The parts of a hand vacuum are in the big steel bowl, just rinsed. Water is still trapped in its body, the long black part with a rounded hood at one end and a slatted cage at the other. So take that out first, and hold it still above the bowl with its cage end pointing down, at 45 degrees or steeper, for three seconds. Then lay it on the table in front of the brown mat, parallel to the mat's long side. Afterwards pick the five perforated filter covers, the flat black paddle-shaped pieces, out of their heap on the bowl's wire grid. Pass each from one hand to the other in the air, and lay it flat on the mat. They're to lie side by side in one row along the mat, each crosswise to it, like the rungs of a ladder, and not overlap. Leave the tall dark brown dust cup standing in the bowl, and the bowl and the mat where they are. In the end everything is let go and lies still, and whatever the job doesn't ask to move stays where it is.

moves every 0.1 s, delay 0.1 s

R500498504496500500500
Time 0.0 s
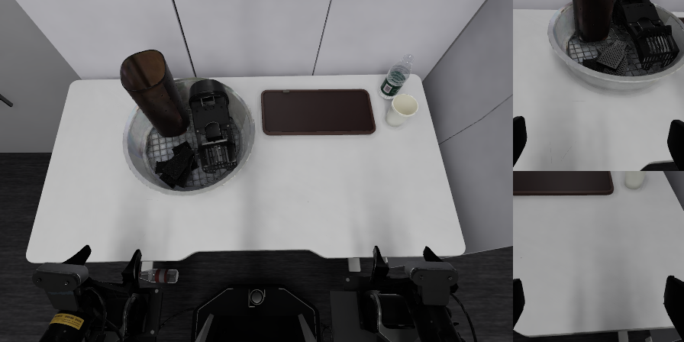C568 R575665270503553585600500497100 L427657269509550586600496492100

R500496508492500500500
R500491517486500500489
R501486524483500500489
R500486534481499500485
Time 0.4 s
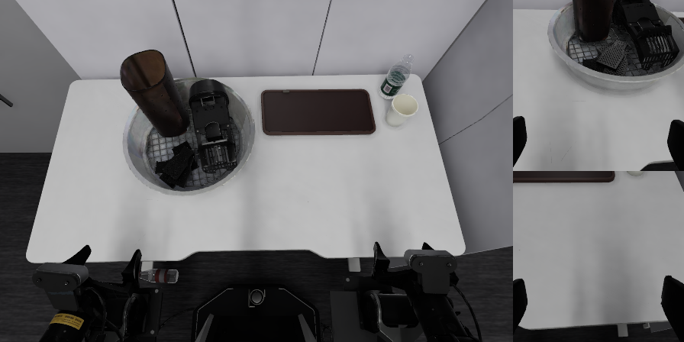C568 R576664273503563577600500497093 L427657269509550586600496492100

R499487540481498500491
R499490533486498500495
R494491535489494499492
R490493537490491499492
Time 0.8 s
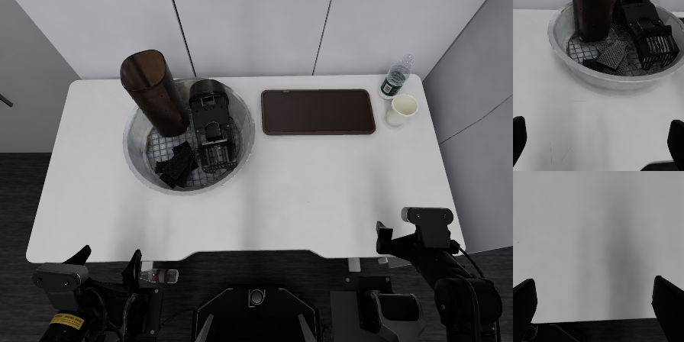C568 R575662283501579562600499499081 L427657269509550586600496492100

R489494535492490499495
R484494536493486499494
R479495537494483499494
R481495530496485499500
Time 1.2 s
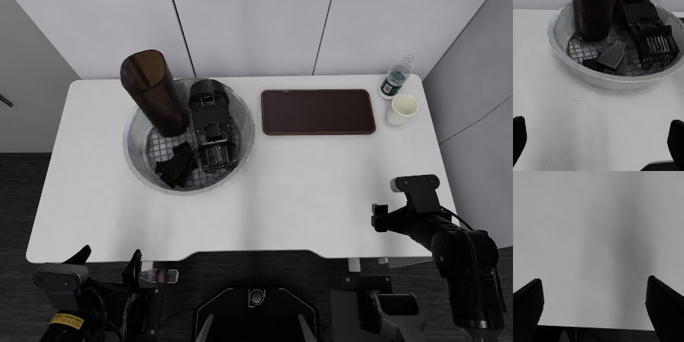C568 R572661294496586552599499510071 L427657269509550586600496492100

R478496529497483500495
R474496531498481500495
R478496525499485500500
R475497525500484500500
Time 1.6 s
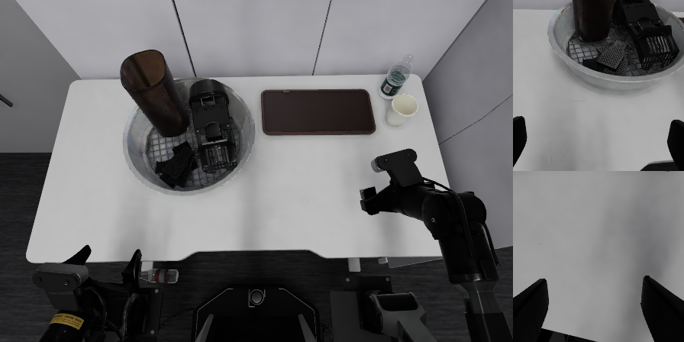C568 R565661303487589544596499529066 L427657269509550586600496492100

R472498528499481501500
R477496523500484501500
R474497524501483501493
R470498525502481501493
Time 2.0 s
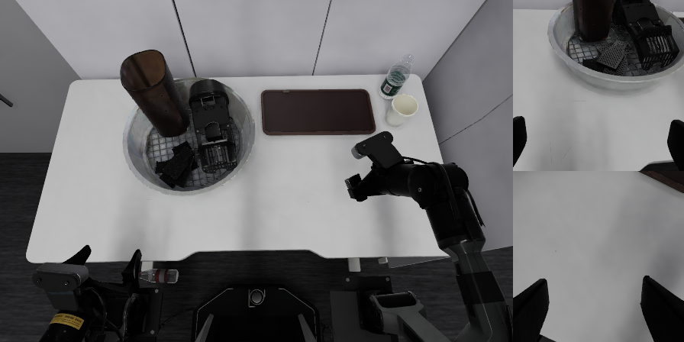C568 R558662311479590538589501545064 L427657269509550586600496492100

R476498520502485501495
R472498521502483502495
R468498523503481502500
R473497519503484502500
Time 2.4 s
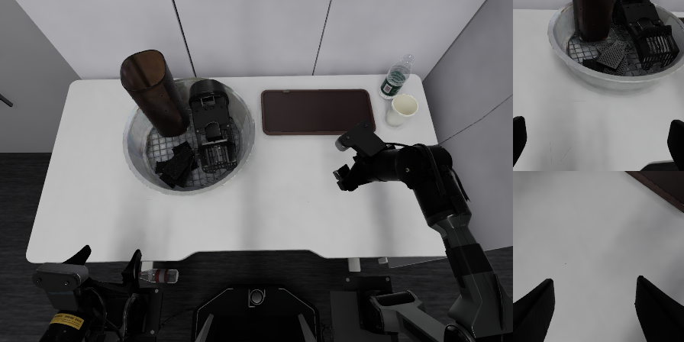C568 R550663317472590534579502561056 L427657269509550586600496492100

R471498519503484502500
R467498521504482503500
R472498518504485502500
R469499518504484503494
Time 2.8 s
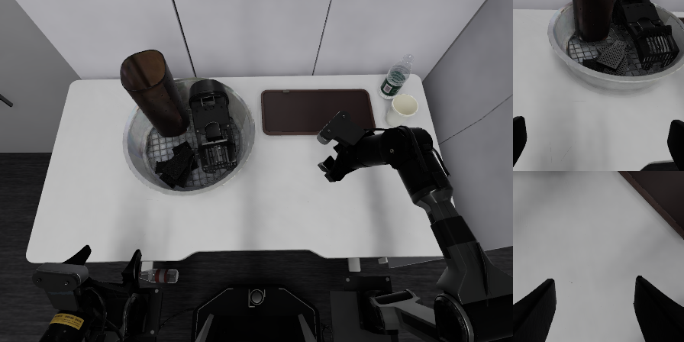C568 R541663323464589529567502575055 L427657269509550586600496492100

R466499519505482503494
R471498516505485503500
R468499516505484503500
R464499517506482504500
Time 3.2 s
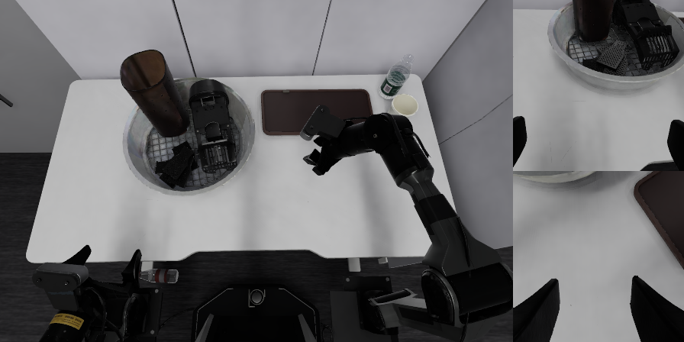C568 R532665328457587525553502585050 L427657269509550586600496492100

R470498515506485503500
R468500514506484504493
R464500515507483505493
R469499513506486504500
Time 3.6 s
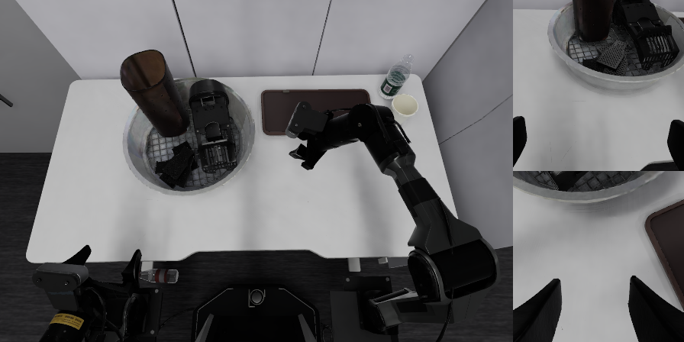C568 R522666332451585520537499593046 L427657269509550586600496492100

R466500513506485504500
R462501514507484505500
R467501511507486505500
R465502510507485505493
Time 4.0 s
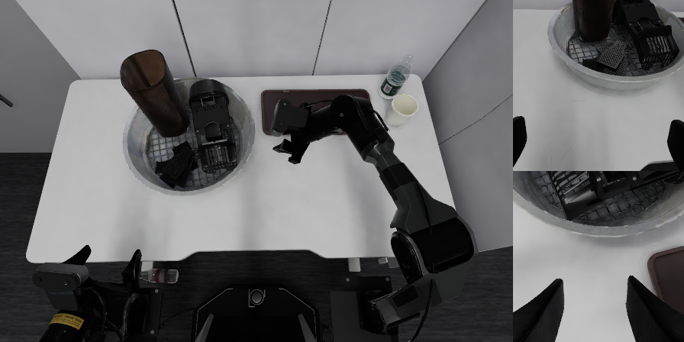C568 R511668336444581516520495598044 L427657269509550586600496492100

R462502511508484506493
R467501510507486505500
R464503509508486506500
R463504509508485506500
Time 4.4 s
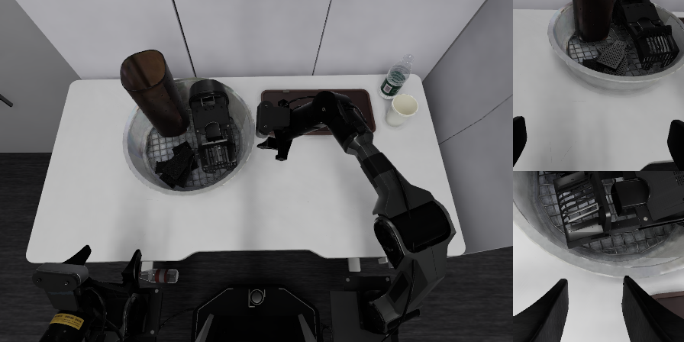C568 R501671339438578511505490599038 L427657269509550586600496492100

R465503509508486506500
R468504507507488505493
R473503506506490505493
R476502505506491504495
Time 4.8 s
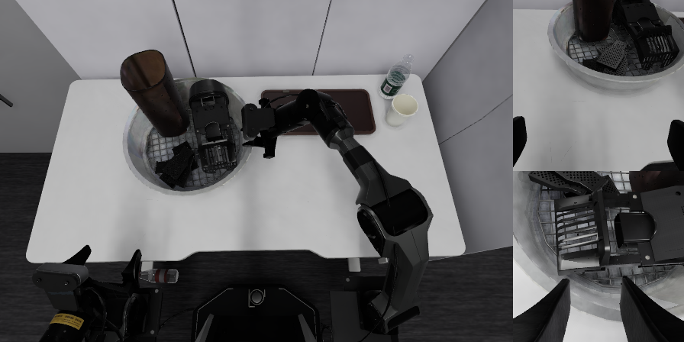C568 R491674341433574507491483598033 L427657269509550586600496492100

R479500504505493504500
R482499503504494504500
R487497503503496503500
R489497503503497503500
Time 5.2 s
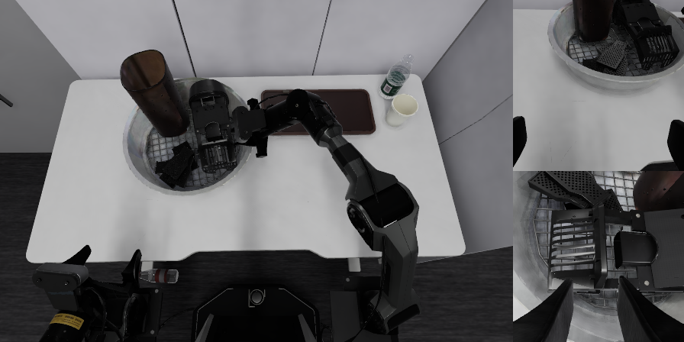C568 R485676343431572504484479596031 L427657269509550586600496492100

R490497502503497503500
R489498501503497503500
R488498502503496503500
R488498503503496503500
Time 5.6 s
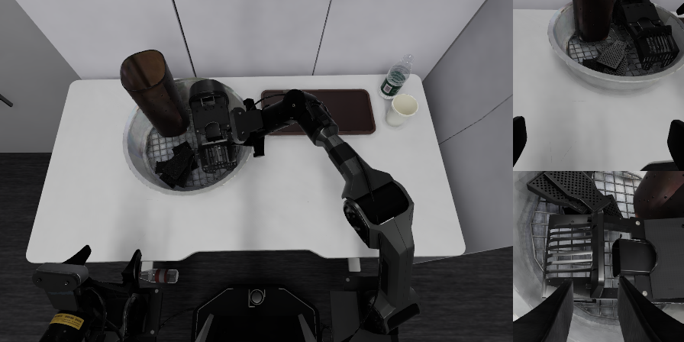C568 R483677343430571503481477595031 L427657269509550586600496492100

R491497502502498502500
R494496500
R495495499
R496495500
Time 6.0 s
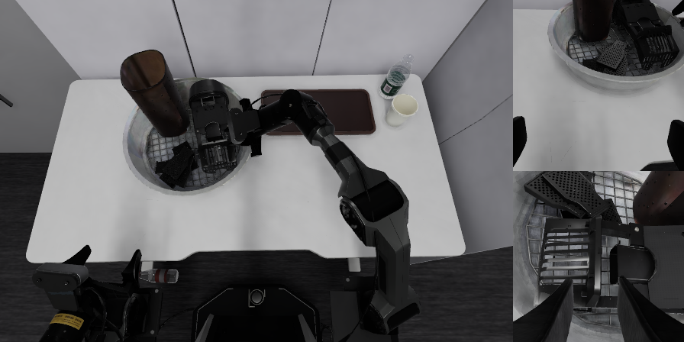C568 R481677344429570503479475594031 L427657269509550586600496492100

R497495500
R497495500
R498496500
R498497500
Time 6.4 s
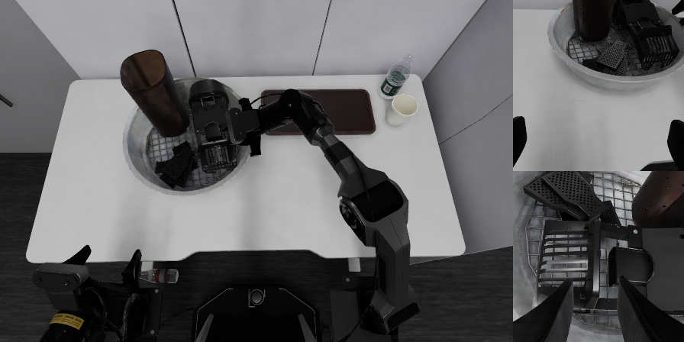C568 R481677344429570503479474594031 L427657269509550586600496492100

R499498500
hold
hold
hold
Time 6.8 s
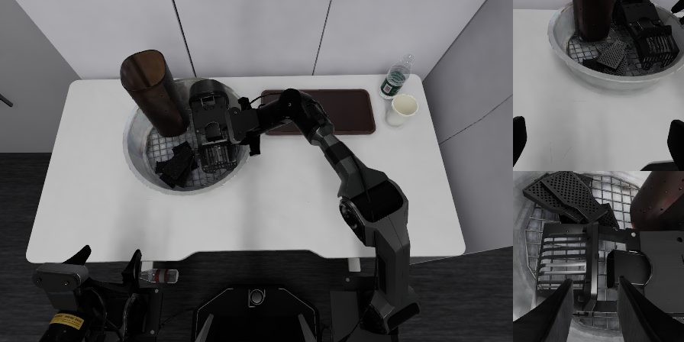C568 R480676344428569503479474594031 L427657269509550586600496492100

R493505499498501500500
R486509498497503500500
R482514498496503499500
R483516500497503499500
R487516502498503499500
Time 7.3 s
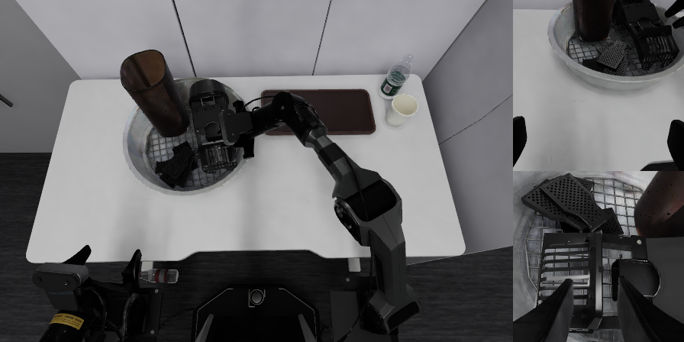C568 R476679342428569502481477595031 L427657269509550586600496492100

R492514504499503499500
R495511504
R496509504
R497508504
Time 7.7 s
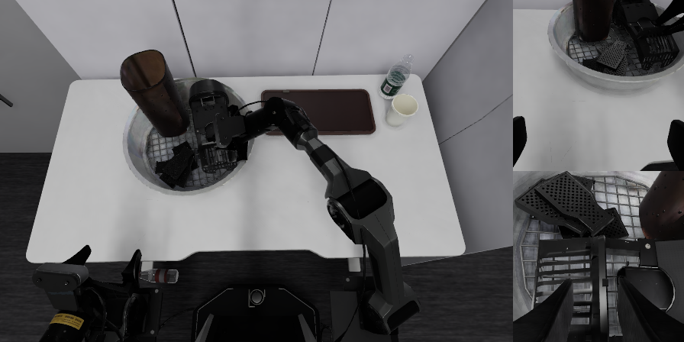C568 R473683343428570502482479596031 L427657269509550586600496492100

R497509504
R497509504
R497508504
R498505503
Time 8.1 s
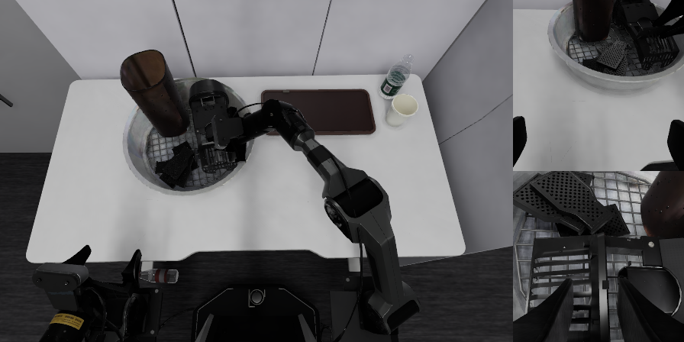C568 R472686343429570502483480596031 L427657269509550586600496492100

R499502502
R500503502
R500502502
R501502502
R501502502
R501502502
R501502502
R501502501
R500502501
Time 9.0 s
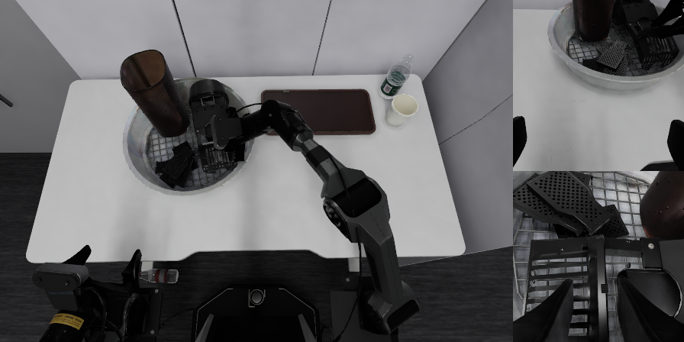C568 R471686343429570503483479596031 L427657269509550586600496492100

R500502501
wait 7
R501501500499500500470
R501501500500500500470
R500501499500500500483
R501503497499499499490
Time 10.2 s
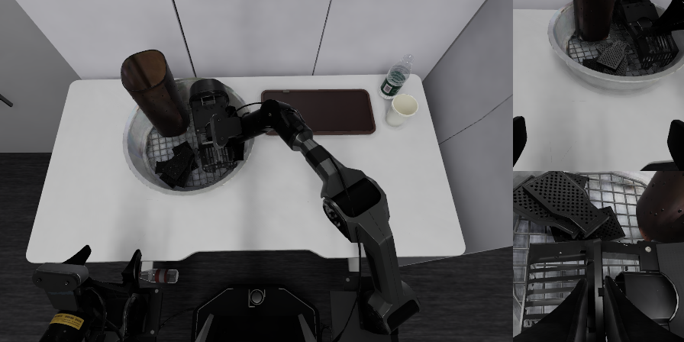C568 R470686344428569504484478596011 L427657269509550586600496492100

R501503498499499499490
R501503498499499499490
R501493499503501500490
R501483500506502500490
R501473502510503501490
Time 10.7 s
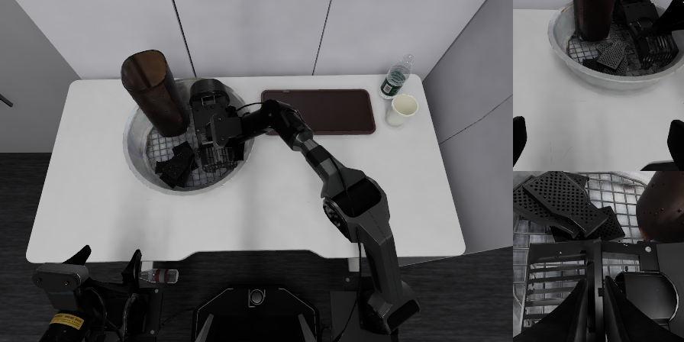C568 R471686344428569504484478596011 L427657269509550586600496492100

R501463504513504501490
R500457507516507501490
R498453509518510501490
R495450512520515501490
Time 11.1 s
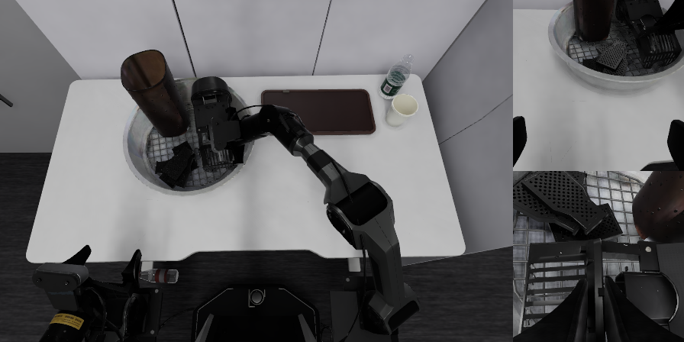C568 R471684343431572511487472595011 L427657269509550586600496492100

R492447514522518501490
R492446516523520501490
R492446516523521501490
R492447515524520500490
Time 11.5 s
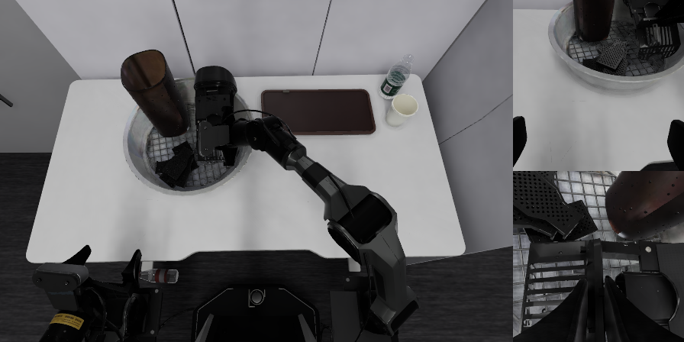C568 R469678344441573533500458591011 L427657269509550586600496492100

R491446514524518500490
R490446513526516500490
R489444513527514500490
R489446512528512499490
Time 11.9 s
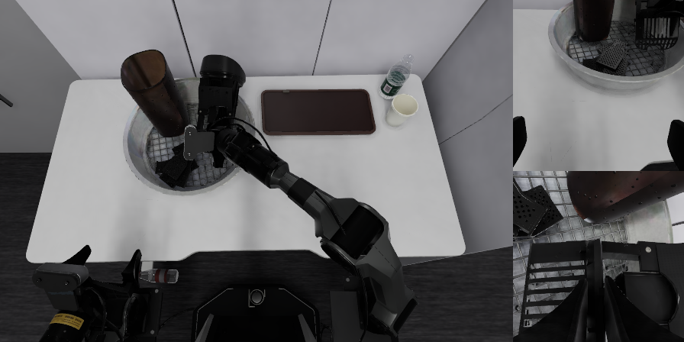C568 R468674347457569558511440580011 L427657269509550586600496492100

R490451510527510498490
R491456509526509496490
R492458509526509495490
R493459508525509495490
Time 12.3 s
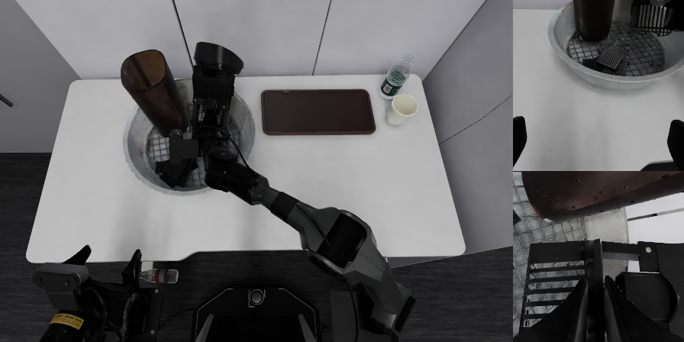C568 R465669349469556577511422562011 L427657269509550586600496492100

R495458508525508495490
R497459507521507497490
R499459506518506499490
R501461504513504502490
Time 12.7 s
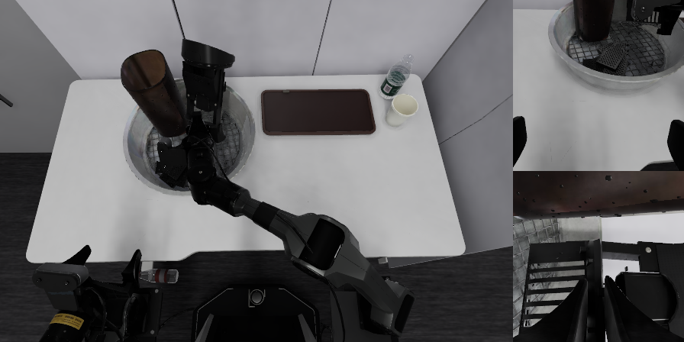C568 R461668350478543588504411545011 L427657269509550586600496492100

R504463503509504504490
R505464504507503505490
R505465503507503505490
R504466503506502505490
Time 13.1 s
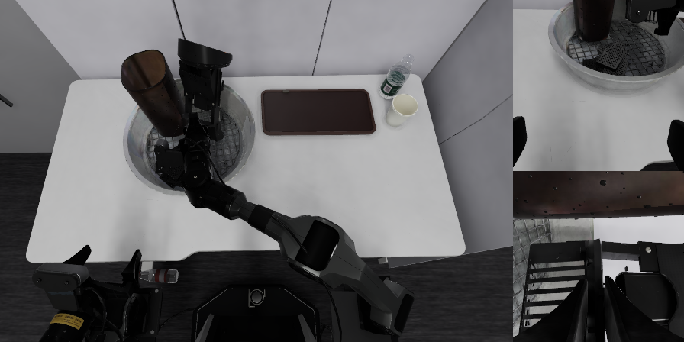C568 R460667350480539590504409541011 L427657269509550586600496492100

R504466503506502505490
R503470502505502504490
R503476501504501503490
R502486500
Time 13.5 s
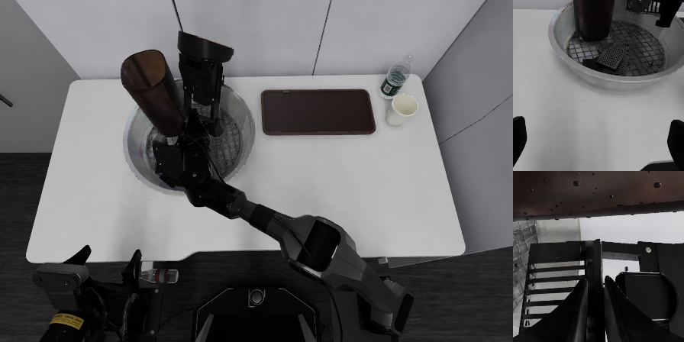C568 R461661351480535591507407537011 L427657269509550586600496492100

R501495500
hold
R500504500
R500503500
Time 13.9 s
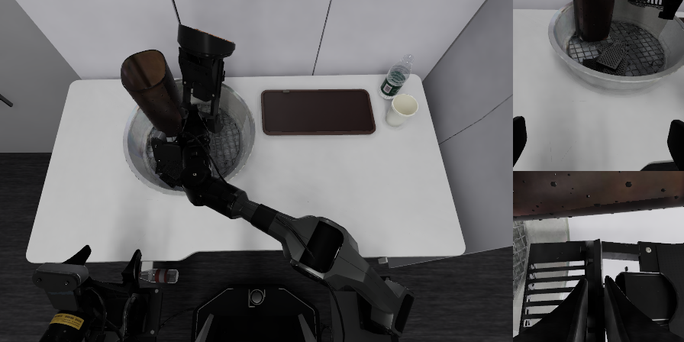C568 R461658351480533592508407535011 L427657269509550586600496492100

R500503500
R499503500
R500503500
R500503500
R500503500
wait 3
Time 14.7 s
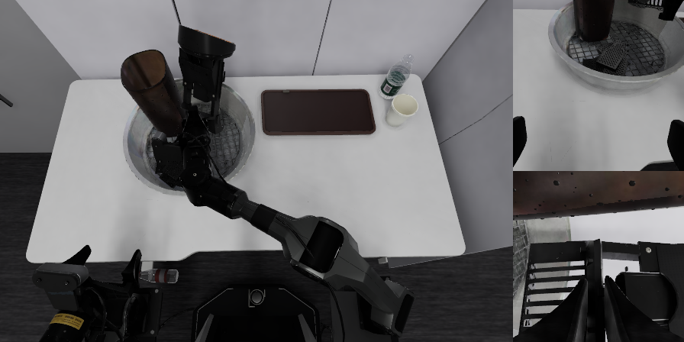C568 R461658351480533592508407535011 L427657269509550586600496492100

hold
hold
hold
hold
hold
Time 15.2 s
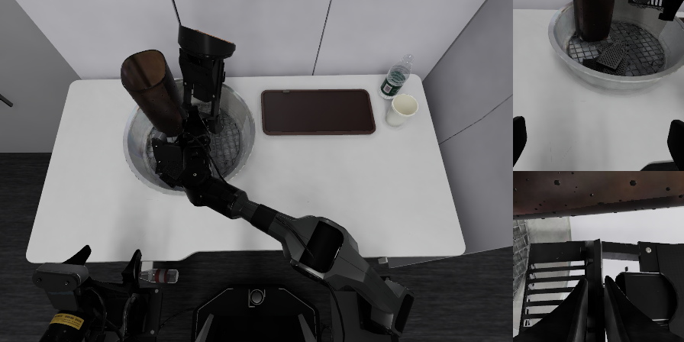C568 R461658351480533592508407536011 L427657269509550586600496492100

hold
hold
hold
hold
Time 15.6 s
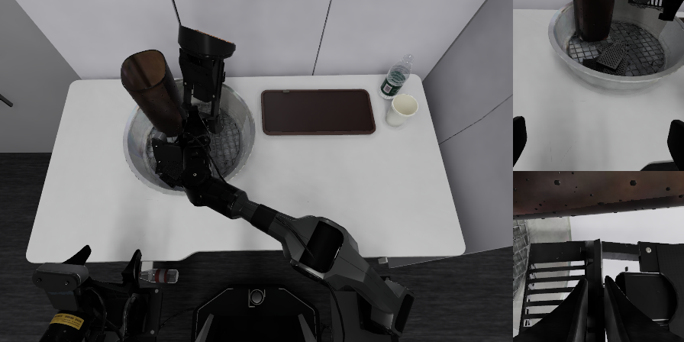C568 R461658351480533592508407536011 L427657269509550586600496492100

hold
hold
hold
hold
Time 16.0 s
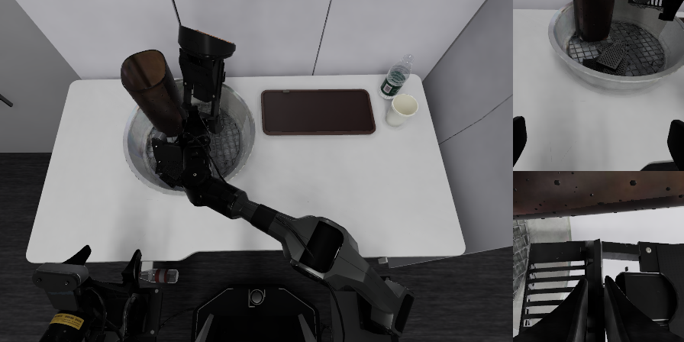C568 R461658351480533592508407536011 L427657269509550586600496492100

hold
hold
hold
hold
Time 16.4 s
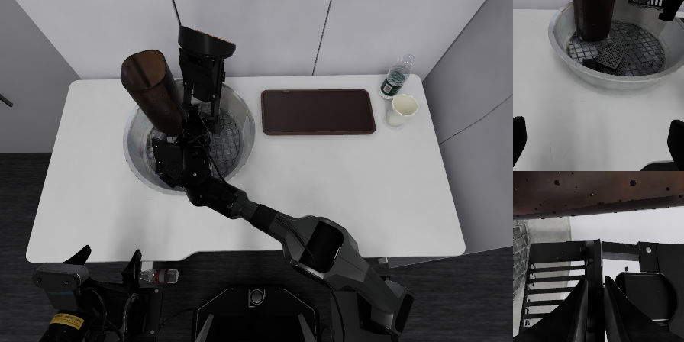C568 R461658351480533592508407536011 L427657269509550586600496492100

hold
hold
hold
hold
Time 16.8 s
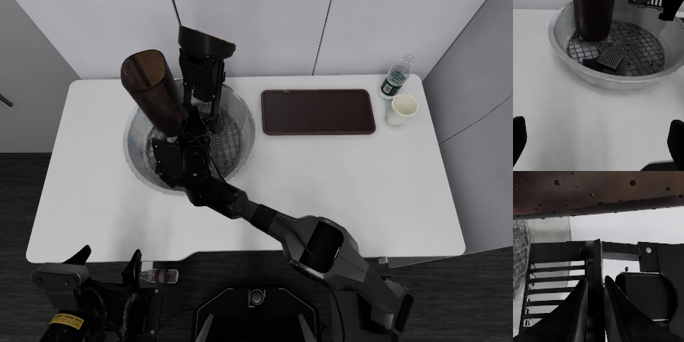C568 R461658351480533592508407536011 L427657269509550586600496492100

hold
hold
hold
hold
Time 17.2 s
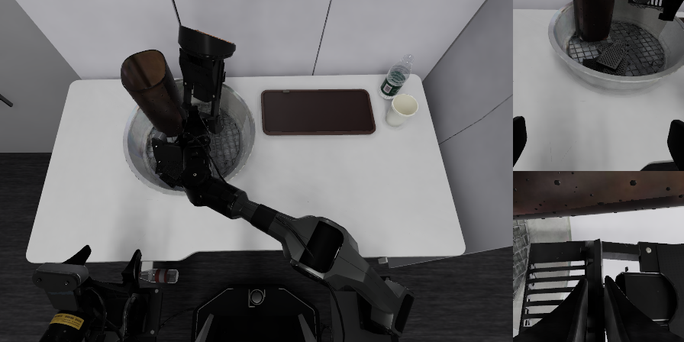C568 R461658351480533592508407536011 L427657269509550586600496492100

hold
hold
hold
hold
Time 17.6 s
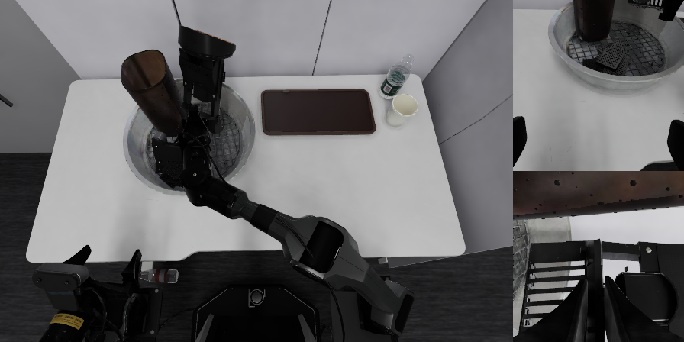C568 R461658351480533592508407536011 L427657269509550586600496492100

hold
hold
hold
hold
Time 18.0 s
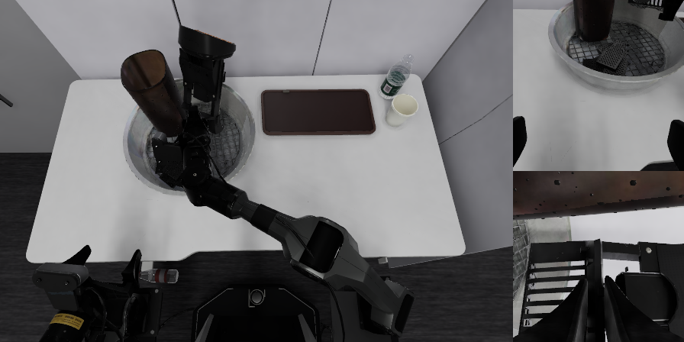C568 R461658351480533592508407536011 L427657269509550586600496492100

R505497500499502503490
R511494501498504507490
R521489502496507512490
R529484502494509517490
R535483502493511520490
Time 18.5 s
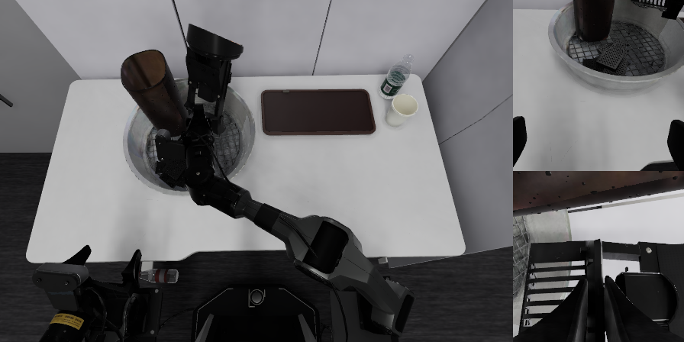C568 R465657352481534592516409537011 L427657269509550586600496492100

R538485501492512521490
R538491500492513520490 L500504504497500500500
R539495499491514520490 L500508507494500500500
R540500497491514519490 L500515512489500500500
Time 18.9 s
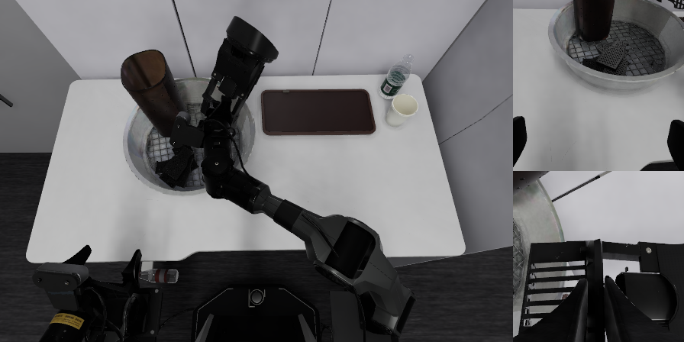C568 R476652352485537592541418540011 L427658270509551586600496492100

R541504496491515518490 L500519516486499500500
R542508494491515518490 L500521519484499500492
R542511493491516517490 L500523521483500501492
R542515491490516516490 L501523522482501501492
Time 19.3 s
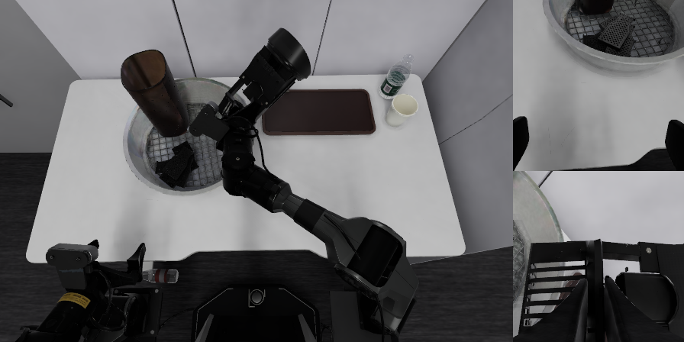C568 R489652351492543590563433538011 L427664274509565576600495493095

R542518490490516516490 L502524522482502501500
R530515492493511510490 L502515516488501500500
R529517491493512509490 L504513516490504501495
R530520489492512509490 L506513519489505500495
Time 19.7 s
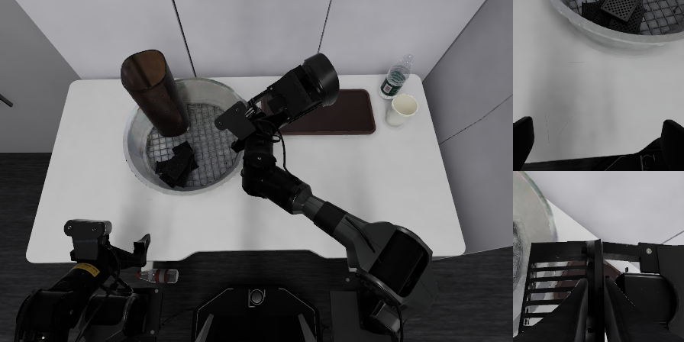C568 R501656349498550587579448532011 L428672279508578562600495492088

R526518490493511507490 L506510518491505500500
R529521489492512507490 L508506522493507500495
R532524487492513507490 L510504526494510501500
R529522487493512507490 L510502525495510500500
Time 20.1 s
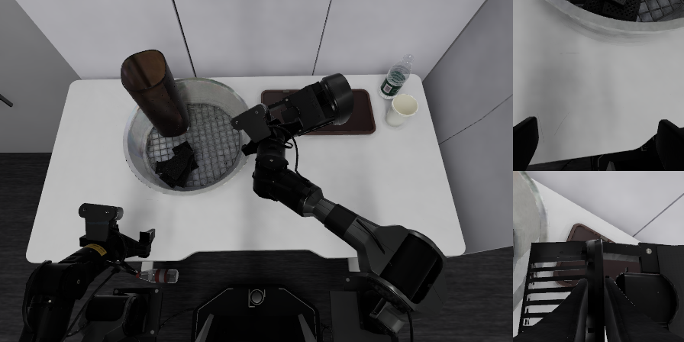C568 R510661346503556583587458525011 L429676284511586550599495486082

R531525486492513506490 L511500529497511500500
R531527484492514506490 L512499534499513500500
R531527483492513505490 L511498535500512500500
R531530482492514505490 L510497539501513500492
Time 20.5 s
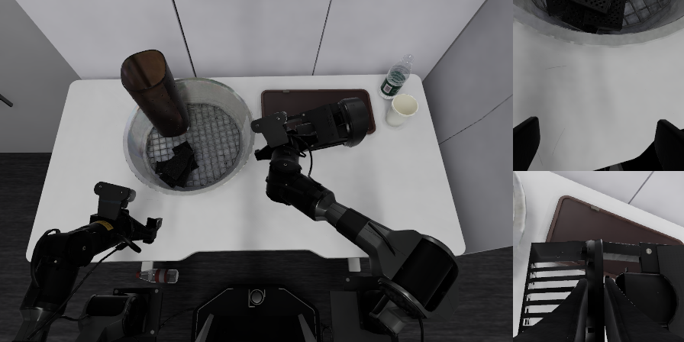C568 R519668341509562578594468515011 L433677292517588543596495473081

R532532482492514504490 L510497543502513499492
R527529484493512503490 L508498539502511499495
R520531488494508502490 L508498541504510499500
R512532491496505501490 L507499541504510500500
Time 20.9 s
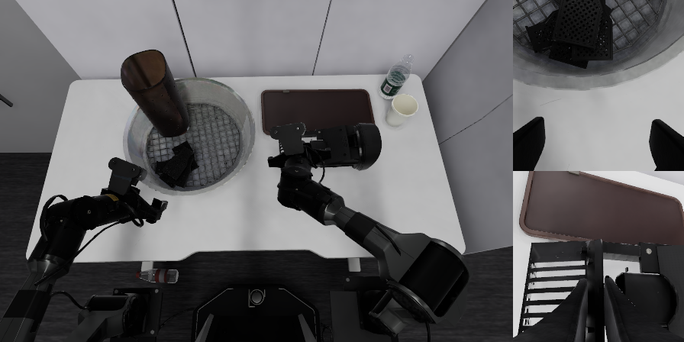C568 R528676336516567572597474503011 L436678303523589540591494460073

R507530494497503500490 L505498539504509500500
R503527497 L504499535504507500494
R502525498498500498490 L503499530504505500494
R502523498498499497490 L502499527503504500500
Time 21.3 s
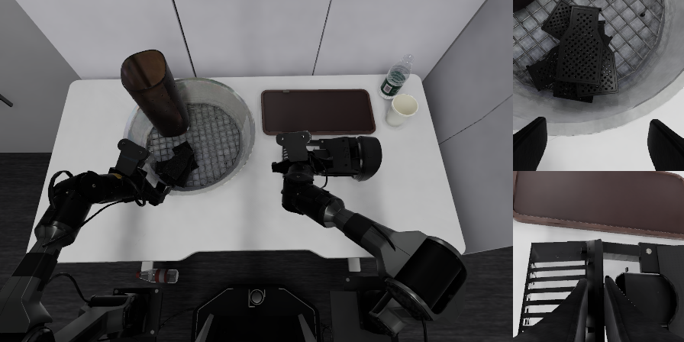C568 R530683335517569570597477499011 L438678314527588540587496451069

R503521498498499497490 L501499523503503499500
R503518499498500497490 L501499518502502499500
R503516499498500496490 L501500516502502499500
R504515498498500496490 L501499515
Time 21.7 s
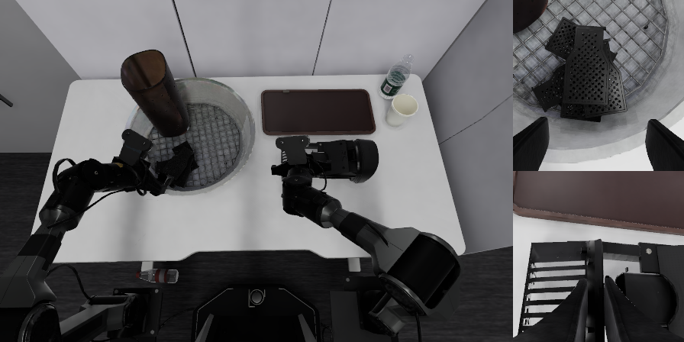C568 R530687335516569570598478499011 L438679320528587540585497447068

R504515497498500496490 L500500514502501500500
R504515497498500496490 L500499514
R504515497498500496490 L500500514502501500500
R503513497498499496490 L500499512
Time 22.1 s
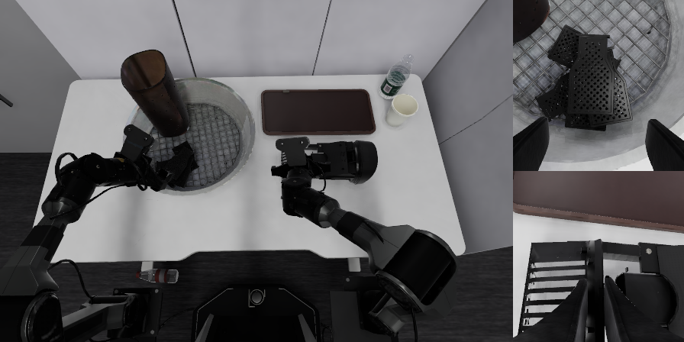C568 R530689335516569571598478499011 L438679323529587540584497445068

R503511497498499496490 L500499509
R503510497497499496490 L500498506
R504509497497500496490 L500498505
R504509497498500496490 L500499505
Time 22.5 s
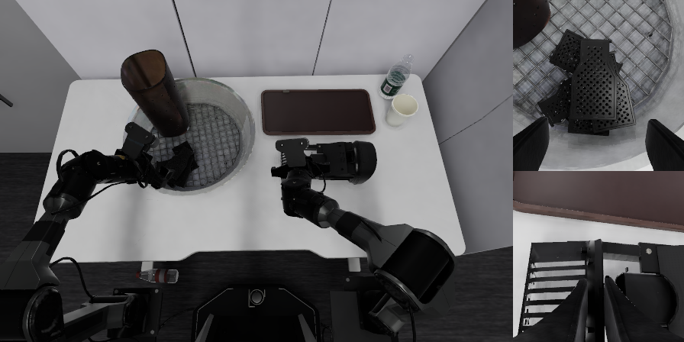C568 R530690335516569571598478499011 L438679324529587540583498444068

R504508497498500496490 L500499504
R504507497498500497490 L500499503
R503504498
R502502499
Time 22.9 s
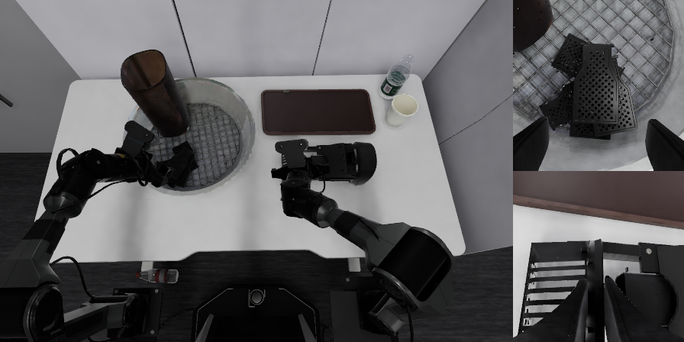C568 R531692335517570570597476500011 L438679325529586541583498445068

R502501499
R502500499
hold
hold
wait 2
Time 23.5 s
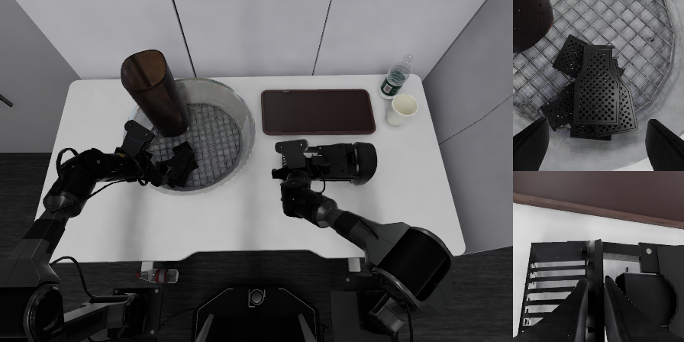C568 R531692334517570570597475500011 L438679326529586541583498445068

hold
hold
R500500500500500500518 L503508505501500499500
R500501500500500500518 L506516510
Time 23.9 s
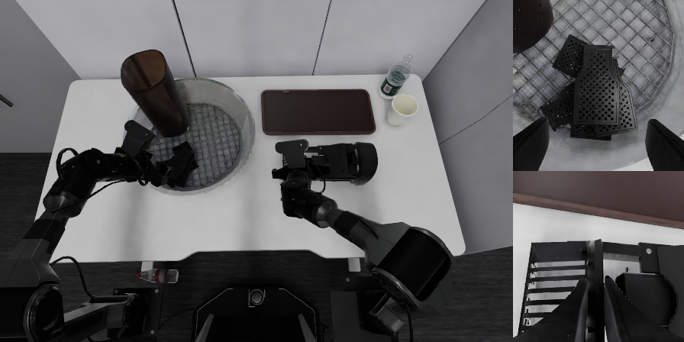C568 R531692334518570570597475500012 L438679326529586541584498445068

R498493497500500500515 L510526516
R493486493 L513533519500501499500
R493486494 L512527513
R491476492500501504500 L510521508
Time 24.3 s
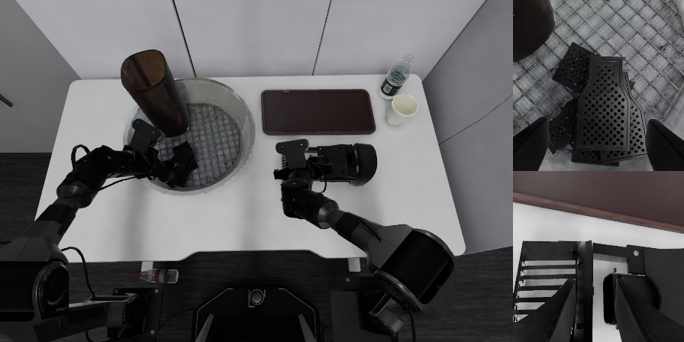C568 R533690333520569570596471501028 L440687332530585542584497446068

R491468491500501505500 L508516505
R491467491500501505500 L507514502
R492469492500501505500 L506513501
R493474493500501504500 L505511499
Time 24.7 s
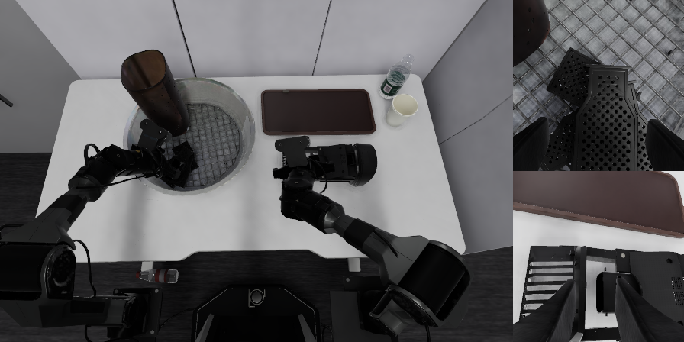C568 R532681331520569570596471501028 L442692335531585543584497446068

R493477494500501504500 L505511499
R493480495500501504500 L505509498
R492483496500500505500 L505508497
R493489498500500505500 L504506496
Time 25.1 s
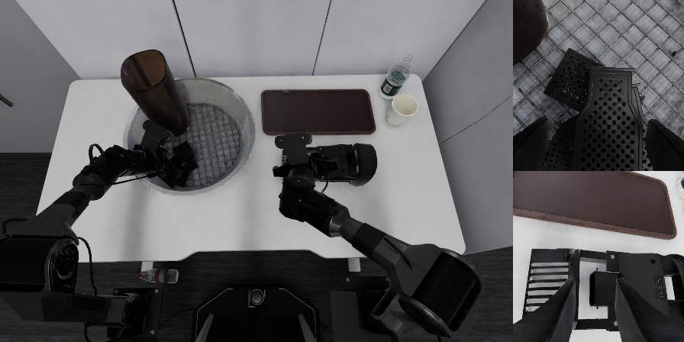C568 R532674329521569569595470500028 L443694336531585543584497446068

R492491499501500505500 L504506497
R492491499501500505500 L504507497
R492489498501500505500 L504508497
R492488498501500505500 L504508497
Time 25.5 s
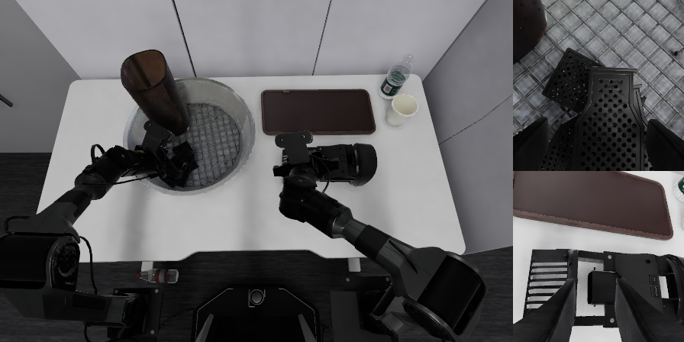C568 R532671328521569569595470500028 L443695336531585543584497446068

R492488498500500505500 L505508497
R492491499500500505500 L504508496
R492494500501500505500 L503507495
R492496500501501505500 L502507494
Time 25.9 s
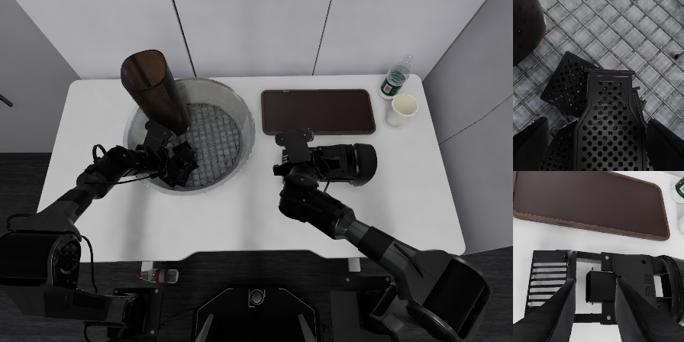C568 R531669328521569569595470501028 L443695337531584544584497446068

R492497501501500505500 L502507494
R493497501501500505500 L502507494
R492497501501500505500 L502506495
R493497501501500505500 L501504496
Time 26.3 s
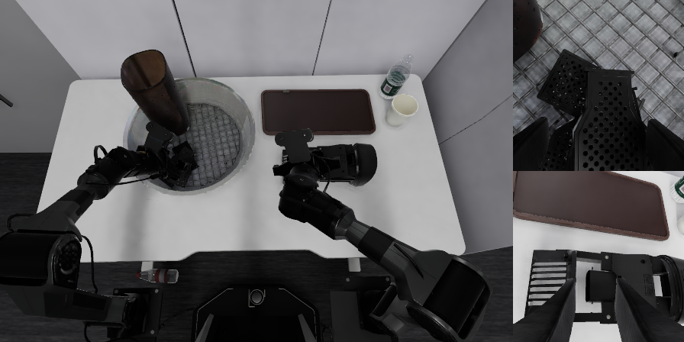C568 R531668328521569569596470500028 L444697336531585543584497446068

R494498501501500504500
R496499501
R497500501 L500498501
R498500501 L500498501
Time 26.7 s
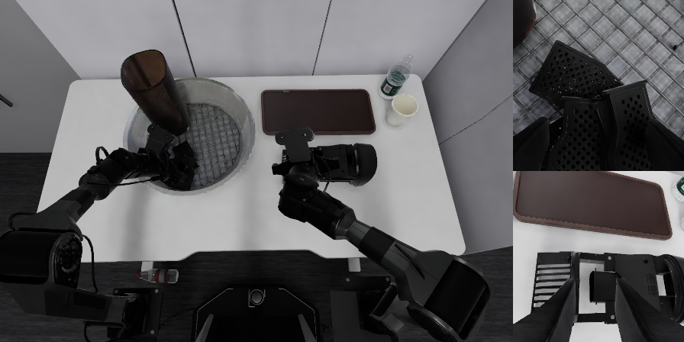C568 R530668328520569569596473499028 L444698335531586542584496445068

L500498501
L500498501
L500498501
L500498501
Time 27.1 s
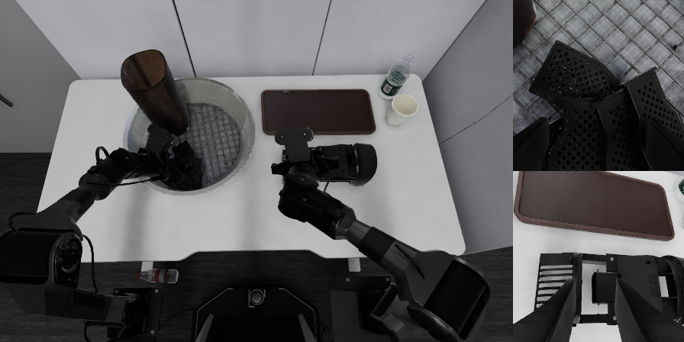C568 R530668328519569569596474499028 L444698335531586542583497445068

L501498501
L500498501
L494491495
L487484489
L478474479
L471470470
L474474471
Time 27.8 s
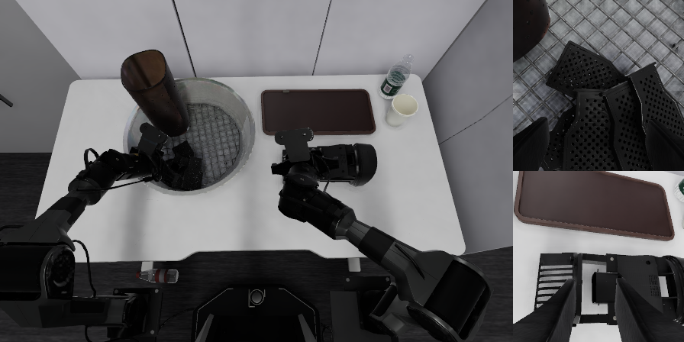C568 R530668328519569569596474499028 L439692332530585544583499445068

L479479474
L488489483
L495496488
L499500493
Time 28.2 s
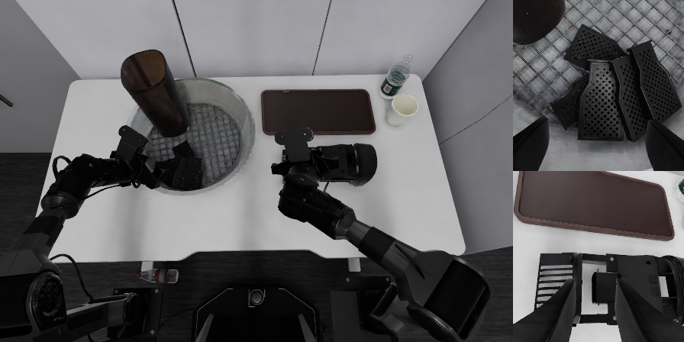C568 R530668328519569569596474499028 L433685326531585544583498445068

L500501494
L499501495
L499501495
L500501496
L500501497
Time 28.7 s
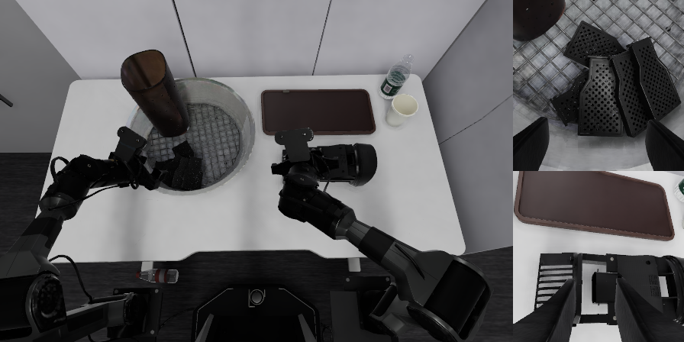C568 R530668328519569569596474499028 L433685326531585543583498445068

hold
hold
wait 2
L504500500497498499500
L508500500494496499500
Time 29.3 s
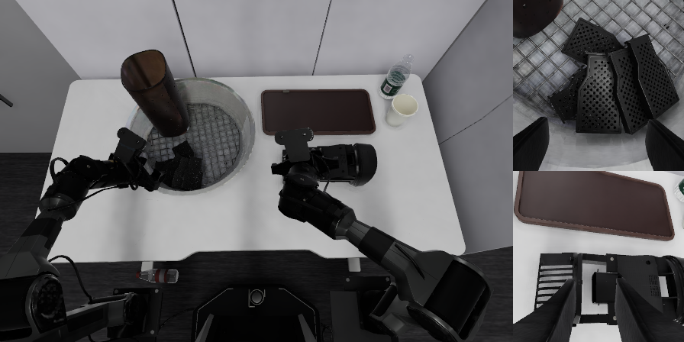C568 R530668328519569569596474499028 L433685325531585542583497445068

L513499500488493499500
L518499500484492500500
L521501500481489503500
L522503498480487505500
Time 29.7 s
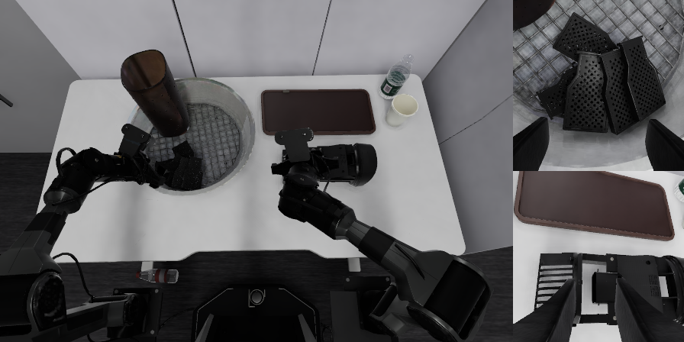C568 R530668328519569569596474499028 L436684324529590534587491451068

L522504499482484508500
L522504499485482510500
L522503500489480512500
L521502500493479513500
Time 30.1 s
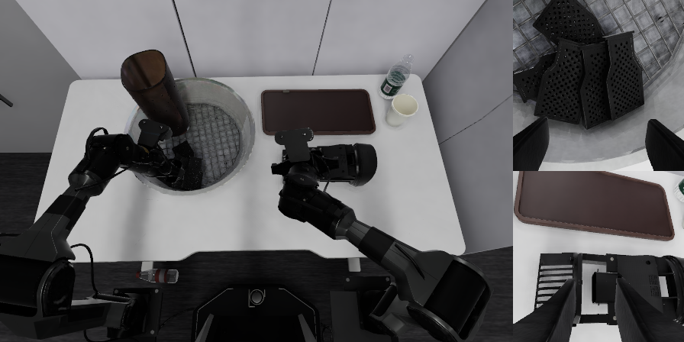C568 R530668328519569569596474499028 L444684323516597519594491468068

L520502501497479513500
L519502502500479513500
L519501503504479513500
L519501503508479513500
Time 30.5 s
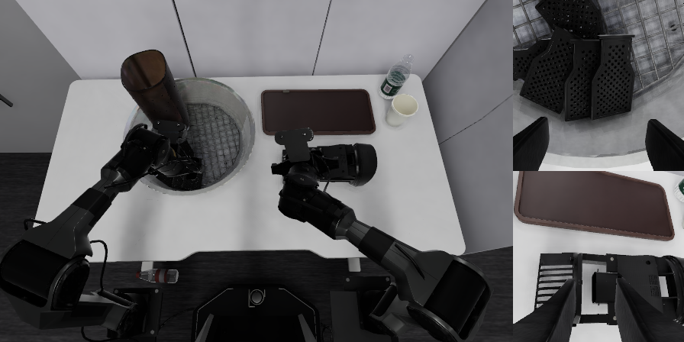C568 R530668328519569569596474499028 L450684322498598517599504490068

L518501503511480510500
L516501504511483508500
L512501504510487506500
L510501504509489505500
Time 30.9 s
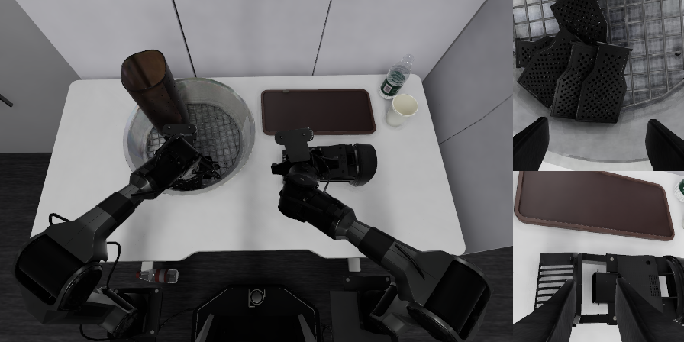C568 R530668328519569569596474499028 L456684323483595525598515511068

L510501504509490504500
L511501503510491504500
L509502502507493503500
L507502502507494503500
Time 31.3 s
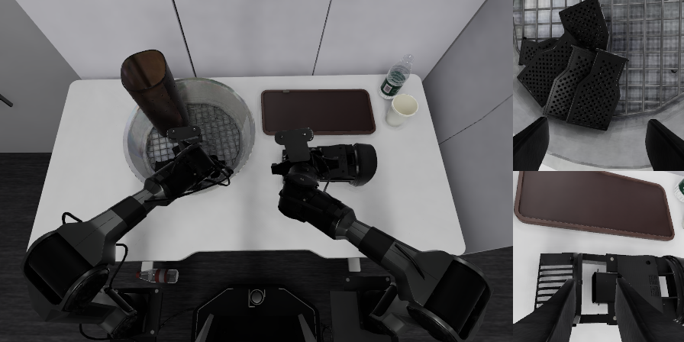C568 R530668328519569569596474499028 L459683323476591533596517523068

L506503501506494503500
L505503501504496503500
L503504501502498502500
L502504501
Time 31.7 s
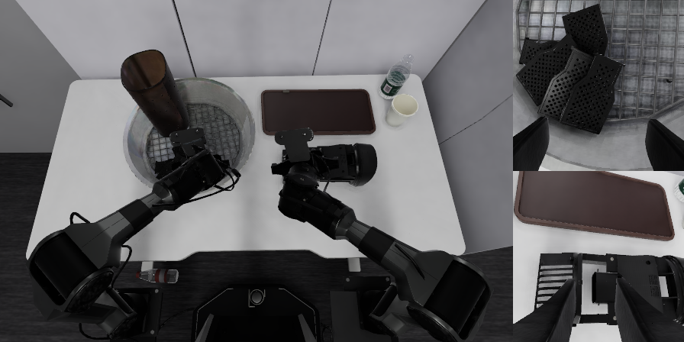C568 R530668328519569569596474499028 L460683323473589536594517529068

L502504501
L502504501
L502504501
L502503501
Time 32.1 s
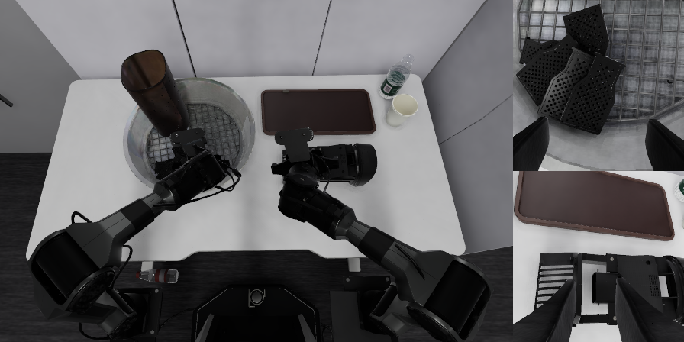C568 R530668328519569569597474499028 L460683324472589536594517530068

L502501501
L501500500
hold
hold
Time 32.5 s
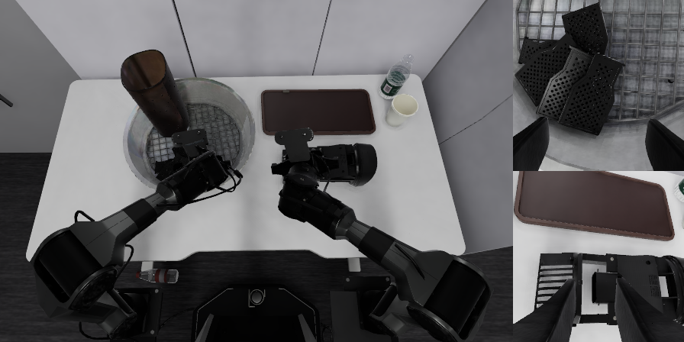C568 R530668328519569569597474499028 L460684324471589536594518530068

hold
L500502504498502501500
L499505508496505502500
L497509514493509505489
L495512517490511506489
L494515520488513507494
L493516521487514508500
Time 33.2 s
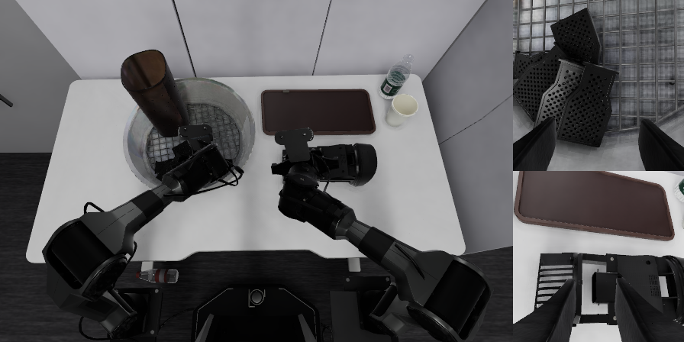C568 R530668328519569569597474499028 L460687328470589533595525518057

L493516520487514508500
L493515518487513507500
L492516512491508504500
L492516507494504502500
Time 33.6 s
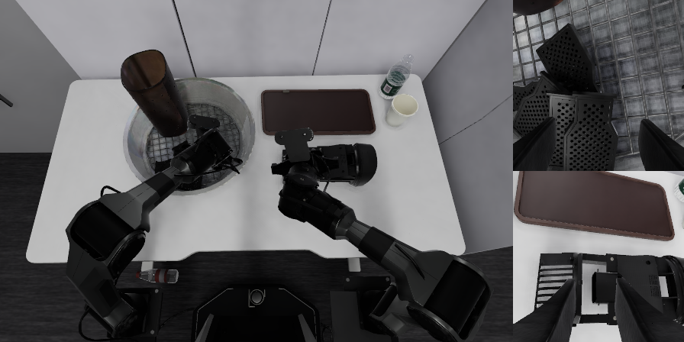C568 R530668328519569569597474499028 L459693334466590527594535499057

L493515504497501500500
L496513504
L497509503
L497509503
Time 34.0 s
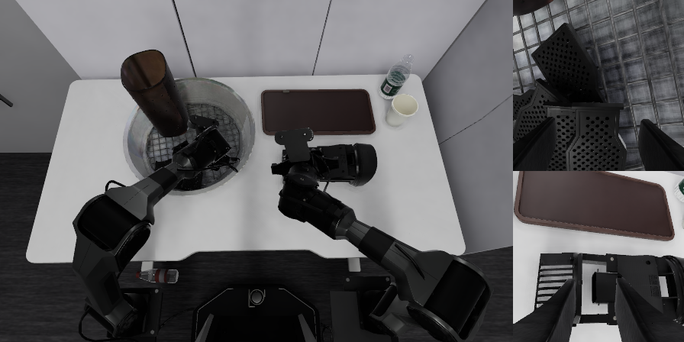C568 R530668328519569569597474499028 L456697335465591523593537496057

L497509503
L496510503
L496510503
L496509503
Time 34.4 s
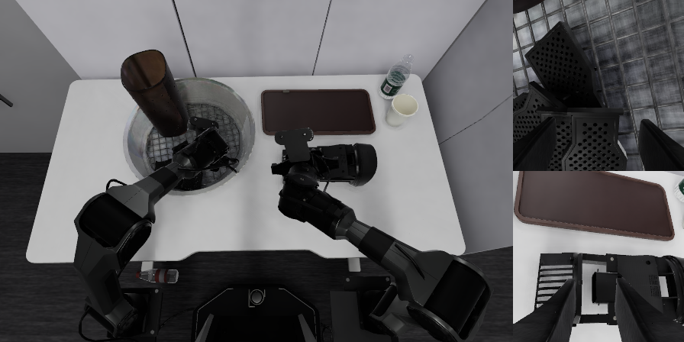C568 R530668328519569569597474499028 L456699336465591523593537496057

L497506503
L497503503
L498502502
L498502502
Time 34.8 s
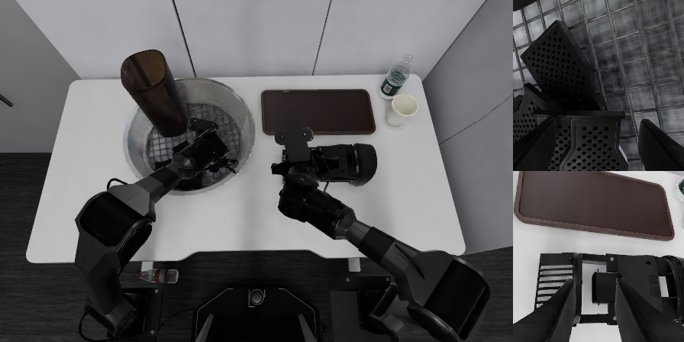C568 R530668328519569569597474499028 L455701336465591523593537496057

L498502502
L498501502
L498501502
hold
hold
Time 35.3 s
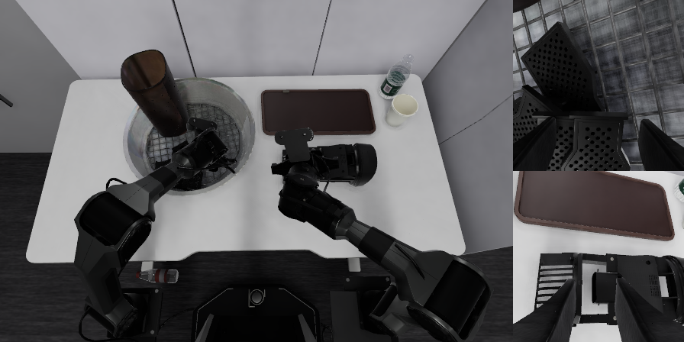C568 R530668328519569569597474499028 L455701336466591523593536496057

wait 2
L500501500
L500503500
L499502500
hold
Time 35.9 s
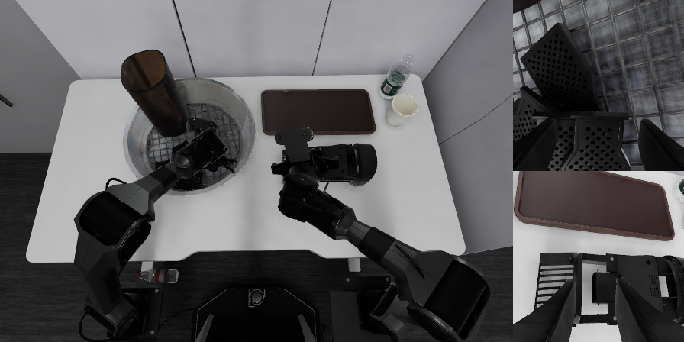C568 R530668328519569569597474499028 L455701336466591523593536496057

L499501500500500501460
L500501500500500501460
L500501500500500501460
L500501499499500500464
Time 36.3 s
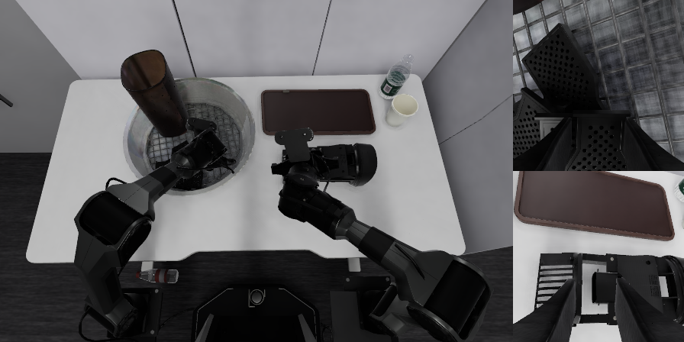C568 R530668328519569569597474499028 L454701337466591524593536496036

L500501499499500500464
L501501499499500500464
L502493498
L503485498
L503480498
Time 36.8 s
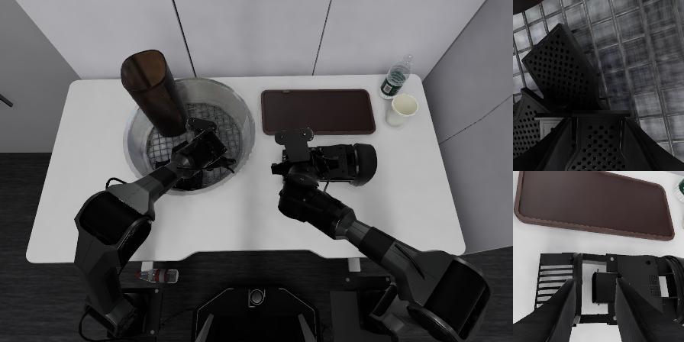C568 R530668328519569569597474499028 L454701337466591523593536496036

L502476498
L502479498
L503483498
L503488499
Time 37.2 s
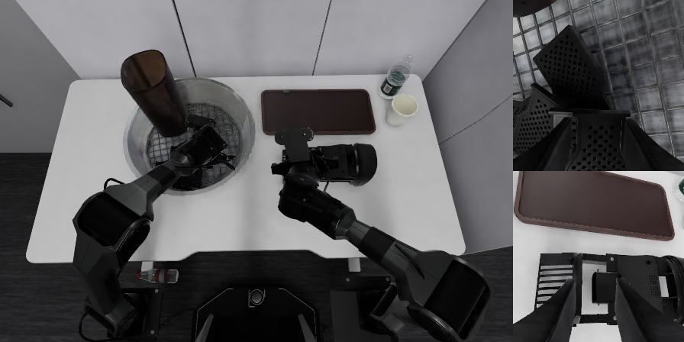C568 R530668328519569569597474499028 L454698336465591522593537496036

L503489499
L503489499
L503490499
L503492499
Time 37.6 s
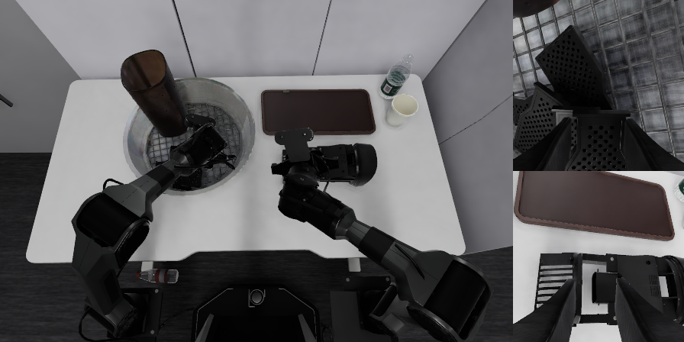C568 R530668328519569569597474499028 L455697336465591522593536496036

L502495500
L501497500
hold
hold
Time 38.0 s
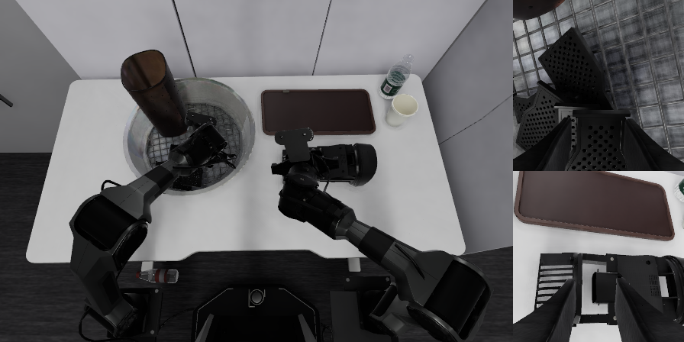C568 R530668328519569569597474499028 L455695336466591523593536496036

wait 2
R499499499498501503500 L500490500503501497490
R498498499497502507500 L501480500505502494490
R496497498494504512500 L506477500504499489490
R496495498492506517500 L510481500501495484490
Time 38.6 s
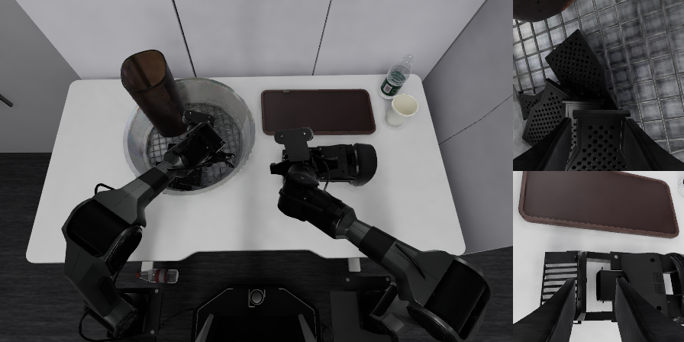C568 R529668327517572568597478499028 L456690336469592525594533496036

R495493498491507520500 L514487500498492481490
R494492497491507521500 L516489501496489479490
R494492497491507522513 L516490501496488480490
R494492497491507522513 L515490501495488480490
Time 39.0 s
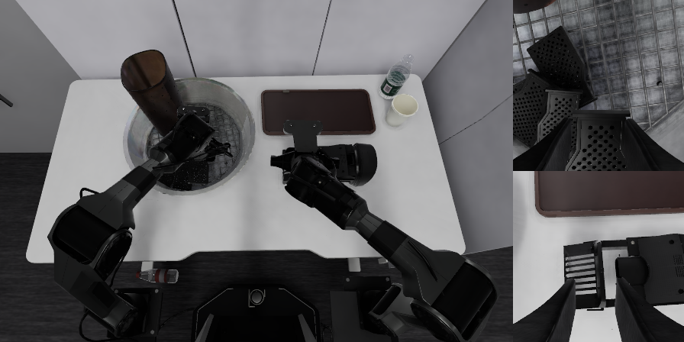C568 R527666327507580559600497492030 L461686335486597522599513504036

R494491498491507522523 L513490500495488481490
R493490498491507522517 L513490499495488481490
R492490498491507522522 L514489499495488481490
R492490498491507523514 L514489500495488481490
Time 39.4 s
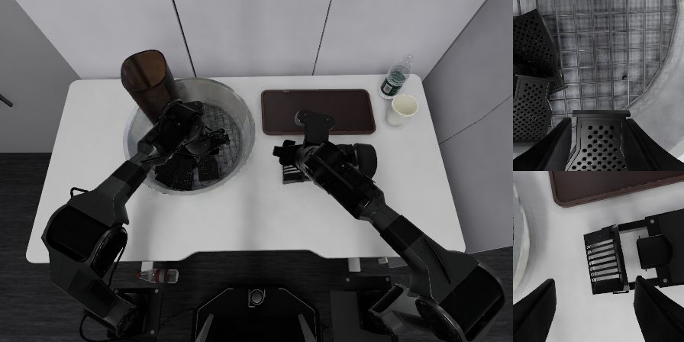C568 R525664326492586550597519482058 L466682335504599516598493517036

R492490498491507523508 L514489500495488480490
R492489498491507523500 L514489500495487480490
R492488498492507522500 L514489500495487480490
R492488499492507522500 L514489501494487481490
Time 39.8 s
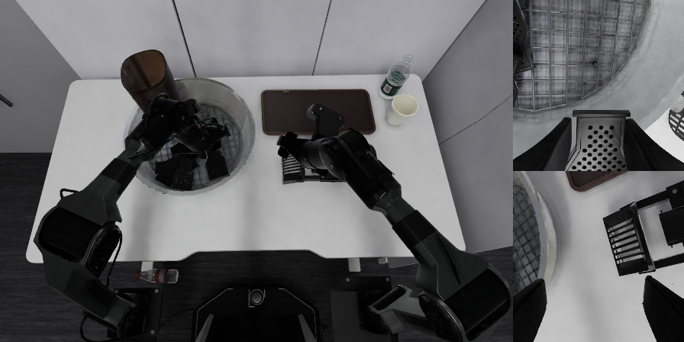C568 R523662325476588541587538470069 L471678334523597511592475530036

R492488499492507523500 L514490501495487481490
R492488499492507523500 L514491502495486480490
R492488499492507523500 L514490502495486480490
R493490498491507522500 L514490504495486480490
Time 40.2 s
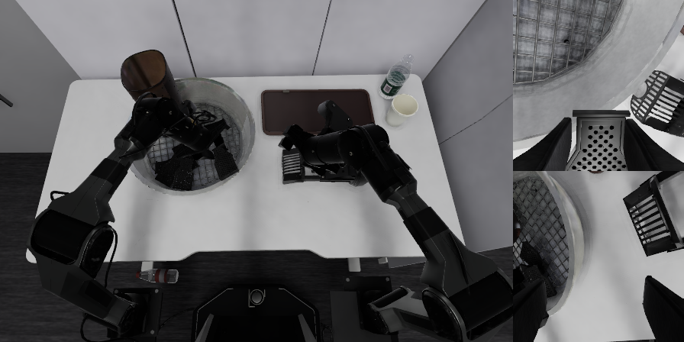C568 R520659325458584536573554459069 L476675333541591508581459543035

R494491497491507522500 L514490504496486480490
R494491497491507522500 L514489504496485480490
R493491496490507522500 L513489505496485480490
R493491496490508522500 L513489506496486481490
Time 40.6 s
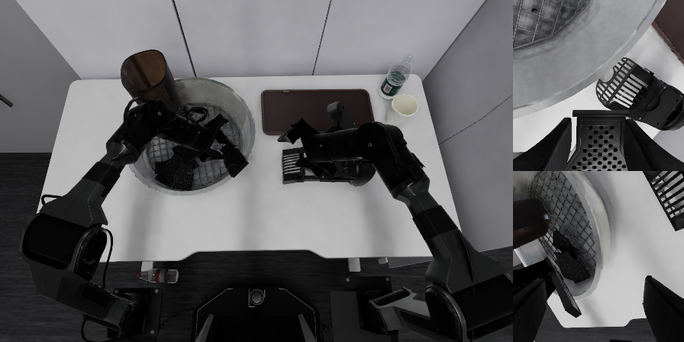C568 R518656324442575532555565447069 L482671332558581510564447556035

R494491496490508522500 L513489506496486481490
R494491496490507522500 L512489505496486481490
R494491497491507523500 L512489505496486481490
R494491497490507523500 L511489506496486481490
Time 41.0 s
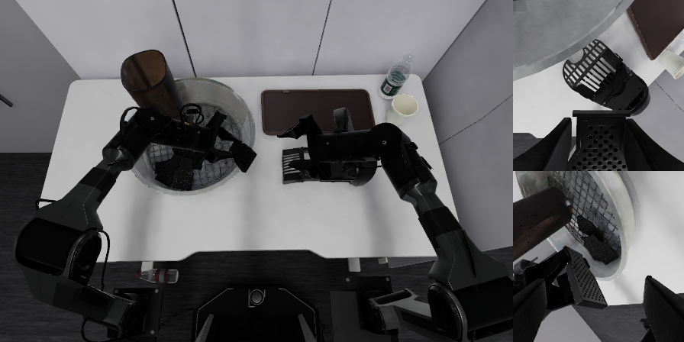C568 R516654324429563530534569436069 L487667332572568514544440566035

R494491497490507522500 L511489507496486481490
R495490497491507520500 L509490507496487483490
R496492497493505516500 L505493506497489487490
R497493497495504513500 L504495505498490490490
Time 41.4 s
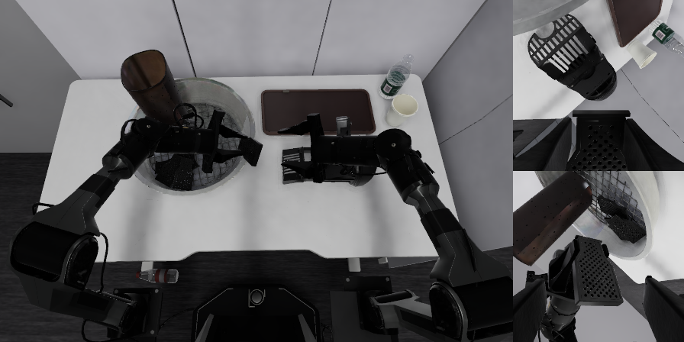C568 R514652324419549531513567427069 L492663332582553520523437574035

R498494498495504512500 L503496505498491491490
R498494497495504513500 L503496505498491491490
R499494497496503510500 L503497504498494493490
R499494497496503510500 L504498503498494493490
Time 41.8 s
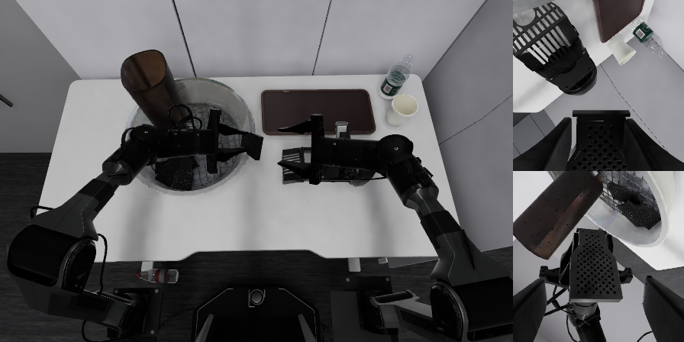C568 R513650324415541533501564423069 L493661333585545526509437577035

R498495497496502509500 L504498503498494494490
R499496497497502507500 L502500502498495496490
R500497497498501505500 L500502502499497498490
R501498497499500503500 L498503502
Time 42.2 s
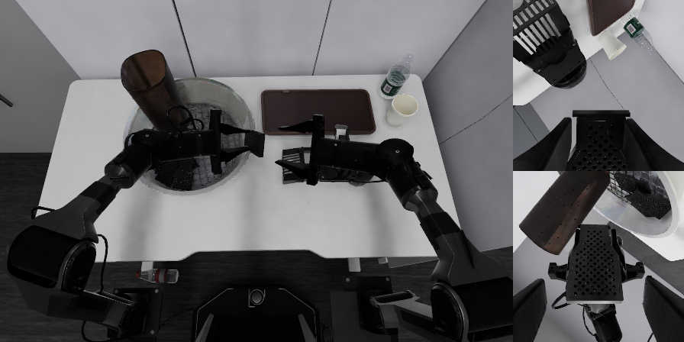C568 R512649324413536534494561421069 L495659333587540529502438578035

R501499497 L498503502
R501499497 L498504502
R500499496 L498504502
R500498497 L498503502
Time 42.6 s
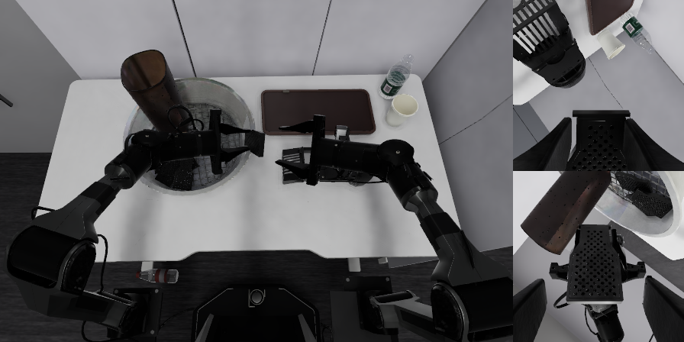C568 R513649324413535535493561421069 L495660333587539529502438578035

R500498497 L498503502
L499502502
hold
hold
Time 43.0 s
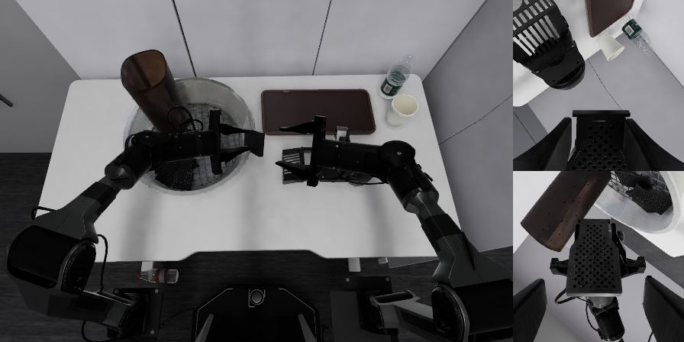C568 R513649323412534534493561421069 L495660334587540530501438578035

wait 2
R491502503
R483503505
R477505508
R476506510
R479505512
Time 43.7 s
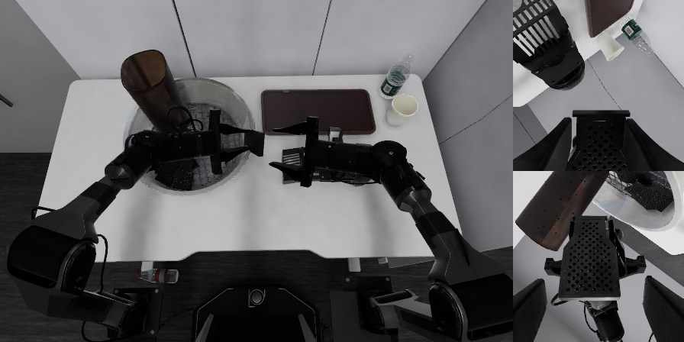C568 R508650323412534533493560420069 L495660334587540530501438578035

R483504511
R486503510
R488502509
R489502508
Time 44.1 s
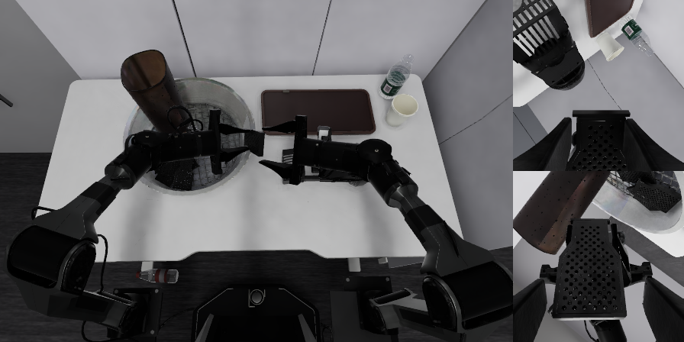C568 R503651325412534533493560420069 L495660334587540530501438578035

R490503508
R490503508
R490503508
R492502507
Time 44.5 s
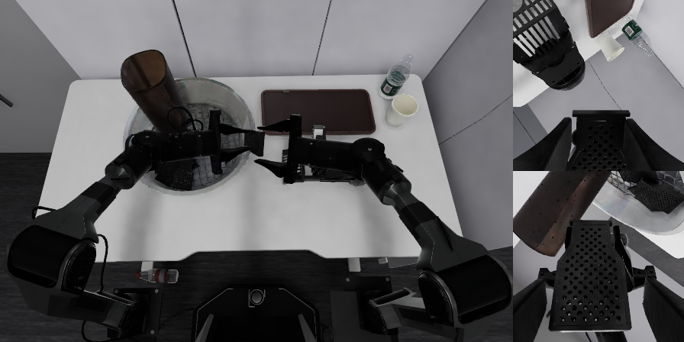C568 R501652326412534533493560420069 L495660334587540530501438578035

R495501506
R497500505
R497500505
R497500505
R497500505
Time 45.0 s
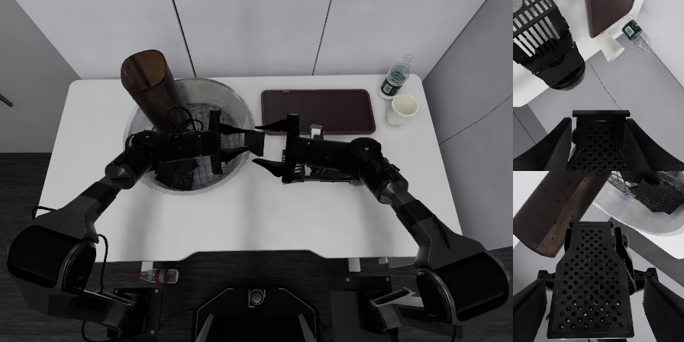C568 R500652327412534534493560420069 L495660334587540530501438578035

R498500504
R499501502
hold
hold
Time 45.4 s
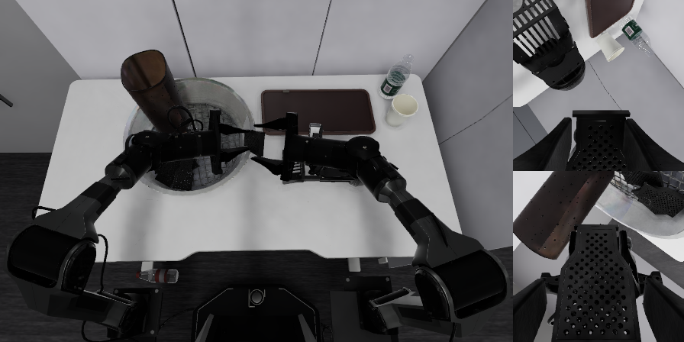C568 R499652328413534535493561421069 L495660334587540530501438578035

hold
hold
R500500500500500501460
R500500500500500501460
R500500500499500500460
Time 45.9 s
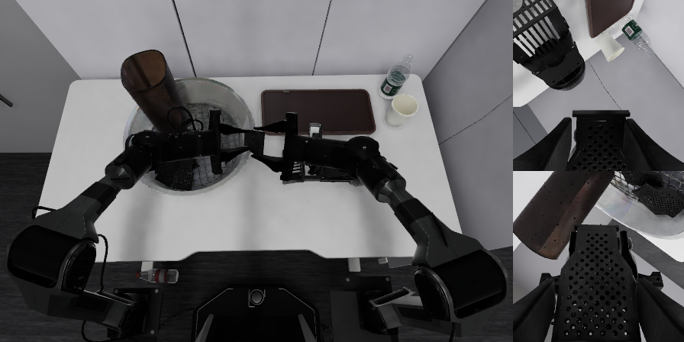C568 R499652328413534535493561421053 L494660334587540530501438578035

R500500499499500500460
R500500499499500500460
R500500500499500500460
hold
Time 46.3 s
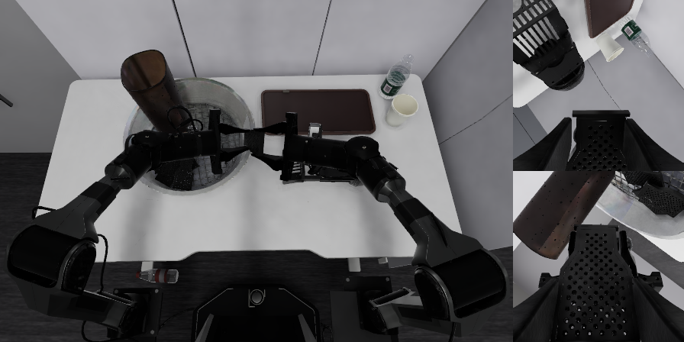C568 R499652328413534535493561421050 L494660334587540530501438578035

hold
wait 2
L500500499500500500515
L500500499500500500515
L500500499500500500513
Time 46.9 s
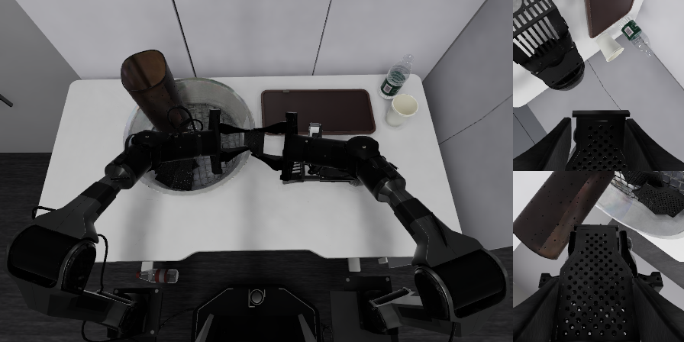C568 R499652328413534535492560420050 L494660334587540530501438578042

hold
hold
hold
L489495496
L479491492
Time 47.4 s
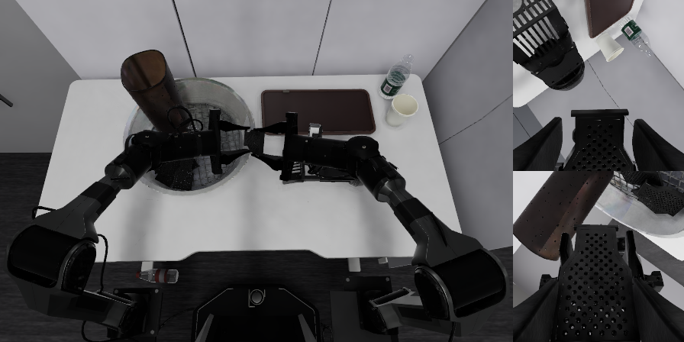C568 R499653328413535535492560420050 L494660334587540530501438578049

R510498497502499499490 L473492489502504507500
R521495494502499498490 L472496488504508513500
R521501501505497492490 L477502490505512518500
R517509508508496486490 L482505493506513520500
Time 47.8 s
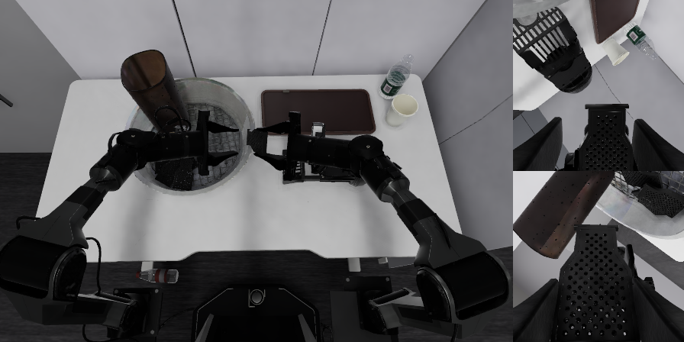C568 R502652328413535534494562422050 L487659332584546528509437577049

R511516516510496482490 L485506495507513520500
R508519521511496480490 L486508496506512520500
R508521525512497479490 L486510497505512520500
R508521527512497478490 L486512497505512521500
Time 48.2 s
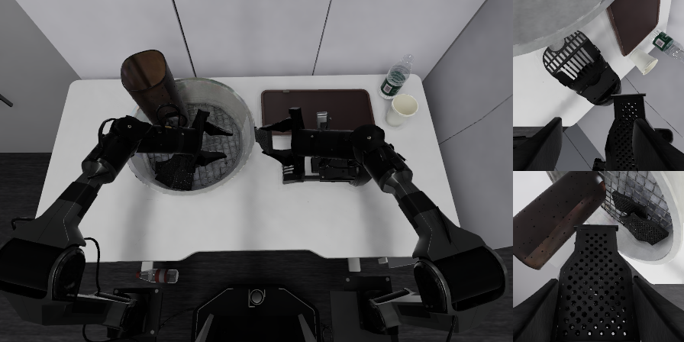C568 R505656332418547533512570429050 L482661331576561521532435569049

R508521528513497478490 L485513497505512521500
R506521527512496479490 L486514496505512521500
R506521526513497479490 L487513497505512521500
R507520527513497479490 L487513497505512522500
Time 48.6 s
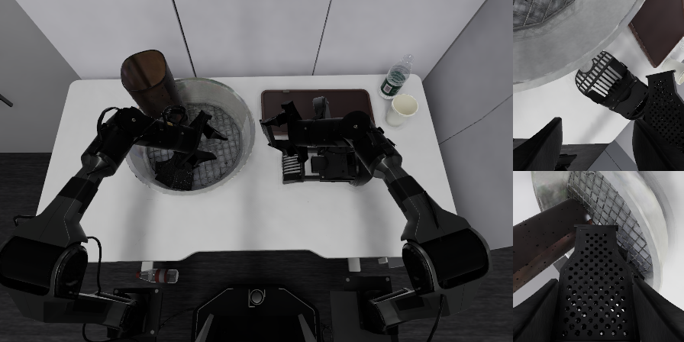C568 R507663340428560535533573441050 L477664330564575517554441560049

R507519527514497479490 L487513498505512522500
R507518528514497479490 L486513498505512522500
R507518528514497479490 L486512498505511521500
R507518528514497479490 L485512498505511521500
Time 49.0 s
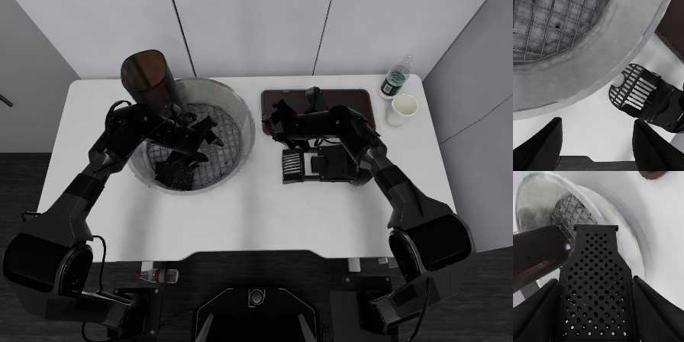C568 R509670347441571540553570453050 L473667329547587515574452548049

R507517529514497479490 L485512499505511521500
R506516529515496479490 L485511500505511522500
R506515529515496480490 L485511501505511522500
R506514529515496480490 L485511500506511522500
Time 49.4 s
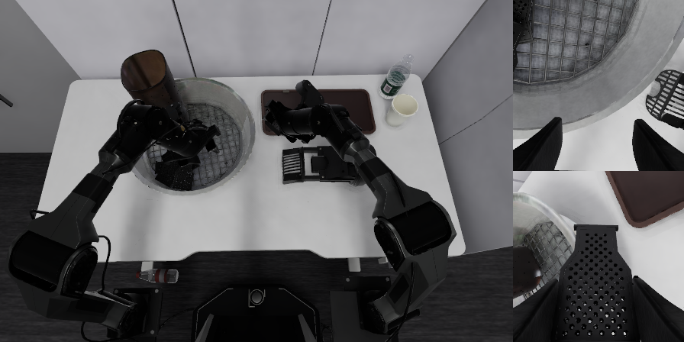C568 R510677355456577546572561466050 L469671328529595515588468534049

R506514530515496480490 L485510500506511521500
R505513530516496480490 L484510501506511521500
R505513530516496480490 L483511500505511522500
R504512529516495480490 L483513499505511523500
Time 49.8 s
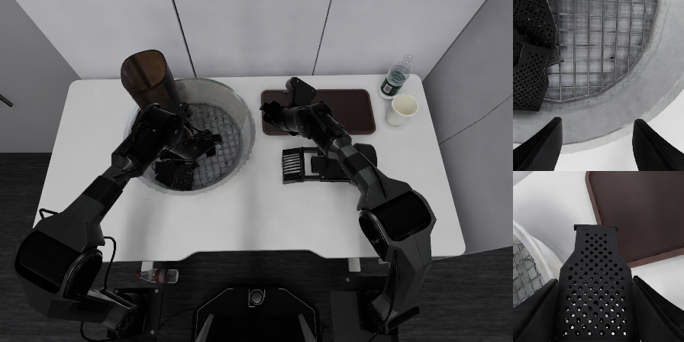C568 R513684363472579554586546478050 L465673328511598519597485521049

R504511529516495480490 L483513499505511523500
R503510529516494481490 L483512499506511522500
R502510529516494482490 L484511500506511521500
R501508526515495483490 L486509502506510519500
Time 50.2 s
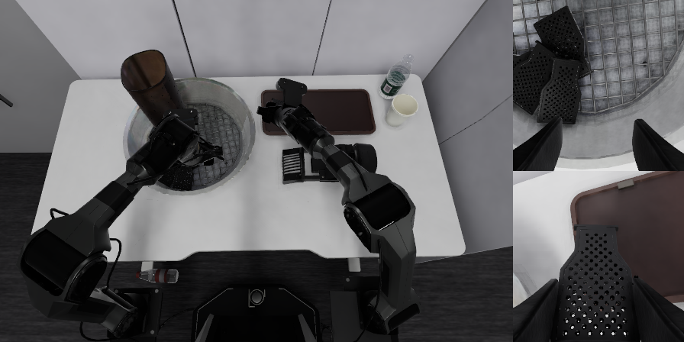C568 R515691371487576564596526489050 L460677327491597524599508508049

R500505520512496487490 L490505504506507514500
R498502517510496490490 L493504505505506512507
R497500515509496492490 L494504504505505510507
R497500513508496494490 L495504503504505509500
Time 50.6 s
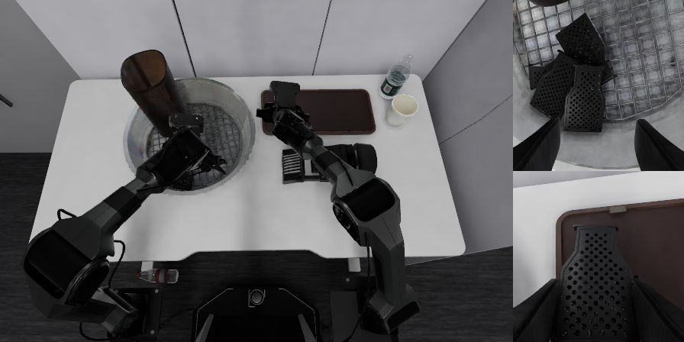C568 R517695377496570571599510495050 L456679327478593529597523500053

R497500511507497495490 L496504503504505508500
R496499509506497496490 L497503504503504506500
R496499509506497496490 L497503504503504506500
R496498509506497496490 L497503504503504506500
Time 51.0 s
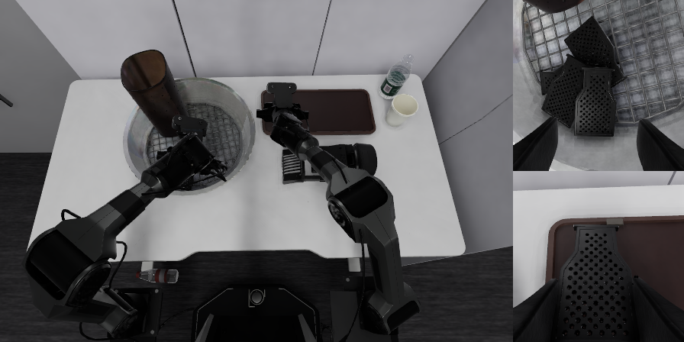C568 R518697380500567574600503498050 L455680327472590532595531496055

R496499508505497496490 L497503503504504506500
R495497506504497498490 L499503503503503504500
R495496503503498499490 L500502503502501503500
R495495502 L501500504
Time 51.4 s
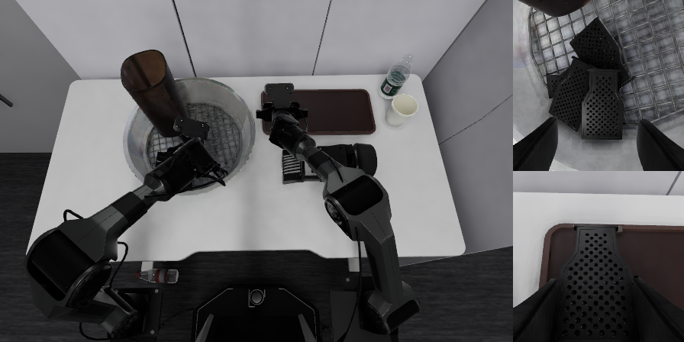C568 R518698382502564577600498500050 L454681327469589535593535494055

R495495502 L501500503
R496495501 L501499504
R497496501 L501499503
R497496501 L501499502
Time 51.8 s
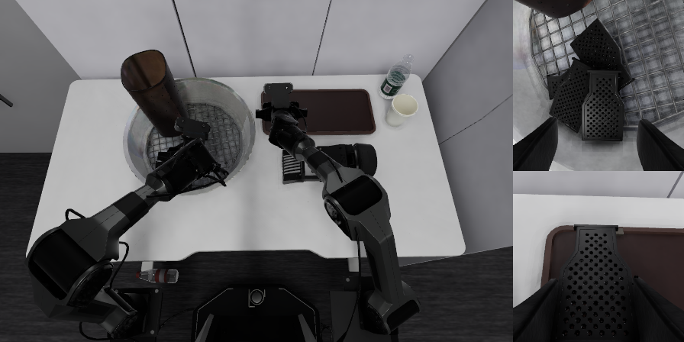C568 R517697383501564577600497500050 L454681327468588535593536494055

R497497500
R497498500
R498498500
hold
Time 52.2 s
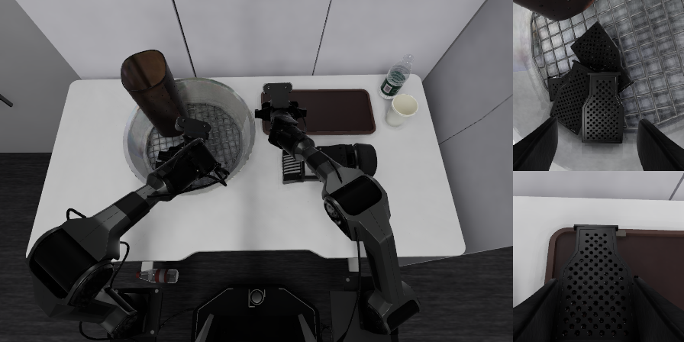C568 R517697383501563578600498501050 L454681328468588536593537494055

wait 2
R502507501 L497507500498500499500
R503515502 L495514500495499499500
R504521502 L492526499490497498507
R505527501499501500490 L489536498485495497507
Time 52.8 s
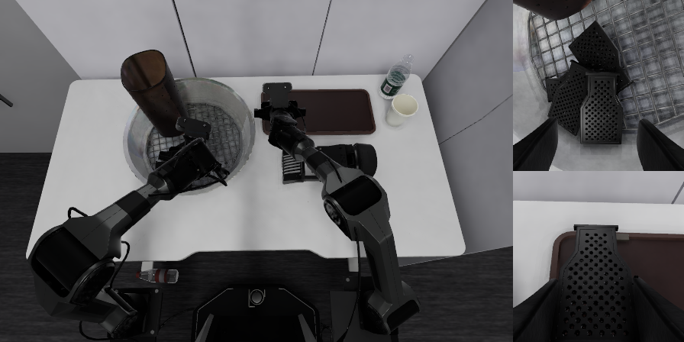C568 R516697383499561579600499502050 L454683328468588534593537493056

R506529500 L489538498485495496507
R507526500 L491534498487496496500
R507522500 L494525499490497496500
R506519500 L495520500494498497500
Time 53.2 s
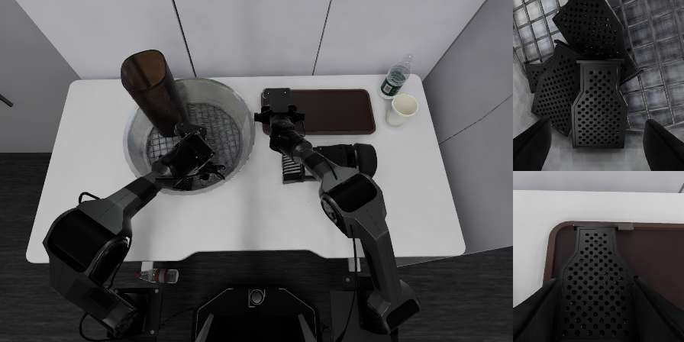C568 R516703384499561579600500501050 L450694327468593518594534493064

R506517499 L496516501497499498500
R507515499 L496515501
R507513499 L495514500
R507512499 L495511499
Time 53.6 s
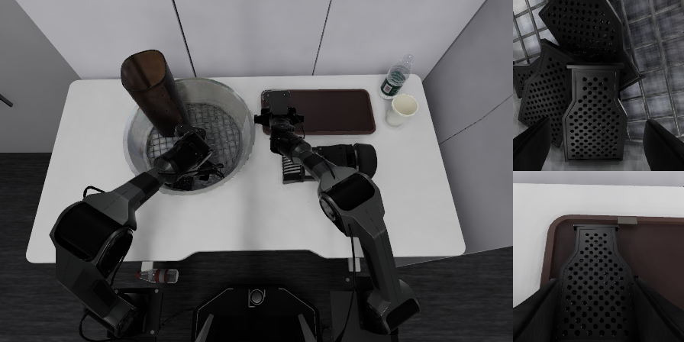C568 R516705384499561579600500502050 L449699327469594515594532492064

R507513499 L495510499
R507514499 L495510499
R508515499 L494511499
R508515499 L493512499
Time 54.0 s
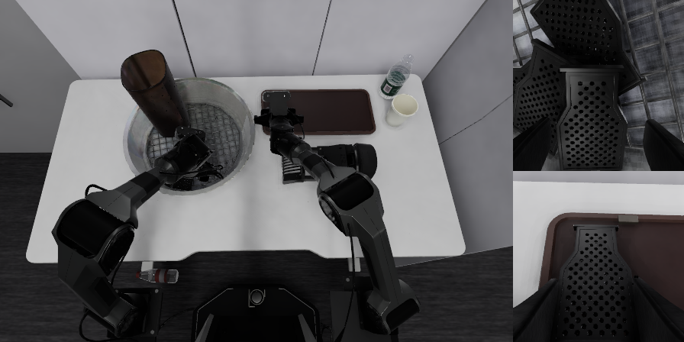C568 R515706384498561579600500502050 L449701328470594514595531492064

R508513499 L494509499
R508511499 L495506499
R508510499 L496503499
R508510499 L496503498
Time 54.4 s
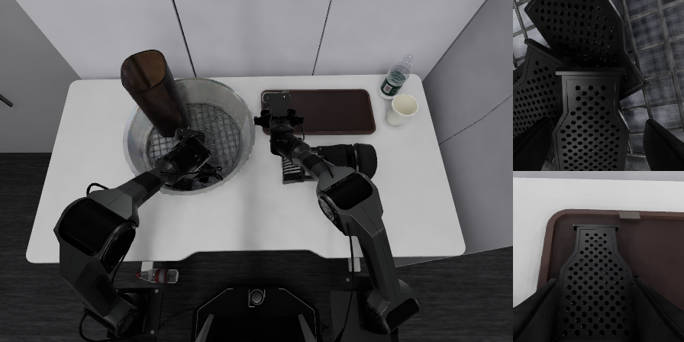C568 R515707384498561579600500502050 L448703328470594514595531492064

R508510499 L496503498
R507508499 L496502499
R505505499 L498501500
R502502500
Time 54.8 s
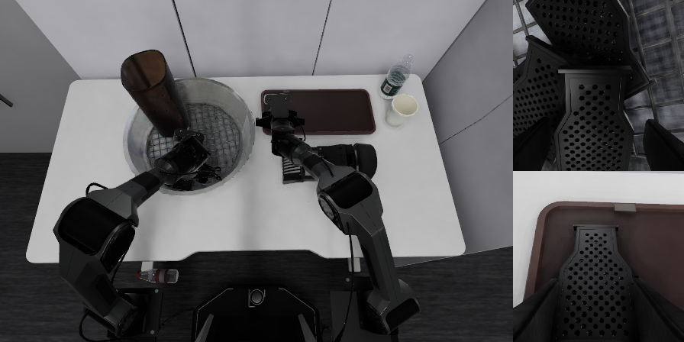C568 R517710384500562578600499501050 L447704327470594514595531493064

hold
hold
hold
hold
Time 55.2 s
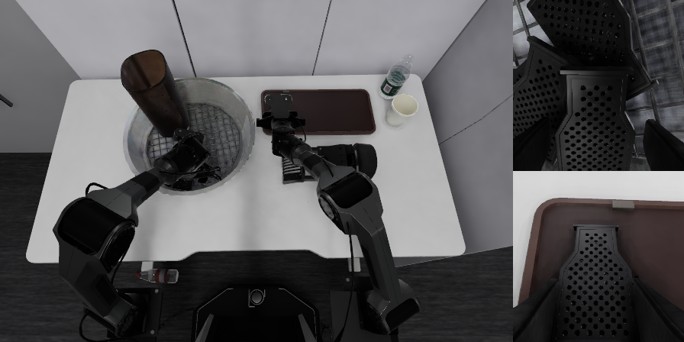C568 R517710383500563578600499501050 L447704327470594514595531493064

hold
R499499500501500500514 L500500499499500500460
R499499500501500500508 L500500499499500500460
R499499500501500500506 L501500499499500499460
L501501499499500499460
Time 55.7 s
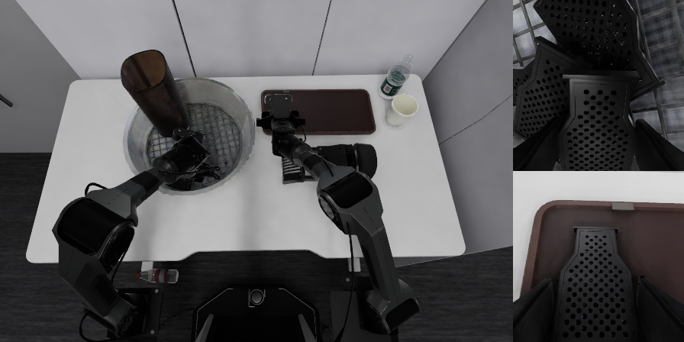C568 R517710384500562579600499501059 L447704328469594514594532493050

L502501499500500499460
L502501499500500499460
R499492499 L502495499
R500483499 L502490498
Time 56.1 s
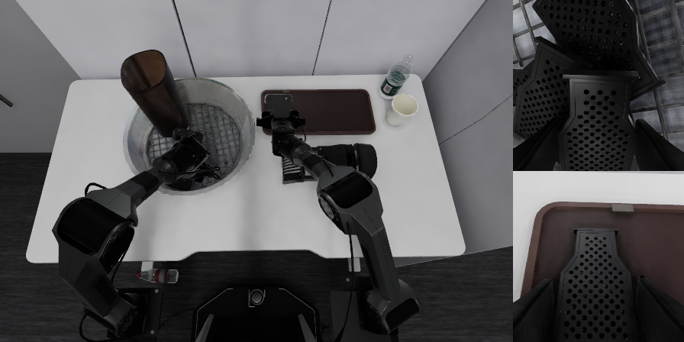C568 R517710384500562579600499501058 L447704328469594514594532492050

R501475499 L502488498
R502471500 L502486499
R503473501 L501485500
R504476501 L500485500
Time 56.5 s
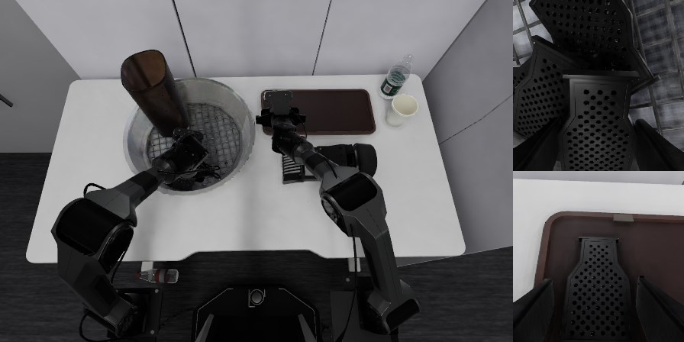C568 R517704383498562578600499503058 L447703327471595513595530492050

R505482502 L500486501
R506479502 L500484500
R507474502 L501481500
R507477503 L501483500
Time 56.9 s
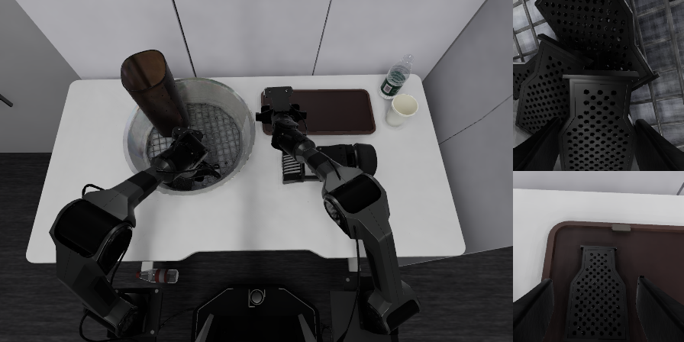C568 R517700383498562578600498503058 L447701327471595512595530493050

R506483503 L501486501
R506490503 L500489501
R505493502 L500490500
R505493502 L500490501
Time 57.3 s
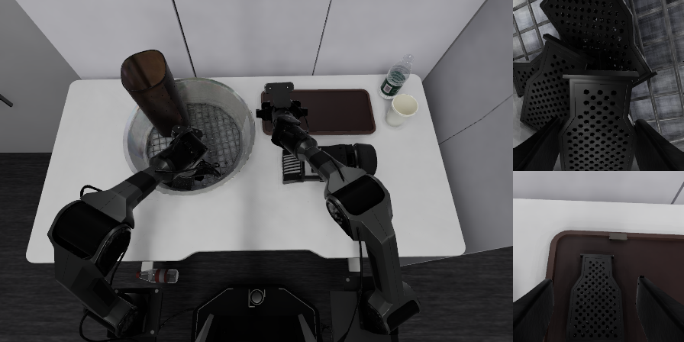C568 R517697383498562578600499503058 L448700327471595512595530493050

R505493502 L500490501
R505494502 L500492501
R503495502 L500494500
R501497501 L499497500
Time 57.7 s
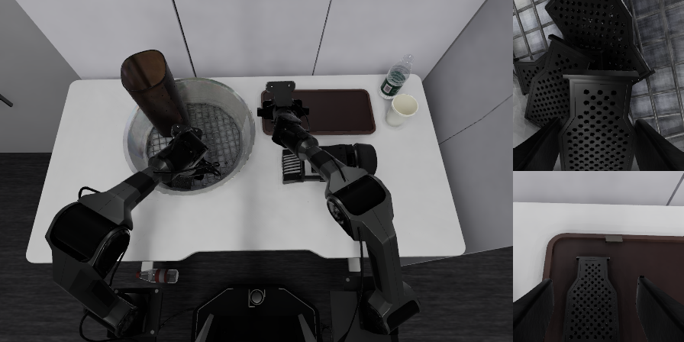C568 R518696384499562579600499502058 L448698327471595513595530493050

hold
hold
hold
hold
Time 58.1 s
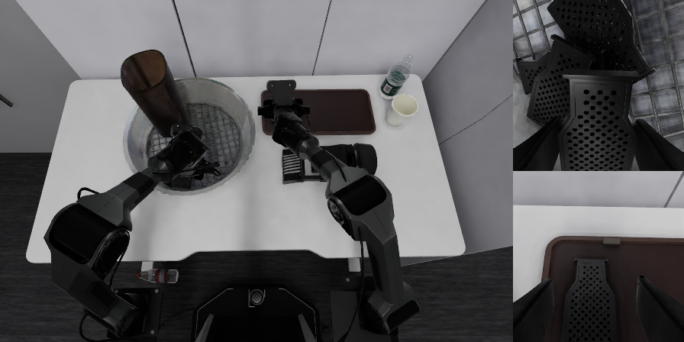C568 R518695384500562579600499501058 L448697327471595514595530493050

hold
R498498494497501503500 L501489500501501499490
R497495488494502506500 L502477499503502498490
R495491478490502511500 L507469495506509496490
R493489470487503514500 L513466491509514494490
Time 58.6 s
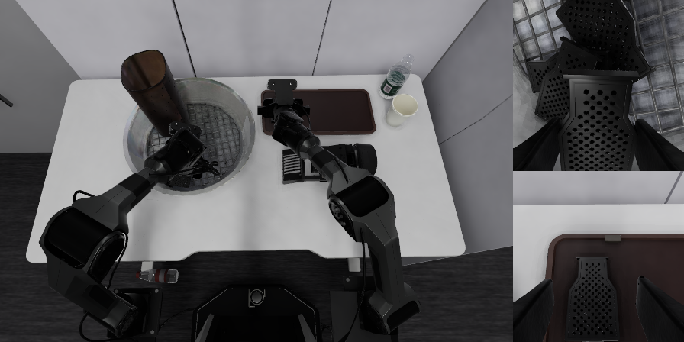C568 R518693382498564577600503500058 L448693327472594517595530492050

R492489464485503516500 L517469486510519493490
R492490462483503518500 L520473485510521493490
R492491461483503518504 L522475487510522493490
R493491461482503518500 L522476487510522493490
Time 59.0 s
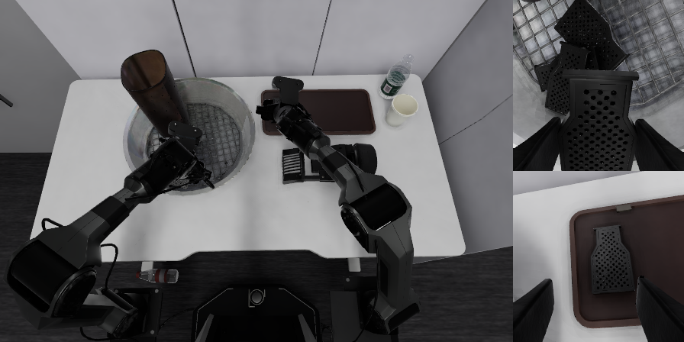C568 R515687372489574566598521493059 L452681322482593531594526477050

R493491461482504518508 L522478487510521493490
R493490461482504518506 L522478487510521493490
R492490461483504518506 L523479487510520493490
R492490461483503518500 L523479487510520492490
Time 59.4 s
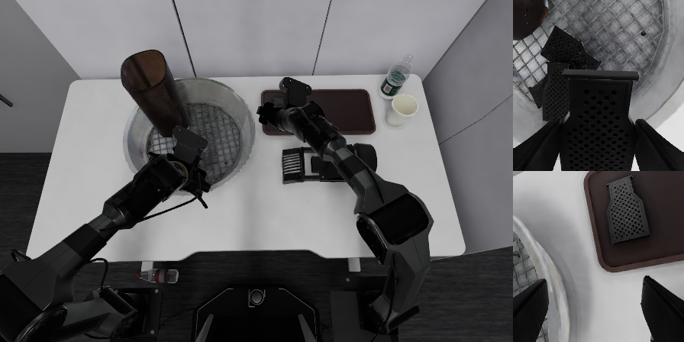C568 R512681360475581553591539483067 L457673318496590543587525458050

R492489462483503518500 L523480487510521492490
R492489462483503518500 L523480486510521492490
R492489462483504518500 L523480486510521493490
R492489461483504518500 L523480486510521492490
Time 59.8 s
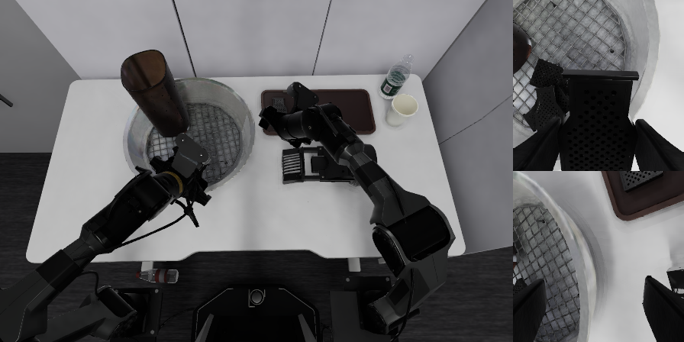C568 R510675348460583540580552471069 L463666313512585552577525441050

R491488461482504519500 L524481486510521492490
R491488462482504519500 L524482486510521492490
R491487462483504519500 L524482486511521492490
R492487462483504518500 L523481486511521492490
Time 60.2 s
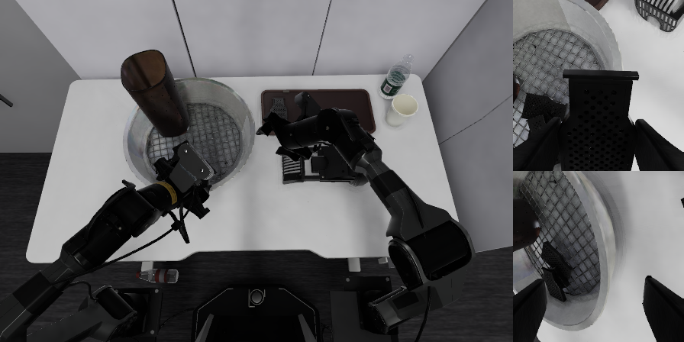C568 R507669336445579528566561457069 L469660308530578555564527428050

R492487462483504518500 L523481486511521492490
R491487463482504519500 L523482487510520492490
R491487463482504519500 L522483488510519492490
R491486463482504519500 L521483488511519491490
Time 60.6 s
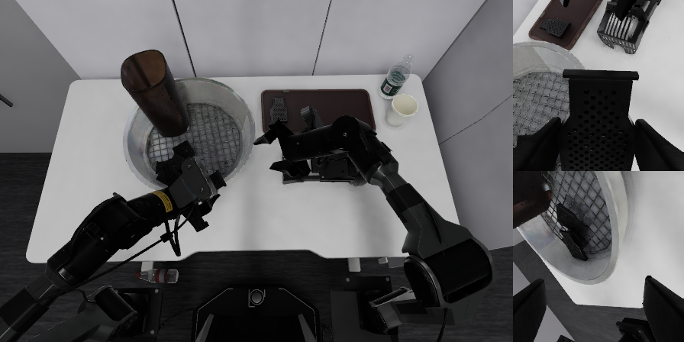C568 R504663324431570518550565443069 L476655303549570552545531417050

R491485463483503519500 L520483489511519491490
R491485462482503519500 L519483489511519491490
R491486464483504519500 L518484490510517492490
R492487467484504517500 L516486491509515492490
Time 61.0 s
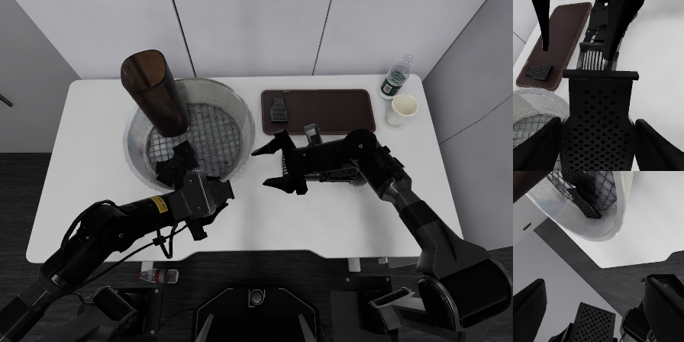C568 R501657312418556511534563430069 L482650297566560546527538411050

R494491475487503513500 L512490493507511494490
R495493480489502511500 L509493494505509495490
R496495482490502509500 L507495494503508496490
R496496484491502508500 L506496495502507496490
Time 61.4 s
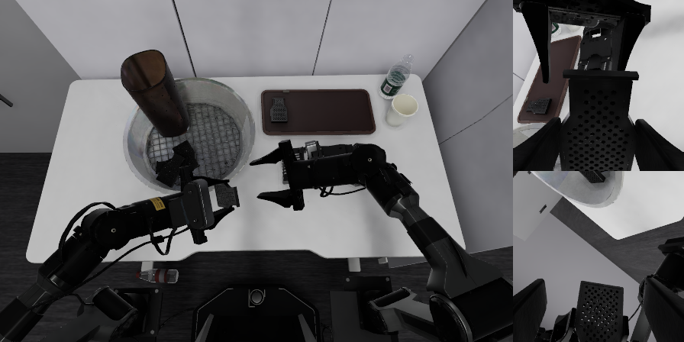C568 R499652305411545508522558422069 L486646295575552540516545412050

R497497486492501507500 L506497496501505496490
R497498487492501506500 L505499497501504497490
R497501490494500504500 L503500499
R497501491494500503500 L503501500499502498490
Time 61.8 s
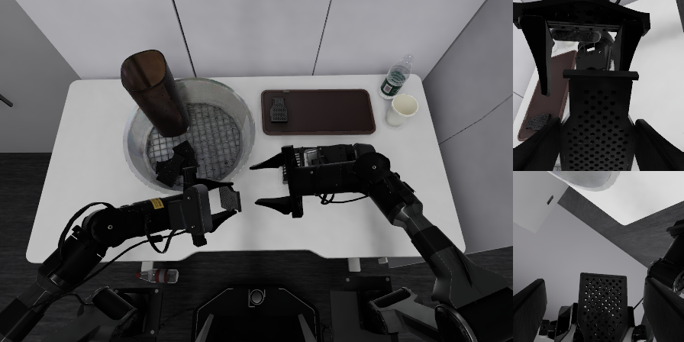C568 R499650301408539508516555418069 L488645293579549536511548413050

R497501490494500503500 L503501499499502498490
R497500489494500504500 L504500499499503497490
R497501489494500504500 L504501499499502497490
R497502491495500503500 L503502501
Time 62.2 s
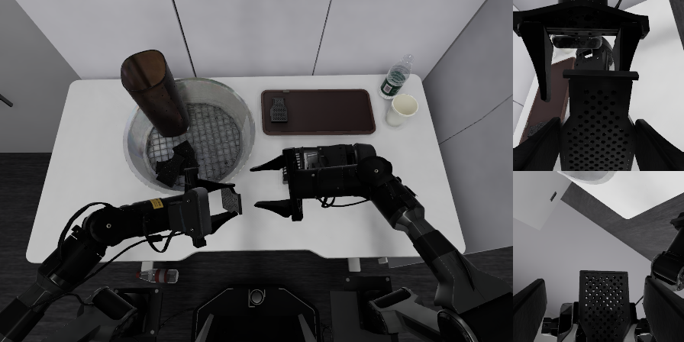C568 R499649300407536508513553416069 L489644292582547534508550414050

R497503494496500502500 L502503502
R497504495496499501500 L501503503497499499490
R498504496497499500500 L501504503497499499490
R498505496497499500500 L501504503497499499490
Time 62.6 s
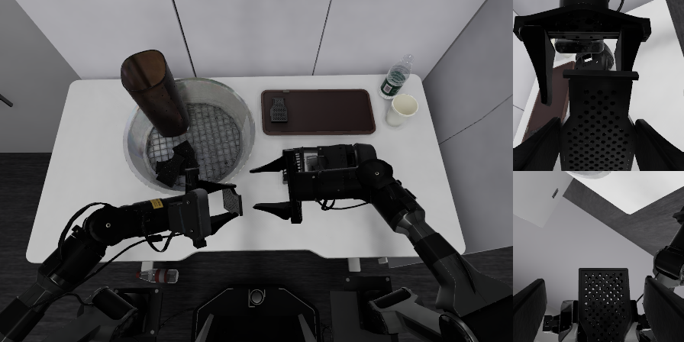C568 R499648299406534508512552415069 L489643291582546534507551414050

R498505496497499500500 L500503503
R498504497 L500503502
R499503498 L500502501
R499502499
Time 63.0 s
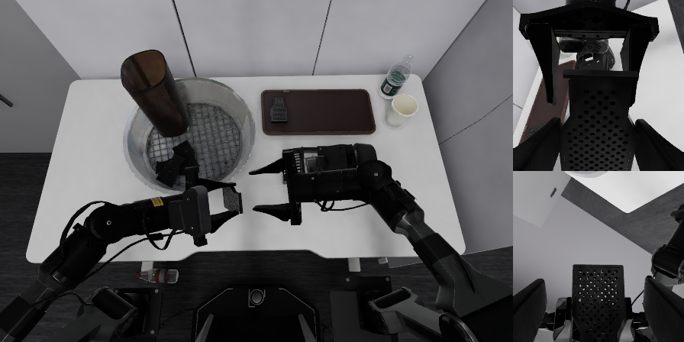C568 R498649298406534506513551415069 L489644292582545534508549413050

R500502500
hold
hold
hold
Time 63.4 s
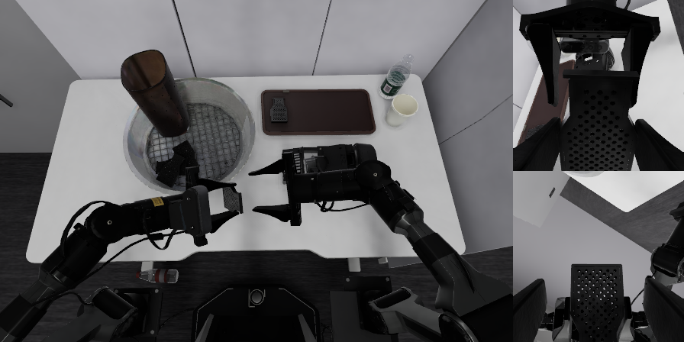C568 R498649297406534506513550414069 L489644292582546534508549413050

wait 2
R491501499500501500500
R483502497500502499500
R477504498500503499500
R478505502500505498500
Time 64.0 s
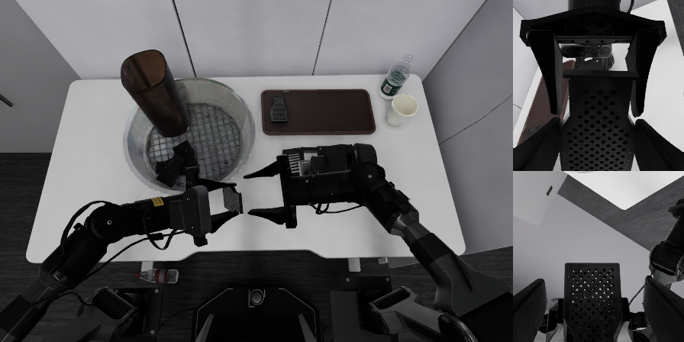C568 R495649296406534505514549414069 L489644292582546534508549413050

R480505504500505498500
R484503505501504499500
R487501506502503499500
R489499507502503500500
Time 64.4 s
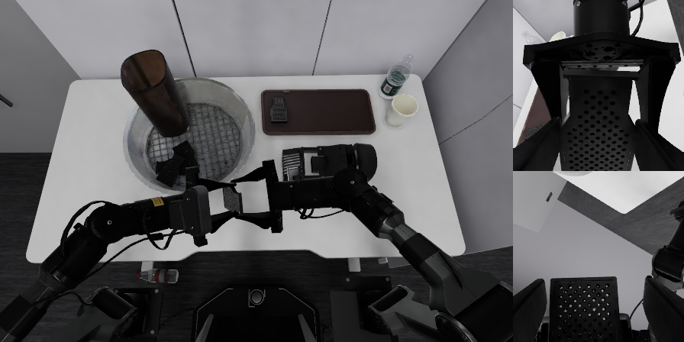C568 R488652295407536506513547413069 L489644292582546534508549413050

R490498507503502500500
R491498507503502500500
R491498507503502500500
R491498506503502500500
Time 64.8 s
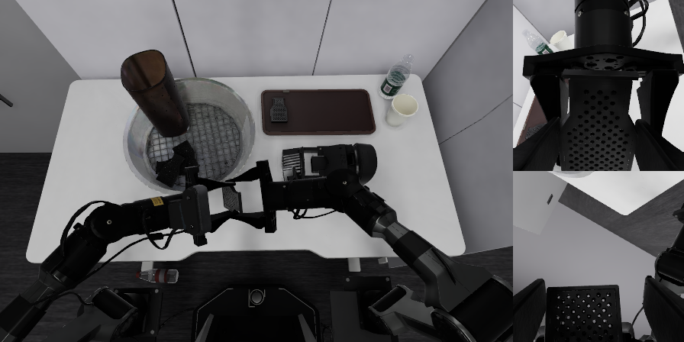C568 R486653295407537507512547412069 L489644293582546534509548413050

R493497505503501501500
R494496504503500501500 L502499498
R496496504504501501500 L501499499
R498495504504501500500
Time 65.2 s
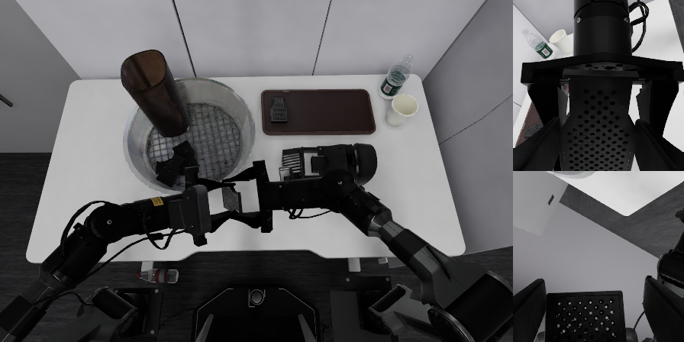C568 R484654295407537507511546412069 L489645293582546534509548413050

R499495504504501500500
R500495505503501500500
R500496504
R500497503
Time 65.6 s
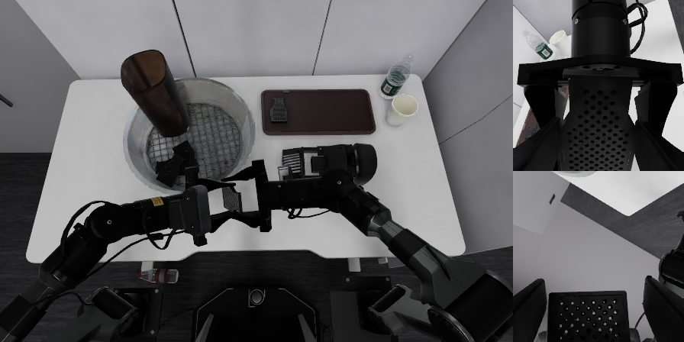C568 R483653296407536508511548413069 L489644292582546534509549413050

hold
hold
hold
hold
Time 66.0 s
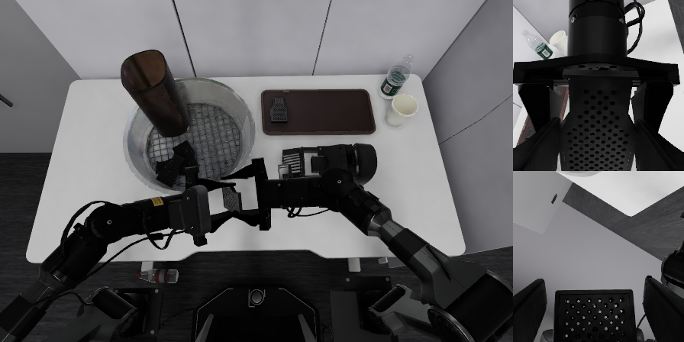C568 R483653297407536509511549413069 L489644292582546534509549413050

hold
hold
R500500500500500500460
R500500500500500500460
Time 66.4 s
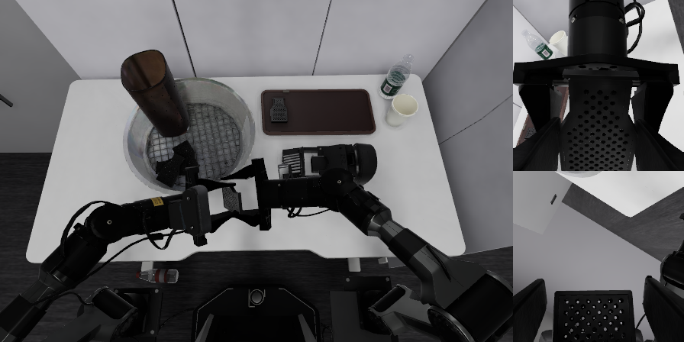C568 R483653296407536509511549413063 L489644292582546534509549413050

R500500499500500500460
R500500499500500500460
R500500499500500500460
R500500500500500500460
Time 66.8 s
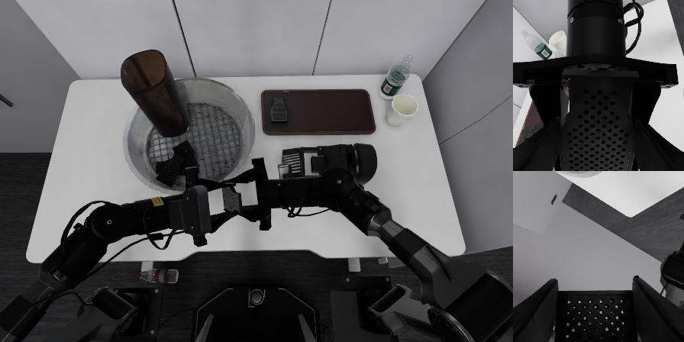C568 R483653297407536509511549413051 L489644292582546533508548413050

hold
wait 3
L500500500500500500515
L500499500500500500515
L500499500500500500513
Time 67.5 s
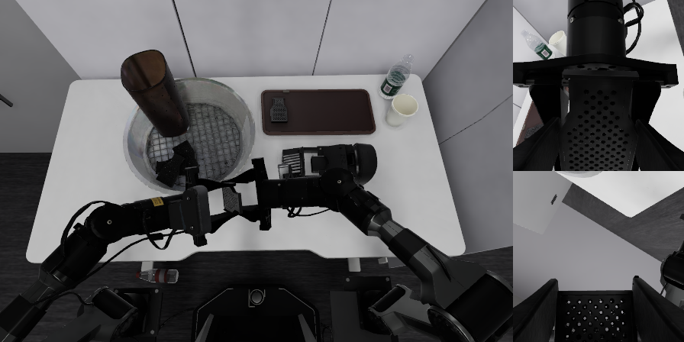C568 R483653297407536509511549413051 L489644292582546534508548413057

hold
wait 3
L490496496
L480491493499499501500
R511497501 L469497498495494503500
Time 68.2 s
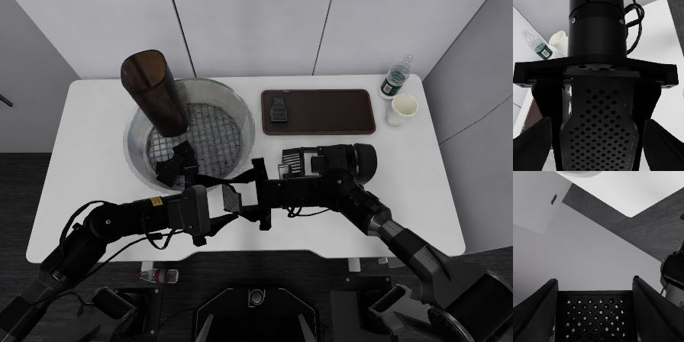C568 R483653297407536509511549413051 L488644292582546534509548413064

R521495502501500499490 L464504504492489505500
R526501513505498493490 L468512510490487505500
R526510522507496488490 L474515512490487505500
R517510519505496490490 L484510508493492504500
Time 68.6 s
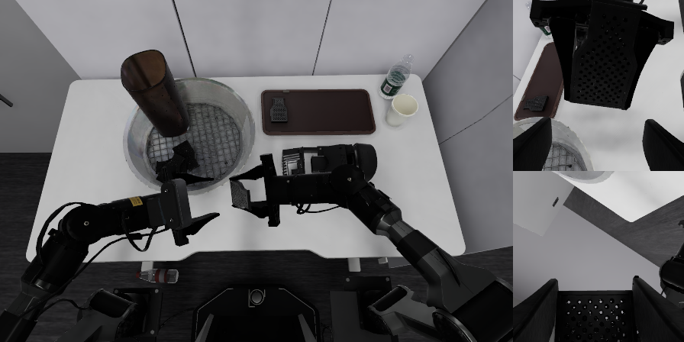C568 R489652299409539511513553416051 L478645294576553538517540410064

R514514524506495489490 L486511508493492504500
R514517528507495487490 L486513510493491504500
R512515525506496489490 L488513510493492504500
R514516527507495487490 L486514511493492504500
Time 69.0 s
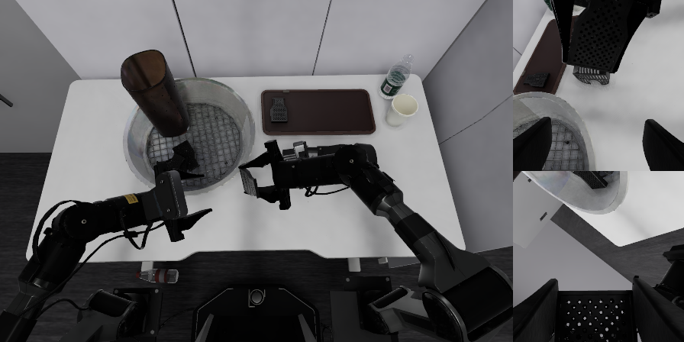C568 R494656308414550511524558422051 L473648296571558541524534409064

R515517530508495486490 L484515514492491504500
R513515525507496488490 L487513511494492504500
R515517527507496487490 L487514511493492504500
R516518530509495486490 L485515512492491505500
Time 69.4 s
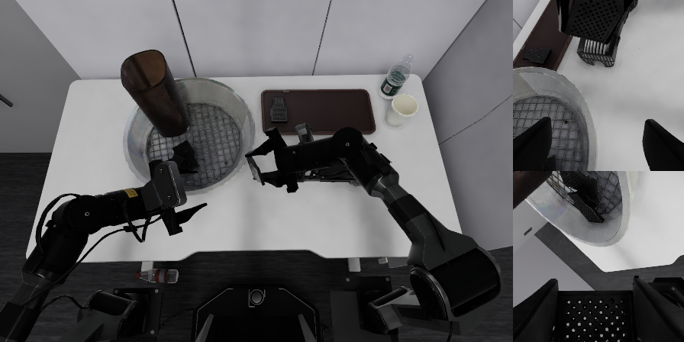C568 R498660317421560512536562430051 L469652300565564542531528409064

R513515526507496488490 L487512511494492504500
R515517528508496487490 L486513512493491504500
R516518531509495486490 L485515512492490504500
R514515527507496488490 L486513511494492504500
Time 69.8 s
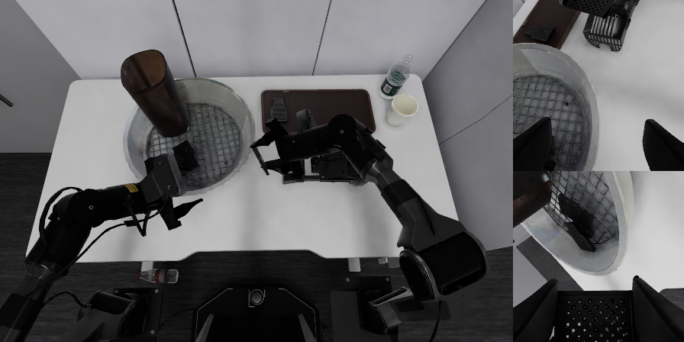C568 R501664326429569516548563438051 L466656303558570542538522410064

R516517529508496487490 L485514512493491504500
R517518531508496486490 L484514513493491505500
R515515526507496488490 L487512511494492504500
R516516529508496487490 L486513511493492504500
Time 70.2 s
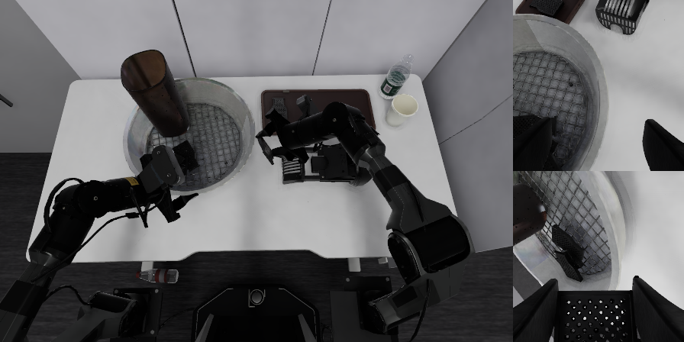C568 R505669336439577520559561448051 L461660307551575542546517413064

R517518532509496485490 L484515512492491505500
R515515527507496488490 L486513510493492504500
R517516530508496487490 L485513510493491504500
R518517533510496486490 L484514511492491504500
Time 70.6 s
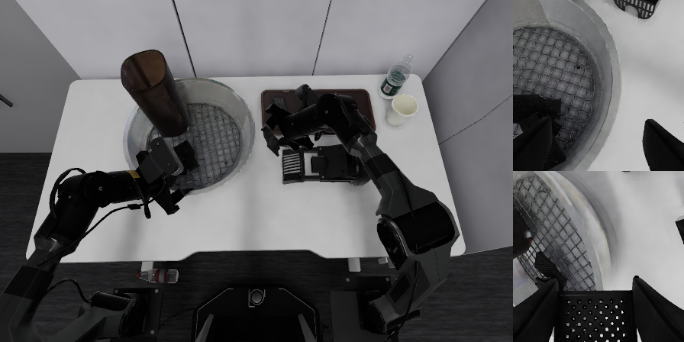C568 R509674344449582524570556457051 L457663310544580540554512416064

R516514528508497488490 L486512510494492504500
R517516531509497487490 L485514510493492505500
R518516536511497486490 L484515511492491505500
R515513532510498488490 L486512509494493504500
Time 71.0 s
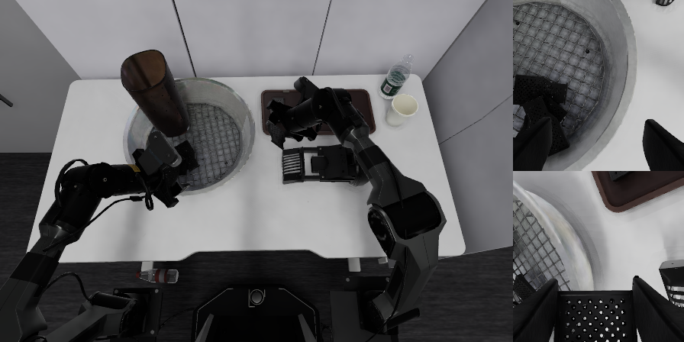C568 R513679353459586529580550465051 L453667314538585538561508421064

R517514534511497487490 L485513510493492504500
R517515537512497486490 L484514511492491505500
R514512532510497488490 L486512509493492504500
R516513533510497487490 L484513509493492504500
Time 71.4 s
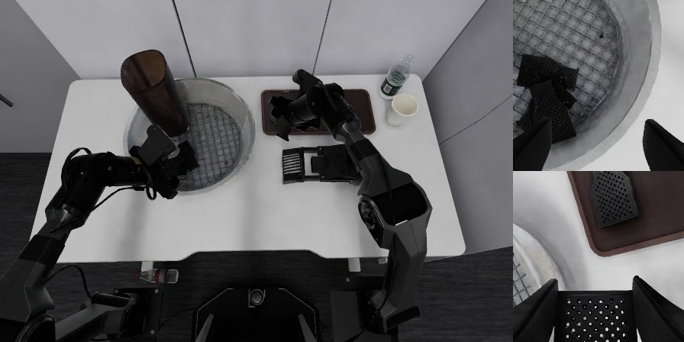C568 R518684363470588537587541474051 L449671317531589534568504427064

R516513536512496486490 L483514510493491505500
R514511531510497489490 L486512509494493504500
R515512533511496488490 L485513510493492505500
R516513536512496486490 L483514511492491505500
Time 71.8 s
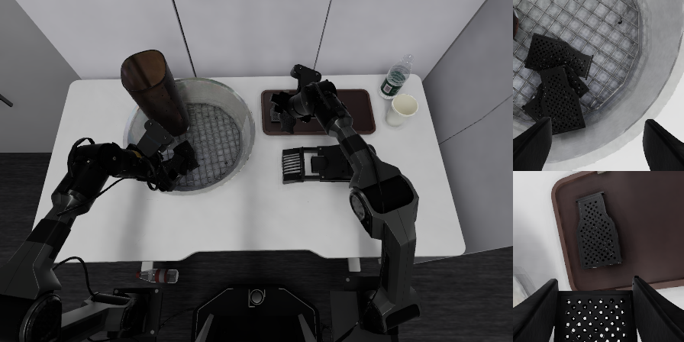C568 R522688372480587545593531482051 L445675320525592530574502433064

R515510532510497488490 L485512509493492504500
R516512534511497487490 L485512508493492504500
R516511534511496487490 L486512508494493504500
R515510531511496488490 L487511507494494504500
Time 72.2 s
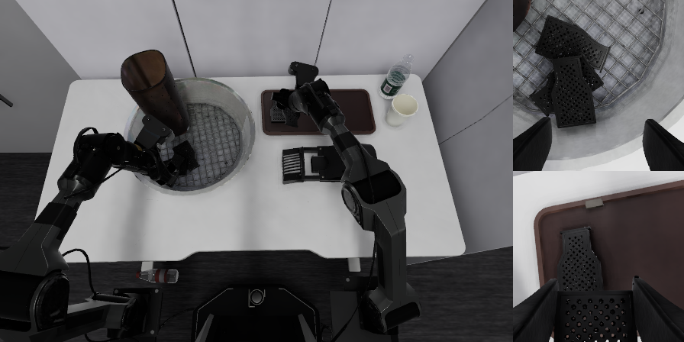C568 R526693382489584553598519489051 L442678324519595525580500440064

R515509528510497490490 L488509506495495504500
R513506525509498491490 L489508505496496503500
R512505523508498492490 L491506504496496503500
R511503520507499494490 L492506503497497503500
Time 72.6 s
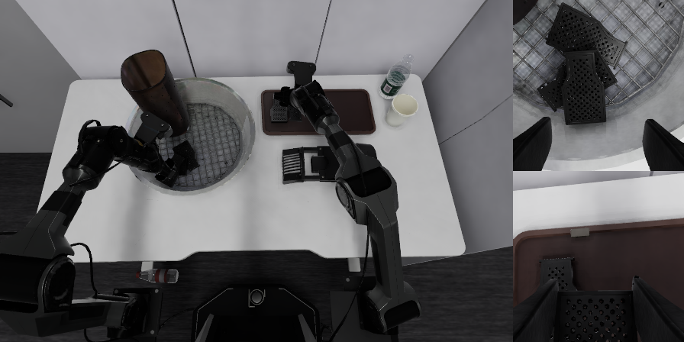C568 R529697389496580560600508495051 L439681326515597521583499445064

R510503517506499495490 L493505502497497502500
R508501513504500497490 L494504501
R507500512504500497490 L494503501
R507500511504500497490 L494504502498499502500
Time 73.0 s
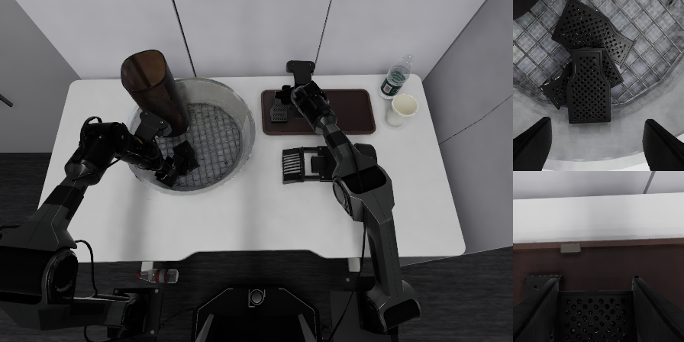C568 R531698393499577563600503497051 L438682327513597519585498448064

R508501511504499497490 L494504502498498502500
R508502512504499497490 L493504502498498503500
R507502511503500497490 L493504501498498502500
R506500509503500498490 L495503501
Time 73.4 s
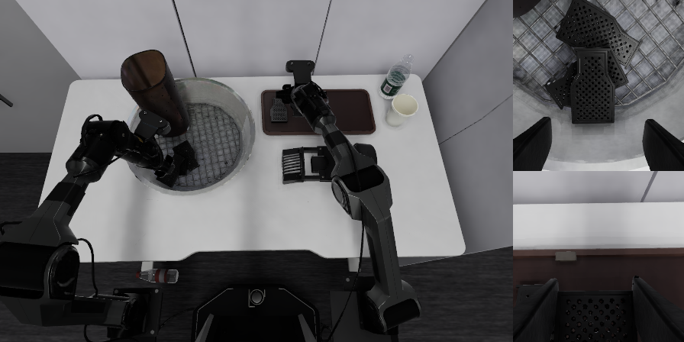C568 R532699396501576565600500499051 L437683328512598517586499450064

R505499506 L496502500
R505499504 L497502500
R504499504 L497501499
R504499503 L497501499
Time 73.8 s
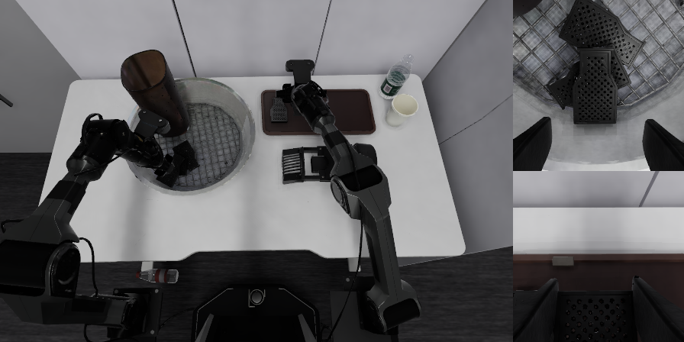C568 R532700397501575566600499499051 L436683328511598517587498450064

R504499503 L497501499
R503499502 L498501500
hold
hold
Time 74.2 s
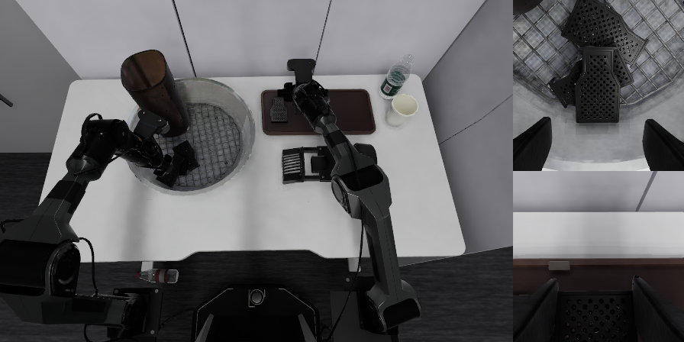C568 R533699398502574567600499499051 L436683328511598517587499450064

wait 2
R500508499 L501509502500500501500
R500515499501501500490 L502519503499500502500
R500520499 L504530505498499502500
R499520499 L505535507499498502500
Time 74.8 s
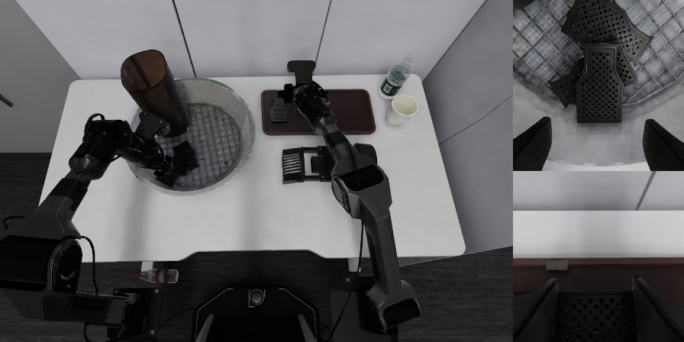C568 R534701398502573568600499499051 L435686328509598515587499451064

R498517499 L506532507
R498515499 L506527506501499501500
R498513499 L505522505
R498511498 L505518504
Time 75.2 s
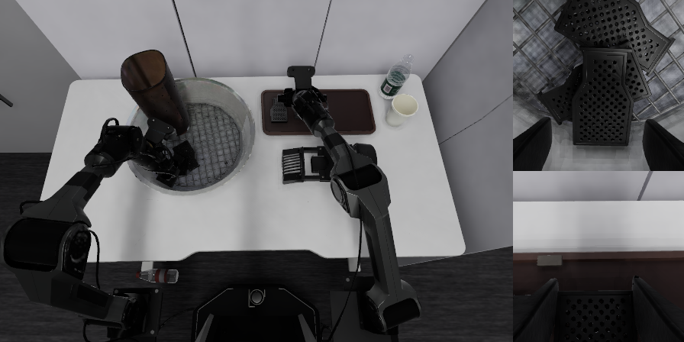C568 R534706398502573568600499498051 L436696329507599513588500453064

R498510498500500499490 L504515503
R498508498 L504511503
R498508498 L504510502
R497509498 L504510502
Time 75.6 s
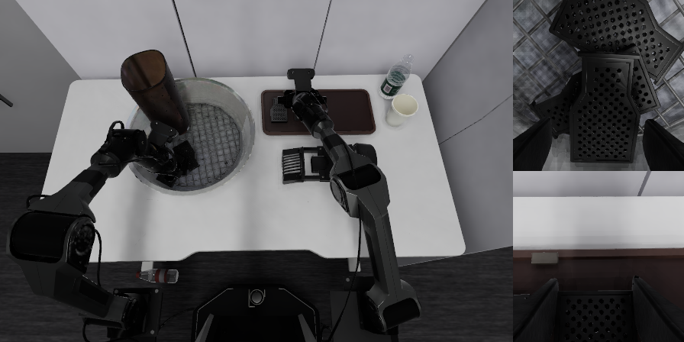C568 R534708398503572569600498498051 L436701330507599513588500453064

R496509498 L504510502
R496509497 L504510502
R497508497 L504508501
R497506497 L504506501
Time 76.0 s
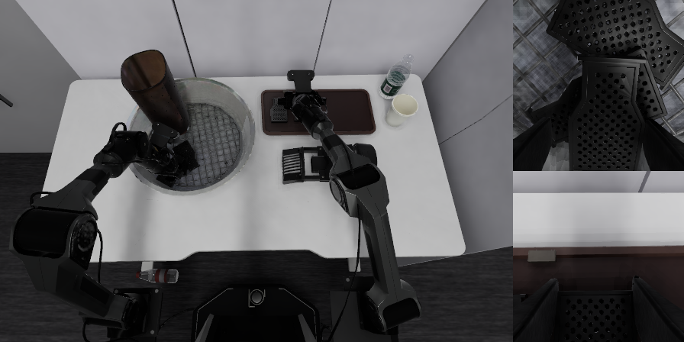C568 R534710398503572569600498498051 L436703331507599513588500453064

R496505498 L504504500
R496504497 L504503500
R497504498 L504503500
R498503498 L504503500
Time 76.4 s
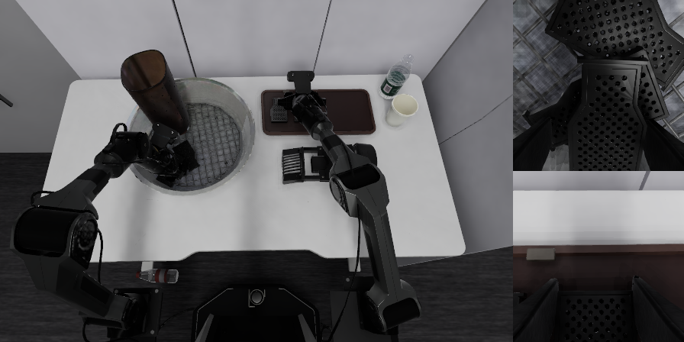C568 R534710398503572569600498497051 L436704331507599513588500453064

R499503498 L504503500
R499503498 L504503500
R499503498 L504502499
R499503498 L503502499
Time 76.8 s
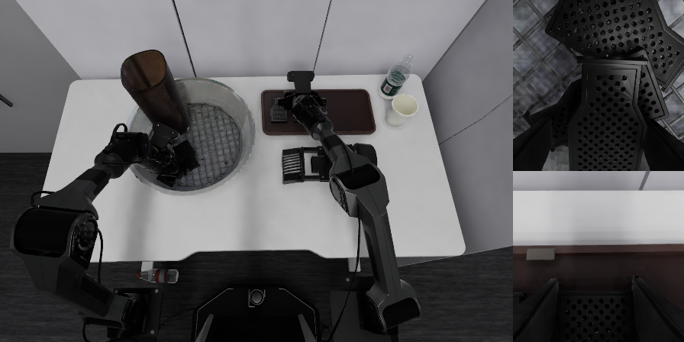C568 R534710398503572569600498497051 L436704331507599514588501453064

R499502499 L503502499
R499502499 L502502498
R499502499 L501502497
R499502499 L500502497
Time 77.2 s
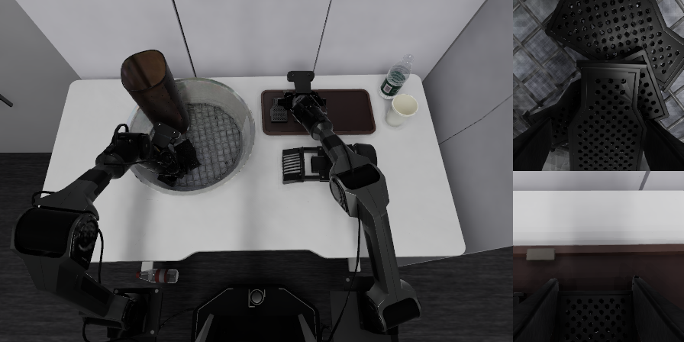C568 R534710398503572569600498497051 L437704332507599516588501453064

R499502499 L500502497
R499502499 L500502497
R499502499 L500502497
R499502499 L500502497
L500502497
L500502497
L500502498
L500502498
L500502497
L500503498
L500504498
L500504498
L500504498
R500501499500500500514 L500504498498500501460
R500501499500500500508 L500504498498500501460
R500501499500500500506 L498504498498500501460
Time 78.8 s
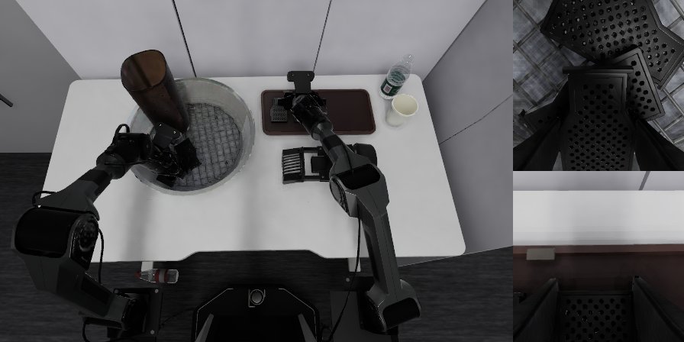C568 R534711398503572569600498497055 L437704332507598516588501453051

R501498501 L497504498498500501460
R502498501 L498503498498500501460
R502498501 L498503498
R502490501 L498498499
R502481500 L498493499
R501475498 L498490499
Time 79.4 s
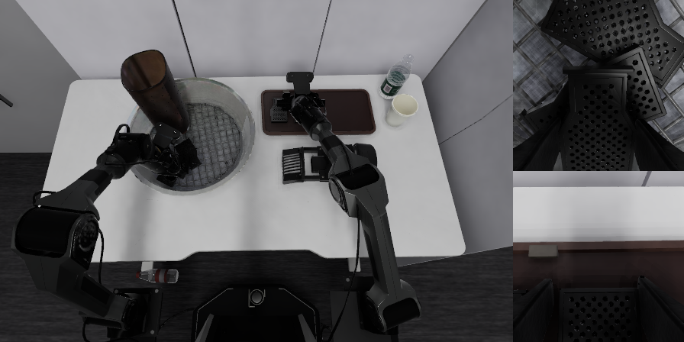C568 R534711397503573569600498498059 L438704331507599515588501453050

R502470497 L498488498
R502466498 L498487498
R503467499503501501500 L498486499
R503474500503501501500 L498486500
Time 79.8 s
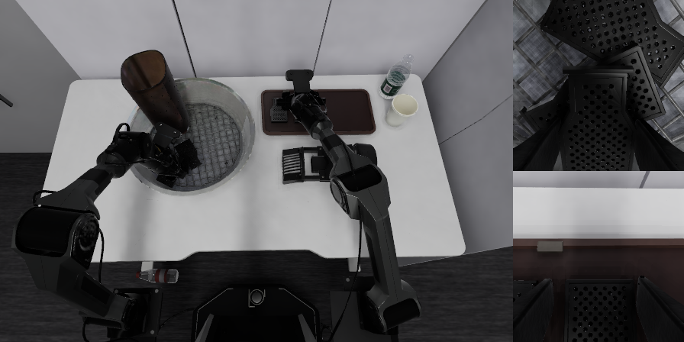C568 R533706395504574567600497498059 L438704331507599514588500453050

R503474499 L497483500
R503471496 L497479500
R503473498 L497480500
R503477501503501502500 L497481501
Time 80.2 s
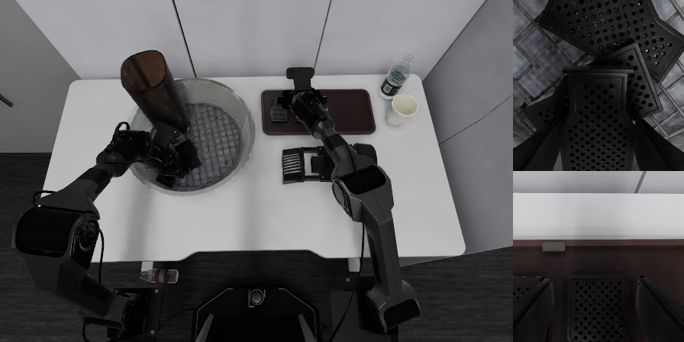C568 R533702393504574567600497498059 L438703330507599512588500453050

R503482503503500501500 L498483503503500500490
R503486503 L498484503503500500490
R504486503 L498484503503500500490
R504485504 L498484504503500500490
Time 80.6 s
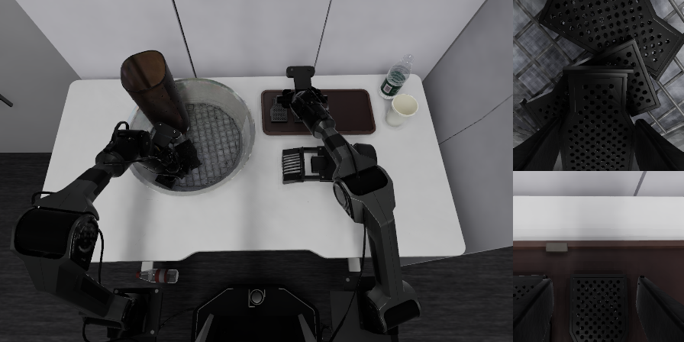C568 R533701393504574567600497498059 L437702330507599511588499453050

R503486504 L498486505503499500490
R502491503 L498490506504499500490
R501495502 L499494506503499500490
R501496502 L500497505
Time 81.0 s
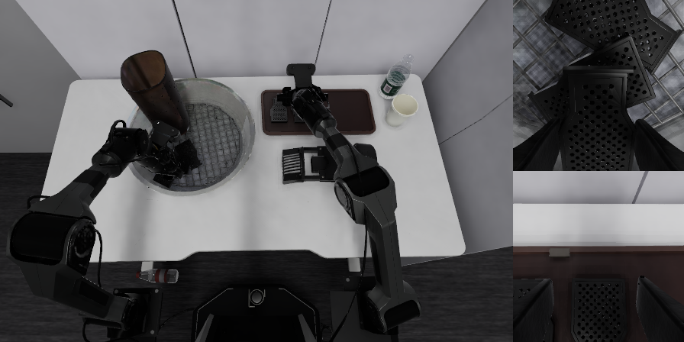C568 R533698393503573568600497498059 L437699329506599512588500452050

R501497502 L500499503
R501498502
R501498502
R501499502
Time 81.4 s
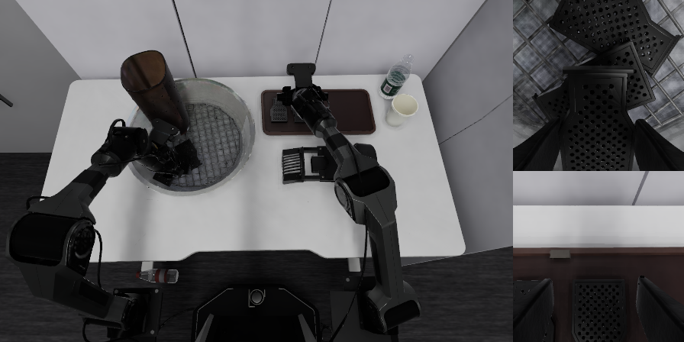C568 R533698393503573569600497498059 L437698330506599513588501453050

hold
hold
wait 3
R498498493497501503500 L501490497501501500490
R496496487495502506500 L503480494
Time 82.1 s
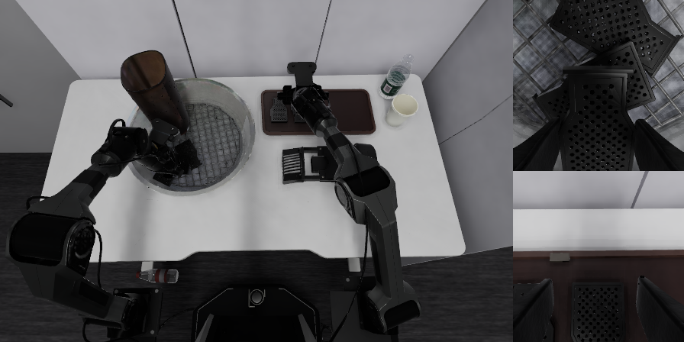C568 R533697394503572569600498498059 L437698330506599513588501453050

R493491477491504511500 L510469489504506498490
R492489470489505513500 L516464485507510496490
R494493473490504510500 L517472486506510496490
R493493470489504511500 L522475484507513495490
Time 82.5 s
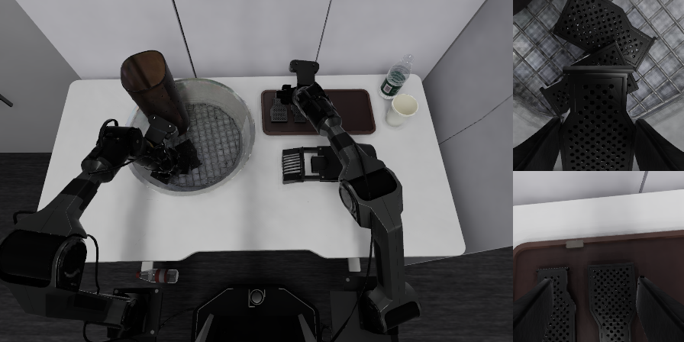C568 R530693388497577564599510494059 L439689329509598519586503449050

R491493466487504513500 L526474482508515494490
R493496471489503511500 L522480485507513495490
R491493469488504512504 L522479487508512495490
R491492465486504514500 L522479488508512495490
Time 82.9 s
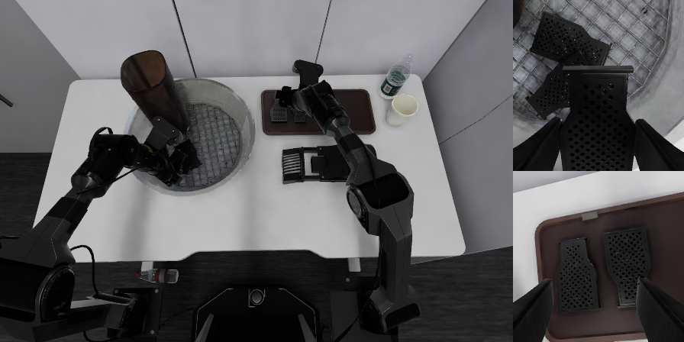C568 R527689380488582556597522488059 L445681324516595525578503438050

R489489459484505516508 L525476487510514494490
R488487456483506518506 L527475487511515494490
R487487456483506518506 L527476486511515493490
R486487455483506519500 L527476486511515493490
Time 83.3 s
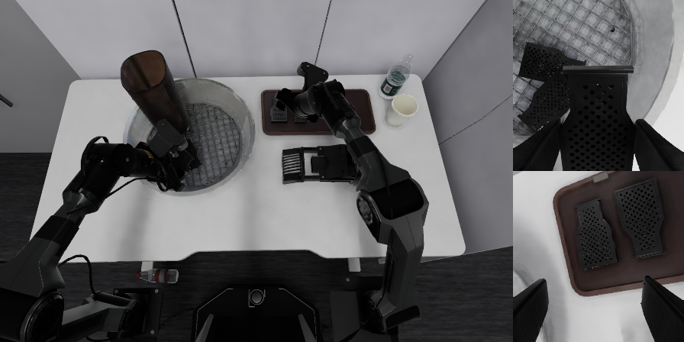C568 R524683369476586545590537478067 L452674320525591532569506428050

R486488455483506519500 L527477486511515493490
R486487455483506519500 L527477486511515494490
R486487456483506519500 L527478486511515494490
R486486456483506519500 L527479486511515494490
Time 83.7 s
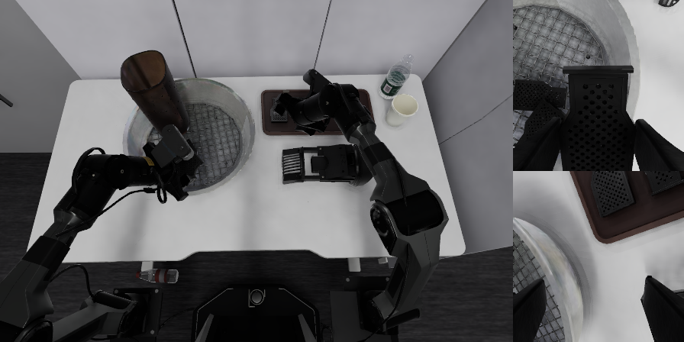C568 R519677356461585534579550465069 L459666316537585537557511419050

R486486456483506519500 L527479486512515493490
R485486455482505519500 L526480486512515493490
R485486455482505519500 L526480486511515493490
R485486455482505519500 L526481486511515493490
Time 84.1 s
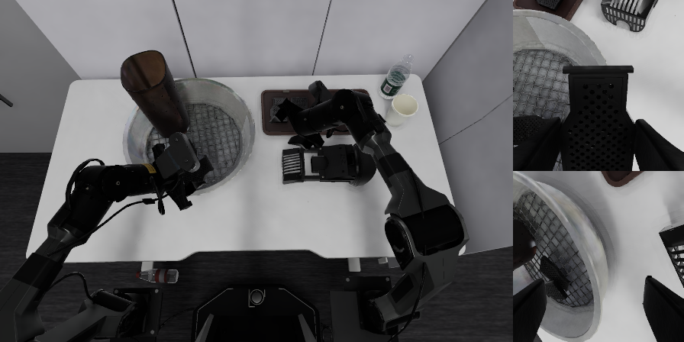C568 R515671344445580524564559451069 L467660312548578540544518412050

R485485455483506519500 L526481486511515493490
R485484455483506519500 L526482486511515493490
R485484456483505519500 L526483485511514493490
R485484457483505519500 L526483485511514493490
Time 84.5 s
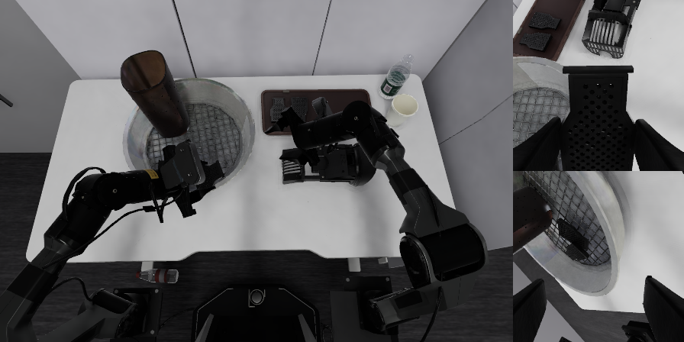C568 R510664331431570518547562438069 L474655308560570539530525408050

R485484456482505520500 L526484485511514493490
R485483456482505520500 L526484485511514493490
R486484457483505519500 L524486486511514494490
R487485461484504518500 L521487487510512494490
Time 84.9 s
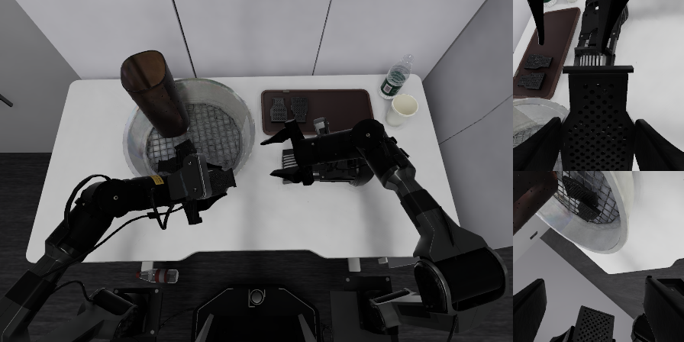C568 R506658319419557513529559425069 L482650303570562536517535408050

R489489468487502514500 L516490490507509495490
R490491472489501512500 L513492492506507496490
R491492474490501510500 L511493493505506496490
R491494475491500509500 L510494494504505497490
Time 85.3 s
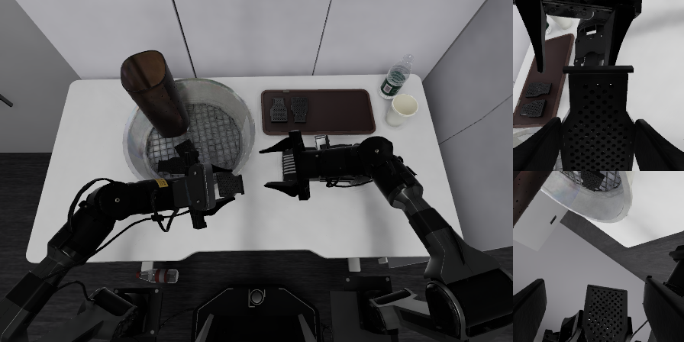C568 R504653312412545513516554418069 L487647301576556534509542410050

R491495478492500507500 L509495494503504497490
R492497482493499506500 L508496495502503497490
R494499486494499504500 L506497496502502497490
R495500487494499504500 L505497497501502498490
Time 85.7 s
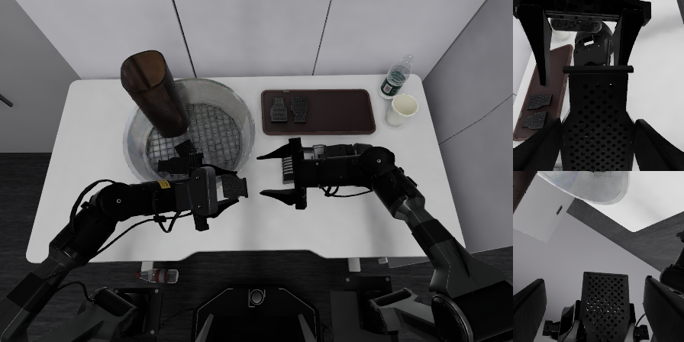C568 R502651307409539512511551415069 L489646299578553532506545411050

R495499486494499504500 L505497496501502498490
R495499484494499505500 L506496496502503498490
R494499484494499505500 L507496495502503497490
R495500487495499503500 L506497496502503497490
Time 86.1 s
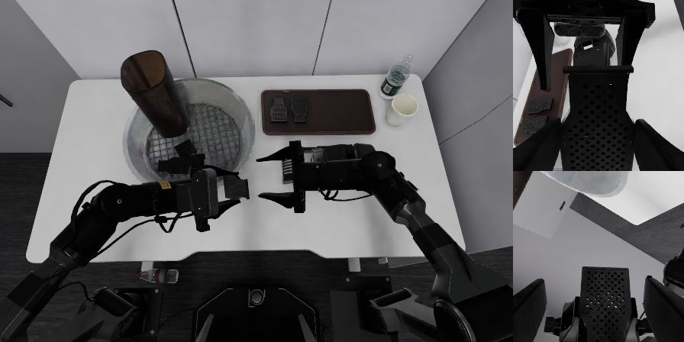C568 R501650305408536512507549413069 L490646299579552531504547412050

R496501490496499502500 L505498497
R497502492497499501500 L503499498
R497503493497499501500 L502500498
R497503493497499501500 L502500499
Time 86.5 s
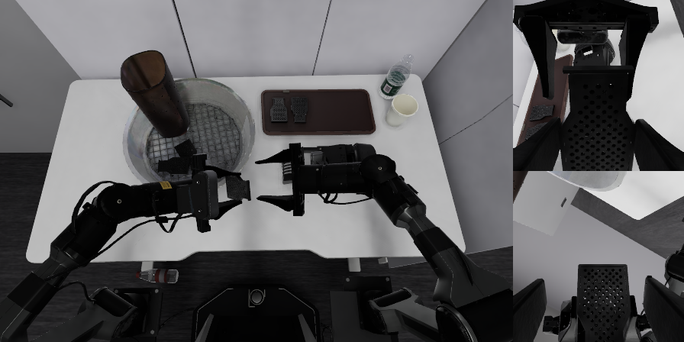C568 R501649304407535512506548412069 L491645298581550531503548412050

R498503494497499500500 L502500499
R498502495 L502500499
R499501497
R500501498
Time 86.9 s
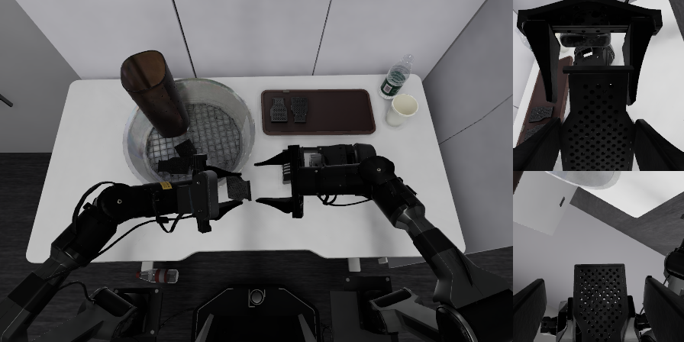C568 R500650303407534511507546411069 L491645298581550530504548412050

hold
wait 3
R491501498501499499500
R483502497502499498500
R477503498502499498500
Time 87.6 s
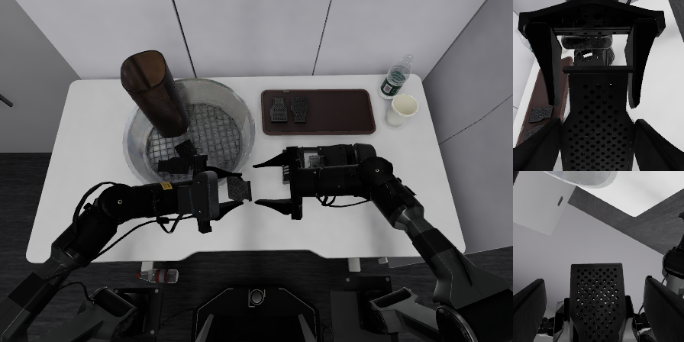C568 R499650301407535510508545411069 L491645298581550530504548412050

R477504503502501498500
R479503506
R482502507501502499500
R486501507
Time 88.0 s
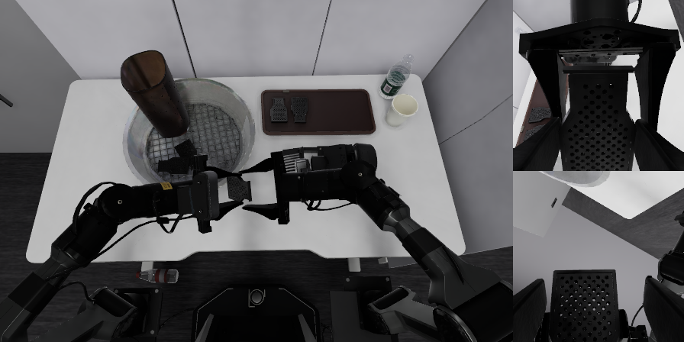C568 R492652299408537508511547412069 L491645298581550530504548412050

R488501507
R489501507
R489501507
R489501507
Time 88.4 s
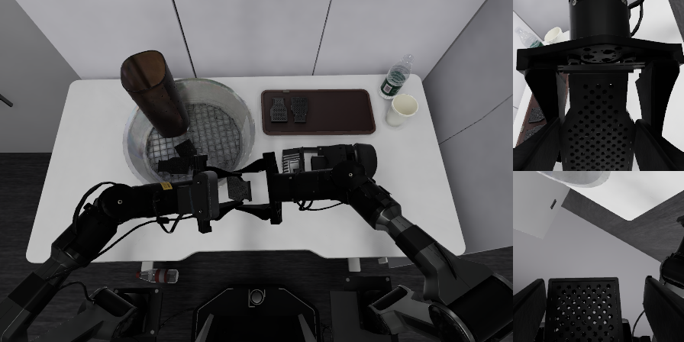C568 R489653300408538509511546412069 L491645298581550530504548412050

R490501507
R493500507
R496499507
R497499507
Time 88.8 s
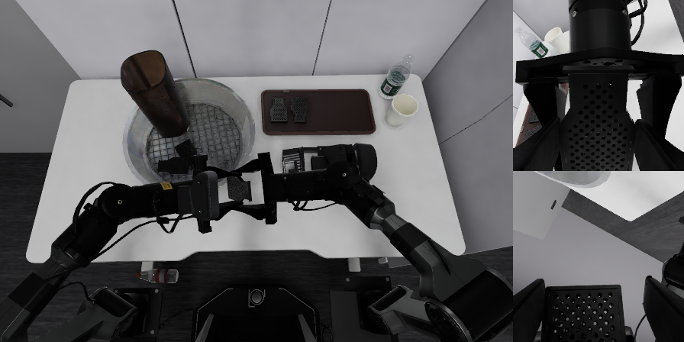C568 R487654300408538509511546412069 L491645298581550530504548412050

R497498506
R497498506
R498498506
R498499505
R499500503
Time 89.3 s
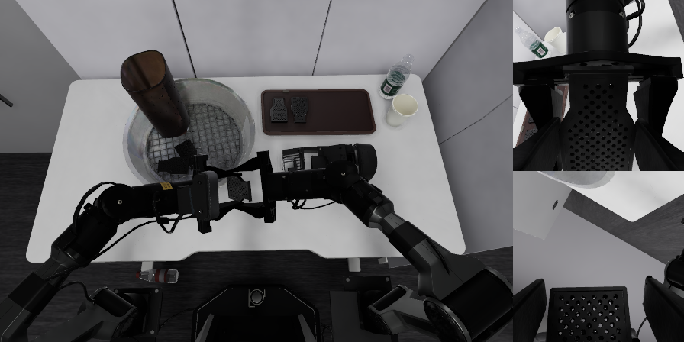C568 R486654301408538510510547412069 L491645298581550530504548412050

hold
hold
hold
hold
R500500500500500500460
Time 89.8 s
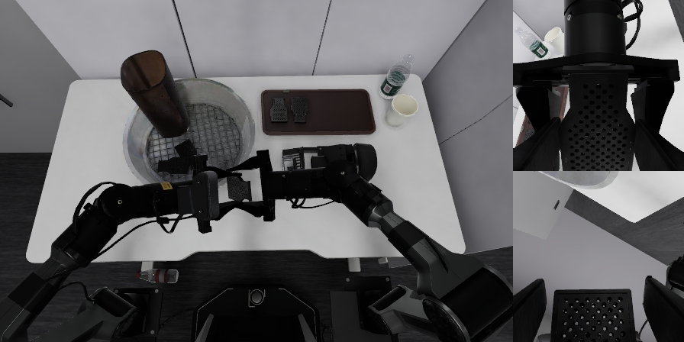C568 R486654301408538510510547412069 L491645298581550530504548412050

R500500500500500500460
R500500500500500500460
R500500499500500499460
R500500499500500500460
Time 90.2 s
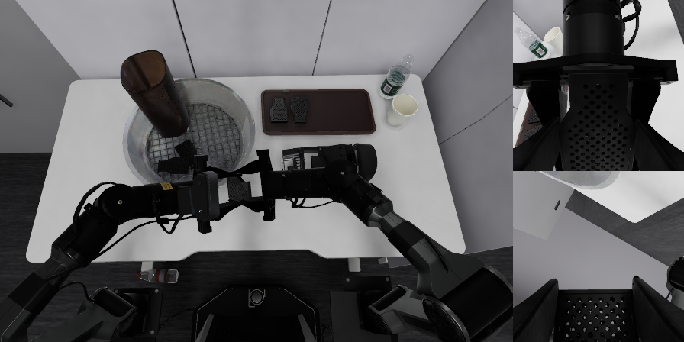C568 R486653302408538511509547412051 L491645298581550530504548412050

R500500499500500500460
hold
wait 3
L500499500500499500515
L500499500500499500515
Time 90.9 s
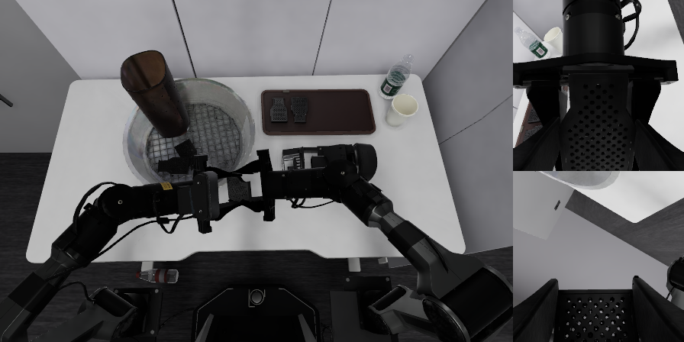C568 R486653302408538511509547412051 L491645298581550530504548412050

L500499500499499500513
hold
hold
hold
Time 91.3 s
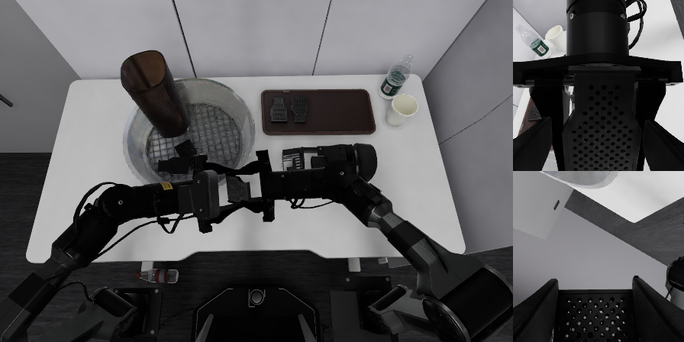C568 R486654301408538510510547412051 L491645298581550531505547412063

L490494496
L481488492
R512497501501500499490 L475490494494496502500
R523494502501499498490 L474496498488493504500
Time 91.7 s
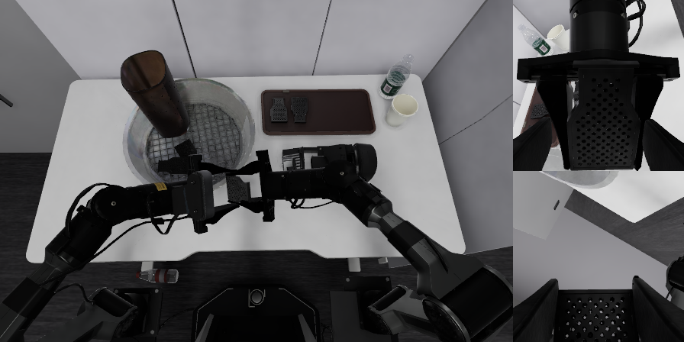C568 R486653301408538510509547413051 L488643297581550532506547412063

R528500511505498493490 L479505504483489505500
R527508519508496489490 L483511508481487506500
R524513526511494485490 L486515510480485506500
R522516531512494484490 L487518513479485507500
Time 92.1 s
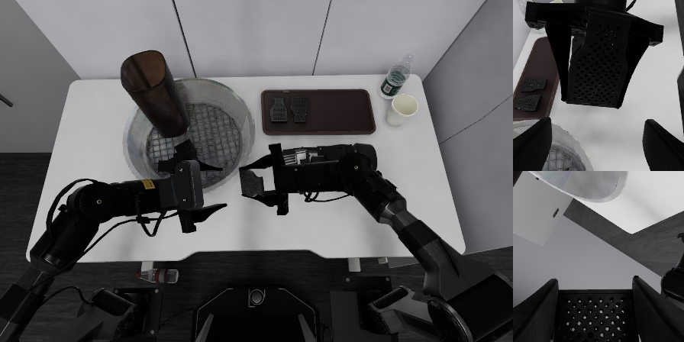C568 R494653306411543512514552416051 L482643298574559532514533407063

R522518532512494483490 L487520514479484507500
R522519533512494483490 L487520513480483507500
R522519533512494483490 L487520514482482506500
R522520534512494483490 L487519514483481506500
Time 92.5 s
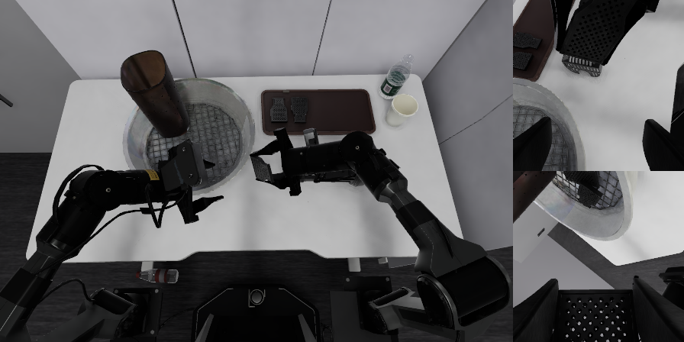C568 R500658316419557514528559424051 L478648303564570531530515406063

R522520534513494483490 L487519514483481507500
R523519534513494483490 L487519513483481507500
R523519534513494483490 L487519512484481507500
R524519536513495483490 L487519512485480507500
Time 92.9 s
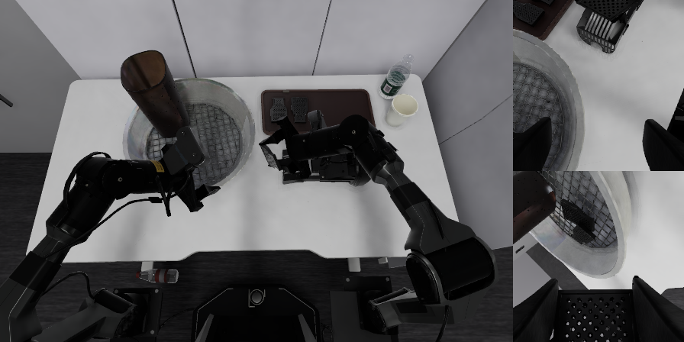C568 R506664327429568518543563435051 L474653308552580531550502413063

R524519536513495482490 L487519512487479507500
R524519537513495482490 L487520513488479507500
R525518538514496482490 L487520513490478507500
R525517540515496483490 L486519514491478507500
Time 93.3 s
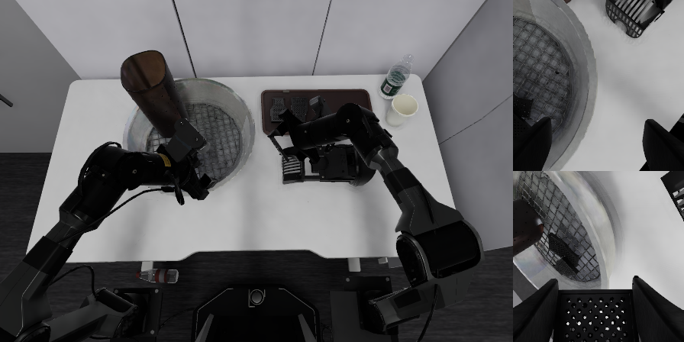C568 R513670337441577523558561446051 L470658312539587531569495427063

R525517541515496483490 L486519514492477507500
R525517541515496483490 L486519515492477506500
R526516541515496482490 L485519515494476506500
R526516541515496482490 L485519515495476506500
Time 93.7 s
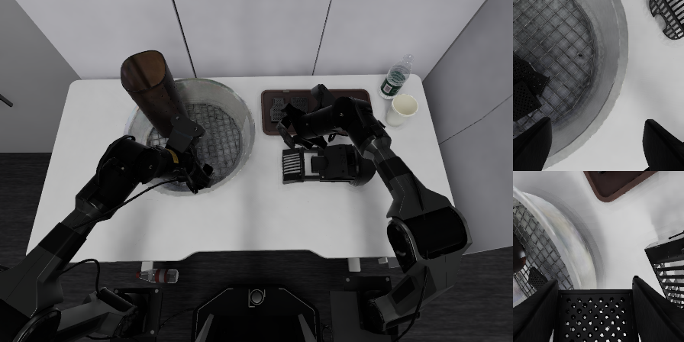C568 R519676348453582531571557457051 L467664317525591532585495448064

R526515542515496482490 L485519515497476506500
R526515542515496483490 L485519516498476506500
R526515542515495483490 L485519517500475505500
R526514541515495482490 L486518519502475504500
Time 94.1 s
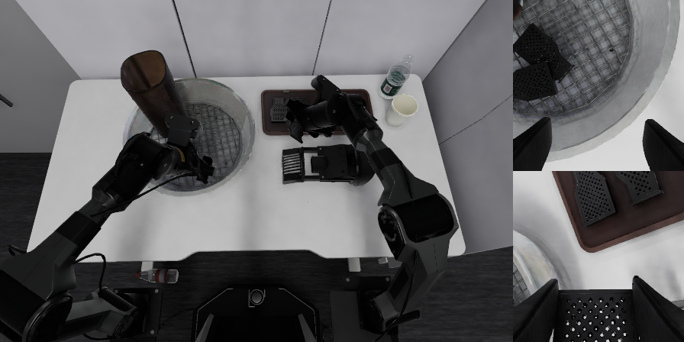C568 R526682359466585541582548468051 L462669321510594533596500473064

R526514541515495482490 L486518520504476504500
R526513541516496482490 L486518520505476503500
R526513542516496483490 L485519519507477503500
R525512542516495483490 L485520518507477502500
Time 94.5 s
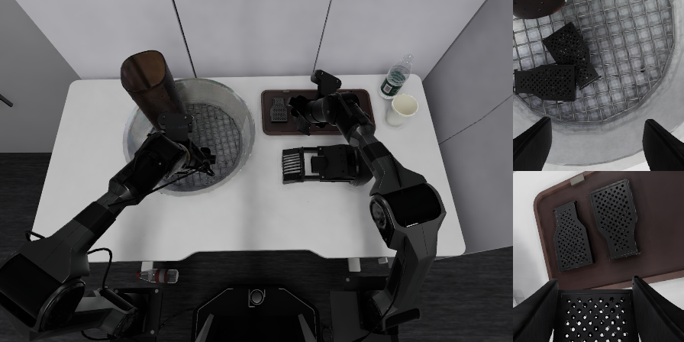C568 R533688370479583551591536479051 L458674327496592538600504501064

R525511542516495483490 L485522518508477502500
R525511542516495482490 L485522519509478501500
R524510540515496483490 L485521519510479500500
R522508537514497485490 L486519517510482500500
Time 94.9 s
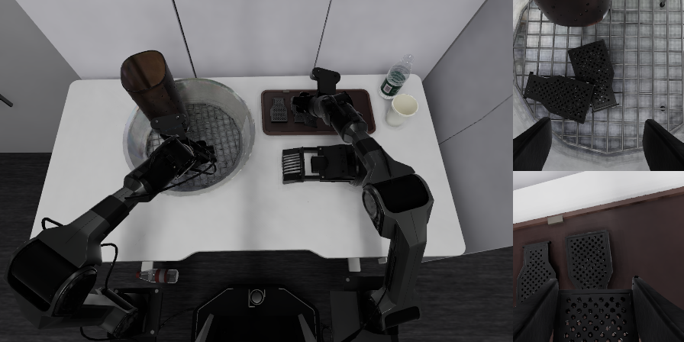C568 R540694382490578562597521489051 L453680333484588544596504528064

R518504529511497489490 L489516513508486500500
R515502525510497491490 L490514511507489500500
R512501522508498492490 L492513509507491500500
R511500520508498493490 L492512508506492500500
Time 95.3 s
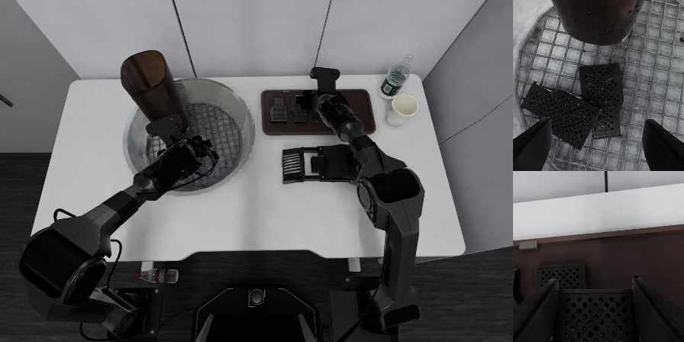C568 R545697389497572569599509494051 L450684338477584549590499544064

R510500517507499494490 L493511506505494500500
R508499514506499496490 L495509504503495501500
R508498513505499496490 L495509503502496501500
R507498513505498496490 L495509503502497501500
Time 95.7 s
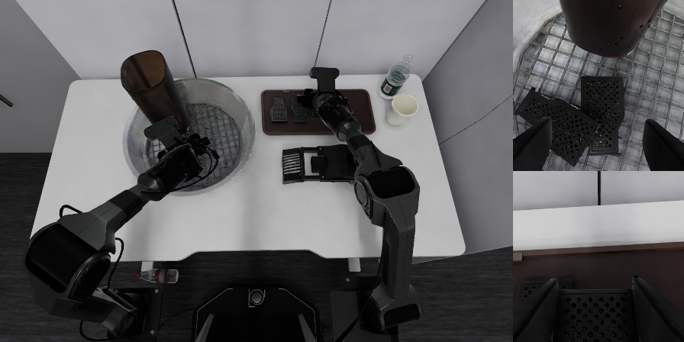C568 R547699393500569572600504496051 L448686340474581552586495551064

R508498513505498496490 L495508503502497501500
R507499513505499496490 L495508503502497501500
R506498510504499497490 L495507502
R505497508503499499490 L496507500
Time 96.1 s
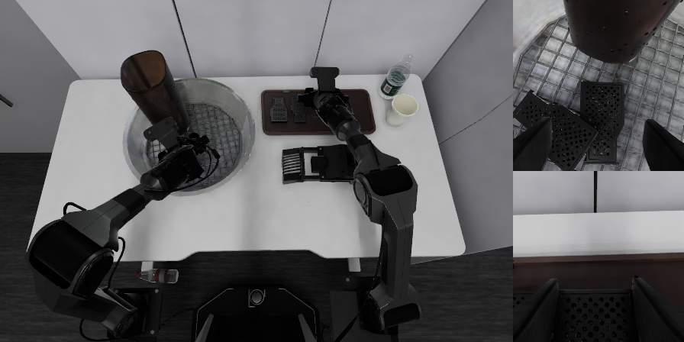C568 R548700395502567574600500497051 L447687341472579554583492555064

R503496506503499499490 L497506499
R503495506 L497506499
R502496505 L497505499
R502496505 L497505499
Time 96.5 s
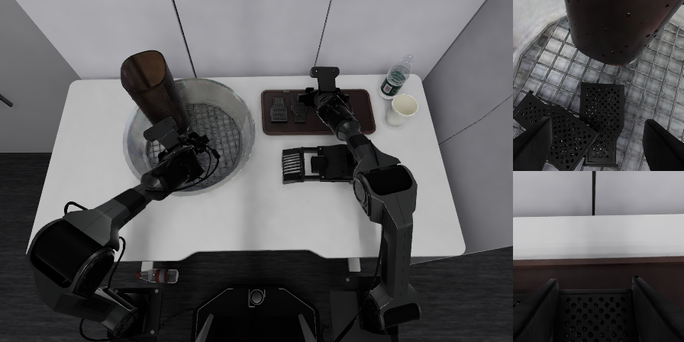C568 R549700396502566575600500498051 L447687341472579554583492555064

R502497504 L497504499
R502498503 L498503500
R502499501 L498501500
hold
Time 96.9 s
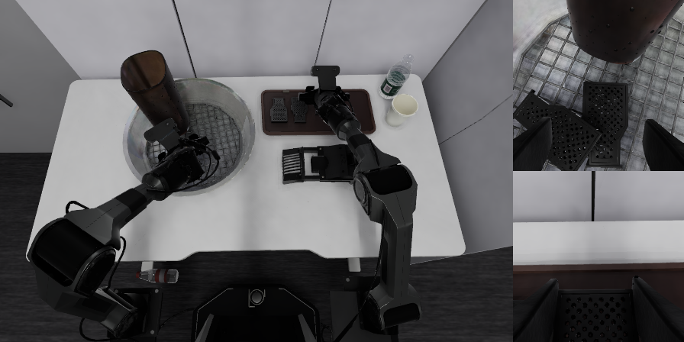C568 R549699397502565576600499498051 L447688341471579554583493555064

hold
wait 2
R500507499 L498506507500500501500
R500514499501500500490 L496513514500500503500
R500519499 L494521523500500504500
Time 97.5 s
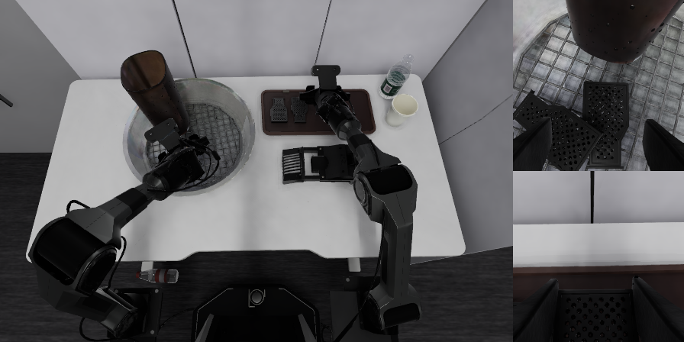C568 R549699398502564577600499498051 L447690341470579553584495554064

R500522498 L494521527501500504500
R500520497 L494519527502500503500
R500517497 L495516522
R500514497 L496513517
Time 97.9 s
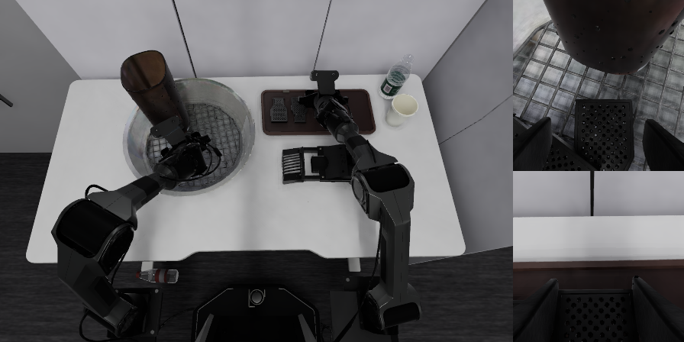C568 R549704398502563578600499498051 L445698348467578553585500553064

R500513497 L497511513502499500500
R500512497500500500490 L498508511
R500510497 L499505509
R500510497 L499504507
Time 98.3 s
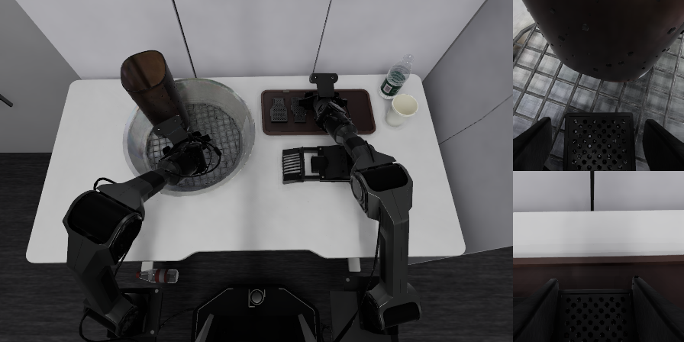C568 R549706398502562578600500498051 L444703352467577554585500553064

R500510497 L499504507
R500510497 L498505506
R501511496 L498505506
R501510496 L499504506
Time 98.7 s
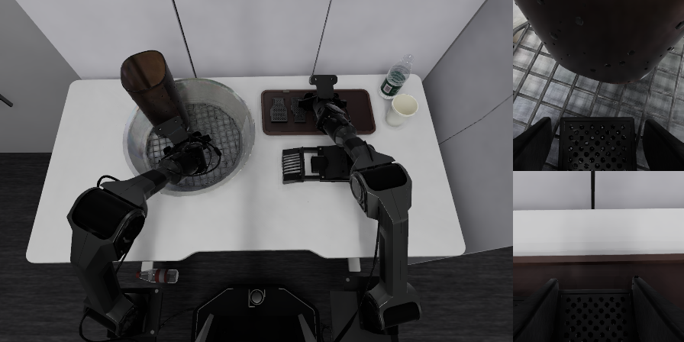C568 R549708398501562579600500498051 L443705353467577554585500552064

R500508496 L499502505
R500507497 L499500504
R500506497 L500499503
R501506497 L500499502
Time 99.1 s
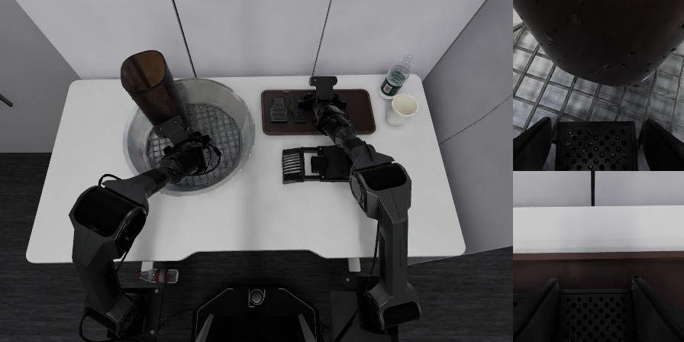C568 R549709398501562579600500498051 L443706353467577554585500552064

R500505497 L500499502
R500505497 L500499502
R500504498 L500499502
R500503498 L500499502
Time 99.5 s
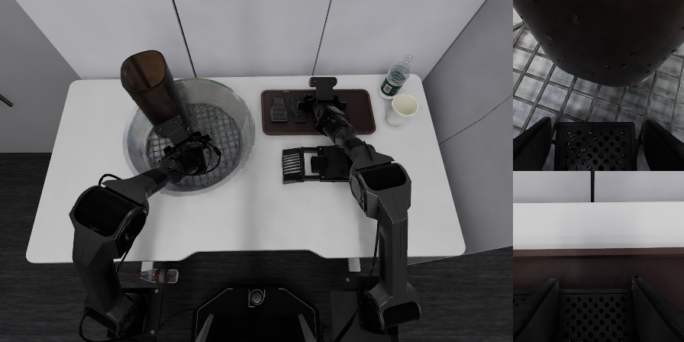C568 R549709397501562578600500498051 L443706354467577554585499553064

R500501499
hold
hold
hold
R500500500500500499514 L499500500500500500460
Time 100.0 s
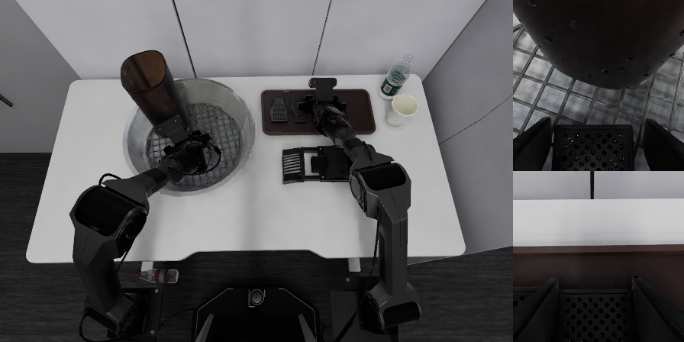C568 R549710397502563578600500498051 L443706354467577555585499553064

R500499500500500499508 L499500500500500500460
R501500500500500499506 L500500500500500500460
L500500500500500500460
L500500500500500500460
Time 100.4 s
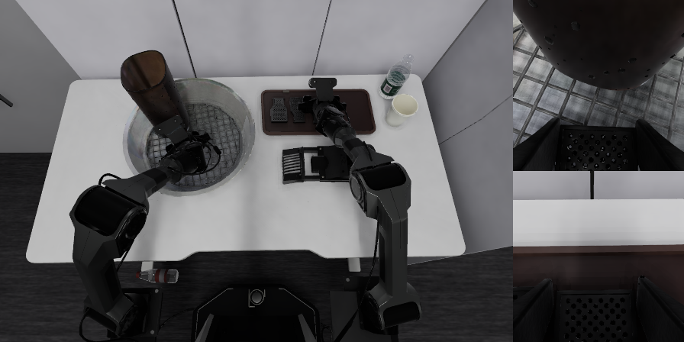C568 R549710397502563578600500498059 L443706354467577555585499553051

hold
R500491500 L504498504
R500482500 L507497508
R500471496 L507491508
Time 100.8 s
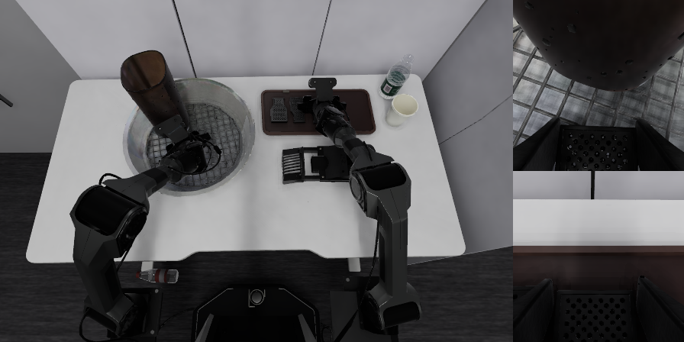C568 R549710397502563578600498499059 L444706355467577555584498554051

R500462493 L505486505
R499462491 L501483501
R499468490 L499481499
R498481493 L499484498
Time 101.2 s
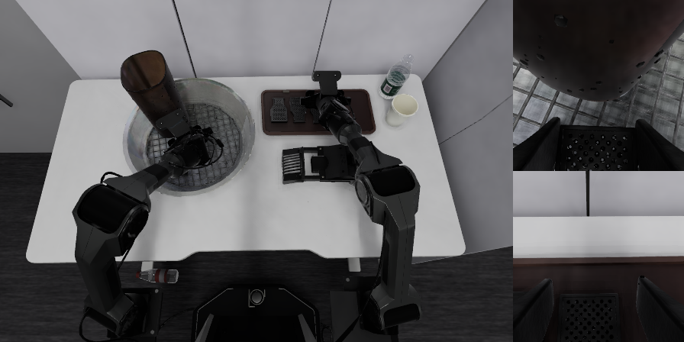C568 R551700395503563578600498498059 L445703358467577554584498554051

R498491496 L499487498
R497496498 L500491498
R498497499 L500493498
R498496499 L500493499
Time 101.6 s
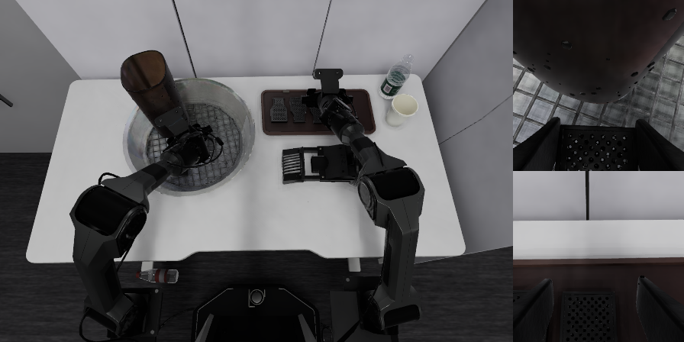C568 R551697394503563578600498498059 L445701357467577554584498554051

R497496499 L500493499
R498497500 L500494499
R498498500 L501496499
L501498499
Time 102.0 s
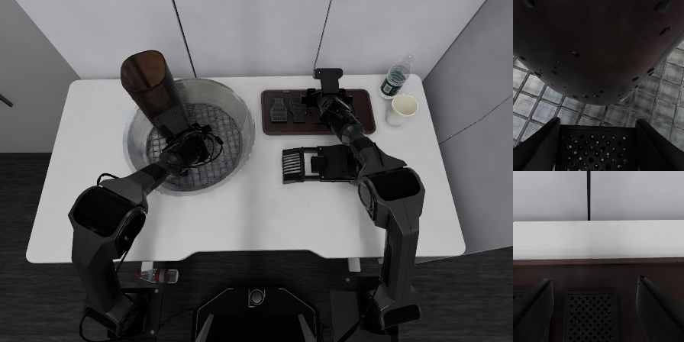C568 R550697394503563578600499498059 L445700357466577554584499554051

hold
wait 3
R497497495498501504500 L504491496
R494494490496501507500 L508481493
R489490481493502512500 L515475489499499492490
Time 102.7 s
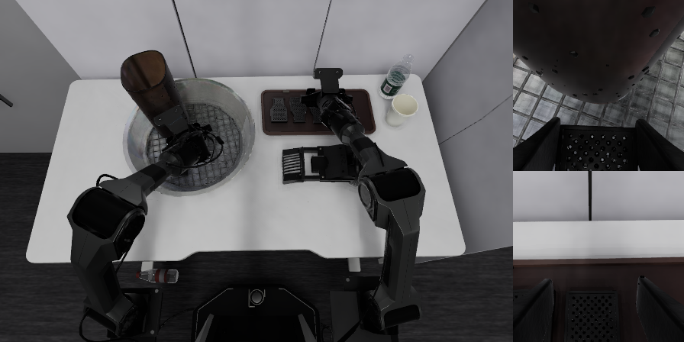C568 R550696393502564577600500498059 L445698357466577554584499554051

R486487475490502515500 L521474487498499485490
R483485470489502518500 L524479487497499480490
R482484468488501520500 L526483488497499477490
R482484467488501520505 L526486490498500477490
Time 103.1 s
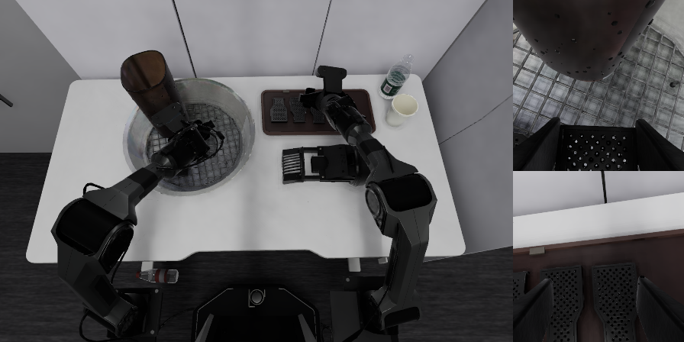C568 R545690385492570571598517494059 L452690352477583551582488556051

R482484467487502520505 L525486492499500477490
R482485468487502520509 L523486493499499478490
R484484468487502520506 L521488493498499479490
R485484468487503520500 L521489493498499479490
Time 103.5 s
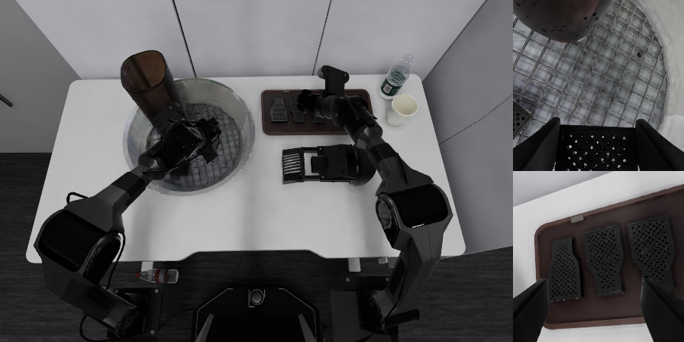C568 R537684374477576561592538488066 L460685348497587548576471558051

R486484468487503520500 L521488493499499479490
R486484469488503520500 L521488493499499479490
R486484469488503520500 L521487494499499479490
R486483469488503521500 L520486495500498479490
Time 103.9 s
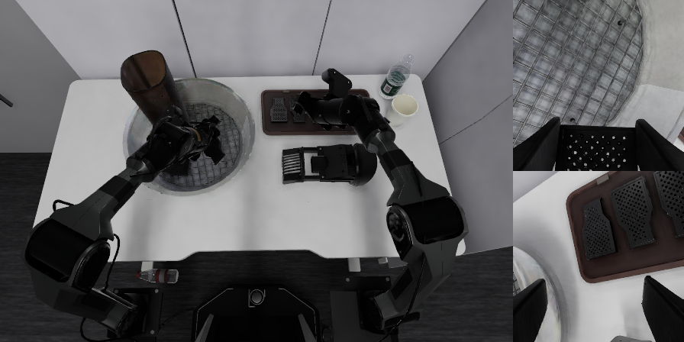C568 R531678363461577551581555479067 L468681344516588545568457560051

R486483469487503521500 L520486495500498479490
R486482469487503521500 L519486495500498479490
R485482469487503520500 L519486495500497479490
R485482469487503520500 L519485496500497479490
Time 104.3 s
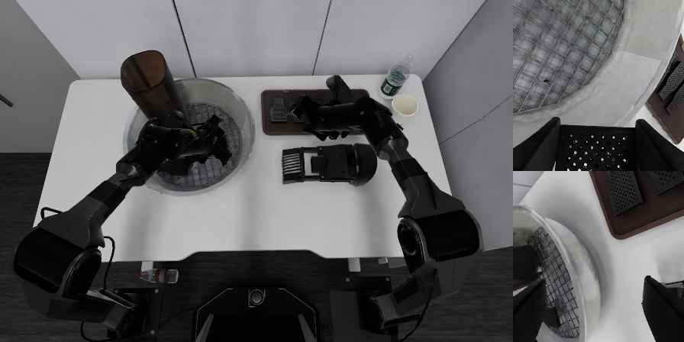C568 R525671353445572543566568469067 L475676340535583542556445562051

R485482469487503521500 L519485496500497479490
R485482470487504521500 L518484497500497479490
R485482470487504521500 L517484497499496480490
R485482470487503521500 L516485497499496480490
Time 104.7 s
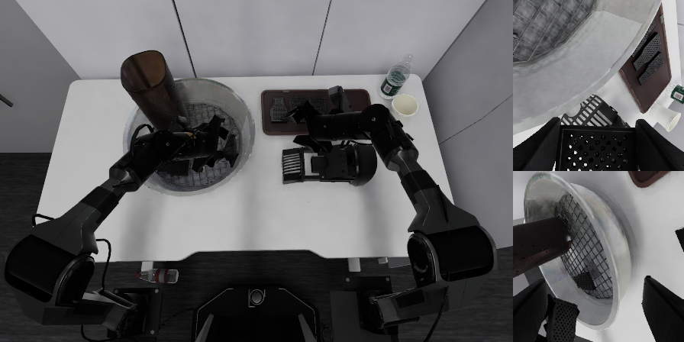C568 R519664342432564536549576457067 L483671337553574540541435564051

R485481469486503521500 L516485497499496480490
R485481471487503521500 L514486497499496481490
R487483474488503519500 L512488499500495483490
R490487480490502515500 L507491501500495487490
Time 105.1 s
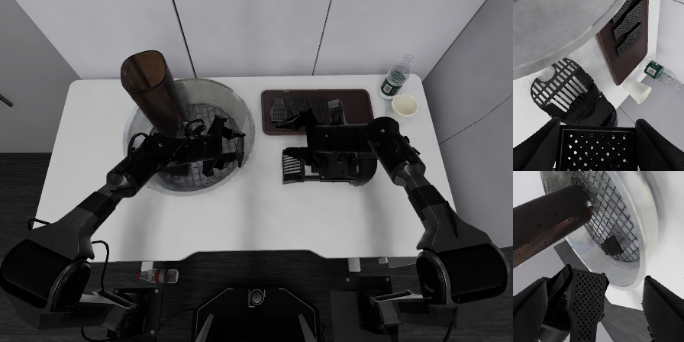C568 R514658332420552531530579446067 L490666334568562539525430567051

R491489484492502512500 L505494502500496490490
R492491486493502510500 L503495502500496492490
R493492487494501509500 L503496501500497493490
R493494489494501508500 L502497501499497494490
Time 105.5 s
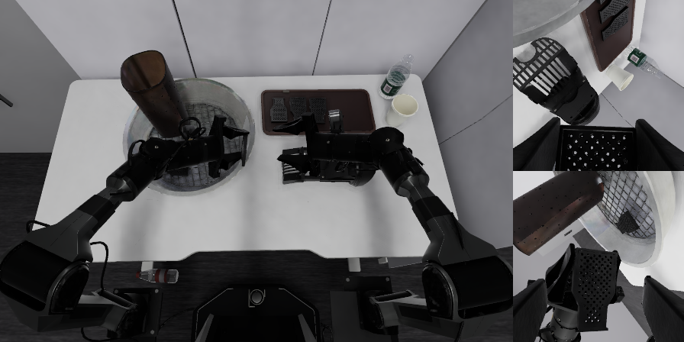C568 R512654327415543530518577439067 L493663333574553541515428567051

R494495490495500507500 L501499501499497495490
R496497494496500505500 L499500502499498497490
R496497494496500505500 L500501501499498498490
R496497493496500505500 L501500500499498497490
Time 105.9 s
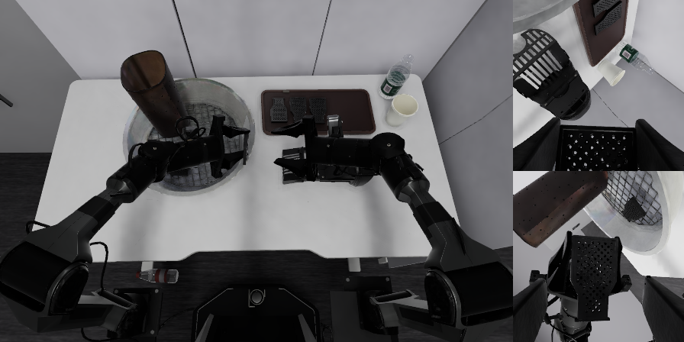C568 R510653325413539529512576436067 L493662333576549542510427568051

R495496492496500505500 L502500499499499496490
R495496492496500505500 L503500499499499496490
R496498495497500504500 L502501499
R498499497498500502500 L501502499
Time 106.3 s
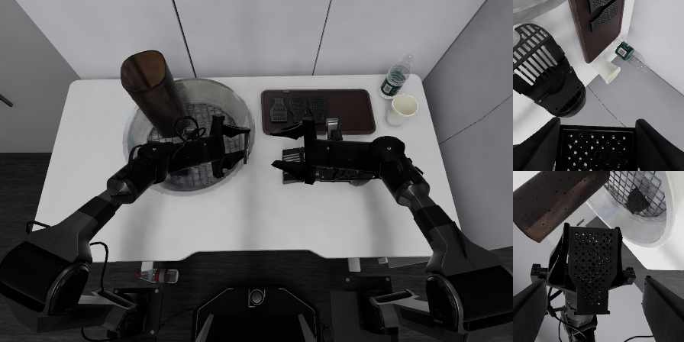C568 R509651323411536529509575434067 L494661333577547543506427568051

R499500498 L500503499
L500503499
L500503499
R499502499 L500502499
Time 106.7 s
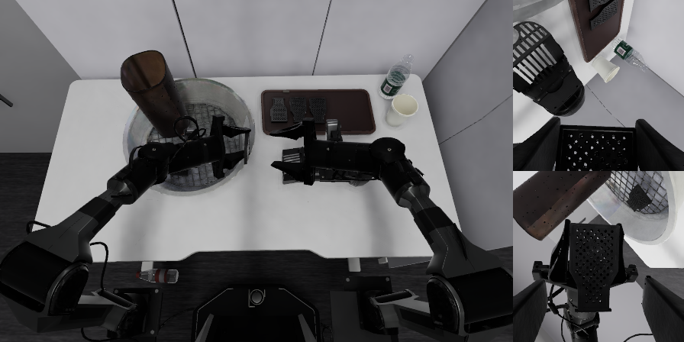C568 R509651323411535529508575434067 L494661333578546543505427568051

R499502499
hold
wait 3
R491503501499503500500
R483504502499507500500
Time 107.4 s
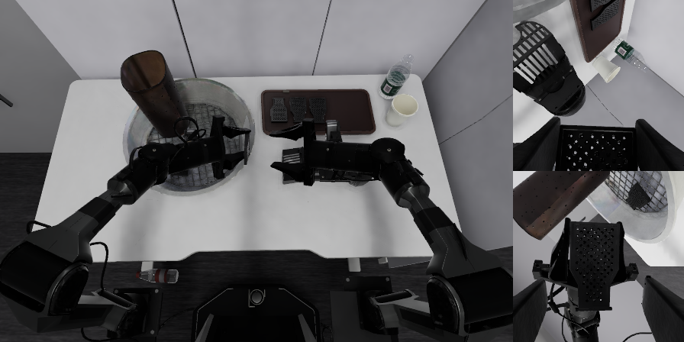C568 R508651322411535529508574433067 L494662333578546543505427569051

R476506505500510499500
R477506508501512498500
R481504509501512498500
R485503508501510498500
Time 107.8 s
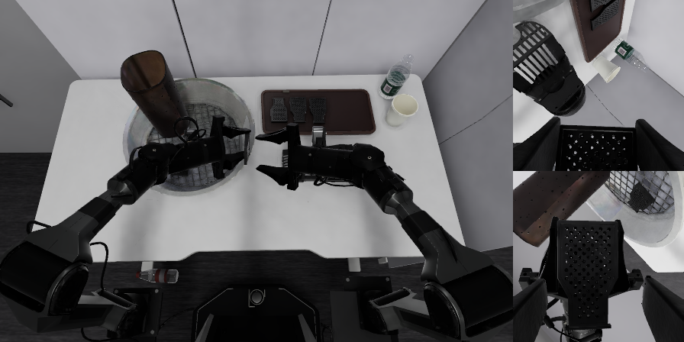C568 R500654322413536534504573432067 L494662333578546543505427569051

R491501508501508499500
R493501508501505499500
R495502509501504499500
R495503509501503499500
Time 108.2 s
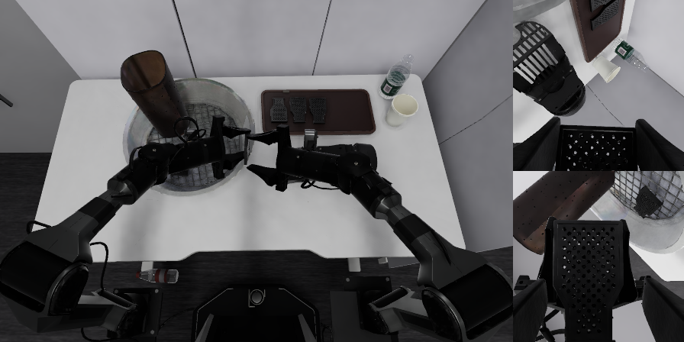C568 R496654322416537539500573432067 L494662333578546543505427569051

R494502510502503499500
R494500511503502499500
R494500510503502499500
R497499509503502499500
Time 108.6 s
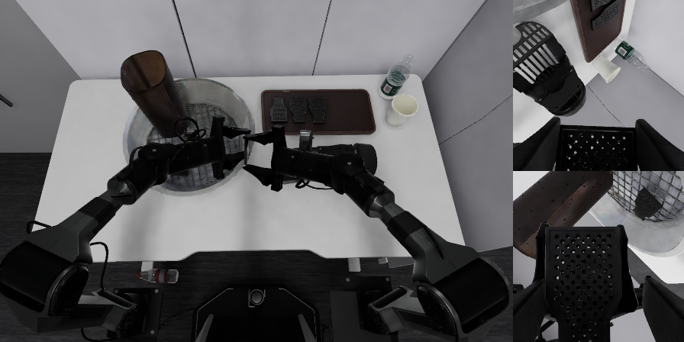C568 R494656323416538540500572431067 L494662333578546543505428569051

R499498508503502499500
R500497507503502499500
R501497507503501499500
R501497507503501499500
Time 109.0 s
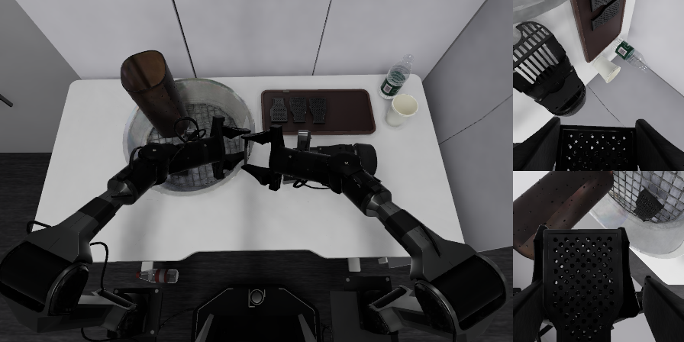C568 R493657324417538540499572431068 L494662333577546543505428569051

R501497506503501499500
R501497505
R501498504
R501499502
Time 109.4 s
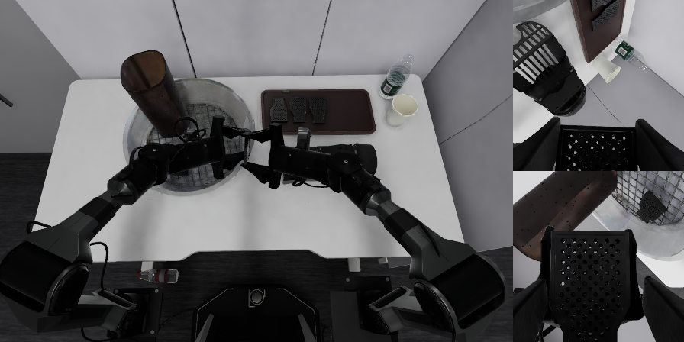C568 R493656325417537541499574432068 L494662333577546543505428569051

hold
hold
hold
R500501500500500500460
R500501500500500500460
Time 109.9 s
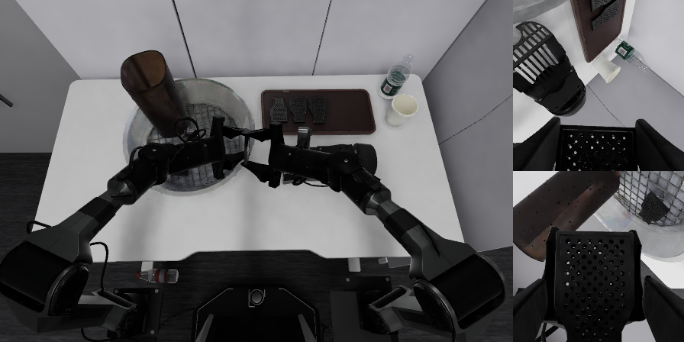C568 R493656325417537542499574433061 L494662333578546543505428569051

R500501500500500500460
R500501500500500500460
R500501500500500500460
R500501500500500500460
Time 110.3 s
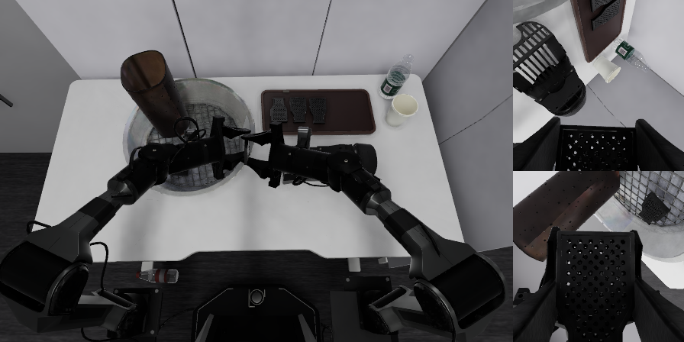C568 R493656326417537542499574433050 L494662333578546543505428569051

hold
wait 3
L500500500500500500515
L500500500500500500515
L500500500500500500513
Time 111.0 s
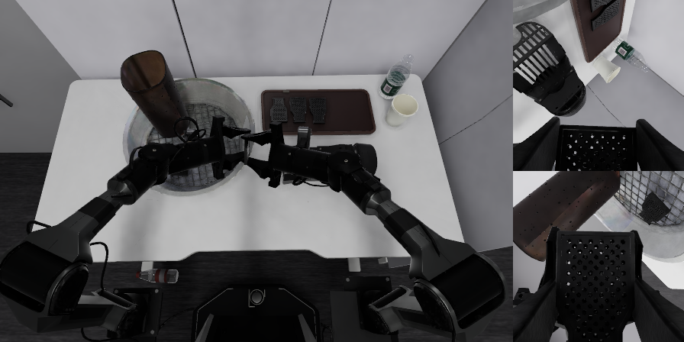C568 R493656326417537542499574433050 L494662333577546543505427569057

hold
hold
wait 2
L491495495
L481490490
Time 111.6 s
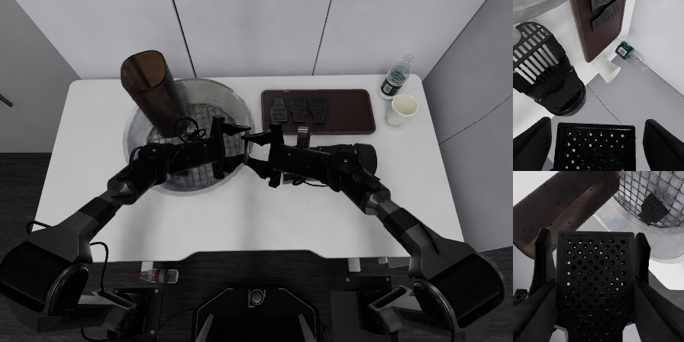C568 R493656326417537542500574433050 L494662333578546543505428569064

R511497496500500499490 L468495489496497506500
R521494493500499498490 L457504492492494511500
R518494494 L466509495492494510500
R522501503503496492490 L473512498493494509500
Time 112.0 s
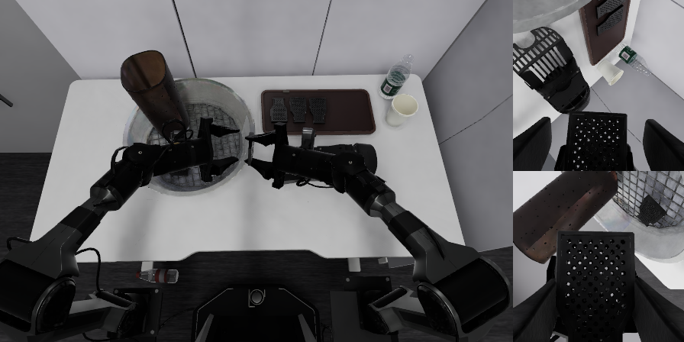C568 R496656325418538542499573432050 L486659330574552542507431572064

R525509513505493487490 L479511501494495509500
R521507513505493488490 L484509501495496507500
R522511517506493486490 L482508503495496507500
R523514520506492485490 L481508503495495508500
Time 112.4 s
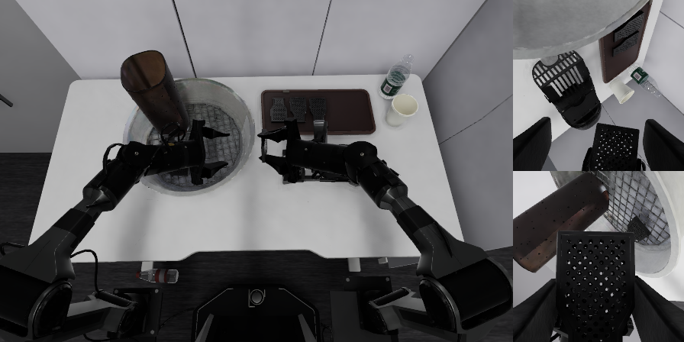C568 R503658328421546540510575435050 L481663329568561541509438578064

R520512518506493487490 L483506503496496507500
R523514521506492485490 L482508504496495508500
R525516523507491483490 L480509504496495508500
R521513519506492485490 L482508504496496507500
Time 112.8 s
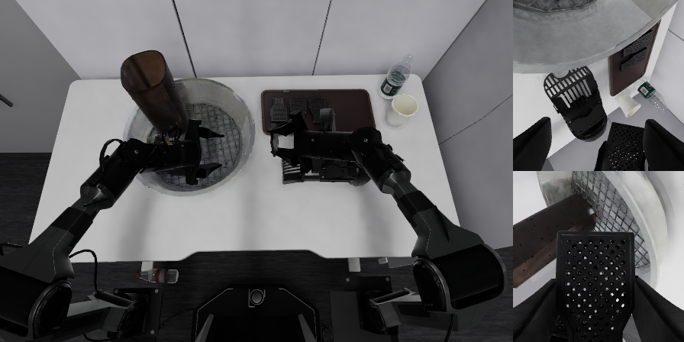C568 R510662335425555537525576440050 L477665329562568540511443581064

R524515520506492484490 L481509504495495507500
R526516523507492483490 L480510504495495508500
R522512520506493486490 L482510504495495507500
R525514522506493484490 L481512505495495508500
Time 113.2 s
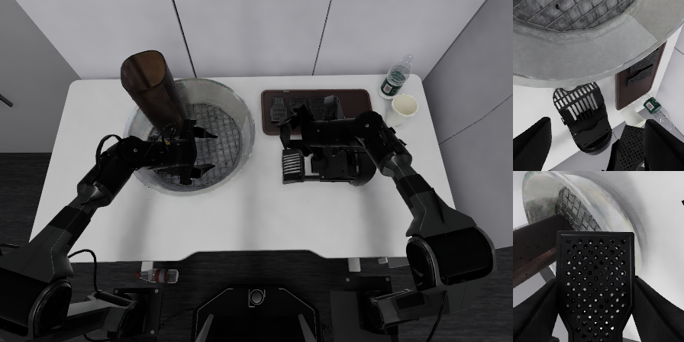C568 R517668342432564535542574447050 L472667329556574538511448585064

R527516523507492483490 L480513505494495509500
R524513520506493485490 L482512505495496507500
R526514522506493484490 L481512505494495508500
R528515524507492482490 L480513505494495508500
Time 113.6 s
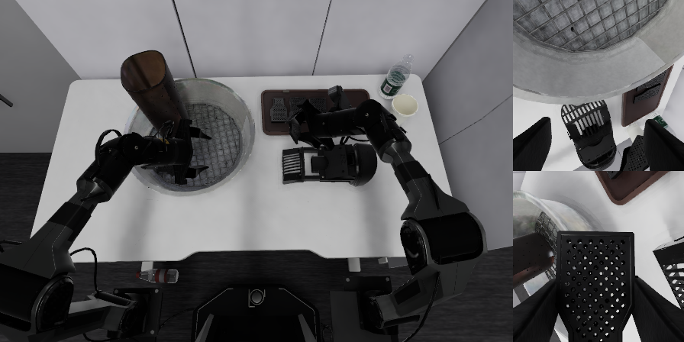C568 R524673348440572535556569454050 L468669330549580535511454588064

R524512521506493485490 L482512504495495507500
R527514522506493484490 L481513504495495508500
R529515525507492483490 L480513504494495509500
R525512521506493485490 L482511505495495507500
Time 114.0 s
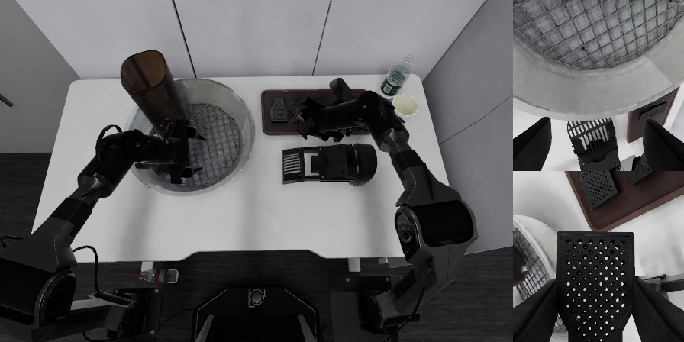C568 R530678355449579534569561462050 L464672330542585532511460591064

R528513522506493484490 L481512504495495508500
R530515525506493482490 L480513504494495508500
R526512521506493485490 L482511504495496507500
R528513523506493483490 L480512504494495508500
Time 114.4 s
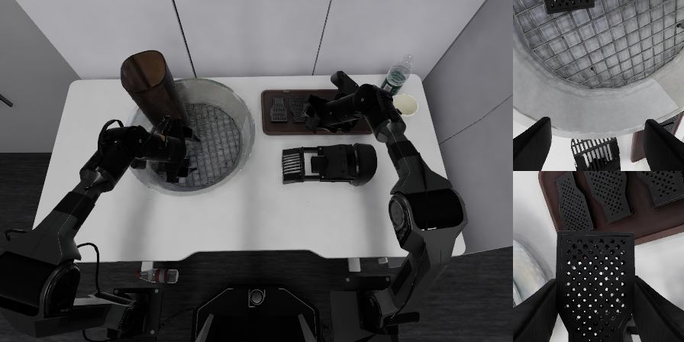C568 R538683362460584536581551471050 L460675330534589529510466594064

R530514526507493482490 L479512504494494508500
R526510523506494485490 L482511504495495507500
R529512524507494483490 L481511504495495508500
R532512528508493482490 L480512504495495508500
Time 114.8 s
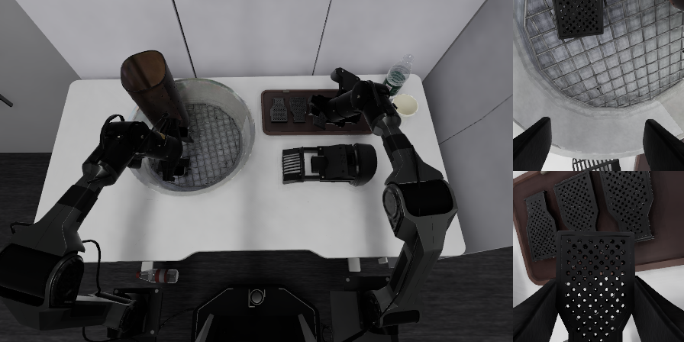C568 R545689368470588537590539479050 L456677331527593525508472596064

R527508525508494485490 L482510503495496507500
R530509528508494484490 L481511503495496507500
R530509529509494483490 L482511503495496507500
R528507527508494484490 L483510503496496507500
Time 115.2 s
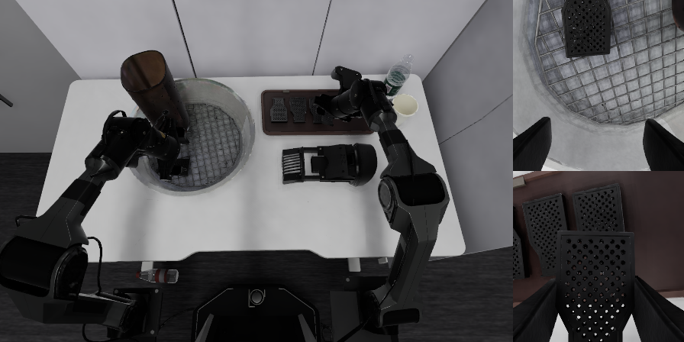C568 R552694374481590539596526488050 L452679331520596521506478597064

R526506524508495486490 L485509503496496506500
R523503522507495488490 L487507503497497505500
R520502520507496489490 L488506503498497504500
R518500518506496490490 L489506503498498504500
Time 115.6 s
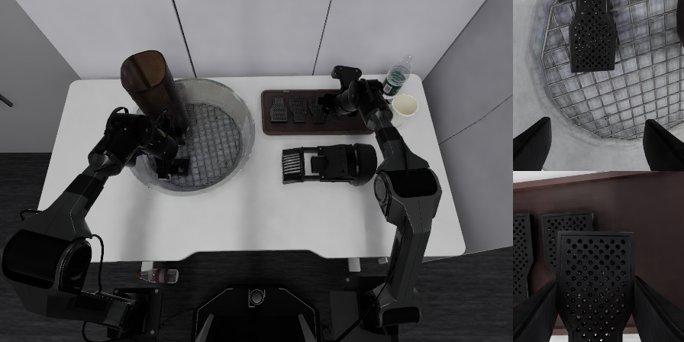C568 R558699380490590543599513494050 L449681332515597518505482598064

R516499516506497492490 L490505503499498503500
R513496513505498494490 L491505502499499503500
R512496512505498495490 L491505502499498503500
R512496512505498494490 L491506502498498503500
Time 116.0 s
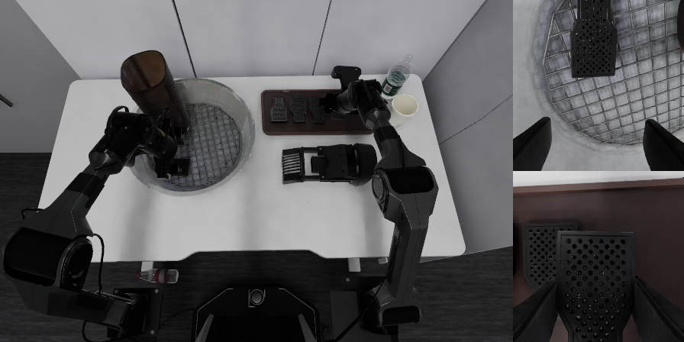C568 R560701383495589545600507497050 L448682332514598517504483598064

R513496513505498494490 L490506502498498503500
R513497513505498494490 L490506502498498503500
R512496512504498495490 L490505502499498503500
R510495510504499496490 L491505503499498503500
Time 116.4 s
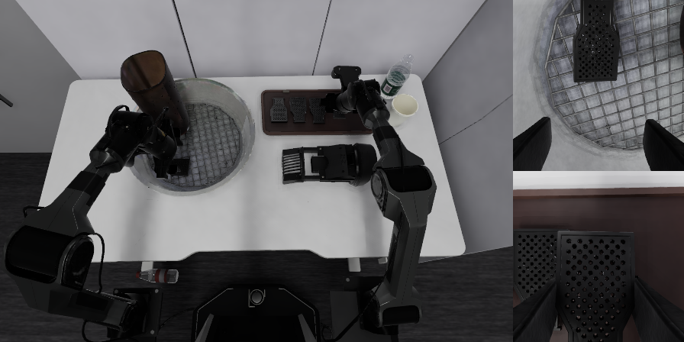C568 R562702384497589546600504499050 L447682332512598515503484599064

R509493508504499497490 L492504503
R507493507504499497490 L493504502
R507493507503499497490 L493504502
R507494506503500497490 L493504502
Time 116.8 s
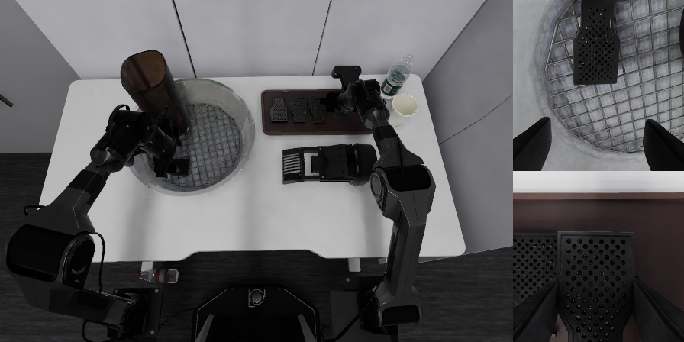C568 R563702385498588547600502500050 L447682332511598515503485599064

R507493506503500498490 L494503502
R506495504 L497502501
R504495504
R502496503
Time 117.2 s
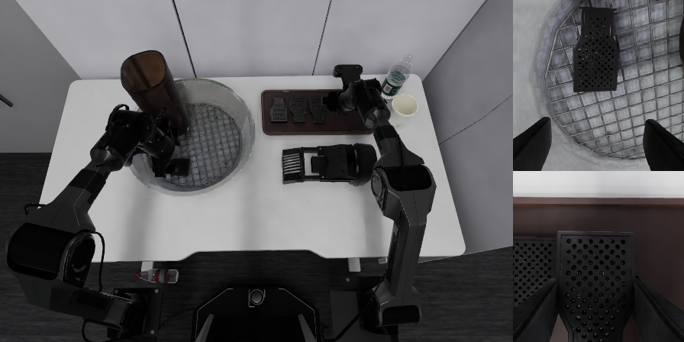C568 R564701386499588548600501500050 L445683332510599514502485599064

R500497502
hold
hold
hold
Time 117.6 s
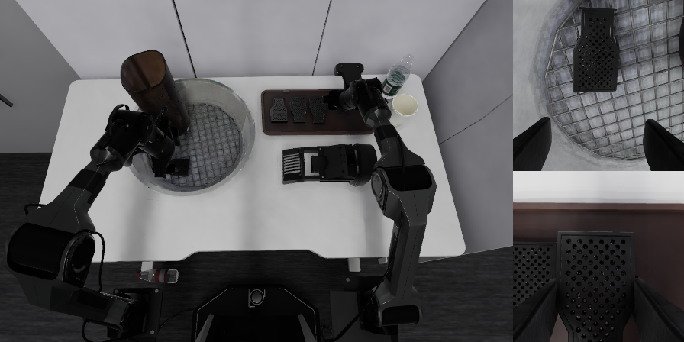C568 R565701387500587549600500500050 L445683332509599514502485599064

R499507500 L501511502497500502500
R499513500 L502521503495501504500
R500518499 L504532506492501506500
R500523497 L506535507492501506500
R500523496 L507532506492501506500
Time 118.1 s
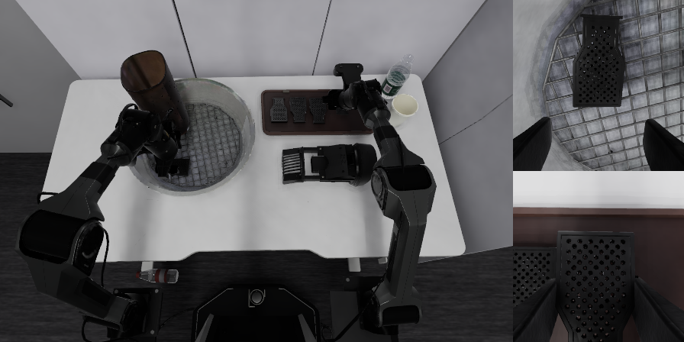C568 R565702388499586551600500501050 L445691334505600508502492600064

R500521496 L506527503494501504500
R500518496 L505521502496501503500
R500516496 L504516501
R500514496499501500490 L504513502
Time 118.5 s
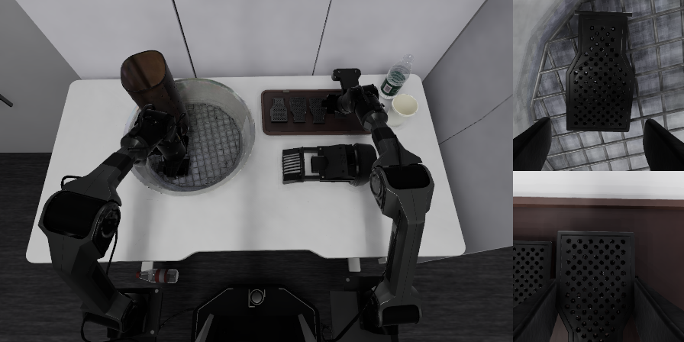C568 R565706388499586551600500501050 L446701334500600500503500600064

R500512496 L504508503
R500512496 L504507502
R500511496 L503508501
R499512496 L503510500
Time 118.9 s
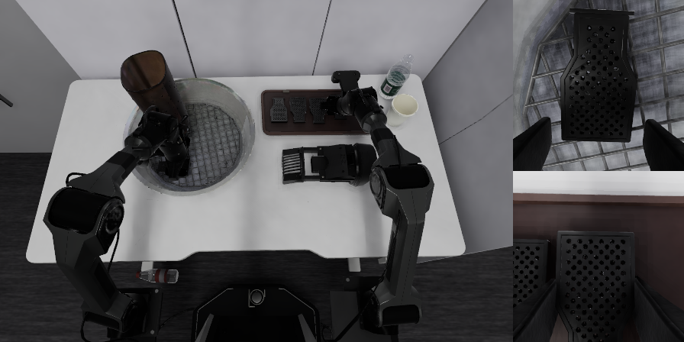C568 R565708388500586552600500501050 L446703335500600500503500600064

R499513496 L503511500
R499513496 L503510500
R499512495 L503507500
R499510495 L503503500
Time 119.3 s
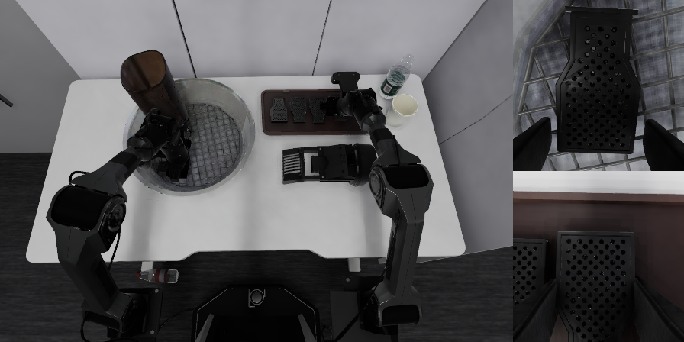C568 R565709388500586552600500501050 L446706335500600500503500600064

R499509495 L503501499
R499508496 L503501499
R499508496 L503501499
R499507496 L503501499
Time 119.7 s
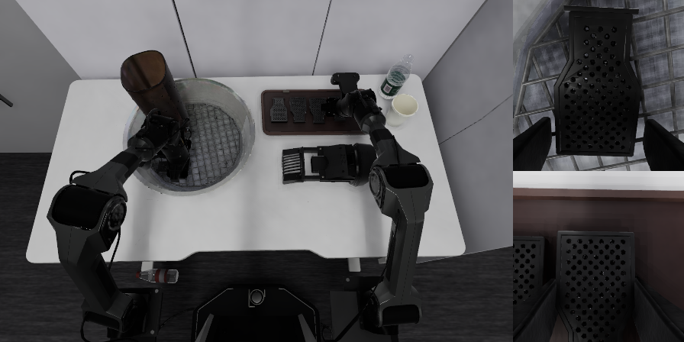C568 R565710387500586551600500501050 L446707335500600500503500600064

R499505497 L502501499
R499502499
hold
hold
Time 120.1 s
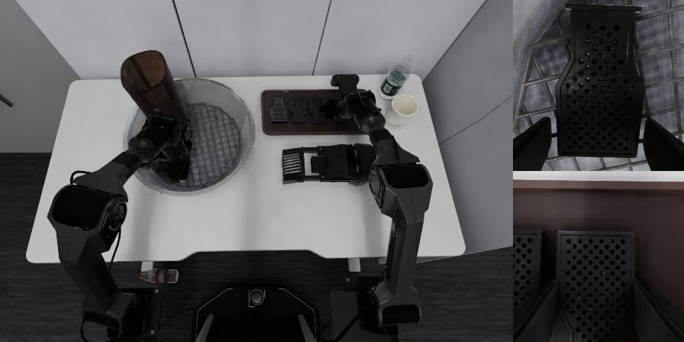C568 R565711387500586550600500500050 L446707335499600500503500600064

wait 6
L501498501
L501498501
L501498501
L501498501
R500501499500500500514 L500498501500500500460
R500500499500500500508 L500498501500500500460
R500501499500500500506 L499499500499499500460
R500500500 L498499500499499500460
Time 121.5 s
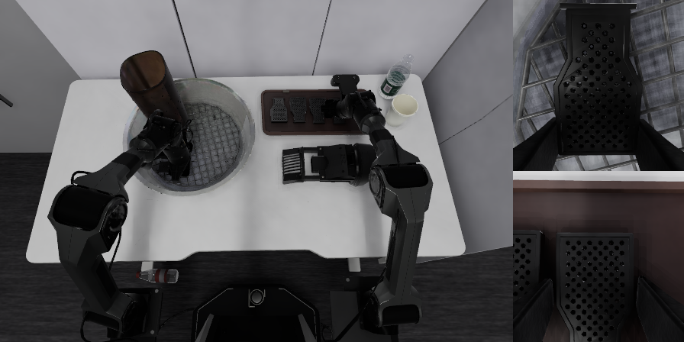C568 R565711387500586550600500500059 L447707335499600501505500600051

L498499501500499500460
L498499501499499500460
R500492499 L498495500
R500483499 L499490499
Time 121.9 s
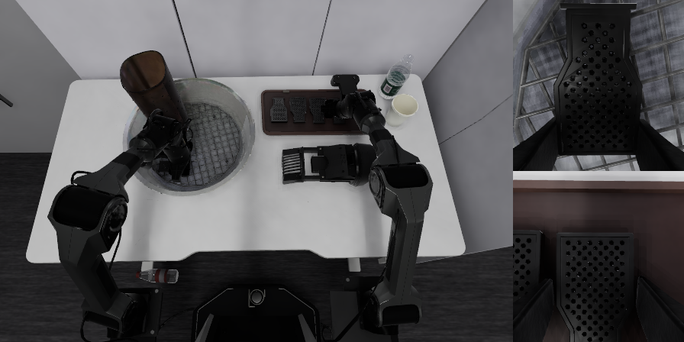C568 R565711387500586550600500500058 L447706336499600501504499600051

R500476496 L499489497
R500471495 L499489496
R500470496 L499490497
R499474497 L499491498
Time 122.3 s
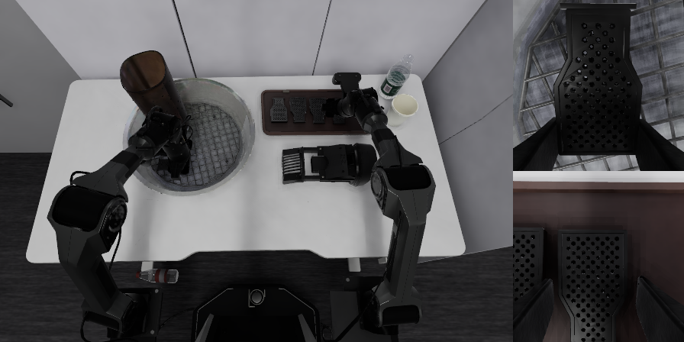C568 R565707385501587549600500499058 L447704336499600500504500600051

R499482497 L499493498
R499481494 L499490498
R499477492 L499487497
R499480493 L499489498
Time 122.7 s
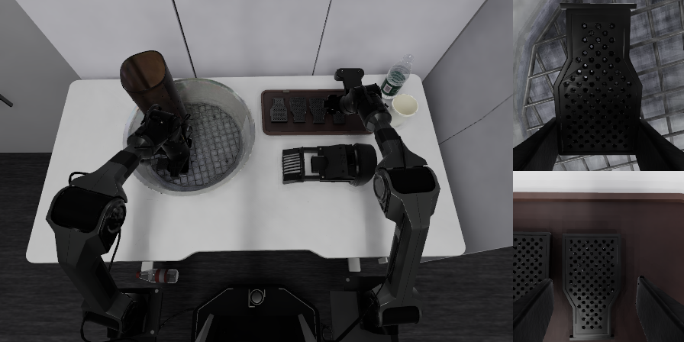C568 R566702384501587550600499500058 L447702336499600500504500600051

R498486496 L499492498
R498493497 L499496498
R498496497 L499497497
R498495498 L499497498
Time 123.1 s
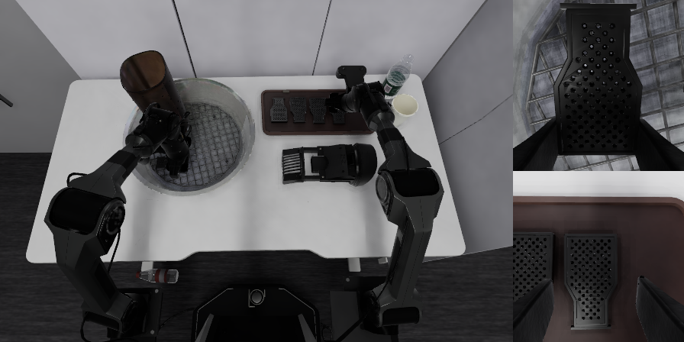C568 R566699384501586550600499499058 L447701336499600500504500600051

R498495498 L499497498
R499495499 L499497498
R499496500 L499498498
R499498500
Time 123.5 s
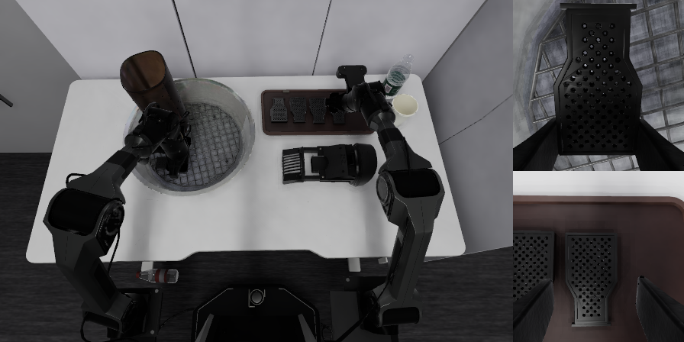C568 R566698383501586550600499500058 L447700335499600500504500600051

hold
hold
hold
R495496495498501503500 L501490499503500499490
R491493491496502507500 L502479499506501498490
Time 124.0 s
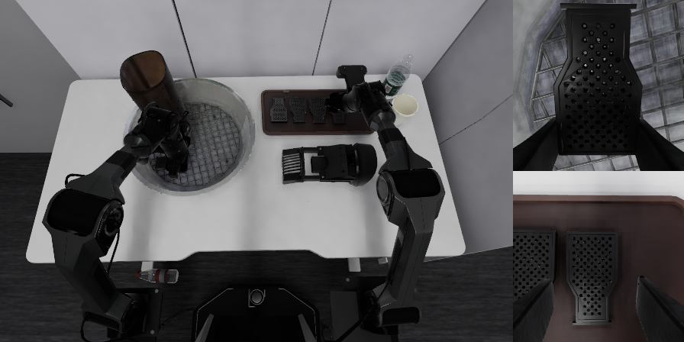C568 R566698383500587550600500500058 L447699335499600500504500600051

R483487483493504512500 L512471497509503492490
R477483477492506516500 L521468495511505487490
R473479474491507519500 L529470494512506483490
R471478472490508521500 L533471495512507480490
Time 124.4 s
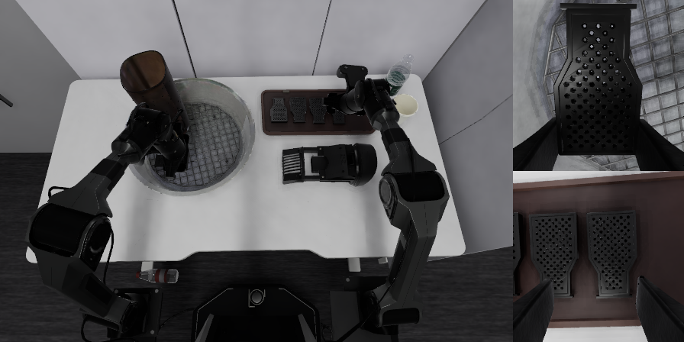C568 R560694377491590544599512495058 L450690333509599508506492600051

R470481469488508521507 L532474495512507481490
R471483468487509521507 L530477496511507483490
R471484468487509521509 L527478497510506485490
R471483468487509522506 L526479498510505485490
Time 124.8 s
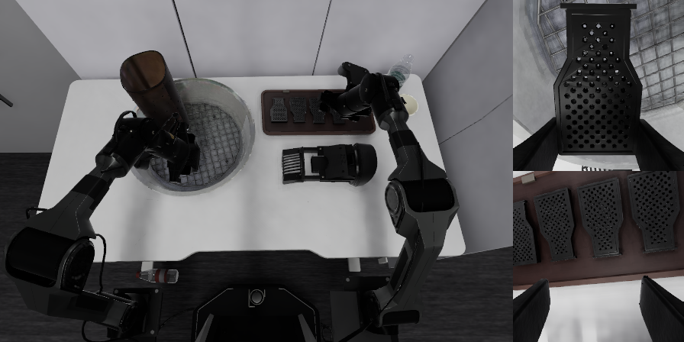C568 R551686368474590535593533483065 L460681330529594516510480597051

R472483469487509522500 L525479498510505485490
R472482469487508522500 L525478498510505485490
R472482469487508521500 L525477498510505485490
R472482469487509521500 L525477498511505485490
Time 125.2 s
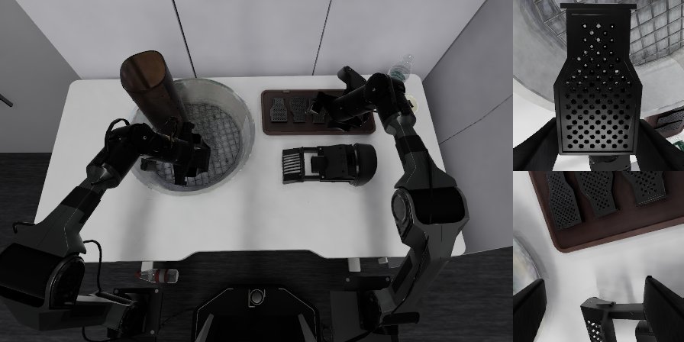C568 R540679358456586527581551470069 L468675327546586521512470595051

R473481470486509521500 L525477498511504485490
R473481470486509522500 L524477498510504485490
R472480470487509522500 L524477497510504485490
R473481469487509522500 L524477497510505485490
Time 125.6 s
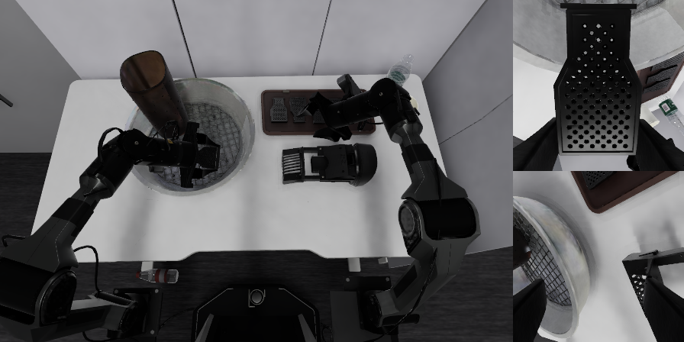C568 R531672349440577522564563456069 L476667325561575526511460591051

R473480470487509521500 L524477497510504485490
R472480471487508521500 L525477497510504485490
R471480471487508522500 L526477496510504485490
R470480471487508522500 L526477495510505485490
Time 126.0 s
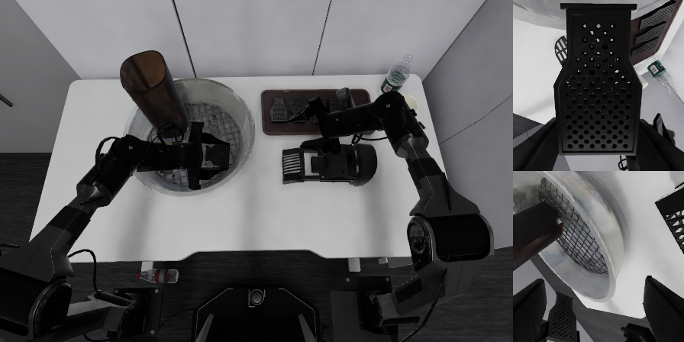C568 R523665340426564520543569442069 L483660323574561528508450587051

R471480472487508521500 L524478496510504486490
R474481476489508519500 L521480496509504488490
R481486483491507515500 L516485497506503491490
R485489487492506512500 L513489498505502493490
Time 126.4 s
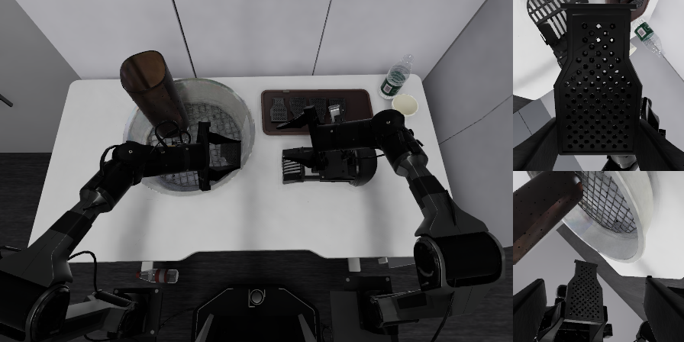C568 R514658330414548518524568431069 L490653321584546529503442581051

R487492490493506510500 L511492498504501495490
R489493491494505509500 L510493497503502496490
R490495492495504508500 L509494498503501496490
R492496494496504506500 L508495498503501497490
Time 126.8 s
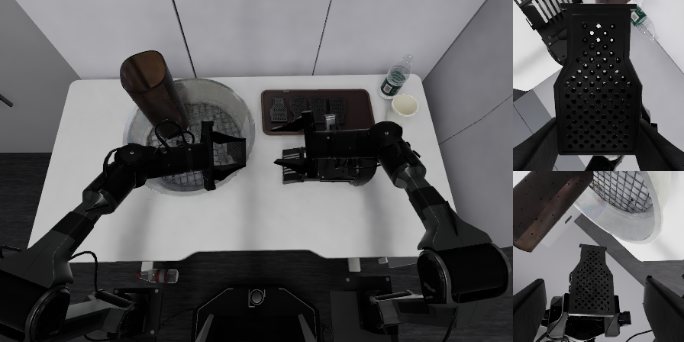C568 R510654326411540520512566426069 L493650321587540530501439579051

R495498497497503504500 L506497498502501498490
R496499498497503504500 L506497498502501498490
R496499498497503504500 L506497498502501498490
R495499497496503504500 L507496497502502497490
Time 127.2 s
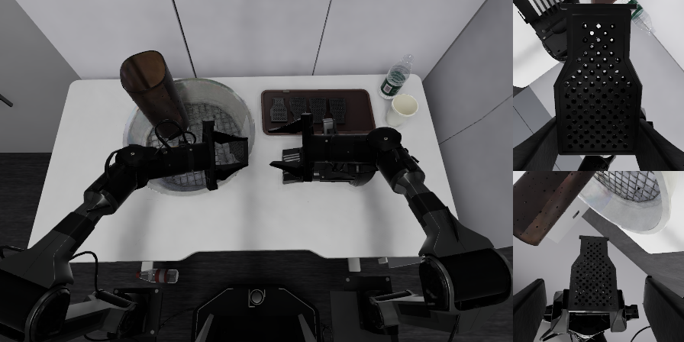C568 R508652324409536522507564424069 L494649321588537530500437578051

R494498496497502504500 L507496497502502497490
R496499497497502503500 L506498497501502498490
R498501499498502502500 L506499497
R499502501 L505501497
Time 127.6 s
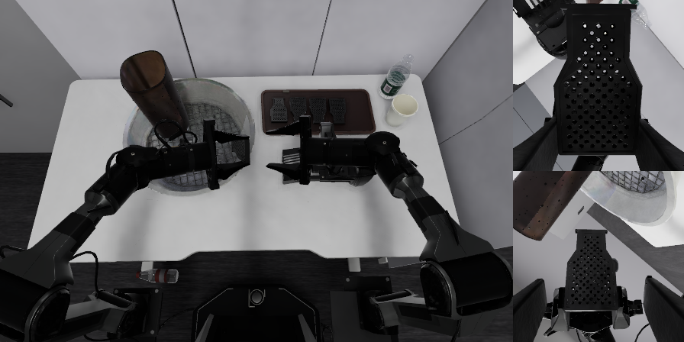C568 R506651323408533522504563423069 L495648321589534530498436577051

R500503502 L504501497
R500503502 L504501498
R500503502 L504501498
R500503501 L503501498
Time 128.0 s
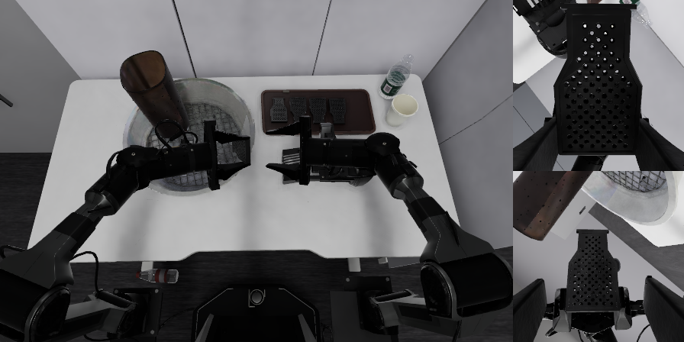C568 R506651323408532523503563422069 L495648320589534530499436577051

R500502501 L502501499
hold
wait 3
R490502501
R481503502
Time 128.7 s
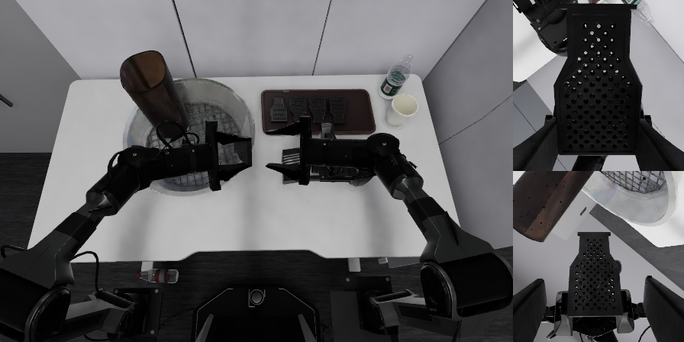C568 R506652323408532523502562422069 L496648320590533529499436577051

R475504503500500501500
R475502505
R478500506
R482499506
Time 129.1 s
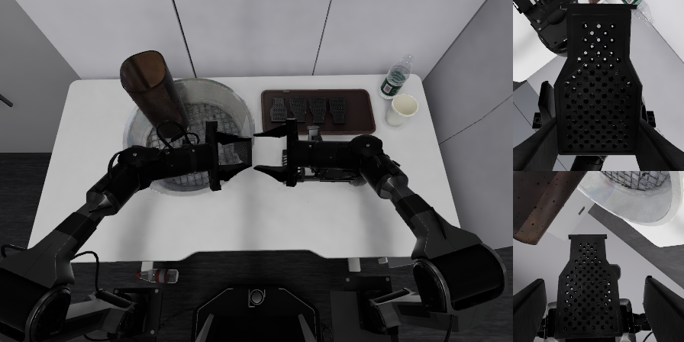C568 R499654323408532522502561421069 L496648320590533529499436577051

R487498505
R489498505
R491498504
R491499504
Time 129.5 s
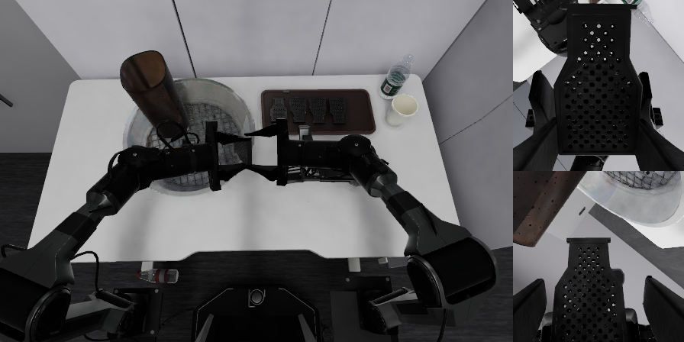C568 R494655324408532523502561421069 L496648320590533529499436577051

R491499505
R491499505
R493498504
R496497503
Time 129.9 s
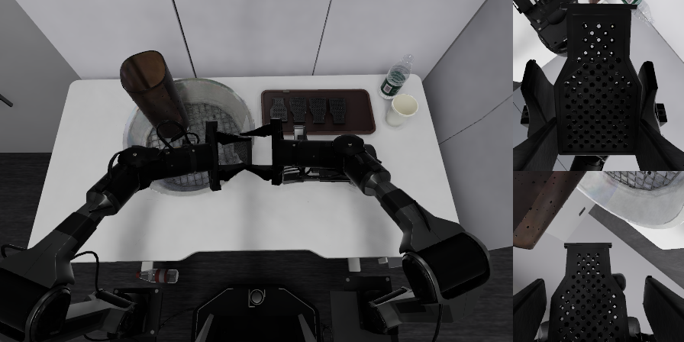C568 R492656324408533523502561421069 L496648320590533529499436577051

R498496503
R499495502
R499496502
R499497502
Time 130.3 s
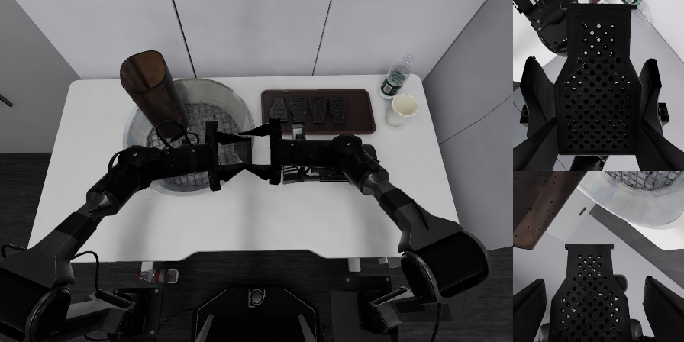C568 R491656325408532523502562421069 L496648320590533529499436577051

R499498501
hold
hold
hold
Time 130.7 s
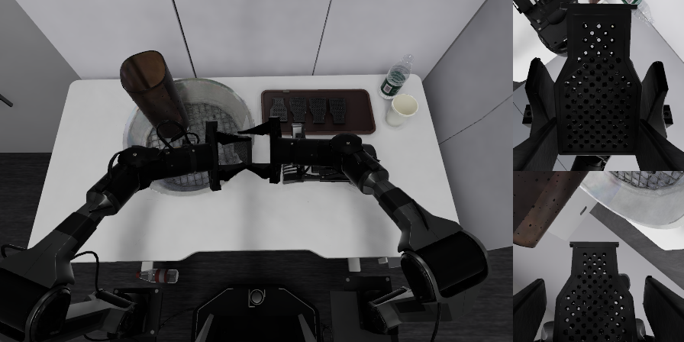C568 R491655325408532523502562422069 L496648320590533529499436577051

hold
R500500500500500501460
R500500500500500501460
R500500500500500501460
R501500499499500500460
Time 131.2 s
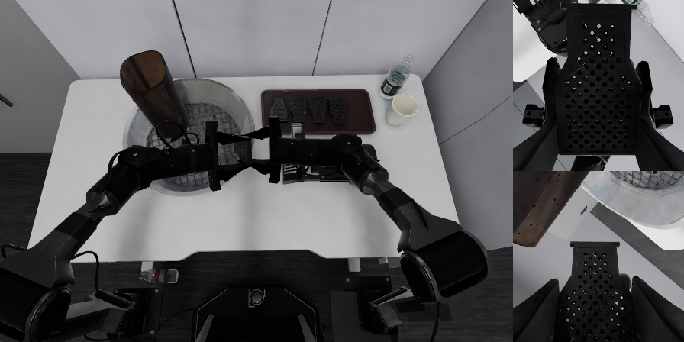C568 R491655325408532523502563422050 L496648320590533529499436577051

R501500499499500500460
R501500499499500500460
R500500499
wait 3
L500500500500500500515
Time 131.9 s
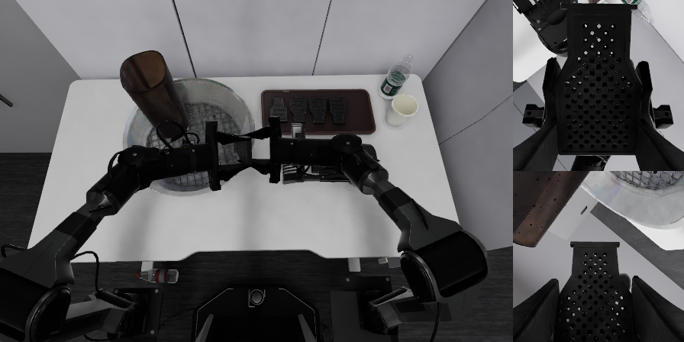C568 R491655325408531523502563422050 L496648320590533529499436577051

L500500500500500500515
L500500500500500500513
hold
hold
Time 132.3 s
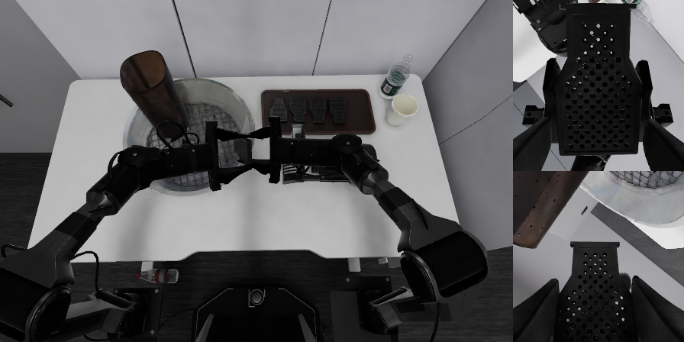C568 R491655325408532523501561421050 L496648320590533529499436577064

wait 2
L490497496
L479493493
R508499499 L468489487501498500500
R515497498 L460486484502495502500
R520496496501499499490 L460486482502494502500
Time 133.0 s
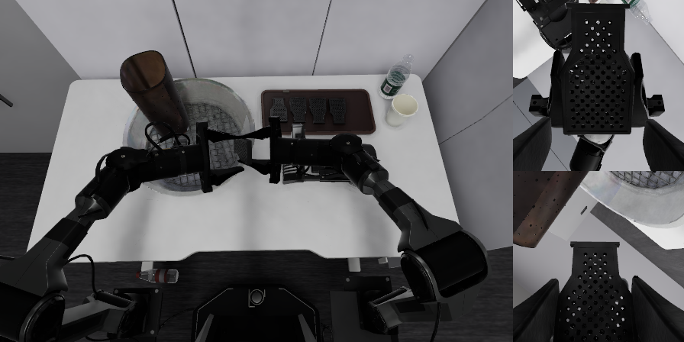C568 R491655325408532523502562422050 L490645318590532530498436577064

R528502505505498493490 L470491486501495502500
R534508513508497488490 L481496490501497502500
R526508513506498490490 L490499494
R526510517507497488490 L491500496
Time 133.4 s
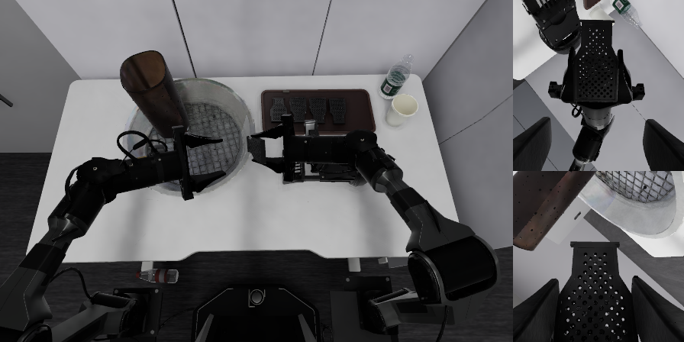C568 R500656326410537523508566425050 L482641314588533534495435576064

R527514521508497486490 L491499496501498502500
R523513518507497488490 L492500496
R526514520508497486490 L491500496
R528515522509497485490 L490500496501497501500
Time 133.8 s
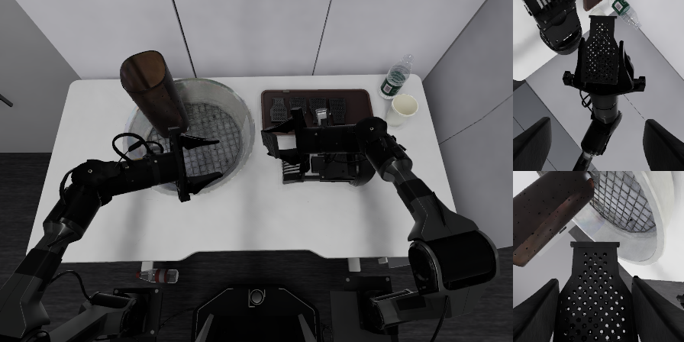C568 R507659332415547523520570431050 L480641313588533535495435575064

R524512519507497488490 L492500497
R527514521508497487490 L492499496
R529516523509497485490 L491499497
R524513519508498488490 L492500497501498502500
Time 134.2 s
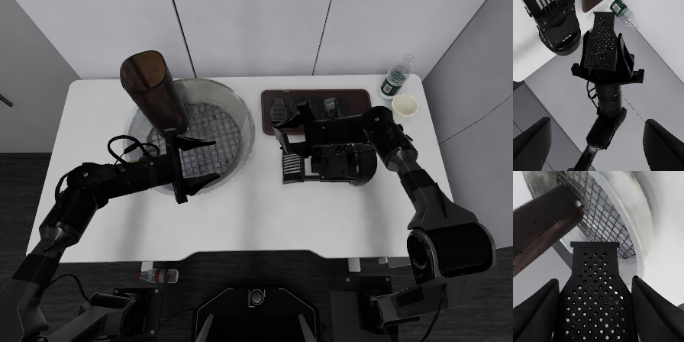C568 R515663338421557524533572439050 L479640312587533536494434575064

R527514521509498486490 L492500496
R530515524510497485490 L491500496501498502500
R525512521508498487490 L492500496
R528513523509498486490 L491500496
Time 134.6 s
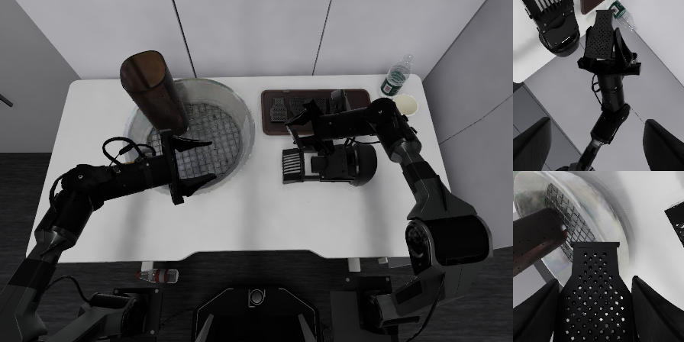C568 R523668343429566526547571447050 L477639312587533537493434575064

R530515526510498485490 L491500496500498502500
R526512522509499488490 L492500496
R529513524510499486490 L492500496501497502500
R532514528511498484490 L491499496501497501500
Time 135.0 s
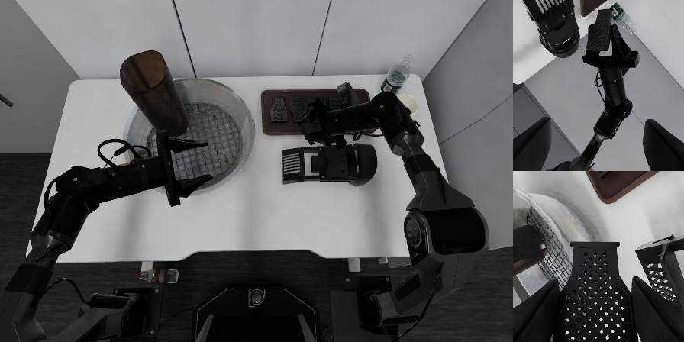C568 R530673348438573528559567455050 L476639311586534538493434575064

R527510525510499487490 L492500497
R529512527511499486490 L492500497
R532513529512499485490 L492500497
R527510525510499488490 L493501497
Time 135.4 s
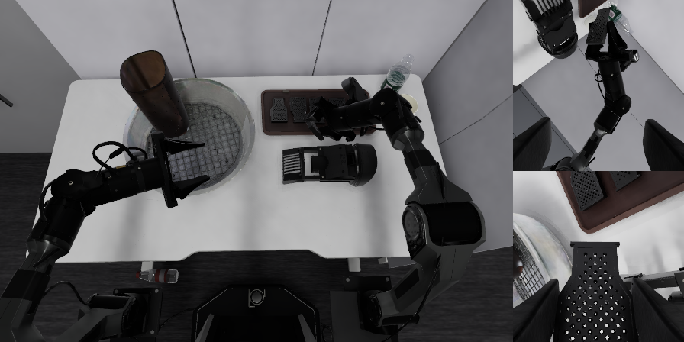C568 R538677354447579532570562464050 L474638310585534540492434574064

R530511526511499486490 L494501497
R533512529512498484490 L494501497501498502500
R528509525511499487490 L495501497
R531510527512499486490 L494501497
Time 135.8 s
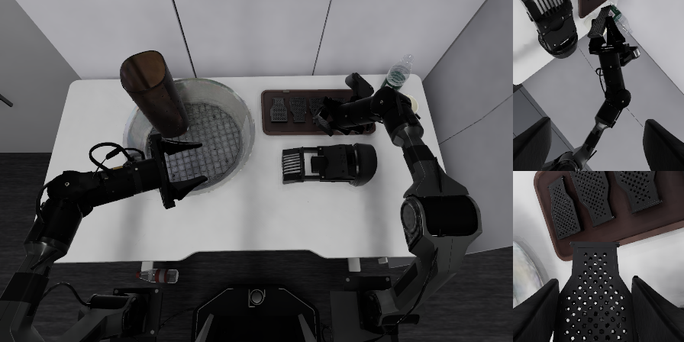C568 R546682360458582538580554473050 L473638310585534540492433574064

R533511529513499485490 L494501498
R528509525511499487490 L494502499
R531509527511498485490 L494502498
R533510530512498484490 L494501497
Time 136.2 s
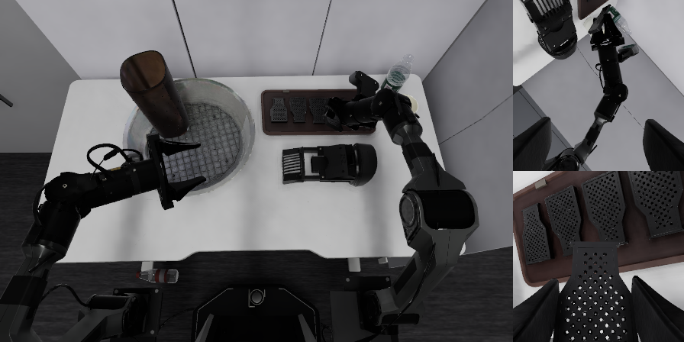C568 R553686366468584544588544480050 L472637309585534541491433574064

R528506526511499487490 L495501497
R531508527512499486490 L495501497501498502500
R533509529513498484490 L494501497
R528507525512498487490 L494501498
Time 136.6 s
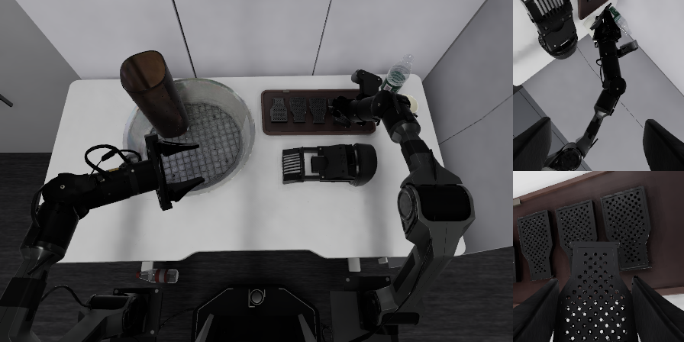C568 R561691372478583551594533487050 L472637309585534541491433574064

R530507526512498486490 L494502499
R530507526512498486490 L494502498
R528507524511498487490 L494501498
R526505523511498488490 L495501498
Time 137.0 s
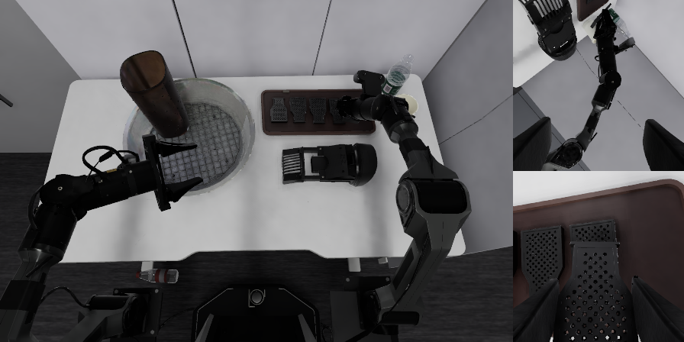C568 R569695378488581558598520494050 L471637309584534542491433574064

R523502521510499490490 L495501498500498501500
R521501519509499491490 L495501498
R518500517508499492490 L495501498
R516498515508500493490 L495502498
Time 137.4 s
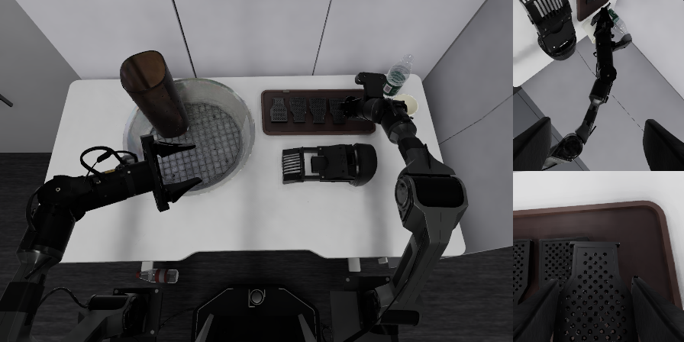C568 R575699382494578562599510497050 L470636309584534542490433574064

R512496513507500495490 L496502498
R511495512506500496490 L496502498
R511496511506501497490 L496502498
R512497512506501497490 L496501498
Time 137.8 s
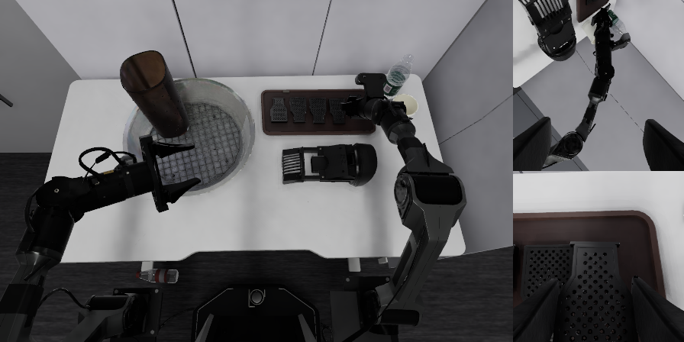C568 R577700384497576565600504500050 L470637308584534542490433574064

R513497513507500496490 L497500498501499501500
R511496511506501497490 L498500499
R509495510505501498490
R506493508505501499490
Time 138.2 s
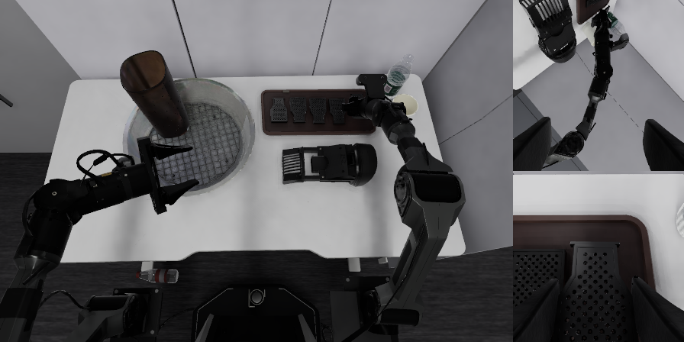C568 R579701386499575566600501500050 L469637308583535543490432573064

R506493508504501500490
R505493507504501500490
R505493507504501500490
R504494506504501500490
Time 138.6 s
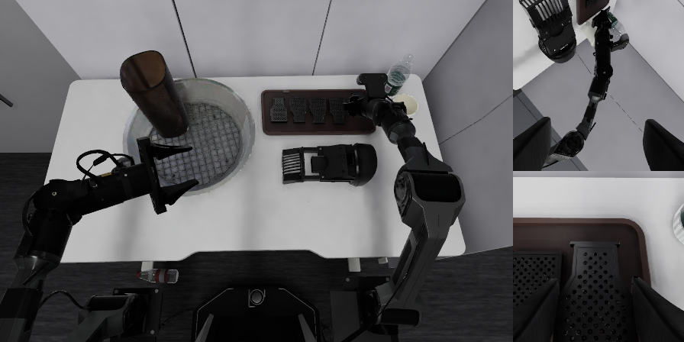C568 R580701386499574567600500500050 L469637308583535543490433573064

R503496504
R501498502
hold
hold
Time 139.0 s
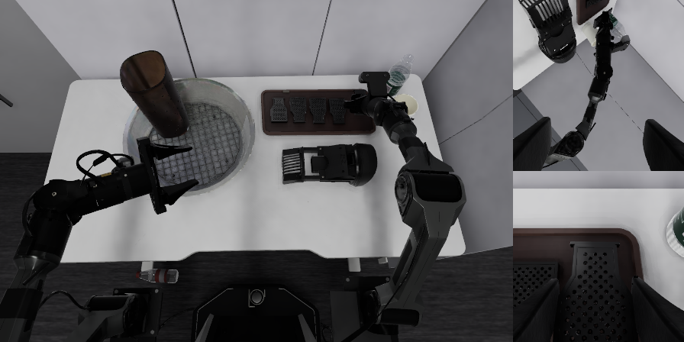C568 R581699388500572569600500500050 L469637308583535543490432573064

hold
R500507500
R500514500
R500519499
R500522498
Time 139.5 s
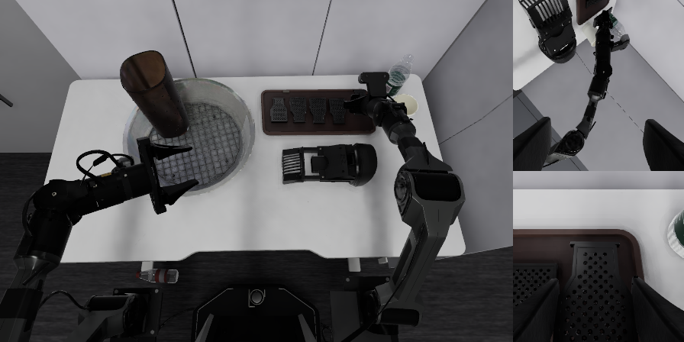C568 R581701389500571570600500500050 L469637308583535543490432573064

R500521497500501500490
R499518497
R499514497
R499512497
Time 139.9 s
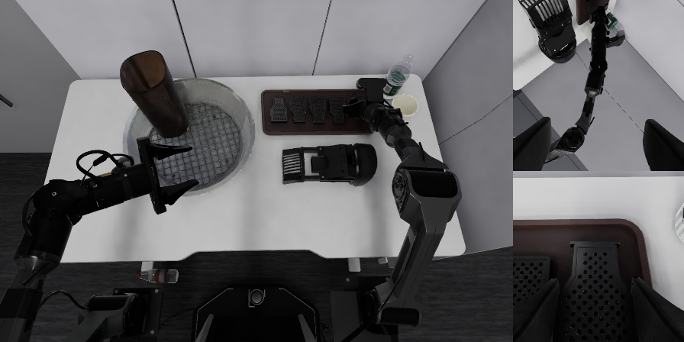C568 R581706388501571571600501499050 L469637308583535543490432573064

R498512497
R498513496
R498513496
R498510496
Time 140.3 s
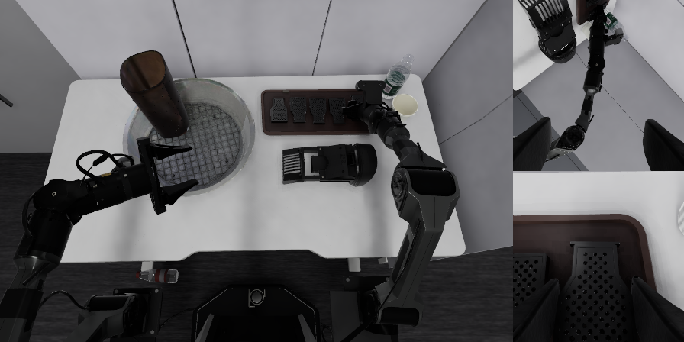C568 R581708389501570571600501498050 L469637308583535543490432573064

R498507497
R498505497
R498505497
R498505497
R498505497
R498504497
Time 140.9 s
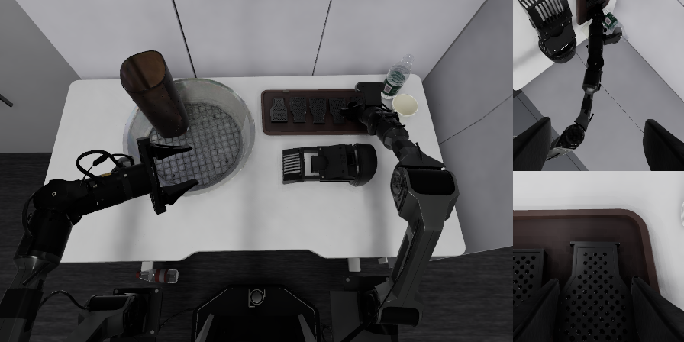C568 R581710388501571571600501498050 L469637308583535543490432573064

R498503498
R499501499
hold
hold
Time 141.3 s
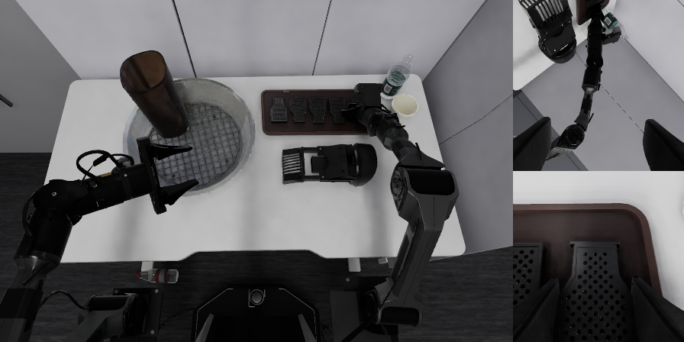C568 R581710388501571570600500498050 L469637308583535543490432573064

R500500499500500500514
R500500500500500500508
R500500500500500500506
hold
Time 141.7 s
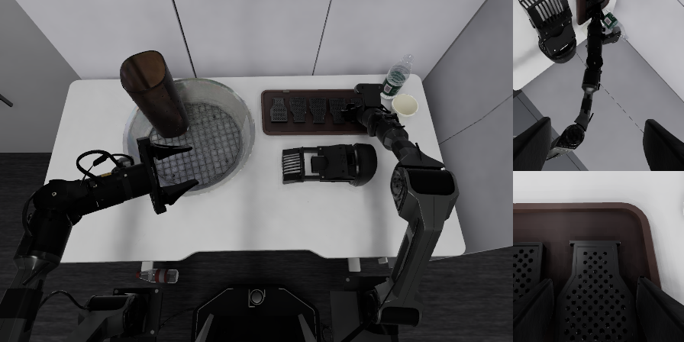C568 R581711388501571570600500498058 L469637308583535543490432573064

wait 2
R500490500
R500480499
R500467493
R500456487
R492452475
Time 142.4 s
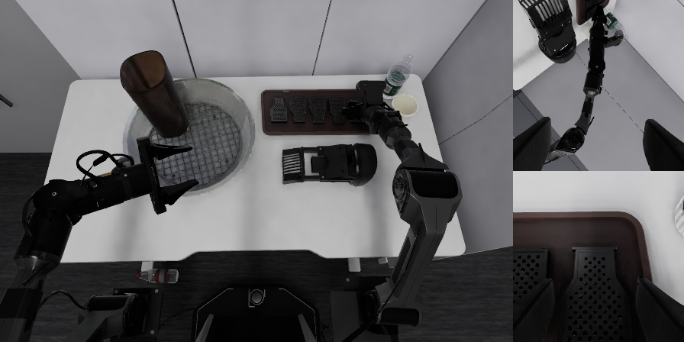C568 R581705387501571571600500498058 L469637308583535543490432573064

R484453463
R477457455
R473458453499499500500
R472458452
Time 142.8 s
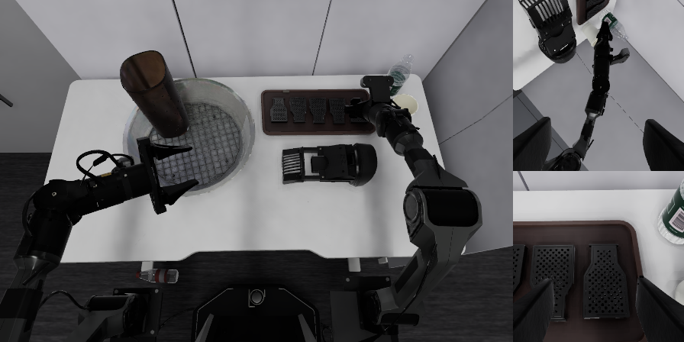C568 R577688376501570572600500498058 L469637308583535543490432573064

R473459452
R475461454500500500509
R477464455500500500509
R482472464499500500520
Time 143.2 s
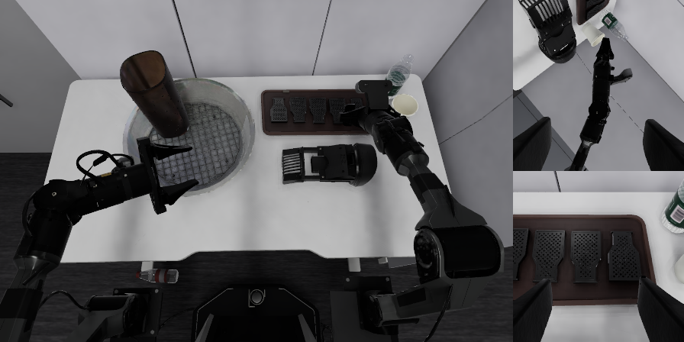C568 R567673362500568573600500500063 L469637308583535543490432573064

R487479471498501500515
R493490482498501500508
R498497490
R500501495
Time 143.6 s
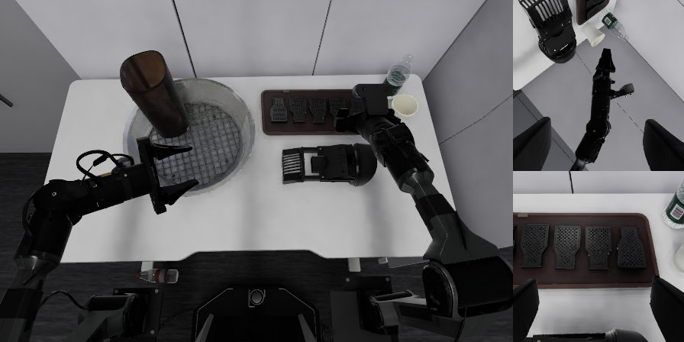C568 R563666355500568573600501500079 L469637308583535543490432573064

R501502496
R501502496
R500502496
R500501497
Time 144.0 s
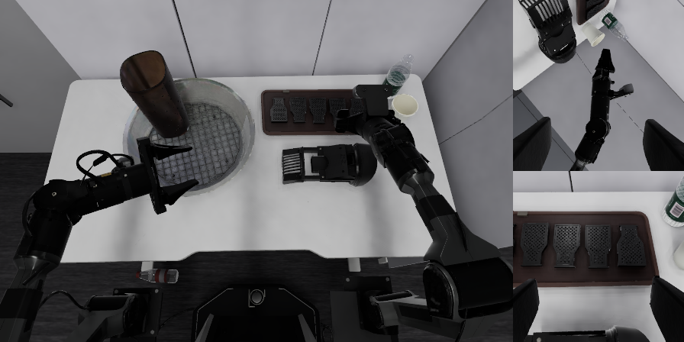C568 R563666354500568573600501500079 L469637308583535543490432573064

hold
hold
hold
hold
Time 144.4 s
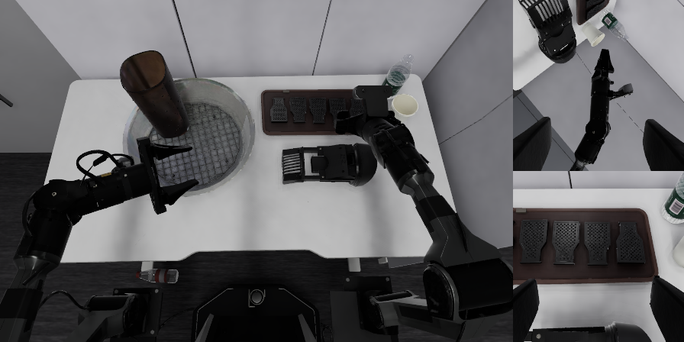C568 R563666353500569572600500499079 L469637308583535543490432573064

hold
hold
hold
hold
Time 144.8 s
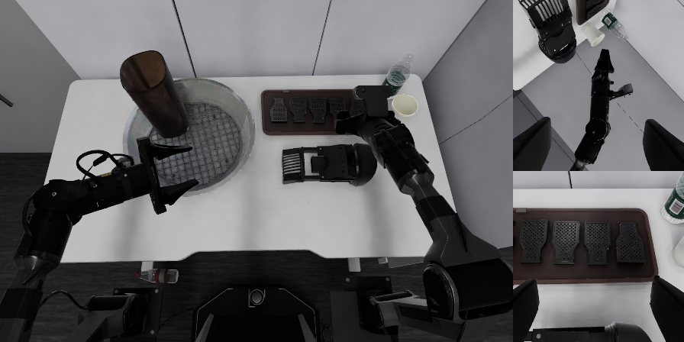C568 R563666353500569572600500499079 L469637308583535543490432573064

hold
hold
hold
hold
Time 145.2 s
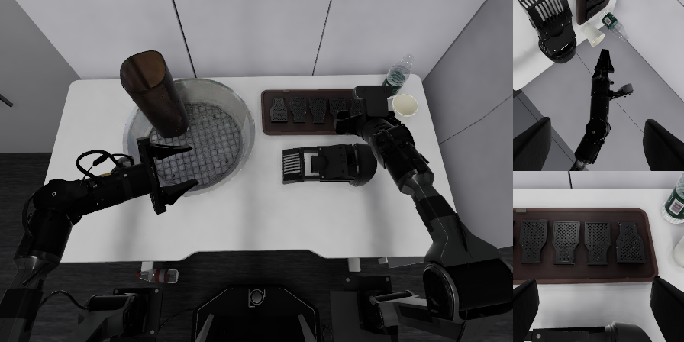C568 R563666353500569572600500499079 L469637308583535543490432573064

hold
hold
hold
hold
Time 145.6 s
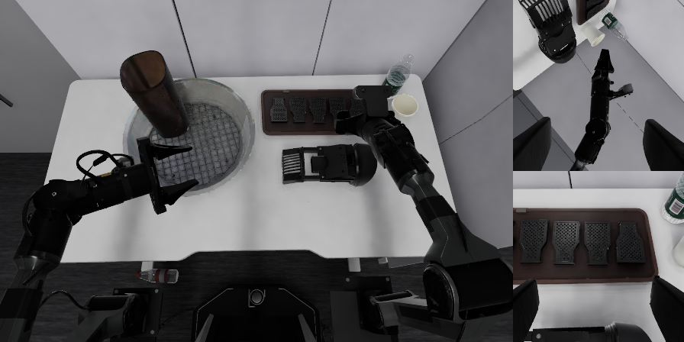C568 R563666353500569572600500499079 L469637308583535543490432573064

done
